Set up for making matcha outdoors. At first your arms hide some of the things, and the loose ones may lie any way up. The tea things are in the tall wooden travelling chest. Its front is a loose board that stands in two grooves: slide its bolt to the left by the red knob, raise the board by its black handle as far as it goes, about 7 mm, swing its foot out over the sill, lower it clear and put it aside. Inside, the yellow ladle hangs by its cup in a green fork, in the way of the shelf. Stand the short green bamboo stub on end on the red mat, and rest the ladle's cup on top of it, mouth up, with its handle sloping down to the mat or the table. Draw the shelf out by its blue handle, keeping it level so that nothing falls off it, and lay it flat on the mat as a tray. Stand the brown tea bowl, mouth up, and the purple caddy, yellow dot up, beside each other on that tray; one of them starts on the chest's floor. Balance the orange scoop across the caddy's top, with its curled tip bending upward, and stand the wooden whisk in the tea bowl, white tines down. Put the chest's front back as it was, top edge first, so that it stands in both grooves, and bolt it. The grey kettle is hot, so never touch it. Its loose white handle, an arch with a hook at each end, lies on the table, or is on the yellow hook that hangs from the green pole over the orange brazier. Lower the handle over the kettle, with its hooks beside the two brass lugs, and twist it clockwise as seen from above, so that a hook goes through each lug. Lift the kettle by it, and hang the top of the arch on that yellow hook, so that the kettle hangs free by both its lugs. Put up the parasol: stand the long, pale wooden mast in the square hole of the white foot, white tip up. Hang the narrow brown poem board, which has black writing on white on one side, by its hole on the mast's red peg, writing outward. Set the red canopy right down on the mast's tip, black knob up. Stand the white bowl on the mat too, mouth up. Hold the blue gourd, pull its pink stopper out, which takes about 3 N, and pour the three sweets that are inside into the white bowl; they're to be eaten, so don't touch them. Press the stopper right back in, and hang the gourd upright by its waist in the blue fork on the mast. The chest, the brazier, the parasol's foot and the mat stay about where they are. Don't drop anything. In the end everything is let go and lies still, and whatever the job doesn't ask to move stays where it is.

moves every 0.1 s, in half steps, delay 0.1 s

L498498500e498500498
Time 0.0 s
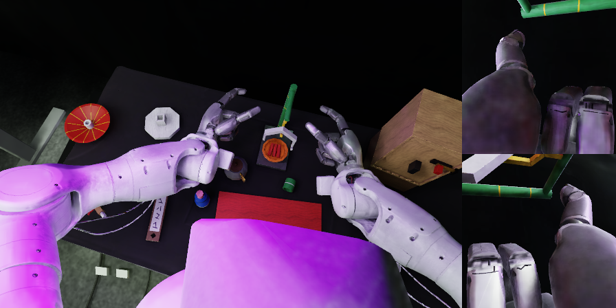C568 R555656337421493561450449429095e613620229 L517658351595492531477553582094e419617277

L493494504504500501500e493500495
L485486505507502503500e488502492
L477480509511502504500e479502486
L468474513513502505500e476502483
L458470513516502509500e469500480
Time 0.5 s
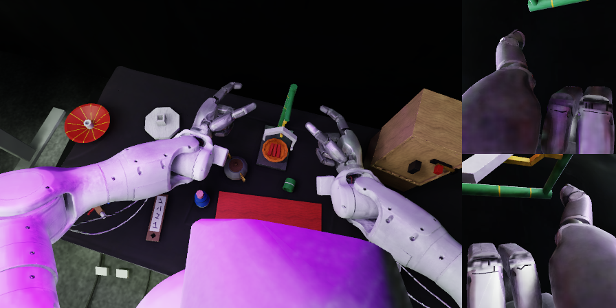C568 R555656337421493561450449429095e613620229 L512653353595492530477545586094e415617275

L450466514521502514500e464498475
L442466516522502518500e464496473
L436464517522500520500e461494471
L428464519526498525500e461492467
L424464518527498531500e461488467
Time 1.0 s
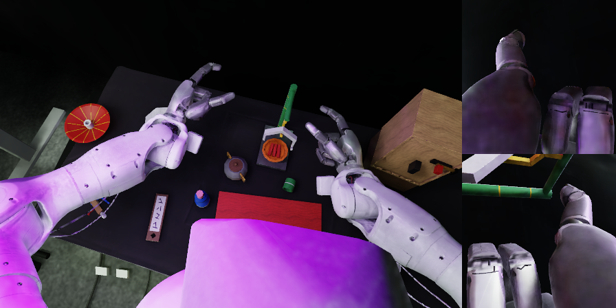C568 R555656337421493561450449429095e613620229 L496643358596503528472520594094e406615267

L418464519527496533500e460484465
L416464519528496537500e463482467
L414466518527494541500e463478467
L413466516525492544500e464474467
L415464516523490544500e469474468
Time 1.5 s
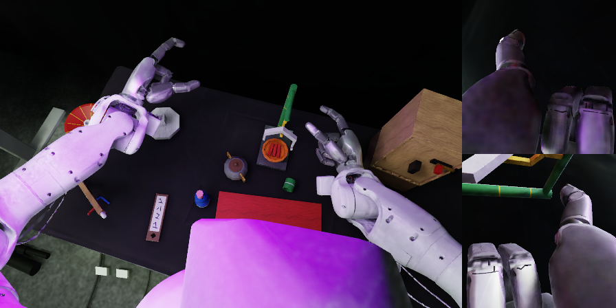C568 R555656337421493561450449429095e613620229 L476634363590526535467488594094e397611260

L418462517523490544500e472472471
L422464516521490543500e476472474
L430464515520490539500e479474478
L439464511518490535500e482476481
L447466509515490532500e486478482
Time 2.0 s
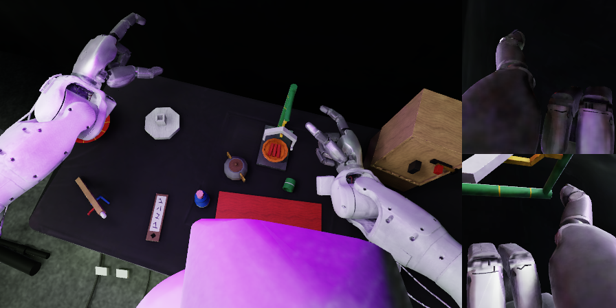C568 R555656337421493561450449429095e613620229 L455624367571549551469456584094e390604253

L458474507512492526500e489482488
L471482506508496519500e492486491
L482488504504498509500e497492496
L494496501e498498498
hold
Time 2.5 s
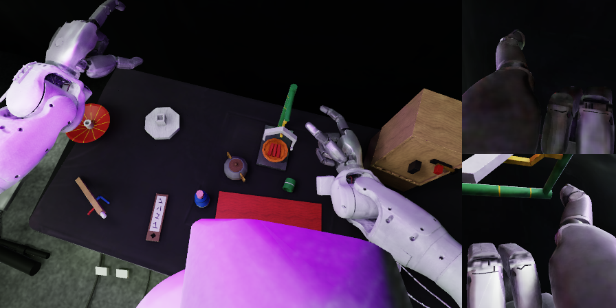C568 R555656337421493561450449429095e613620228 L447618369559556559474444579094e388600250

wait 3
R497506495495500507500e501504496
R492520479484504524500e501518484
R486536462472508543500e501532467
R481544447463508559500e500540453
R479544437459510568500e500540443
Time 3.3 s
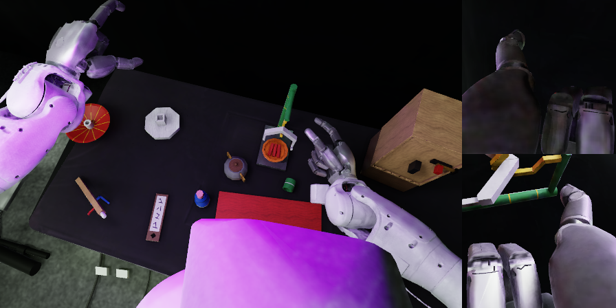C568 R552662330427482566467425443095e613625222 L447618369559556559474444579094e388600250

R480540435459510566500e500536441
R481530439464508561500e500528443
R486518452473506548500e501520455
R492510471483504528500e500512471
R498504488494502509500e500504488
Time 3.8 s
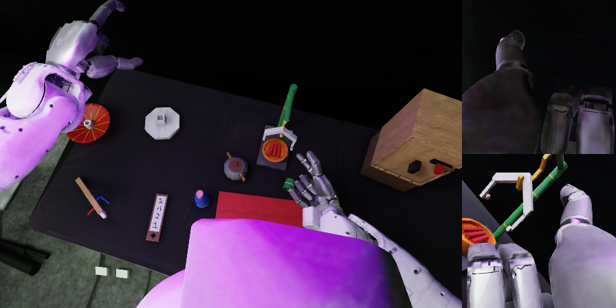C568 R548669317443472577504405469095e613632211 L447618369559556559474444579094e388600250

hold
hold
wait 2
R500500500498500502500e500500500
R498500500498502509500e498502498
R496500501495504515500e495508497
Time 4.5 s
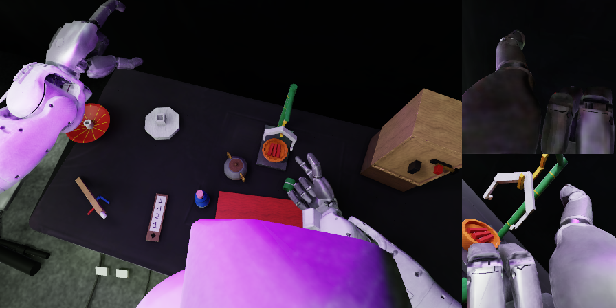C568 R548669316445471578508405471095e613633209 L447618369559556559474444579094e388600250

R494500501491508524500e491512498
R492500500488510531500e489514496
R490500500487512537500e487516495
R492502502485514544500e485520495
R494504501483518548500e482522492
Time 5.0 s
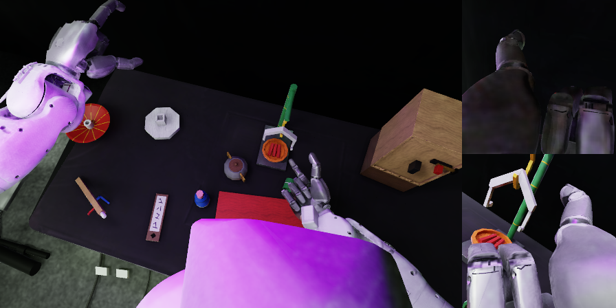C568 R547670317464466587536409479095e610637208 L447618369559556559474444579094e388600250

R496508501482520551500e480522490
R496512499478522553500e480524490
R499514496477524556500e479524486
R501520494477524556500e476524484
R502526491475526556500e476524484
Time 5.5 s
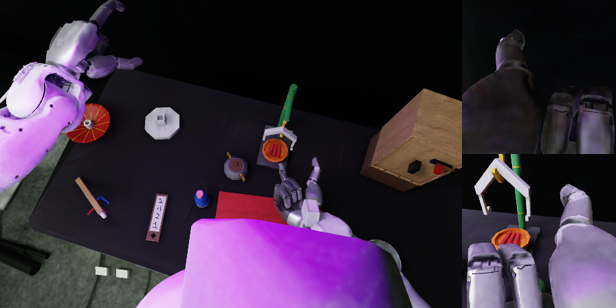C568 R546674316496474596570430484095e605642205 L447618369559556559474444579094e388600250

R502530489473528557500e474524485
R499532486473528555500e474522483
R498536482472528553500e474520483
R498538480472528551500e476520483
R496538478473526546500e476518483
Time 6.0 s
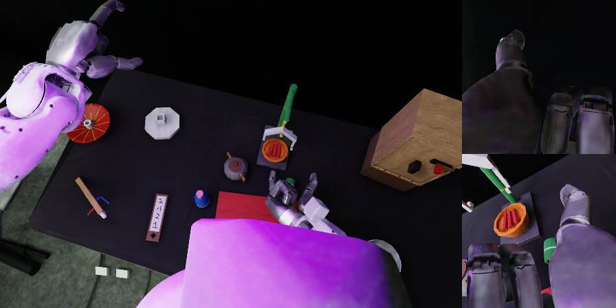C568 R546683312528506596591467475095e599648201 L447618369559556559474444579094e388600250

R493536477474524544500e478516482
R491534475476522540500e480514484
R491530475477518535500e483512485
R491526477479516529500e485510487
R492520481484514524500e488508490
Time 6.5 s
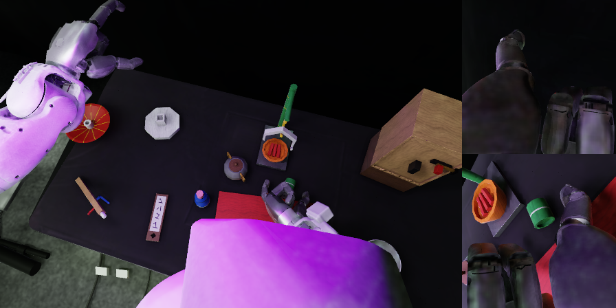C568 R544693304538542582591496459095e593652196 L447618369559556559474444579094e388600250

R491514488489510517500e490506492
R494508493494504509500e493504495
Re498502498
hold
hold
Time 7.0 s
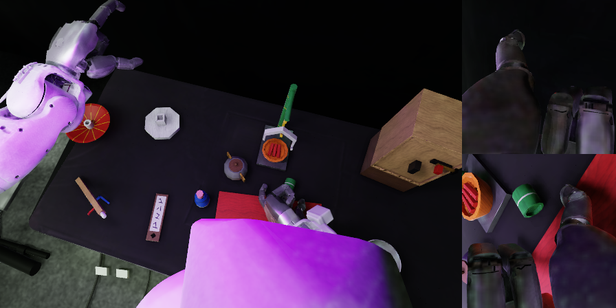C568 R543695302538549578590501456095e592652195 L447618369559556559474444579094e388600250

hold
hold
R502502502500500500479
R504504501500500500479
R504504501500498500473
R504506501500498500483
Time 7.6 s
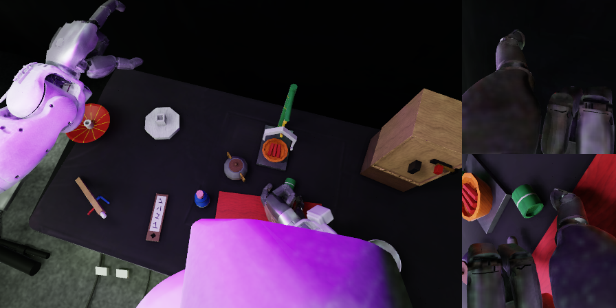C568 R543696302537550578590501457063e592652195 L447618369559556559474444579094e388600250

R508510511500500500483
R512512520500500500491e508496521
R510510520e508494521
R510508518
R508508519
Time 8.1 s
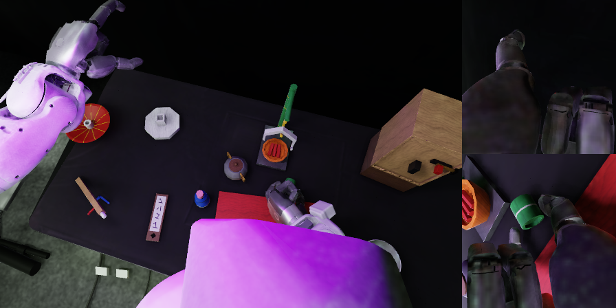C568 R546698306537549578590501457045e593652198 L447618369559556559474444579094e388600250

R504504511
R501502504500500500494
R500502500500500500494
R500502500500500500492
R500504500500500500495
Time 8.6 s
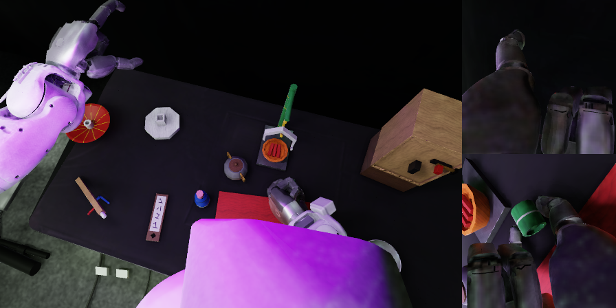C568 R546699308537549578590501457035e593652199 L447618369559556559474444579094e388600250

R500504500500500500467
R500502500500500500469e507496505
R500500500500500500474e507496505
R500500500500500500475
R500500500500500500475
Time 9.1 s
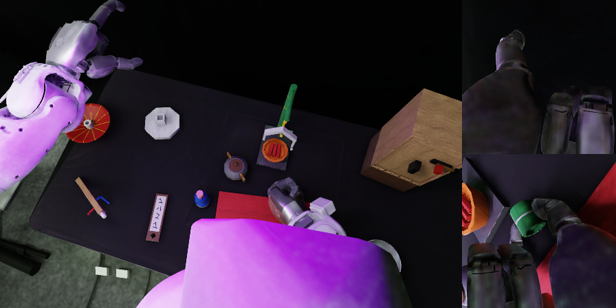C568 R546700308537549579590501457029e593651200 L447618369559556559474444579094e388600250

R500488500
R500476500
R502472500
R502480500
R500480502
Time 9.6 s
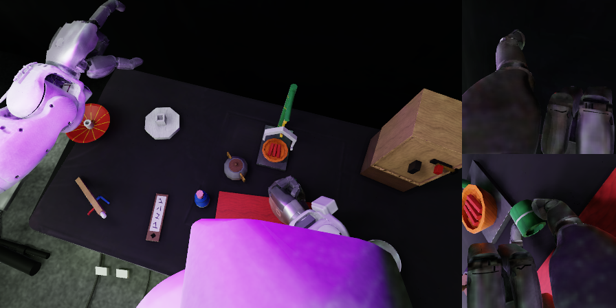C568 R546695308537550579590501457029e595651200 L447618369559556559474444579094e388600250

R500474502e516488509
R500470500e520486510
R502480500
R500492500
hold
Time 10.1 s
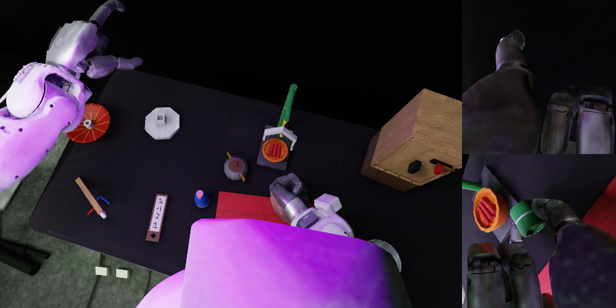C568 R546690308537550578590501457029e597649201 L447618369559556559474444579094e388600250

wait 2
R500496502502498498490e502498502
R502490510509494494490e505496505
R502480518518490488490e510492508
R501468522525486481490e515488511
R497460525530482475490e517486513
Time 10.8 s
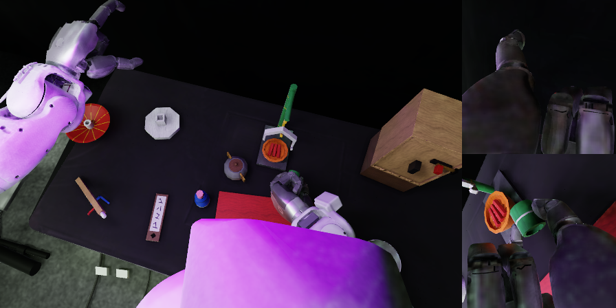C568 R547686311536539585592499462029e599648202 L447618369559556559474444579094e388600250

R493454526535476472490e520482516
R486450521538470468490e524478517
R479450515539466463490e526476517
R471454506539462461490e526474517
R464464495537458462490e526472517
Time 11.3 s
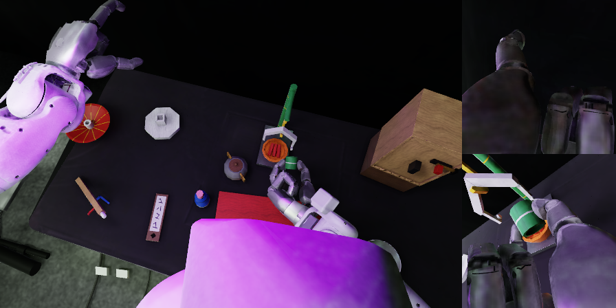C568 R543673316516498599597479484029e605642206 L447618369559556559474444579094e388600250

R462474485533456461490e528470515
R465486477530454459490e525470513
R469500468526454458490e525468511
R474516463522456457490e524468509
R481524459516458460490e522470508
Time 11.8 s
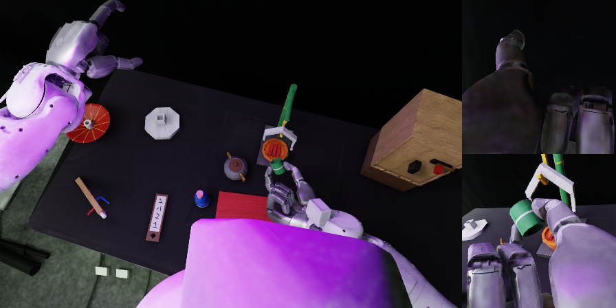C568 R533669311469473591583445512028e612634210 L447618369559556559474444579094e388600250

R491530459513464463490e519472504
R500534461509468465490e517476503
R503534467506472470490e515478503
R506530472503478475490e511482502
R508524480502484481490e508488500
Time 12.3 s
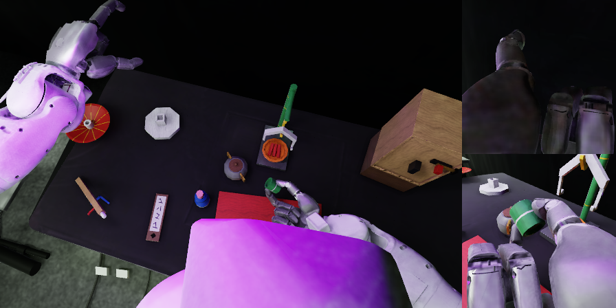C568 R532677301433482572552419528028e616628211 L447618369559556559474444579094e388600250

R506514489502492489490e504492499
R503506495e502496500
hold
hold
hold
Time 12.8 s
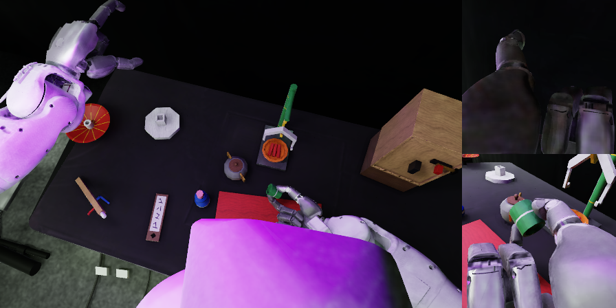C568 R532679299430485570547417529028e617626211 L447618369559556559474444579094e388600250

hold
Re500500502
R498500498503496495490e500498502
R496502499508492490490e499498504
R491502498512490487490e500498508
R489502496513488485490e500496510
R487504497517486482490e499496513
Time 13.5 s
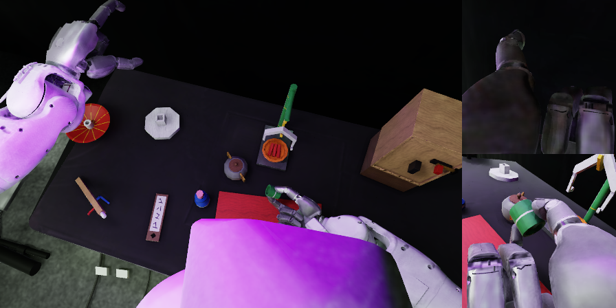C568 R531680299424486563537411525028e617626213 L447618369559556559474444579094e388600250

R487504497522484479490e499494515
R487504495526480476490e499494516
R487504495527478474490e499492516
R485506495529476472490e498492519
R485506495532474469490e498490521
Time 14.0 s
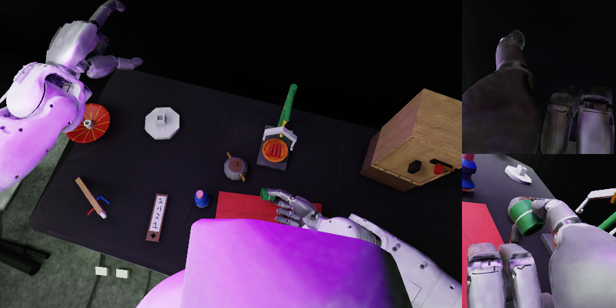C568 R528681297412491547515402509028e617624216 L447618369559556559474444579094e388600250

R487506495534472468490e498488521
R489506494536472468490e498488521
R489508494538470466490e499486523
R489508494538468466490e497486523
R491506496540468465490e497484523
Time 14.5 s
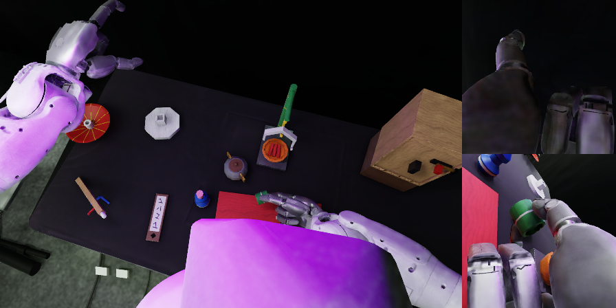C568 R524682295402512518483406472028e616620223 L447618369559556559474444579094e388600250

R495508495540466465490e499482523
R497508495540466465490e497482523
R497508495540464467490e496482521
R499508496540464467490e496482521
R501510496540464467490e496480521
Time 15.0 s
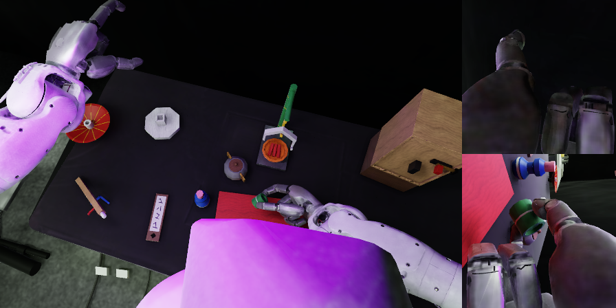C568 R523685294409541496473432432028e616616228 L447618369559556559474444579094e388600250

R504510497538466468490e496480519
R505510497537466470490e497480517
R507508496535466470490e497480517
R510508498533468473490e497480515
R510508498529470474490e497480515
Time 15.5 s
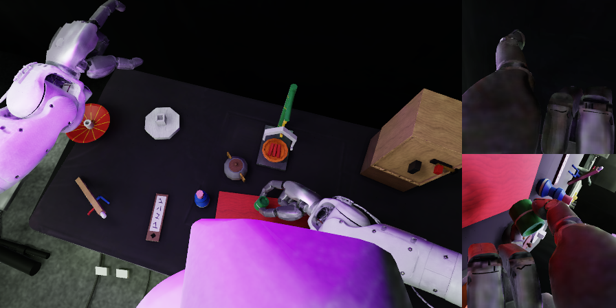C568 R524687292425565488483464408028e615611232 L447618369559556559474444579094e388600250

R512508500528470476490e497482513
R512508500526472478490e498484511
R510508500522476479490e498486511
R508504500519480482490e498486509
R510504500516482487490e499488506
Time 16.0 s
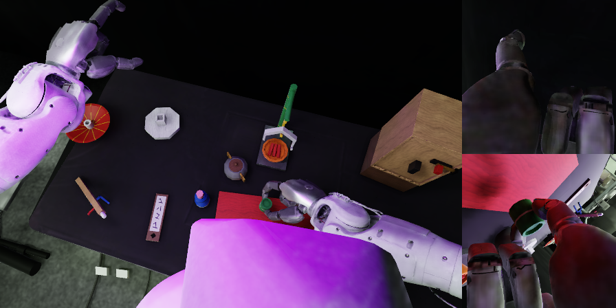C568 R527689292445583490504490401028e614606236 L447618369559556559474444579094e388600250

R508504498512486489490e499490506
R506502499509490492490e499492504
R502500502505494495490e498496502
Re500500502
hold
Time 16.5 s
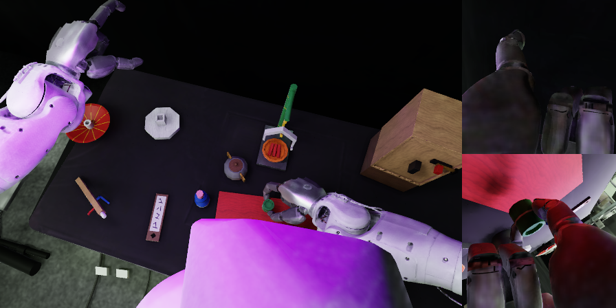C568 R528690291451587491512497401028e614605237 L447618369559556559474444579094e388600250

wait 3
R500512498
R499524494
R499518494
R497516496498500500490
R497520496
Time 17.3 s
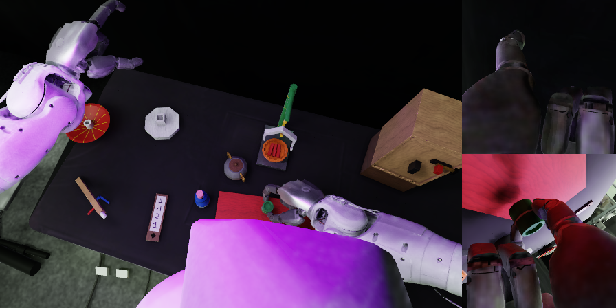C568 R528694291452587491512496401028e613607237 L447618369559556559474444579094e388600250

R497520496
R500514498
R500510498
R500506500
R498504500
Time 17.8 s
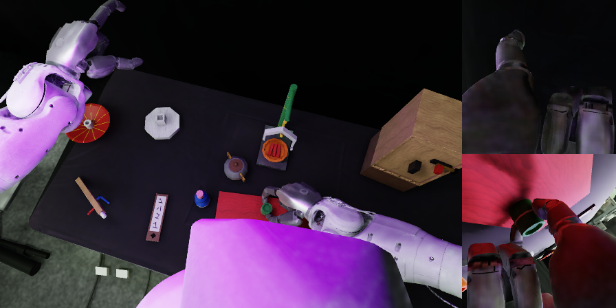C568 R528698290452587491512496401028e612609238 L447618369559556559474444579094e388600250

R498502500498500500529
R500500498498500500529
R502500498500500500524
R500500500500500500505
hold
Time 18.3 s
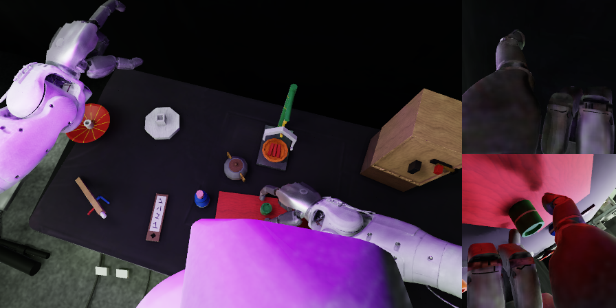C568 R528698290451587490512496401052e612609238 L447618369559556559474444579094e388600250

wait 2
R506490501
R513480501
R515476503
R515474501
R515474501
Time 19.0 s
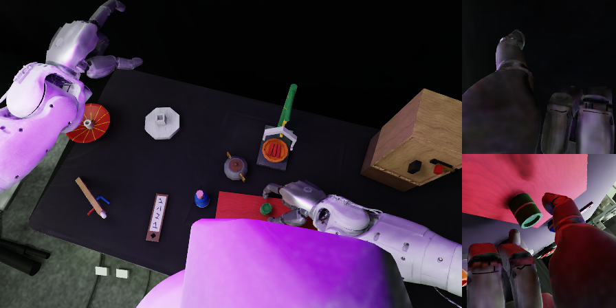C568 R530693290452587490512495401052e614606236 L447618369559556559474445579094e388600250

R513476503
R507488503
hold
hold
hold
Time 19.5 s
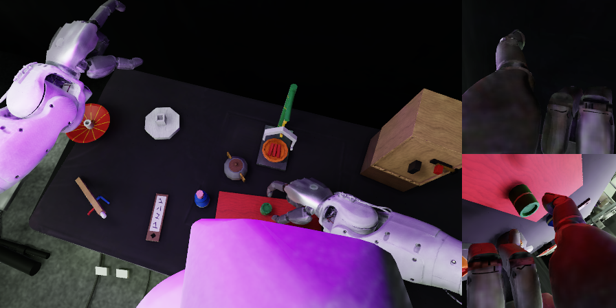C568 R532690291452587490512495401052e616604234 L447618369559556559474445579094e388600250

R498498498e502502498
R495496497501500504500e502508491
R491494498502500508500e505516485
R487490499500502512500e508524478
R489486496501502514500e510530471
R493484495503502514500e511532463
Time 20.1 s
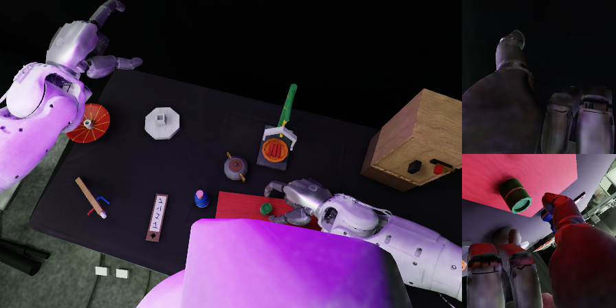C568 R530688290444583491511497401052e617609229 L447618369559556559474445579094e388600250

R502482498503504514500e511534455
R512482498503504514500e512534449
R524484497504506511500e513532442
R538486498506508509500e513528436
R552490495506508507500e512522432
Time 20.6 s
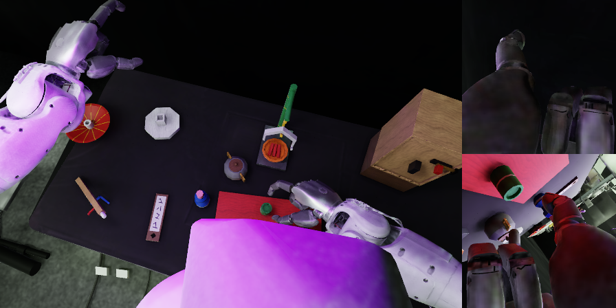C568 R534683290435576498507503400052e620616215 L447618369559556559474445579094e388600250

R565494491504508501500e512514428
R579498488504508497500e512506428
R588500482505508493500e512498428
R593504477504506489500e510488431
R596504472501504485500e509480437
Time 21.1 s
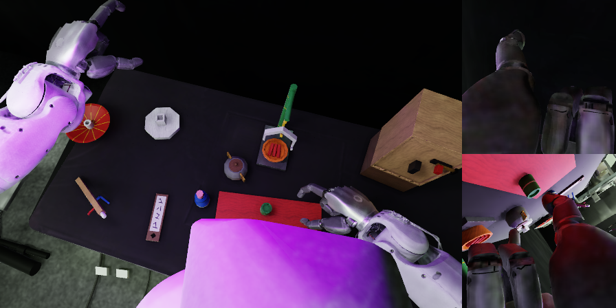C568 R552682287437577505501507400052e623618199 L447618369559556559474445579094e388600250

R597502468500502482500e508474441
R595500464499498478500e509468447
R590498463499496476500e508462458
R583494464497496476500e507460464
R575494466496494478500e506460472
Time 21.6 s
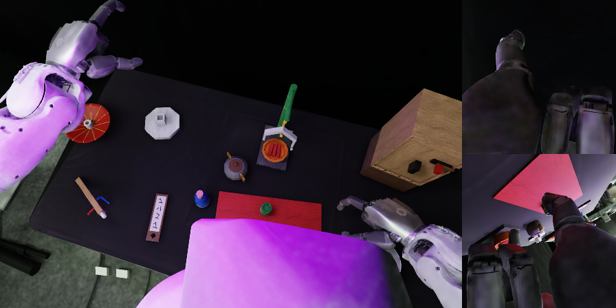C568 R579681277455589504503506400052e625610185 L447618369559556559474445579094e388600250

R565492470496490478500e506462480
R556490474496490478500e505464487
R547490478496492482500e504466491
R537490482497492484500e503472495
R528492488498492488500e504478497
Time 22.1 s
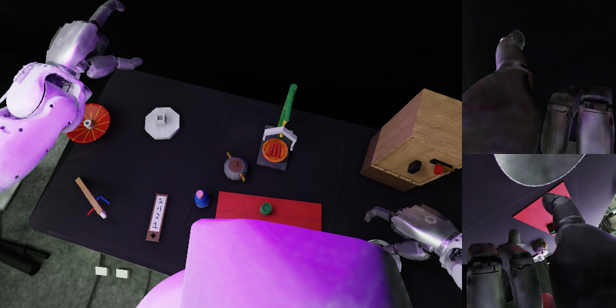C568 R592679271470595499511502401052e627601181 L447618369559556559474445579094e388600250

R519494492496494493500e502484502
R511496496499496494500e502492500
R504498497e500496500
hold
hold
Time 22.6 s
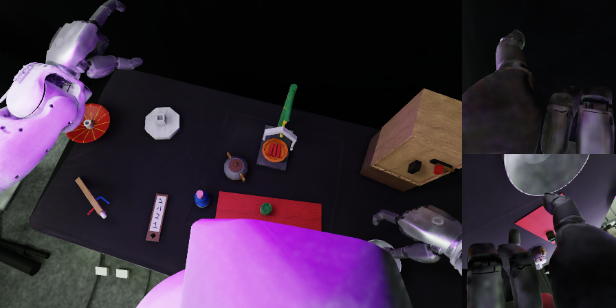C568 R596678269475597496516500401052e627598180 L447618369559556559474445579094e388600250

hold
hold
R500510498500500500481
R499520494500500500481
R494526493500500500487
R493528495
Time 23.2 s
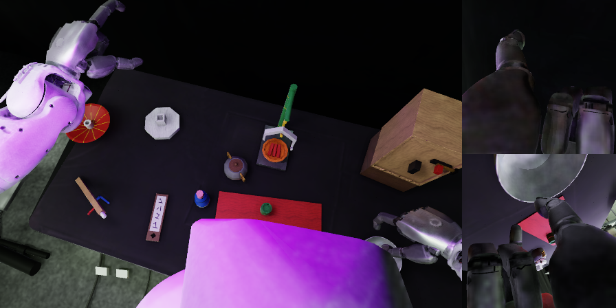C568 R595681269475597496516500401033e627600180 L447618369559556559474445579094e388600250

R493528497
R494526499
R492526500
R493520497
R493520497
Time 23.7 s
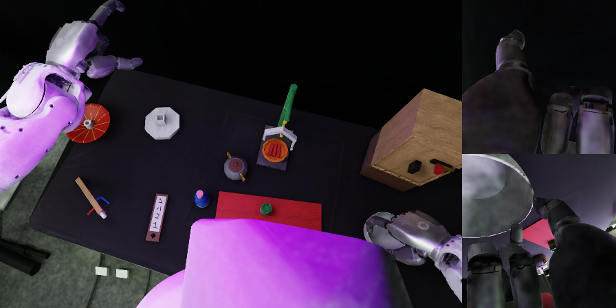C568 R594687268475597496516500401031e625608179 L447618369559556559474445579094e388600250

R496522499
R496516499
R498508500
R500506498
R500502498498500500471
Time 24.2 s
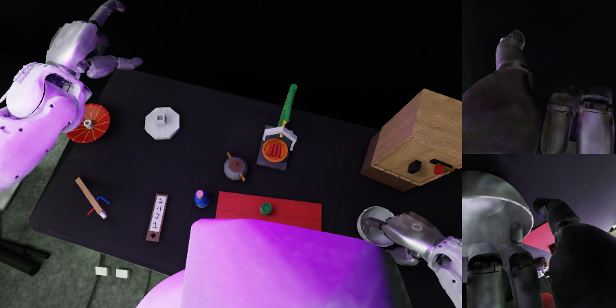C568 R593691268475597496516500401031e624611179 L447618369559556559474445579094e388600250

R500500500500500500471
R498500500
hold
hold
hold
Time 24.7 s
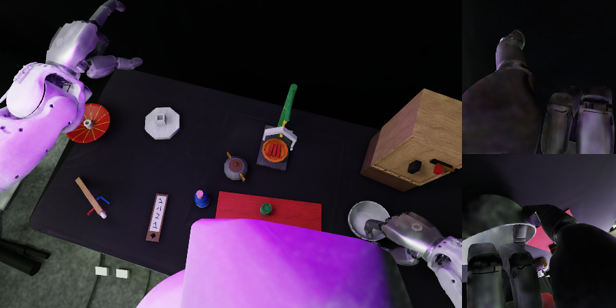C568 R593691268475597497516501401004e624610179 L447618369559556559474445579094e388600250

R500490498
R500478500
R500470502
R500478502e509470506
R500478502
R501470504
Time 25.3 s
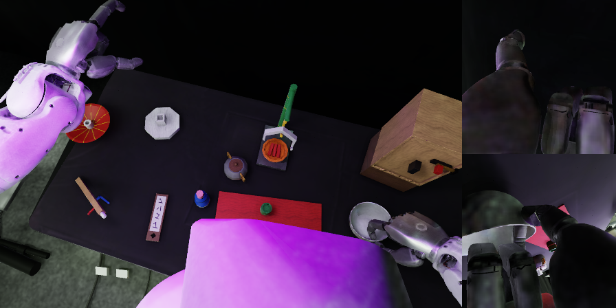C568 R593686268475597496516499401002e626605179 L447618369559556559474445579094e388600250

R501468504
R501478504
R500490502
R498496502
R498498502
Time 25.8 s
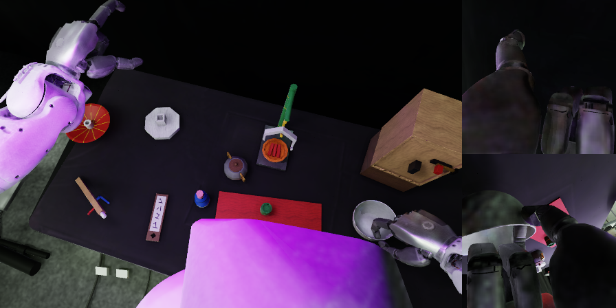C568 R593682268475597496516499401002e627600180 L447618369559556559474445579094e388600250

hold
R501496504
R499496504
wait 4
R486502501499500504500e498510500
R443508502501498514500e494534499
R387510505505492525500e486564503
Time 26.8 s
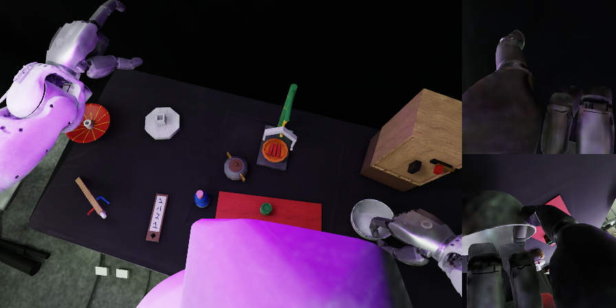C568 R588682268471596496516501401002e626605181 L447618369559556559474445579094e388600250

R337500511507484533500e479586517
R303480516510478537500e474594534
R292460512512472536500e469590547
R307446503513468532500e467578556
R346448497511472522500e472558553
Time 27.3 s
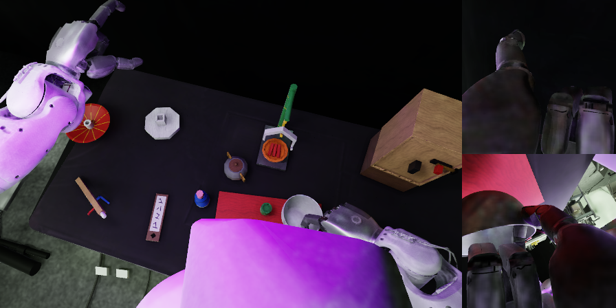C568 R539675270444582494534517408002e620623188 L447618369559556559474445579094e388600250

R405464495507482513500e481532537
R465486497503494505500e493512514
R494498499
hold
hold
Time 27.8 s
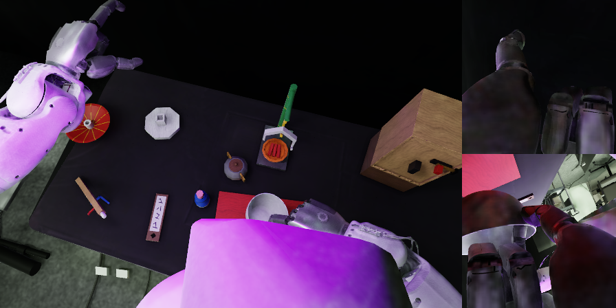C568 R527671270439579492540522411002e616631197 L447618369559556559474445579094e388600250

hold
R491508504499498496500e494508511
R464526516500494488500e480526541
R434544528499488478500e465540577
R419548535504482471500e453538600
R427540533508480468500e453524598
R453524522506486478500e467510568
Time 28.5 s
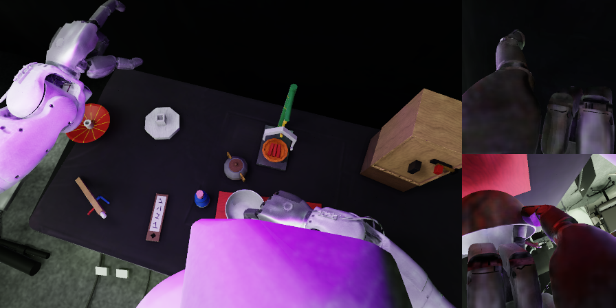C568 R514681275456589488552515416002e610636209 L447618369559556559474445579094e388600250

R481508508502496491500e487502527
R496502501
hold
hold
hold
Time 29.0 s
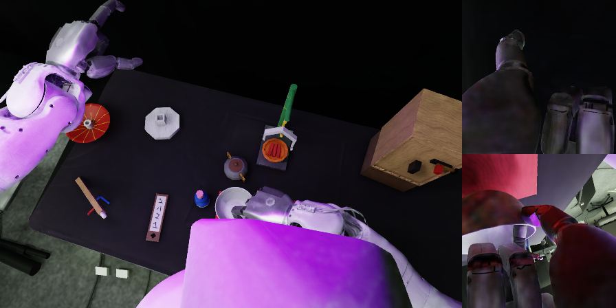C568 R510683277463592488556512418002e606638216 L447618369559556559474445579094e388600250

R500514498
R499524496
R499518494
R497516496502498502500
R497522496e504492509
R499520494e506490511
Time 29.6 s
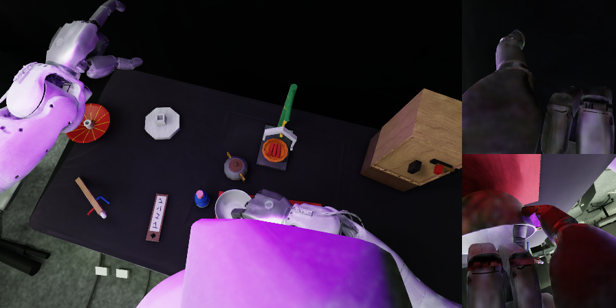C568 R509688276462592489557513419002e606638216 L447618369559556559474445579094e388600250

R502512500
R500510500
R500506500
R500504500
R500502500500500500530e504492509
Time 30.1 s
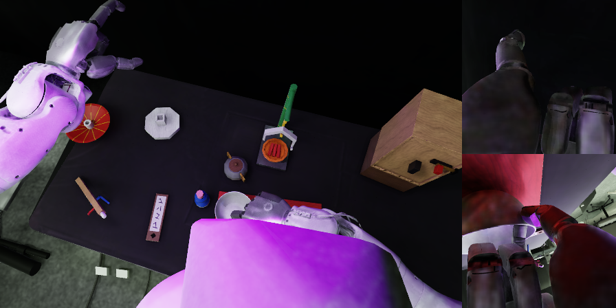C568 R509690276462592489556514419002e606637217 L447618369559556559474445579094e388600250

R500502498500500498530e504492509
R502502500500500498519
hold
hold
hold
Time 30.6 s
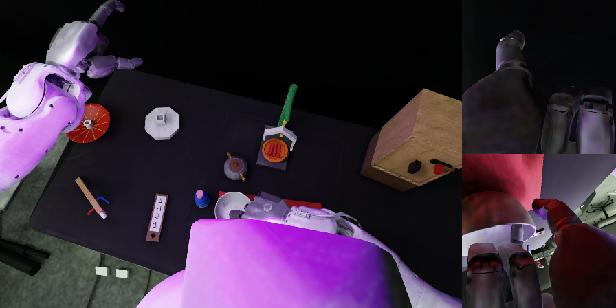C568 R509690276463592489557513419027e607636218 L447618369559556559474445579094e388600250

hold
R504488501
R509478504
R511474506
R511474504
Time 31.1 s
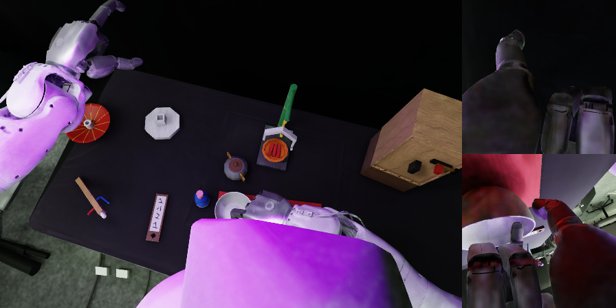C568 R511687277463592489557513419027e608635218 L447618369559556559474445579094e388600250

R511474502
R511476502
R507488503
hold
hold
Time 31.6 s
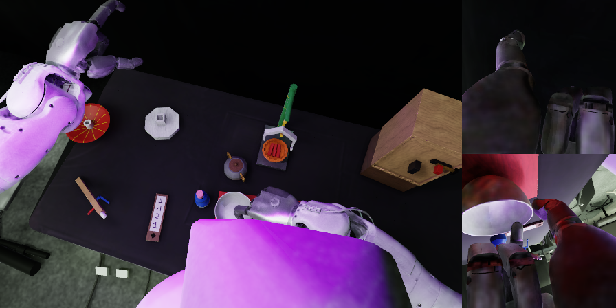C568 R512682277463592489557513419027e610633218 L447618369559556559474445579094e388600250

hold
R500500498498502502500e502500498
R500498498495504505500e501502494
R500496498491508508500e500504492
R497492496488512511500e500506488
R497492496483514516500e499510484
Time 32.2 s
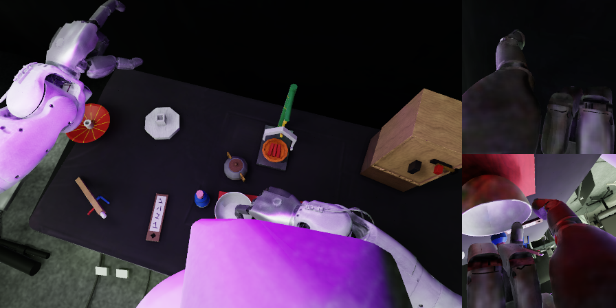C568 R512681277458590486552512416027e610634216 L447618369559556559474445579094e388600250

R497490496479516519500e498512480
R500488498476520521500e499512476
R502486500472524524500e499512474
R504486501468526525500e500512469
R509484502467528527500e499512467
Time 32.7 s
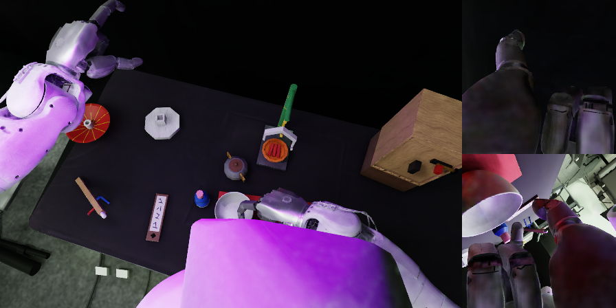C568 R512677277436573476533498406027e609637209 L447618369559556559474445579094e388600250

R513484503465530530500e499510464
R520486506461532530500e498510462
R524486507459532531500e498508460
R530488508460532533500e497508458
R535490509458534533500e497506458
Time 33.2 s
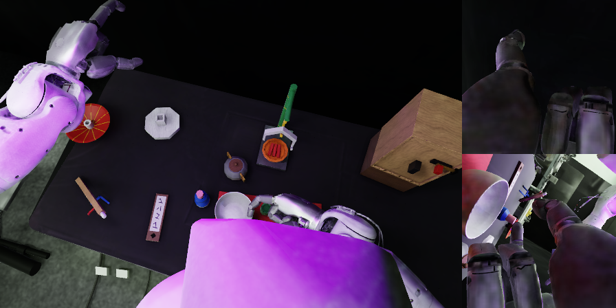C568 R517672279412541478510469405027e609639200 L447618369559556559474445579094e388600250

R541492510458534533500e499502457
R547494511458532533500e499500455
R551496510458532533500e497500456
R555498507458532535500e499498455
R558500506460532535500e499494457
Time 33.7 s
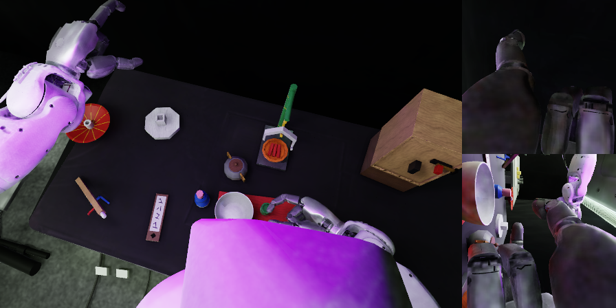C568 R530670282400505498499436423027e608639188 L447618369559556559474445579094e388600250

R560502504462530532500e500492459
R562504502464528532500e498492460
R564506501466528532500e498490462
R563506499468526531500e499488465
R561506498469524529500e499488467
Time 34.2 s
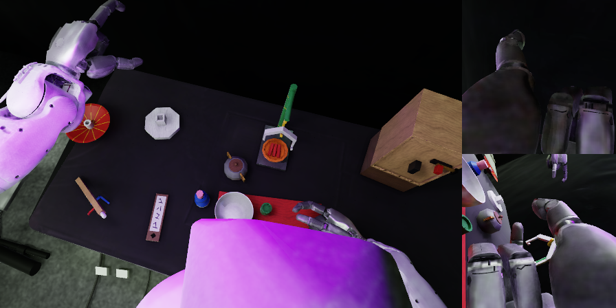C568 R545670283405480524504416446027e608638179 L447618369559556559474445579094e388600250

R558504496473522528500e500488469
R554504493477520525500e501486473
R552504493479518525500e501486475
R548504494482516522500e499488478
R540502494485514517500e500490480
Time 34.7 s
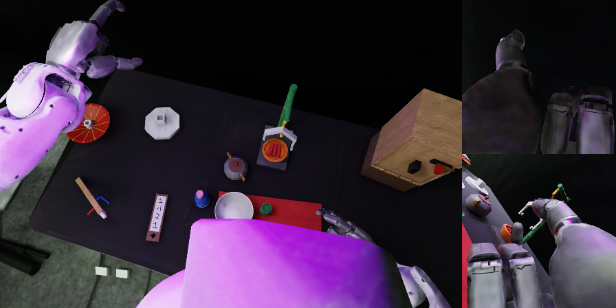C568 R562671282420464549519408465027e608634171 L447618369559556559474445579094e388600250

R533502493487512515500e501490484
R527502494488510513500e501492487
R520502496492506510500e500494492
R510502498497504505500e501498496
R504502499e500498498
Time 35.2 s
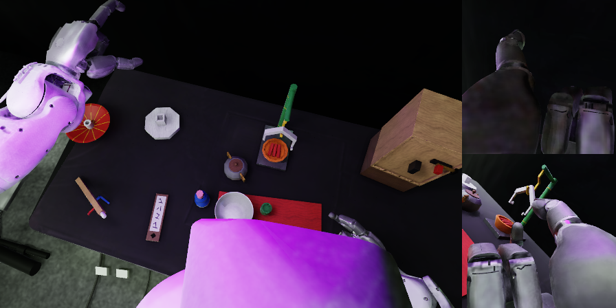C568 R568672281428461557526408470027e608633168 L447618369559556559474445579094e388600250

hold
hold
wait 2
R503498504498502502500e500500500
R513490516499510506500e494506499
R529478531499520515500e487514499
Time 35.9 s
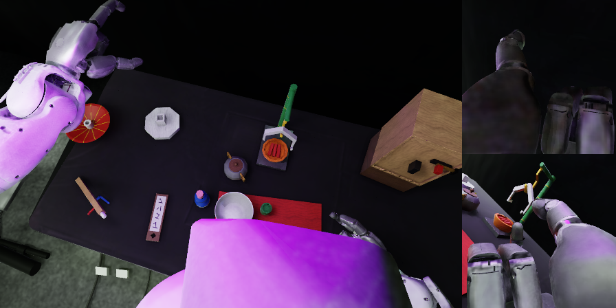C568 R569671282430461559527408470027e607633168 L447618369559556559474445579094e388600250

R544468544497528523500e481520498
R555464550495536527500e475526497
R568462551495540534500e469530498
R579464547492542542500e463532499
R584466540492542549500e459534500
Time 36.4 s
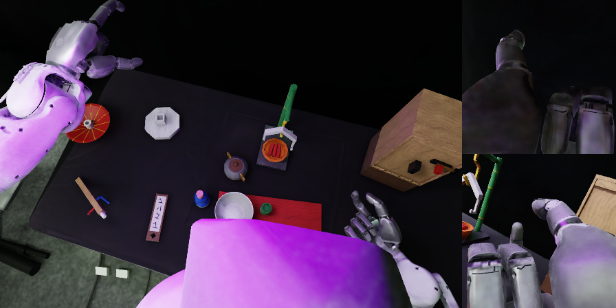C568 R584663294463450578540415464027e601639167 L447618369559556559474445579094e388600250

R584472532491542555500e455536501
R582480520490538559500e451536502
R575486509490532561500e447534503
R566492503493528563500e448532505
R554496497495522564500e448528507
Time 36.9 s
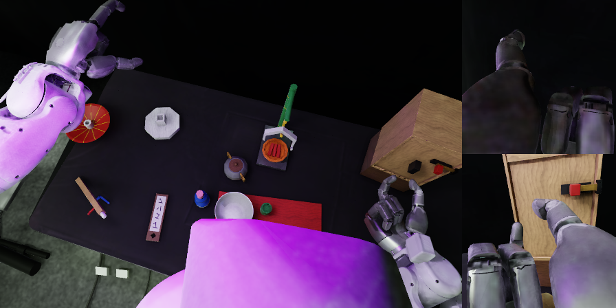C568 R607658299525456586568444452027e588648168 L447618369559556559474445579094e388600250

R541496491499516564500e448526507
R530494488502510559500e448522507
R520494486503506553500e453520508
R511492485504502548500e457516507
R507490486507500542500e463512508
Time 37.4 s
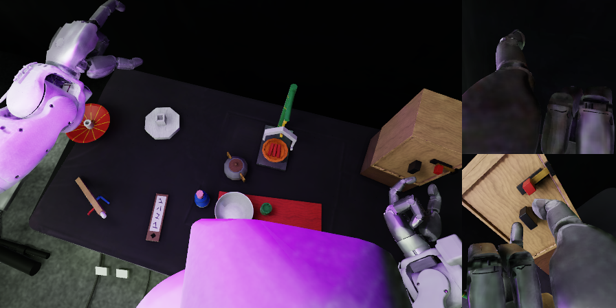C568 R614657296550476583583486446027e576654170 L447618369559556559474445579094e388600250

R504490489507500531500e471510506
R502492491504500522500e478506504
R501496496503500514500e486504503
Re494502501
hold
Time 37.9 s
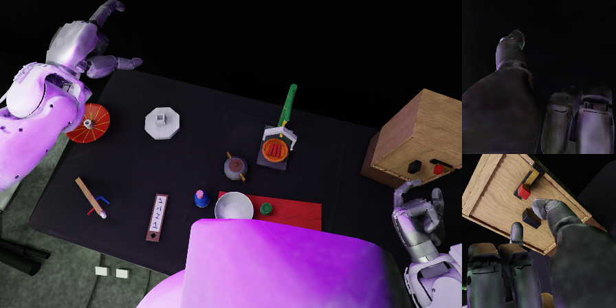C568 R614655294554483583584503446027e570656171 L447618369559556559474445579094e388600250

hold
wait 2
R508498509500500500506
R516498517500498500506
R517496521e541494510
R514496520e546490505
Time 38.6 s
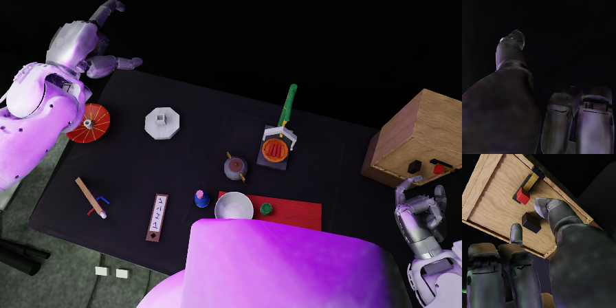C568 R616655296553483583584503446032e572656173 L447618369559556559474445579094e388600250

R512498518
R511498516
R508498509
R506498507e528490496
R506498511e535488499
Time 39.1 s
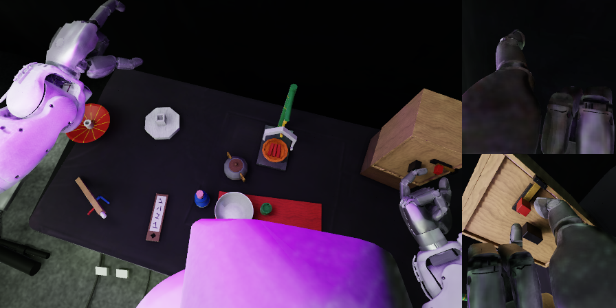C568 R619654300553483583584503446032e579655175 L447618369559556559474445579094e388600250

R506500511
R506498509
R506498509
R504500509
R504500509e521492502
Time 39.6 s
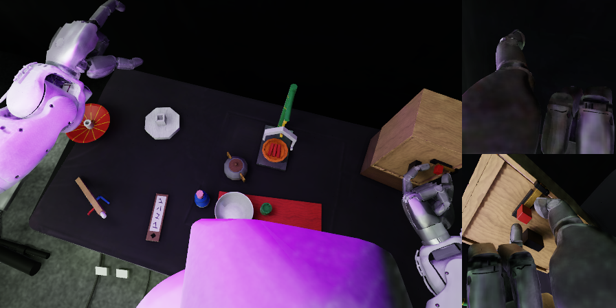C568 R621654303553483583584503446032e583654176 L447618369559556559474445579094e388600250

R503498504e522490497
R502498502
R501500504
R501500504500498500493
R500500500500498500493
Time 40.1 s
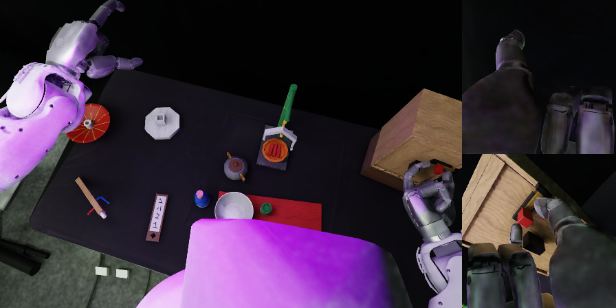C568 R622654304553483583585503447032e586653177 L447618369559556559474445579094e388600250

R500500500500500500487
R500500500500500500487
R500500500500500500488
R500500500500500500492
R500500500500500500494
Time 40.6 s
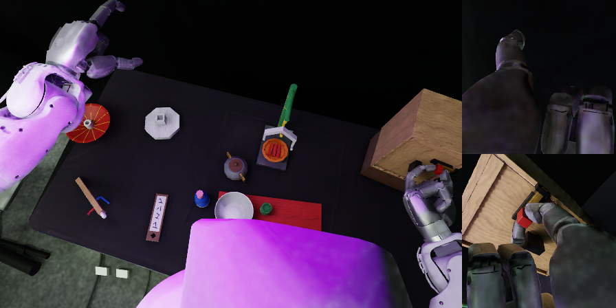C568 R622654304553483583585503447011e586652177 L447618369559556559474445579094e388600250

R500500500500500500495
R500500500500500500495
R496500501
R495500503
R493500504
R494500501
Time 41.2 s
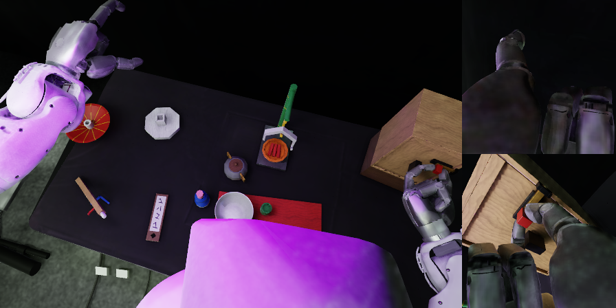C568 R621654304553483583585503447011e586652177 L447618369559556559474445579094e388600250

R494500501
R493500504e508496498
R493500504e508496498
R496500503
R496500503
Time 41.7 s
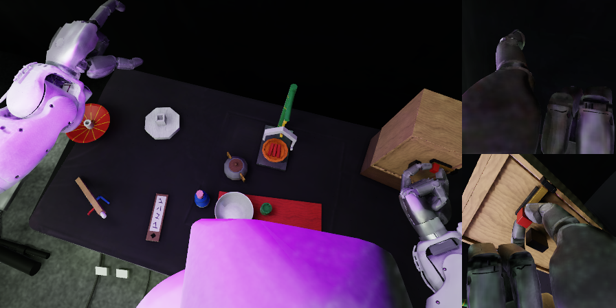C568 R620654305553483583585503447011e587652177 L447618369559556559474445579094e388600250

R493500504
R493500504
R496500501
hold
hold
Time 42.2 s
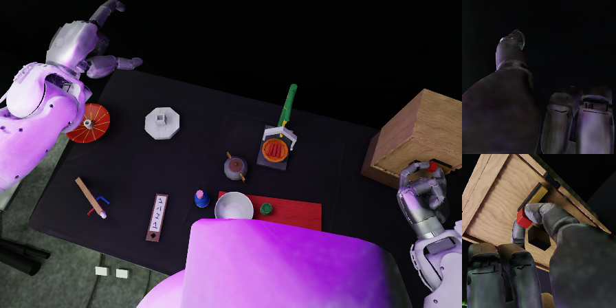C568 R619654305553483583585503447011e587652177 L447618369559556559474445579094e388600250

hold
hold
R498500500500500500526
R498500500500500500526
R500500500500500500517
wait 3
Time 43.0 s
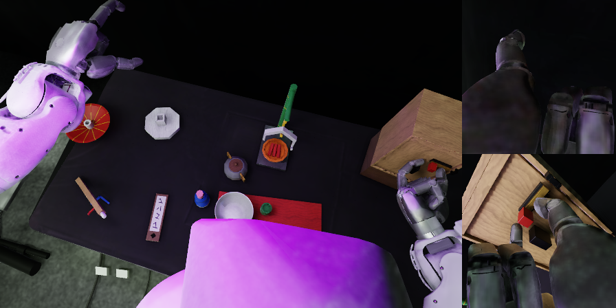C568 R618654305553483583585503447032e586652177 L447618369559556559474445579094e388600250

hold
R493510495500498500500
R486518491500494500500
R483522489500494498500
R486520491500494498500
R486518491500494500500
R488518490500494500500
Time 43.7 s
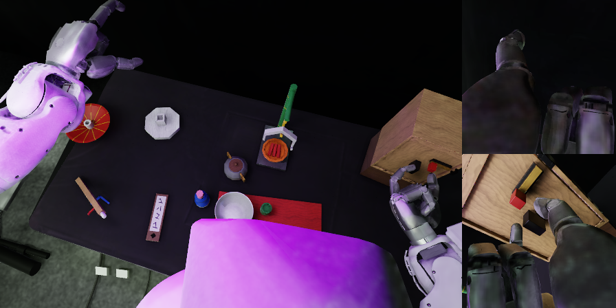C568 R615659303548482586587503452032e587652175 L447618369559556559474445579094e388600250

R492516502500494498500
R498514509500494498500
R498512511
R498512511500496500500
R500510510500494500500
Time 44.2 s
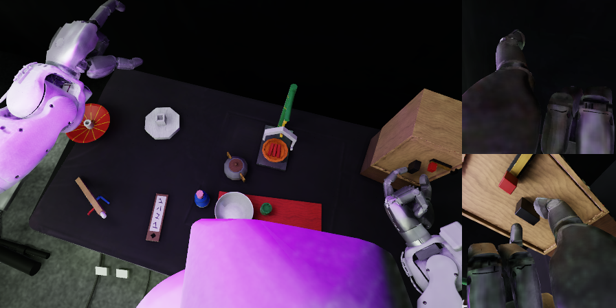C568 R613662304544482588589502455032e588651175 L447618369559556559474445579094e388600250

R500508508
R500504508
R502500510
R504498509
R504498507e513494505
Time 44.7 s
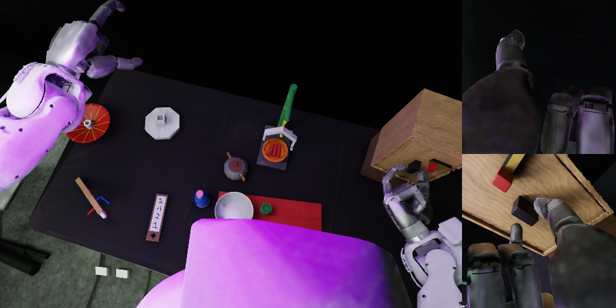C568 R614663306542482589590502457032e590651178 L447618369559556559474445579094e388600250

R503498505e513494503
R503498505
R503500505
R503500505
R501498506
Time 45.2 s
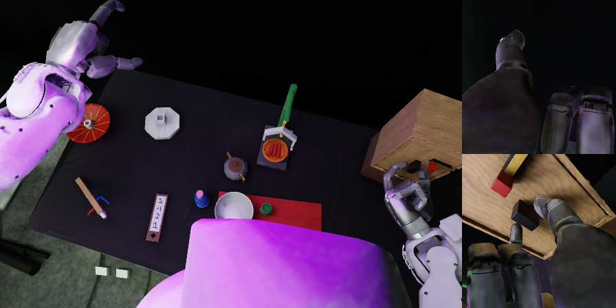C568 R615663308542482589590502457032e591650179 L447618369559556559474445579094e388600250

R501498504500498498467
R500500500500498498467
R500500500500500500491
R500500500500500500491
R500500500500500500491
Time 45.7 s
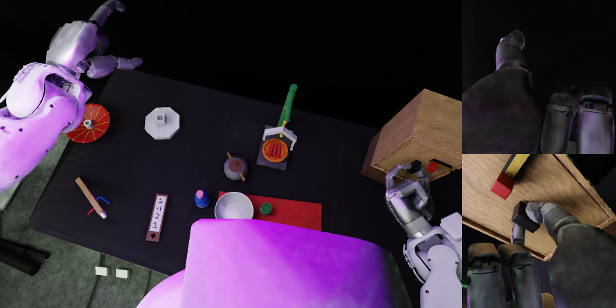C568 R615663309542482589591501458012e592650180 L447618369559556559474445579094e388600250

R500496500
R500492500
R500490500
R500488500
R500492500
hold
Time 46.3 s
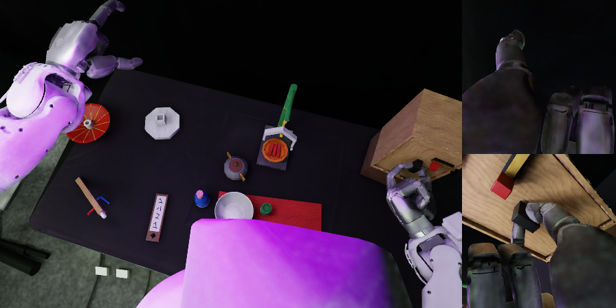C568 R615661308542482589591501458012e592650179 L447618369559556559474445579094e388600250

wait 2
R497498496495500503491
R496498493489500506491
R496496491489500506491
R496496491489500504491
R497504495493500504491e514490491
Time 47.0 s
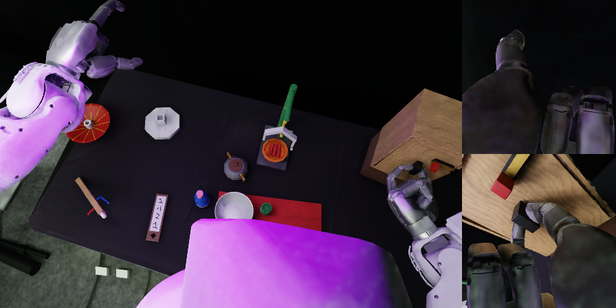C568 R614661307542492590591501458012e592650178 L447618369559556559474445579094e388600250

R500510498e517488494
R500514500
R500516500
R500514498
R500514498
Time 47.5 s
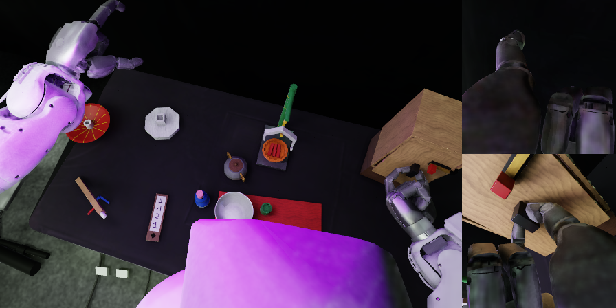C568 R614664306542493590591501458012e594649176 L447618369559556559474445579094e388600250

R496510493
R493504487e507490484
R493500485e507490482
R493500487
R496500489
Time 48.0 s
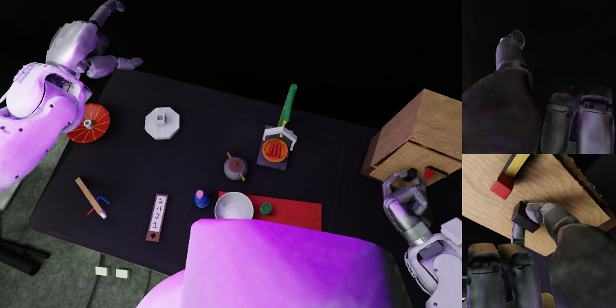C568 R612665303542493590591501458012e594647174 L447618369559556559474445579094e388600250

R496500489
R496500489
R496500491
R496500493498500500491
R496500493
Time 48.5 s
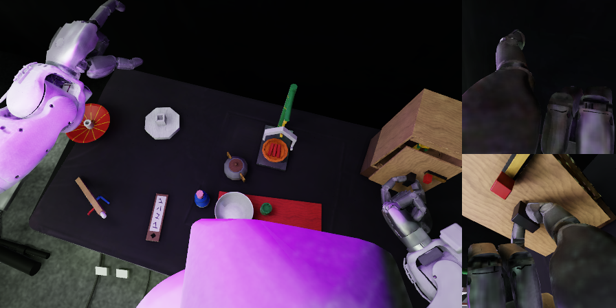C568 R611665301542493590591501458012e593647171 L447618369559556559474445579094e388600250

R499502494
R499502494
R497500495
R497500495
R498500492
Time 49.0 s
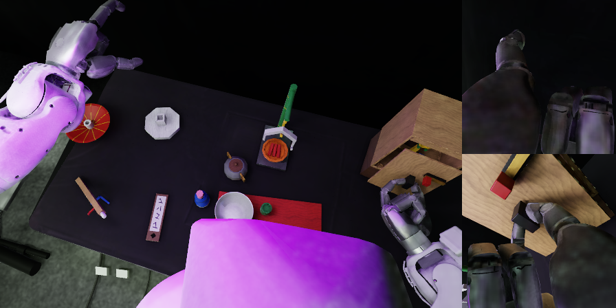C568 R610665299542494591591501458012e593646170 L447618369559556559474445579094e388600250

R498500492
R497500495
R497500495
R498500492
R499500494
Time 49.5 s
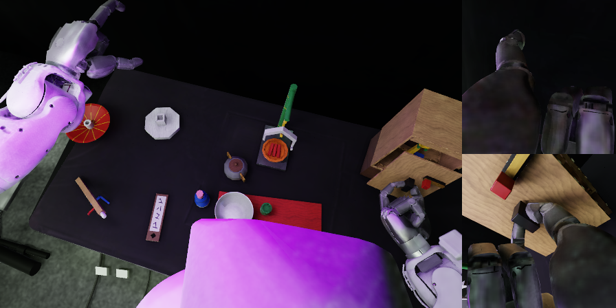C568 R609665298542494591591501458012e592646168 L447618369559556559474445579094e388600250

hold
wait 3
Re498500498
R502500498499500496491e500500498
R501502496498500490491e501498496
R501502496497500486491e503496495
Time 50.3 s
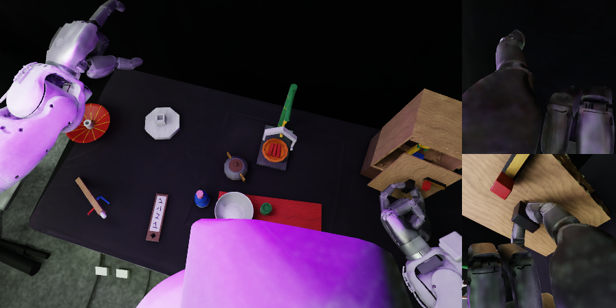C568 R609665297542493590591499458012e592646167 L447618369559556559474445579094e388600250

R503500495498498482491e505494495
R505500495497498478491e505494495
R507498493499498474491e505494493
R507498493498496470491e507492493
R505498493497496468491e509490492
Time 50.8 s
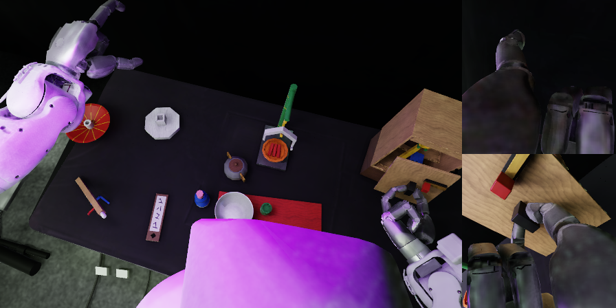C568 R611665295538487591589480460012e593644166 L447618369559556559474445579094e388600250

R504496491499496464491e508490490
R504496489498494462491e508488490
R504496491498492460491e510488490
R502494491497490456491e511486492
R500494490498490453491e510486490
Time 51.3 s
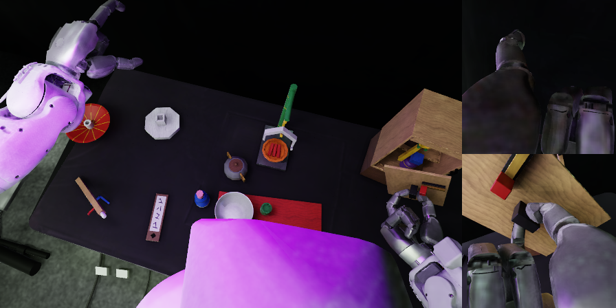C568 R612664293526477594579449465012e596641163 L447618369559556559474445579094e388600250

R498494490498488451491e510484490
R496494491498486449491e512484489
R494492489498486449491e512482489
R492494489497484447491e512482489
R490496490497482447491e512482491
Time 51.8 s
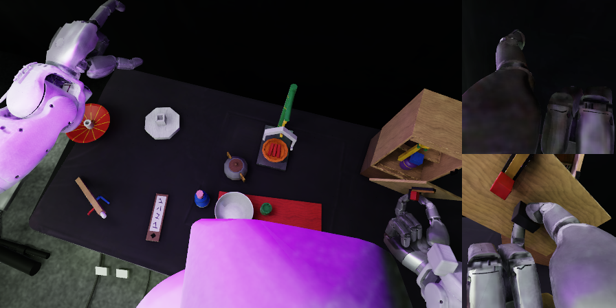C568 R611662290502472596551418475012e599637161 L447618369559556559474445579094e388600250

R487498488497480447491e512482491
R487498488497480446491e512482491
R487500488496478444491e512482491
R485504489496476444491e513480493
R483506487497476446491e513480493
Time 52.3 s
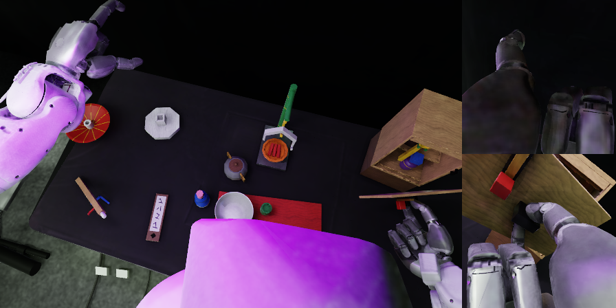C568 R607661287468484593503401484012e602631158 L447618369559556559474445579094e388600250

R485506487495476446491e513480493
R487508486495476446491e511480496
R487510486495476448491e511480496
R489512484493476448491e511480496
R491512486493476448491e511482496
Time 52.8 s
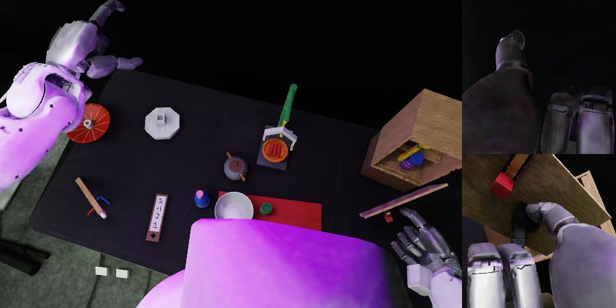C568 R603664284446511583458411484012e606626157 L447618369559556559474445579094e388600250

R493512485494476450491e512482498
R495512485494476450491e512482498
R499512486494476452491e510482498
R501510487495478454491e510484500
R501510487495480456491e510484500
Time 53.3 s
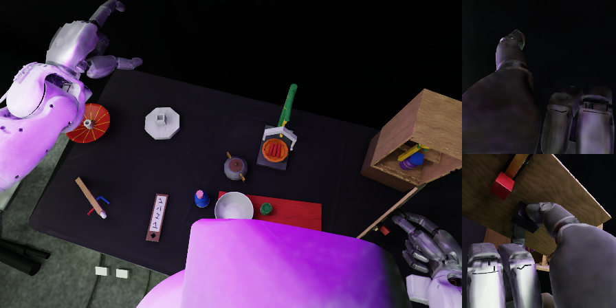C568 R601667280441542569427437476012e608622157 L447618369559556559474445579094e388600250

R504508489495480458491e510484500
R506506491496480460491e508486500
R506506491494482462491e508488500
R507504493495484464491e508488500
R507502494497486468491e506488501
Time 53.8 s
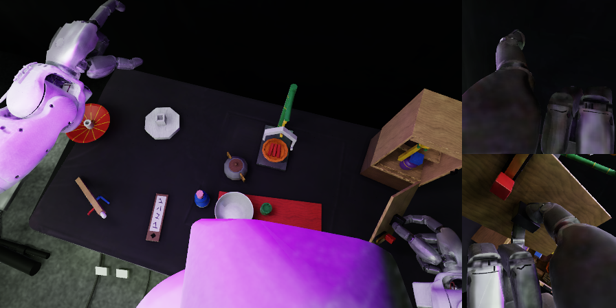C568 R602669277449564557414462465012e610619157 L447618369559556559474445579094e388600250

R507502494498488472491e506490501
R505500495497490474491e506490501
R505498497497490478491e504492501
R506498499500492482491e504494501
R504500499501494485491e502496502
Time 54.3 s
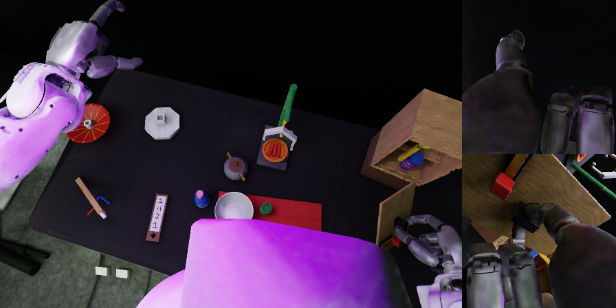C568 R603670276460576551411482457012e612616157 L447618369559556559474445579094e388600250

R502498500500496490491e502498502
R502498500499496494491e502498500
Re500498500
hold
hold
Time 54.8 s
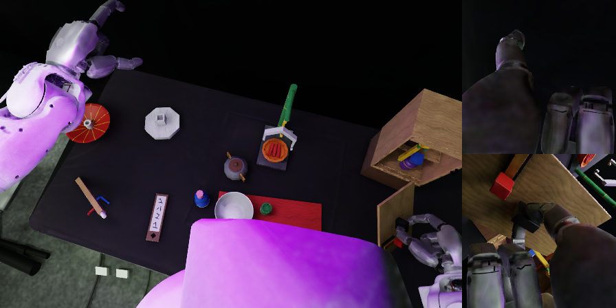C568 R604670276463579549412487454012e612616157 L447618369559556559474445579094e388600250

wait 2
R496504501499496496491e500502502
R487514499494486489491e504502507
R478526494488474480491e507502513
R477536488481464469491e510504518
R480546484476458462491e513504522
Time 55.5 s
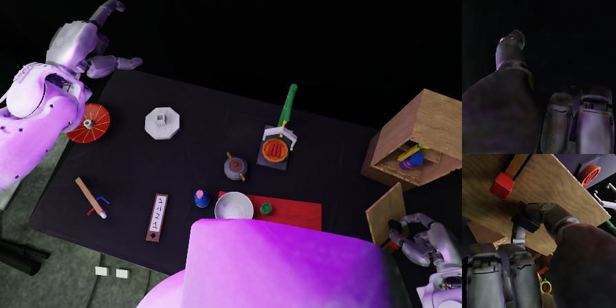C568 R601674275467586539418494443012e613616159 L447618369559556559474445579094e388600250

R489550478473456457491e515502525
R502550471472456453491e515500525
R516546468469460451491e513498524
R526536470470466453491e513498524
R532526475475472460491e510498520
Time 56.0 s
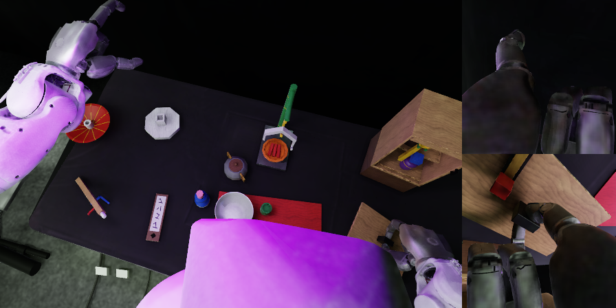C568 R602688266503600503449504414012e617616166 L447618369559556559474445579094e388600250

R531518481481482469491e507498515
R520508490488490480491e504498509
R507502496496496493491e503498504
hold
hold
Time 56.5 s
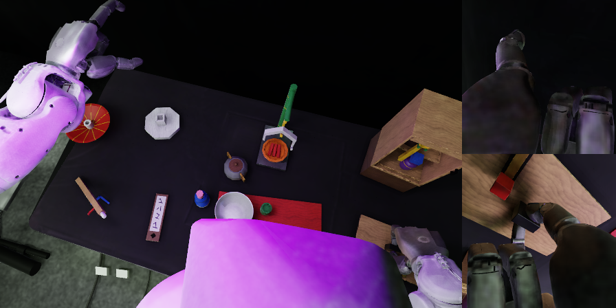C568 R606691264518598495458503409012e618616168 L447618369559556559474445579094e388600250

hold
hold
R500512500
R500524500500502500491
R500518500
R500516500
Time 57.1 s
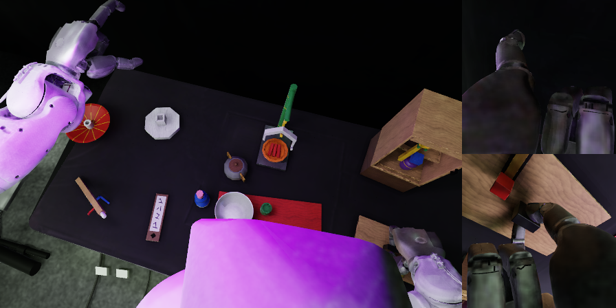C568 R606694264518598495457503410012e618618168 L447618369559556559474445579094e388600250

R500520502e485526495
R500518500500502500491e485526495
R498512500
R500508500
R500506500
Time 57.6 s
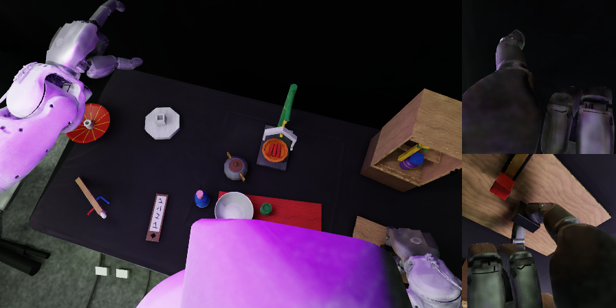C568 R606697264518598494457503410012e616622168 L447618369559556559474445579094e388600250

R500504500
R500502500500500500528
R500502500500500500528
R500500500500500500521
hold
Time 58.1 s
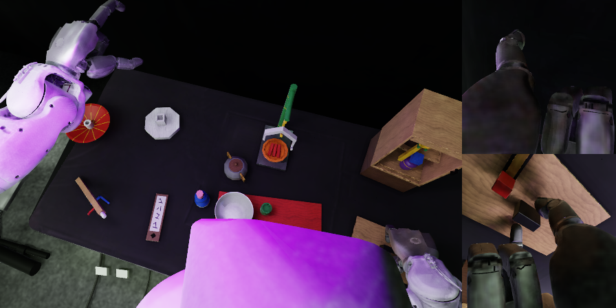C568 R606698264519598494457503410035e615622168 L447618369559556559474445579094e388600250

hold
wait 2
R498488500
R496478501
R496472503
R496472503
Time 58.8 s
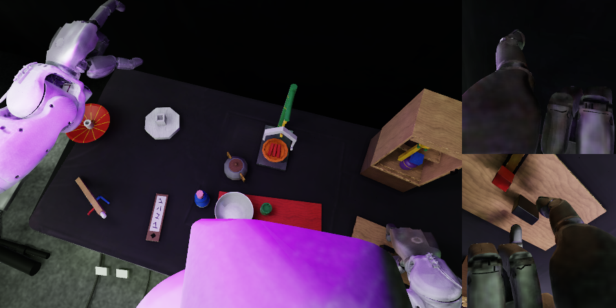C568 R605694264518598494457503410035e616621168 L447618369559556559474445579094e388600250

R496472503
R496476501
R498486500e492506491
Re490510492
hold
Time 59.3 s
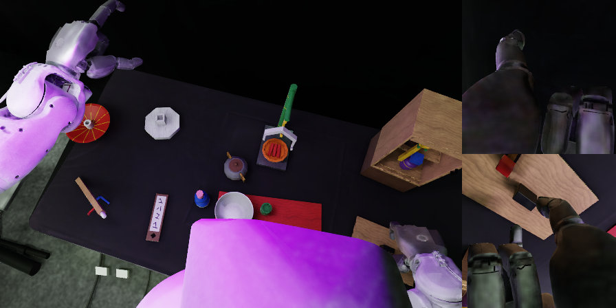C568 R605689264518598494457503410035e616620167 L447618369559556559474445579094e388600250

hold
hold
R503494514508502500500e498504498
R508474547526506505500e491512498
R516450578542512508500e488522500
R525434589553514507500e484526501
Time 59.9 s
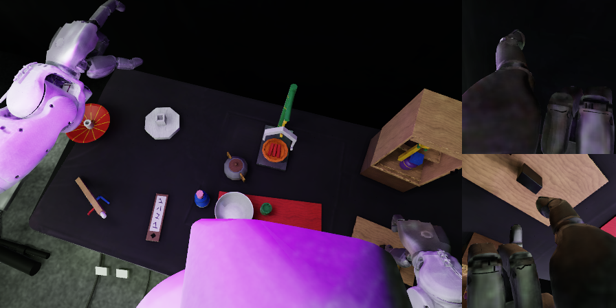C568 R606684274515598511452517414035e614623167 L447618369559556559474445579094e388600250

R526432576548512506500e484526501
R518452549531508504500e490518502
R506480519513504501500e496508503
R501496504
hold
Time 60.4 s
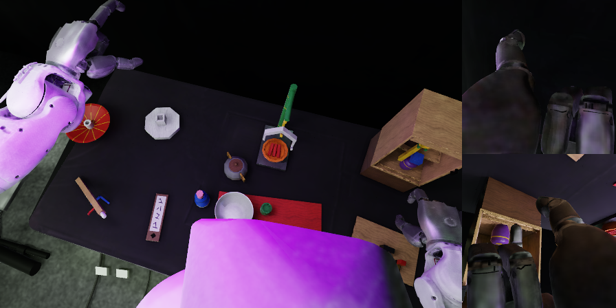C568 R610674285514593534446536423035e612627167 L447618369559556559474445579094e388600250

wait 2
R501500504503502504500e496504499
R499494515515506511500e485518499
R498484531526514519500e471536498
R501476543538522527500e456554503
R502470549548526535500e442566508
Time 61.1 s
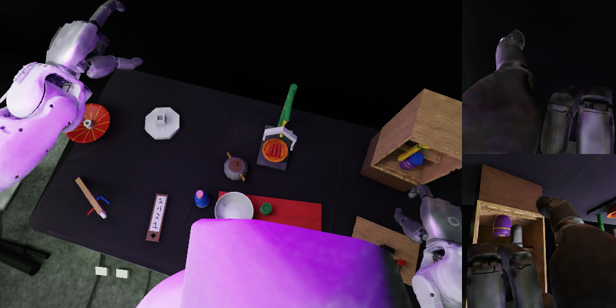C568 R610671290507588546437540433036e607633168 L447618369559556559474445579094e388600250

R504464550553532540500e430572515
R508460549558536543500e419574525
R511460545560538545500e413570534
R512464536558540545500e409564543
R510470529554540546500e408554548
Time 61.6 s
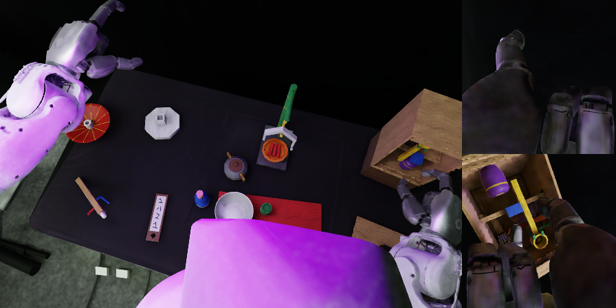C568 R613660303502550587406530485036e585651175 L447618369559556559474445579094e388600250

R506476521550538543500e413542551
R503484514543536538500e420532549
R500490510533530532500e433520542
R497496507523522524500e450512533
R496498503515512513500e469506519
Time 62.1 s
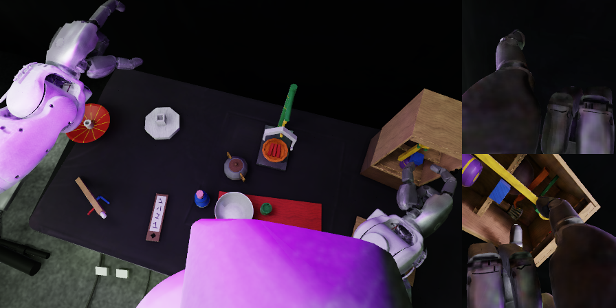C568 R614655307519519596402498519036e567660185 L447618369559556559474445579094e388600250

R498500500505504505500e489502506
hold
hold
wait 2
R502500512500500500495
R504502522500500500495
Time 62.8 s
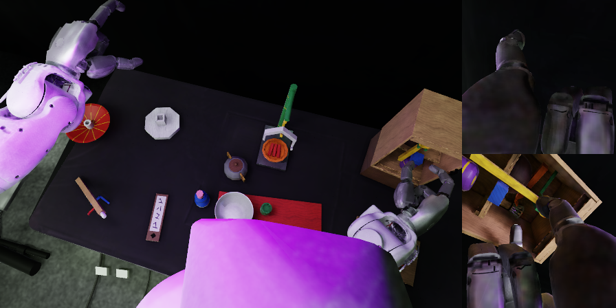C568 R614655308520518596402495521035e563660188 L447618369559556559474445579094e388600250

R504502522e472504530
R502502520e467504529
R502504518
R503502516
R503502514
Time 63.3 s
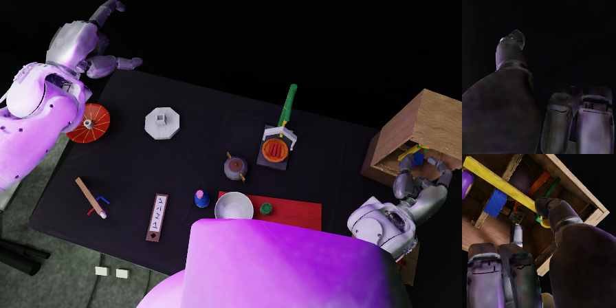C568 R615656313520518596402495521033e561661194 L447618369559556559474445579094e388600250

R503502514
R502500512
R502500510
R502502510
R502502508e492500512
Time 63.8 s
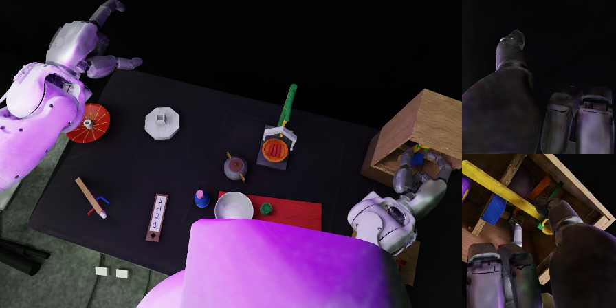C568 R616656316520518596402495521033e561661197 L447618369559556559474445579094e388600250

R502500508e492500510
R502500508
R501500506
R501502506
R501502506
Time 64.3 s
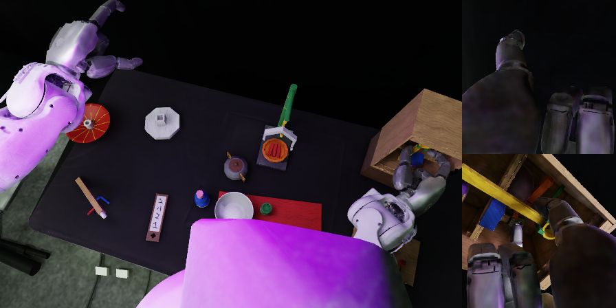C568 R616656318520518596402495521033e561661199 L447618369559556559474445579094e388600250

R501502506
R499502506
R500500508
R502500508
R502502508
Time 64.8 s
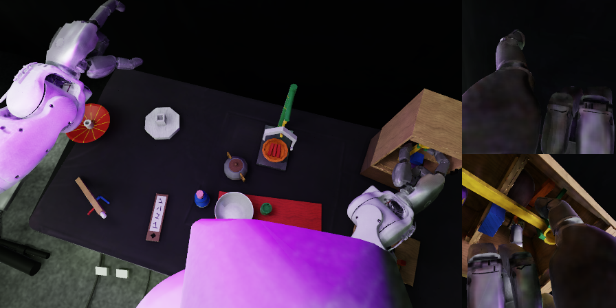C568 R616657319520518596402495521033e561661201 L447618369559556559474445579094e388600250

R501502506
R500500502500500502468
R500500500500500502468
R500500500500500500495
R502500500500502500495
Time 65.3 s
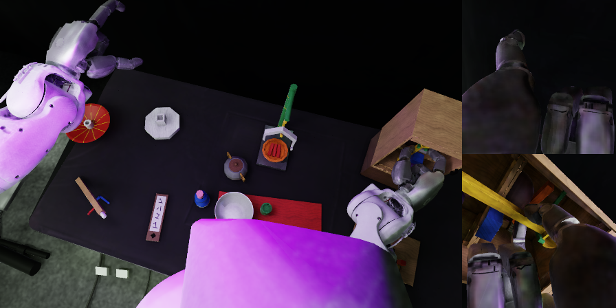C568 R616657320519518596402495521008e561661202 L447618369559556559474445579094e388600250

R502502498500502500495
hold
hold
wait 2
R496494491
R492486481
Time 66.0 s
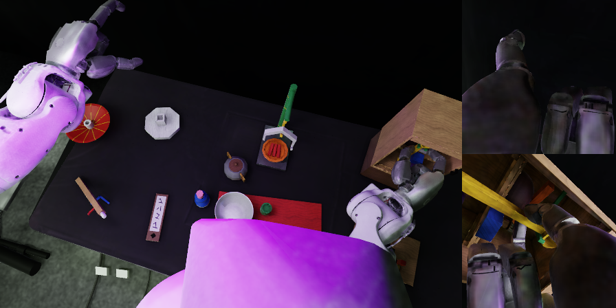C568 R616656320520518596402495521008e561661201 L447618369559556559474445579094e388600250

R493488485
R492492483
R490494480
R488496480
R490498482
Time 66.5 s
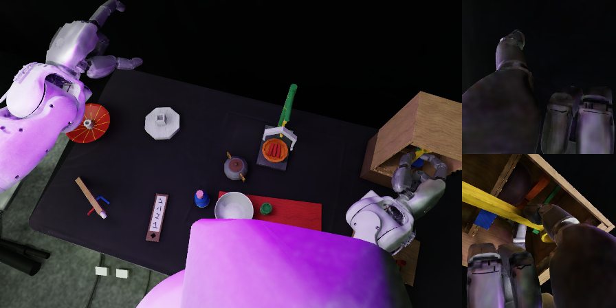C568 R614655314521518596403495522007e559661196 L447618369559556559474445579094e388600250

R490500484
R489500486
R489498488
R491498488
R492500489
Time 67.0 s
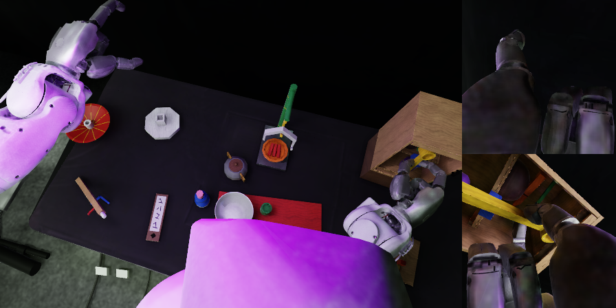C568 R612655310521518596403494522007e557661192 L447618369559556559474445579094e388600250

R492500491
R494498493
R494498493
R494498493
R495498495
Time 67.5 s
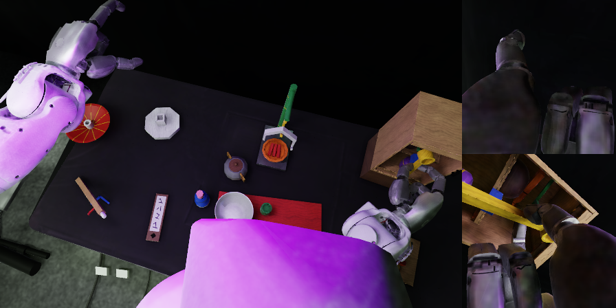C568 R611655308521518596403494522007e557661190 L447618369559556559474445579094e388600250

R495500495
R493500495
R493498495
R494498493
R494498493
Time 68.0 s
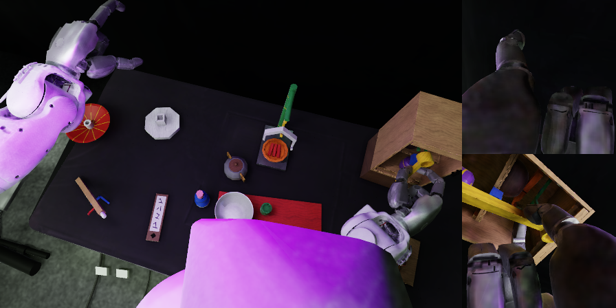C568 R610655306521518596403494522007e556661188 L447618369559556559474445579094e388600250

R495498495
R495500495
R495500495
R493498495
R495498497
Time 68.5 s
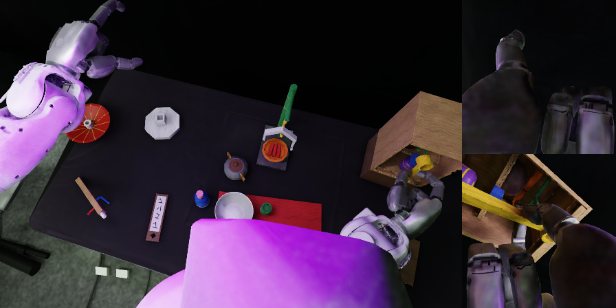C568 R610655305521518596403494522007e555660186 L447618369559556559474445579094e388600250

hold
hold
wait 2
R493496506498490490496e515500493
R473490518492468469496e550496477
R448494525483444446496e590488461
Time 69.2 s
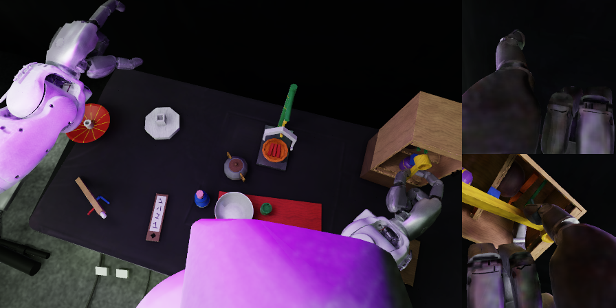C568 R608654306515518597401501515007e559660184 L447618369559556559474445579094e388600250

R422512520476428433496e615474454
R413534502474422436496e620462457
R421546486475430450496e601458467
R449536482484456471496e563470481
R480516490494484489496e525486493
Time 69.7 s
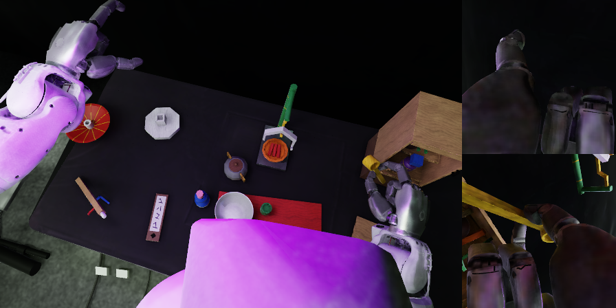C568 R588660307471540587424545454007e583653175 L447618369559556559474445579094e388600250

R498504498
R500502500
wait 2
R491500504500496500496e503500505
R463498518498486500496e506502517
R425496532496474499496e512506536
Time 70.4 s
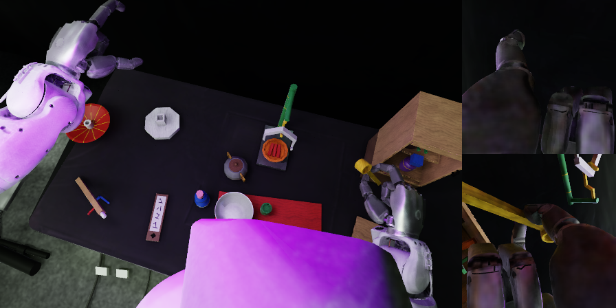C568 R584662307466543584428546448007e587652176 L447618369559556559474445579094e388600250

R390494541495464497496e515506552
R363494541493452495496e520504567
R345494532490444492496e524500579
R336498518489438486496e526494586
R338506499488434480496e527486592
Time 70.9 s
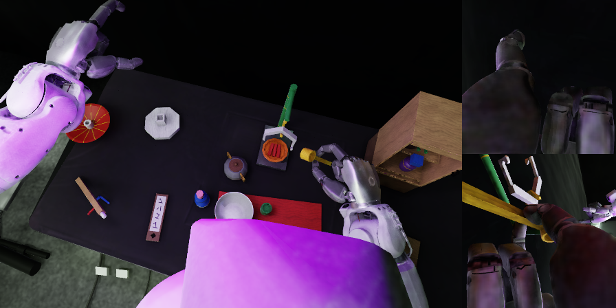C568 R545661315435552555465543417007e592651194 L447618369559556559474445579094e388600250

R353516479484432473496e530474596
R376530462482434465496e532464595
R408542452482438461496e531456592
R444552446477444458496e528450584
R480554445476450454496e526444576
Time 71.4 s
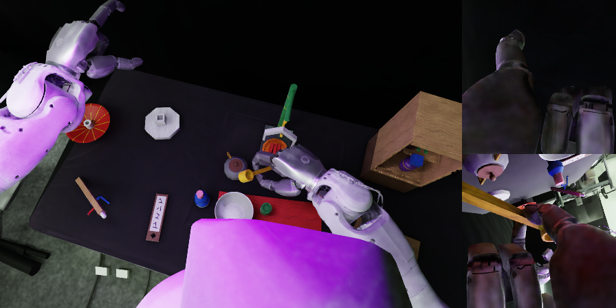C568 R517669306436576507525530408007e599644215 L447618369559556559474445579094e388600250

R510554449478458453496e524442565
R534550458479468457496e521444553
R546540466480476461496e519448543
R548528474483482467496e515456534
R541518483487488476496e509468523
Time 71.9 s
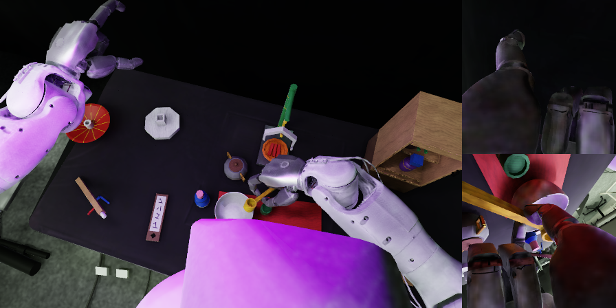C568 R524683293476593472560492420007e605630231 L447618369559556559474445579094e388600250

R527510490493494485496e506480511
R509504496497498495496e503492504
hold
hold
hold
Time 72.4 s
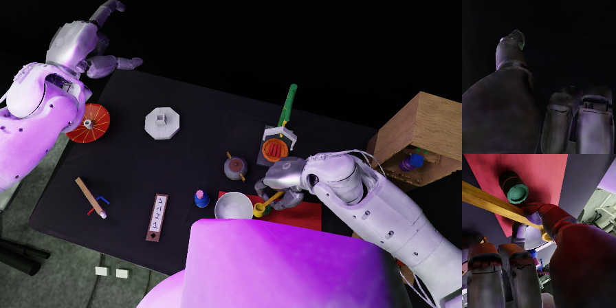C568 R527684292482593469561485422007e606626233 L447618369559556559474445579094e388600250

hold
R509506504
R517514511498502500496
R519518514498504502496
R519516512
R519514510498502500496
R509520506
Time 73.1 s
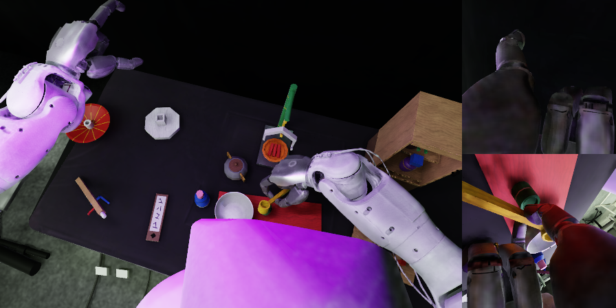C568 R532688295481592467559484421007e606626234 L447618369559556559474445579094e388600250

R502524502e498494509
R502526500e498492509
R503522504
R500514502
R500510500
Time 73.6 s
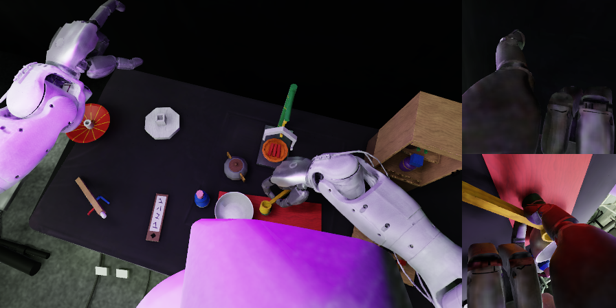C568 R533693296481592467559484421007e605626235 L447618369559556559474445579094e388600250

R500510500
R500508500
R502506498
R502506498500500500528e503490505
R502504500500500500528e502490508
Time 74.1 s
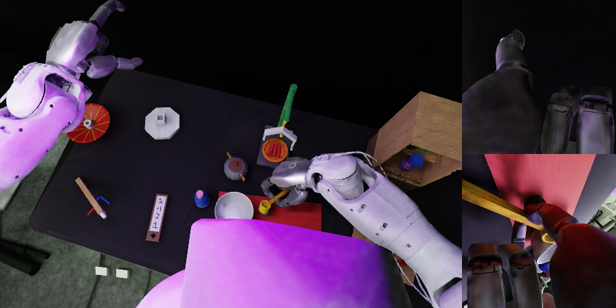C568 R532695295480592467560485421011e605626235 L447618369559556559474445579094e388600250

R502502502500500498519
hold
hold
hold
hold
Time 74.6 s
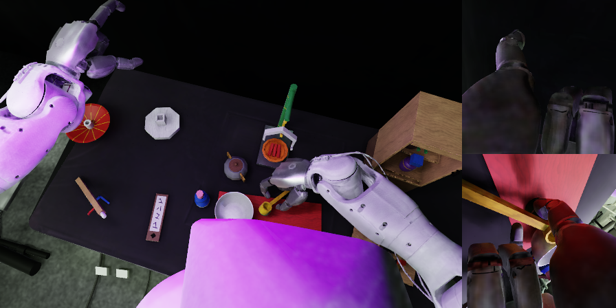C568 R533695296481592467560484421029e605625236 L447618369559556559474445579094e388600250

R501488504
R502478508
R502474510
R500474508
R500472508
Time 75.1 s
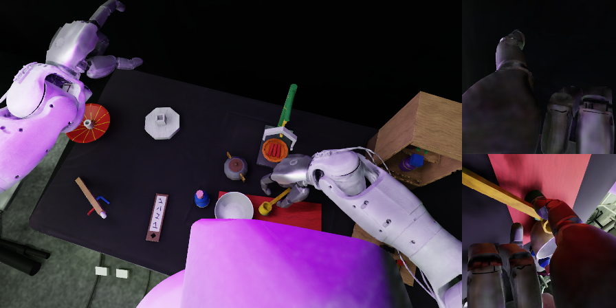C568 R533691297481592467559484421029e605623237 L447618369559556559474445579094e388600250

R500474508
R501486506e504484507
Re503488505
hold
hold
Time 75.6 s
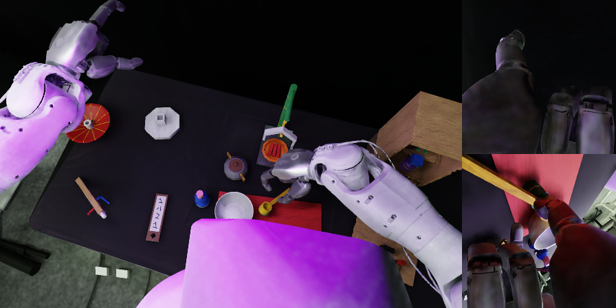C568 R533687298481592467560484421029e606621238 L447618369559556559474445579094e388600250

hold
R498498498499502504500e502502498
R493492493495506513500e506506489
R489482486491510524500e510512480
R487472484488516533500e514516469
R489460486486522542500e517518462
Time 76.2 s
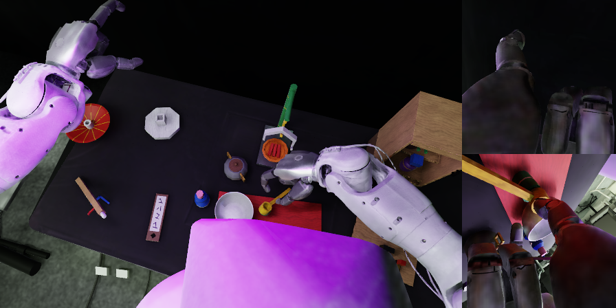C568 R530683296463585464555489417029e608623233 L447618369559556559474445579094e388600250

R496450491484526550500e519518453
R508440498485530554500e520518447
R524432505487534556500e523516442
R541428512489538555500e522512438
R559428518491540553500e522508438
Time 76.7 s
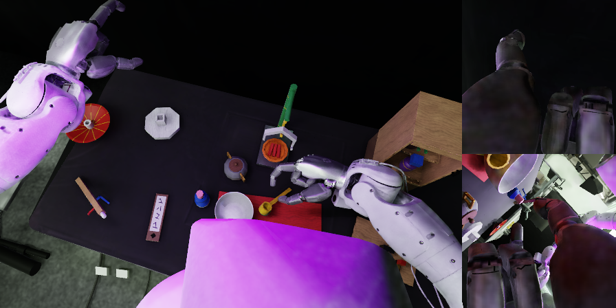C568 R533667297421554471535500406030e613627221 L447618369559556559474445579094e388600250

R572430522492540551500e520502439
R582434522495540546500e518498441
R590440520496540542500e517494445
R591448516497536535500e515490452
R582456514498532529500e512490459
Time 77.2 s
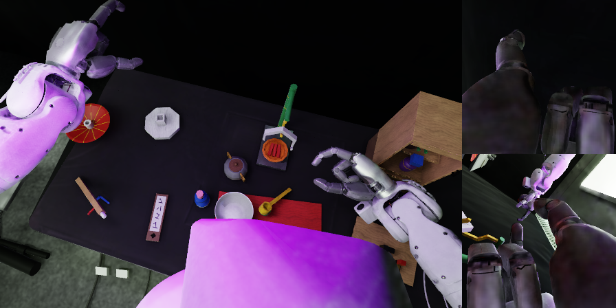C568 R556648303401510506494501400030e618627205 L447618369559556559474445579094e388600250

R569466510499526523500e510490467
R554476505499518516500e507492476
R531486502500512508500e503494487
R510494500e501498496
hold
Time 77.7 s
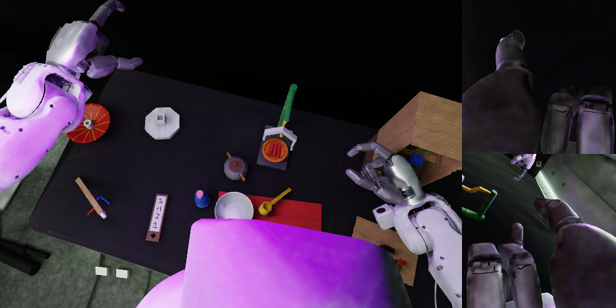C568 R568642304402498521479499402030e620625199 L447618369559556559474445579094e388600250

hold
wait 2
R500498502501500504500e498504500
R499492504499506513500e495508497
R497486505493512524500e493512487
R501484506488518533500e490516480
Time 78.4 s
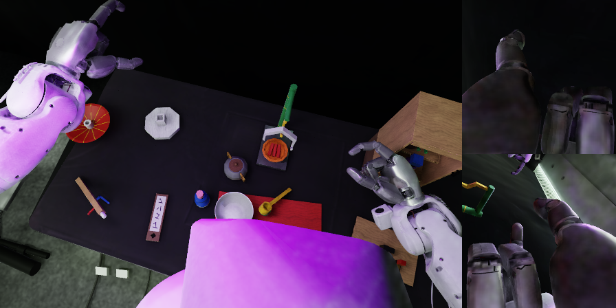C568 R568640305404489526475495403030e619627197 L447618369559556559474445579094e388600250

R507486507484524540500e488520474
R514492507477528548500e485522468
R519502504472528553500e482522465
R522514499467528556500e482520461
R525526493461528557500e481518457
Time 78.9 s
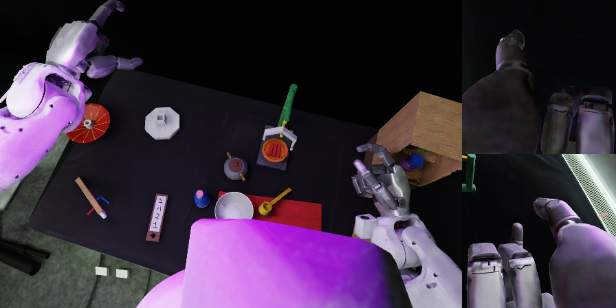C568 R573639307427459554462458417030e615631189 L447618369559556559474445579094e388600250

R522538487458524556500e480516455
R516548480460522551500e481512457
R511550475461518549500e483508459
R505548473464514542500e484506462
R499542474468510535500e487504468
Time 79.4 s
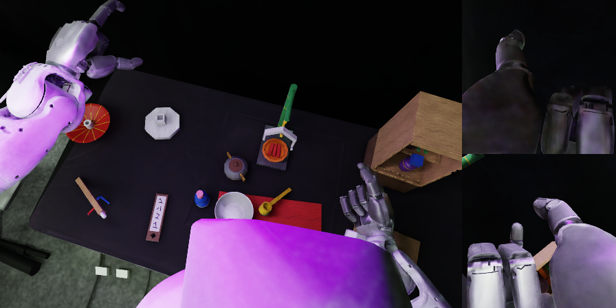C568 R577650302457457580476420444030e611634179 L447618369559556559474445579094e388600250

R496532478477506527500e489502478
R498518488487504515500e493500487
R501508496495502505500e497500495
hold
hold
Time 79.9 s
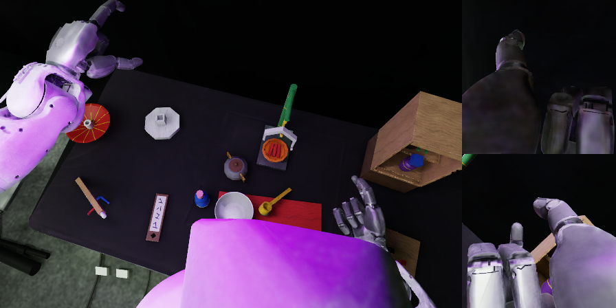C568 R576655299467463587488410458030e609635175 L447618369559556559474445579094e388600250

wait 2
R502500502e500500500
R509502504499504504500e500502500
R520504506496506509500e498502500
R528506508495510513500e498504500
R537508511493514518500e496504503
R544510513492516520500e496506503
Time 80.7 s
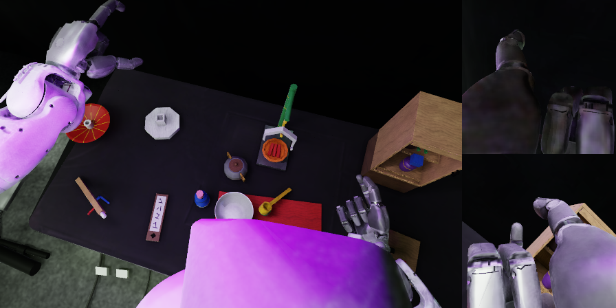C568 R582657300477464591495408462030e609636175 L447618369559556559474445579094e388600250

R550512514490518522500e495506503
R554514513489520527500e495508503
R555516511490520531500e495508503
R557518509491520535500e495508503
R557518509489522537500e493508506
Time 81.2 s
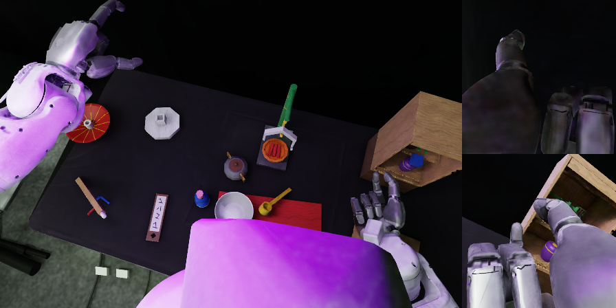C568 R597661303503470595514406470030e607638176 L447618369559556559474445579094e388600250

R555520507490522539500e493510507
R550520506491522543500e493510506
R546520505491520545500e491510506
R542518504493518546500e491510506
R535516501494518548500e491510506
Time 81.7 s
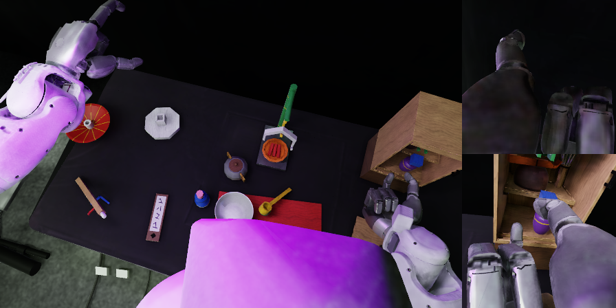C568 R610667304531487594547416473030e605640178 L447618369559556559474445579094e388600250

R529514502496518548500e491510508
R525510503498516547500e491510508
R519506502498512549500e491510506
R515500503500512549500e493508506
R511496504503510546500e493508507
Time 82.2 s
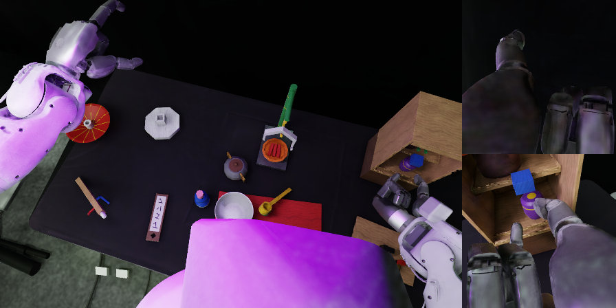C568 R615670305545507589576444466030e603643179 L447618369559556559474445579094e388600250

R507492505505508544500e493508506
R505488505505508544500e493508507
R506486507504506540500e493508507
R503484505505504536500e493508507
R501480506507504533500e495506503
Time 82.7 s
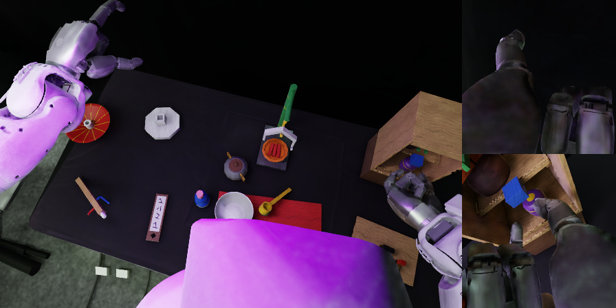C568 R616667306545521587589479459030e601645181 L447618369559556559474445579094e388600250

R503482505508504529500e495504503
R503484504507502523500e495504503
R500486502506502519500e496504503
R502488502505502513500e498502502
R502492502502500508500e498502502
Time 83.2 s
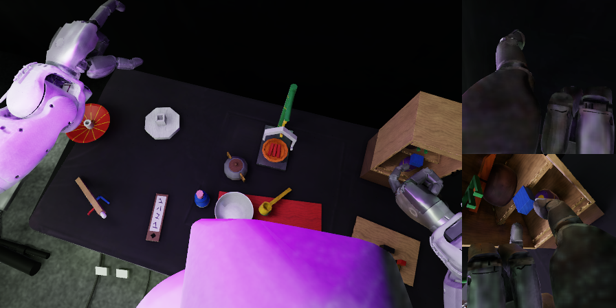C568 R617664307542525587590499457030e600646182 L447618369559556559474445579094e388600250

Re500500502
hold
hold
hold
hold
R501504506500500500511
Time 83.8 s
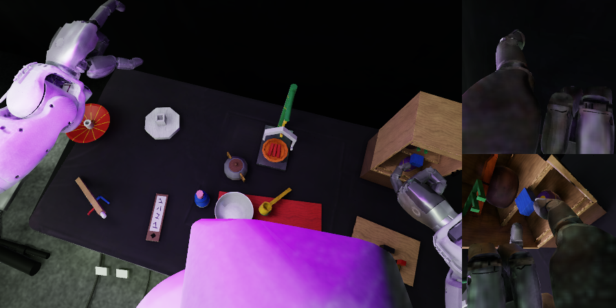C568 R617663307542526587590501457030e601645182 L447618369559556559474445579094e388600250

R504506509500500500511
R504504509500500500506e527478503
R504504509e535472499
R507504507
R504504507
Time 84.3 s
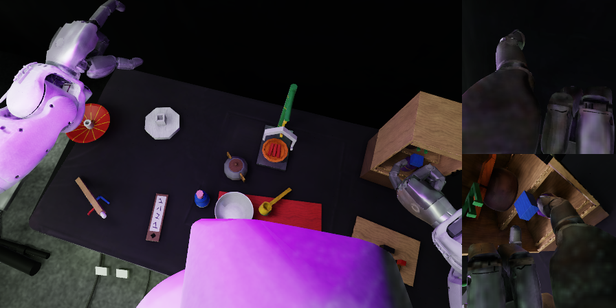C568 R618664309542526587590501457039e604642183 L447618369559556559474445579094e388600250

R504502507
R503502505e517486503
R501502506e519482502
R503502504
R503502505
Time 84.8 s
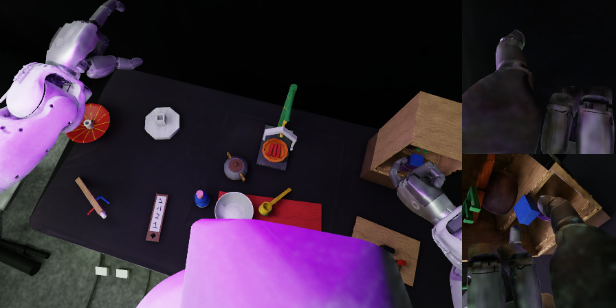C568 R618665311542526587590501457039e607640185 L447618369559556559474445579094e388600250

R503502505
R501502506
R501502506e511490504
R504502507e513488505
R506500507
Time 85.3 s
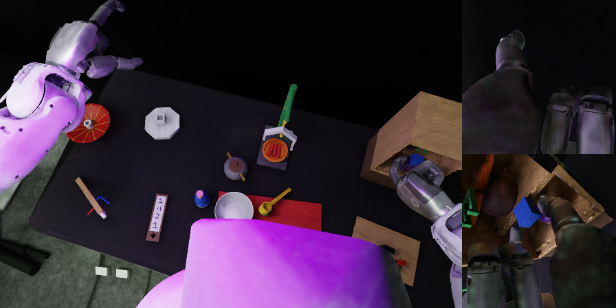C568 R619666313542526587590501457039e608640186 L447618369559556559474445579094e388600250

R501502506
R500502502500500500460
R500500500500500500460
R500500500500500498481
R500502500500500498481
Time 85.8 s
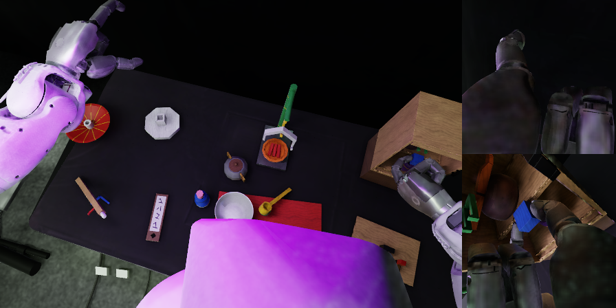C568 R620665313542526587590501457022e609639187 L447618369559556559474445579094e388600250

R500502500500500500481
hold
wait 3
R496500489
R489500478
R486500474
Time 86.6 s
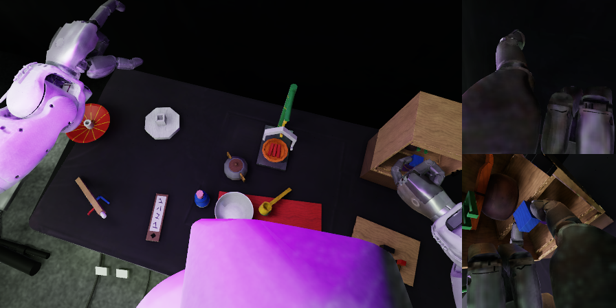C568 R619666311542526587590501456022e609639185 L447618369559556559474445579094e388600250

R492500483
R492500483
R489500476
R486500474
R490498484
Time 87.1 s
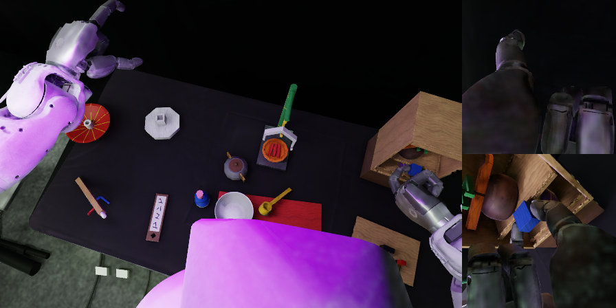C568 R616666306542526587590501456022e608637179 L447618369559556559474445579094e388600250

R490498484
R487500478
R485500475
R489498484
R489498484
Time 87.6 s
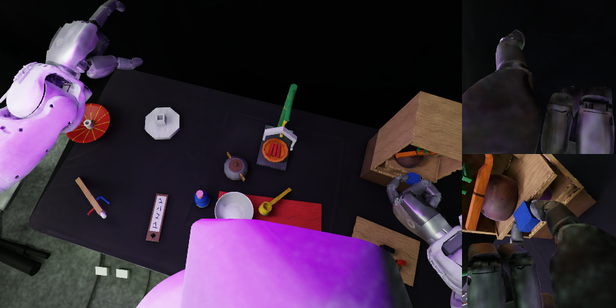C568 R614666300542526587590501456022e607636173 L447618369559556559474445579094e388600250

R487498478
R485500475
R488500482
R489500484
R488498480
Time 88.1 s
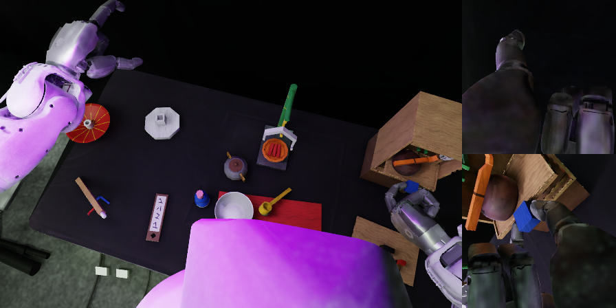C568 R611666295542526587590501456022e606634168 L447618369559556559474445579094e388600250

R487498478
R488500482
R489500484
R489498486
R491498486
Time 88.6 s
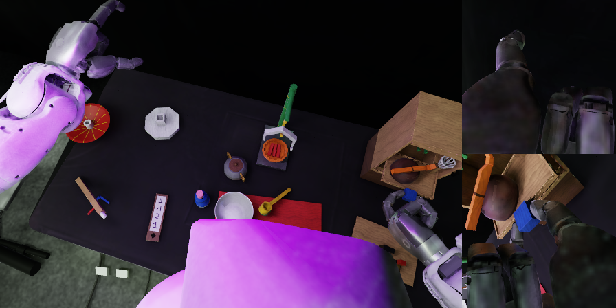C568 R609666290542526587590501456022e605633163 L447618369559556559474445579094e388600250

R491498488
R492498489
R492498489
R492498491
R493500493
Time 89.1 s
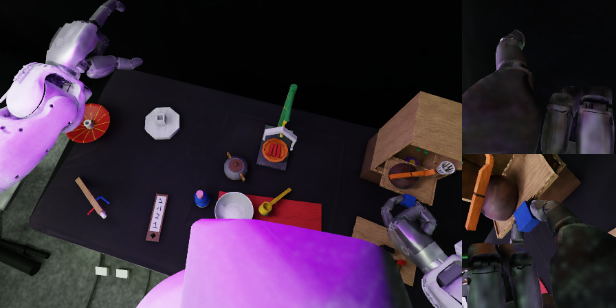C568 R608666287542526587590501456022e603632160 L447618369559556559474445579094e388600250

R494498493
R494498493
R493498495
R493498495
R494498493
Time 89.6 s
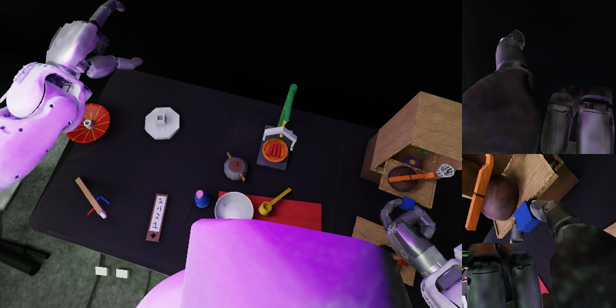C568 R607666286542526587590501456022e602632159 L447618369559556559474445579094e388600250

R494500493
R493500493
R493498493
R495498495
R497498495
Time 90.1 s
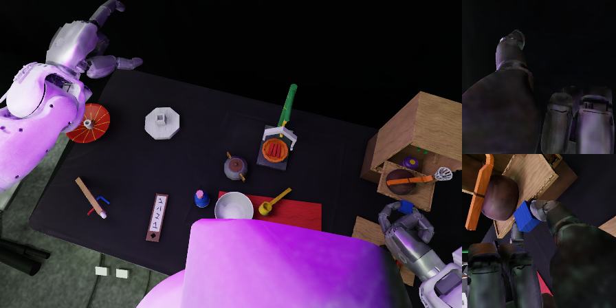C568 R606666284542526587590501456022e601631157 L447618369559556559474445579094e388600250

R497498495
R497498496
hold
hold
hold
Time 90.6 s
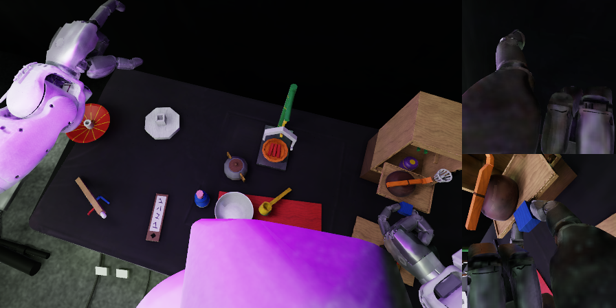C568 R605666283542526587590501456022e600631155 L447618369559556559474445579094e388600250

hold
R496498491e494496491
R486498474e485490475
R486500470e482490471
R492500483e491494486
R499500496
hold
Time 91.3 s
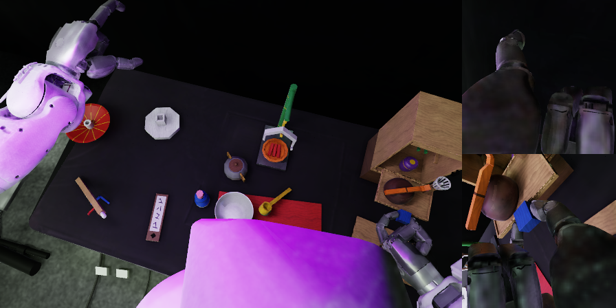C568 R603665278542526587590501457022e598629152 L447618369559556559474445579094e388600250

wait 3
R495502503e502500502
R479512506500496500490e506502507
R457522511500492502490e513502514
R439532513501490504490e518502519
R425540512501486504490e521502524
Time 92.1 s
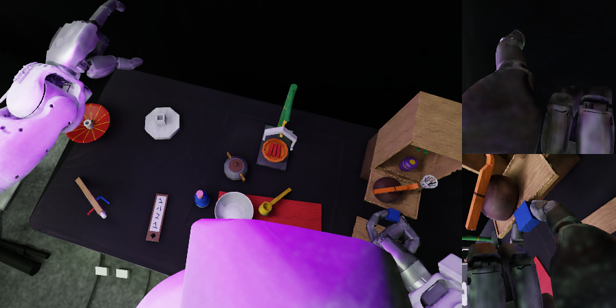C568 R594670280537526589592503461022e601630155 L447618369559556559474445579094e388600250

R413546506500484502490e526500529
R405548497500482502490e529496531
R405550485500480500490e529494531
R407550474502478500490e529492531
R413550463502478500490e526490529
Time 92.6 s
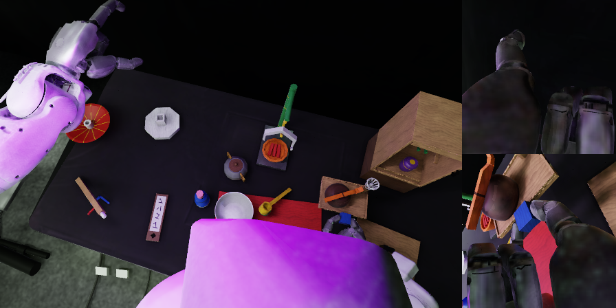C568 R572681279523526594597504476022e607629162 L447618369559556559474445579094e388600250

R423546453500478498490e526488527
R434540448499480496490e523486524
R447534450501484496490e519488521
R460528453502486498490e515490515
R472520463500488500490e513490512
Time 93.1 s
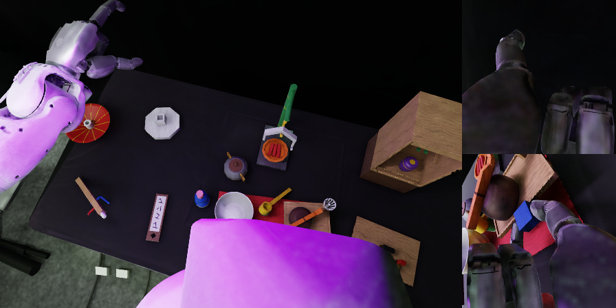C568 R554692267506525597600502493022e613626168 L447618369559556559474445579094e388600250

R485512479500494500490e507494507
R496504493e502498502
hold
hold
hold
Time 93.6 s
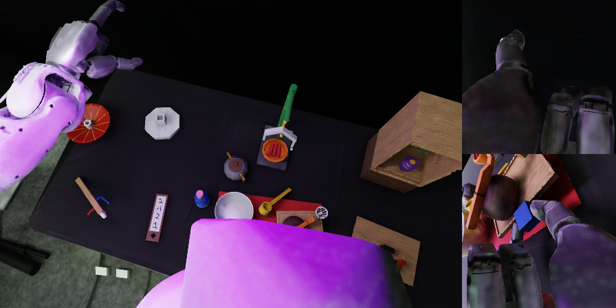C568 R552694263502525597600502497022e614625169 L447618369559556559474445579094e388600250

hold
R500506498
R500510498
R500512498
R500510498
R500508500
R500508500
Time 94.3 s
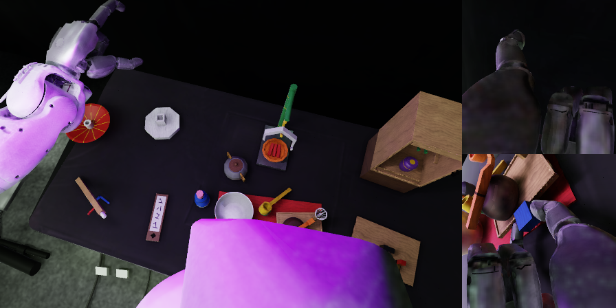C568 R552697262502525597600502497022e613626169 L447618369559556559474445579094e388600250

R500508498
R498508498
R498506500
R500506500
R500508500
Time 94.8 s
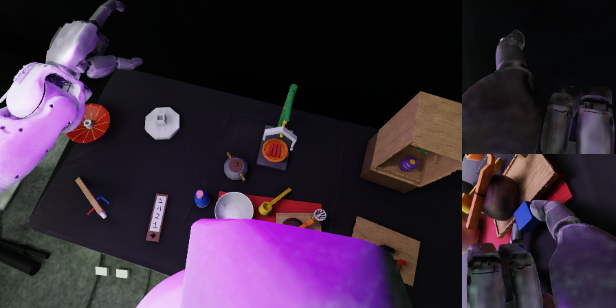C568 R552699262502525597600502497022e612627169 L447618369559556559474445579094e388600250

R500508500
hold
R500504500
R498506500
R498504498
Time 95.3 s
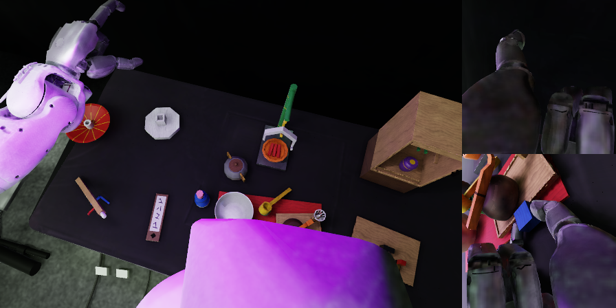C568 R552700262502525597600502497022e612628169 L447618369559556559474445579094e388600250

R500504498
R500506500
R500506500
R500506498
R500504498
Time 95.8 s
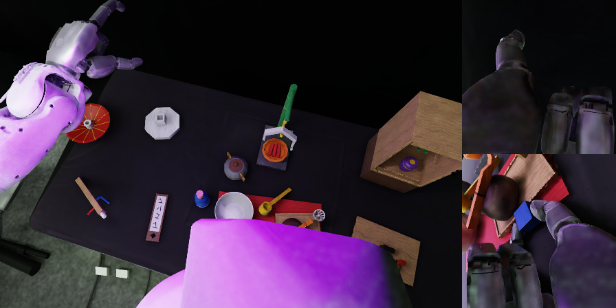C568 R552701262502524597600503497022e611629169 L447618369559556559474445579094e388600250

R502504498
R502506498
R500506498
R502504498
R502504498
R502506498
R502506498
R500504498
R500504498
R502506498
R502506498
R502504498500498498517
R502504498500498498517
R502506498500500498514
R499506496
R499506496
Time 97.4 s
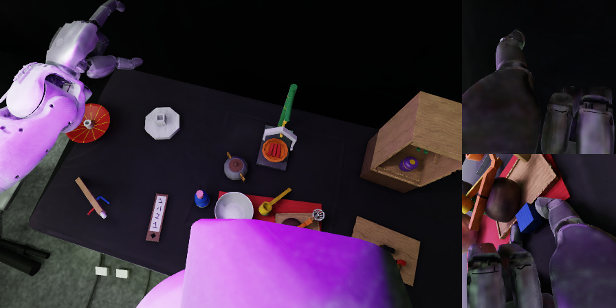C568 R552700263502522597600503497033e612627169 L447618369559556559474445579094e388600250

R499506496
R499506496
R499508496
R499508496
R501506496
R501506496
R499506496
R499506496
R501506496
R501506496
R499506496
R499508496
R499508496
R501506496
R501506496
R501502467e509482492
R501488416e525446481
R499480408e529440482
R498488453e515468493
R500498490
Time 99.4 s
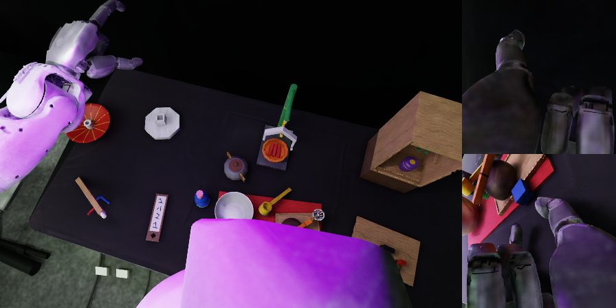C568 R552698249502524597600502498033e615621166 L447618369559556559474445579094e388600250

hold
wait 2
R513486524505506497500e500502500
R552448581522520487500e498504500
R592402630538536476500e496508499
R614368638544544475500e493510497
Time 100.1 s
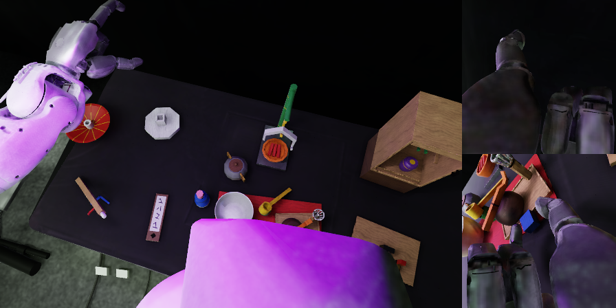C568 R560690261514512598599496487033e615620166 L447618369559556559474445579094e388600250

R611366612541542479500e495508497
R575406564528528486500e496506499
R529462523511512496500e498502500
R505494503
hold
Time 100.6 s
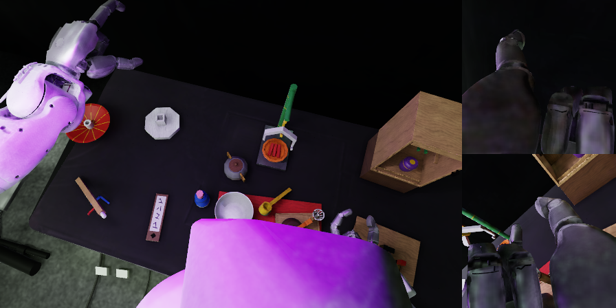C568 R579667280538485591591490461033e614623166 L447618369559556559474445579094e388600250

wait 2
R517506511498504498500e496508501
R556514542490518500500e482530504
R603522573485532505500e466560513
R633524589480540514500e452580524
R637522588479542525500e441588541
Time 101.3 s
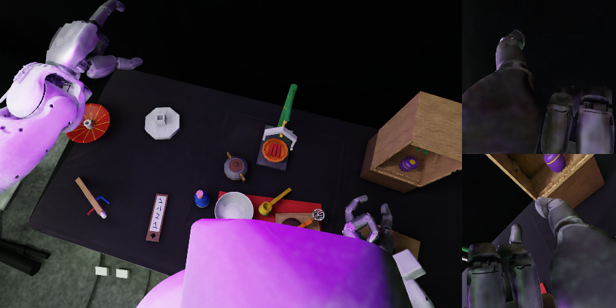C568 R598672293556497583582488444033e608632170 L447618369559556559474445579094e388600250

R620518575480536533500e438586556
R588514561485526538500e441572561
R554510546491516535500e451554557
R526506529496506521500e469530537
R508502511500502508500e487512515
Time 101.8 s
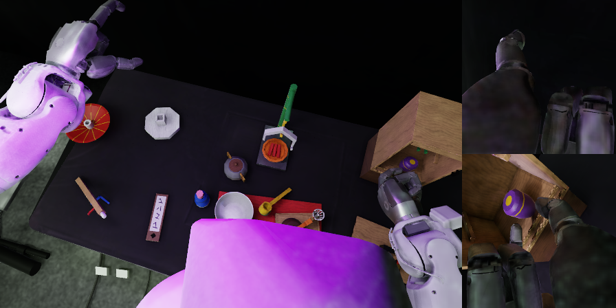C568 R618675307569524568570500429033e596648181 L447618369559556559474445579094e388600250

hold
hold
hold
hold
R500500500498500500517
R500500502500500500517
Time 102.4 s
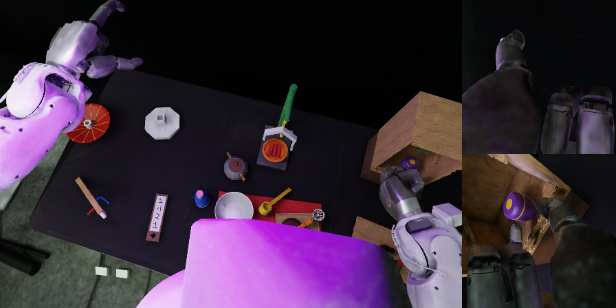C568 R619676307569525568570501428037e594650183 L447618369559556559474445579094e388600250

R505498513500500500516
R509500523500500500508
R512500526
R508500521
R508498521
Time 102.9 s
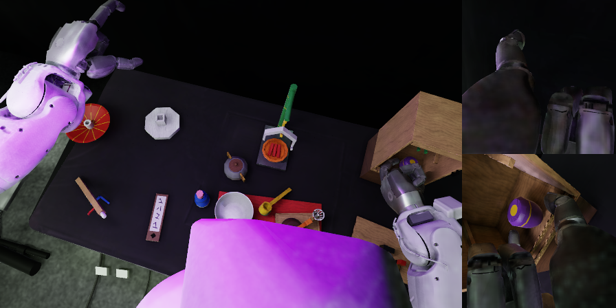C568 R621676312569525568570502428055e595650187 L447618369559556559474445579094e388600250

R509500523
R507500515
R504500507
R500500502500500500460
R498500500500500500460
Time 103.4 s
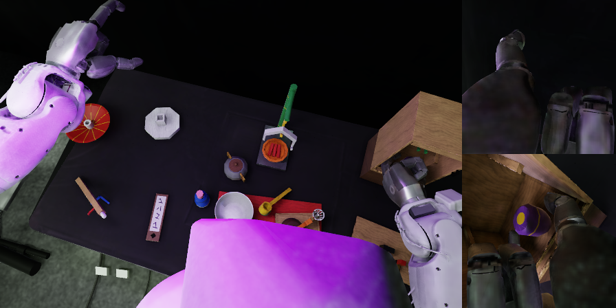C568 R623676315569525568570502428034e595650191 L447618369559556559474445579094e388600250

R498500500500500500468
R500500502500500500470
R500500502498500500470
R500500500500500500470
R496490493
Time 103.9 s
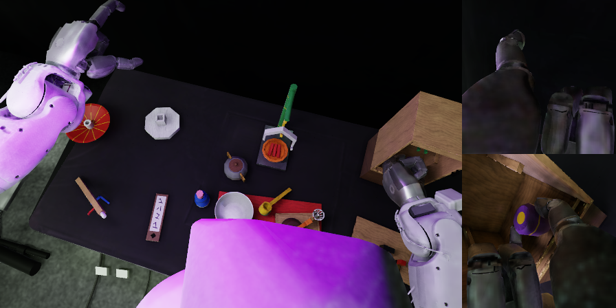C568 R623676315569525568570501428033e595650190 L447618369559556559474445579094e388600250

R493482485
R496484489
R495494485e513490483
R492498479e512490477
R490500480
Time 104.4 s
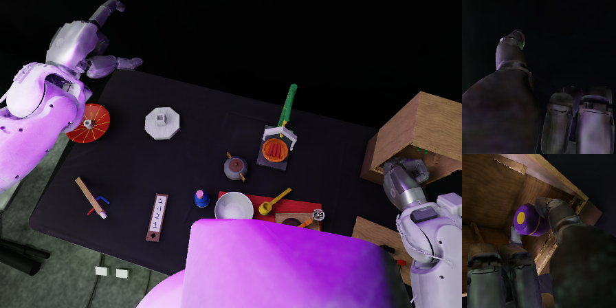C568 R620673311569525568570502428033e596649186 L447618369559556559474445579094e388600250

R492500483
R494500483
R495498485
R495498485
R495500487
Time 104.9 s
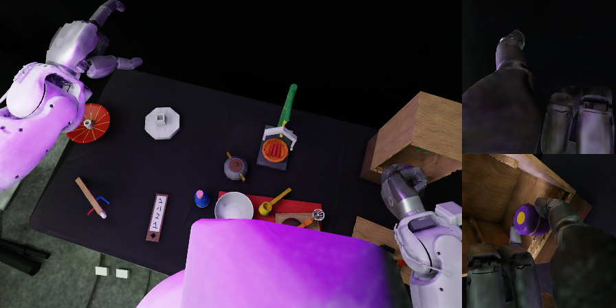C568 R619673307569525568570502428033e596648182 L447618369559556559474445579094e388600250

R496502489
R496500491
R496498493e511490492
R498500492e511490494
R498500492
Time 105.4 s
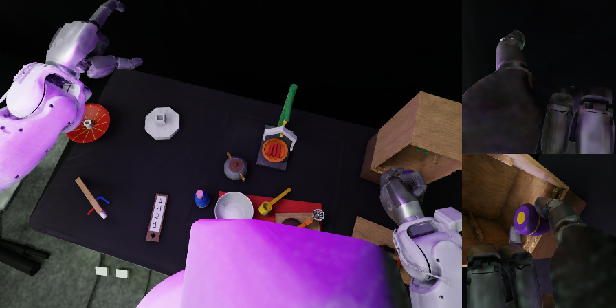C568 R617673304569525568570502428033e597647179 L447618369559556559474445579094e388600250

R496500493
R497500495
R499500494
R499500494
R499500494
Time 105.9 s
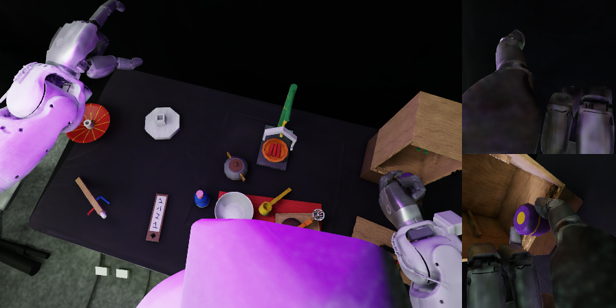C568 R616673303569525568570502428033e597647177 L447618369559556559474445579094e388600250

R498498492
R498498492
R497500495
R497500495
R499500494
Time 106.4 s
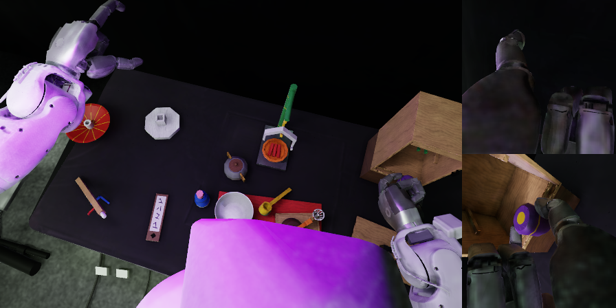C568 R615673301569525568570502428033e597646175 L447618369559556559474445579094e388600250

hold
hold
Re508494500
Re508494500
hold
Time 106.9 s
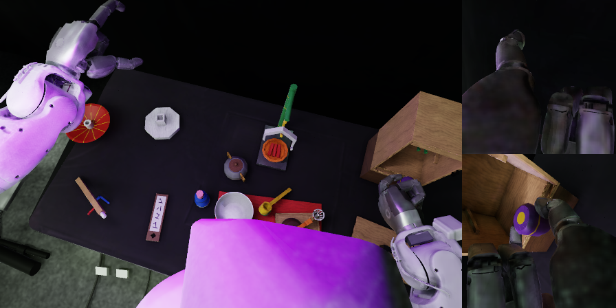C568 R616673300569525568570502428033e597645174 L447618369559556559474445579094e388600250

hold
hold
R497490495
R493480487
R495478485
R495478485
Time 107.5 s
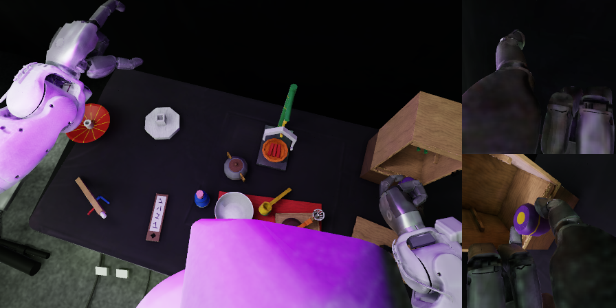C568 R615670299569525568570502428033e598644173 L447618369559556559474445579094e388600250

R493476487
R493476487
R495480487e516482489
R498492492e515484495
hold
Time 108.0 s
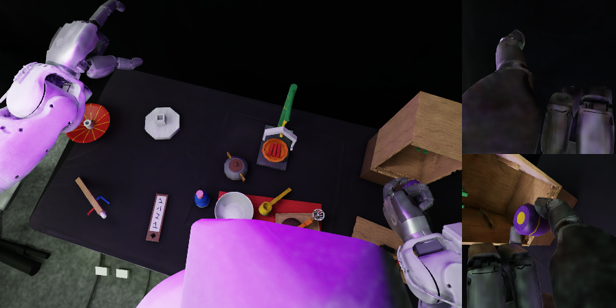C568 R613664296569525568570502428033e600641170 L447618369559556559474445579094e388600250

hold
hold
R491498504500494498490e506496501
R470492512504480491490e516486501
R441488518511464485490e529474500
R409490515513448483490e539462502
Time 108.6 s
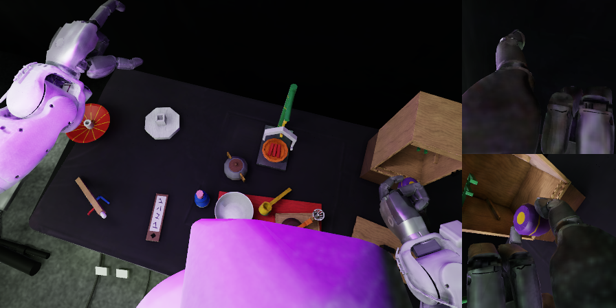C568 R606662298560518578580500439033e604637170 L447618369559556559474445579094e388600250

R384500500509434484490e546452503
R368516474503426487490e548446504
R364532446498422492490e548442506
R374542422492424500490e545440509
R397544407482434504490e539442510
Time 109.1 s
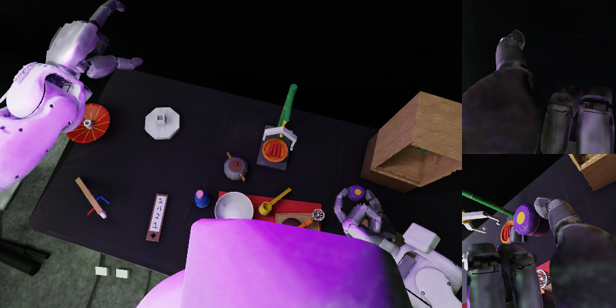C568 R576666291505512599600494496033e614626171 L447618369559556559474445579094e388600250

R423540406478446504490e531450510
R449530421483458506490e522460510
R473518448489476504490e514476507
R492508481496492501490e504490501
R497502496
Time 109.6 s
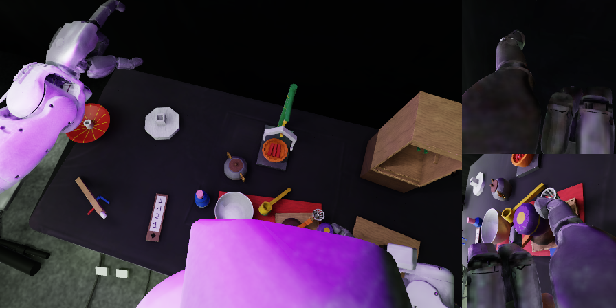C568 R560674272467524591594500534033e620616173 L447618369559556559474445579094e388600250

hold
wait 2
R500512498
R500524498498502498490
R498528498
R498528498
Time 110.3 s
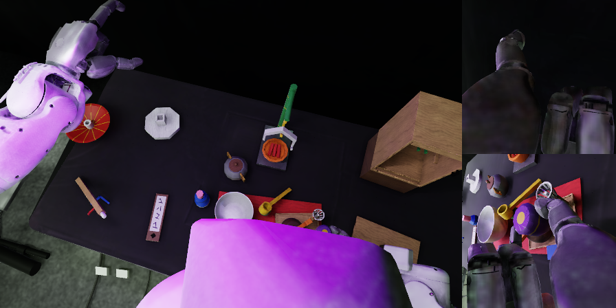C568 R560677272468525591594500534033e620618173 L447618369559556559474445579094e388600250

R500524498e500506508
R500524500e502504510
R500526500
R498526500500502500490
R498526500
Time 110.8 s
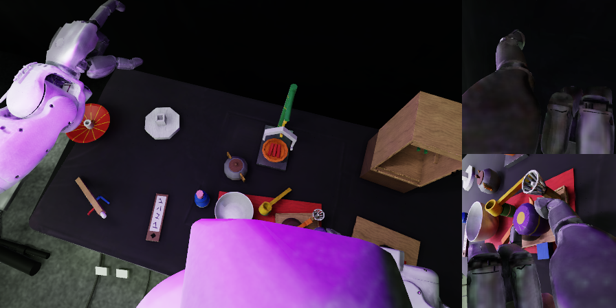C568 R560685272468526591594500533033e618622174 L447618369559556559474445579094e388600250

R500518500
R500518500
R500522500e500506512
R500524500e500506512
R500522502
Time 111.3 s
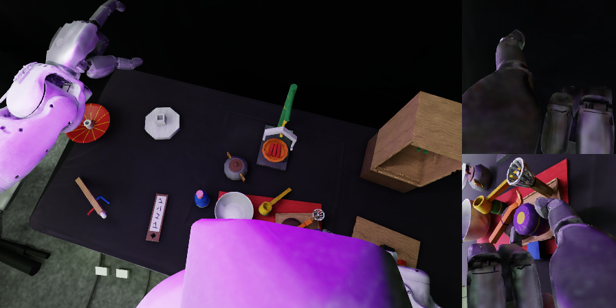C568 R560691272469526591595500533033e617625175 L447618369559556559474445579094e388600250

R498514500
R500508500
R500508500
R500506500
R500504502e506494509
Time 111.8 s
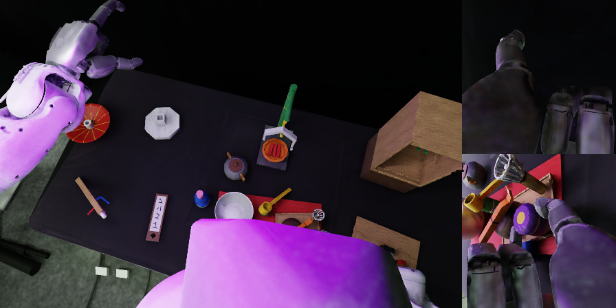C568 R560694272468525591595500533033e616626176 L447618369559556559474445579094e388600250

R500502500500500500520e508494509
R502502500498500498520
R502502500498500498518
hold
hold
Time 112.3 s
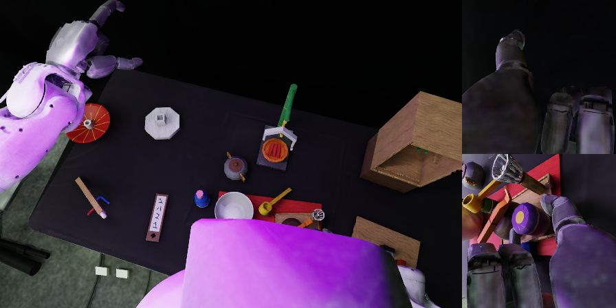C568 R560694272469526591595500533048e617625177 L447618369559556559474445579094e388600250

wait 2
R500488500
R500476500
R500472500
R500472500
R502474500
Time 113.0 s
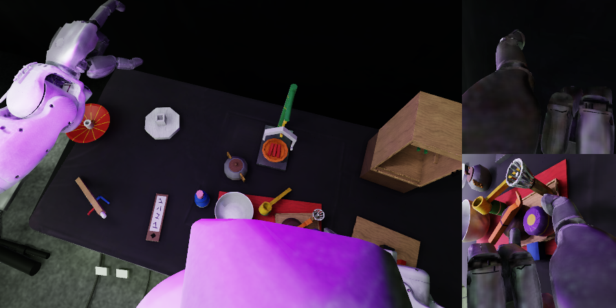C568 R560688272469526591595500533048e618622177 L447618369559556559474445579094e388600250

R502476500
R500486500
hold
hold
hold
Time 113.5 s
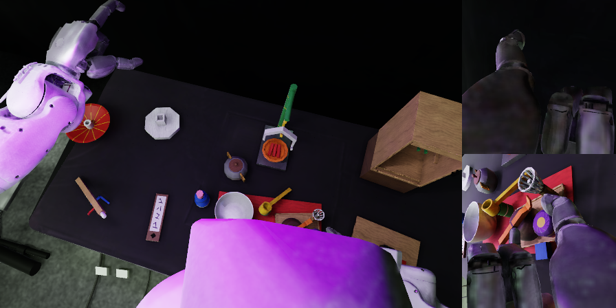C568 R560685272469526591595500533048e620619177 L447618369559556559474445579094e388600250

R500488500
R500476500
R502472500
R502474500
R500474500
R500472500
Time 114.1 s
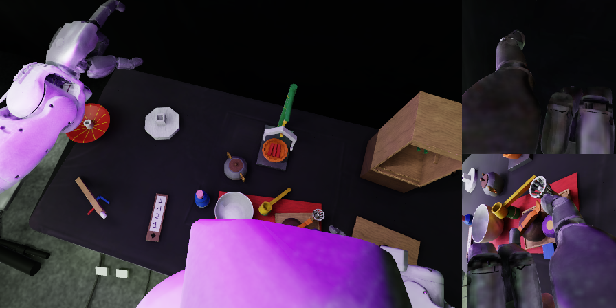C568 R560679272469526591595500533048e622615177 L447618369559556559474445579094e388600250

R500472500
R500478498
R500478498
R502474500
R502474500
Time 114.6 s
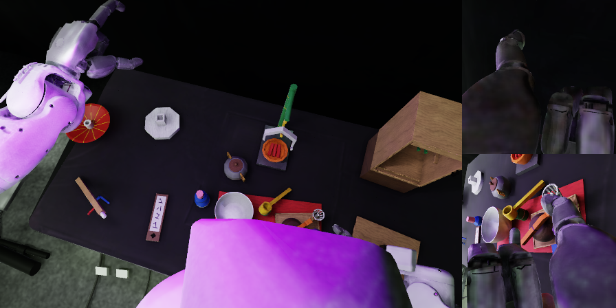C568 R560671272469526591595500533048e625607178 L447618369559556559474445579094e388600250

R500474500
R500472500
R500472500
R500472500
R500480500
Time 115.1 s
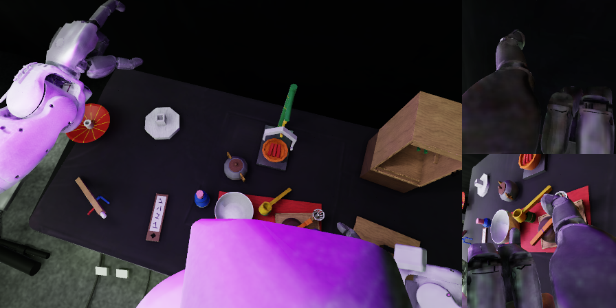C568 R560664272469526591595500532048e627600179 L447618369559556559474445579094e388600250

R500492500
hold
hold
hold
Re500498500
R500500500504500497500e500498500
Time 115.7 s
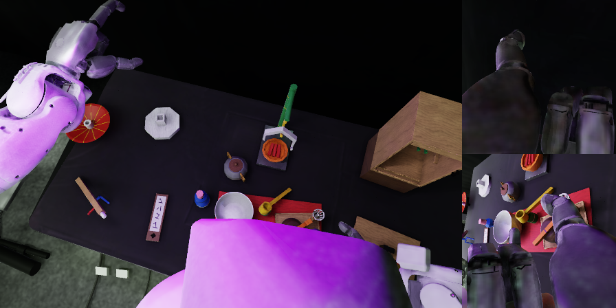C568 R560663272469526591595500533048e627597180 L447618369559556559474445579094e388600250

R502502500505498495500e500500500
R502504500505496495500e500502500
R502504502508496490500e500504500
R501506504510496488500e500506500
R501508504512494487500e500508500
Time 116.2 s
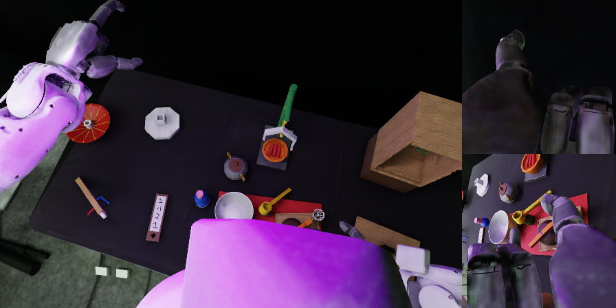C568 R560664272468523592593492535048e627598180 L447618369559556559474445579094e388600250

R503506505513492485500e500506500
R503506505515492483500e500506500
R503506505516492480500e498508500
R502506508518492480500e498510500
R500508508520490479500e498510502
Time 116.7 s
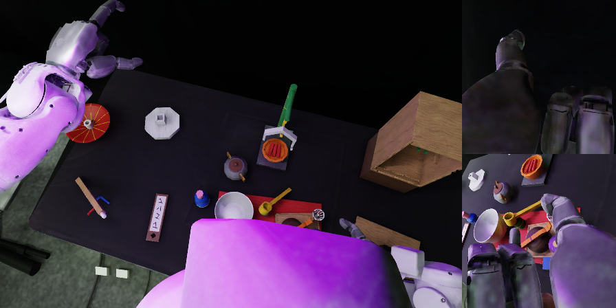C568 R561666273464517592588473539048e627600180 L447618369559556559474445579094e388600250

R500506510522488477500e499510504
R500504512523488475500e498510502
R499504513525488474500e498512502
R497502513527486474500e499512504
R497500513529484474500e499512506
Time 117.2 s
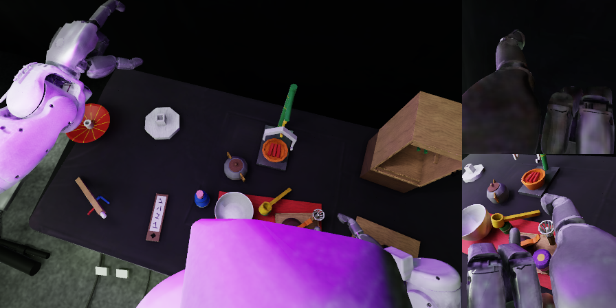C568 R561667276456506590574446540048e627603181 L447618369559556559474445579094e388600250

R495498515529484474500e499514506
R491496516531484473500e498514509
R489494517533482471500e498514511
R487494515535480470500e498514511
R483492516535480472500e499514513
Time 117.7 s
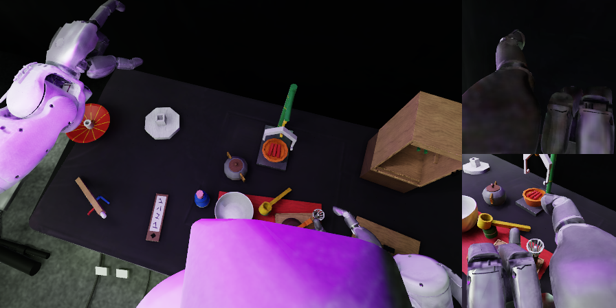C568 R559666281441494580547416528048e626607183 L447618369559556559474445579094e388600250

R480490514535478472500e499514515
R478488513537476470500e499512515
R474486512539476470500e499512516
R471486510539476471500e499512516
R469486507539474471500e500512518
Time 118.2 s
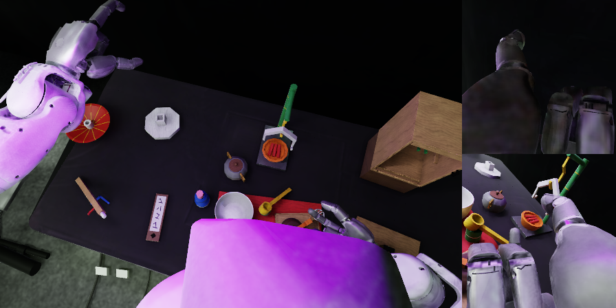C568 R553663284424488564520402506048e626610187 L447618369559556559474445579094e388600250

R466486505541472471500e498510521
R464486503541470471500e498508521
R463488499539470471500e499508523
R462490496539470471500e499506523
R462492492541468471500e499504523
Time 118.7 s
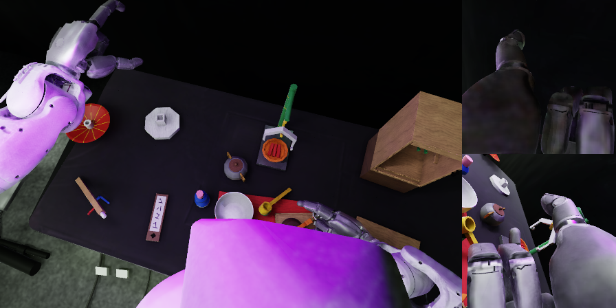C568 R543659285406494535494405468048e626612193 L447618369559556559474445579094e388600250

R461496490539466471500e499504525
R463498487539466471500e499502525
R464502483539466471500e499500525
R467506480537466470500e499500525
R469508480537466470500e499498525
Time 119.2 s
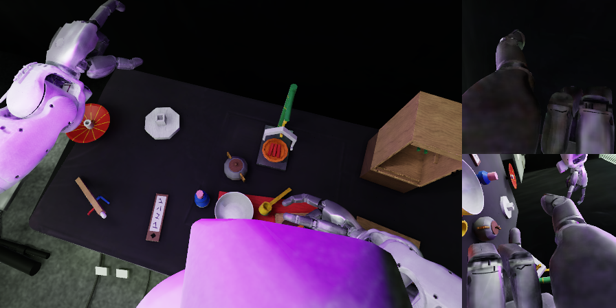C568 R534659281401511508486424436048e625613198 L447618369559556559474445579094e388600250

R473512479537464470500e499496525
R478516480535464470500e499496525
R481518479533466471500e499494525
R485522479533466471500e499492525
R490524480531466471500e499492523
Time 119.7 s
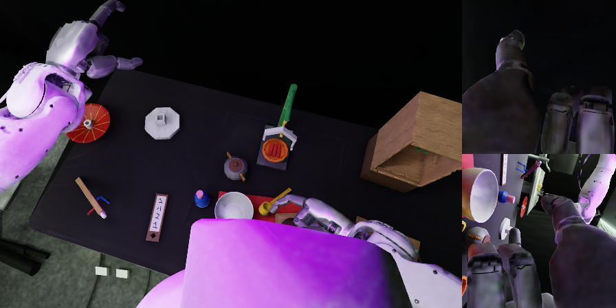C568 R528663276409540486493453412048e625612205 L447618369559556559474445579094e388600250

R494526483529466472500e499492523
R499528484529468472500e499490523
R503528485528470470500e498488521
R508528488524470470500e500488518
R511528492523472473500e498490519
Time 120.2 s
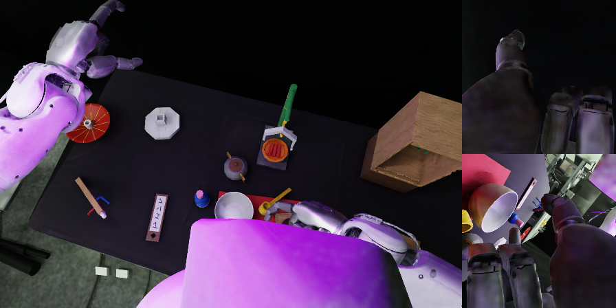C568 R527671271432569476514480403048e625609211 L447618369559556559474445579094e388600250

R513528493523474473500e499488516
R515526495521474473500e499488516
R518524496519476476500e499488515
R520522498518478478500e499488513
R520520500518480478500e499488513
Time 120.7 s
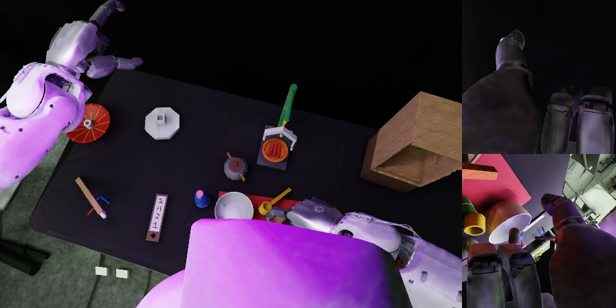C568 R531677270453586478530493405048e624607215 L447618369559556559474445579094e388600250

R519518502516482478500e499490513
R519516502512484481500e498490511
R519514502511486483500e500492508
R517514503509488486500e499492506
R513512501508490488500e499494506
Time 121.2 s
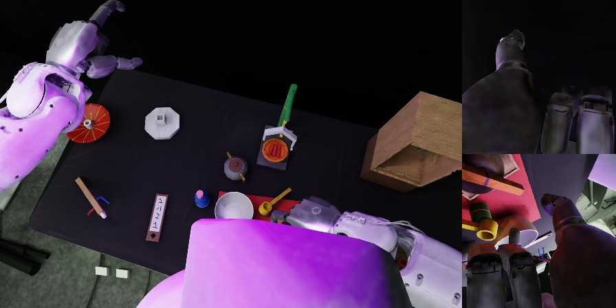C568 R535681271471594485543499410048e624604217 L447618369559556559474445579094e388600250

R511508502506492491500e499494504
R510506500505494493500e501496504
R508504498503496495500e500496502
R504502499e500498502
hold
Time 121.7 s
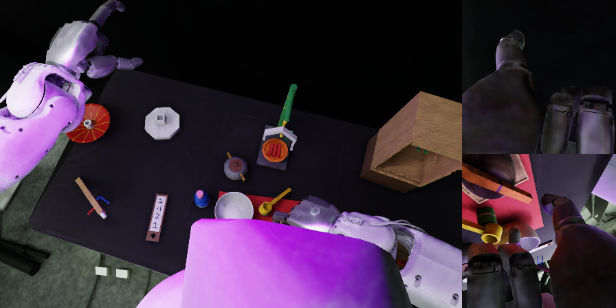C568 R537682272477597488548500412048e624603218 L447618369559556559474445579094e388600250

hold
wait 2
R497514496500498498481
R495524495500498498481
R493526495500500500492
R493526497
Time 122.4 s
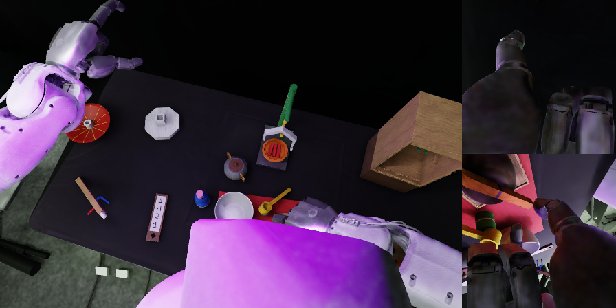C568 R537685271478597488549500413030e623604220 L447618369559556559474445579094e388600250

R495526497
R495526495
R495516497
R498508498
R500502500500500500470
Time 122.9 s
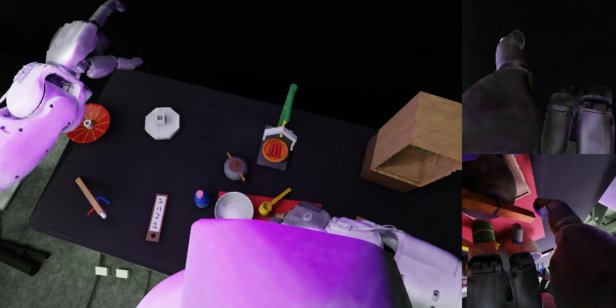C568 R535691270478597488549500413030e622607222 L447618369559556559474445579094e388600250

R500502500500500500470
R500500500500500500495
hold
hold
hold
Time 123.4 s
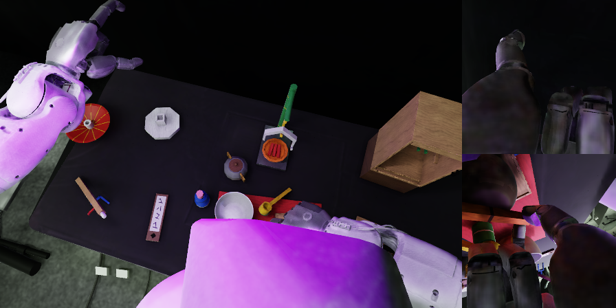C568 R535691270478597488549500413004e622607222 L447618369559556559474445579094e388600250

R500490500
R500476500
R500470502
R502476502
R500478500
R500474500
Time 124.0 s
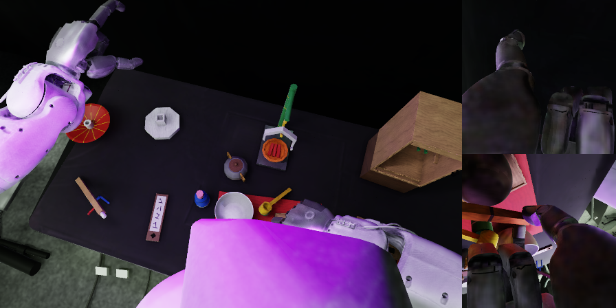C568 R535686270478597487549500413004e623605220 L447618369559556559474445579094e388600250

R500470502
R500470502
R500482500
R500482500
R500474500
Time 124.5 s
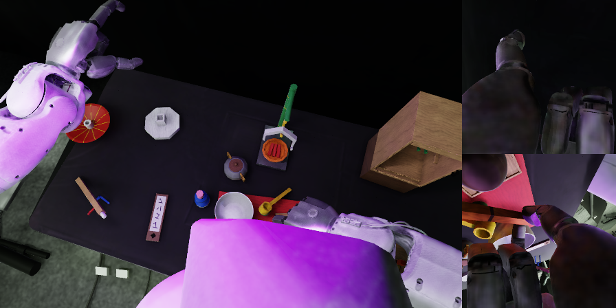C568 R535679270478597487549500413004e624602218 L447618369559556559474445579094e388600250

R500470502
R500470502
R500472500
R500472500
R500472502
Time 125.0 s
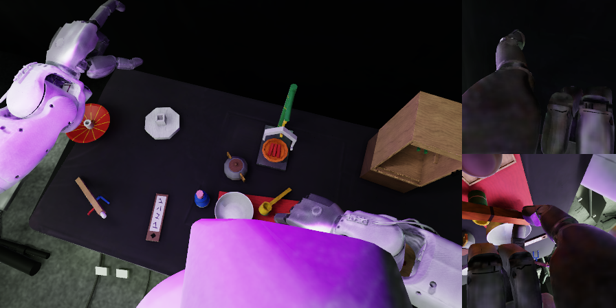C568 R535671270478597487549500413004e625599216 L447618369559556559474445579094e388600250

R500472502
R500472500
R500472500
R500472500
R500470502
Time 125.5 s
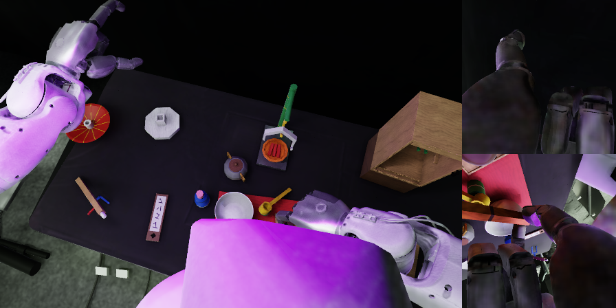C568 R535664270478597487549500413004e626597214 L447618369559556559474445579094e388600250

R500470502
R500472500
R500482500
R500494500
hold
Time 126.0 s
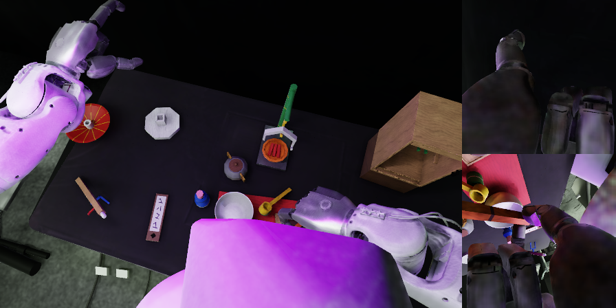C568 R535659270478597488549500413004e627596213 L447618369559556559474445579094e388600250

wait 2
R505508503500498502499e500502500
R516536507499492504499e500508500
R533568503497486507499e498514500
R551592489495478507499e498516500
R562600473495472503499e498516498
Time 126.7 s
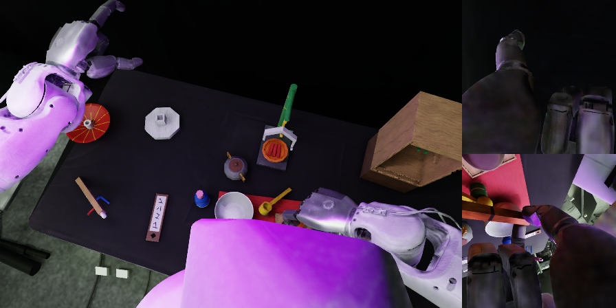C568 R543672270475595484558501418004e626597213 L447618369559556559474445579094e388600250

R559590461494472501499e498516498
R543558469496482499499e500510498
R518522486498494498499e500504500
R504504497
hold
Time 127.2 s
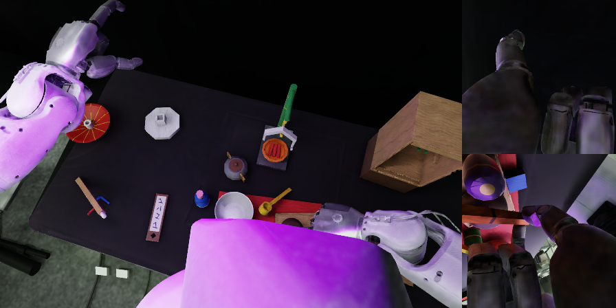C568 R551684265478595478568499427004e626600213 L447618369559556559474445579094e388600250

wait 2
R501506496499500506499
R501510494500500512499
R501516496502500508499
R502522498
R500522500
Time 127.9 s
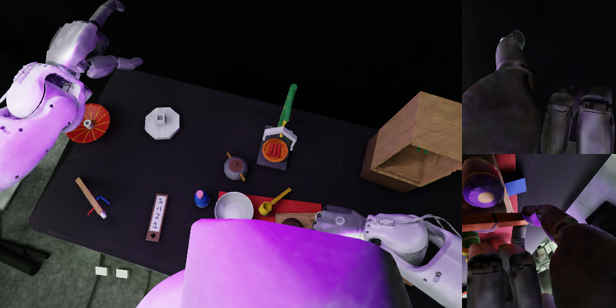C568 R552687264473594478568503427004e626601212 L447618369559556559474445579094e388600250

R500516500
R502514498
R500500500500500500499
R500500500500500500499
R502504502
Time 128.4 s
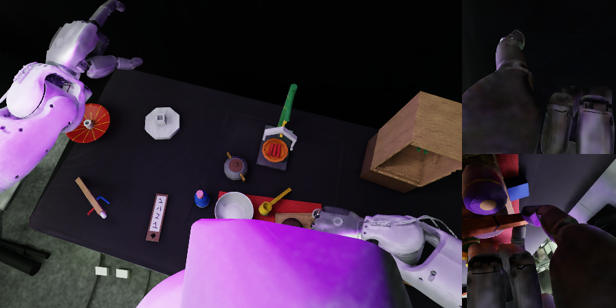C568 R551688264472594479568504427004e626602213 L447618369559556559474445579094e388600250

R502504500
hold
hold
R498498500496504503499
R498498500495508507499
R498500502493508507499
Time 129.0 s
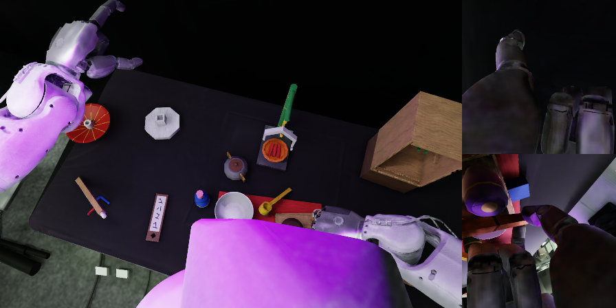C568 R551689264470593477566503425004e626602213 L447618369559556559474445579094e388600250

R500500502493508507499
R498498502493508507499
R498498502493508507499
R498498502493508507499
R498498502493510507499
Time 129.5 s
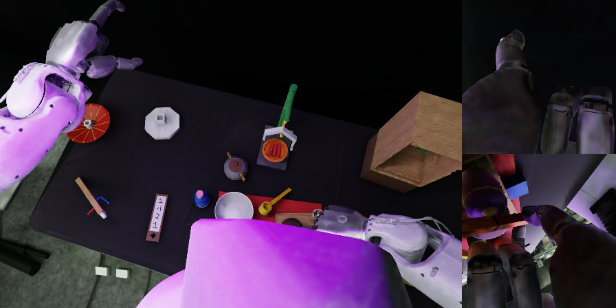C568 R551688264462589474560502420004e626603213 L447618369559556559474445579094e388600250

R498498502493510507499
R500500502493508507499
R500500500497504505499
hold
Re499492506
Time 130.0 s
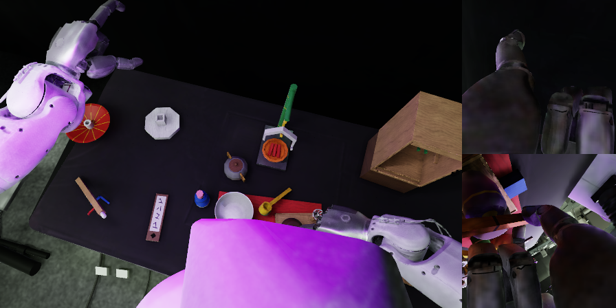C568 R551688265456586472555502417004e626604212 L447618369559556559474445579094e388600250

Re499492506
hold
hold
hold
hold
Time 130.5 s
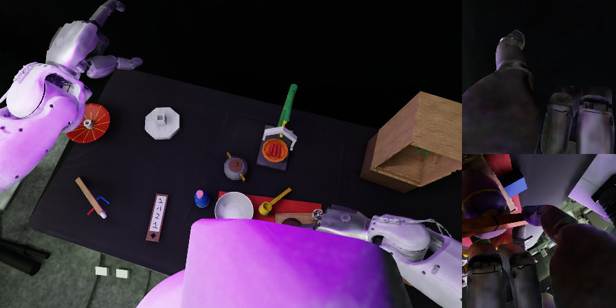C568 R551688265456586473555502417004e626603213 L447618369559556559474445579094e388600250

hold
hold
hold
R498502500
R498504500
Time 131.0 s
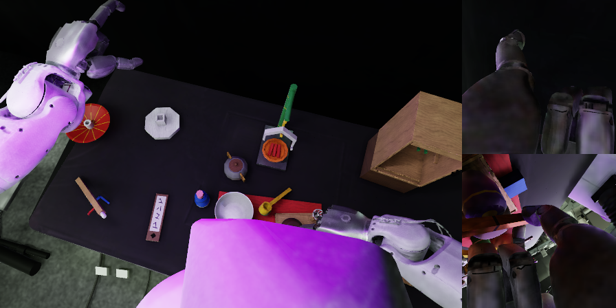C568 R551688265456586473555502417004e626603213 L447618369559556559474445579094e388600250

R498504500
R498504500
R500504500500500500525
R500502500500500500525
R500500500500500500516
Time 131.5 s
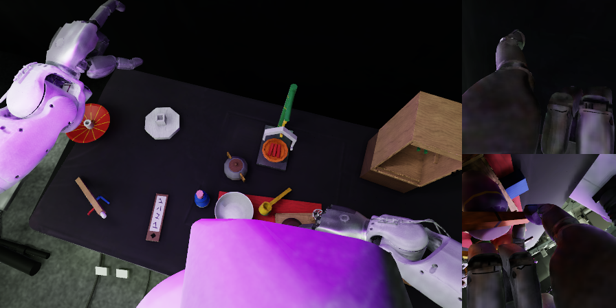C568 R551689265456586473555502417022e625603214 L447618369559556559474445579094e388600250

hold
hold
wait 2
R502492502
R505484503
R507478505
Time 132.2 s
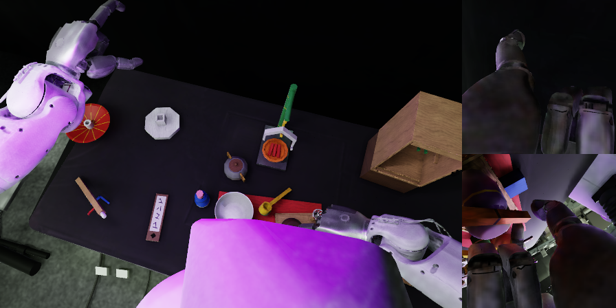C568 R551688265456586473555502417023e626603213 L447618369559556559474445579094e388600250

R507474505
R507472505
R507472505
R505480503
R502492502
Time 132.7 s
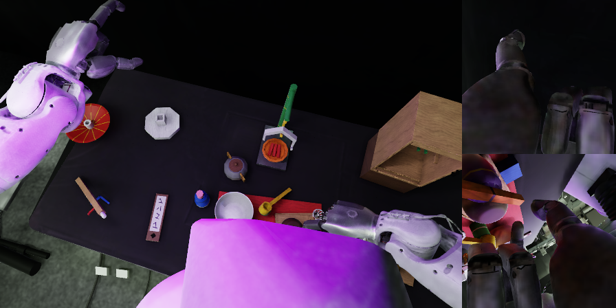C568 R553681266456586473555502417023e627600210 L447618369559556559474445579094e388600250

hold
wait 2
R502488502
R505476503
R507472505
R507472505
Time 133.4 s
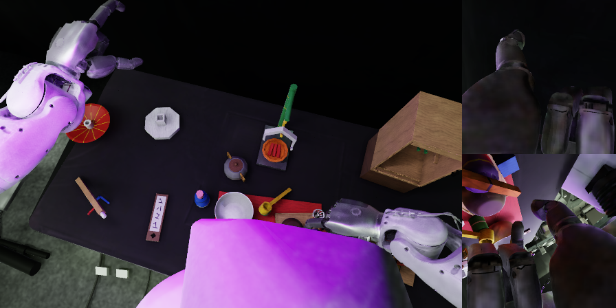C568 R553678267456586473555502417023e627599209 L447618369559556559474445579094e388600250

R507472505
R507474505
R505478503
R502488502
hold
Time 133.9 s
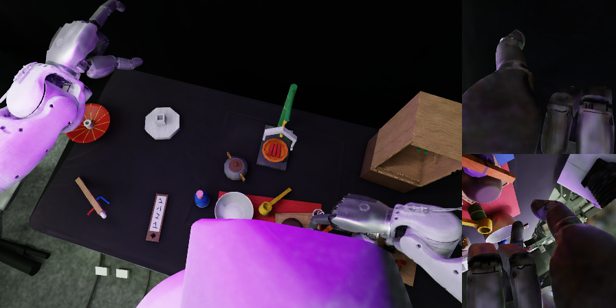C568 R555671268456586473555502417023e628597206 L447618369559556559474445579094e388600250

hold
hold
R496502501e500502502
R487508499499500496500e499508504
R475518497498500490500e496518509
R465526497498500488500e495528513
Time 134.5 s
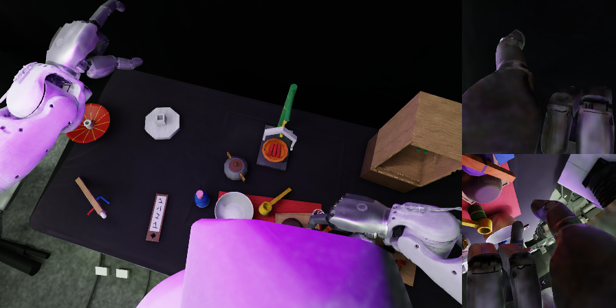C568 R552673268459587472555500416023e627600207 L447618369559556559474445579094e388600250

R456532495497502486500e491536514
R450532496499504484500e488546513
R447530499502506481500e486554509
R447528503506510480500e483560506
R452522506508514482500e479564498
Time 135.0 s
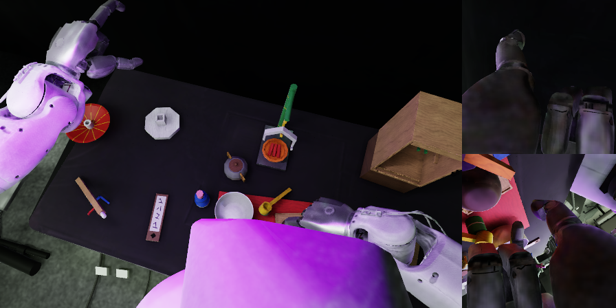C568 R540681268472593476549492413023e624612209 L447618369559556559474445579094e388600250

R462516512510518481500e475568489
R475510515512522481500e471570479
R490504519512526481500e470566472
R506500521512530481500e468560466
R521496520512534481500e469554459
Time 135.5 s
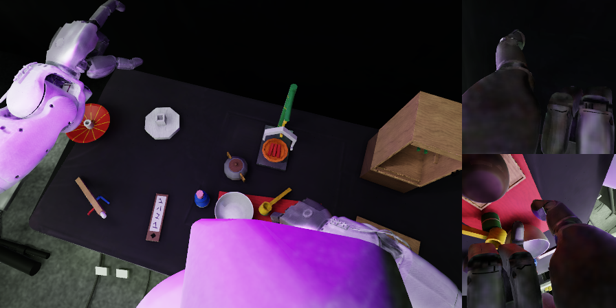C568 R535683273487599491527495404023e617628204 L447618369559556559474445579094e388600250

R532496516509534484500e471546457
R539496510507530484500e473538459
R540496506505526487500e478528464
R533498501504520489500e484518473
R520498500503512493500e490510484
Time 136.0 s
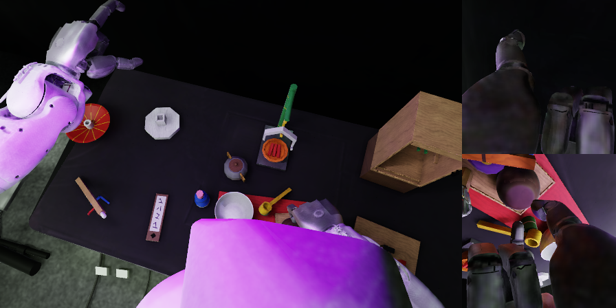C568 R544683276499600499503499400023e611637195 L447618369559556559474445579094e388600250

R506500501e495504495
hold
hold
hold
hold
R500504500500500500518
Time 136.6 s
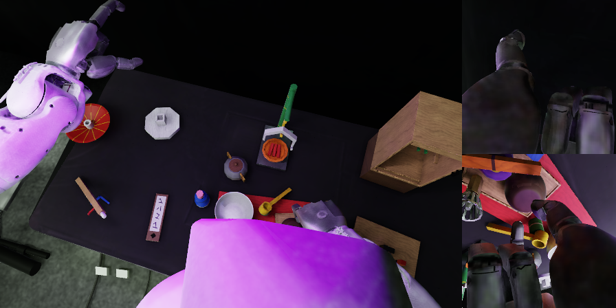C568 R546682276500600500499500400024e610638193 L447618369559556559474445579094e388600250

R500508500500500500518
R500508500500500500527
R500510498500500500519
R500510498500500500526
R500510500500500500519
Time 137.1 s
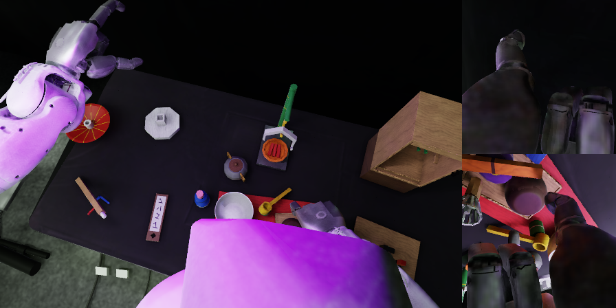C568 R546684276500600500499500400061e610638193 L447618369559556559474445579094e388600250

R500518500500500500515
R500526500500500500507
R500528498
R498528498
R498528500
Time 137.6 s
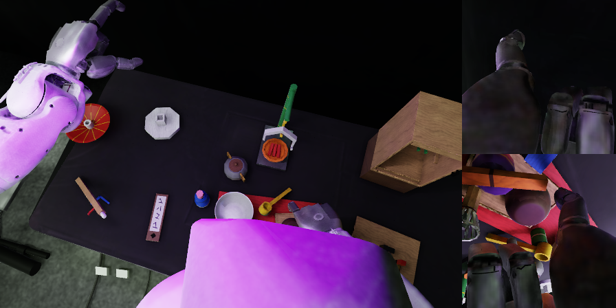C568 R546691276501600501499501400079e610639193 L447618369559556559474445579094e388600250

R500518500
R500518498
R500524500
R500518500
R500508498
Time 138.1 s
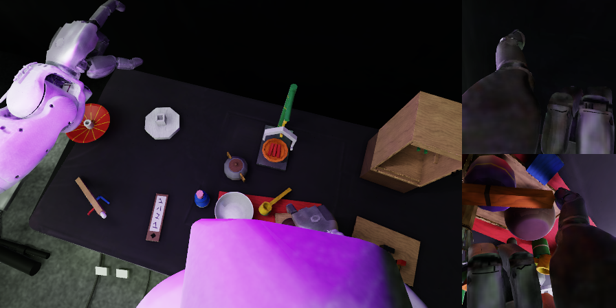C568 R546696276501600501499501400079e609639193 L447618369559556559474445579094e388600250

R498506498e508492509
R500504500500500500460e508492511
R502500502500500500460
R500500500500500500460
R500500500500500500460
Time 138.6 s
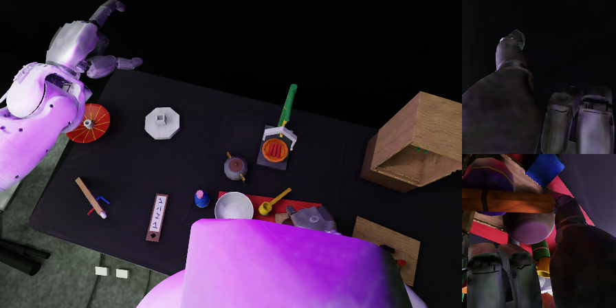C568 R546697276500600500499500400060e610639194 L447618369559556559474445579094e388600250

R500500500500500500460
R500488500
R500476500
R500474502
R500474500
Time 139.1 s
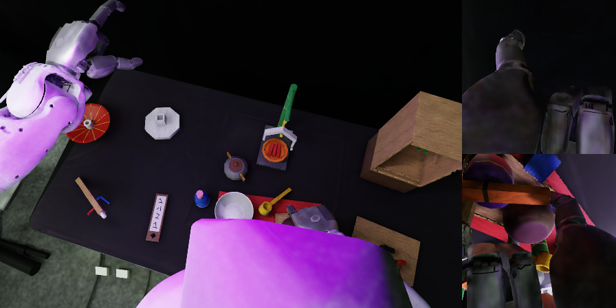C568 R546694276500600500499500400060e610638194 L447618369559556559474445579094e388600250

R502472500
R502474500
R500474502
R500474502
R500472500
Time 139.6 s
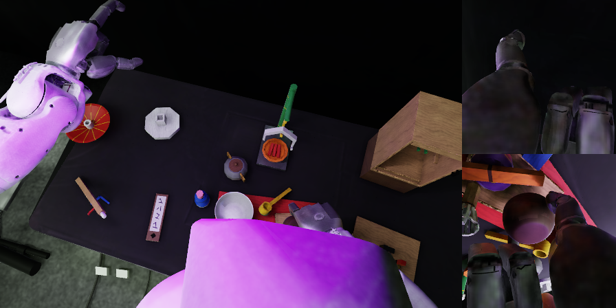C568 R546686276500600500499500400060e611637194 L447618369559556559474445579094e388600250

R500472500
R502478500
R502490500e493508493
Re493508493
hold
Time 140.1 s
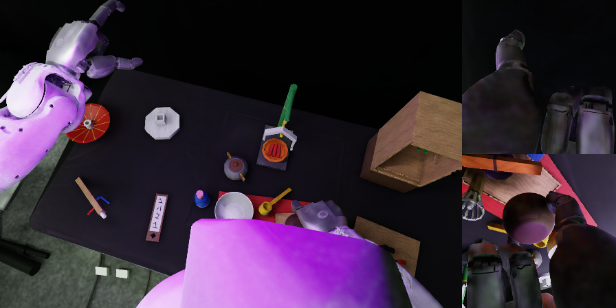C568 R546682276501600501499501400060e611637194 L447618369559556559474445579094e388600250

hold
hold
R497498505e500500502
R491496514503498505490e502498508
R483490526509494512490e504494511
R477482537512492518490e507492515
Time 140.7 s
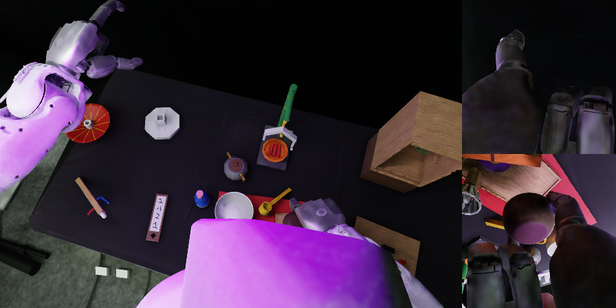C568 R544681279496600503501503400060e611637196 L447618369559556559474445579094e388600250

R473476548517492521490e508490521
R471466555521488524490e509488525
R470456561524484526490e510484529
R471446565528484527490e511482532
R475436565532482526490e513480532
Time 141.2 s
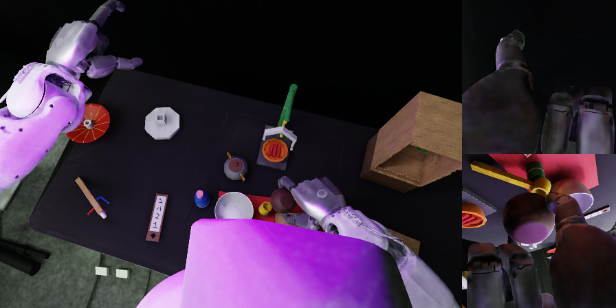C568 R536672292474595519509522403060e613634201 L447618369559556559474445579094e388600250

R480428563536478525490e513476532
R484420561539476522490e513474532
R491416553541478518490e512474530
R497414544542478516490e512472528
R503414534544476513490e512472526
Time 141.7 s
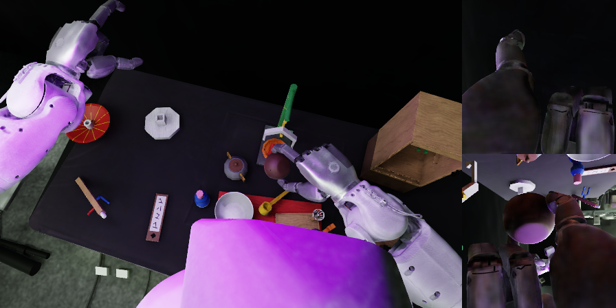C568 R532651307449575542520557420060e616628210 L447618369559556559474445579094e388600250

R508420527543478509490e511472522
R510426520540480506490e508474521
R511434514535482503490e508476519
R512446510531486500490e507478515
R511456506526488499490e504482511
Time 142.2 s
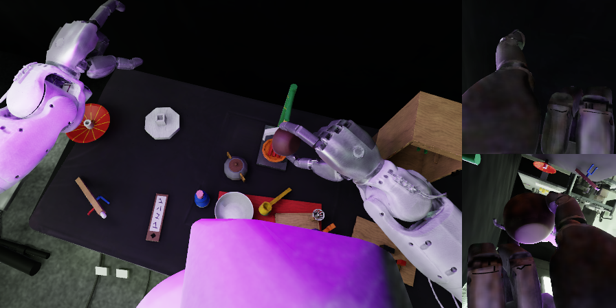C568 R534631313435552555528584453060e619621215 L447618369559556559474445579094e388600250

R509468502520492500490e504488507
R506482501510496500490e503492504
R504496501e500496502
R500500502
hold
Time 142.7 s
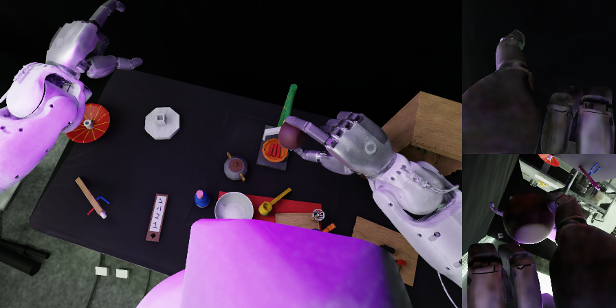C568 R536626314433548557530588462060e619619217 L447618369559556559474445579094e389601251

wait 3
L523510491493504495500e502506502
L581536467476520481500e510526510
L647556431454538465500e522548518
L691550395442552455500e531560522
L694522372443560453500e535560523
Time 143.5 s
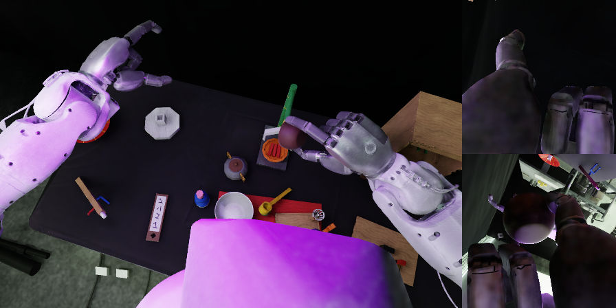C568 R536626314433548557530588462060e619619217 L469626358578554531483470594094e391607252

L662496375455556460500e535550519
L599486414474538475500e523532512
L536492466490514490500e509512504
L507498494
hold
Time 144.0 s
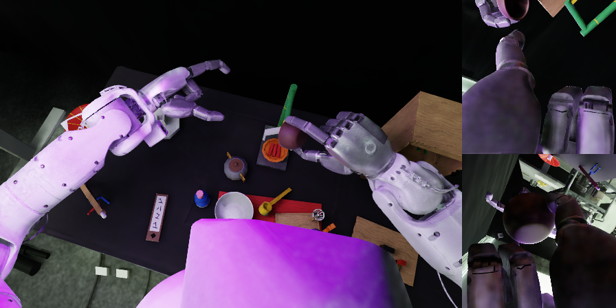C568 R536626314433548557530588462060e619619217 L498627336593536489512498599094e397616256

hold
hold
L505504497495502497500e504508501
L522516489479510488500e520526506
L544528475460520476500e539550510
L563528458448528466500e555566509
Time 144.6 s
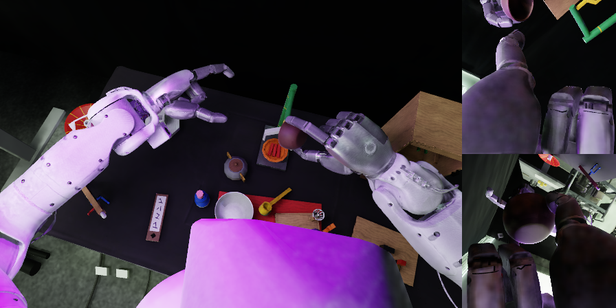C568 R536626314433548557530588462060e619619217 L502630334594524477520513597094e403622257

L573520446442536457500e571574506
L571504440441540451500e580576504
L565490440446542448500e583568497
L550480447457538450500e577556496
L535478460469528459500e562540493
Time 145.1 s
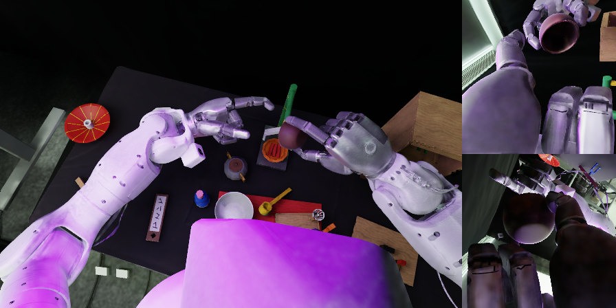C568 R536626314433548557530588462060e619619217 L519630318577465447564537568094e419638257

L517486476483516475500e538524494
L506496491494508491500e516510497
hold
hold
hold
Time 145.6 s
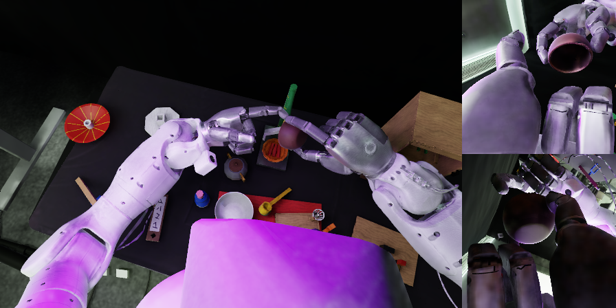C568 R536626314433548557530588462060e619619217 L522628315569453444572535560094e426643257

hold
L504496497498498500477
L505494495498496500477
L505494497498496498468
L505494497498496498479
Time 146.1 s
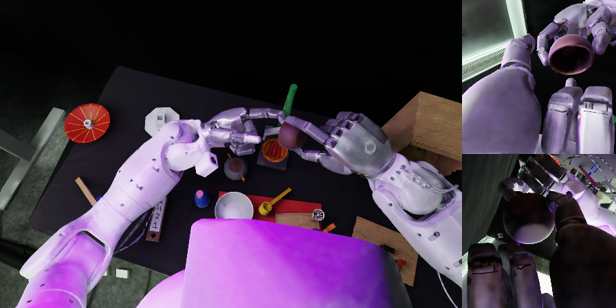C568 R536626314433548557530588462060e619619217 L522627315570453446571535561057e426643256

L511490492496496501475
L516486489498498500485
L514488491498498500494
L509494494
L505498495
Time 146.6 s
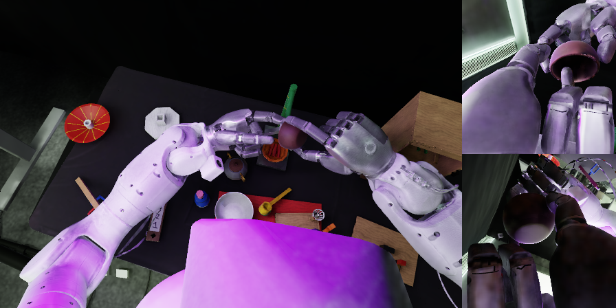C568 R536626314433548557530588462060e619619217 L525624312571452449570536562030e426644254

L505498497
L507496496
L507496496
L505496497
L505496497
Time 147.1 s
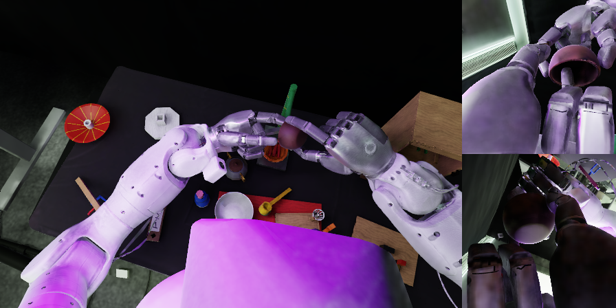C568 R536626314433548557530588462060e619619217 L527623311571452449570536562030e426644254

L505498495
L505498495
L505498497
L504498499500500500470
L502500500500500500470
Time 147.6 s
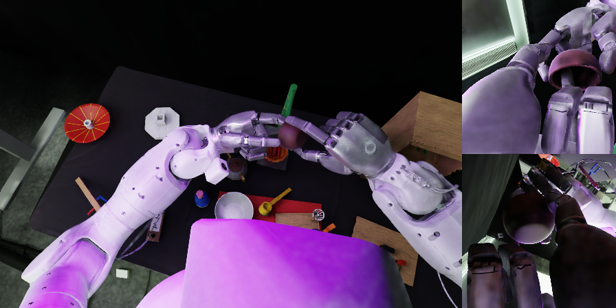C568 R536626313433547557530588463060e619619217 L528622311571452449570537562007e426644254

L500500500500500500495
hold
hold
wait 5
R502500500500500500528
R502500500500500500528
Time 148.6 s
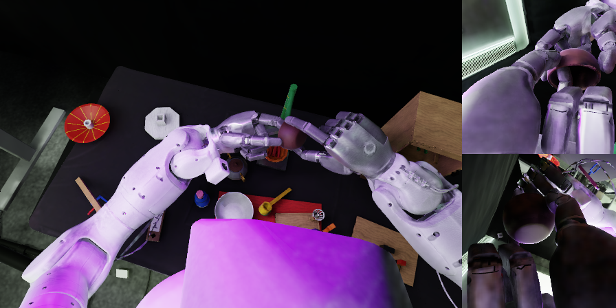C568 R536626313433547557530588463060e619619217 L528622311571452449569537562003e426644254

R500500500500500500523
R498500498502498500505
hold
hold
hold
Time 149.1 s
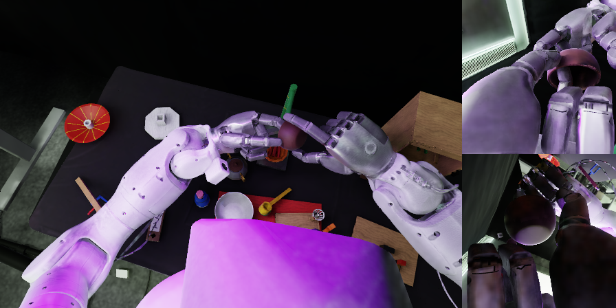C568 R536626314433547557530588463082e620618216 L528622310571452449570536562003e426644254

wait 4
R516490489e509490484
R542472467e524474458
R546468464e527468452
R523484481e513484475
R505496495
hold
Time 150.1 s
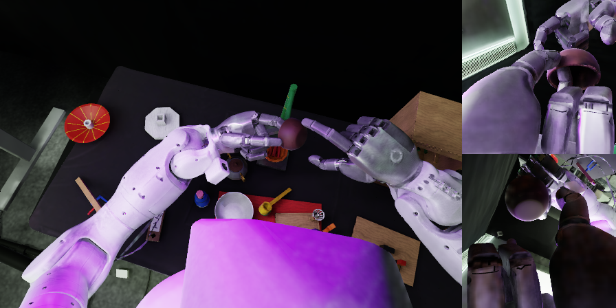C568 R543621308433547557531588463082e623614209 L528622310571452449570536562003e426644254

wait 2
R516496507495510507500e502500489
R560484522488530519500e508496470
R607478535479548529500e512490449
R634480537476556534500e512486440
R626488525479552529500e509482447
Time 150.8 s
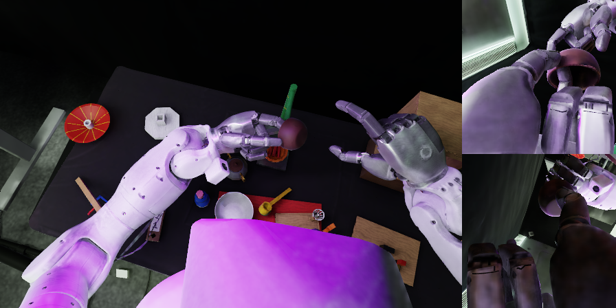C568 R558617314441544568505586449083e625613203 L528622310571452449570536562003e426644254

R584496511485536517500e507484464
R533500503493514506500e503492485
R506500501
hold
hold
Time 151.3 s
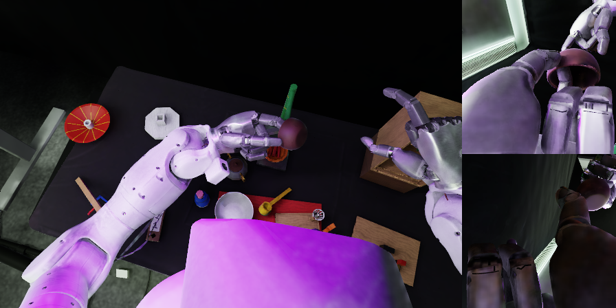C568 R572616316452544576485581443083e626611196 L528622310571452449570536562003e426644255

hold
L507502494502502502499e503498504
L525504481509506506499e504496511
L545506462517512515499e509490523
L562512444525516521499e511484532
L573522430534520526499e513478542
L577532417541524530499e516472548
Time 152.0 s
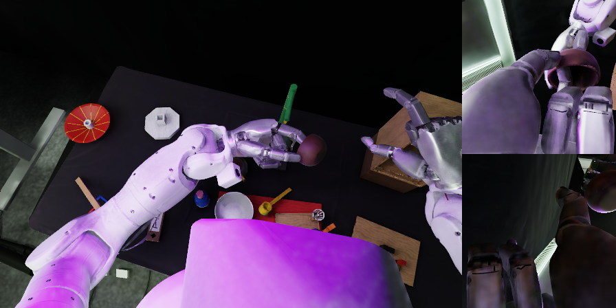C568 R572616316452544576484581443083e626610196 L541626299570474433571536560003e429640261

L571544410550524533499e517466552
L562558407556526535499e517460554
L547570411562526534499e518454556
L529580423566526533499e518448556
L511588436570528532499e517442554
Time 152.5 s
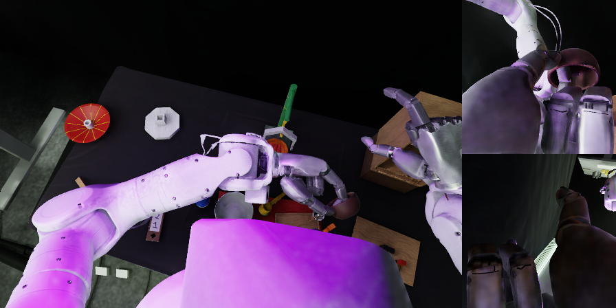C568 R572616316452544576484581443083e626610196 L555641277553529420575528560003e433631273

L495592454574528530499e516436550
L480590473573528526499e514434546
L468586492570528524499e512432540
L459578509568528521499e509432535
L453566520563526518499e508434527
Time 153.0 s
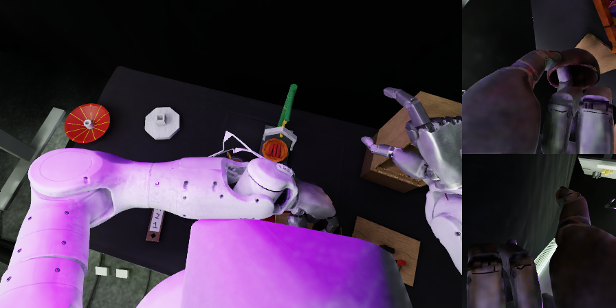C568 R572616316452544576484581443083e626610196 L549667270517588455586509550003e437613286

L450554527558526514499e504438522
L451544531550524512499e504444518
L456534532541520510499e502452512
L463524528532516508499e502462508
L472516520524512505499e501472506
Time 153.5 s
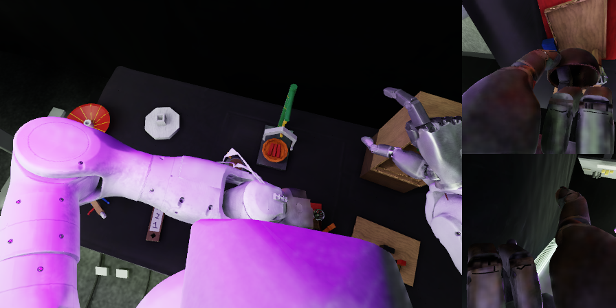C568 R572616316452544576484581443083e626610196 L538678277503600492594500535003e438600290

L484508513513508503499e501484504
L495502505e500494502
hold
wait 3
L502512502
L507524503504498499499
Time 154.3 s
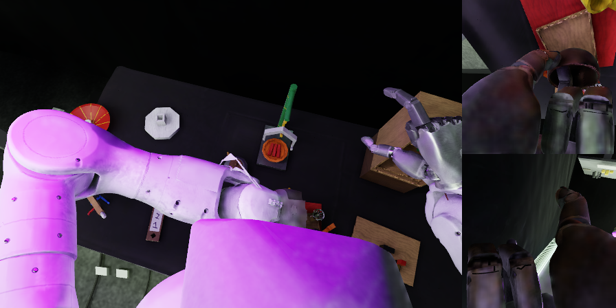C568 R572616316452544576484581443083e626610196 L535680279500600500595500530003e439597291

L508526500
L510526500504500499499
L508520500
L504520497
L500524500
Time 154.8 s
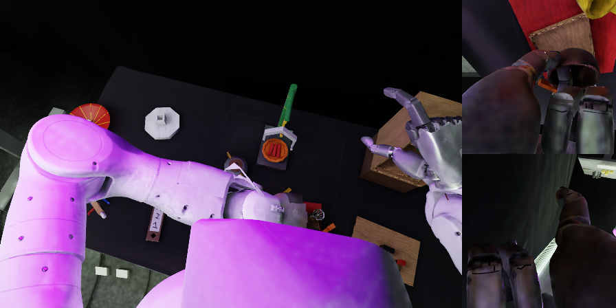C568 R572616316452544576484581443083e626610196 L537687279501600503595498531003e442601291

L500524500
L500524500
L500526498
L500524498
L502516498
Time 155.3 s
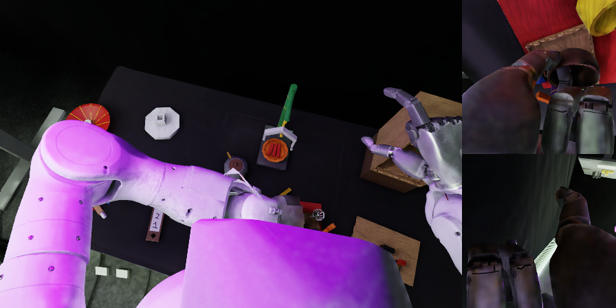C568 R572616316452544576484581443083e626610196 L537693279501600503595498531003e443604290

L502510498
L500510500
L500510500
L500508498
L498506498
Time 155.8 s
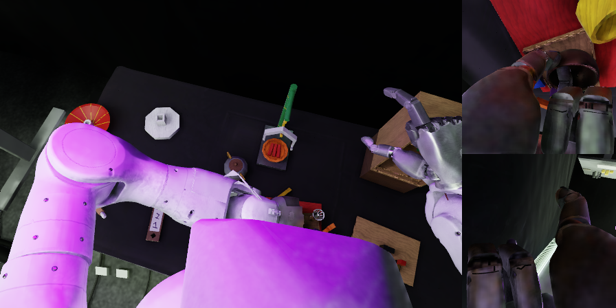C568 R572616316452544576484581443083e626610196 L537695280502600503595498531003e444605290

L498506498498500502527
L497504496498500502527
L497504496500500500517
hold
hold
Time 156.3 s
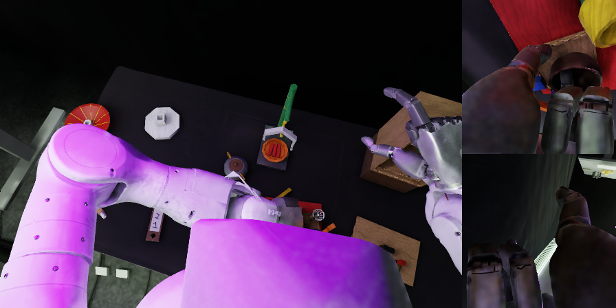C568 R572616316452544576484581443083e626610196 L537696279501600503595498531025e444605290

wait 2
L500488500
L500476500
L500470502
L500472500
L500472500
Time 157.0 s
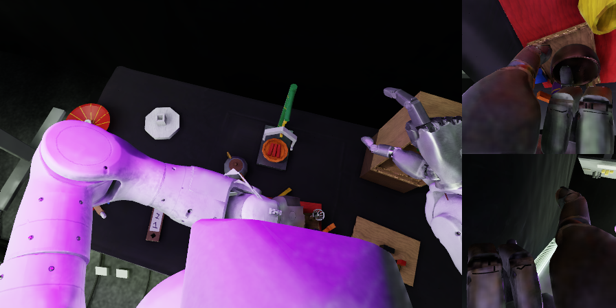C568 R572616316452544576484581443083e626610196 L537690279501600503595498530025e443603291

L498474502
L498486502
hold
hold
hold
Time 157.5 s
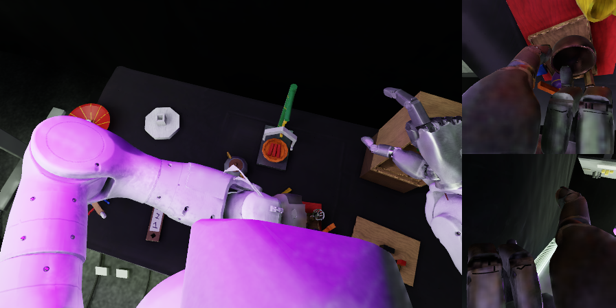C568 R572616316452544576484581443083e626610196 L537687279501600503595498531025e441600291

L500488500
L500476500
L500472502
L500472500
L500472500
L500472502
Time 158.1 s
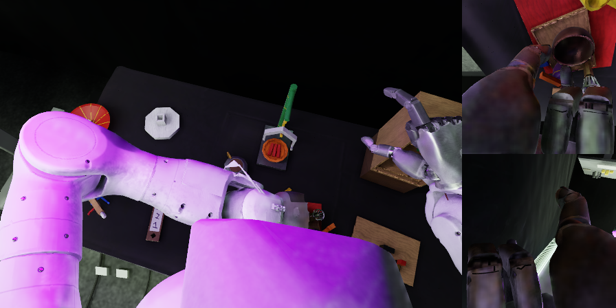C568 R572616316452544576484581443083e626610196 L537681279501600503595498531025e440598291

L500472502
L500470500
L500472500
L500472500
L500484500
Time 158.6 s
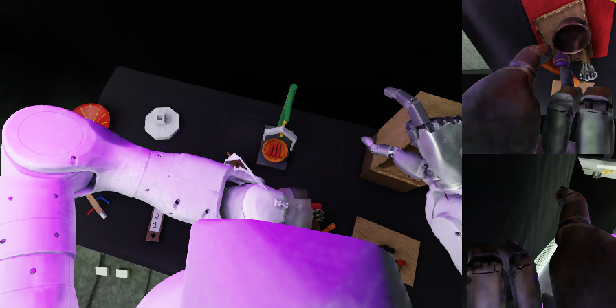C568 R572616316452544576484581443083e626610196 L537673279501600503595498531025e439595291

L500496502
hold
hold
L514504507500496502500e515506501
L550516522500488502500e546526505
L588528533498480502500e580546502
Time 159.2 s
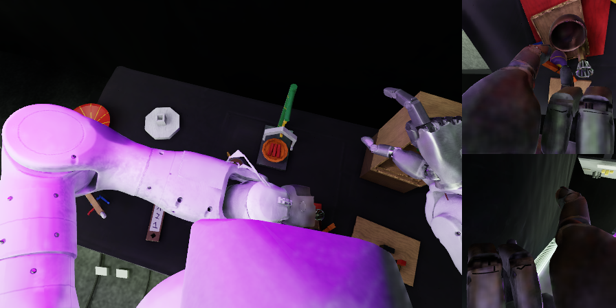C568 R572616316452544576484581443083e626610196 L540673281500600503594499534025e441595291

L607532525496476501500e597556494
L600526512494478501500e591552487
L566516503494484501500e561534487
L528504498498494498500e525514495
L506500499
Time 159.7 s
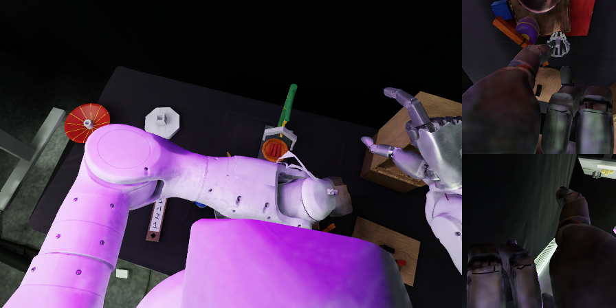C568 R572616316452544576484581443083e626610196 L561679286499600500587501550025e460606290

hold
hold
hold
L498512502500500500522
L496524503500500500522
L495524503500500500512
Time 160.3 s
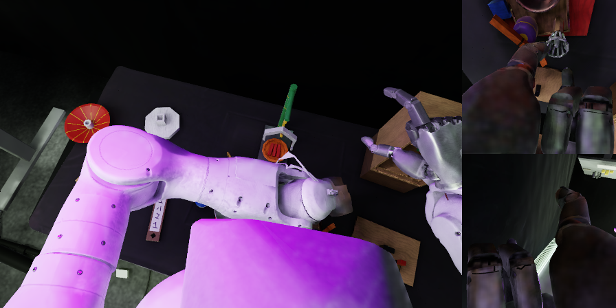C568 R572616316452544576484581443083e626610196 L561681286499600500587501550040e460607290

L498524500
L500526500
L500524498
L500516500
L500508500
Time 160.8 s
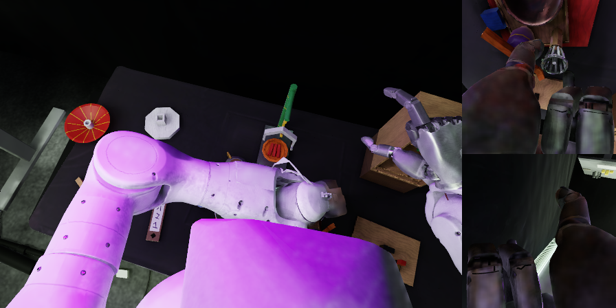C568 R572616316452544576484581443083e626610196 L560687287499600500587501550046e461609289

L500506500
L500504498500500500495
L500500498500500500495
L500500500500500500492
L500500502500500500492
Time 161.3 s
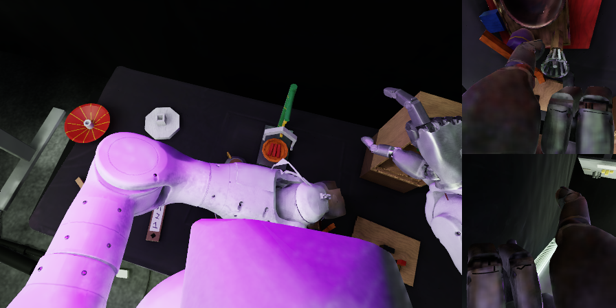C568 R572616316452544576484581443083e626610196 L560688286499600500587501550040e461610289

L500500500500500500492
L500500500500500500492
L500500500500500500492
L500500500500500500492
L500500500500500500492
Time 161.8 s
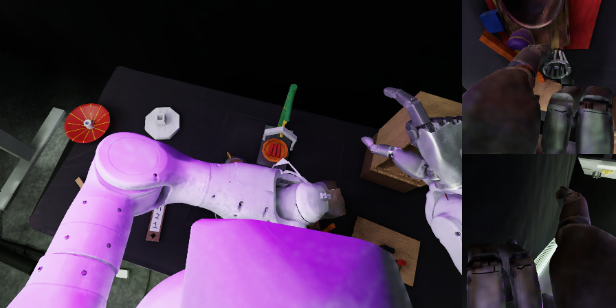C568 R572616316452544576484581443083e626610196 L560688286499600500587501550022e461610289

L500500500500500500492
L500500500500500500492
L500500500500500500495
L500500500500500500495
L500488500500500500506
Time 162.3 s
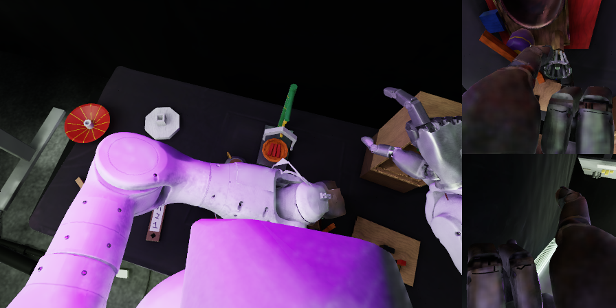C568 R572616316452544576484581443083e626610196 L560688286499600500587501550022e461610289

L500476500
L500472502e490498502
L500480502e492504500
L498480500
L498474498
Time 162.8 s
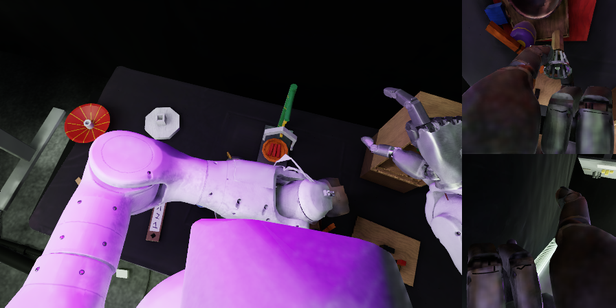C568 R572616316452544576484581443083e626610196 L560682286499600500587501549022e460609289

L500472500
L500480502
L498492502
hold
hold
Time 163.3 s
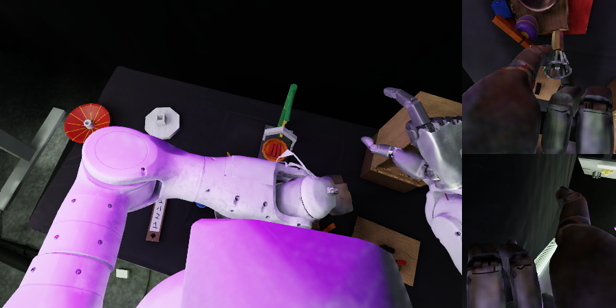C568 R572616316452544576484581443083e626609195 L560678287499600500587501550021e459607290

hold
R516492497499508504500e504486491
R551480487491524514500e512454469
R581476477484538522500e514432450
R573484477487534517500e507444456
R534494489495516507500e502474479
R505498497
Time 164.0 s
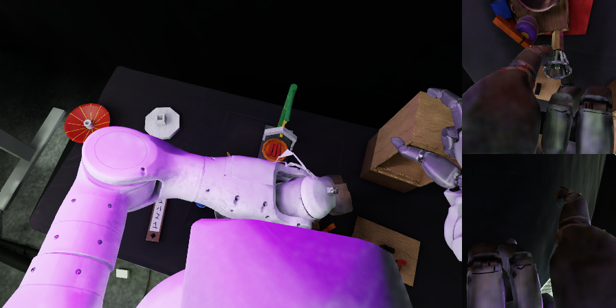C568 R586612313464546581462572443083e628600188 L560678286499600500587501550021e459607290

hold
hold
hold
L500488500
L500476500
L502472500
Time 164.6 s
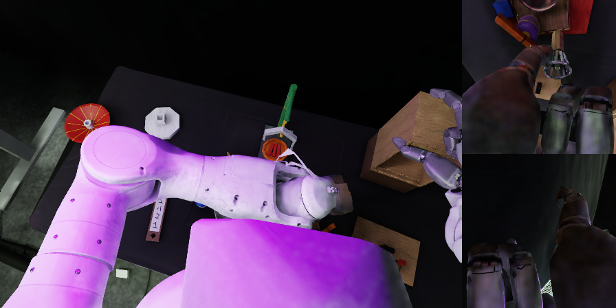C568 R586612312464545582461572443083e628599188 L560675286499600499587501549021e458606290

L500472500
L500472502
L500472502
L500472500
L500472500
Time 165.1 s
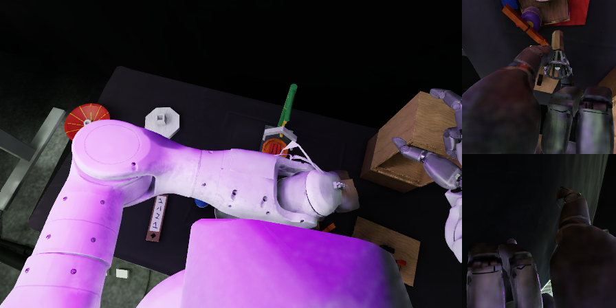C568 R586612312464545582461572443083e628599188 L560668286499600499587501549021e457603291

L500472502
L500472502
L500482502
L500494500
hold
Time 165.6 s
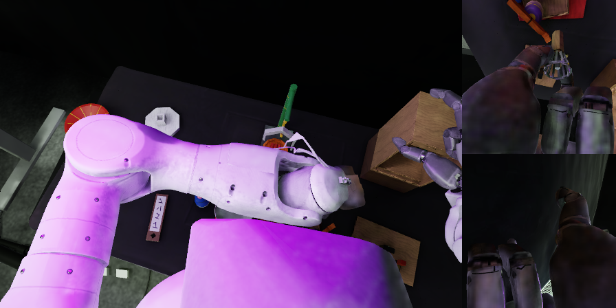C568 R586612312464545582461572443083e628599188 L560663286499600500587501550021e457601292

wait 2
L503500495496500499500e502504500
L510496478485498495500e499518496
L519488455467496488500e494538491
L528478439451496482500e490556484
L531462434440494476500e485568477
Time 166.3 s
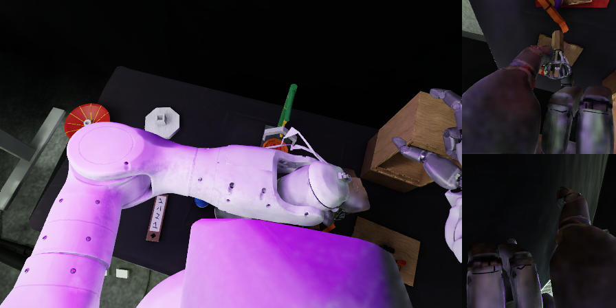C568 R586612312464545582461572443083e628599188 L564660278507597477586506551021e455609289

L532444436428492470500e481578467
L527428452421488463500e477586458
L518414478418484460500e473588448
L502406512417480456500e469588437
L483408546418474452500e465584428
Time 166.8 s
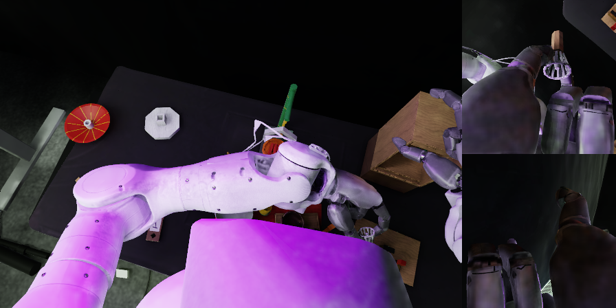C568 R586612312464545582461572443083e628599188 L570639268541549423583514553021e449630277

L459420578420470449500e463578420
L435438601426466450500e462568416
L414460616435462452500e462556414
L396482620442460457500e462546416
L384502612449460462500e465536419
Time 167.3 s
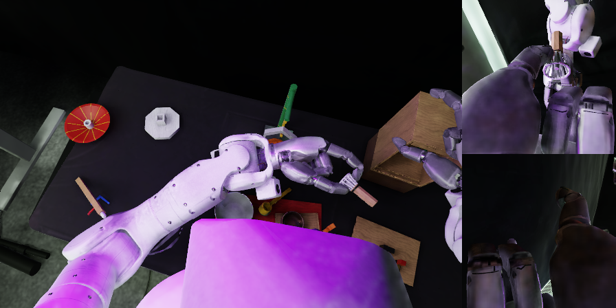C568 R586612312464545582461572443083e628599188 L551624295570472435571518568022e440646257

L385516595461462467500e468526427
L397522576470468476500e475518440
L419520554478476484500e483510457
L451514529488484490500e488506474
L482506510495494497500e496502491
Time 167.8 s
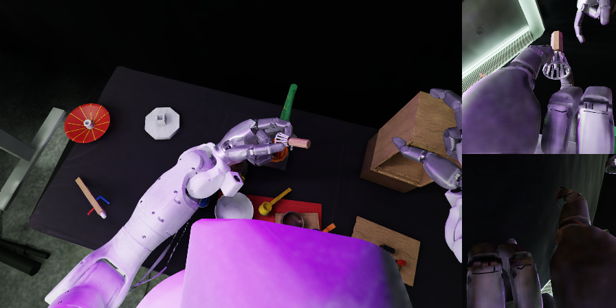C568 R586612312464545582461572443083e628599188 L528628312575444465556524580022e434652243

L496500503
hold
hold
hold
R487510505497494505500e500510508
R449530511487482517500e497534525
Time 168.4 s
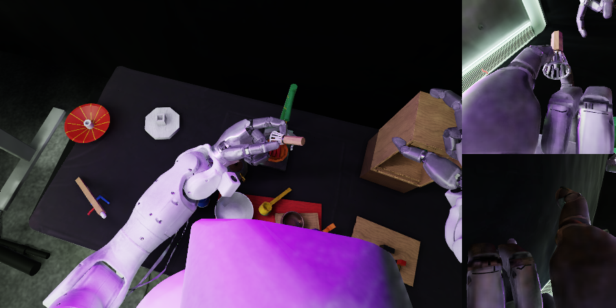C568 R585613313462545581461571442083e627603190 L528628313575444465555524580022e433652242

R403552514478470531500e489566543
R369560509473458546500e476596550
R356550493472450563500e458618545
R367526479476450572500e441626531
R393502469483454577500e427622513
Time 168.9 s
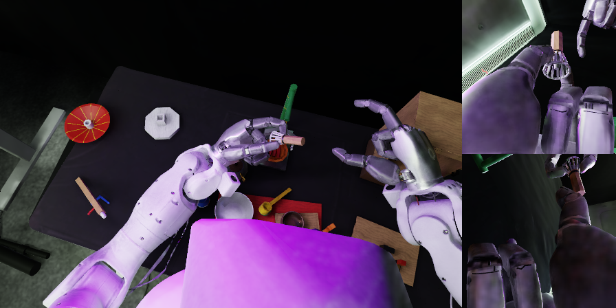C568 R557623313422536552463541416083e622621198 L528628313575444465555524580022e433652242

R432486467489464576500e422606498
R466482472495476564500e432580490
R489488484498486539500e455546491
R499496494499494515500e483516495
hold
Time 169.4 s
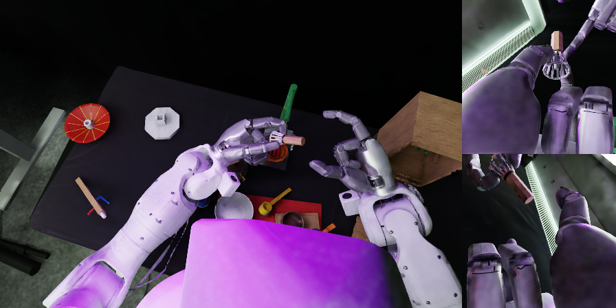C568 R545621306404491528471517406083e606642198 L528628313575444465555524580022e433652242

hold
hold
hold
R496500499500502500480
R489500498500502498480
R487502499500500498472
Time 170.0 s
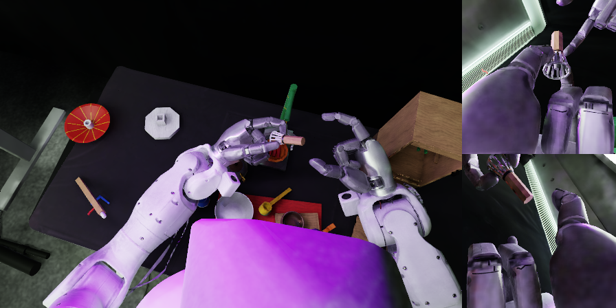C568 R544621306404492528471517406064e606643198 L528628313575444465555524580022e433652242

R489502498500500498482
R488500500500502500481
R486500503500502500490
R486500503
R488498502
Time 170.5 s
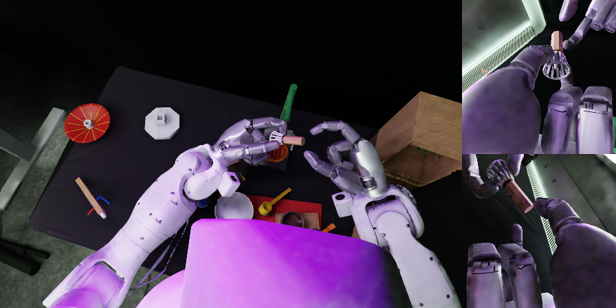C568 R541621306405492529470517406032e605643198 L528628313575444465555524580022e433652242

R490498502
R492500502
R492500502
R492498502
R492498502
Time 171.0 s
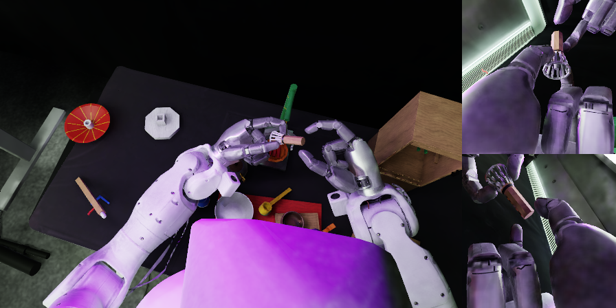C568 R538621307405492529470517406032e604644199 L528628313575444465555524580022e433652242

R494500501
R495500503
R495500503
R495500503
R492498502
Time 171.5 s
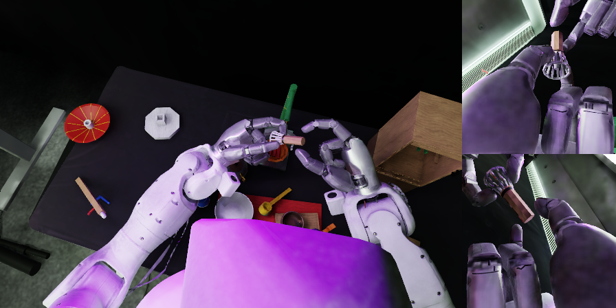C568 R537621307405492529470517406032e603645200 L528628313575444465555524580022e433652242

R492498502
R493500504
R493500504
R494498501
R498498500502500500468
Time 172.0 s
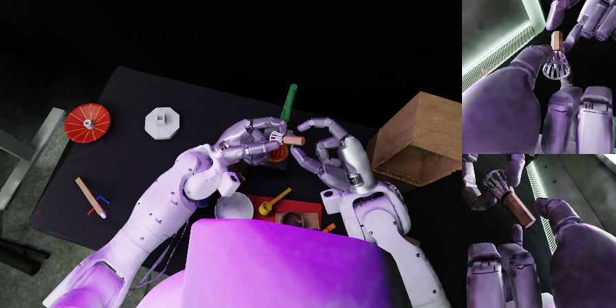C568 R535621308405492529470517406032e602645201 L528628313575444465555524580022e433652242

R500500500502500500468
R500500500500500500491
R500500500500500500491
R500500500500500500491
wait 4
L500500500500500500523
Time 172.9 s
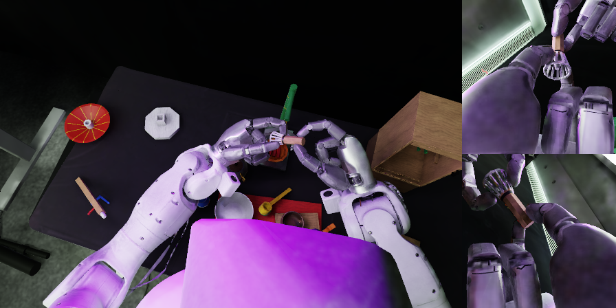C568 R535620308405492529470517406012e602645201 L528628313575444465556524580021e433652242

L500500500500500500523
L500500500500500500513
hold
hold
hold
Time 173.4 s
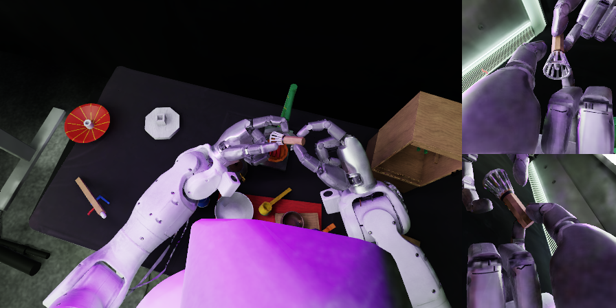C568 R535621308405492529470517406012e602645201 L528628313575444465555524580038e433652242

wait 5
L485512507e496498501
L457534521e485494505
L450538523e483492506
L474518512e490496502
L494502501
hold
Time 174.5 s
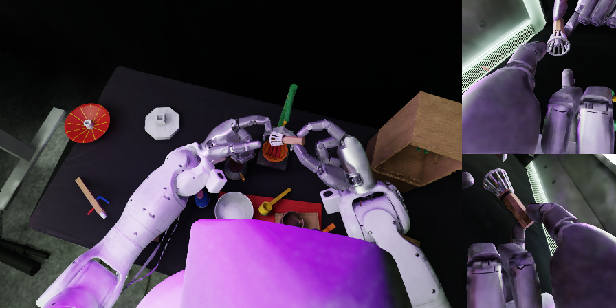C568 R535621308405492529470517406012e602645201 L520633316575444465555524580038e430650242

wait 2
L469492508e489498496
L413472522e465490489
L405466524e459488488
L453484510e478494494
L492498500
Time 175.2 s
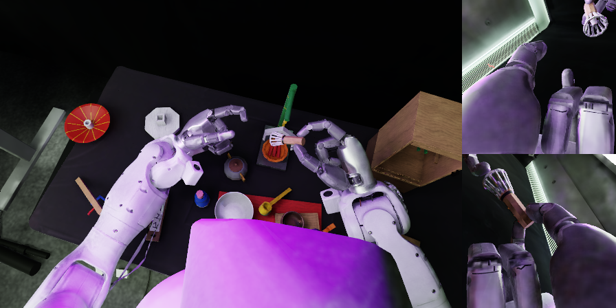C568 R535621308405492529470517406012e603645201 L506628320575443465555524580038e425649241

hold
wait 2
R489510494498494492491e509494504
R465542479498482472491e527476511
R453588459497470446491e546454517
R465632438491462428491e561436516
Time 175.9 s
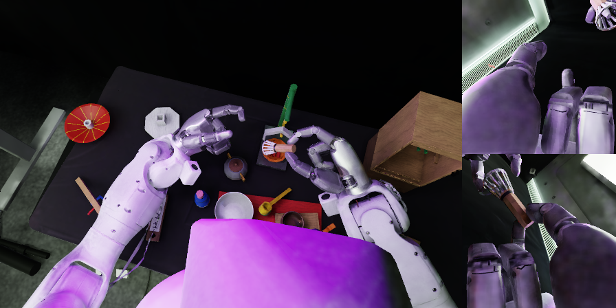C568 R528630303402514516487521403012e608639203 L506628320575443465555524580038e425649241

R503660426485462419491e566422511
R551670420483466418491e560418502
R586654423480474424491e550424494
R591618436482482441491e536438488
R568570461488490464491e521462492
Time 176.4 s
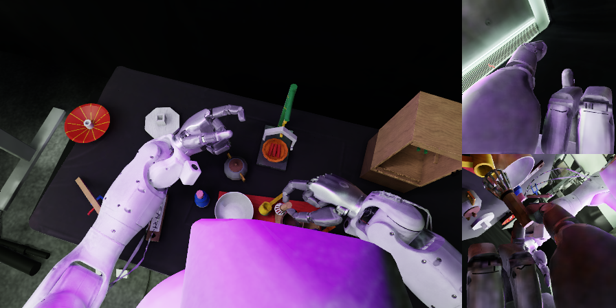C568 R540671283433573484524500403012e620623204 L506628320575443465555524580038e425649241

R528524486495498487491e507486496
R505504497
hold
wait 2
R496510499499500496491
R493522495499500494491
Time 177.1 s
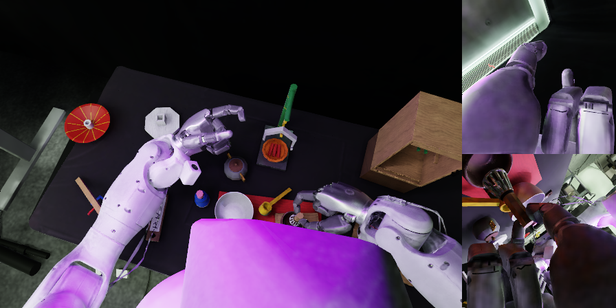C568 R544675281439577481524496403012e622619203 L506628320575443465555524580038e425649241

R491526494499500494491
R493516497
R498516500
R500524502
R500526500
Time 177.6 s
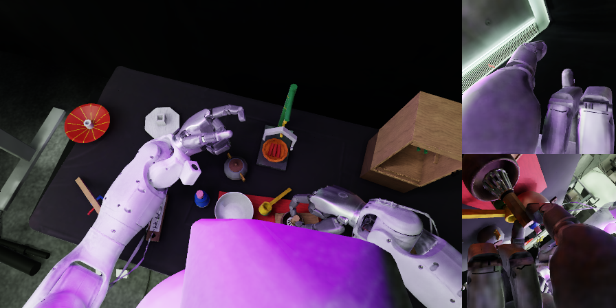C568 R543680280441578481524495403012e621621204 L506628320575443465555524580039e425649241

R500518500
R500510500
R498508500
R498510500
R500508500
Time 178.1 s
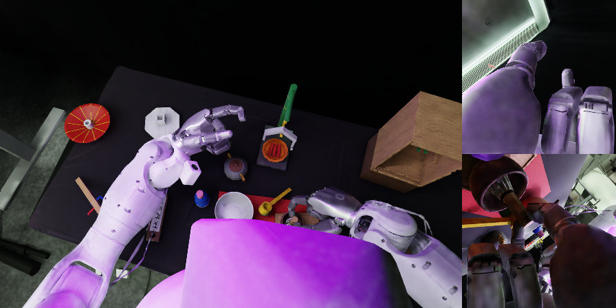C568 R543683280441578481524495403012e621623204 L506628320575443465555524580039e425649241

hold
R500502498500500498528
R500502498500500498528
R502502500500500500520
hold
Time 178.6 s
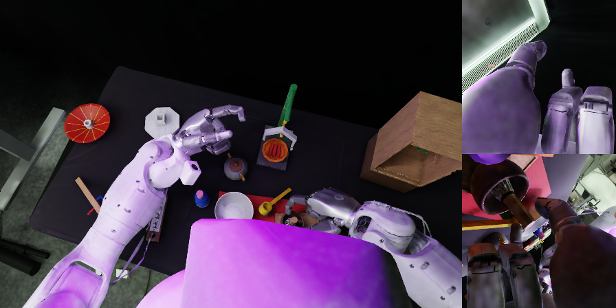C568 R542684280441578481524495403033e620623204 L506628320575443465555524580039e425649241

hold
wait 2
R509492502
R515484505
R520480506
R519480504
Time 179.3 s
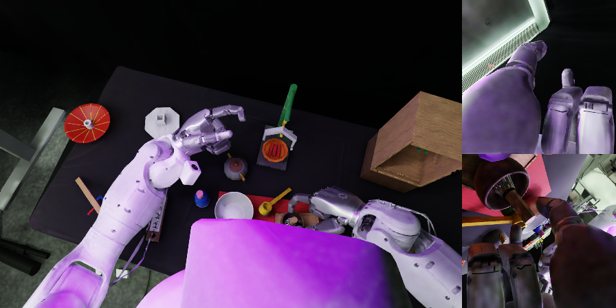C568 R545682281441578481524495403035e621621204 L506628320575443465555524580039e425649241

R519480504
R519480504
R511488504
hold
hold
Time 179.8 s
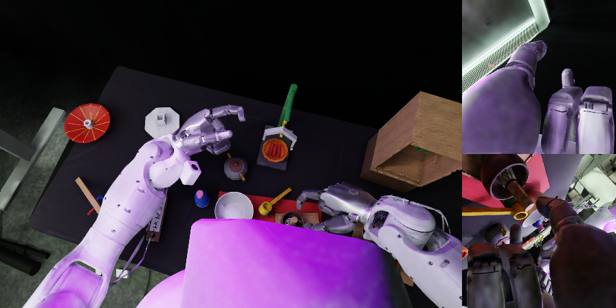C568 R549678282441578481524495403035e623619203 L506628320575443465555524580039e425649241

hold
R502488500
R506478501
R511474504
R509474502
R509474502
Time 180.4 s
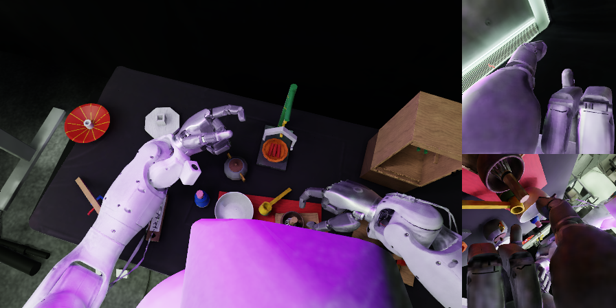C568 R550673282441578481524495403035e623617202 L506628320575443465555524580039e425649241

R507484503
R507484503
R506478501
R509474502
R509472502
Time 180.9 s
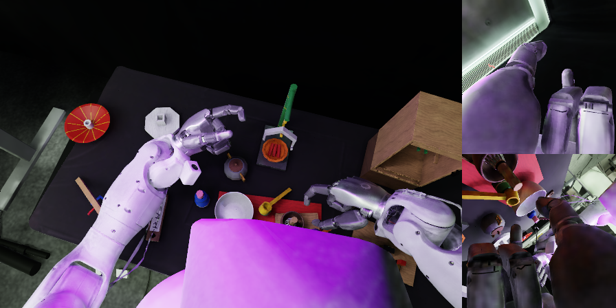C568 R551668283441578481524495403035e624615201 L506628320575443465555524580039e425649241

R509472502
R507486503
R502498502
hold
hold
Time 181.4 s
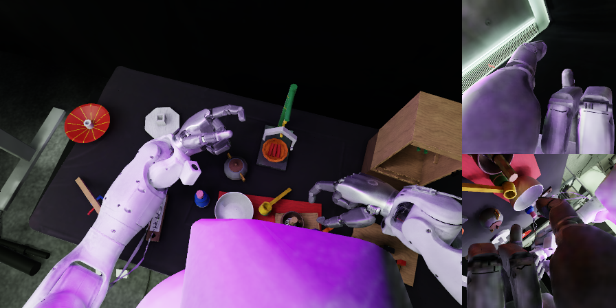C568 R553664283441578481524495403035e625613200 L506628320575443465555524580039e425649241

hold
R504502499500502498500e500500498
R514510497499506496500e500500490
R526522497499512494500e502498479
R540530496498520492500e502496471
R553538491498526488500e504492460
R564544485495528485500e503486456
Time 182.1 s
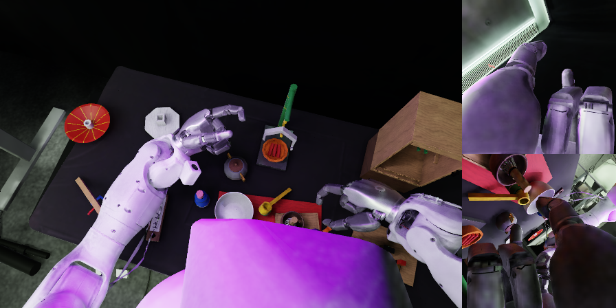C568 R561670282444582488510492401035e626612194 L506628320575443465555524580039e425649241

R575548478494530483500e503480454
R582548473496532478500e505472454
R587546468495530475500e504466458
R590542463494528471500e505460464
R588536459496526470500e505454473
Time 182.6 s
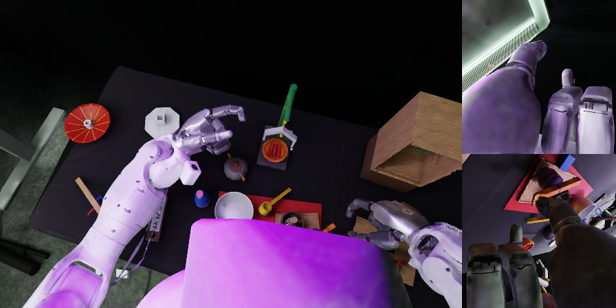C568 R583682275461592498480489403035e627604184 L506628320575444465555524580039e425649241

R582528461496522470500e504450481
R574522462496518470500e504452491
R563516469496516472500e504454499
R552510475499512474500e504460507
R541506479499508476500e505460515
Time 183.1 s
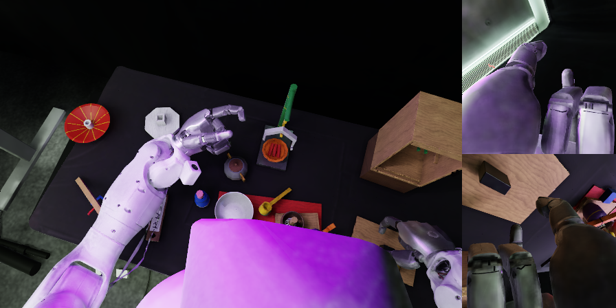C568 R601688267486599500461495408035e628593182 L506628320575444465555524580039e425649241

R529506482498504480500e505464523
R518506486499502486500e503472522
R511504494500502488500e502480520
R505502495500500492500e501488516
R501502496e502492508
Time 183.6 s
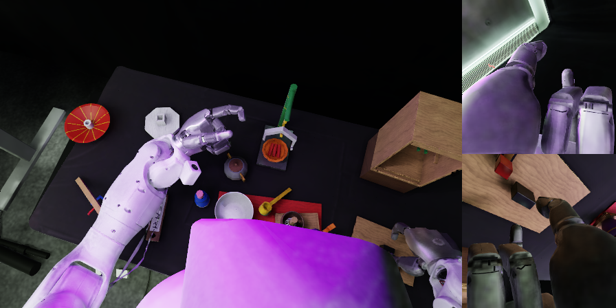C568 R606689264500600500459500409035e629586186 L506628320575444465555524580039e425649241

Re501498504
hold
hold
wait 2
R500512502
R500524502
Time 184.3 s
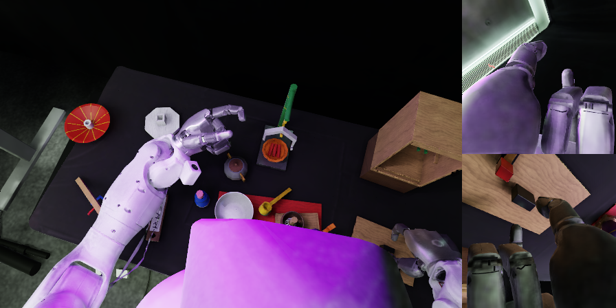C568 R606690264500600500459501409035e628589184 L506628320575444465555524580039e425649241

R500530498
R500528498
R498520498500502500500
R498516500
R500518500
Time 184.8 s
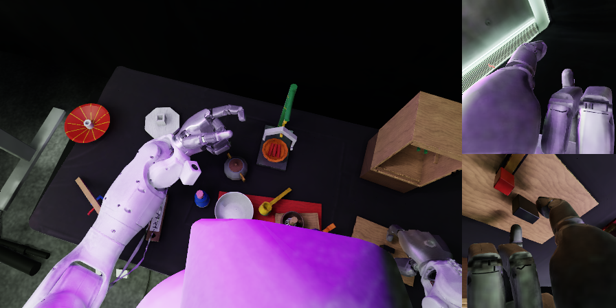C568 R606696264501600500459500409035e625602176 L506628320575444465555524580039e425649241

R498514500
R498508500
R500502500500500500464
R500500500500500500464
R500500500500500500492e497508495
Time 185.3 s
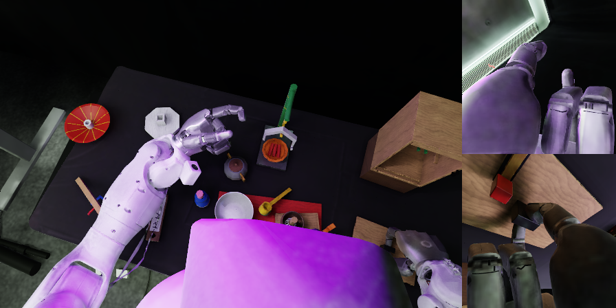C568 R606698264501600501458501409011e624607174 L506628320575444465555524580039e425649241

R500502498498500500492e496508493
R500502498498500500492
R500490498
R500478498
R500470502
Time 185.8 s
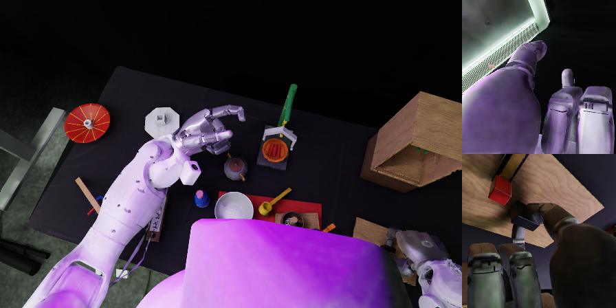C568 R606697264500600499458500409012e625604175 L506628320575444465555524580039e425649241

R500476502
R502476502
R502474500e486518462
R502470502e464592395
R488466511e455626372
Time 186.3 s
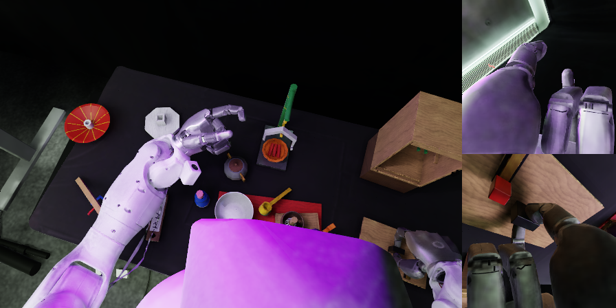C568 R609690262502600498457499410012e628588184 L506628320575444465555524580039e425649241

R483470516e456622389
R482468514e453626391
R484462511e451626392
R488458513e447628393
R492454512e446630395
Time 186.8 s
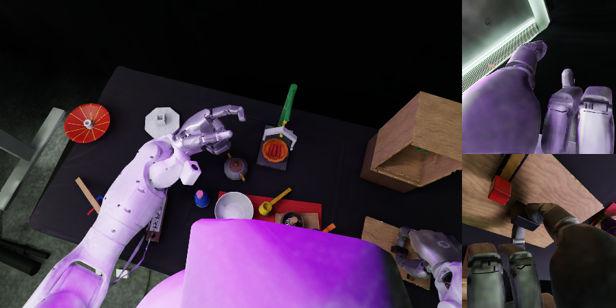C568 R607685262501600499457499410012e626591176 L506628320575444465555524580039e425649241

R492454512e444632399
R490454510e444630405
R488454513e444626418
R483454516e449618433
R474454522505496505492e458598456
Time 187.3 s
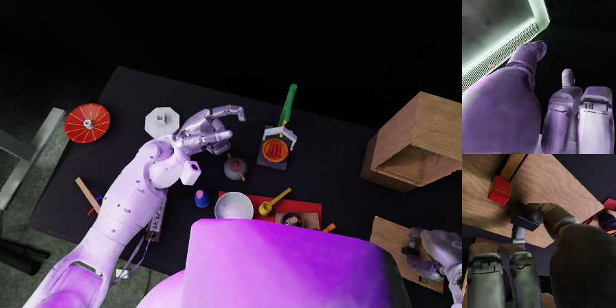C568 R609678261503600498457499410012e623597166 L506628320575444465555524580039e425649241

R476454521505496505492e471566477
R494462511
R504468501
R504468501
R502470502
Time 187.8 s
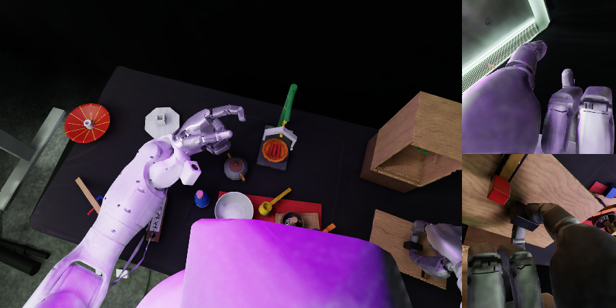C568 R606668264499600500458500409012e617609160 L506628320575444465555524580039e425649241

R502480502
R504490501
R504496501
R502498502
hold
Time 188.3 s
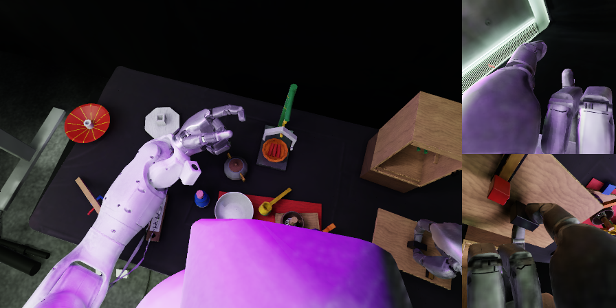C568 R606666264499600500458500409012e617609160 L506628320575444465555524580039e425649241

R504496501
hold
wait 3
R500500500e500498500
R497502496498502502492e500496500
R497504495498504509492e502492498
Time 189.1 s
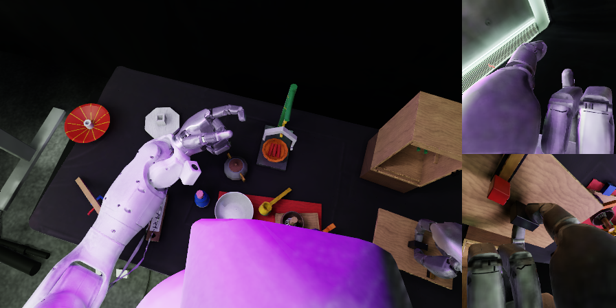C568 R606666264500600500458500409012e617609160 L506628320575444465555524580039e425649241

R496504493496506511492e502488498
R496506489497506513492e502484498
R493506487495508517492e503482495
R491506488494512522492e504480497
R492504489495514524492e504476499
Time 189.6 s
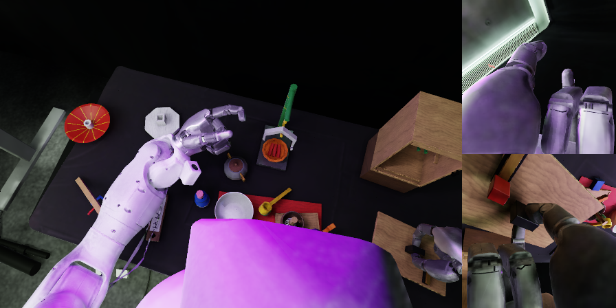C568 R604667261484599496452489413012e618604159 L506628320575444465555524580039e425649241

R491504488495516526492e506474499
R492502489495518526492e506472501
R490500492494520528492e507472505
R491498496492522530492e508472509
R492498500492524530492e508472511
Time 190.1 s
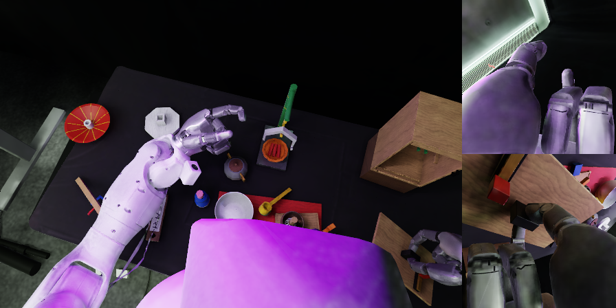C568 R602667259458591496443470424012e619597160 L506628320575444465555524580039e425649241

R490496502494526532492e508472511
R491492506492526532492e509472512
R494492509492528532492e510474516
R495492513492532532492e510476518
R495494517491532535492e510480520
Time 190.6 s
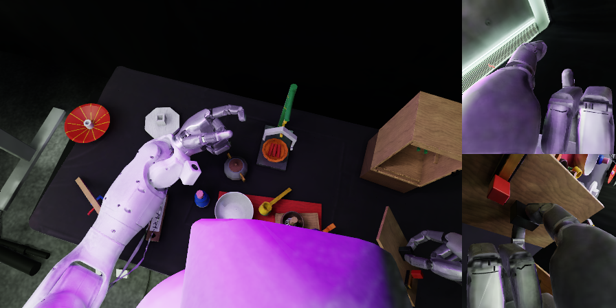C568 R600664261433574506437447443012e622590163 L506628320575444465555524580039e425649241

R496494519491534535492e511482522
R498496521490534533492e508484521
R499498523488534533492e509488523
R501498524488536533492e509492523
R503500524488536531492e509494523
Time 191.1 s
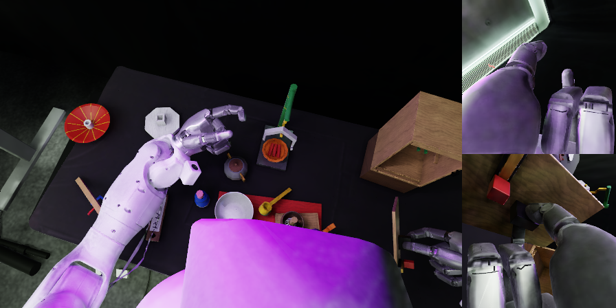C568 R600663267418553523443426466012e624587168 L506628320575444465555524580039e425649241

R505504523488534529492e509496523
R504506522486534530492e506500521
R506508519486532530492e506502519
R506510519488530529492e506502519
R506512517487530527492e506504517
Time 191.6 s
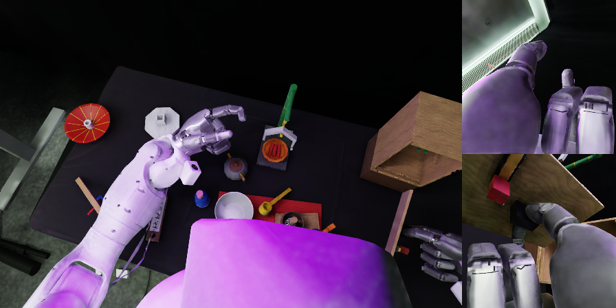C568 R602664273417533544460409492012e626586174 L506628320575444465555524580039e425649241

R507512513487528525492e505504513
R506512511488526523492e504504511
R506512509488524521492e502506510
R506512507490520519492e502506508
R506510507493516514492e502504508
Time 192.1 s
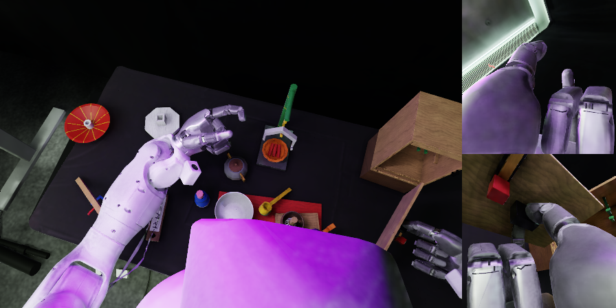C568 R604667277424521561481402510012e627587177 L506628320575444465555524580039e425649241

R503508505494514511492e501504506
R502506502494510509492e501502504
R502504502497504505492e500502502
Re500500500
hold
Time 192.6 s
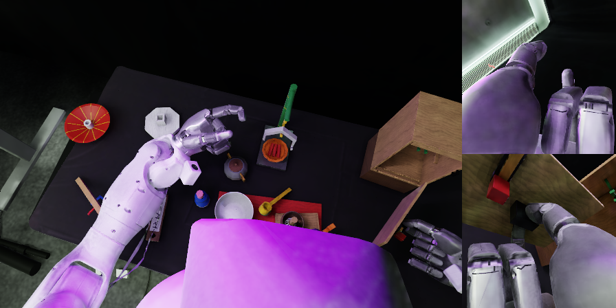C568 R605669278428519567489402516012e627588178 L506628320575444465555524580039e425649241

hold
hold
hold
R498498500500502502492e500500500
R495496507501504506492e500502502
R491494514500508510492e501508506
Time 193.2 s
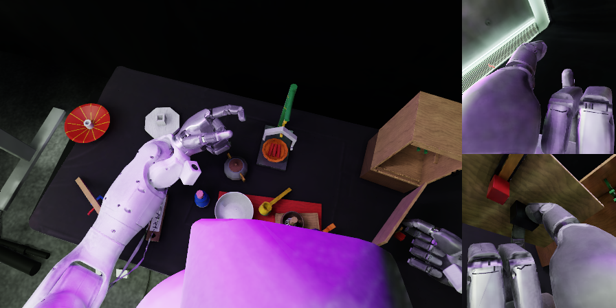C568 R605668278428517568491402515012e627589179 L506628320575444465555524580039e425649241

R484492522499512516492e501512506
R481488526501516522492e502516508
R480486531501518526492e502518510
R481484535500520531492e502520510
R481484537499524535492e500524510
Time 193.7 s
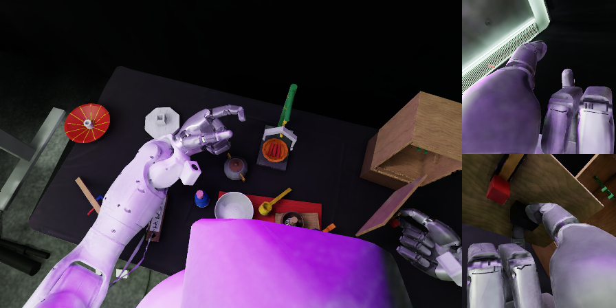C568 R601665284436504577512402515012e628592180 L506628320575444465555524580039e425649241

R483484536498528537492e500526508
R485486534494528542492e499530504
R488488533493530544492e496536503
R494494528491532547492e493538497
R499496523490532549492e493538495
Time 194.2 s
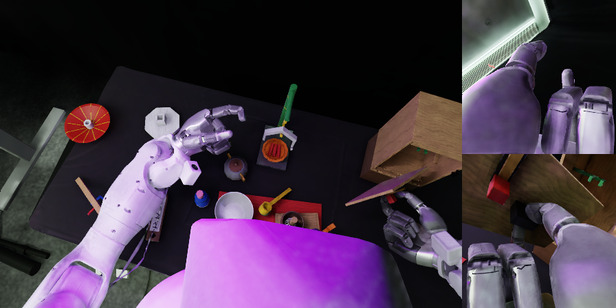C568 R597661295464486592556417509012e627600182 L506628320575444465555524580039e425649241

R502498520490532549492e493534493
R508500517490532551492e490534492
R512502510488530551492e489534488
R515506505486530550492e489530484
R516508501487530548492e487528484
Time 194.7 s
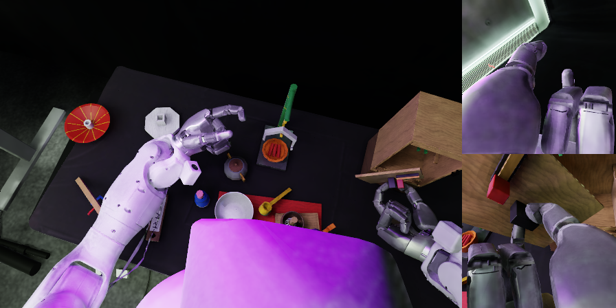C568 R600661298497487599586449496012e625609179 L506628320575444465555524580039e425649241

R518508498489528547492e486526482
R521510494489524545492e486524480
R521510492490522541492e486520480
R520510490491520537492e488518480
R518510488492518532492e488514482
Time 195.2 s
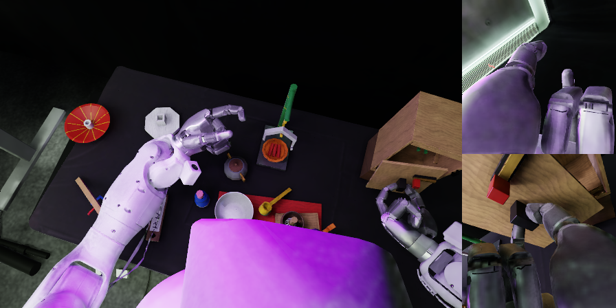C568 R606664296525503597596489476012e621615174 L506628320575444465555524580039e425649241

R516508489494516528492e490510484
R512506491495512524492e491508488
R509504494497508517492e494506491
R503502495498504509492e497504495
Re498502498
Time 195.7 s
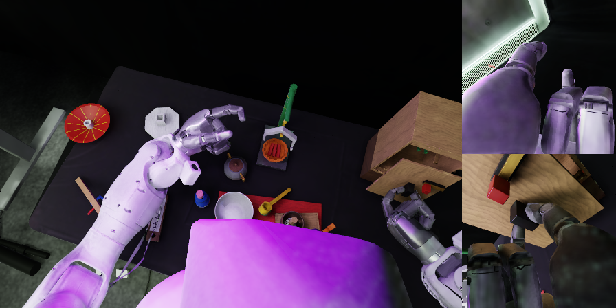C568 R609666294533512593594504466012e619617171 L506628320575444465555524580039e425649241

hold
hold
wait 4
R507500503502492500492
R513498505502484500492
R515496515502490500492
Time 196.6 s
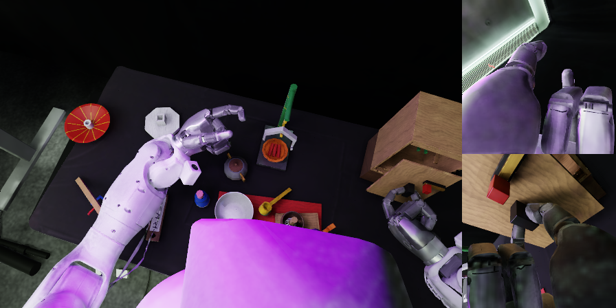C568 R610666295528511595596505472012e619618172 L506628320575444465555524580039e425649241

R513498522
R506498519
R506498517
R508500517e489524508
R508500517e489524508
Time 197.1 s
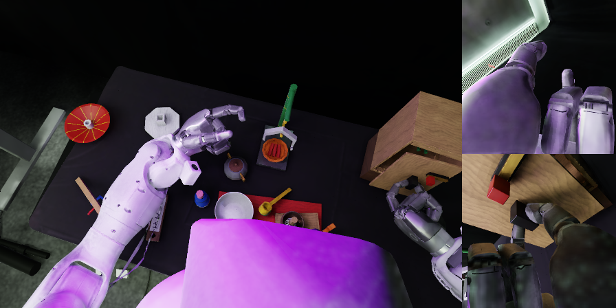C568 R612665299527511596596505473012e619620175 L506628320575444465555524580039e425649241

R507498513
R505498505
R504500501500502500492
R503500505500506500492
R504500511500510500492
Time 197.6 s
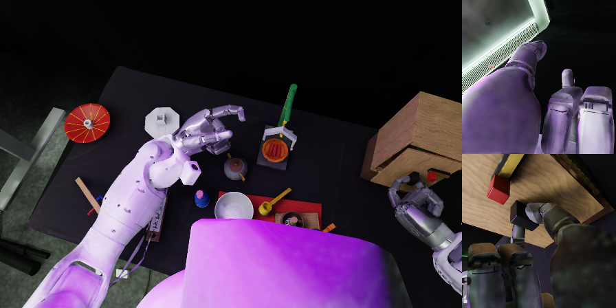C568 R614665302529511595596505471012e618624176 L506628320575444465555524580039e425649241

R502500508500506500492
R501500506500506500492
R502498508500508500492
R500498508500506500492
R501494506
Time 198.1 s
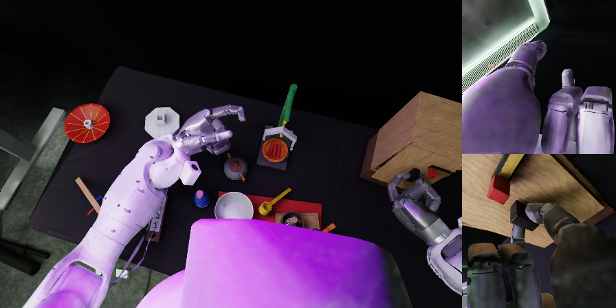C568 R614665304534511593593505465012e617626177 L506628320575444465555524580039e425649241

R501490504502502500492
R501486504504500499492
R501486504
R501486504504500497492
R501486504
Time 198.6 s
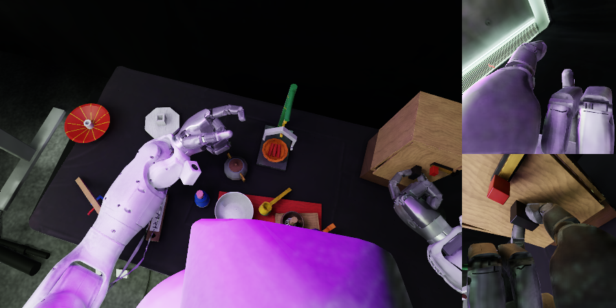C568 R614663305535510593593505465012e617626177 L506628320575444465555524580039e425649241

R500490502
R500496502
hold
hold
R502498502508500498492
R505500503511498496492
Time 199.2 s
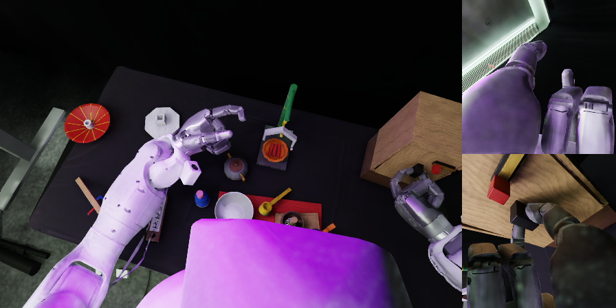C568 R614661305535506594594505465012e617626177 L506628320575444465555524580039e425649241

R503502504507500496492
R501500504
R500502502504500499492
R502502502
R502502502
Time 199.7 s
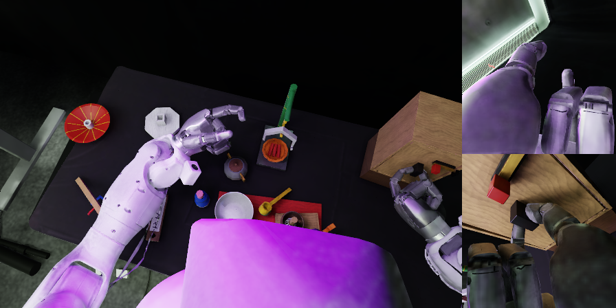C568 R615662306534501594594505465012e616628178 L506628320575444465555524580039e425649241

R500502502502500500492
R500504502
R500504502504500499492
R500504502
R500506500
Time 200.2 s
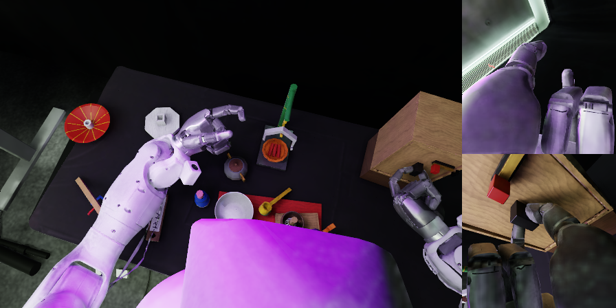C568 R615662306534499594594505466012e615629178 L506628320575444465555524580039e425649241

R502504500
R502506500
R500504500e491510498
Re493508497
hold
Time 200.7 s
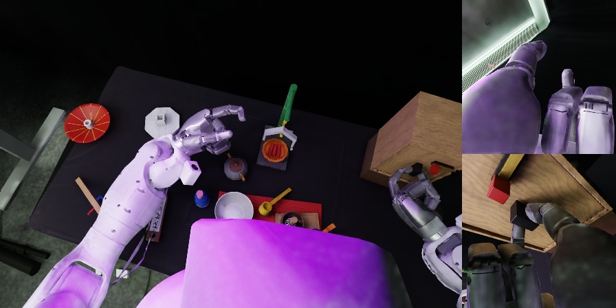C568 R615663306534499594594505466012e614630178 L506628320575444465555524580039e425649241

hold
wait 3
R500500500498500500526
R500500500498500500526
R500500500500500500518
hold
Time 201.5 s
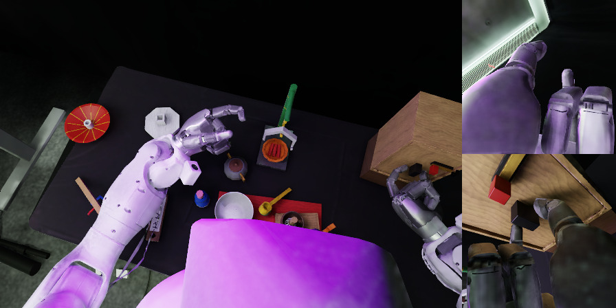C568 R615663306534499594594505466031e614630178 L506628320575444465555524580039e425649241

hold
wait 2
R500492492
R500486482500502498500
R501482477
R501482477498502498500
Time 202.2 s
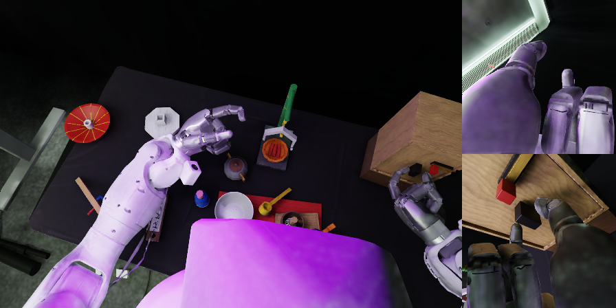C568 R615661304535499594594504465032e615628176 L506628320575444465555524580039e425649241

R502482479
R500486482498502498500
R507482493
R513478501499502496500
R513476505
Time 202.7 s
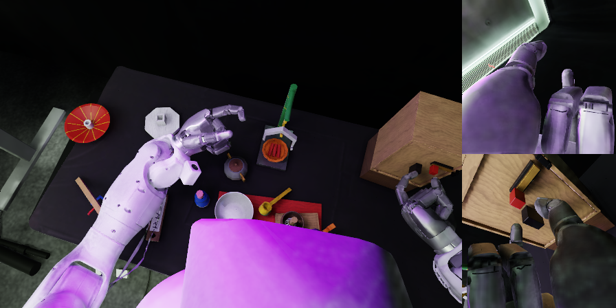C568 R616656300537500593593502463032e617622172 L506628320575444465555524580039e425649241

R507486503
R503496505
R504500509
R504500511
R502500510
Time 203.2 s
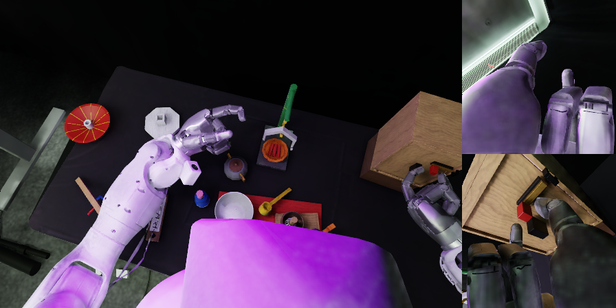C568 R618654302537500593593501463032e618621173 L506628320575444465555524580039e425649241

R502500508
R501500506
R501500504
R501500504
R500502502498500500493
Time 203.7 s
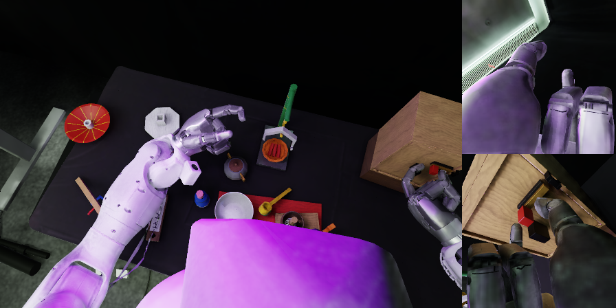C568 R619654304537500593593501463032e618622174 L506628320575444465555524580039e425649241

R500502500498500500493
R500500500500500500487
R500500500500500500487
R500500500500500500489
R500500500500500500492
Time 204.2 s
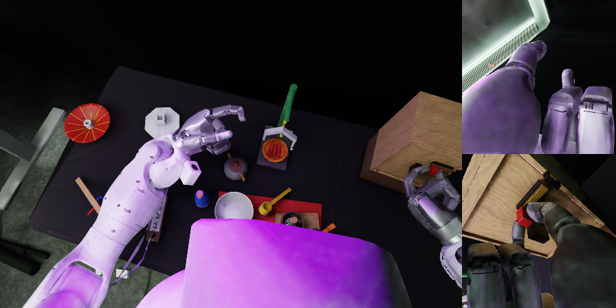C568 R619654304538501593593501462011e618622175 L506628320575444465555524580039e425649241

R500500500500500500494
R500500500500500500495
R500500500500500500495
R502500500
R506500499
R507500496
R505500497
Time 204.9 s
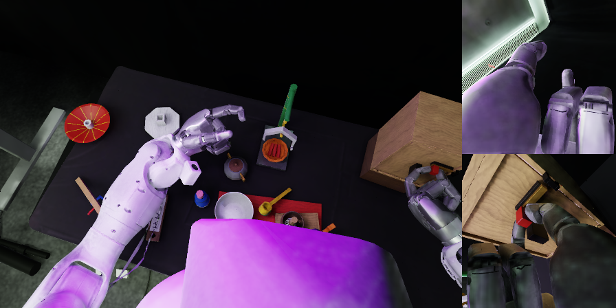C568 R619654303537501593593501463011e618622174 L506628320575444465555524580039e425649241

R504500499
R506500499
R507500496
R505500497
R506500499
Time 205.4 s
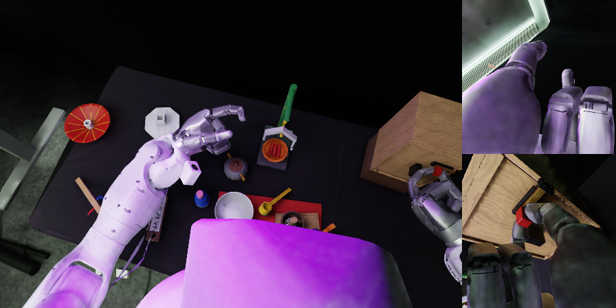C568 R621654303538501593593501462010e618622174 L506628320575444465555524580039e425649241

R506500499
R507500496
R505500497
hold
hold
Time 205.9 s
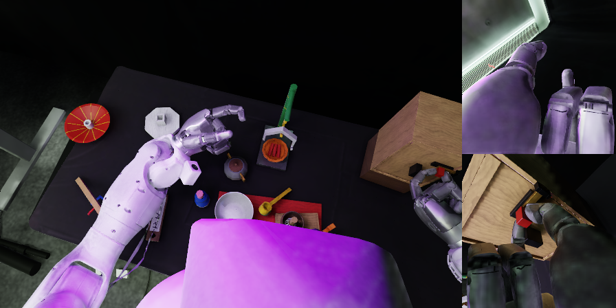C568 R622654302537501593593501463010e618621174 L506628320575444465555524580039e425649241

hold
hold
R502500500500500500527
R502500500500500500527
R500500500500500500517
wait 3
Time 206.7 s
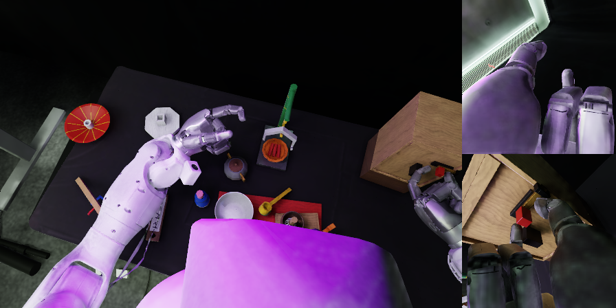C568 R622654302537501593593501463031e618621173 L506628320575444465555524580039e425649241

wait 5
R496500489e500494490
R487500468e498480472
R484500462e500476469
R490502482e501486485
R497500496
hold
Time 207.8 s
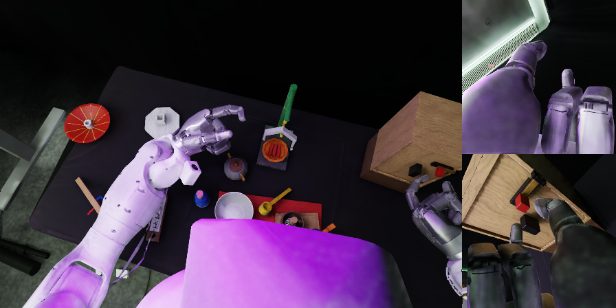C568 R619654297537501593593501463031e618617169 L506628320575444465555524580039e425649241

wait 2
L506502501503500504500e503500504
L522506499512504518500e505498515
L537512501520510537500e508494529
L544522507527510552500e510490539
L541532520531506561500e512486547
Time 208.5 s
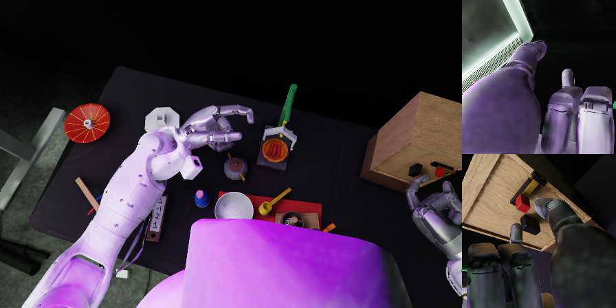C568 R620654297537501593593501463031e618617169 L511631320582464456554526580039e426648245

L527536533532502565500e512484549
L511536545530498565500e512482547
L496530552526494558500e510482541
L489520547520492545500e508486531
L490512531512494526500e506492517
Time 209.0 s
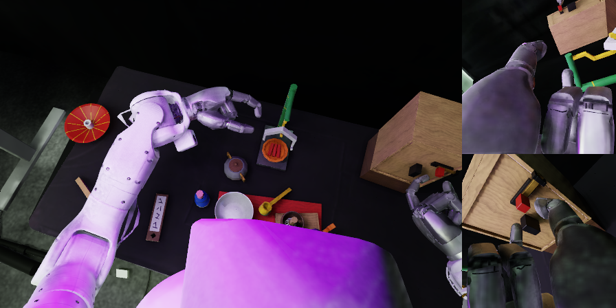C568 R620654297537501593593501463031e618617169 L515641332585529457534531589039e429644256

L496504511506498509500e501496506
hold
hold
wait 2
L504504499501500504500e502500502
L516518497505502513500e507500507
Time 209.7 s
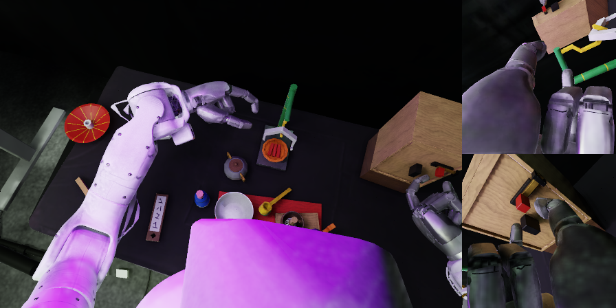C568 R620654297537501593593501463031e618617169 L514642333584534458532530590039e430643258

L528534496514504526500e515498511
L536544495520506537500e520496516
L540548496525506544500e525494521
L537546502530506547500e529494523
L532538508532506546500e530492524
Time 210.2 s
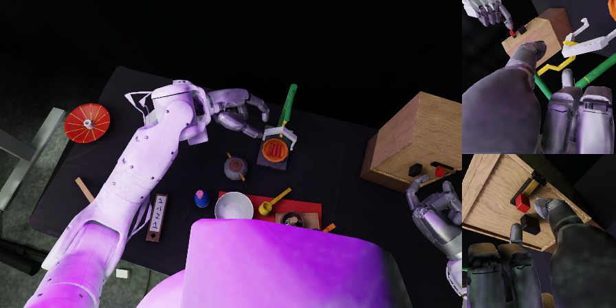C568 R620654297537501593593501463031e618617169 L523654333564569466527522594039e435642262

L527528513534504544500e529490523
L522516516535502542500e527490521
L518506517532502534500e524492517
L511500516525502523500e519494512
L506498509515500513500e510496508
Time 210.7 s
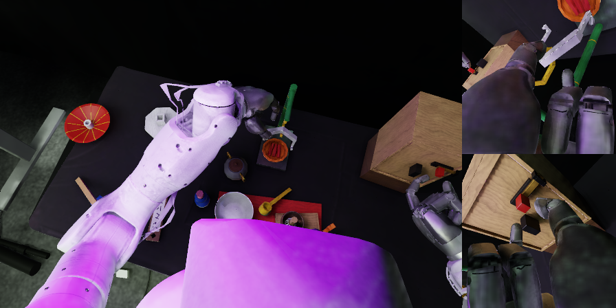C568 R620654297537501593593501463031e618617169 L527658337537592487524503597039e441640267

L504498501505500505500e505498503
hold
hold
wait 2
L502506500500500500492
L504512499500500500492
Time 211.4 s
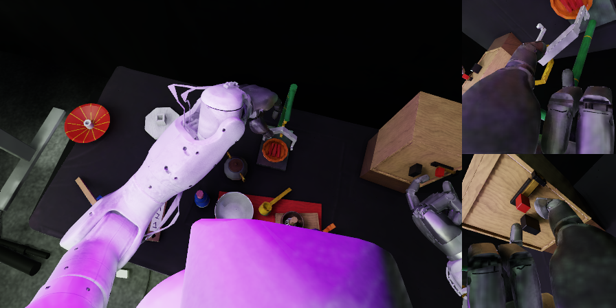C568 R620654297537501593593501463031e618617169 L528658338533594491524500597039e442640268

L506514499
L506512499
L504510499
L504510499
L504510499502502500500
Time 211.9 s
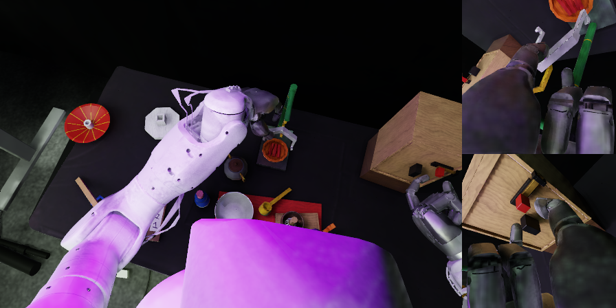C568 R620654297537501593593501463031e618617169 L529661337533594492524500597033e442640267

L504508499
L502508500
L504508499
L504506499
L504506499
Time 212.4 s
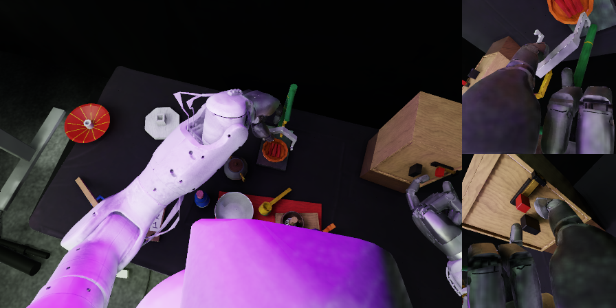C568 R620654297537501593593501463031e618617169 L530663337533594492525499597033e442640267

L504508499
L504508499
L502508500
L502508500
L504506499
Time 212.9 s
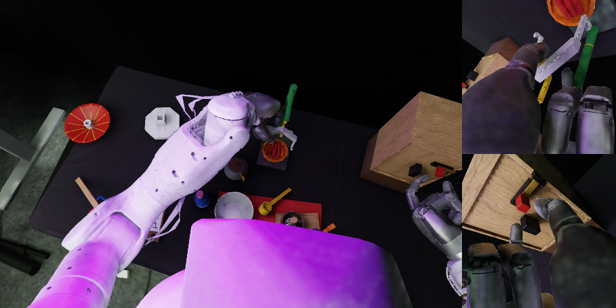C568 R620654297537501593593501463031e618617169 L531665337533594492525499597033e443641267

L502504500500500500468
L500502500500500500468
L500500500500500500493
L500500498500500500493
L500500500500500500493
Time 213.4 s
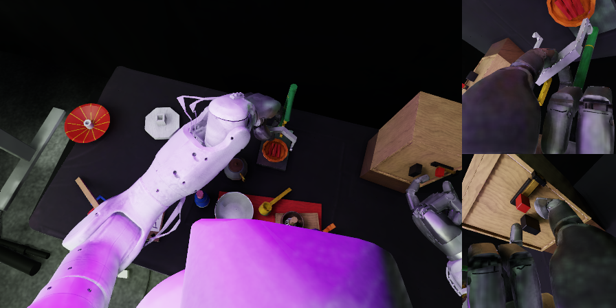C568 R620654297537501593593501463032e618617169 L531665337533594492525499597010e443641267

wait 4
L500488498
L499476496
L499476496
L502488498
L502496500
hold
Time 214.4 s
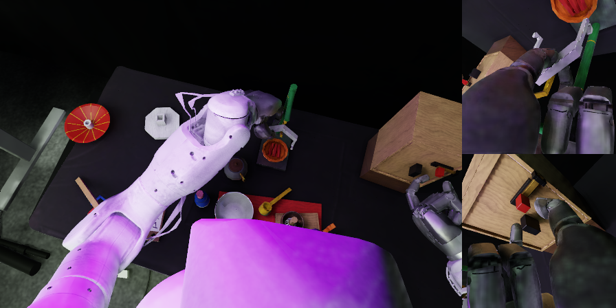C568 R620654297537501593593501463032e618617169 L531662336533594492525499597010e442641266

hold
L497500486e492506491
L489502455e480518472
L480504435e469526457
L482502444e474520463
L491500475e489508484
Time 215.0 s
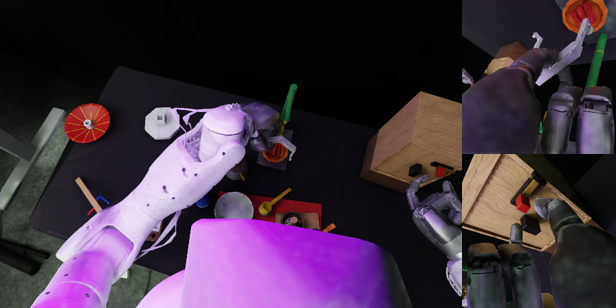C568 R620654297537501593593501463032e618617169 L528662327533594492525499597010e439644262

L499500496
hold
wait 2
L490502500500502500493e484494501
L464512501500508500493e448480507
L431520502502514500493e408460509
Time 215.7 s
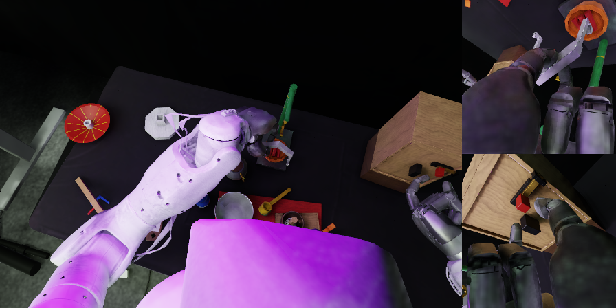C568 R620654297537501593593501463032e618617169 L526663325533594491527500596010e434643260

L404524500500514502493e387440505
L393520498498512502493e388428501
L405512495496510503493e409432494
L436506497498506502493e444452495
L475502499e479480498
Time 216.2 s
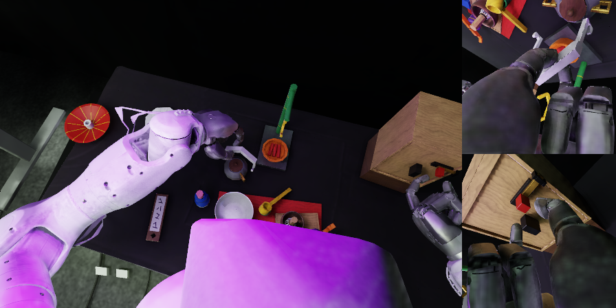C568 R620654297537501593593501463032e618617169 L502667324531594486538501593010e410629261

L494500501
hold
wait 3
L502510500
L502520502
L502524502
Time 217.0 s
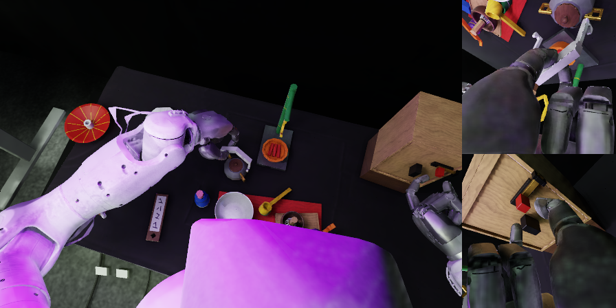C568 R620654297537501593593501463032e618617169 L502668325531594486538501593010e408627260

L503522504
L503518504
L500510502
L500510500
L500514500
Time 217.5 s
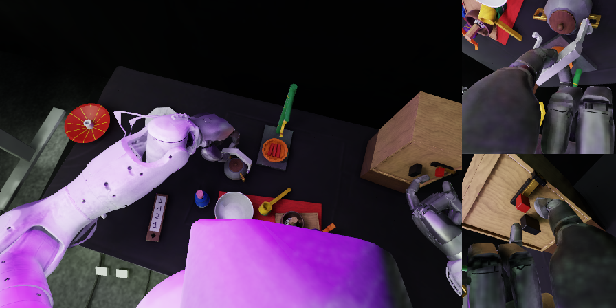C568 R620654297537501593593501463032e618617169 L502673325531594486538501593010e410628260

L500514498
L500510500
L500510500
L500510500
L500510500
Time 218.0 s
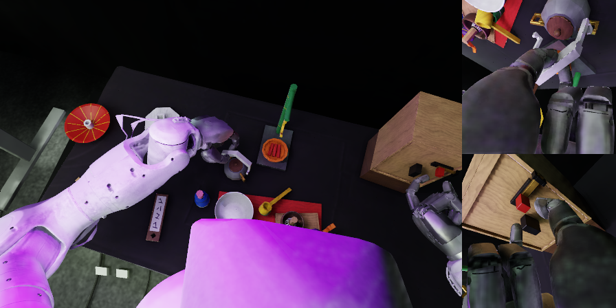C568 R620654297537501593593501463032e618617169 L502676325531594486538501593010e410629260

L500508500
L500508500
L500506500
L502508500500502500493
L502508500500504500493
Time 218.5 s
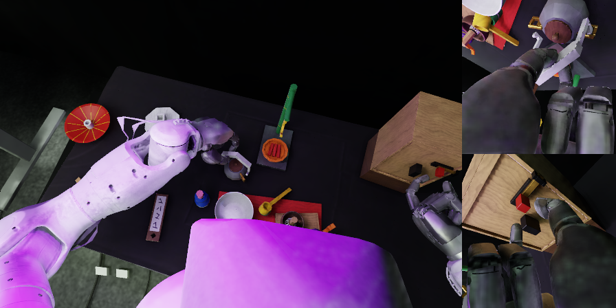C568 R620654297537501593593501463032e618617169 L502678325531594486538501592010e410629260

L500508500500504500493
L500508502500504500493
L500506500
L500504502500506500493
L500506502500510500493
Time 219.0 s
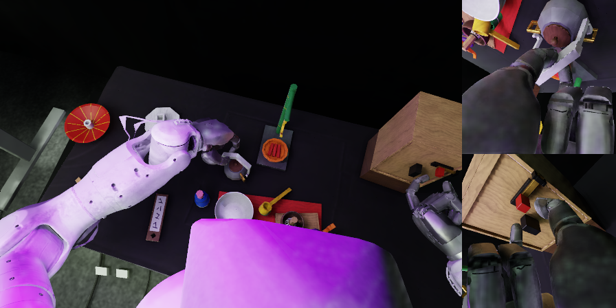C568 R620654297537501593593501463032e618617169 L502680325531594484542501591010e411629261

L500508502502510500493
L500504500
L500500500
hold
hold
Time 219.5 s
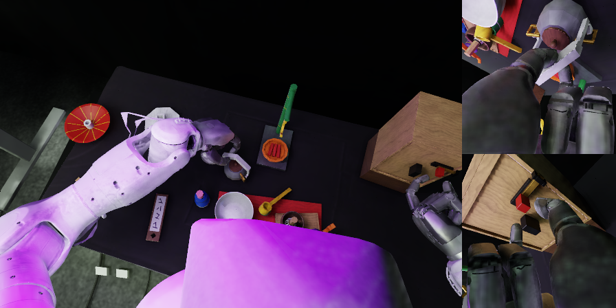C568 R620654297537501593593501463032e618617169 L502681325530594484546501589010e411628262

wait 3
L500500502500508500493
L503500504500518500493
L503500504500520500493
L502500502500520500493
L502500502500520500493
L503500504500520500493
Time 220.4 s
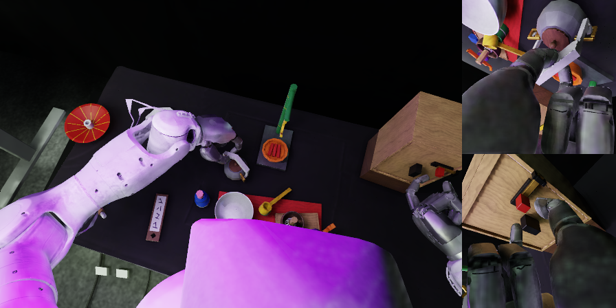C568 R620654297537501593593501463032e618617169 L503681326527594479560501580010e413627265

L505500503500520500493
L505498503500520500493
L503498504500520500493
L503498504500520498493
L504500501500520498493
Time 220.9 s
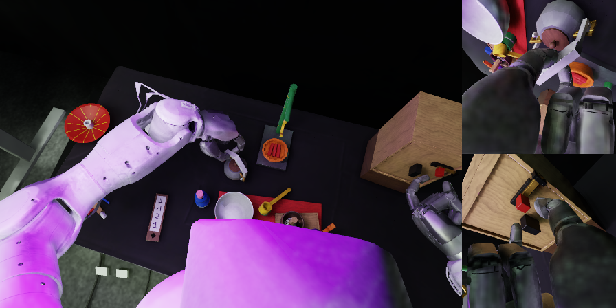C568 R620654297537501593593501463032e618617169 L503681327522594474575501566010e417624271

L504500501500520500493
L504500501500510500493e506478519
Le498482511
hold
hold
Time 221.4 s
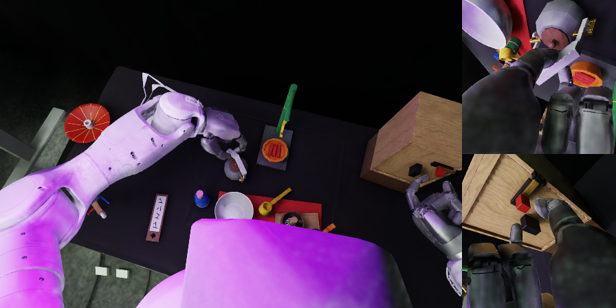C568 R620654297537501593593501463032e618617169 L504681327520594472580501560010e419621274

hold
L500496500
L500494500
L498492500
L500492500e493482507
L500492500e494478509
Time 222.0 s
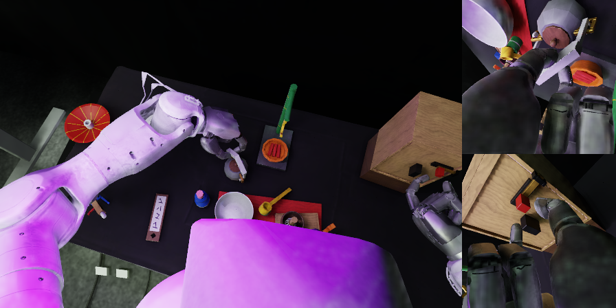C568 R620654297537501593593501463032e618617169 L504680327520594472580501560010e418621274

L498492502
L500486500
L500480500
L500478502
L500480500
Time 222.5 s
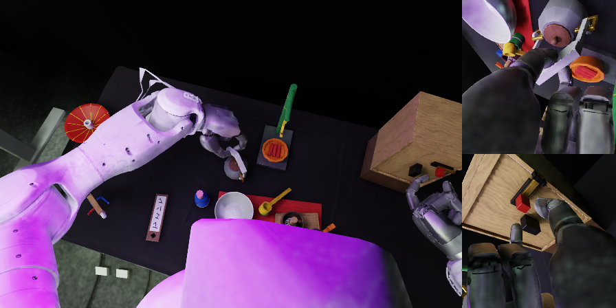C568 R620654297537501593593501463032e618617169 L504676327520594472580501560010e417617275

L500478500e493476507
L500478500e492472510
L500486502
hold
hold
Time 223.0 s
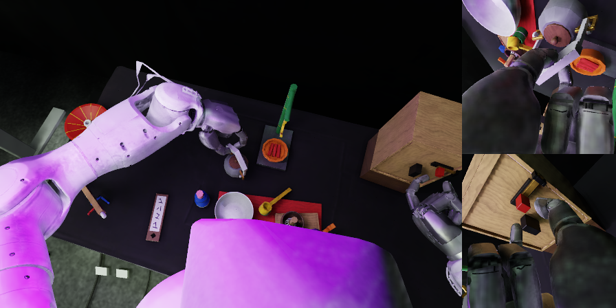C568 R620654297537501593593501463032e618617169 L504672327520594472580501560010e415613277

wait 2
L500488500
L500476500
L500470502
L500480502
L498492500
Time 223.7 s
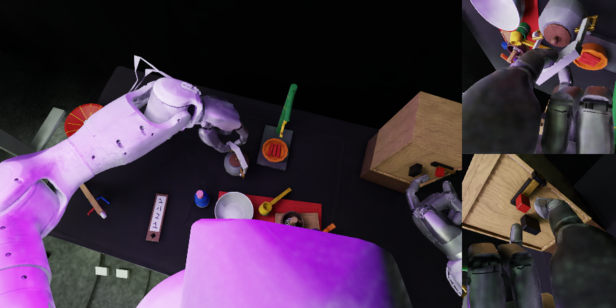C568 R620654297537501593593501463032e618617169 L504667327520594472580501560010e415612277

Le499490504
Le499490504
hold
hold
hold
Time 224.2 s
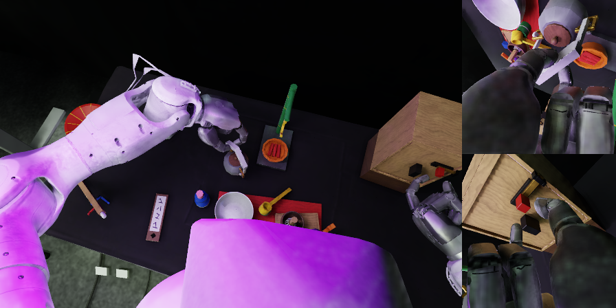C568 R620654297537501593593501463032e618617169 L504667327520594472580501560010e415612277

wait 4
L508500498e504504501
L529504490502498500493e512516500
L555510478502496500493e522532497
L575510466502492500493e531548493
L588506459502488498493e538562488
L591500459501482496493e545572478
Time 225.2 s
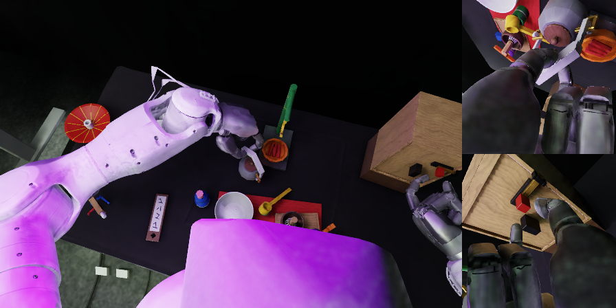C568 R620654297537501593593501463032e618617169 L517668322522594475577499564010e420619276

L586492460503476495493e548578467
L573484467503472495493e550580457
L552478477501466496493e552578446
L528474488499460496493e551574438
L505478497495456497493e547566431
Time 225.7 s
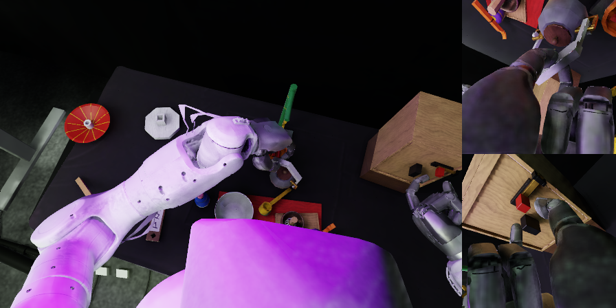C568 R620654297537501593593501463032e618617169 L535664314532594486553494584010e433640264

L483484506496456499493e545556429
L467492509494458501493e537546433
L460498506493464504493e531534443
L464500505495472503493e524522456
L478502503496482503493e513512473
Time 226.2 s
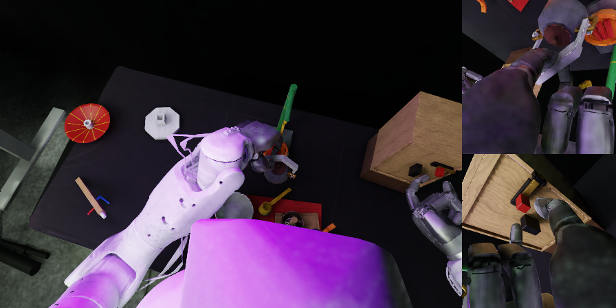C568 R620654297537501593593501463032e618617169 L527661316535594493520499598010e442651249

L492502500498494500493e506504491
hold
hold
hold
hold
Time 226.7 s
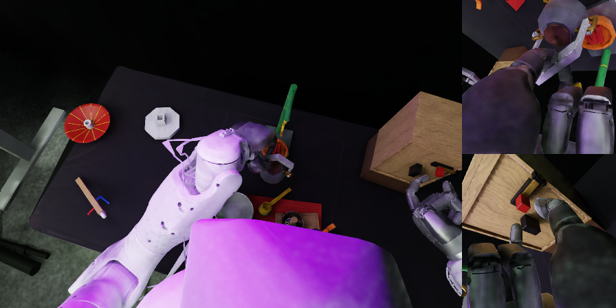C568 R620654297537501593593501463032e618617169 L526662316535594494518500598010e444652247

L502500512
L504500522
L505496525
L507496525
L508498527
L507498525e498486529
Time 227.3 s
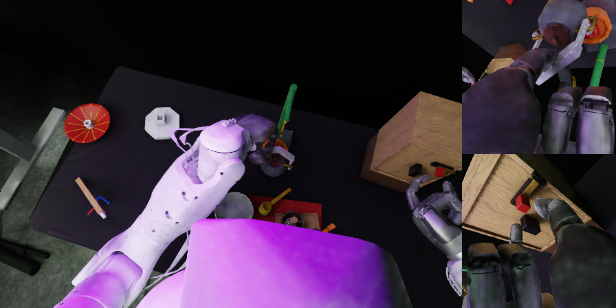C568 R620654297537501593593501463032e618617169 L527662322534594493518500598010e445651251

L505498525e496486529
L503498526
L507498523
L506498521
L506498521
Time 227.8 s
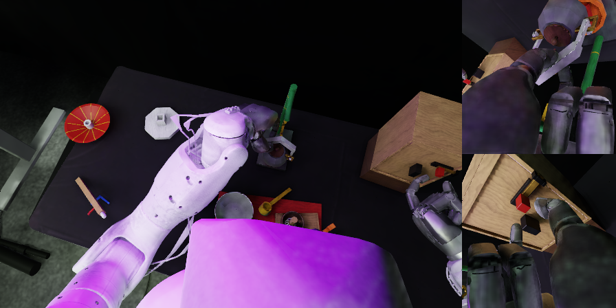C568 R620654297537501593593501463032e618617169 L529661329534594494518500598010e446648257

L506500519
L504498511
L504498511
L505500513
L505500513e497488517
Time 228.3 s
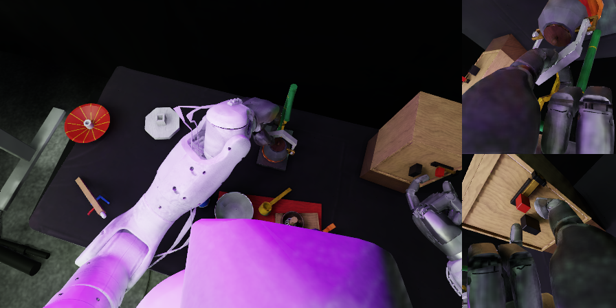C568 R620654297537501593593501463032e618617169 L530661333534594493518500598009e447646260

L503500514e495488517
L501498514
L504498509
L504500509
L504502507
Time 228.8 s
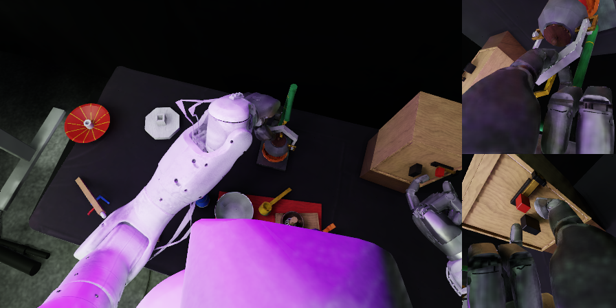C568 R620654297537501593593501463032e618617169 L531661336534594493518500598009e447644263

L503504505
L501504504
L500506502
L500506502
L500506502
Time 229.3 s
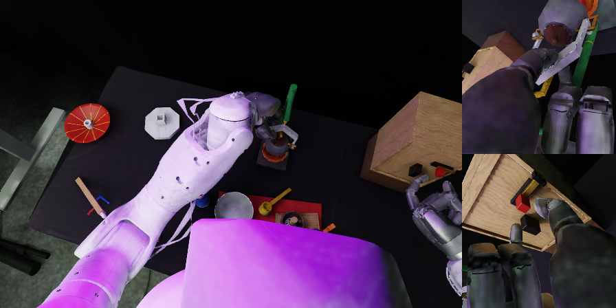C568 R620654297537501593593501463032e618617169 L531663337535594493518500598009e447644263

L500508502
L500508502
L500508500
L500508500
L500508502
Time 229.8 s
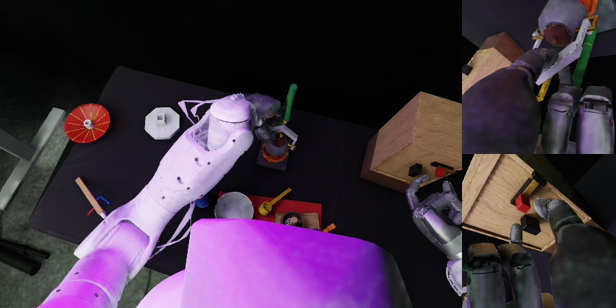C568 R620654297537501593593501463032e618617169 L531664337535594493518500598009e447644263

L500506502
hold
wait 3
L500500500500500502525
L500500500500500502525
L498502500500500500518
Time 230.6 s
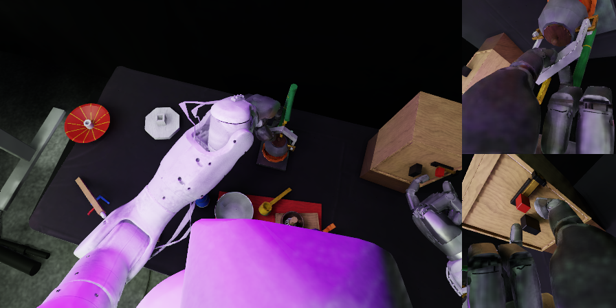C568 R620654297537501593593501463032e618617169 L531665337534594494518500598027e447644263

hold
hold
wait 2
L496488501
L492478502
L490472502
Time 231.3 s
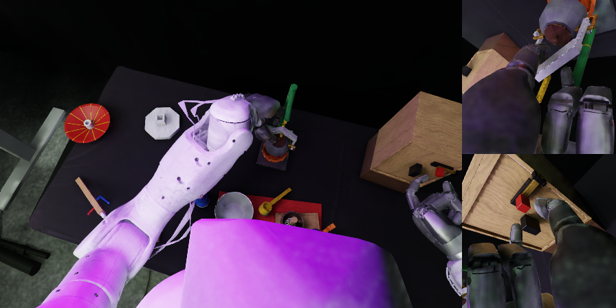C568 R620654297537501593593501463032e618617169 L531664337534594494518500598029e447644263

L490474502
L490474502
L492476502
L496486501
L498496500
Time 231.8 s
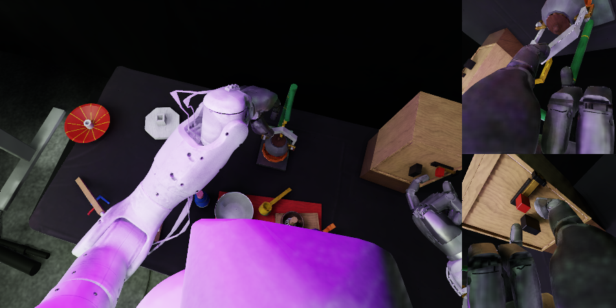C568 R620654297537501593593501463032e618617169 L528657338534594494518500598029e446643264

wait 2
L498502500e498500500
L491506506504500501500e486496503
L480512512511500504500e468492505
L467520519515502505500e452486506
L454526524518502507500e438480507
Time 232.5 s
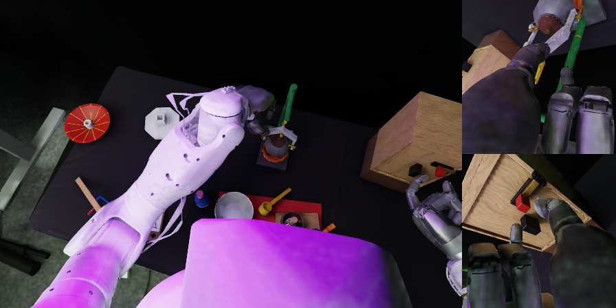C568 R620654297537501593593501463032e618617169 L525659340533595499518495598029e441641265

L440532527520504510500e426472505
L430538525523508512500e417464503
L415542522525510513500e407456497
L399546515525512513500e402446492
L383550508524514516500e401436484
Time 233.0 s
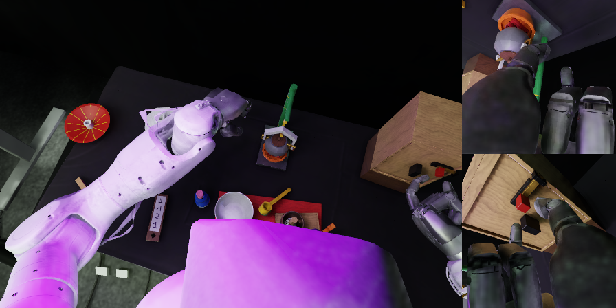C568 R620654297537501593593501463032e618617169 L504670346524595518528475593029e418630264

L369550497520516518500e403426477
L356546485518518519500e408416470
L343542473514520520500e413410463
L334536459510520518500e423404455
L329526446508520519500e432402449
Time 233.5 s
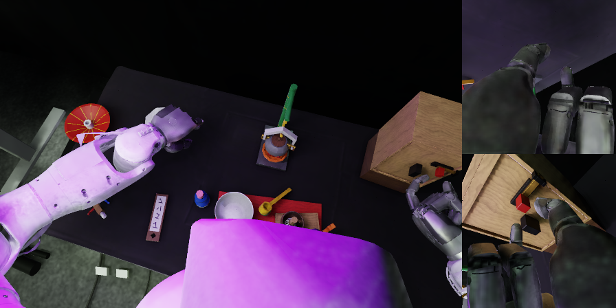C568 R620654297537501593593501463032e618617169 L466682340513595529548468582029e395609256

L329516433506518517500e444400444
L333506422501516516500e457402441
L340494417499514515500e467406441
L353484412499512513500e478412441
L372476412498510511500e486420444
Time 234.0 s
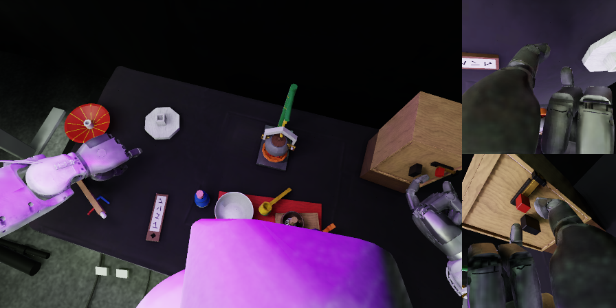C568 R620654297537501593593501463032e618617169 L424682320504595530563474573029e384585242

L388474415498508509500e493428448
L408474423497506507500e499440455
L429476435497504507500e502452463
L451480453e503466473
L472488473e503482485
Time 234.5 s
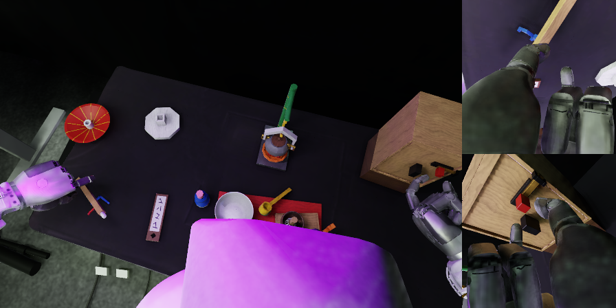C568 R620654297537501593593501463032e618617169 L402676301500596528568480570029e383570231

L490496490e501494494
hold
hold
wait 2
L501510504500502500507
L504522507500502500507
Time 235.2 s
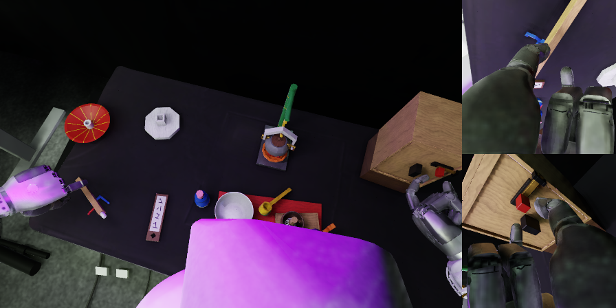C568 R620654297537501593593501463032e618617169 L400677300500596528568480570032e383570231

L506528507
L504528507
L504526509
L504522509
L502524508
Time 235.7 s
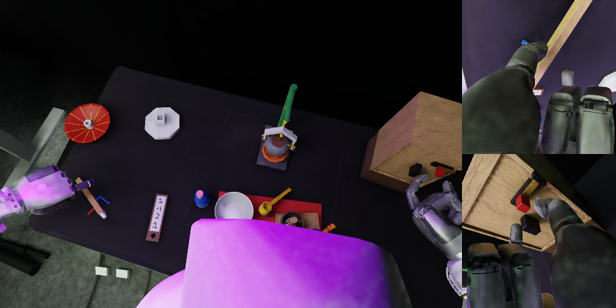C568 R620654297537501593593501463032e618617169 L401683302500596528569480570035e383574234

L502526508
L502528508
L502528508
L502528508
L501516504
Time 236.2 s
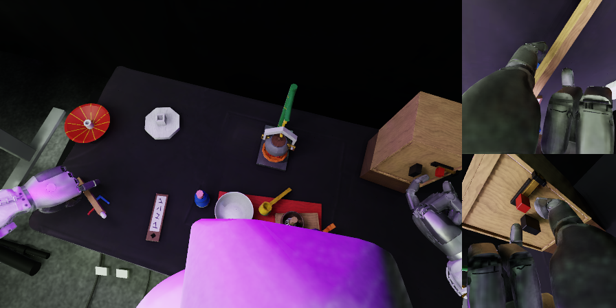C568 R620654297537501593593501463032e618617169 L401691305500596528569480570035e383580238

L503514504
L501516506
L501512504
L500508502
L500504500500500500463
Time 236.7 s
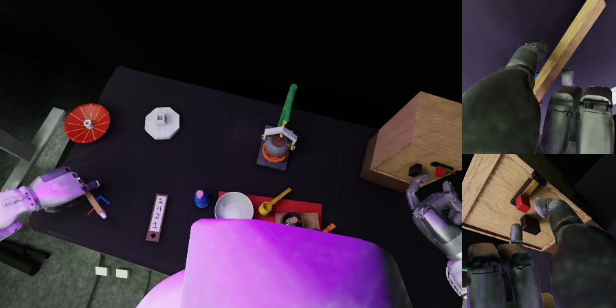C568 R620654297537501593593501463032e618617169 L401694306500596528569480570035e383583240

L502500500500500500463
L500500500500500500490
L500500500500500500490
L500500500500500500490
L500488500
L500476500
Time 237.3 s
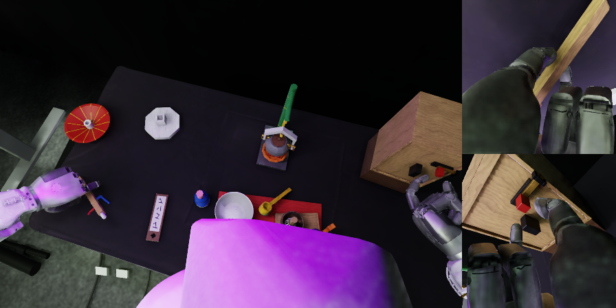C568 R620654297537501593593501463032e618617169 L401693305500596527569480570012e383582239

L498474502
L498474500
L500472500
L500474500
L498474502
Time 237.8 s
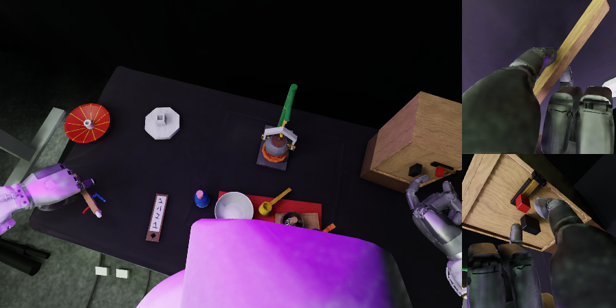C568 R620654297537501593593501463032e618617169 L401686305500596528569480570012e383578236

L498472502
L498472500
L500472500
L500478500
L498488500
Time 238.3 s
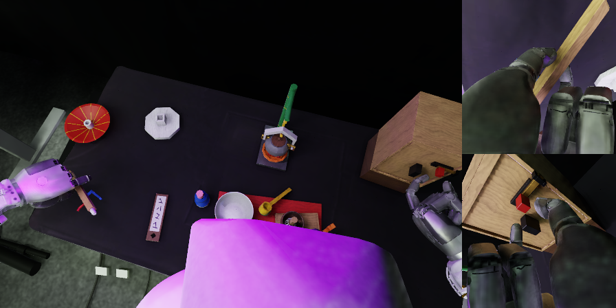C568 R620654297537501593593501463032e618617169 L401680305500596528569480570012e382574234

hold
hold
hold
L506500509502498498490e501504504
L523500534503492493490e501514514
L548500564503486485490e501528526
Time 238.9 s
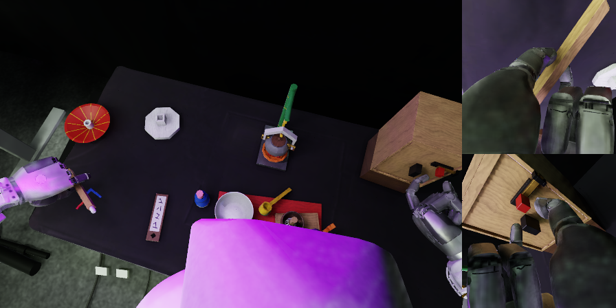C568 R620654297537501593593501463032e618617169 L403679309501596529567478571012e383576235

L571498585501480475490e504544538
L592496597499472467490e507556542
L607492600495468458490e509566543
L614486599492466451490e515576542
L615484591484464444490e519584535
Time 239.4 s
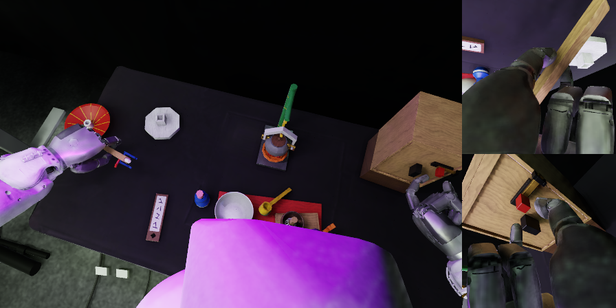C568 R620654297537501593593501463032e618617169 L428676335525592530535462586012e385590244

L607488574477462439490e523588524
L596486560475464438490e526584517
L580482549475468440490e526580509
L561484536476472444490e527570501
L544488526478478452490e524558497
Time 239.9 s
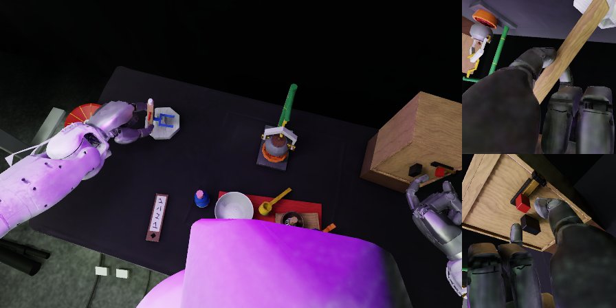C568 R620654297537501593593501463032e618617169 L451672350564573526487478597012e391610249

L530490516482484463490e520544496
L514494509489490478490e511526496
L505500503496496493490e504510499
hold
hold
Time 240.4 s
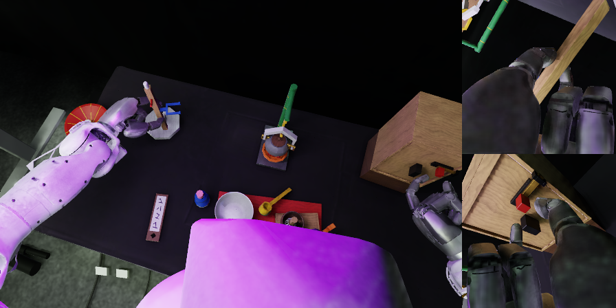C568 R620654297537501593593501463032e618617169 L455670352574562525476489597012e394617249

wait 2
L494498511
L490498519
L490498520
L490498519
L491498516
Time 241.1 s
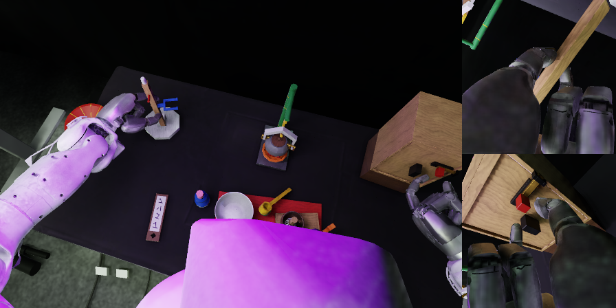C568 R620654297537501593593501463032e618617169 L452670356574562526476489596012e395618250

L493500514
L495500513
L496500511500502500490
L496498509
L496498509
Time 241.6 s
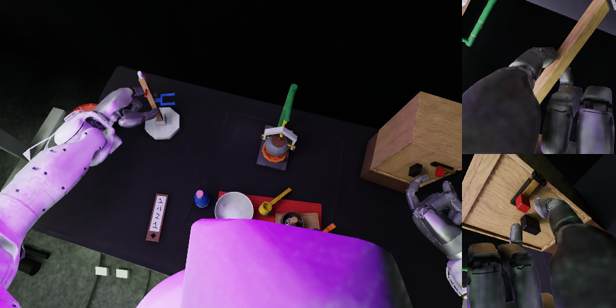C568 R620654297537501593593501463032e618617169 L451670360574562525476489597012e397619252

L496500509
L497500507
L497500507
L497500505
L498504502
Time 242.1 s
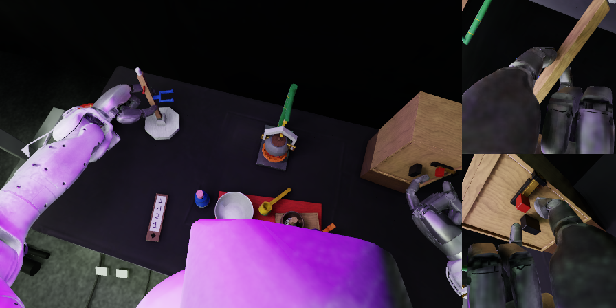C568 R620654297537501593593501463032e618617169 L449669362574562525476489597012e398620254

L498506502
L499506504
L499506504
L500508502
L500508502
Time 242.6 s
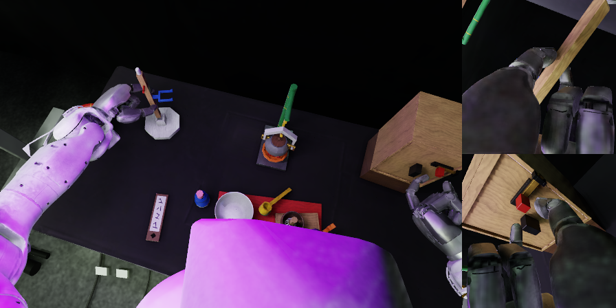C568 R620654297537501593593501463032e618617169 L449671363574562525476489597012e399621254

L499506504
L499506504
L500506502
hold
hold
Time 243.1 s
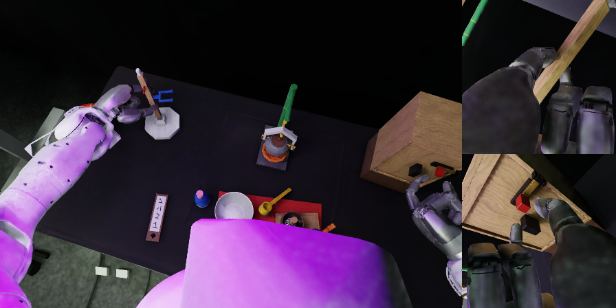C568 R620654297537501593593501463032e618617169 L449672364574562525476489597012e400622255

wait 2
L500500498498502498490
L502500498
L502504500
L500508500
L500508500
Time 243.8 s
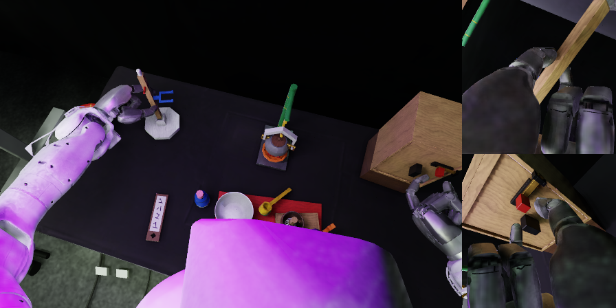C568 R620654297537501593593501463032e618617169 L449673363574562524477490597012e401622255

L500508500
L500510500
L500510500
L500510500
L500512498
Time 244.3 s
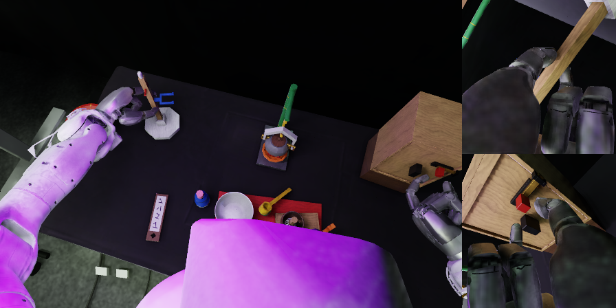C568 R620654297537501593593501463032e618617169 L449676364575562524477490597012e402623256

L500510498
L500510500
L500510500
L502508500
L502508500
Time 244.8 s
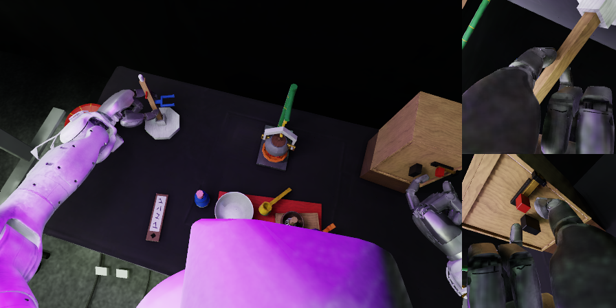C568 R620654297537501593593501463032e618617169 L449678363574562524477490597012e403624256

L500504500
L500504500
L500506498
L500508498
L500508500
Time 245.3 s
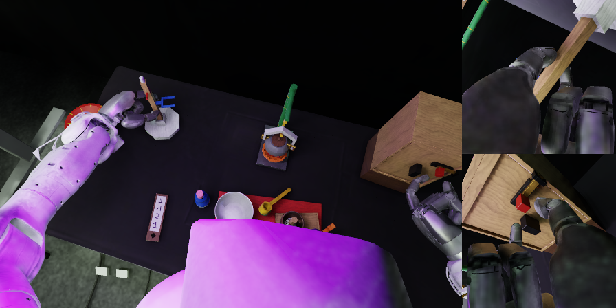C568 R620654297537501593593501463032e618617169 L449680363574562524477490597012e404625257

L502506500
L500504500
L500506500
L500506500
L500506500
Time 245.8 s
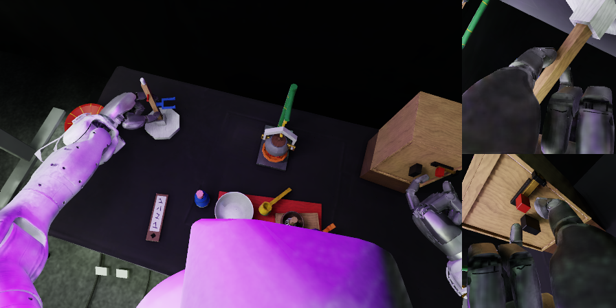C568 R620654297537501593593501463032e618617169 L449681364575562524477490597012e405626257

L500504498
hold
hold
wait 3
L500502498498500500528
L500502500500500500528
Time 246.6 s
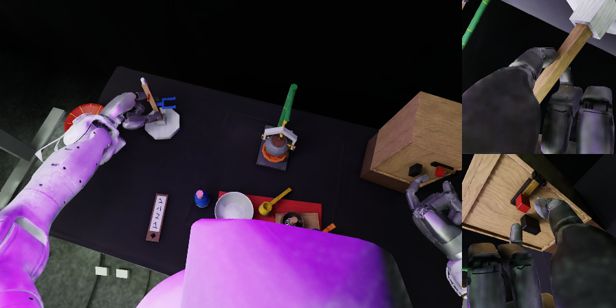C568 R620654297537501593593501463032e618617169 L449681364575562524477490597013e405626257

L500502500500500500521
hold
hold
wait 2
L491492498
L482484493
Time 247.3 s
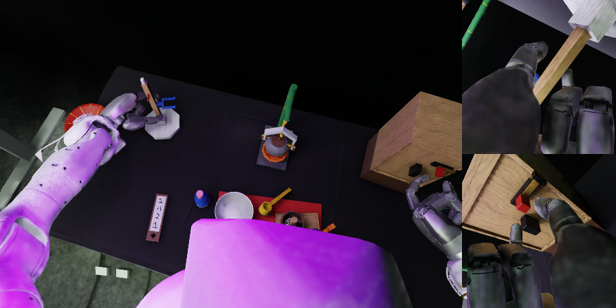C568 R620654297537501593593501463032e618617169 L449682363575562524477490597035e404626257

L478484492
L478484492
L482486493
L482486493
L482484492
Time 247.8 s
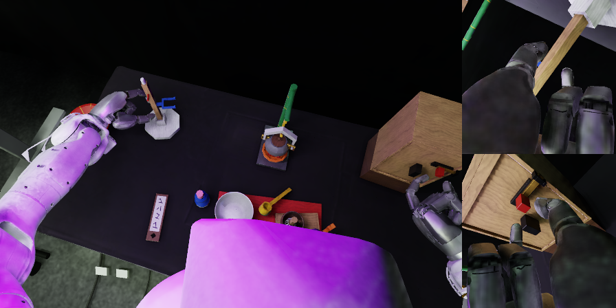C568 R620654297537501593593501463032e618617169 L443677362574562524477490597035e400622254

L480482492
L478482492
L482486493
L491494498
hold
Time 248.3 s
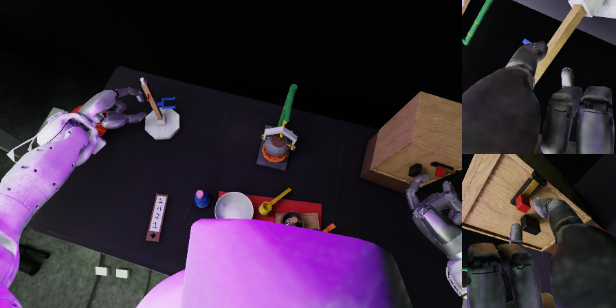C568 R620654297537501593593501463032e618617169 L439673360574562524477490597035e397619252

hold
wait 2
L504498499e496494501
L507496496501496504500e487482499
L509496492501486506500e478466494
L506504478499480504500e472452492
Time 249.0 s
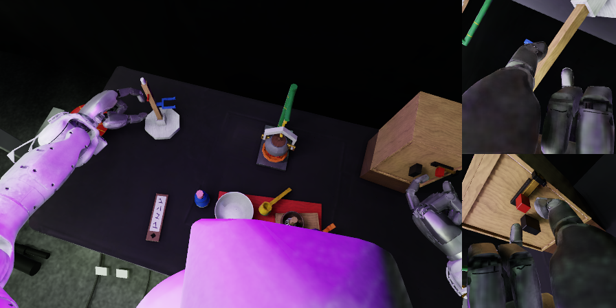C568 R620654297537501593593501463032e618617169 L440673359572563528473489596035e395615252

L494514462493474504500e469444490
L479526449486468503500e471442488
L468534443484468501500e477448486
L464530446484472501500e483458487
L474520463490480500500e488472490
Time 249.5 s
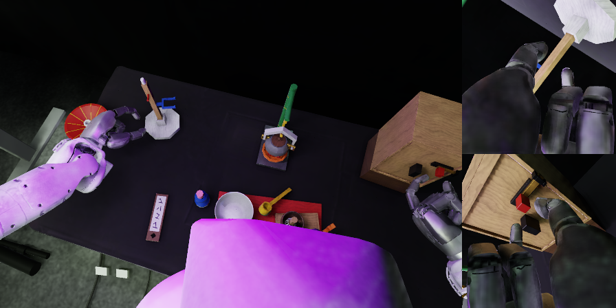C568 R620654297537501593593501463032e618617169 L437679347563568537451498587035e389604250

L487506486496492501500e495488497
hold
hold
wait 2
L500500500500498498500e500500502
L504500501497494496500e501500504
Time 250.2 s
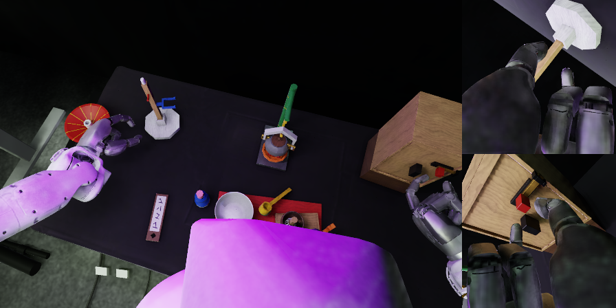C568 R620654297537501593593501463032e618617169 L434680344561569539445501584035e388601249

L511500504494490491500e504500507
L518500507491486486500e504500511
L522500508489484484500e507498515
L524502505486480482500e508494519
L525502503481476479500e508492521
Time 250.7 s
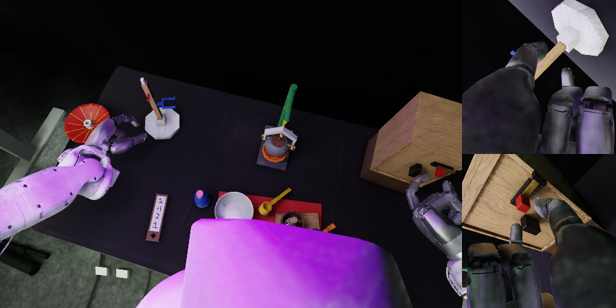C568 R620654297537501593593501463032e618617169 L438681345564566540437514576035e389600251

L526506499477474478500e509490523
L525508493476474481500e511486524
L524510487472472481500e512482526
L521512481468470482500e512478526
L517514474464470483500e512474526
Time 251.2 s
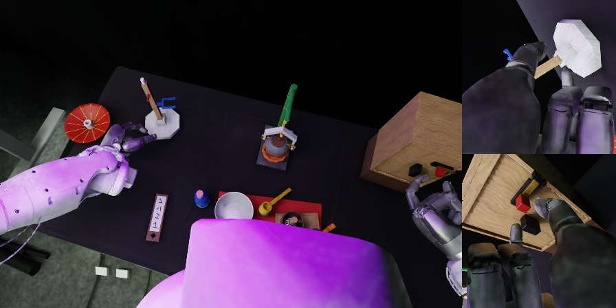C568 R620654297537501593593501463032e618617169 L445683343565564541426542552035e391596258

L511514465462470485500e511472522
L506512458463470489500e510468520
L500512453462468492500e510466518
L493508448462468494500e509464514
L490504443462468496500e506462511
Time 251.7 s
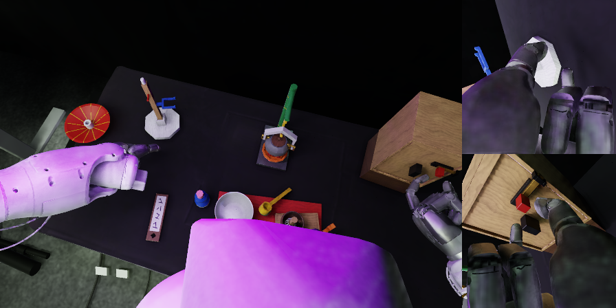C568 R620654297537501593593501463032e618617169 L446688329561572535423563505035e394588263

L486500442464470495500e506462507
L484496442467472497500e505464503
L483494446469472498500e504466501
L486492450473474499500e504470499
L487492456477476499500e502474498
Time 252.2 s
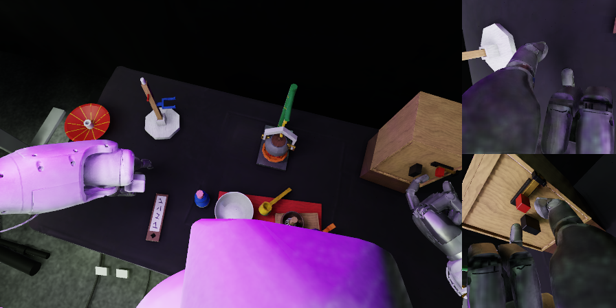C568 R620654297537501593593501463032e618617169 L443687315555579528428561469035e395579264

L488492464481480498500e502478498
L492492473485486499500e502484498
L495496485492492502500e500492498
L497500495e500498500
L500500498
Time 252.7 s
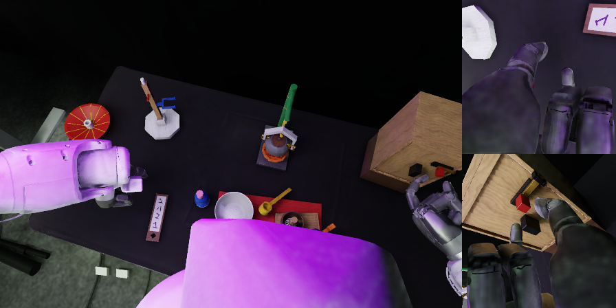C568 R620654297537501593593501463032e618617169 L441686308552582524433557452035e396575264

hold
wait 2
L502500498498502500500e503498504
L507504494496506503500e513492514
L516508490497512507500e526486529
L523510485494518509500e541480542
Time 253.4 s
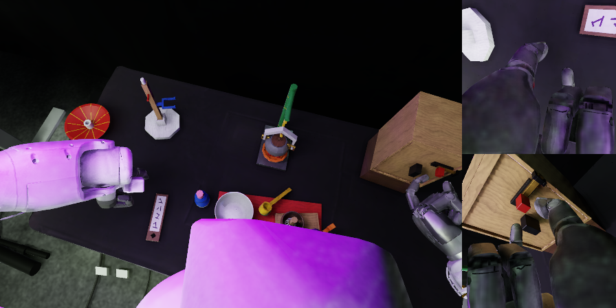C568 R620654297537501593593501463032e618617169 L442686307551583522431555453035e398574266

L527512482493522514500e558476553
L526516478491526516500e573474558
L525518474492528518500e588474559
L523516473492530522500e600474559
L519516472493532524500e613478552
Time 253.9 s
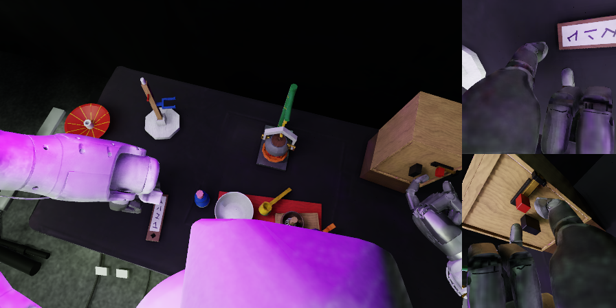C568 R620654297537501593593501463032e618617169 L448690302542591505415541467035e416568280

L513514475493532526500e620482545
L510512478495532526500e623488534
L504510481497532525500e625492523
L501508485497530525500e621498512
L502504489499528523500e613502501
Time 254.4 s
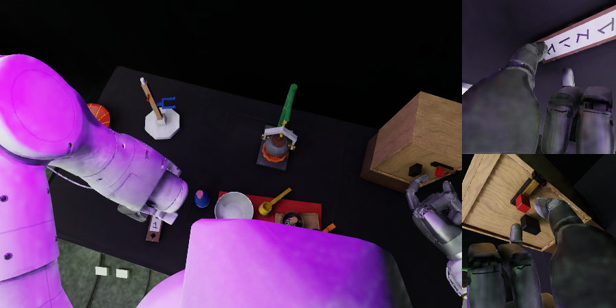C568 R620654297537501593593501463032e618617169 L450693295516598491401516494035e449564289

L501500494500524520500e603504493
L499500496502522518500e590506490
L502500500503518514500e573506487
L502498500502514510500e553504489
L500498500501508506500e531502492
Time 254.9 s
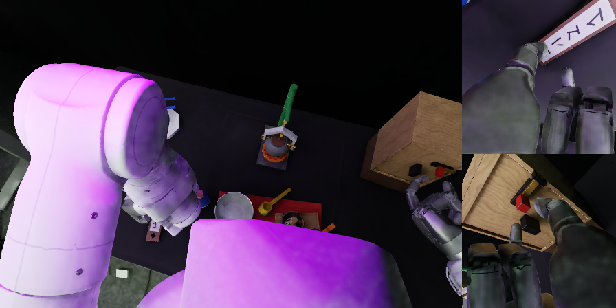C568 R620654297537501593593501463032e618617169 L450693294500600492401501512035e470565288

Le512502498
hold
hold
hold
hold
L502512500500500500515
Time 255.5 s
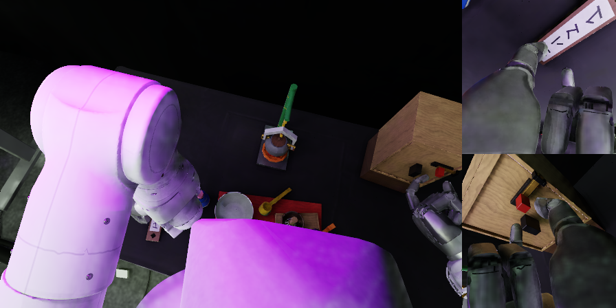C568 R620654297537501593593501463032e618617169 L450693294499600492401500513035e473566287

L504524499500498500515
L504526499500498500508
L502524500
L502524498
L500518498
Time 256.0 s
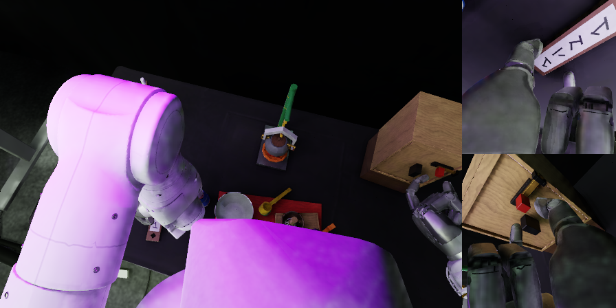C568 R620654297537501593593501463032e618617169 L451700294499600492401500513048e473571288

L500508498500500500495
L500504500500500500495
L500506500500500500491
L500506500500500500493
L502500498500500500460
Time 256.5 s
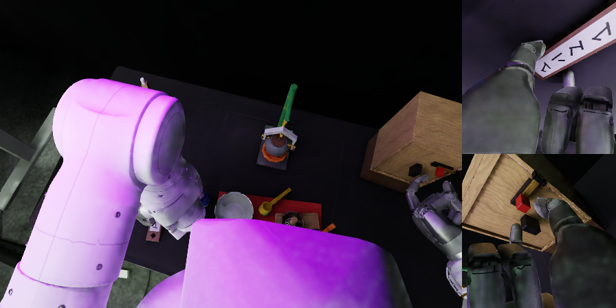C568 R620654297537501593593501463032e618617169 L451701294499600492401500512041e473573289

L502498500500500500462
L502494500500500500469
L502494498500500500469
L500498500500500500469
L500488500
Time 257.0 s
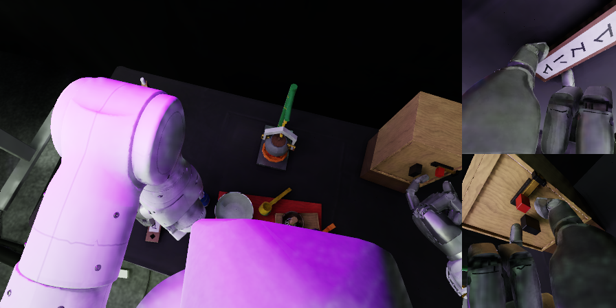C568 R620654297537501593593501463032e618617169 L451700294499600492401500513034e473572289

L500476500
L500472502
L500482502
L500482500
L500474500
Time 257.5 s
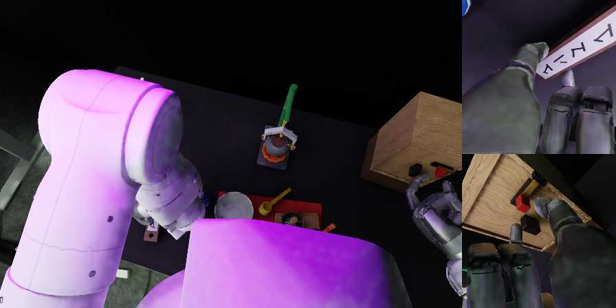C568 R620654297537501593593501463032e618617169 L451695293499600492401500512034e474567287

L500470502
L500482502
L500494500
hold
hold
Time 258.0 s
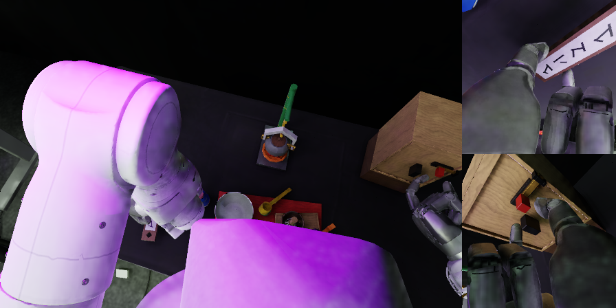C568 R620654297537501593593501463032e618617169 L451690293499600492401500512034e474562286

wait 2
L495490507
L490482512
L489478515
L488478513
L490478512
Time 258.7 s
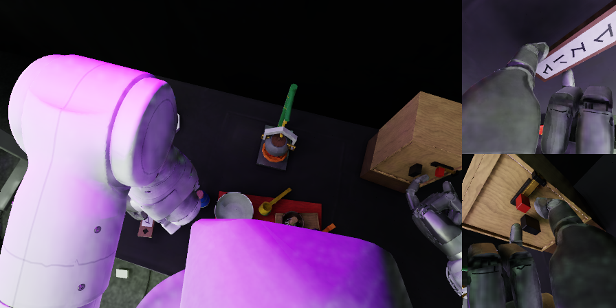C568 R620654297537501593593501463032e618617169 L449687296499600492401500513034e473559285

L490478512
L490478512e483478495
L490478512e481480496
L488478513
L488478513
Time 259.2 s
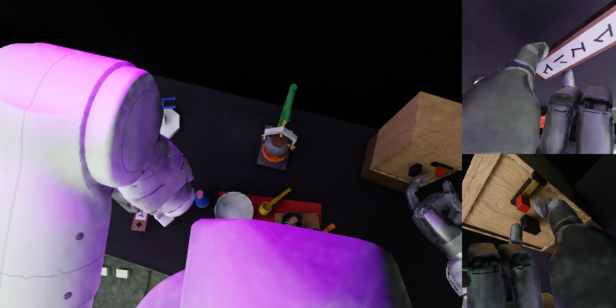C568 R620654297537501593593501463032e618617169 L446680300499600492401500513034e471553282

L489478515
L489478515
L490478512
L490478512
L493488507
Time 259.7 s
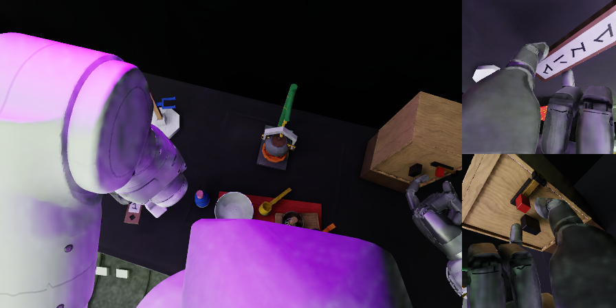C568 R620654297537501593593501463032e618617169 L444675303499600492401500513034e470549280

Le490496500
Le490500502
hold
hold
hold
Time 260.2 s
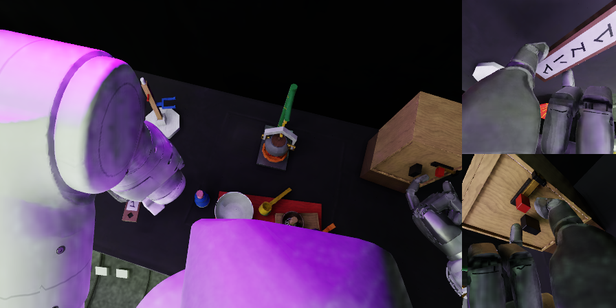C568 R620654297537501593593501463032e618617169 L443674303499600492401500513034e468548280

L502502498500498498490e494500501
L505506497501492494490e479500506
L511512496500482488490e459502510
L515516495500474482490e442504514
L518518496501466477490e423506514
L522518497501460473490e408512511
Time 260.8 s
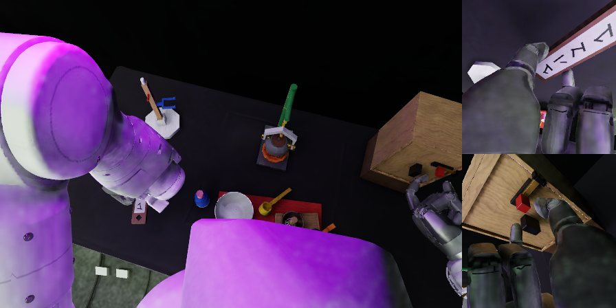C568 R620654297537501593593501463032e618617169 L446677302511599493401511498034e459549282

L524516499500454469490e397516507
L523514503499448467490e387524499
L520510508499444465490e380530490
L517504513497440464490e377536479
L510498518497438464490e379542468
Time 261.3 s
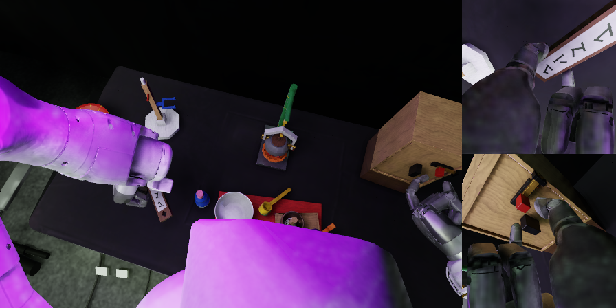C568 R620654297537501593593501463032e618617169 L453680304543590507424540450034e428556280

L502494520497438464490e385548457
L494492522495438464490e391552449
L485490526495438464490e402554441
L477488525495442466490e413552436
L472486520494446471490e427550433
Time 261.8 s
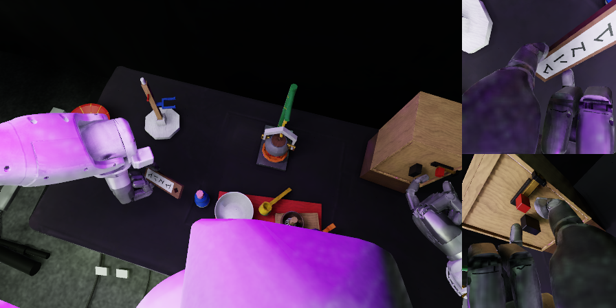C568 R620654297537501593593501463032e618617169 L451677311559574533478554419034e401568268

L469486517494452473490e440546435
L468490515497458476490e453540442
L470492512498466480490e465534450
L475494507497476486490e476526462
L486496503498486492490e487514478
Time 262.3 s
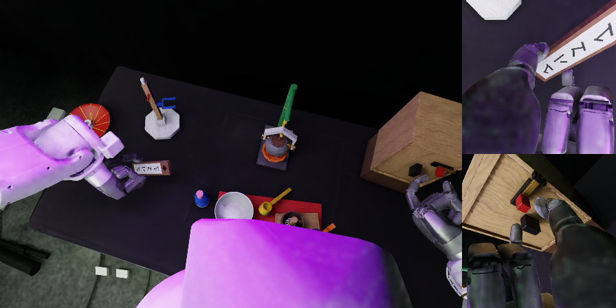C568 R620654297537501593593501463032e618617169 L444675315558564551516552416034e389578255

L496498501499494496490e496506493
hold
hold
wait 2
Le500500502
L503500504e501502504
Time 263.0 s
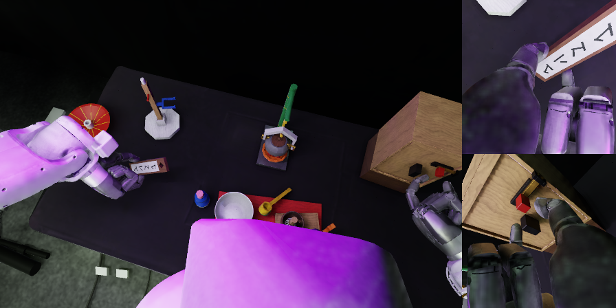C568 R620654297537501593593501463032e618617169 L443674315557563553521551417034e388579253

L507500507500498498490e501504504
L509500506499498496490e503506505
L512500508499496494490e504506507
L515500511499496494490e504508507
L517502513499494494490e504512509
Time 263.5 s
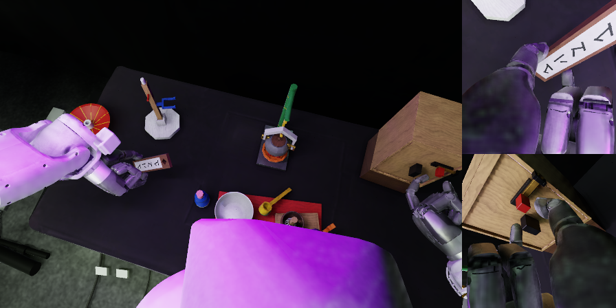C568 R620654297537501593593501463032e618617169 L446674318559560554525550417034e389581254

L519502512496492493490e504514509
L521502514498492490490e504516509
L523504514498492488490e504520507
L523504514496492489490e504522507
L521504514495490487490e503522505
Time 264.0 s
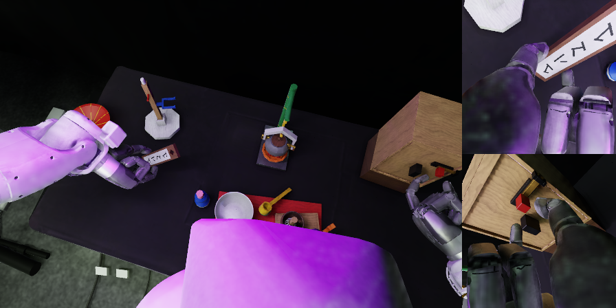C568 R620654297537501593593501463032e618617169 L452674322560556557536545418034e389585256

L521504514495488487490e503524504
L519504514495486487490e502526500
L515504515495484485490e500526498
L509504514495484485490e499526496
L505504515495484485490e499528494
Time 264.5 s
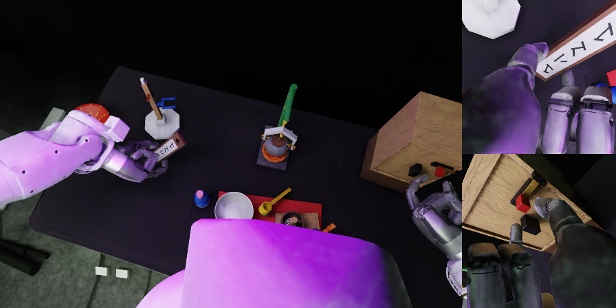C568 R620654297537501593593501463032e618617169 L456674326559551563551536422034e390591256

L501506514495482485490e498528492
L497506513493482487490e498526488
L491506514493482487490e497524486
L486506511493482487490e497522484
L482506510496480489490e496520482
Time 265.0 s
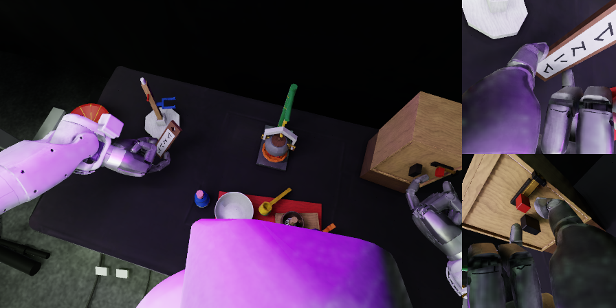C568 R620654297537501593593501463032e618617169 L455674331554546571569523432034e389598253

L478506511496482491490e496518482
L475506509496484491490e497516484
L477504507496484491490e497514484
L477504507496486493490e497510484
L477504505497488495490e498508488
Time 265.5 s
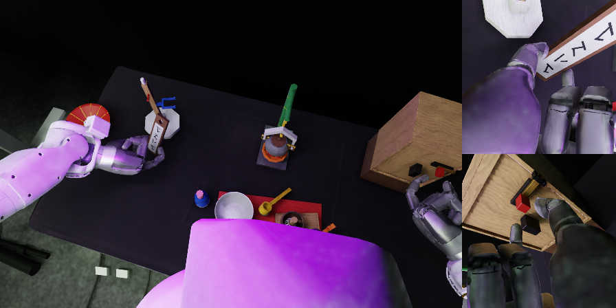C568 R620654297537501593593501463032e618617169 L448675334546544577581515443034e388602249

L482504504497490496490e498506488
L486504503498492498490e498504492
L492502502e499502496
Le500502498
hold
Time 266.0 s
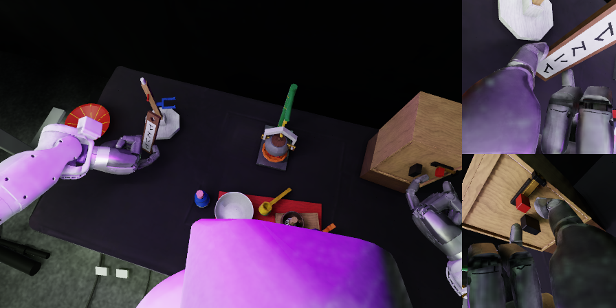C568 R620654297537501593593501463032e618617169 L445675335543544579584513448034e388604247

hold
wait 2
L511502504504500497490e502510500
L540502516514498491490e512538498
L570500530527492482490e524574489
L580496539534482475490e536600476
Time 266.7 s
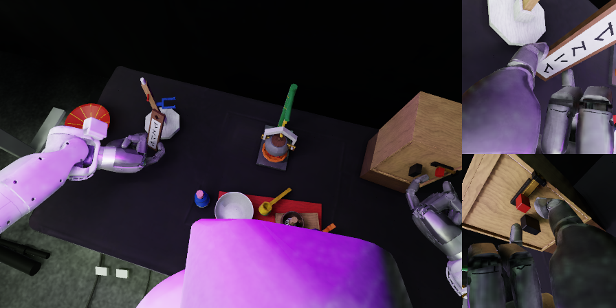C568 R620654297537501593593501463032e618617169 L453675339543532584586513451034e391612244

L560492543537470472490e548612457
L520490539537458474490e557612439
L477496527534450479490e562600424
L445506511525448485490e559580422
L434512499516456490490e549554433
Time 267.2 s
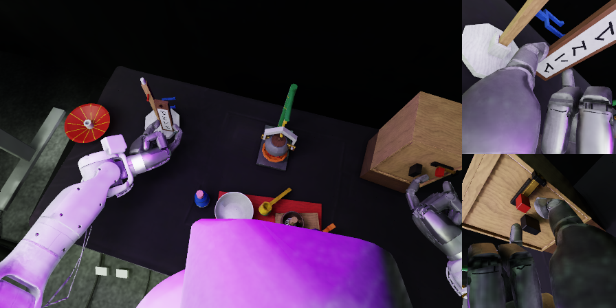C568 R620654297537501593593501463032e618617169 L454673347510495599599505491034e403636232

L452510494509472494490e530530457
L479504496504488497490e513512483
hold
hold
hold
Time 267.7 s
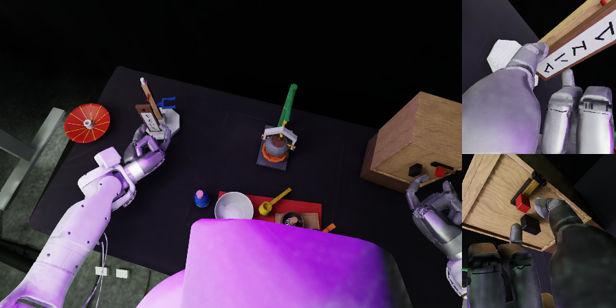C568 R620654297537501593593501463032e618617169 L448674346497492600600502503034e409642225

hold
L502506508
L503514516
L506514517
L502508512
L500502512
L499502516
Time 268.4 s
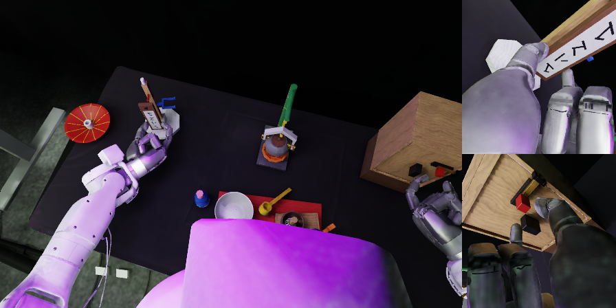C568 R620654297537501593593501463032e618617169 L448677350497491600600503503034e410643228

L501500514
L500500512
L500500512
L502500510
L502502508
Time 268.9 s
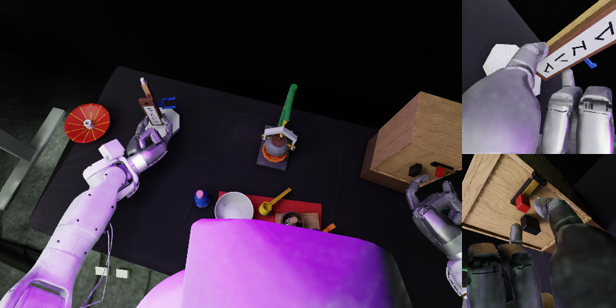C568 R620654297537501593593501463032e618617169 L448677354497491600600503504034e412644231

L500502508
L501500506
L501500506
L499502506
L499502506
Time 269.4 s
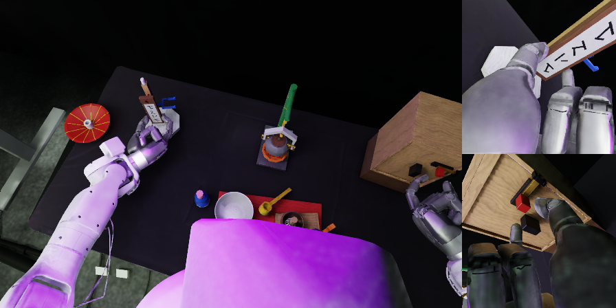C568 R620654297537501593593501463032e618617169 L448678355497491600600503504034e412644233

L502502508
L502500508
L501500506
L501502506
L502502508
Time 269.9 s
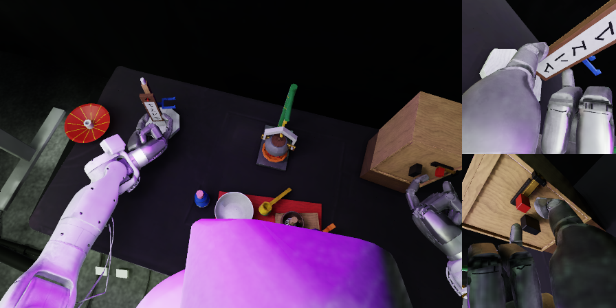C568 R620654297537501593593501463032e618617169 L448678357497491600600503504034e413644235

L502500508
L501502506e496494511
L501506504e496494511
L498504502
hold
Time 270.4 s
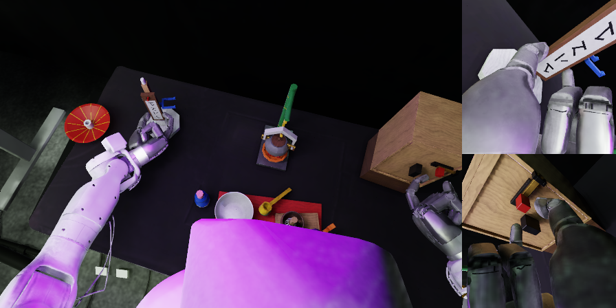C568 R620654297537501593593501463032e618617169 L448679359497492600600503503034e413643237

hold
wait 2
L500500502502502500526
L500500500500502500526
L498500500500500500523
L498502500500500500505
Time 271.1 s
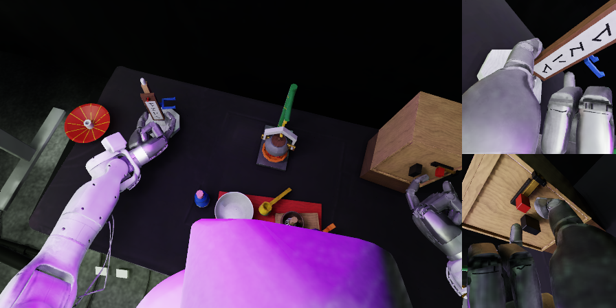C568 R620654297537501593593501463032e618617169 L448679359498491600600503503052e413643237

hold
hold
hold
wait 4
L500502482e494500483
L502506449e482498455
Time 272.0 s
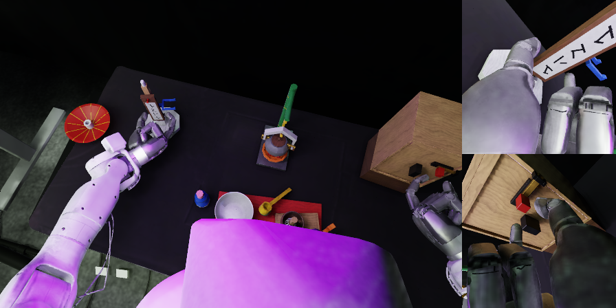C568 R620654297537501593593501463032e618617169 L448679357498491600600502502054e412643236

L500508441e479496449
L500504469e488496474
L499500494
hold
hold
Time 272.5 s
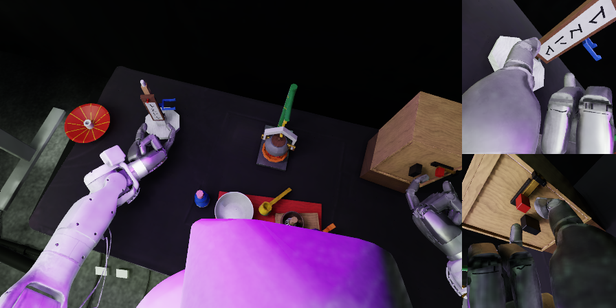C568 R620654297537501593593501463032e618617169 L448680350498491600600503502054e408641229

hold
L505496493500502500500e491494498
L520484469498512498500e471478488
L544472436495524495500e447456480
L567470400488532492500e430434478
L584476372481538490500e427418482
L590486353473538487500e433412491
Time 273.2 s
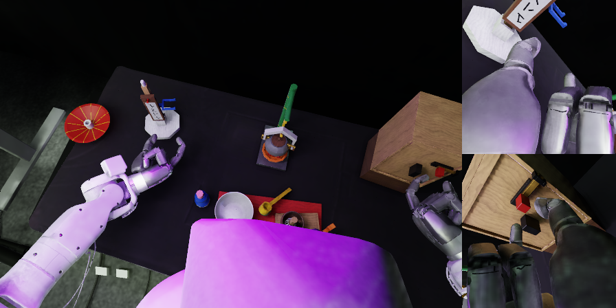C568 R620654297537501593593501463032e618617169 L462673330520498598598495480054e397630226

L583490350469534486500e445416501
L565494370469528488500e462430506
L538496419480516492500e479458506
L514498469493506497500e493484504
L501500494
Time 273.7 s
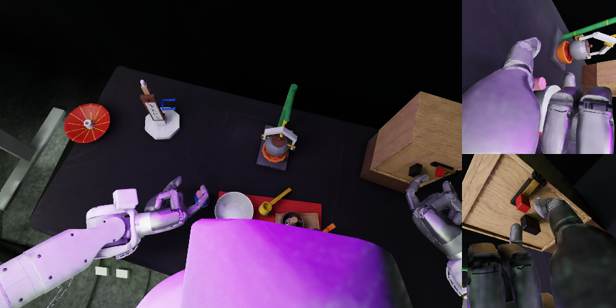C568 R620654297537501593593501463032e618617169 L477671304540515590591481463054e387615226

hold
hold
hold
L506520478499510513500e496488511
L511556434498526539500e487466527
L505562425499528543500e488462529
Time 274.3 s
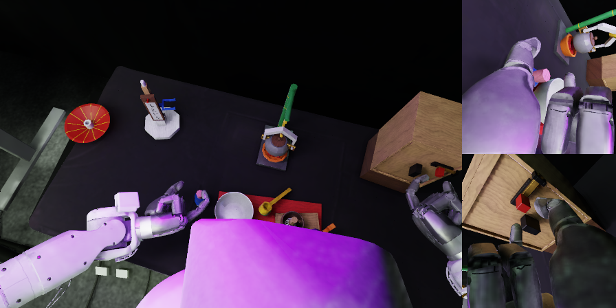C568 R620654297537501593593501463032e618617169 L478677297546522586589492455054e386613228

L497530464500514520500e495480515
L499504494
hold
hold
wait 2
L506502507500500502483
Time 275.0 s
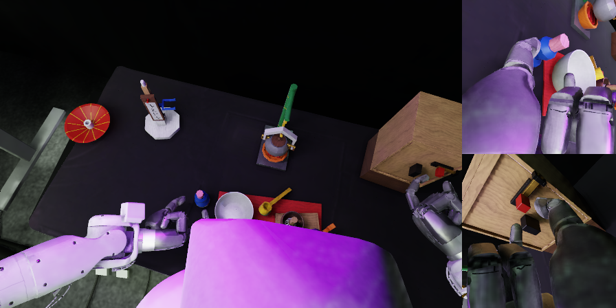C568 R620654297537501593593501463032e618617169 L478681292549526583586500450054e385610231

L511502514500500502483
L516504519498500500486
L517506521498500498495
L515506521
L509504514
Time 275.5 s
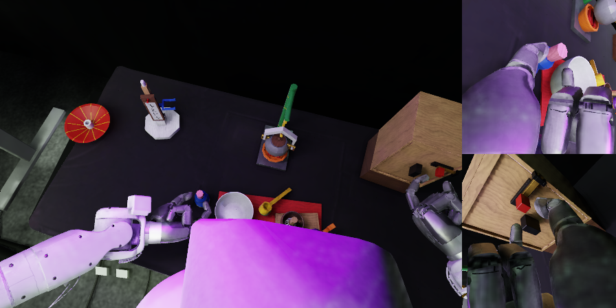C568 R620654297537501593593501463032e618617169 L481682297549526583586500450033e388615231

L509504512
L511506514
L508504511
L503502505
L502502502500500500468
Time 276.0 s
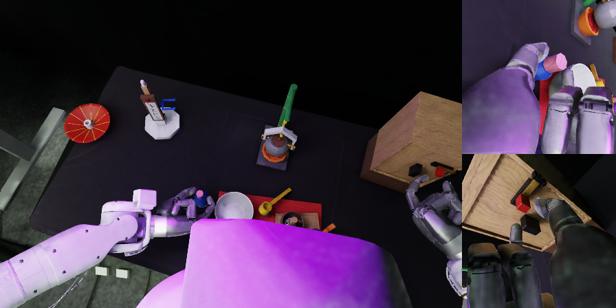C568 R620654297537501593593501463032e618617169 L483683300549526583586500450033e389619231

L502500500500500500468
L500500500500500500488
L500500500500500500488
L500500500500500500488
L500488500
L500476500
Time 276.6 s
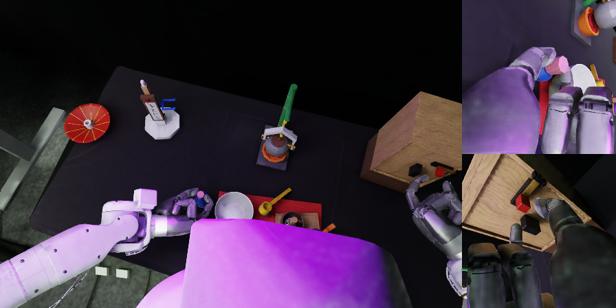C568 R620654297537501593593501463032e618617169 L483682300549526583586500450015e389618231

L498472500
L498480500
L500480500
L500476500
L500472500
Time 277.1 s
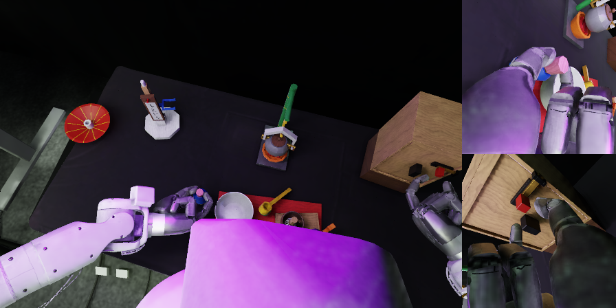C568 R620654297537501593593501463032e618617169 L483676300549526583586500450015e387613232

L500474500
L498476500
L498474500
L500472500
L500472500
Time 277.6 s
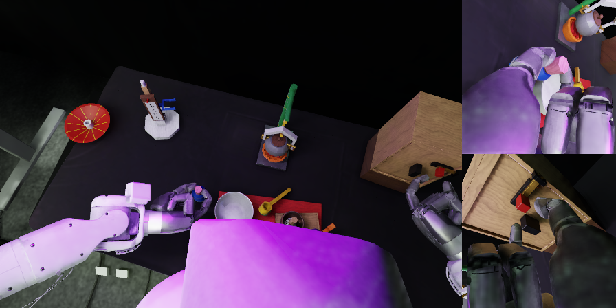C568 R620654297537501593593501463032e618617169 L483669300549526583586500450015e385608234

L498472500
L498472502
L500482502
L500494500
hold
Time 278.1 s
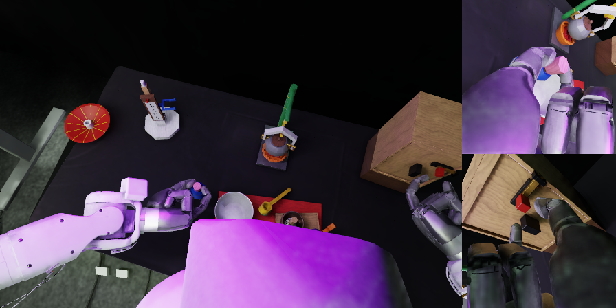C568 R620654297537501593593501463032e618617169 L483663300549526583586500449015e384601236

hold
hold
R497502495e497500495
R490502480e492500481
R484502462e484496464
R482502453e481492457
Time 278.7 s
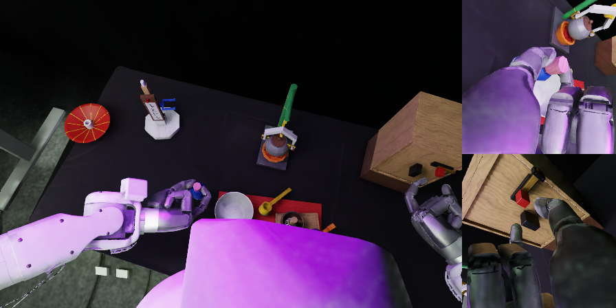C568 R618654293537500593593501463032e617617166 L483663300549526583586500450015e384601236

R485500456e482488461
R492498471e488490474
R498500488e496496489
hold
hold
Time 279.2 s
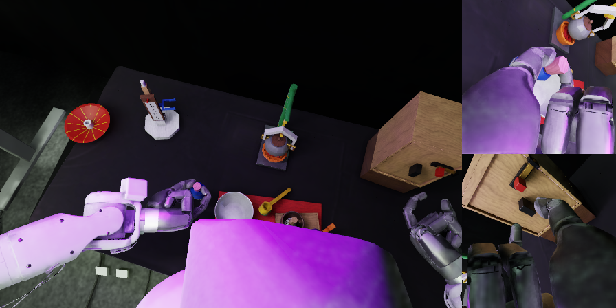C568 R615654286537501593593501463032e614615160 L483663300549526583586500450015e384603236

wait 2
L504500501499498496490e502510498
L516498507495492485490e508536488
L534494515488488470490e516568478
L553488518485484456490e529594474
L569480516483484448490e544604475
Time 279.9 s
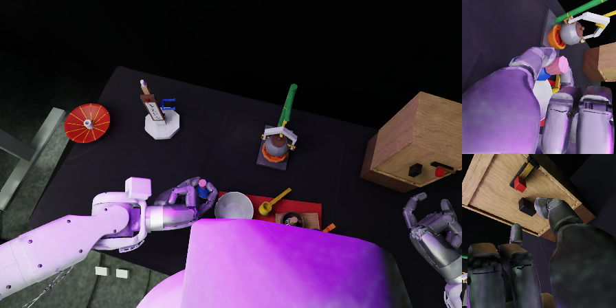C568 R615654286537501593593501463032e614615160 L488662302547524585588483456015e387611233

L579476514481488447490e555604480
L580472512484492450490e561592487
L569472508488494460490e556572494
L544480505493498475490e536542499
L519490502498500490490e514516499
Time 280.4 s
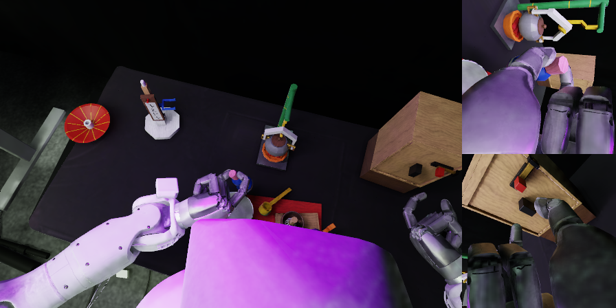C568 R615654286537501593593501463032e614615160 L506656306547516587576443469015e399633229

L504496499
hold
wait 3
R498500500e500500500
R496500501499498496500e500502500
R495502503500496492500e500502502
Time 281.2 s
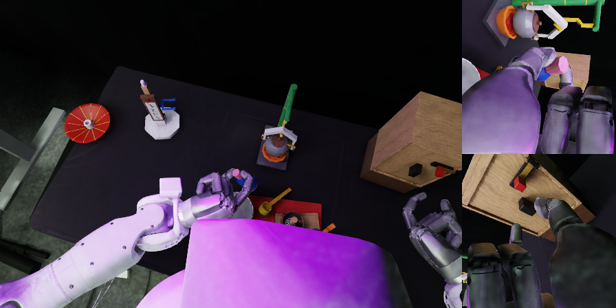C568 R615654286537500593593501463032e614615160 L507655306548515587575441469015e401635229

R493504504501496487500e501502504
R491504504501494484500e501504504
R487506507500492480500e501504506
R485506507501492475500e502506508
R483506508503492473500e502506508
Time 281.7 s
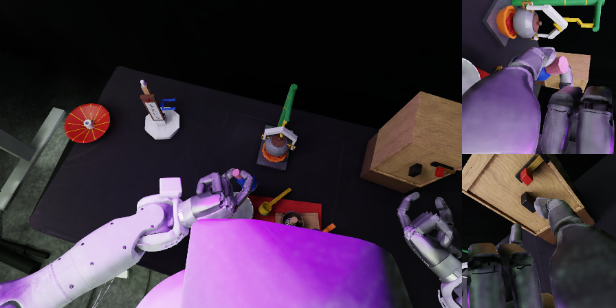C568 R612656288531494595594484469032e614616161 L507655306548515587575441469015e401635229

R482508510502490471500e502506510
R482508510501488467500e504506511
R480506510503486465500e504506511
R478506511504486462500e502508512
R478504513506486460500e503508514
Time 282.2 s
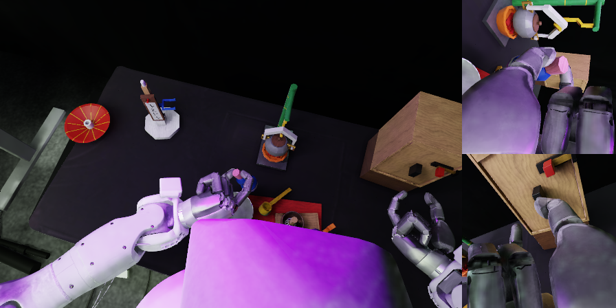C568 R608657290517485597588459478032e615618163 L507655306548515587575441469015e401635229

R476504513508484460500e503508514
R476504513508484458500e505508515
R474502514509484455500e505506515
R472502514511482453500e505506515
R472500512511482453500e503506516
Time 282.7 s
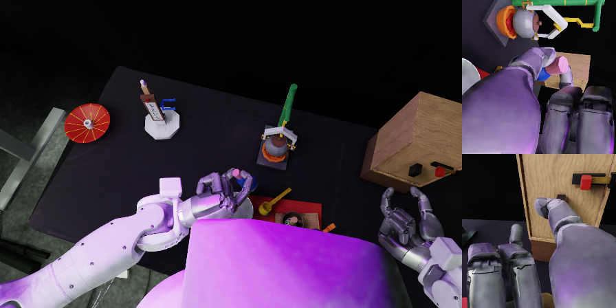C568 R600658294491474596564425486032e616620167 L507655306548515587575441469015e401635229

R472500512513482454500e503506516
R470500512515480454500e503506516
R470498512515480452500e506504517
R469498510515480452500e505504515
R469498510515480454500e503504516
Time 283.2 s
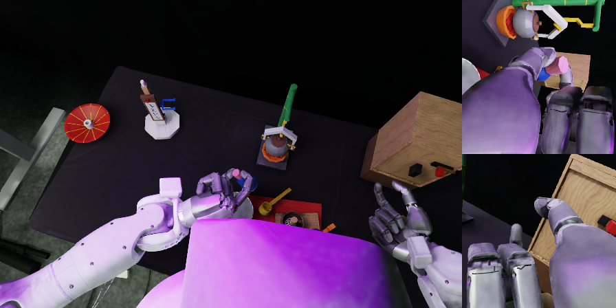C568 R593658297464472589532407484032e617622171 L507655306548515587575441469015e401635229

R467498509515480456500e503504516
R467498507517480456500e505502515
R469498507517480456500e505502515
R471500506516480458500e505502515
R470500504516480460500e505500515
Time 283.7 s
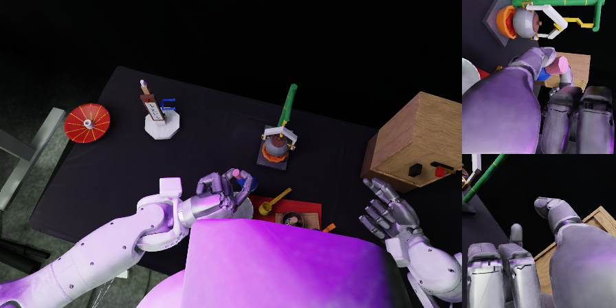C568 R584657299438481576495404472032e618622175 L507655306548515587575441469015e401635229

R472500502516480460500e505500513
R474502501517482462500e502500512
R474502501515482466500e502500512
R476502501514482469500e502500512
R480504500512484471500e504500509
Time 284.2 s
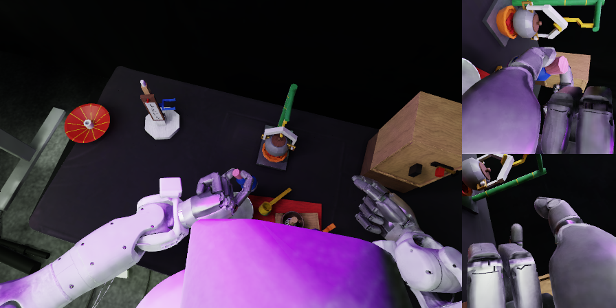C568 R576658299421496561469416455032e619623179 L507655306548515587575441469015e401635229

R481504498511486473500e504498509
R483504497511488475500e504498507
R485504499510488480500e502500508
R488502500507490484500e501500506
R492502500505492487500e501500504
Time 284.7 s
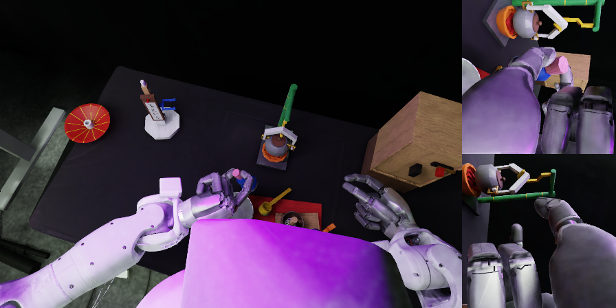C568 R571659299415509552458429443032e620622181 L507655306548515587575441469015e401635229

R494502499504494491500e500498502
R496500499503498495500e500498502
Re500498500
hold
hold
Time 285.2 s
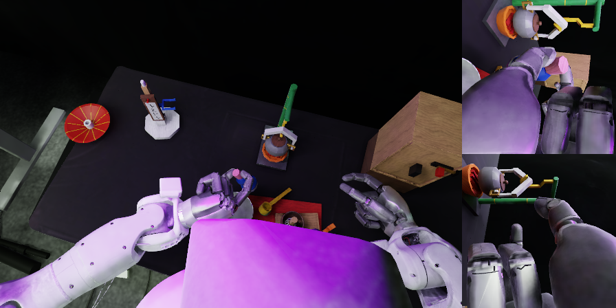C568 R570659298414513549456433440032e619624183 L507655306548515587575441469015e401635229

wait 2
R497500505504496499500e499504504
R485496515511488496500e493518516
R465492528523476491500e485536534
R442492535531464490500e478548553
R416494538534452487500e471552576
R395498534535440481500e467548595
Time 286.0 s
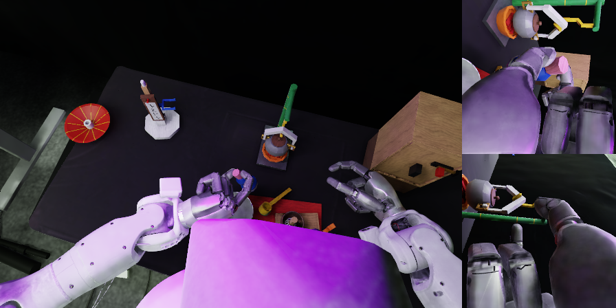C568 R558659305405513527470453417032e615630194 L507655306548515587575441469015e401635229

R383504524532432477500e462534612
R380510515525428472500e460518623
R391512508520430469500e458500623
R415512503513434467500e458486615
R439514500508444468500e463478598
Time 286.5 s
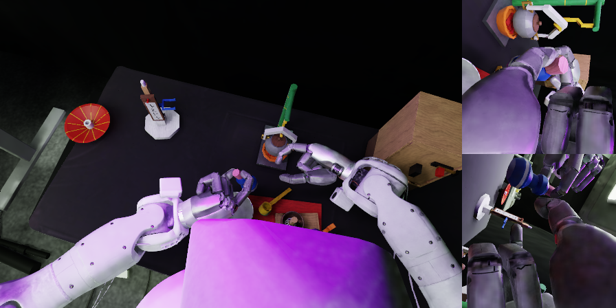C568 R530662307413539470521473406032e606635221 L507655306548515587575441469015e401635229

R461508500505460473500e472476571
R482504500503478483500e484484540
R494500501501492494500e493494516
hold
hold
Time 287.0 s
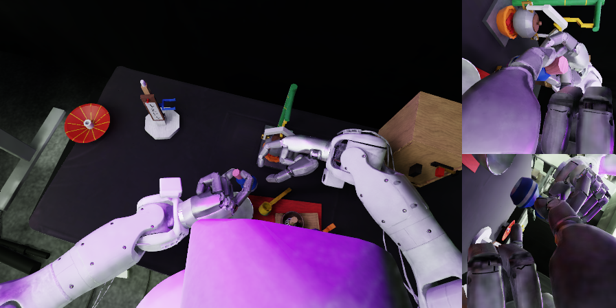C568 R525664307426550455535471411032e601632233 L507655306548515587575441469015e401635229

hold
hold
R494504493498502500519
R491508488496502501519
R491510488496502501510
R494506493
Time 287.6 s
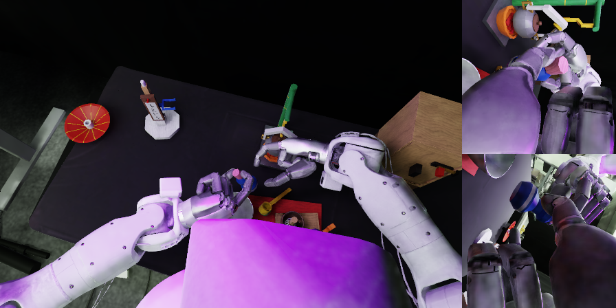C568 R523665305426549455534469411049e601633232 L507655306548515587575441469015e401635229

R495506495498502500508
R493506493498502500508
R490506492500500500505
R491506494
R493506495
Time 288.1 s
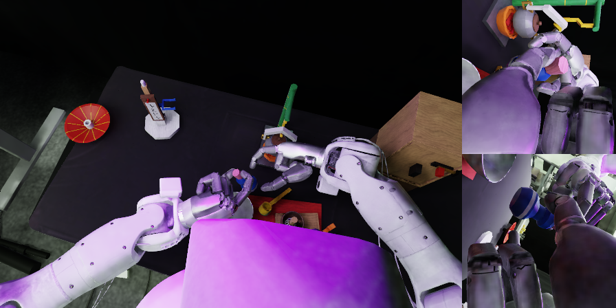C568 R521666304425549455533469411057e601634231 L507655306548515587575441469015e401635229

R493506495
R493504495
R493504495
R493504495
R495504495498502500500
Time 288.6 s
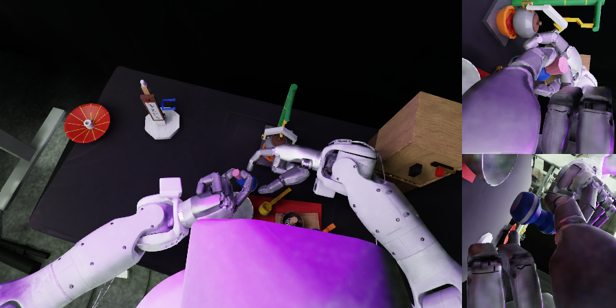C568 R520667303425549455533469411057e601635231 L507655306548515587575441469015e401635229

R495504495
R495502497
R496502499
R495504497
R495504497
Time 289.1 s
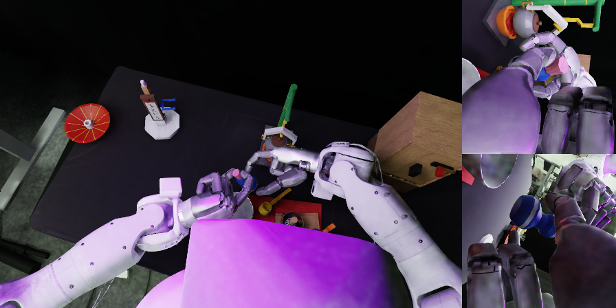C568 R518668302425548455532468411057e600635230 L507655306548515587575441469015e401635229

R495504497
R493504495
R493504495
R496502499500500500460
R500500500500500500460
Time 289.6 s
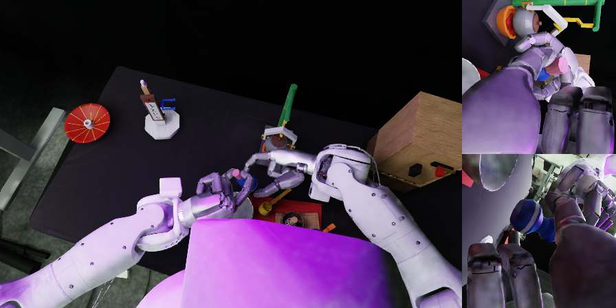C568 R517669301425548455532468411037e600636230 L507655306548515587575441469015e401635229

R500500500500500500467
R500500498500500500468
R500500498500500500468
R500502500500500500468
hold
hold
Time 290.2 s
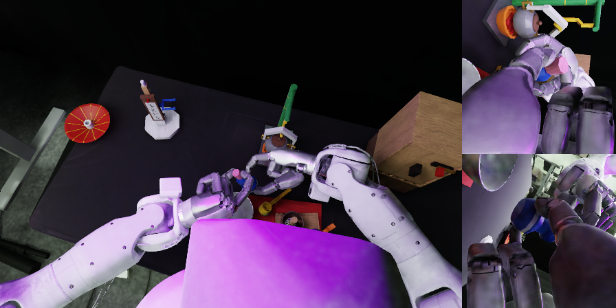C568 R517669301425548455532468411035e600636230 L507655306548516587575441469015e401635229

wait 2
R500500500500500500526
R500500500500500500526
R500500500500500500523
R500500500500500500505
hold
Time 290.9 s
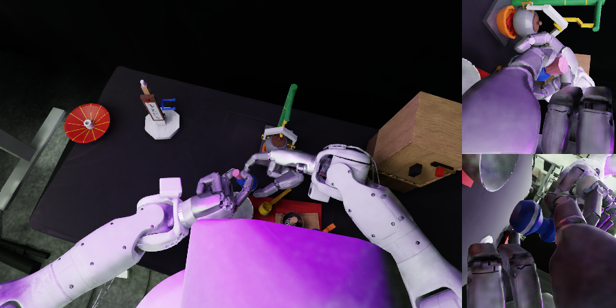C568 R517669301425548455532468411055e600636230 L507655306548516587575441469015e401635229

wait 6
R498500500499500506500
R494502499500500510500
R492504500500500512500
R496502501500500508500
R496502499500500508500
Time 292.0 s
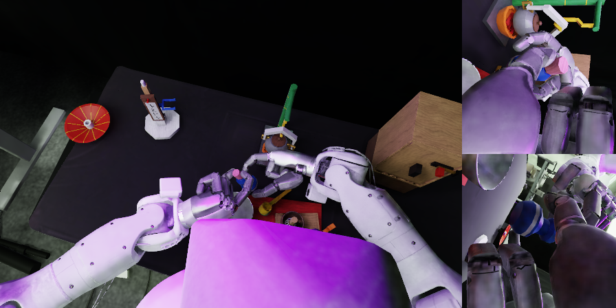C568 R516670301422543455535470411056e599637229 L507655306548516587575441469015e401635229

R494504499500500512500
R494504499499502515500
R496502501500502508500
R498500500500500502460
R500500500500500500460
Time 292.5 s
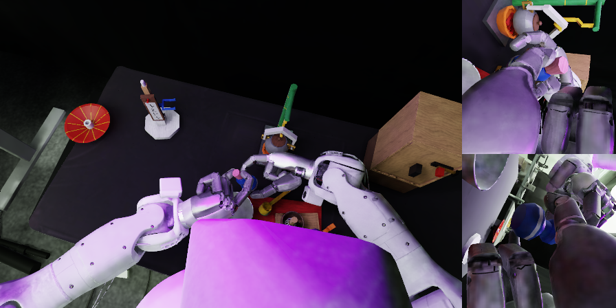C568 R515670301418536456536473411040e597639229 L507655306548516587575441469015e401635229

R500500500500500500463
R500498500500500500463
R500498500500500500463
hold
hold
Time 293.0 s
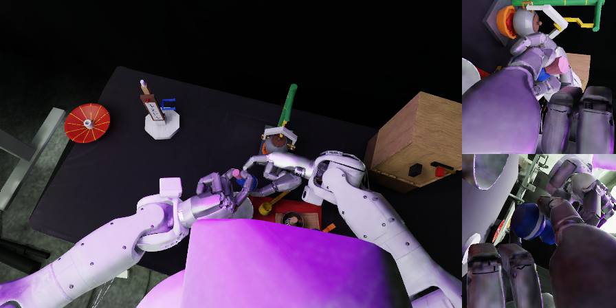C568 R515670301418536456536473411040e597639229 L507655306548515587575441469015e401634229

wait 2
L498498500
L496494501
L496492501
L496490503
L491484504e498500488
L486478503e495496485
L486476501
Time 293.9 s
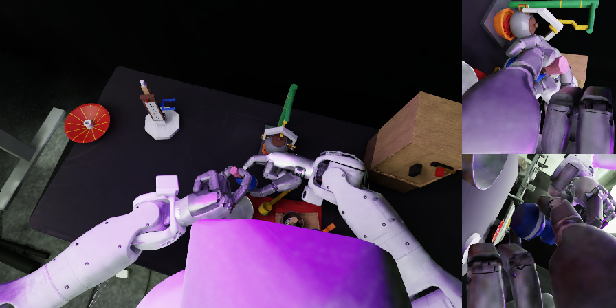C568 R515670301418536456536473411040e597639229 L505652306548515587575441469015e400634228

L492484500
L490494502
L484500503
L482498504
L484498503e499502486
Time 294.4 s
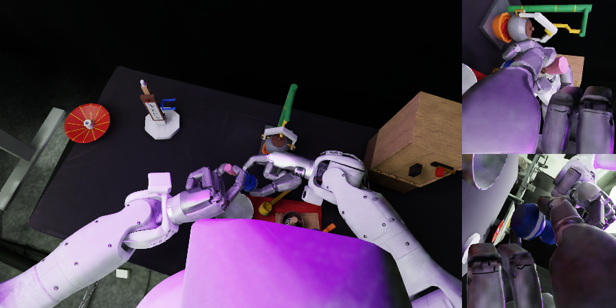C568 R515670301418536456536473411040e597639229 L502649307547515587575441469015e397631227

L486498503e503506483
L488500502
L490500502
L490500502
L490498502
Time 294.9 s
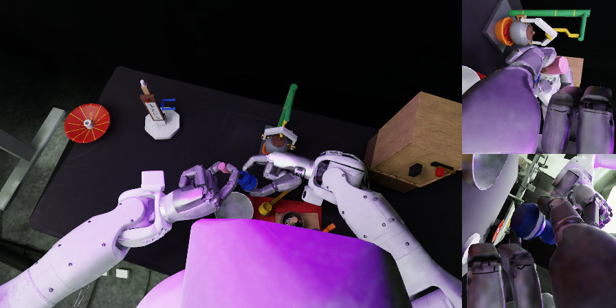C568 R515670301418536456536473411040e597639229 L499649308548515587575441469015e397631225

L492498502e503506487
L492498502e507508484
L492500502
L492500502
L492500502
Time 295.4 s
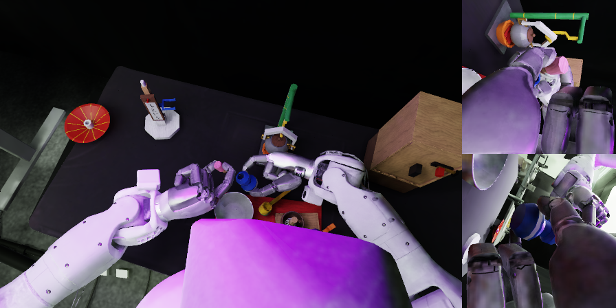C568 R515670301418536456536473411040e597639229 L497649308548515587575441469015e397631223

L492500502
L492498502
L492498502e503506487
L492500502e507508486
L494500499
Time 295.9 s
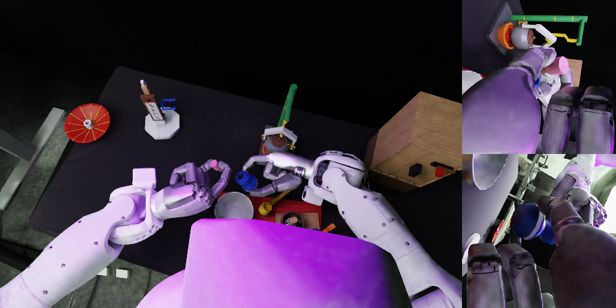C568 R515670301418536456536473411040e597639229 L494648309548515587575441470015e396630222

hold
hold
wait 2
R504508499512492491490
R510514498523486483490
R512512500527484480490
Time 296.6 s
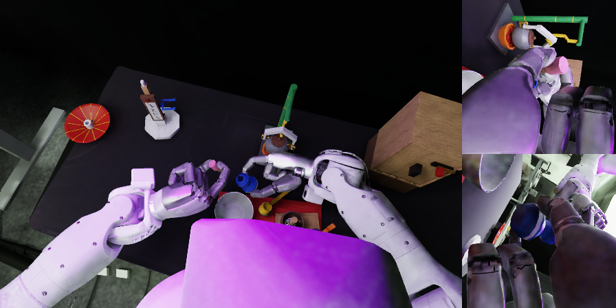C568 R516672301423545455539478411040e598637230 L494648309548516587575441469015e397630221

R512514498528484480490
R510514498527484480490
R510512498525486481490
R506506499516490489490
R506506499514490489490
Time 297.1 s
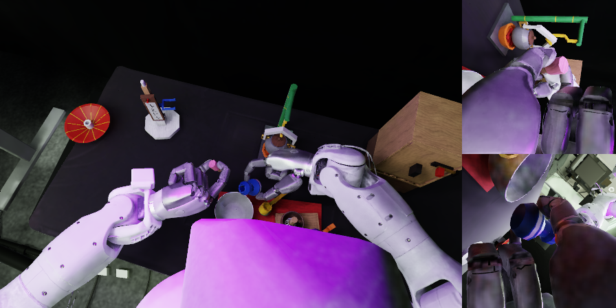C568 R518676300437566458548490413040e600633233 L494648309548516587575441469015e397630221

R506510499518490486490
R506508499518490488490
R506508499519490484490
R506506499521492481490
R504504499516494487490e513480505
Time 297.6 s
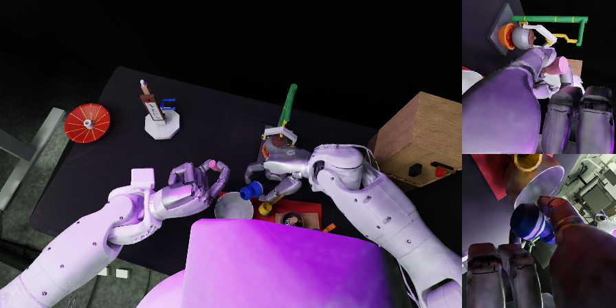C568 R520678299453581466555497417040e602630234 L494648309548515587575441469015e397630221

R502504500517496482490e514476507
R502504500521496473490
R502502500523498471490
R500500500523500471490
R498500498522500469490
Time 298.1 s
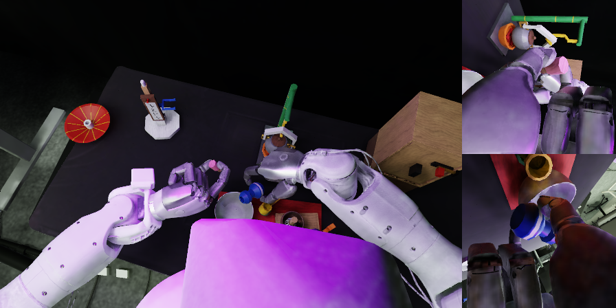C568 R520680299474595482557500418040e605626235 L494648309548515587575441469015e397630221

R498500498522500469490
R498500498521500471490
R498500498519498474490
R498498498518498478490
R496498499514500481490
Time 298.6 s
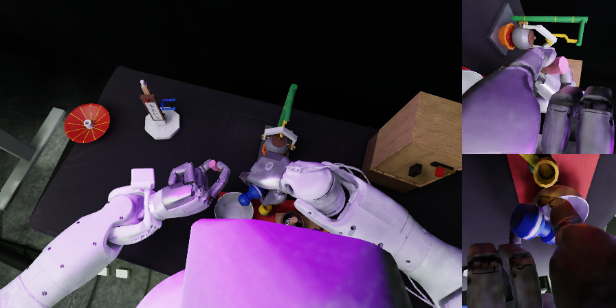C568 R520680299498600498557500418040e605624237 L494648309548515587575441469015e397630221

R496500499513500483490
R495498497513500483490
R495498497513500483490e494480522
R495498497513500483490e493476524
R496496499513500483490
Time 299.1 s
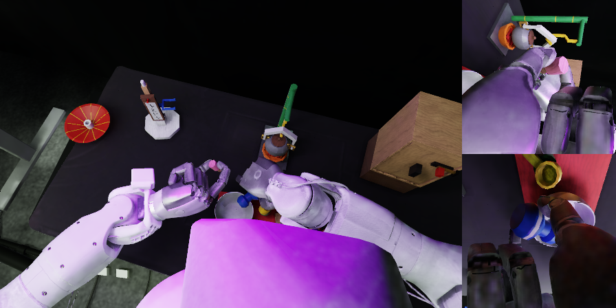C568 R520680298516598512557501418040e603622241 L494648309548515587575441469015e397630221

R493498497513500483490
R493496497513498483490
R495496495513498483490e487478525
R495496497513500483490e485476528
R494494499513500483490
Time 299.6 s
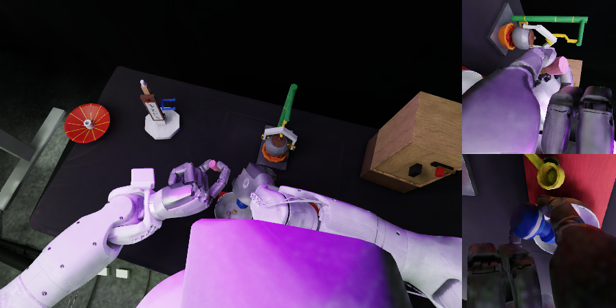C568 R519680297530593522557501418040e600619245 L494648309548515587575441469015e397630221

R495496497506500491490
hold
hold
hold
R502502502490500512490
R505502505483500526490
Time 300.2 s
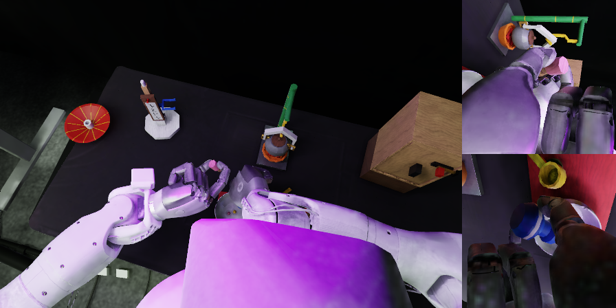C568 R518679297532592523558500418040e599618246 L494648309548515587575441469014e397630221

R508502509479500529490
R507504507479500529490
R507502507479500529490
R509502504479500529490
R507502505479500529490
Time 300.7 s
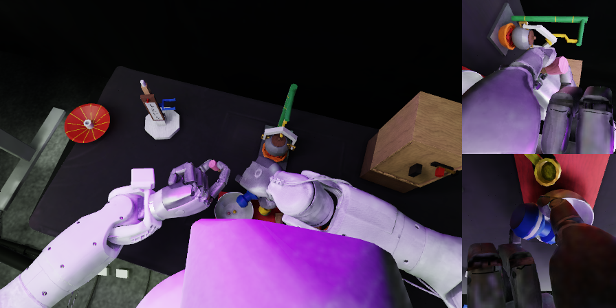C568 R519680298508600506558500418040e604617242 L494648309548515587575441469014e397630221

R507502503479502529490 Le507508493
R505500503479502529490 Le507508493
R503500504479500529490
R500498502479500529490
R502498500479500529490
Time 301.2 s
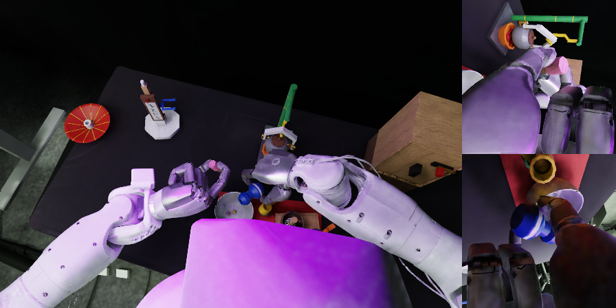C568 R520680299481597486557500418040e607619238 L494648309548516587575441469014e397631220

R502500502479500529490
R500500502479500527490
R496496501479504527490 L508502498
R496494503477506527490 L514502497
R496492503477508525490 L516502497
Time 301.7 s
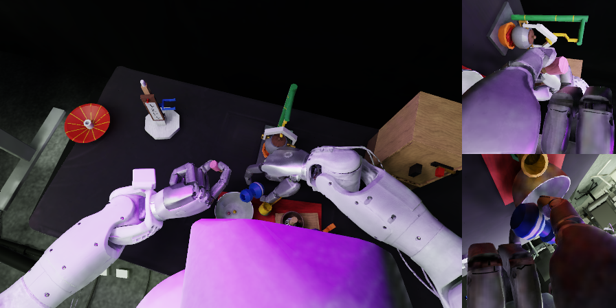C568 R520679299456584469556498417040e605622237 L495648308548516587575441469014e398632220

R492490502478510521490 L516502497
R494494499486506513490 L510500498
R494492501488506511490 L508500498
R492490502482510514490 L512502498
R494492501484510511490 L510502498e515514493
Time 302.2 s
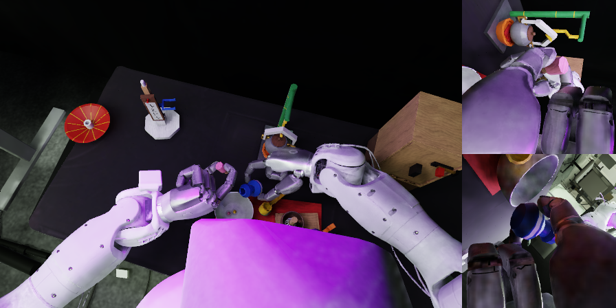C568 R519676300439568459549491413040e603625237 L499649307548516587575441469014e400634220

R494492501486508511490 L508500498e514514491
R495490503486508511490 L510500498
R494492501486508511490 L510502498
R496494501489506508490 L508502498
R496496501489506506490 L506500499
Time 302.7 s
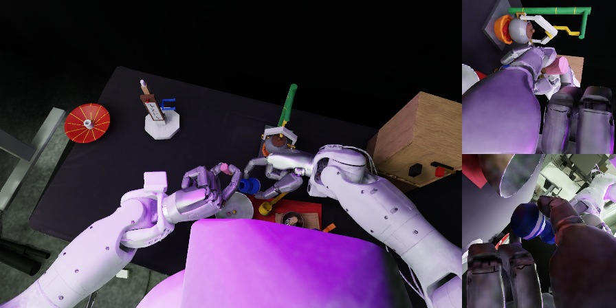C568 R518674300431557456544485411040e602628236 L501649307548515587575441469014e402637219

R494494501489506508490 L506500501
R494494501489506508490 L506502501
R496494501489506508490 L506502499
R496494501489506508490 L506500499
R498496500495504503490
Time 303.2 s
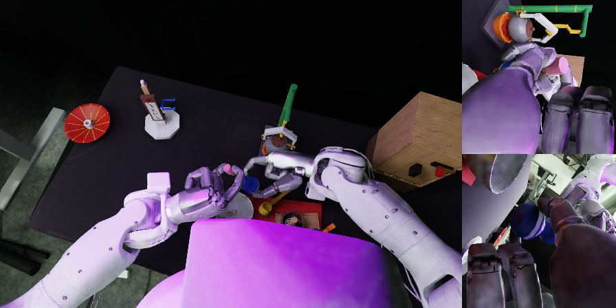C568 R516672301424547455540479411040e602630235 L502649307548516587575441469014e403638219

R498496500495504503490 L504500499e511508492
R496494501491504508490 L506502499e512510491
R496496501489506508490 L508502498
R494494501489506508490 L508500498
R496494501489506508490 L506500499
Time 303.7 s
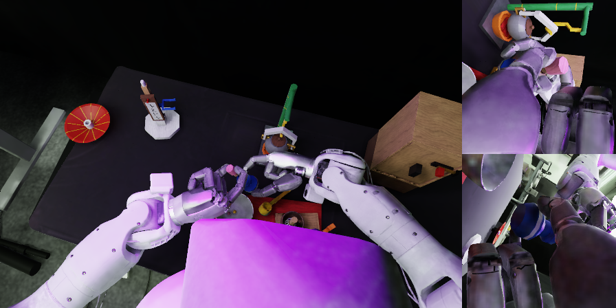C568 R516671301420539455537474411040e601631234 L504650306548516587575441469014e405639218

R498496500495504505490
hold
hold
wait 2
L502506500
L506510499
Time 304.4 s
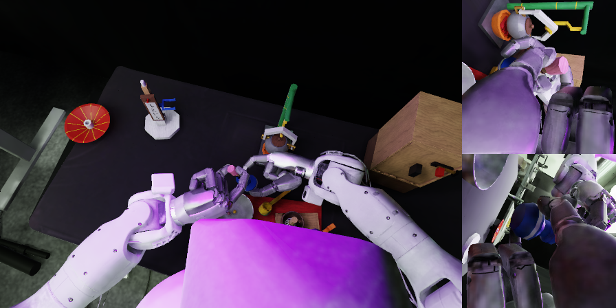C568 R515670301418536456536473411040e601632233 L504650306548516587575441469014e405639218

L506510499
L504508499
L504508499
L504504499
L504504499
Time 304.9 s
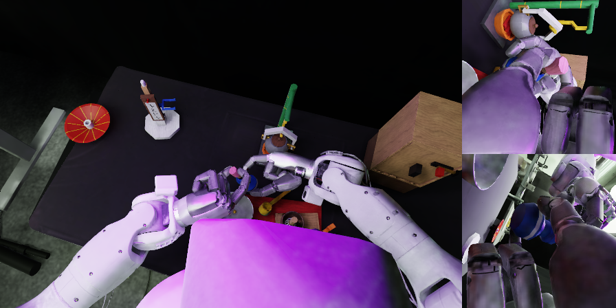C568 R515670301418536456536473411040e601632233 L506652306547516587575441470014e407641218

L504506499
L504506499
L504506499
L504506499
L502504500
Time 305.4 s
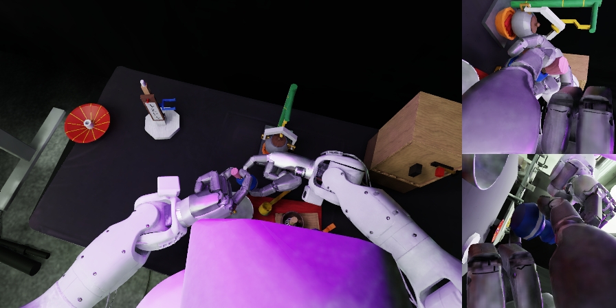C568 R515670301418536456536473411040e601632233 L506654306547516587575441470014e408641218

L502504498
L504506497
L504506499
L504508499
L504508499
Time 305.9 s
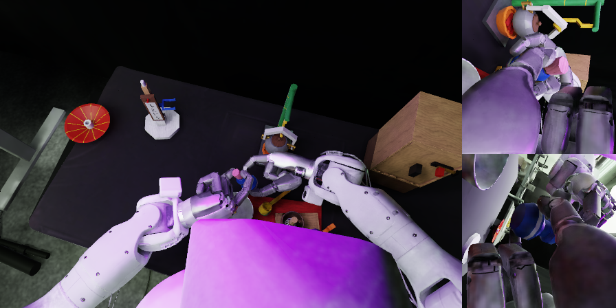C568 R515671301418536456536473411040e601632233 L507655306547515587575441469014e409642218

L504506499
L502504500
hold
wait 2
R498500500500500500522
R498500500500500500522
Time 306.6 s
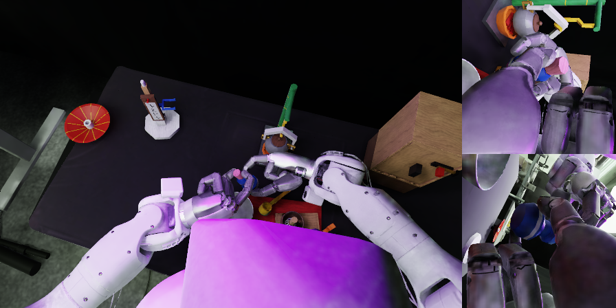C568 R516671301418536456536473411040e601632233 L508656306547515587575441469014e409643218

R500500500500500500520
R502502502500500498505
hold
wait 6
R525492513e505492505
R574470540e513474512
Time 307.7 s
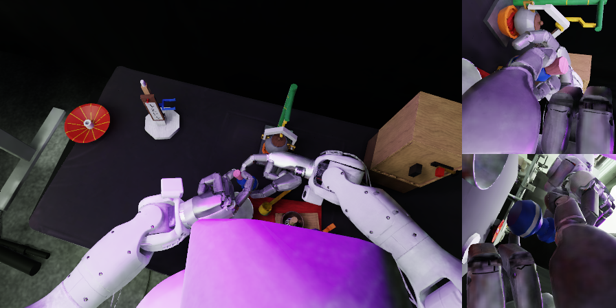C568 R516670302418536455537473411057e601631234 L508656306548516587575441469014e409643218

R583462546e513470514
R542478524e507484507
R507496503
hold
hold
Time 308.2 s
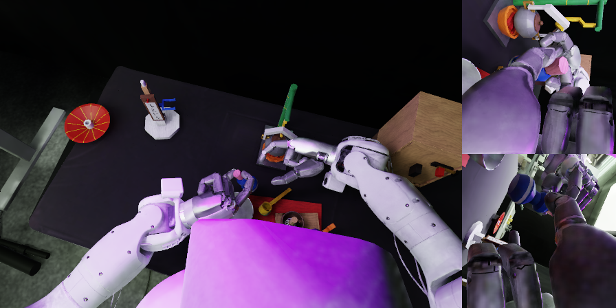C568 R528665308418536456536473411057e603627236 L508656306548516587575441469014e409643218

hold
L497502507500498500490e502502502
L495506524500488502490e507506505
L487510548503474505490e514512509
L481514565506466509490e521516514
L475512575508460511490e528518517
L471508576508454511490e530520518
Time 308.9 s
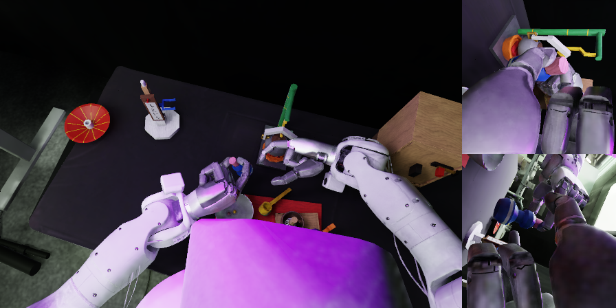C568 R527665308418536456536473411057e603627236 L503659319524514596583447487014e414646221

L466504572510452510490e533520522
L464500565510454508490e533518522
L464494554509458506490e531516520
L470492541509464506490e526512519
L477492529507472505490e522510516
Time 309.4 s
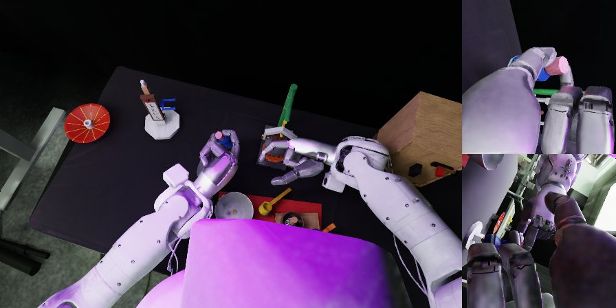C568 R527665308418536456536473411057e603627236 L495659334486507599587452515014e421650225

L487494517504484501490e512506510
L495498505502494500490e505502503
hold
hold
hold
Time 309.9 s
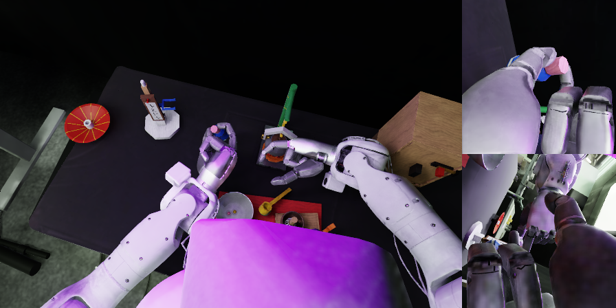C568 R527665308418536456536473411057e603627236 L492658336476504597585453523014e425651229

hold
L494502511498494502490e505502505
L477508537497482507490e519506521
L457514568494466509490e537510539
L441516588488452511490e555512556
L434512593484444510490e567508568
L436508585481440506490e575500576
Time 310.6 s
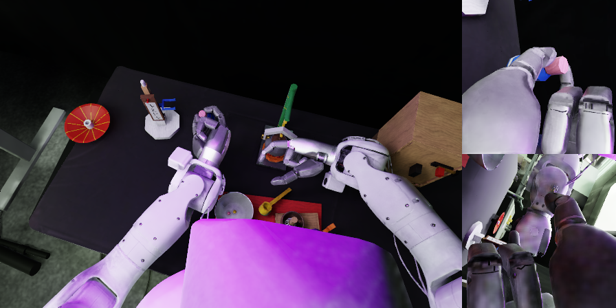C568 R527665308418536456536473411057e603627236 L481662352449508585578462550014e432652237

L443506571478438501490e580490581
L460502551476440495490e580480579
L476496532478448492490e574474570
L491492516480458490490e563472558
L501494506484468491490e550474543
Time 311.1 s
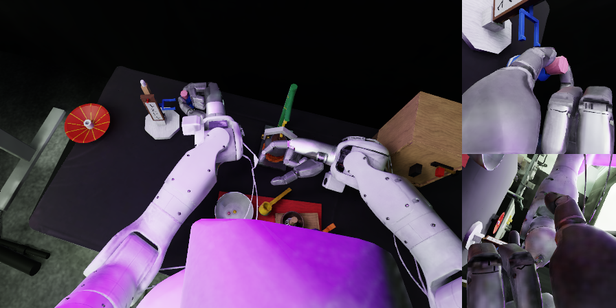C568 R527665308418536456536473411057e603627236 L469663365413523544539477589014e451649255

L505496503491482494490e530482526
L502500502495494497490e510494510
hold
hold
hold
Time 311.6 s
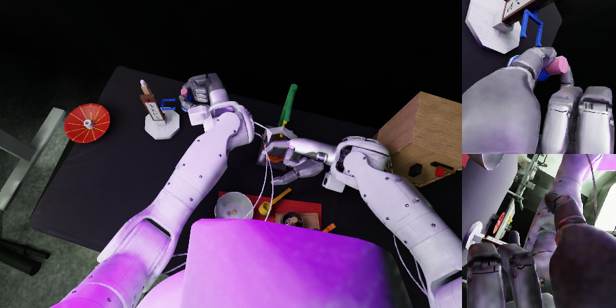C568 R527665308418536456536473411057e603627236 L470663366410529533528481594014e457646260

hold
L491500494
L479500488
L475500487
L486500493
L487500497
L482500500e503508487
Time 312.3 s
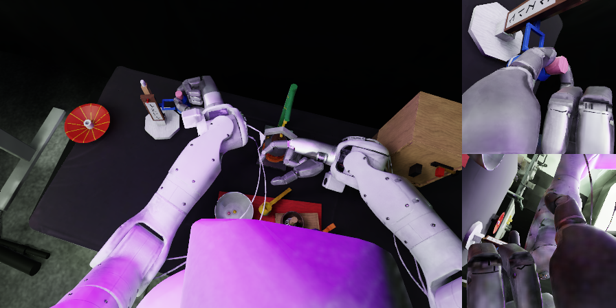C568 R527665308418536456536473411057e603627236 L466662364410529533528481594014e454647259

L486502501e507508486
L493502497
L489500498
L486500501
L486500501
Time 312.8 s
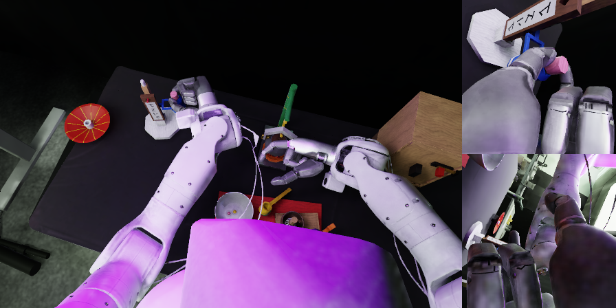C568 R527665308418536456536473411057e603627236 L462662364410529532528481594014e453648257

L492502500
L494502499
L492500500
L490500500e506504491
L492502500e506504491
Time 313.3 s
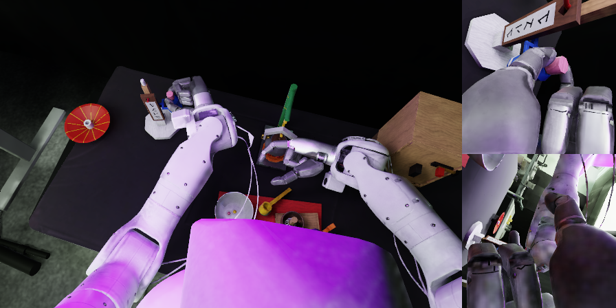C568 R527665308418536456536473411057e603627236 L459662364410529532528481594014e452649256

L494502499
L492500500
L494500499
L496502499
L494502501
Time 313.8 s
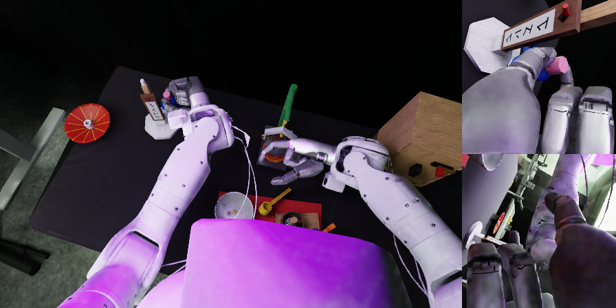C568 R527665308418536456536473411057e603627236 L458663363410529532528481594014e452649255

L492500502
L494500499
L498504498
L498508500
L500506502
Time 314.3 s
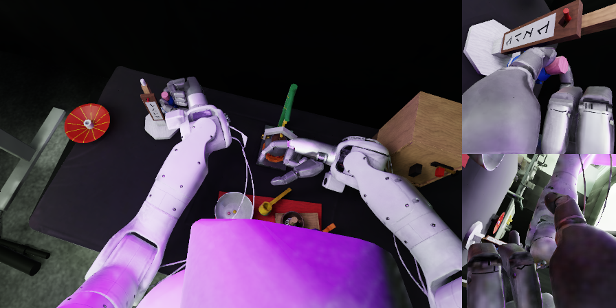C568 R527665308418536456536473411057e603627236 L456663363410529532528481594014e451650254

L500506500
L500508500
L500506500
hold
hold
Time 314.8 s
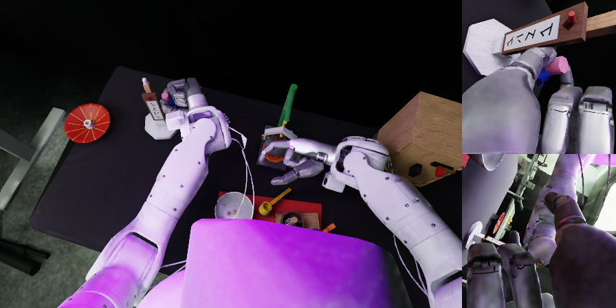C568 R527665308418536456536473411057e603627236 L457664364410528533528481594014e451650254

hold
hold
L500502500498500498514
L500502500498500498514
L500502500498500500512
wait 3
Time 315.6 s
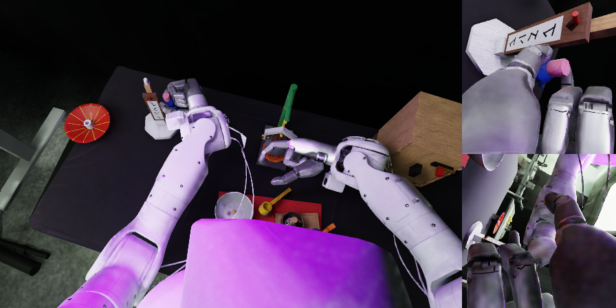C568 R527665308418536456536473411057e603627236 L457665364410529532528482594023e452650254

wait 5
L527494490e510500500
L574478472e529500500
L584474470e535498501
L544486485e518500500
L509498496
hold
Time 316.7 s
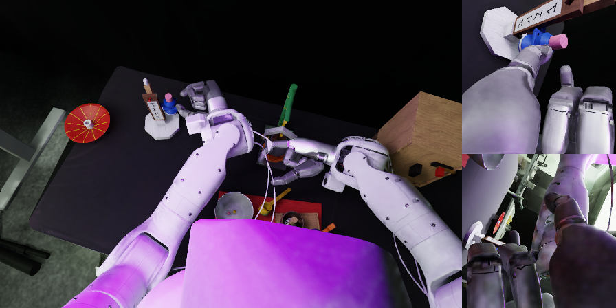C568 R527665308418536456536473411057e603627236 L469661359410529532528482594023e456649254

hold
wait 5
L497492505503502504500e496500501
L492466518509508514500e483496508
L486432531517516531500e462492516
L484402540524522546500e446486524
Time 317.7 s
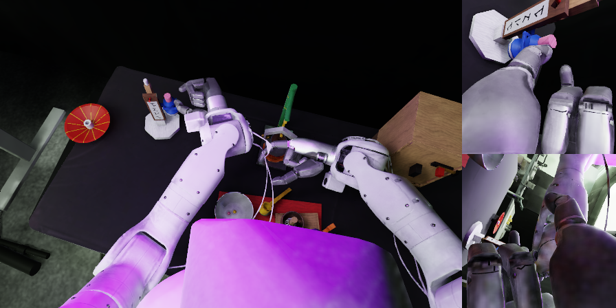C568 R527665308418536456536473411057e603627236 L468653362409516539536479591023e451648256

L490382541527528562500e430480527
L499372535528532576500e416470528
L511372522528532588500e406460528
L522384508527528599500e401450525
L529406494522524608500e396438520
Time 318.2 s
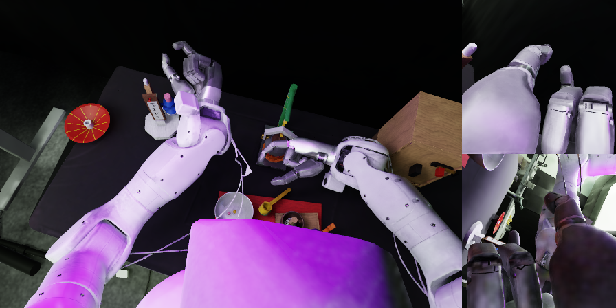C568 R527665308418536456536473411057e603627236 L469623369434451557567494574023e433641262

L527436482519518612500e394428512
L519468474516510617500e396420503
L504498471514504618500e402414492
L481524469513498614500e408410482
L459540468514492607500e419408474
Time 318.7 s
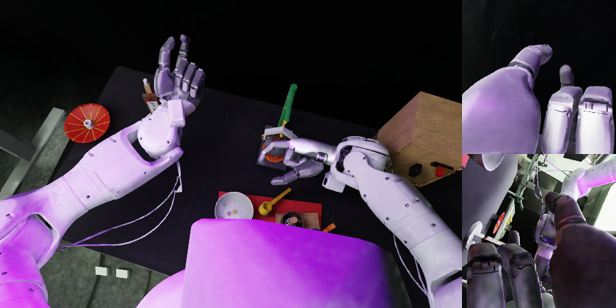C568 R527665308418536456536473411057e603627236 L475614362530418548544557570023e405619262

L440546467512488600500e430410466
L426544468510484590500e441418461
L420540470510484580500e451424459
L423534471509486565500e463436461
L430524476509488553500e472448465
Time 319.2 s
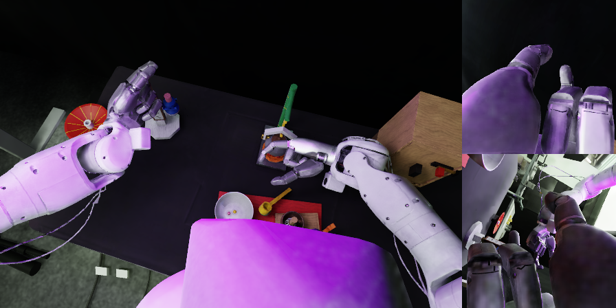C568 R527665308418536456536473411057e603627236 L457627353576457549484561578023e390599254

L445516481506492540500e482462471
L469508488503494522500e490478484
L489504496500498508500e497492495
hold
hold
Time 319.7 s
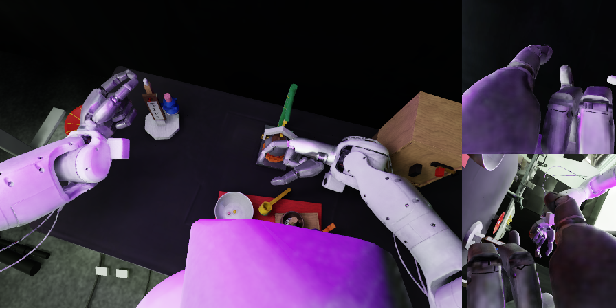C568 R527665308418536456536473411057e603627236 L450629351581471551470554578023e386593249

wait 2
L496502501e500502502
L491512506504500507500e503504504
L482524514506502519500e504508507
L475536517508504527500e506510509
L467550519509506533500e506512511
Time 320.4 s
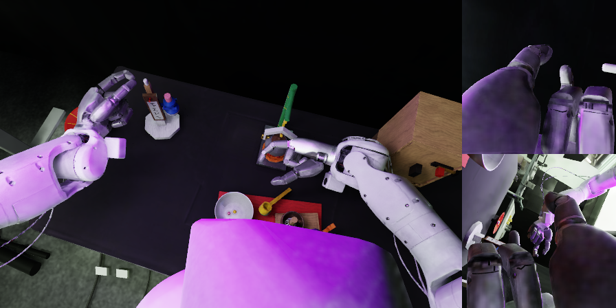C568 R527665308418536456536473411057e603627236 L446634353585480549465547581023e387594250

L460562523508508539500e509516514
L452572522506508548500e509516514
L443582520503508554500e511516516
L434590516500510557500e512516518
L425594512498512558500e514518520
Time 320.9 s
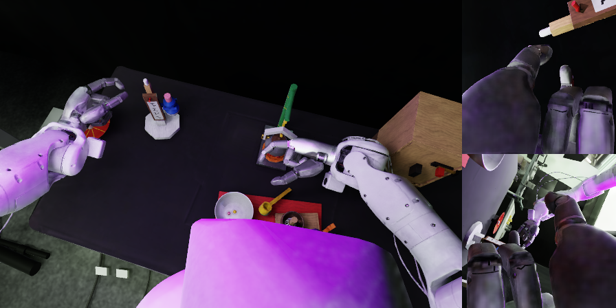C568 R527665308418536456536473411057e603627236 L431655358589519541455524586023e390598254

L416596507494512560500e514518520
L409592505492510561500e514516520
L402584500490508559500e514514520
L403574494489508555500e514512518
L404562491488508551500e513512516
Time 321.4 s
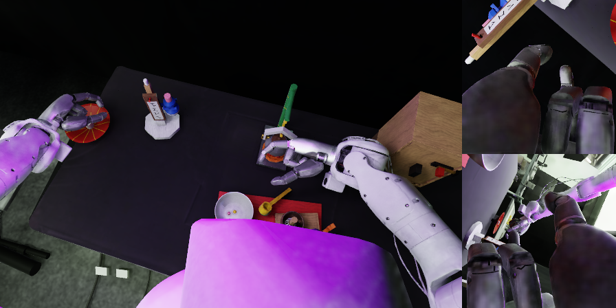C568 R527665308418536456536473411057e603627236 L405678359568567530455506589023e393602259

L412548492489506545500e511510514
L425534491489502537500e508508511
L445522493491502526500e506506507
L469512496497502513500e505504505
L490504500e503502504
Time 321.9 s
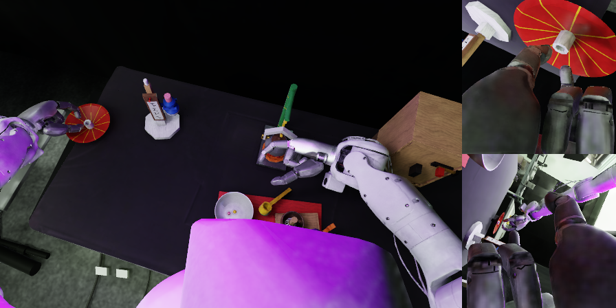C568 R527665308418536456536473411057e603627236 L388687356545587521458500591023e395604261

hold
hold
hold
hold
L507510503500500500514
L512520508500500500514
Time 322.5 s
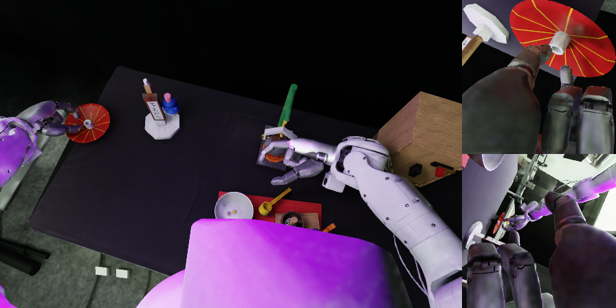C568 R527665308418536456536473411057e603627236 L387687357545586521458500591027e396604262

L514524509502500500508
L509518506
L509516504
L511518506
L509514504
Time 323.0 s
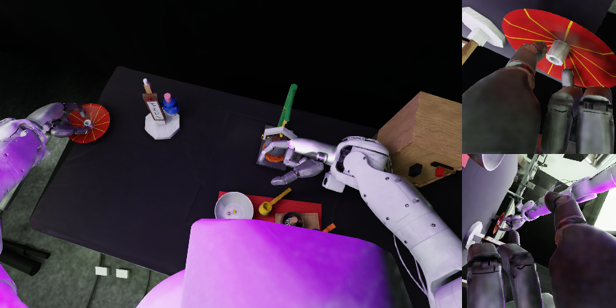C568 R527665308418536456536473411057e603627236 L391693359545586522458499591036e400609265

L504506501
L502504502
L500502500500500500462
L500500500500500500462
L500500500500500500483
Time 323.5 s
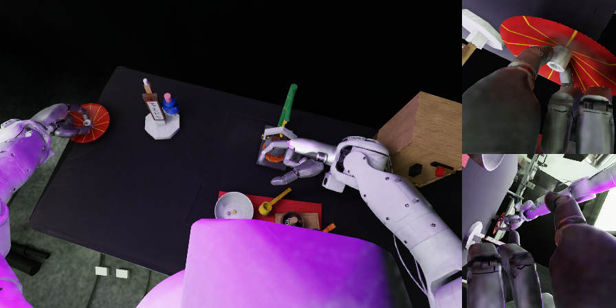C568 R527665308418536456536473411057e603627236 L391694359545586522458499591020e401610265

L500500500500500500483
L500500500500500500483
L500488500
L500476500
L496470501
L498480498
L498480498
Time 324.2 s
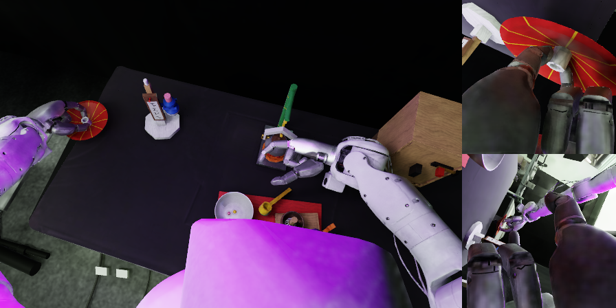C568 R527665308418536456536473411057e603627236 L391689359546586522458499591020e398606263

L498476500
L498470500
L500480498
L498492498
hold
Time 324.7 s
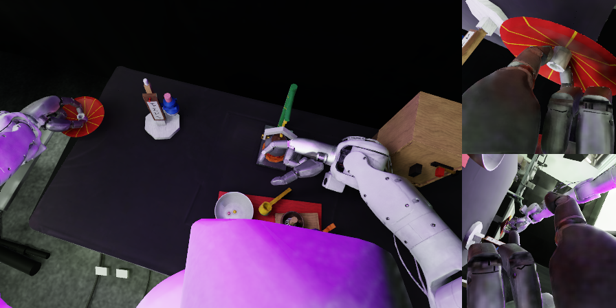C568 R527665308418536456536473411057e603627236 L391684359546586522458499591020e395602261

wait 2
L509504494497500495490e497500496
L536512478492498481490e494504489
L571518457486496464490e487504478
L596516439481496449490e481504469
L614500427477498439490e480504463
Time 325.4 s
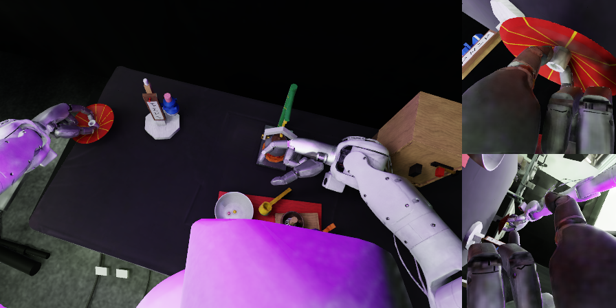C568 R527665308418536456536473411057e603627236 L405687350566574516458519589020e392602257

L623478423474500434490e477498460
L621456424474502434490e480492461
L618438427476504435490e481488465
L603428434480506441490e484484471
L586428443482508451490e487484476
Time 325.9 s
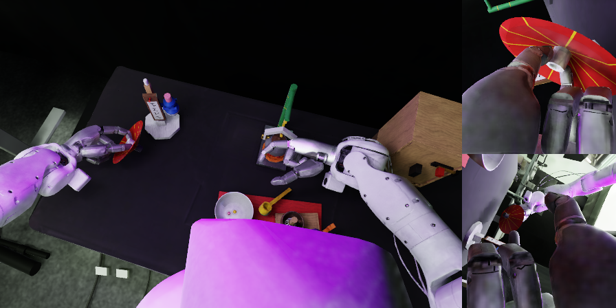C568 R527665308418536456536473411057e603627236 L438674331597525502484557581020e387601248

L562440456486506462490e490486484
L535464472491504477490e494492491
L512486489496502493490e497496496
hold
hold
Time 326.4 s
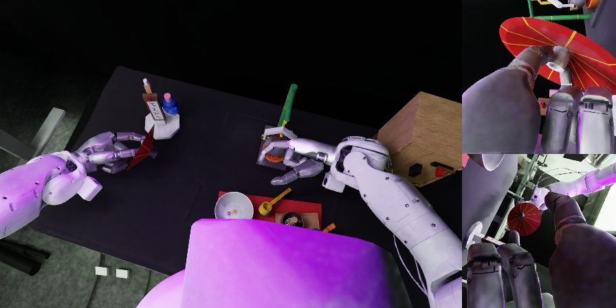C568 R527665308418536456536473411057e603627236 L447665325600507497498564577020e386599245

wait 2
L527502490496502489490e504516499
L592500461482506461490e511552496
L648488424467510431490e520590479
L657464408459508412490e530612457
L622440418461502410490e536610435
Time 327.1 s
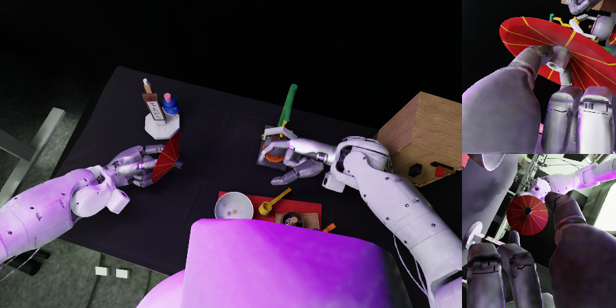C568 R527665308418536456536473411057e603627236 L473661312592462495533571562020e389612241

L571436438470498423490e534588430
L528456466482496451490e524552448
L508484488492498481490e510520478
L502496498
hold
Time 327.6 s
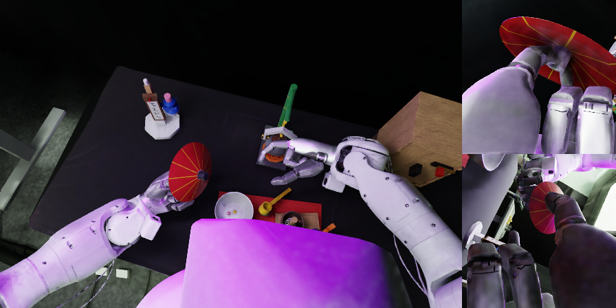C568 R527665308418536456536473411057e603627235 L482651303571430505558563552020e395627231

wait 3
R496500499504500501500e500502498
R481498496513504503500e502508491
R462494494526506507500e503514483
R450486488535508511500e503520477
R445472483540510514500e504522471
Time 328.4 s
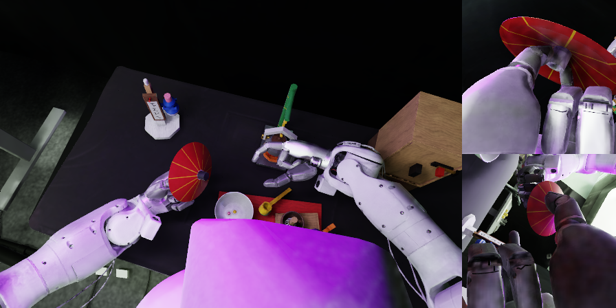C568 R522664307415539464534487407057e604629233 L482651303571430505558563552020e395627231

R449464480542512516500e506520470
R457458478539512519500e505516473
R467460478530508516500e503514477
R481474486518504508500e501508485
R493490495507502503500e501502494
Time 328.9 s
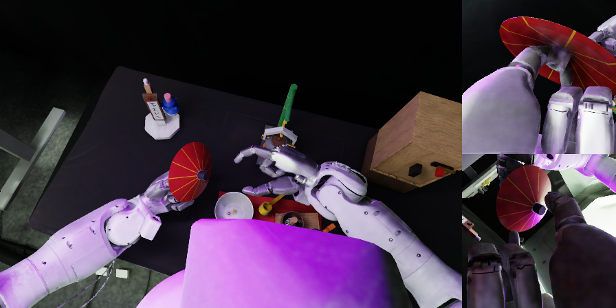C568 R510654301407534484525524406057e605634226 L482651303571430505558563552020e395627231

hold
hold
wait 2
R496500499502502502500e498504498
R483498497504508509500e493512493
R470494494508514517500e487522486
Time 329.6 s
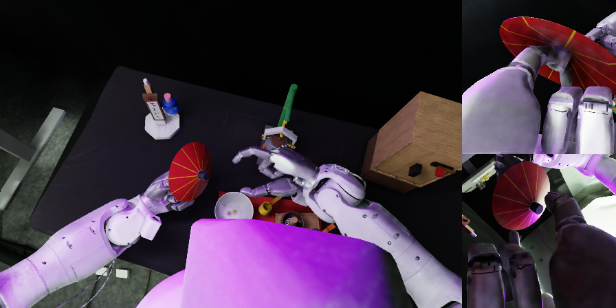C568 R508654301406532488521527406057e604636225 L482651303571430505558563552020e395627231

R462490492509520523500e482530481
R461484490508526527500e477532478
R465480487506528527500e476534474
R472480485506528527500e476532472
R483480487503528526500e476528474
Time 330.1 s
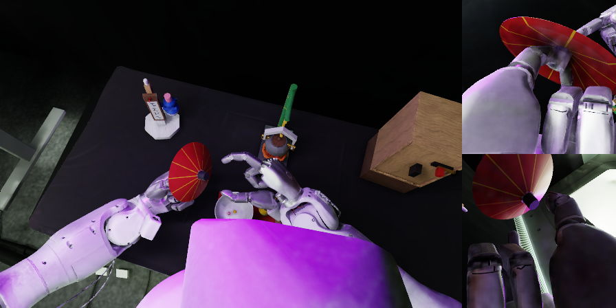C568 R500649298401509513491535407057e599643220 L482651303571430505558563552020e395627231

R490484490502522520500e481522479
R494490493500512512500e489512488
R498496498499504504500e497504495
hold
hold
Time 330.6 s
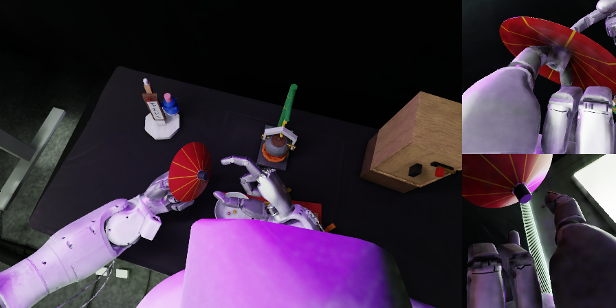C568 R498647297403499524477534409057e596647216 L482651303571430505558563552020e395627231

hold
hold
R492500500500500500482
R484500501502502500482
R482500504502502500493
R484500503
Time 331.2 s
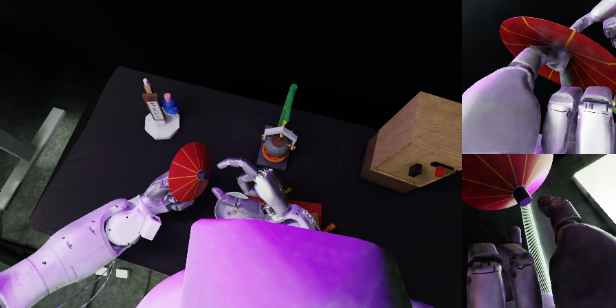C568 R496647297403499524477535409040e594647217 L482651303571430505558563552020e395627231

R486500503
R488500502e485512495
R491500504e484512493
R491502504
R490500502
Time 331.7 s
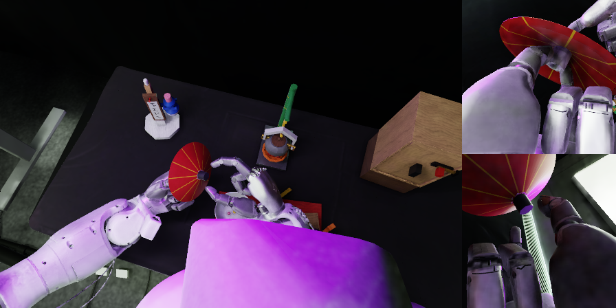C568 R493647298403499525477535409040e591649217 L482651303571430505558563552020e395627231

R492500502
R494500501
R494500501
R492500502
R493500504e487508495
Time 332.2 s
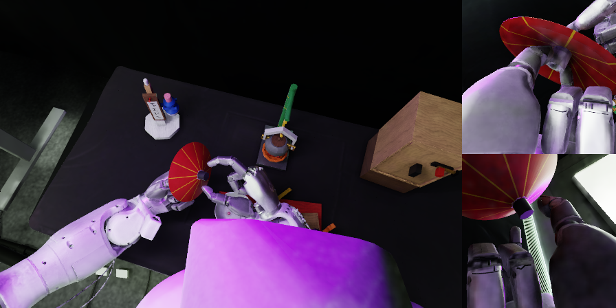C568 R491647298403499524477535409040e589650218 L482651303571430505558563552020e395627231

R493500504e487510495
R492502502
R494500501
R494500501
R493500504
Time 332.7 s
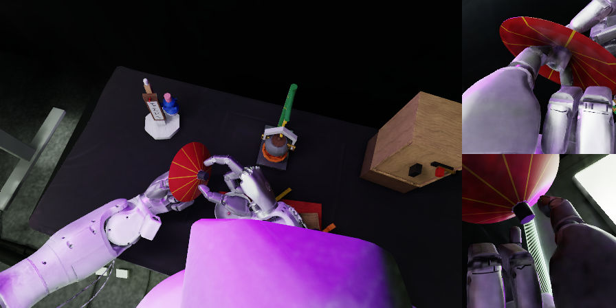C568 R489647299403499524477535409040e587651217 L482651303571430505558563552020e395627231

R495500503
R498500500500500500460
R500500500500500500460
R500500500500502500486
R500500500500502500486
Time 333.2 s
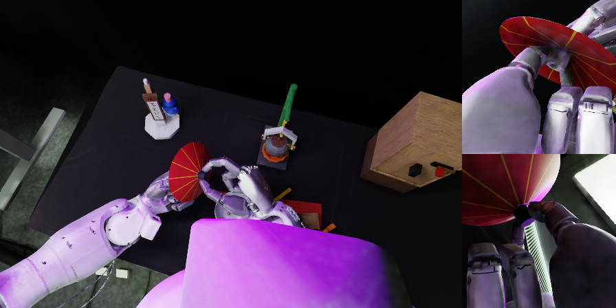C568 R488647299403499525476535409017e586651218 L482651303571430505558563552020e395627231

R500500500500500500486
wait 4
L500500500500500500520
L500500500500500500520
L500500500500500500517
hold
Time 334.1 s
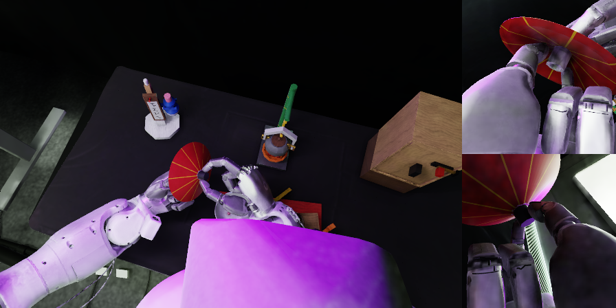C568 R488647299403499525476535409017e586651218 L482651303571430505558563552033e395627230

hold
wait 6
L486516501e502502498
L457542499e503506495
L452546496e503506495
L477522497e502504498
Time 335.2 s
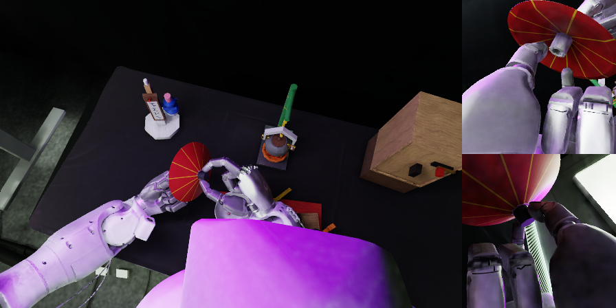C568 R488647299403499525476535409017e586651218 L475658303571430505558563552034e395628230

L498504498
hold
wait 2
L493500504503498505500e497498496
L474500514510492516500e490488492
L448500527518486529500e481474490
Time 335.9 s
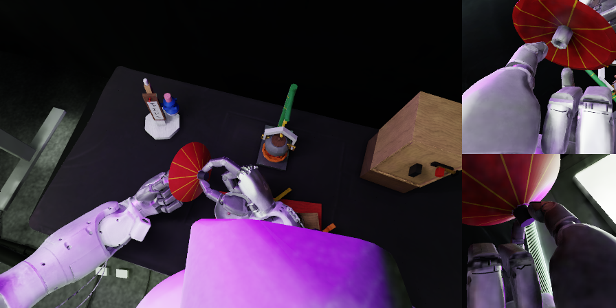C568 R488647299403499525476535409017e586651218 L473658304575434505553564556034e394626229

L427494540527480541500e473462489
L414486548533478550500e471452488
L411474553538480555500e469446490
L411462555541482559500e472442494
L421452553542484557500e475440499
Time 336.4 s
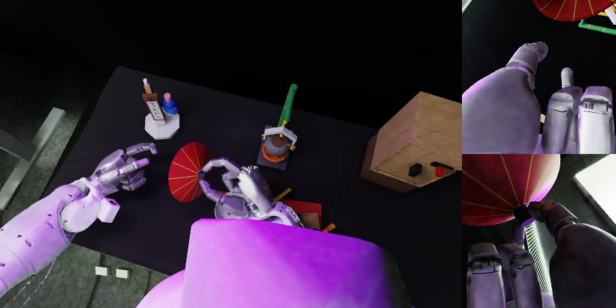C568 R488647299403499525476535409017e586651218 L453654316595468505516558580034e388616226

L436446548543488550500e480446504
L456448542538492543500e485454507
L472458530529496533500e489466508
L487474517518500519500e495480505
L495490507506500507500e498492502
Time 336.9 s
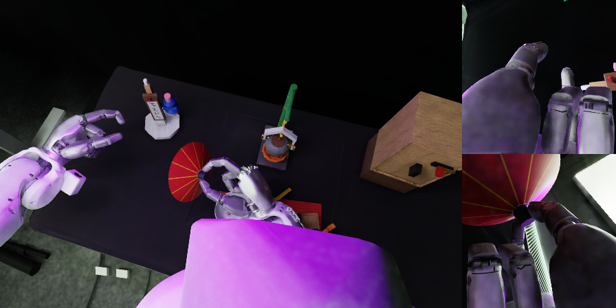C568 R488647299403499525476535409017e586651218 L440642327599506508490529595034e383604227

hold
hold
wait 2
R489510508495498495490e496498511
R464534524482490481490e491490537
R441562541472482465490e485476566
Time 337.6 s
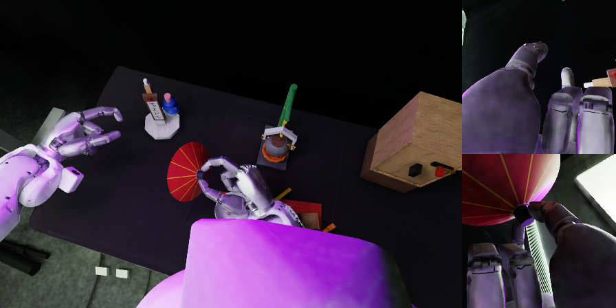C568 R485651301403507521481530406017e585649222 L440641327599506509490528595034e383603227

R436584548467482450490e481464584
R453590549469488439490e478458582
R478578541476492444490e482458569
R494548528486496462490e489470543
R499518513497500484490e493488518
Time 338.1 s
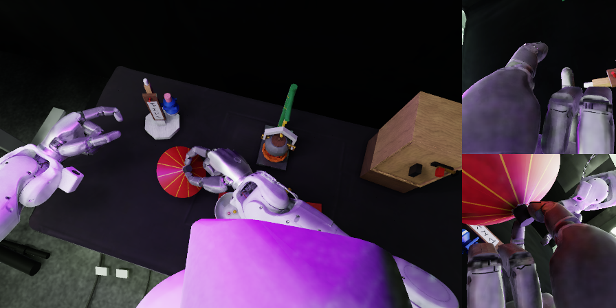C568 R475671312415553504500509400017e582642238 L440641327599506509490528595034e383603227

hold
hold
hold
hold
R491510504496500493490e490496510
R472536512489498476490e467482536
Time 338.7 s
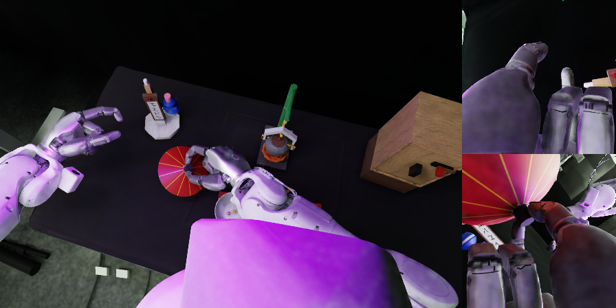C568 R474673313417556504500508400017e578639242 L440641327599506509490528595034e383603227

R459558521486498454490e442464557
R463560528490500441490e428452564
R480546531494500444490e430450555
R493524524498502462490e452464534
R498506511501502484490e480486512
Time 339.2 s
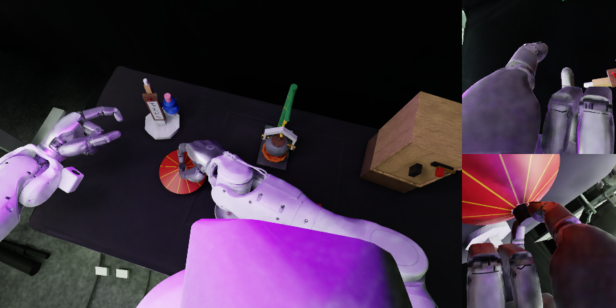C568 R468685319447585499501500400017e567631253 L440641327599506509490528595034e383603227

hold
hold
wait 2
R500512500
R500524500
R500518498
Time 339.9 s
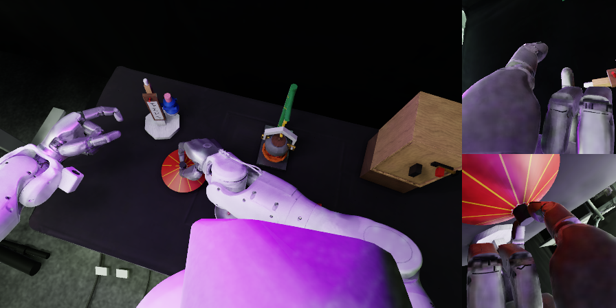C568 R468688320451587499501500400017e564630254 L440641327599506509490528595034e383603227

R498518500
R498524500
R500518498
R500508500
R498506500
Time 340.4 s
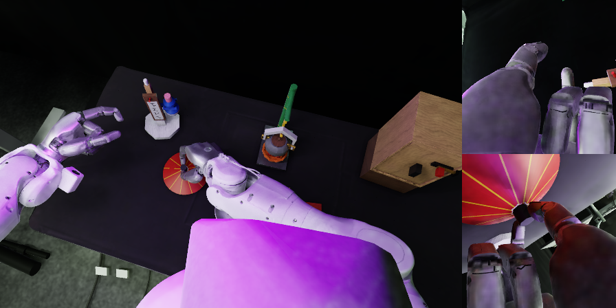C568 R468693320451587499501500400017e562632253 L440641327599506509490528595034e383603227

R498506500
R500504500
R500502500500500502528
R500502500498500500528
R500502500500500500522
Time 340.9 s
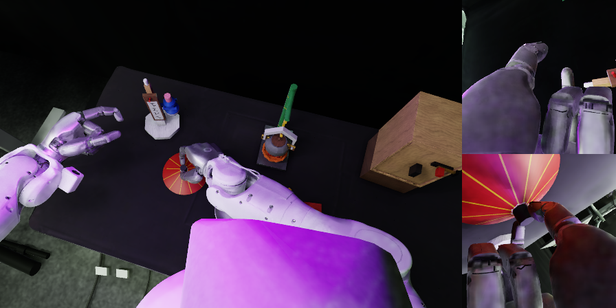C568 R467694320450587499501499400036e561632253 L440641327599506509490528595034e383603227

R500500500500500500505
hold
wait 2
R500488500
R500476500
R500470500
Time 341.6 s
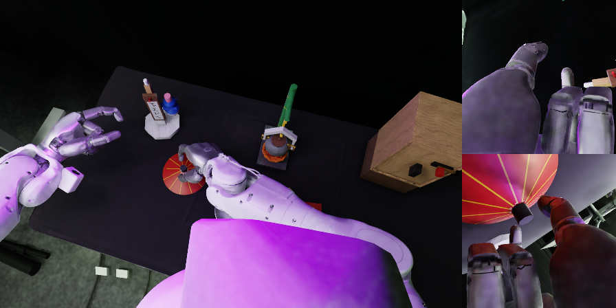C568 R467691320450587499501499400040e562631253 L440641327599506509490528595034e383603227

R500472500
R500472502
R502474502
R502474500e510502498
R500474500e508502498
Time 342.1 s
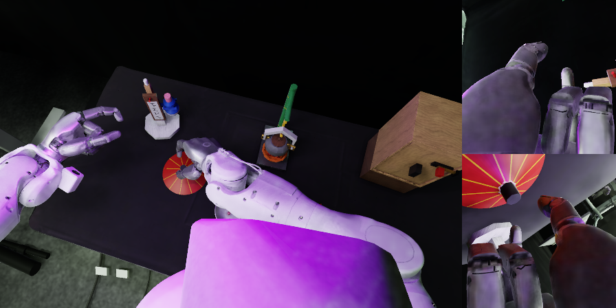C568 R467684320450587499501499400040e565629254 L440641327599506509490528595034e383603227

R500474500
R502472500
R502472500
R500474502
R500486502
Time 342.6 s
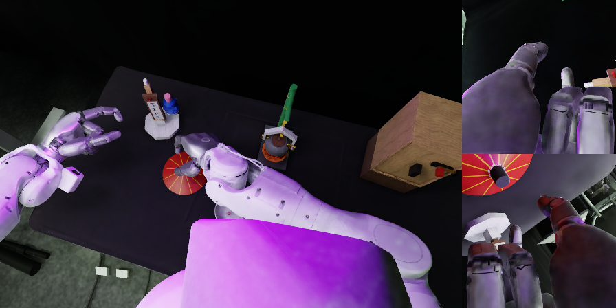C568 R467677320450587499501499400040e567628255 L440641327599506509490528595034e383603227

hold
hold
hold
R506500499e506502499
R520502496497500505500e519506492
R538504494492500510500e538514484
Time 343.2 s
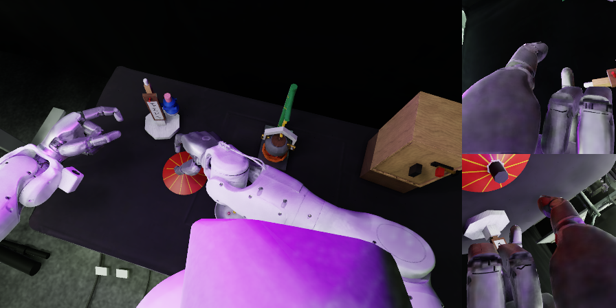C568 R469676320449586498501498400040e570629253 L440641327599506509490528595035e383603227

R560506492488500513500e554518475
R577504488489500517500e570520463
R595498484490500519500e582520450
R610492479490500520500e589518439
R623486472492502520500e595512427
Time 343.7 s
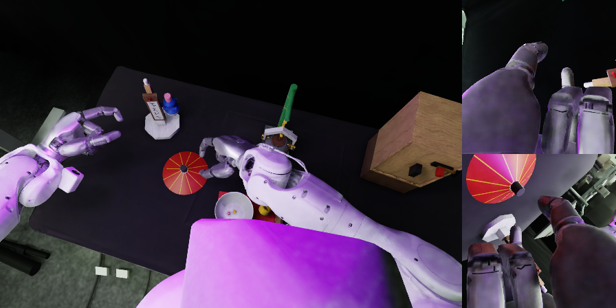C568 R490675316436576489503489401040e588632242 L440641327599506509490528595035e383603227

R633478462494502520500e597502417
R635470454497500517500e595492407
R638462445499498515500e590480402
R630454436500496512500e581468399
R620450428504494507500e573456399
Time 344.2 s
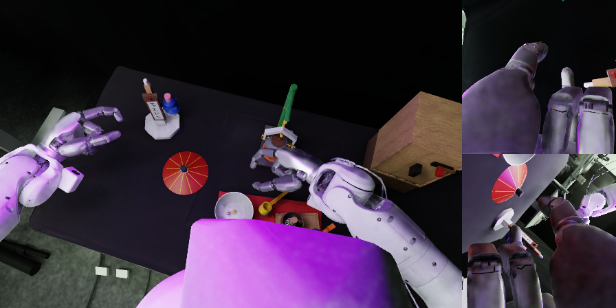C568 R522667304426566487506487401040e609630222 L440641327599506509490528595035e383603227

R606446421505492503500e564446403
R589446418504490499500e553438409
R573448418502488498500e541436420
R555454421502486498500e530436430
R541460430501488496500e521442445
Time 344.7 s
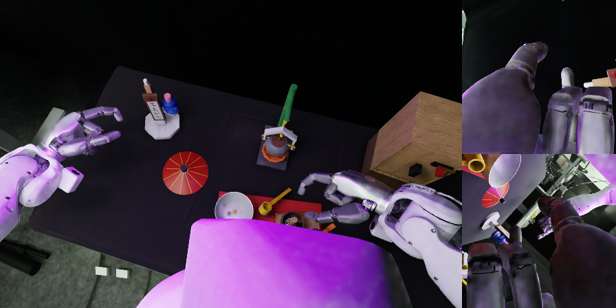C568 R547651281426565481517490402040e624615197 L440641327599506509490528595035e383603227

R529468443499490496500e515450456
R518478458499490496500e508462472
R509486476500494498500e505478485
R502494491e501492494
hold
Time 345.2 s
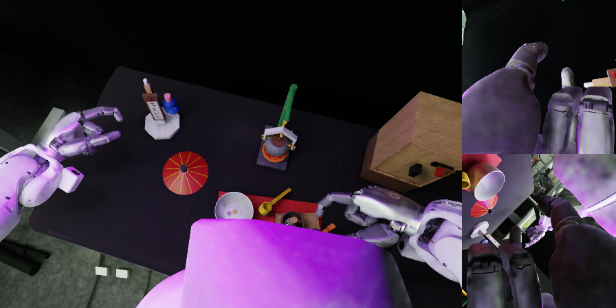C568 R551646271429566476523490403040e627606189 L440641327599506509490528595035e383603227

hold
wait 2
L504510499500500502500e500504500
L514534497500502512500e503508504
L525564493499504523500e504514509
L534588489499504533500e507520513
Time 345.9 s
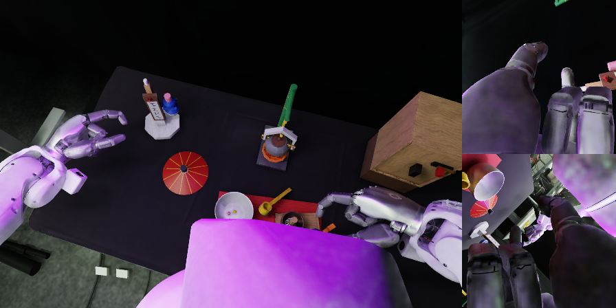C568 R551646271429566476523490403040e627606189 L442647327599513508489528595035e384605228

L540602488502506538500e510524516
L546606486507510542500e511526524
L548602486511512545500e512526528
L548594486515514544500e514524530
L547580488516516539500e515520532
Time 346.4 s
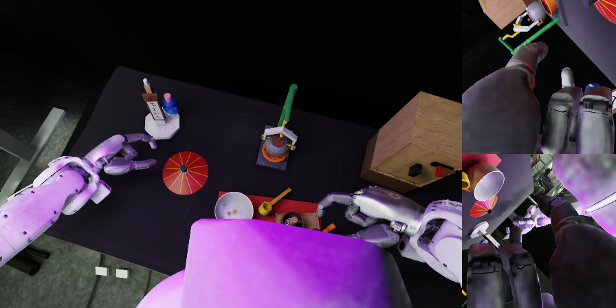C568 R551646271429566476523490403040e627606189 L454677322585553501489516598035e387611234

L541562491519516535500e514516530
L534546495520514528500e512512526
L526532497514512520500e510510520
L516516499508508511500e507506513
L506506501505502503500e503502505
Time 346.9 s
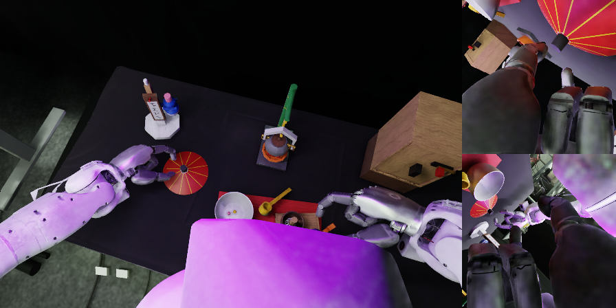C568 R551646271429566476523490403040e627606189 L462689321571570501498501600035e389614240

hold
hold
hold
hold
L511508502500500500506
L519516502500500500506
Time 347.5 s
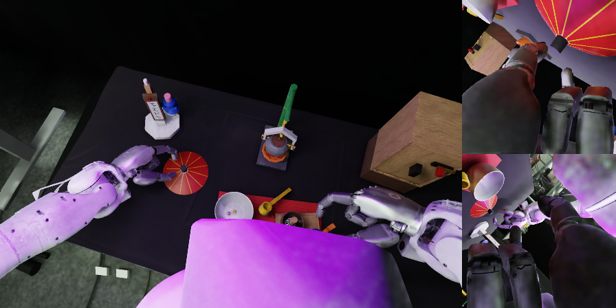C568 R551646271429566476523490403040e627606189 L462689321571570502498500600036e390615241

L523518501
L521518504
L513512503
L510510500
L512512500
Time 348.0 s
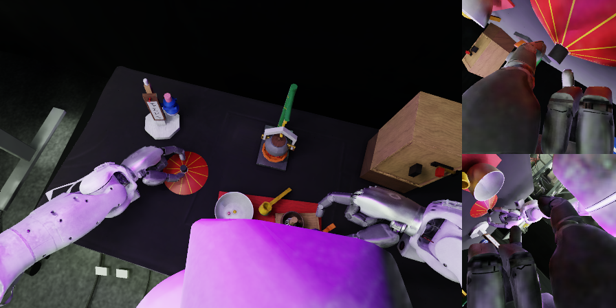C568 R551646271429566476523490403040e627606189 L467693322571570502498500600039e393620241

L510510500
L506506501
L502502500500500502460
L500500500500500502460
L498502500500500500487
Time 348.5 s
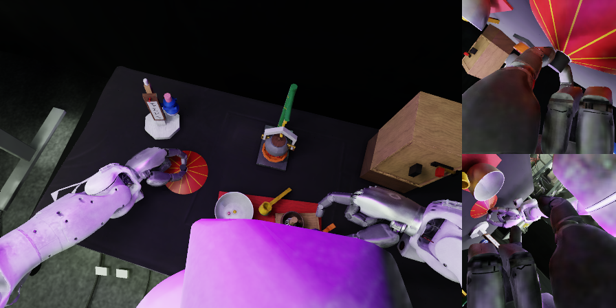C568 R551646271429566476523490403040e627606189 L469694322571571502498500600016e394621242

L500502500500502500487
L500500500500500500487
L500488498
L500476498
L498472502
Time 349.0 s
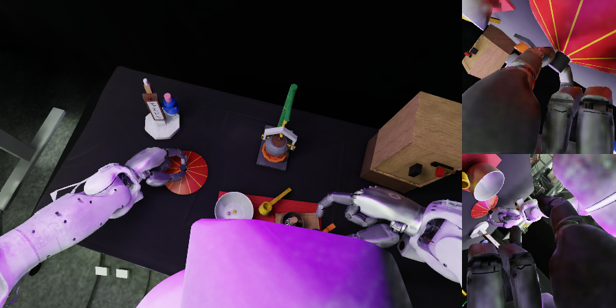C568 R551646271429566476523490403040e627606189 L469693321571571502498500600016e393620241

L498480500
L500480500
L500476500
L500472500
L500480500
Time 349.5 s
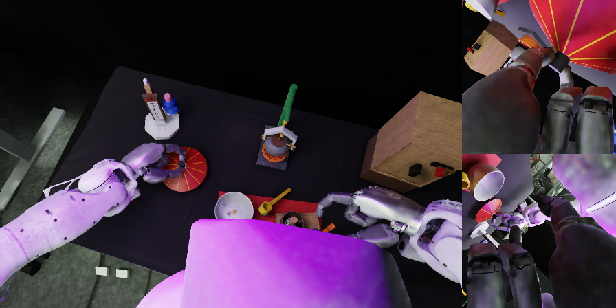C568 R551646271429566476523490403040e627606189 L468686322571571502498499600016e391616241

L498492500
hold
hold
hold
L499440535510504508490e494478509
L497310593534512528490e481426524
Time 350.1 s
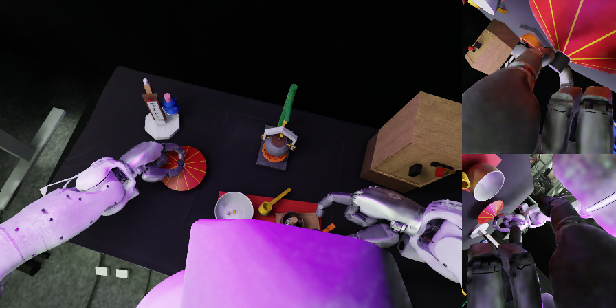C568 R551646271429566476523490403040e627606189 L468682323570571502499499600016e389613242

L493212612556516544490e473388526
L494260569549510541490e480404512
L497396523522504520490e492458502
L498484502
hold
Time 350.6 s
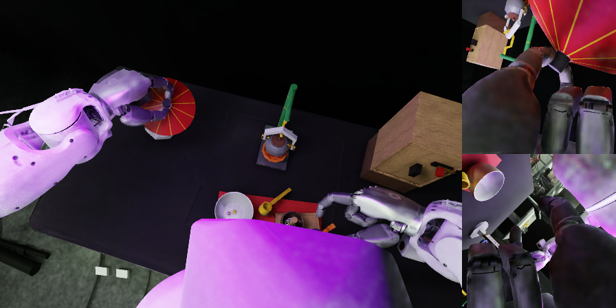C568 R551646271429566476523490403040e627606189 L467637340551584521511469595016e386596246

hold
hold
L488494519497490496490e502508502
L459484560487472484490e508526511
L432478596476456472490e517542521
L427476601468452466490e525548530
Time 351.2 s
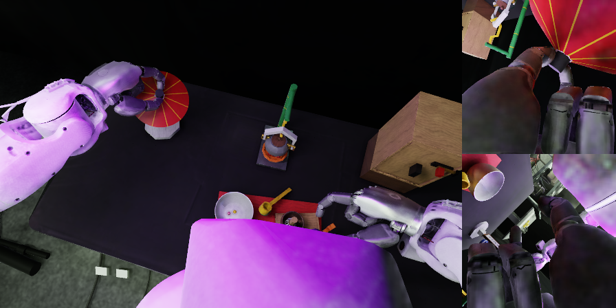C568 R551646271429566476523490403040e627606189 L459634351555580524490479597016e387600248

L441480580468460464490e525544530
L467488548480478473490e519528521
L489496517492492489490e508512509
hold
hold
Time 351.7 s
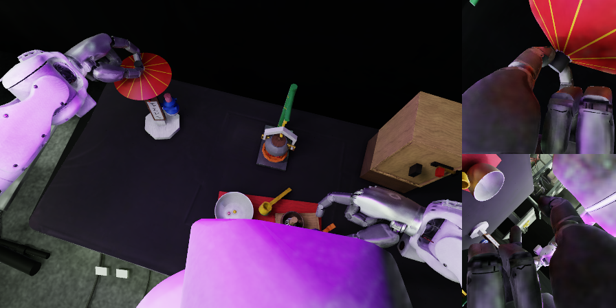C568 R551646271429566476523490403040e627606189 L450631362565573523469498595016e391607252

hold
hold
L500508500
L500514500
L500514502
L500510502
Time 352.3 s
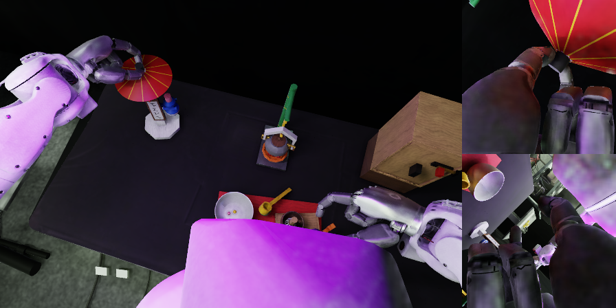C568 R551646271429566476523490403040e627606189 L450633362565573523469499595016e391608252

L500508500
L498508500
L498510502
L500510502
L500506500
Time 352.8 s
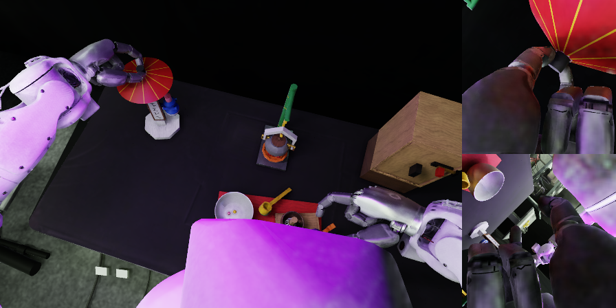C568 R551646271429566476523490403040e627606189 L450636362565573523469498595016e392608252

L500504500
L500506500
L498506500
L498506500
L500506502
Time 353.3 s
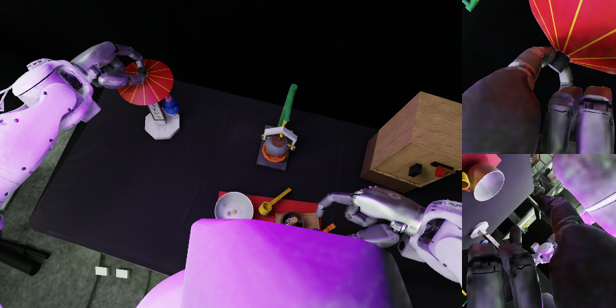C568 R551646271429566476523490403040e627606189 L450637362565573523469498595016e392609252

L500508502
L500508500
L498506500
L498504500
L500504500
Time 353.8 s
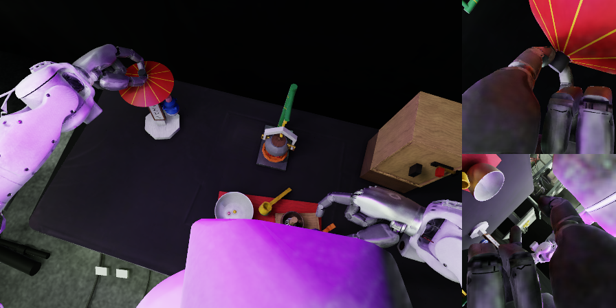C568 R551646271429566476523490403040e627606189 L450639362565573523469498595016e392609252

L500506500
L500506502
hold
hold
hold
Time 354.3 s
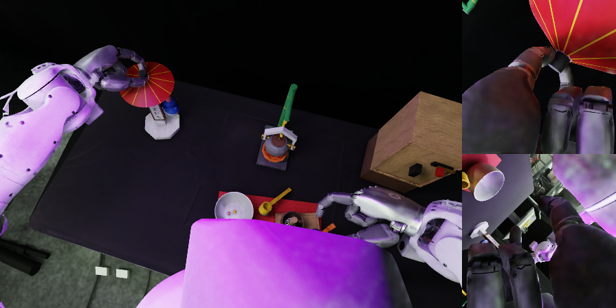C568 R551646271429566476523490403040e627606189 L450640363565573523469498595016e392610252

hold
L500502500500500502529
L500502500500500500529
L500500500500500500522
L500498500
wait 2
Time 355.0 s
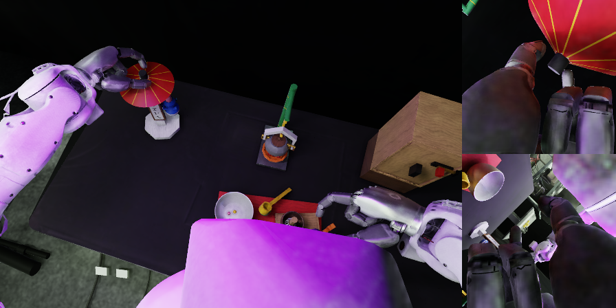C568 R551646271429566476523490403040e627606189 L450640363565573523469498595040e392610252

hold
L491492498
L484482493
L482480492
L482480493
L482480493
L482482493
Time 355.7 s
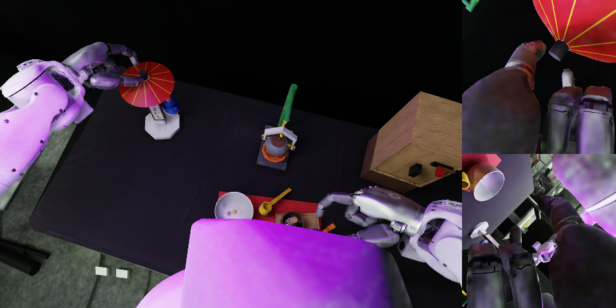C568 R551646271429566476523490403040e627606189 L446635361565573523469498595040e389605250

L482482493
L482480493
L482480493
L482480493
L482480492
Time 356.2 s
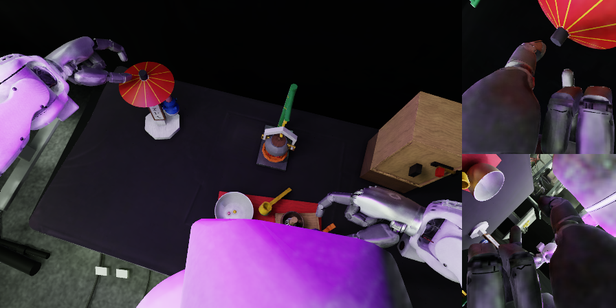C568 R551646271429566476523490403040e627606189 L441630360565573523469498595040e387600248

L482482493
L491490498
hold
hold
hold
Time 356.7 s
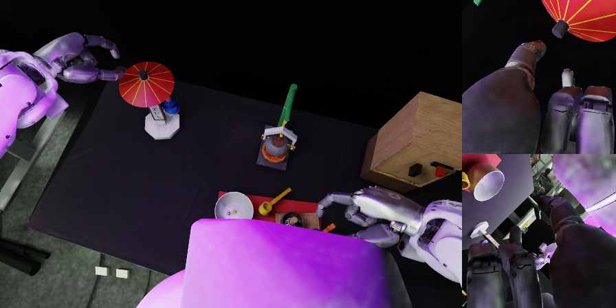C568 R551646271429566476523490403040e627606189 L439627359564573523469498595040e386596246

hold
hold
hold
hold
hold
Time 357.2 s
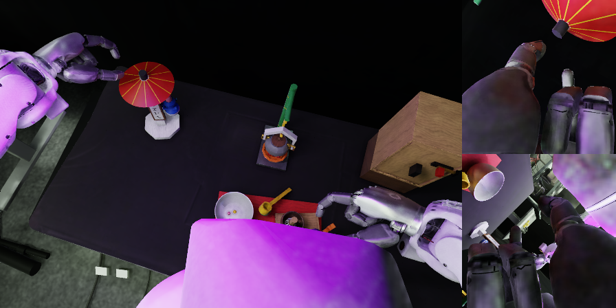C568 R551646271429566476523490403040e627606189 L439627359565573523469498595040e386596246

hold
hold
hold
hold
hold
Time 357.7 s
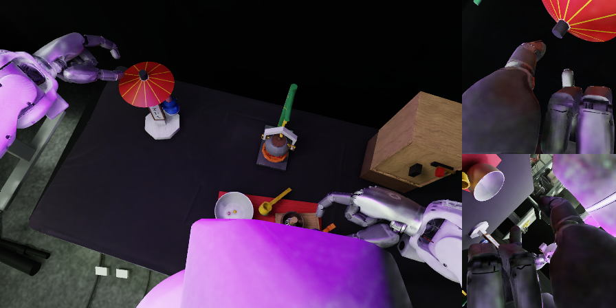C568 R551646271429566476523490403040e627606189 L439627359565573523469498595040e386596246

done
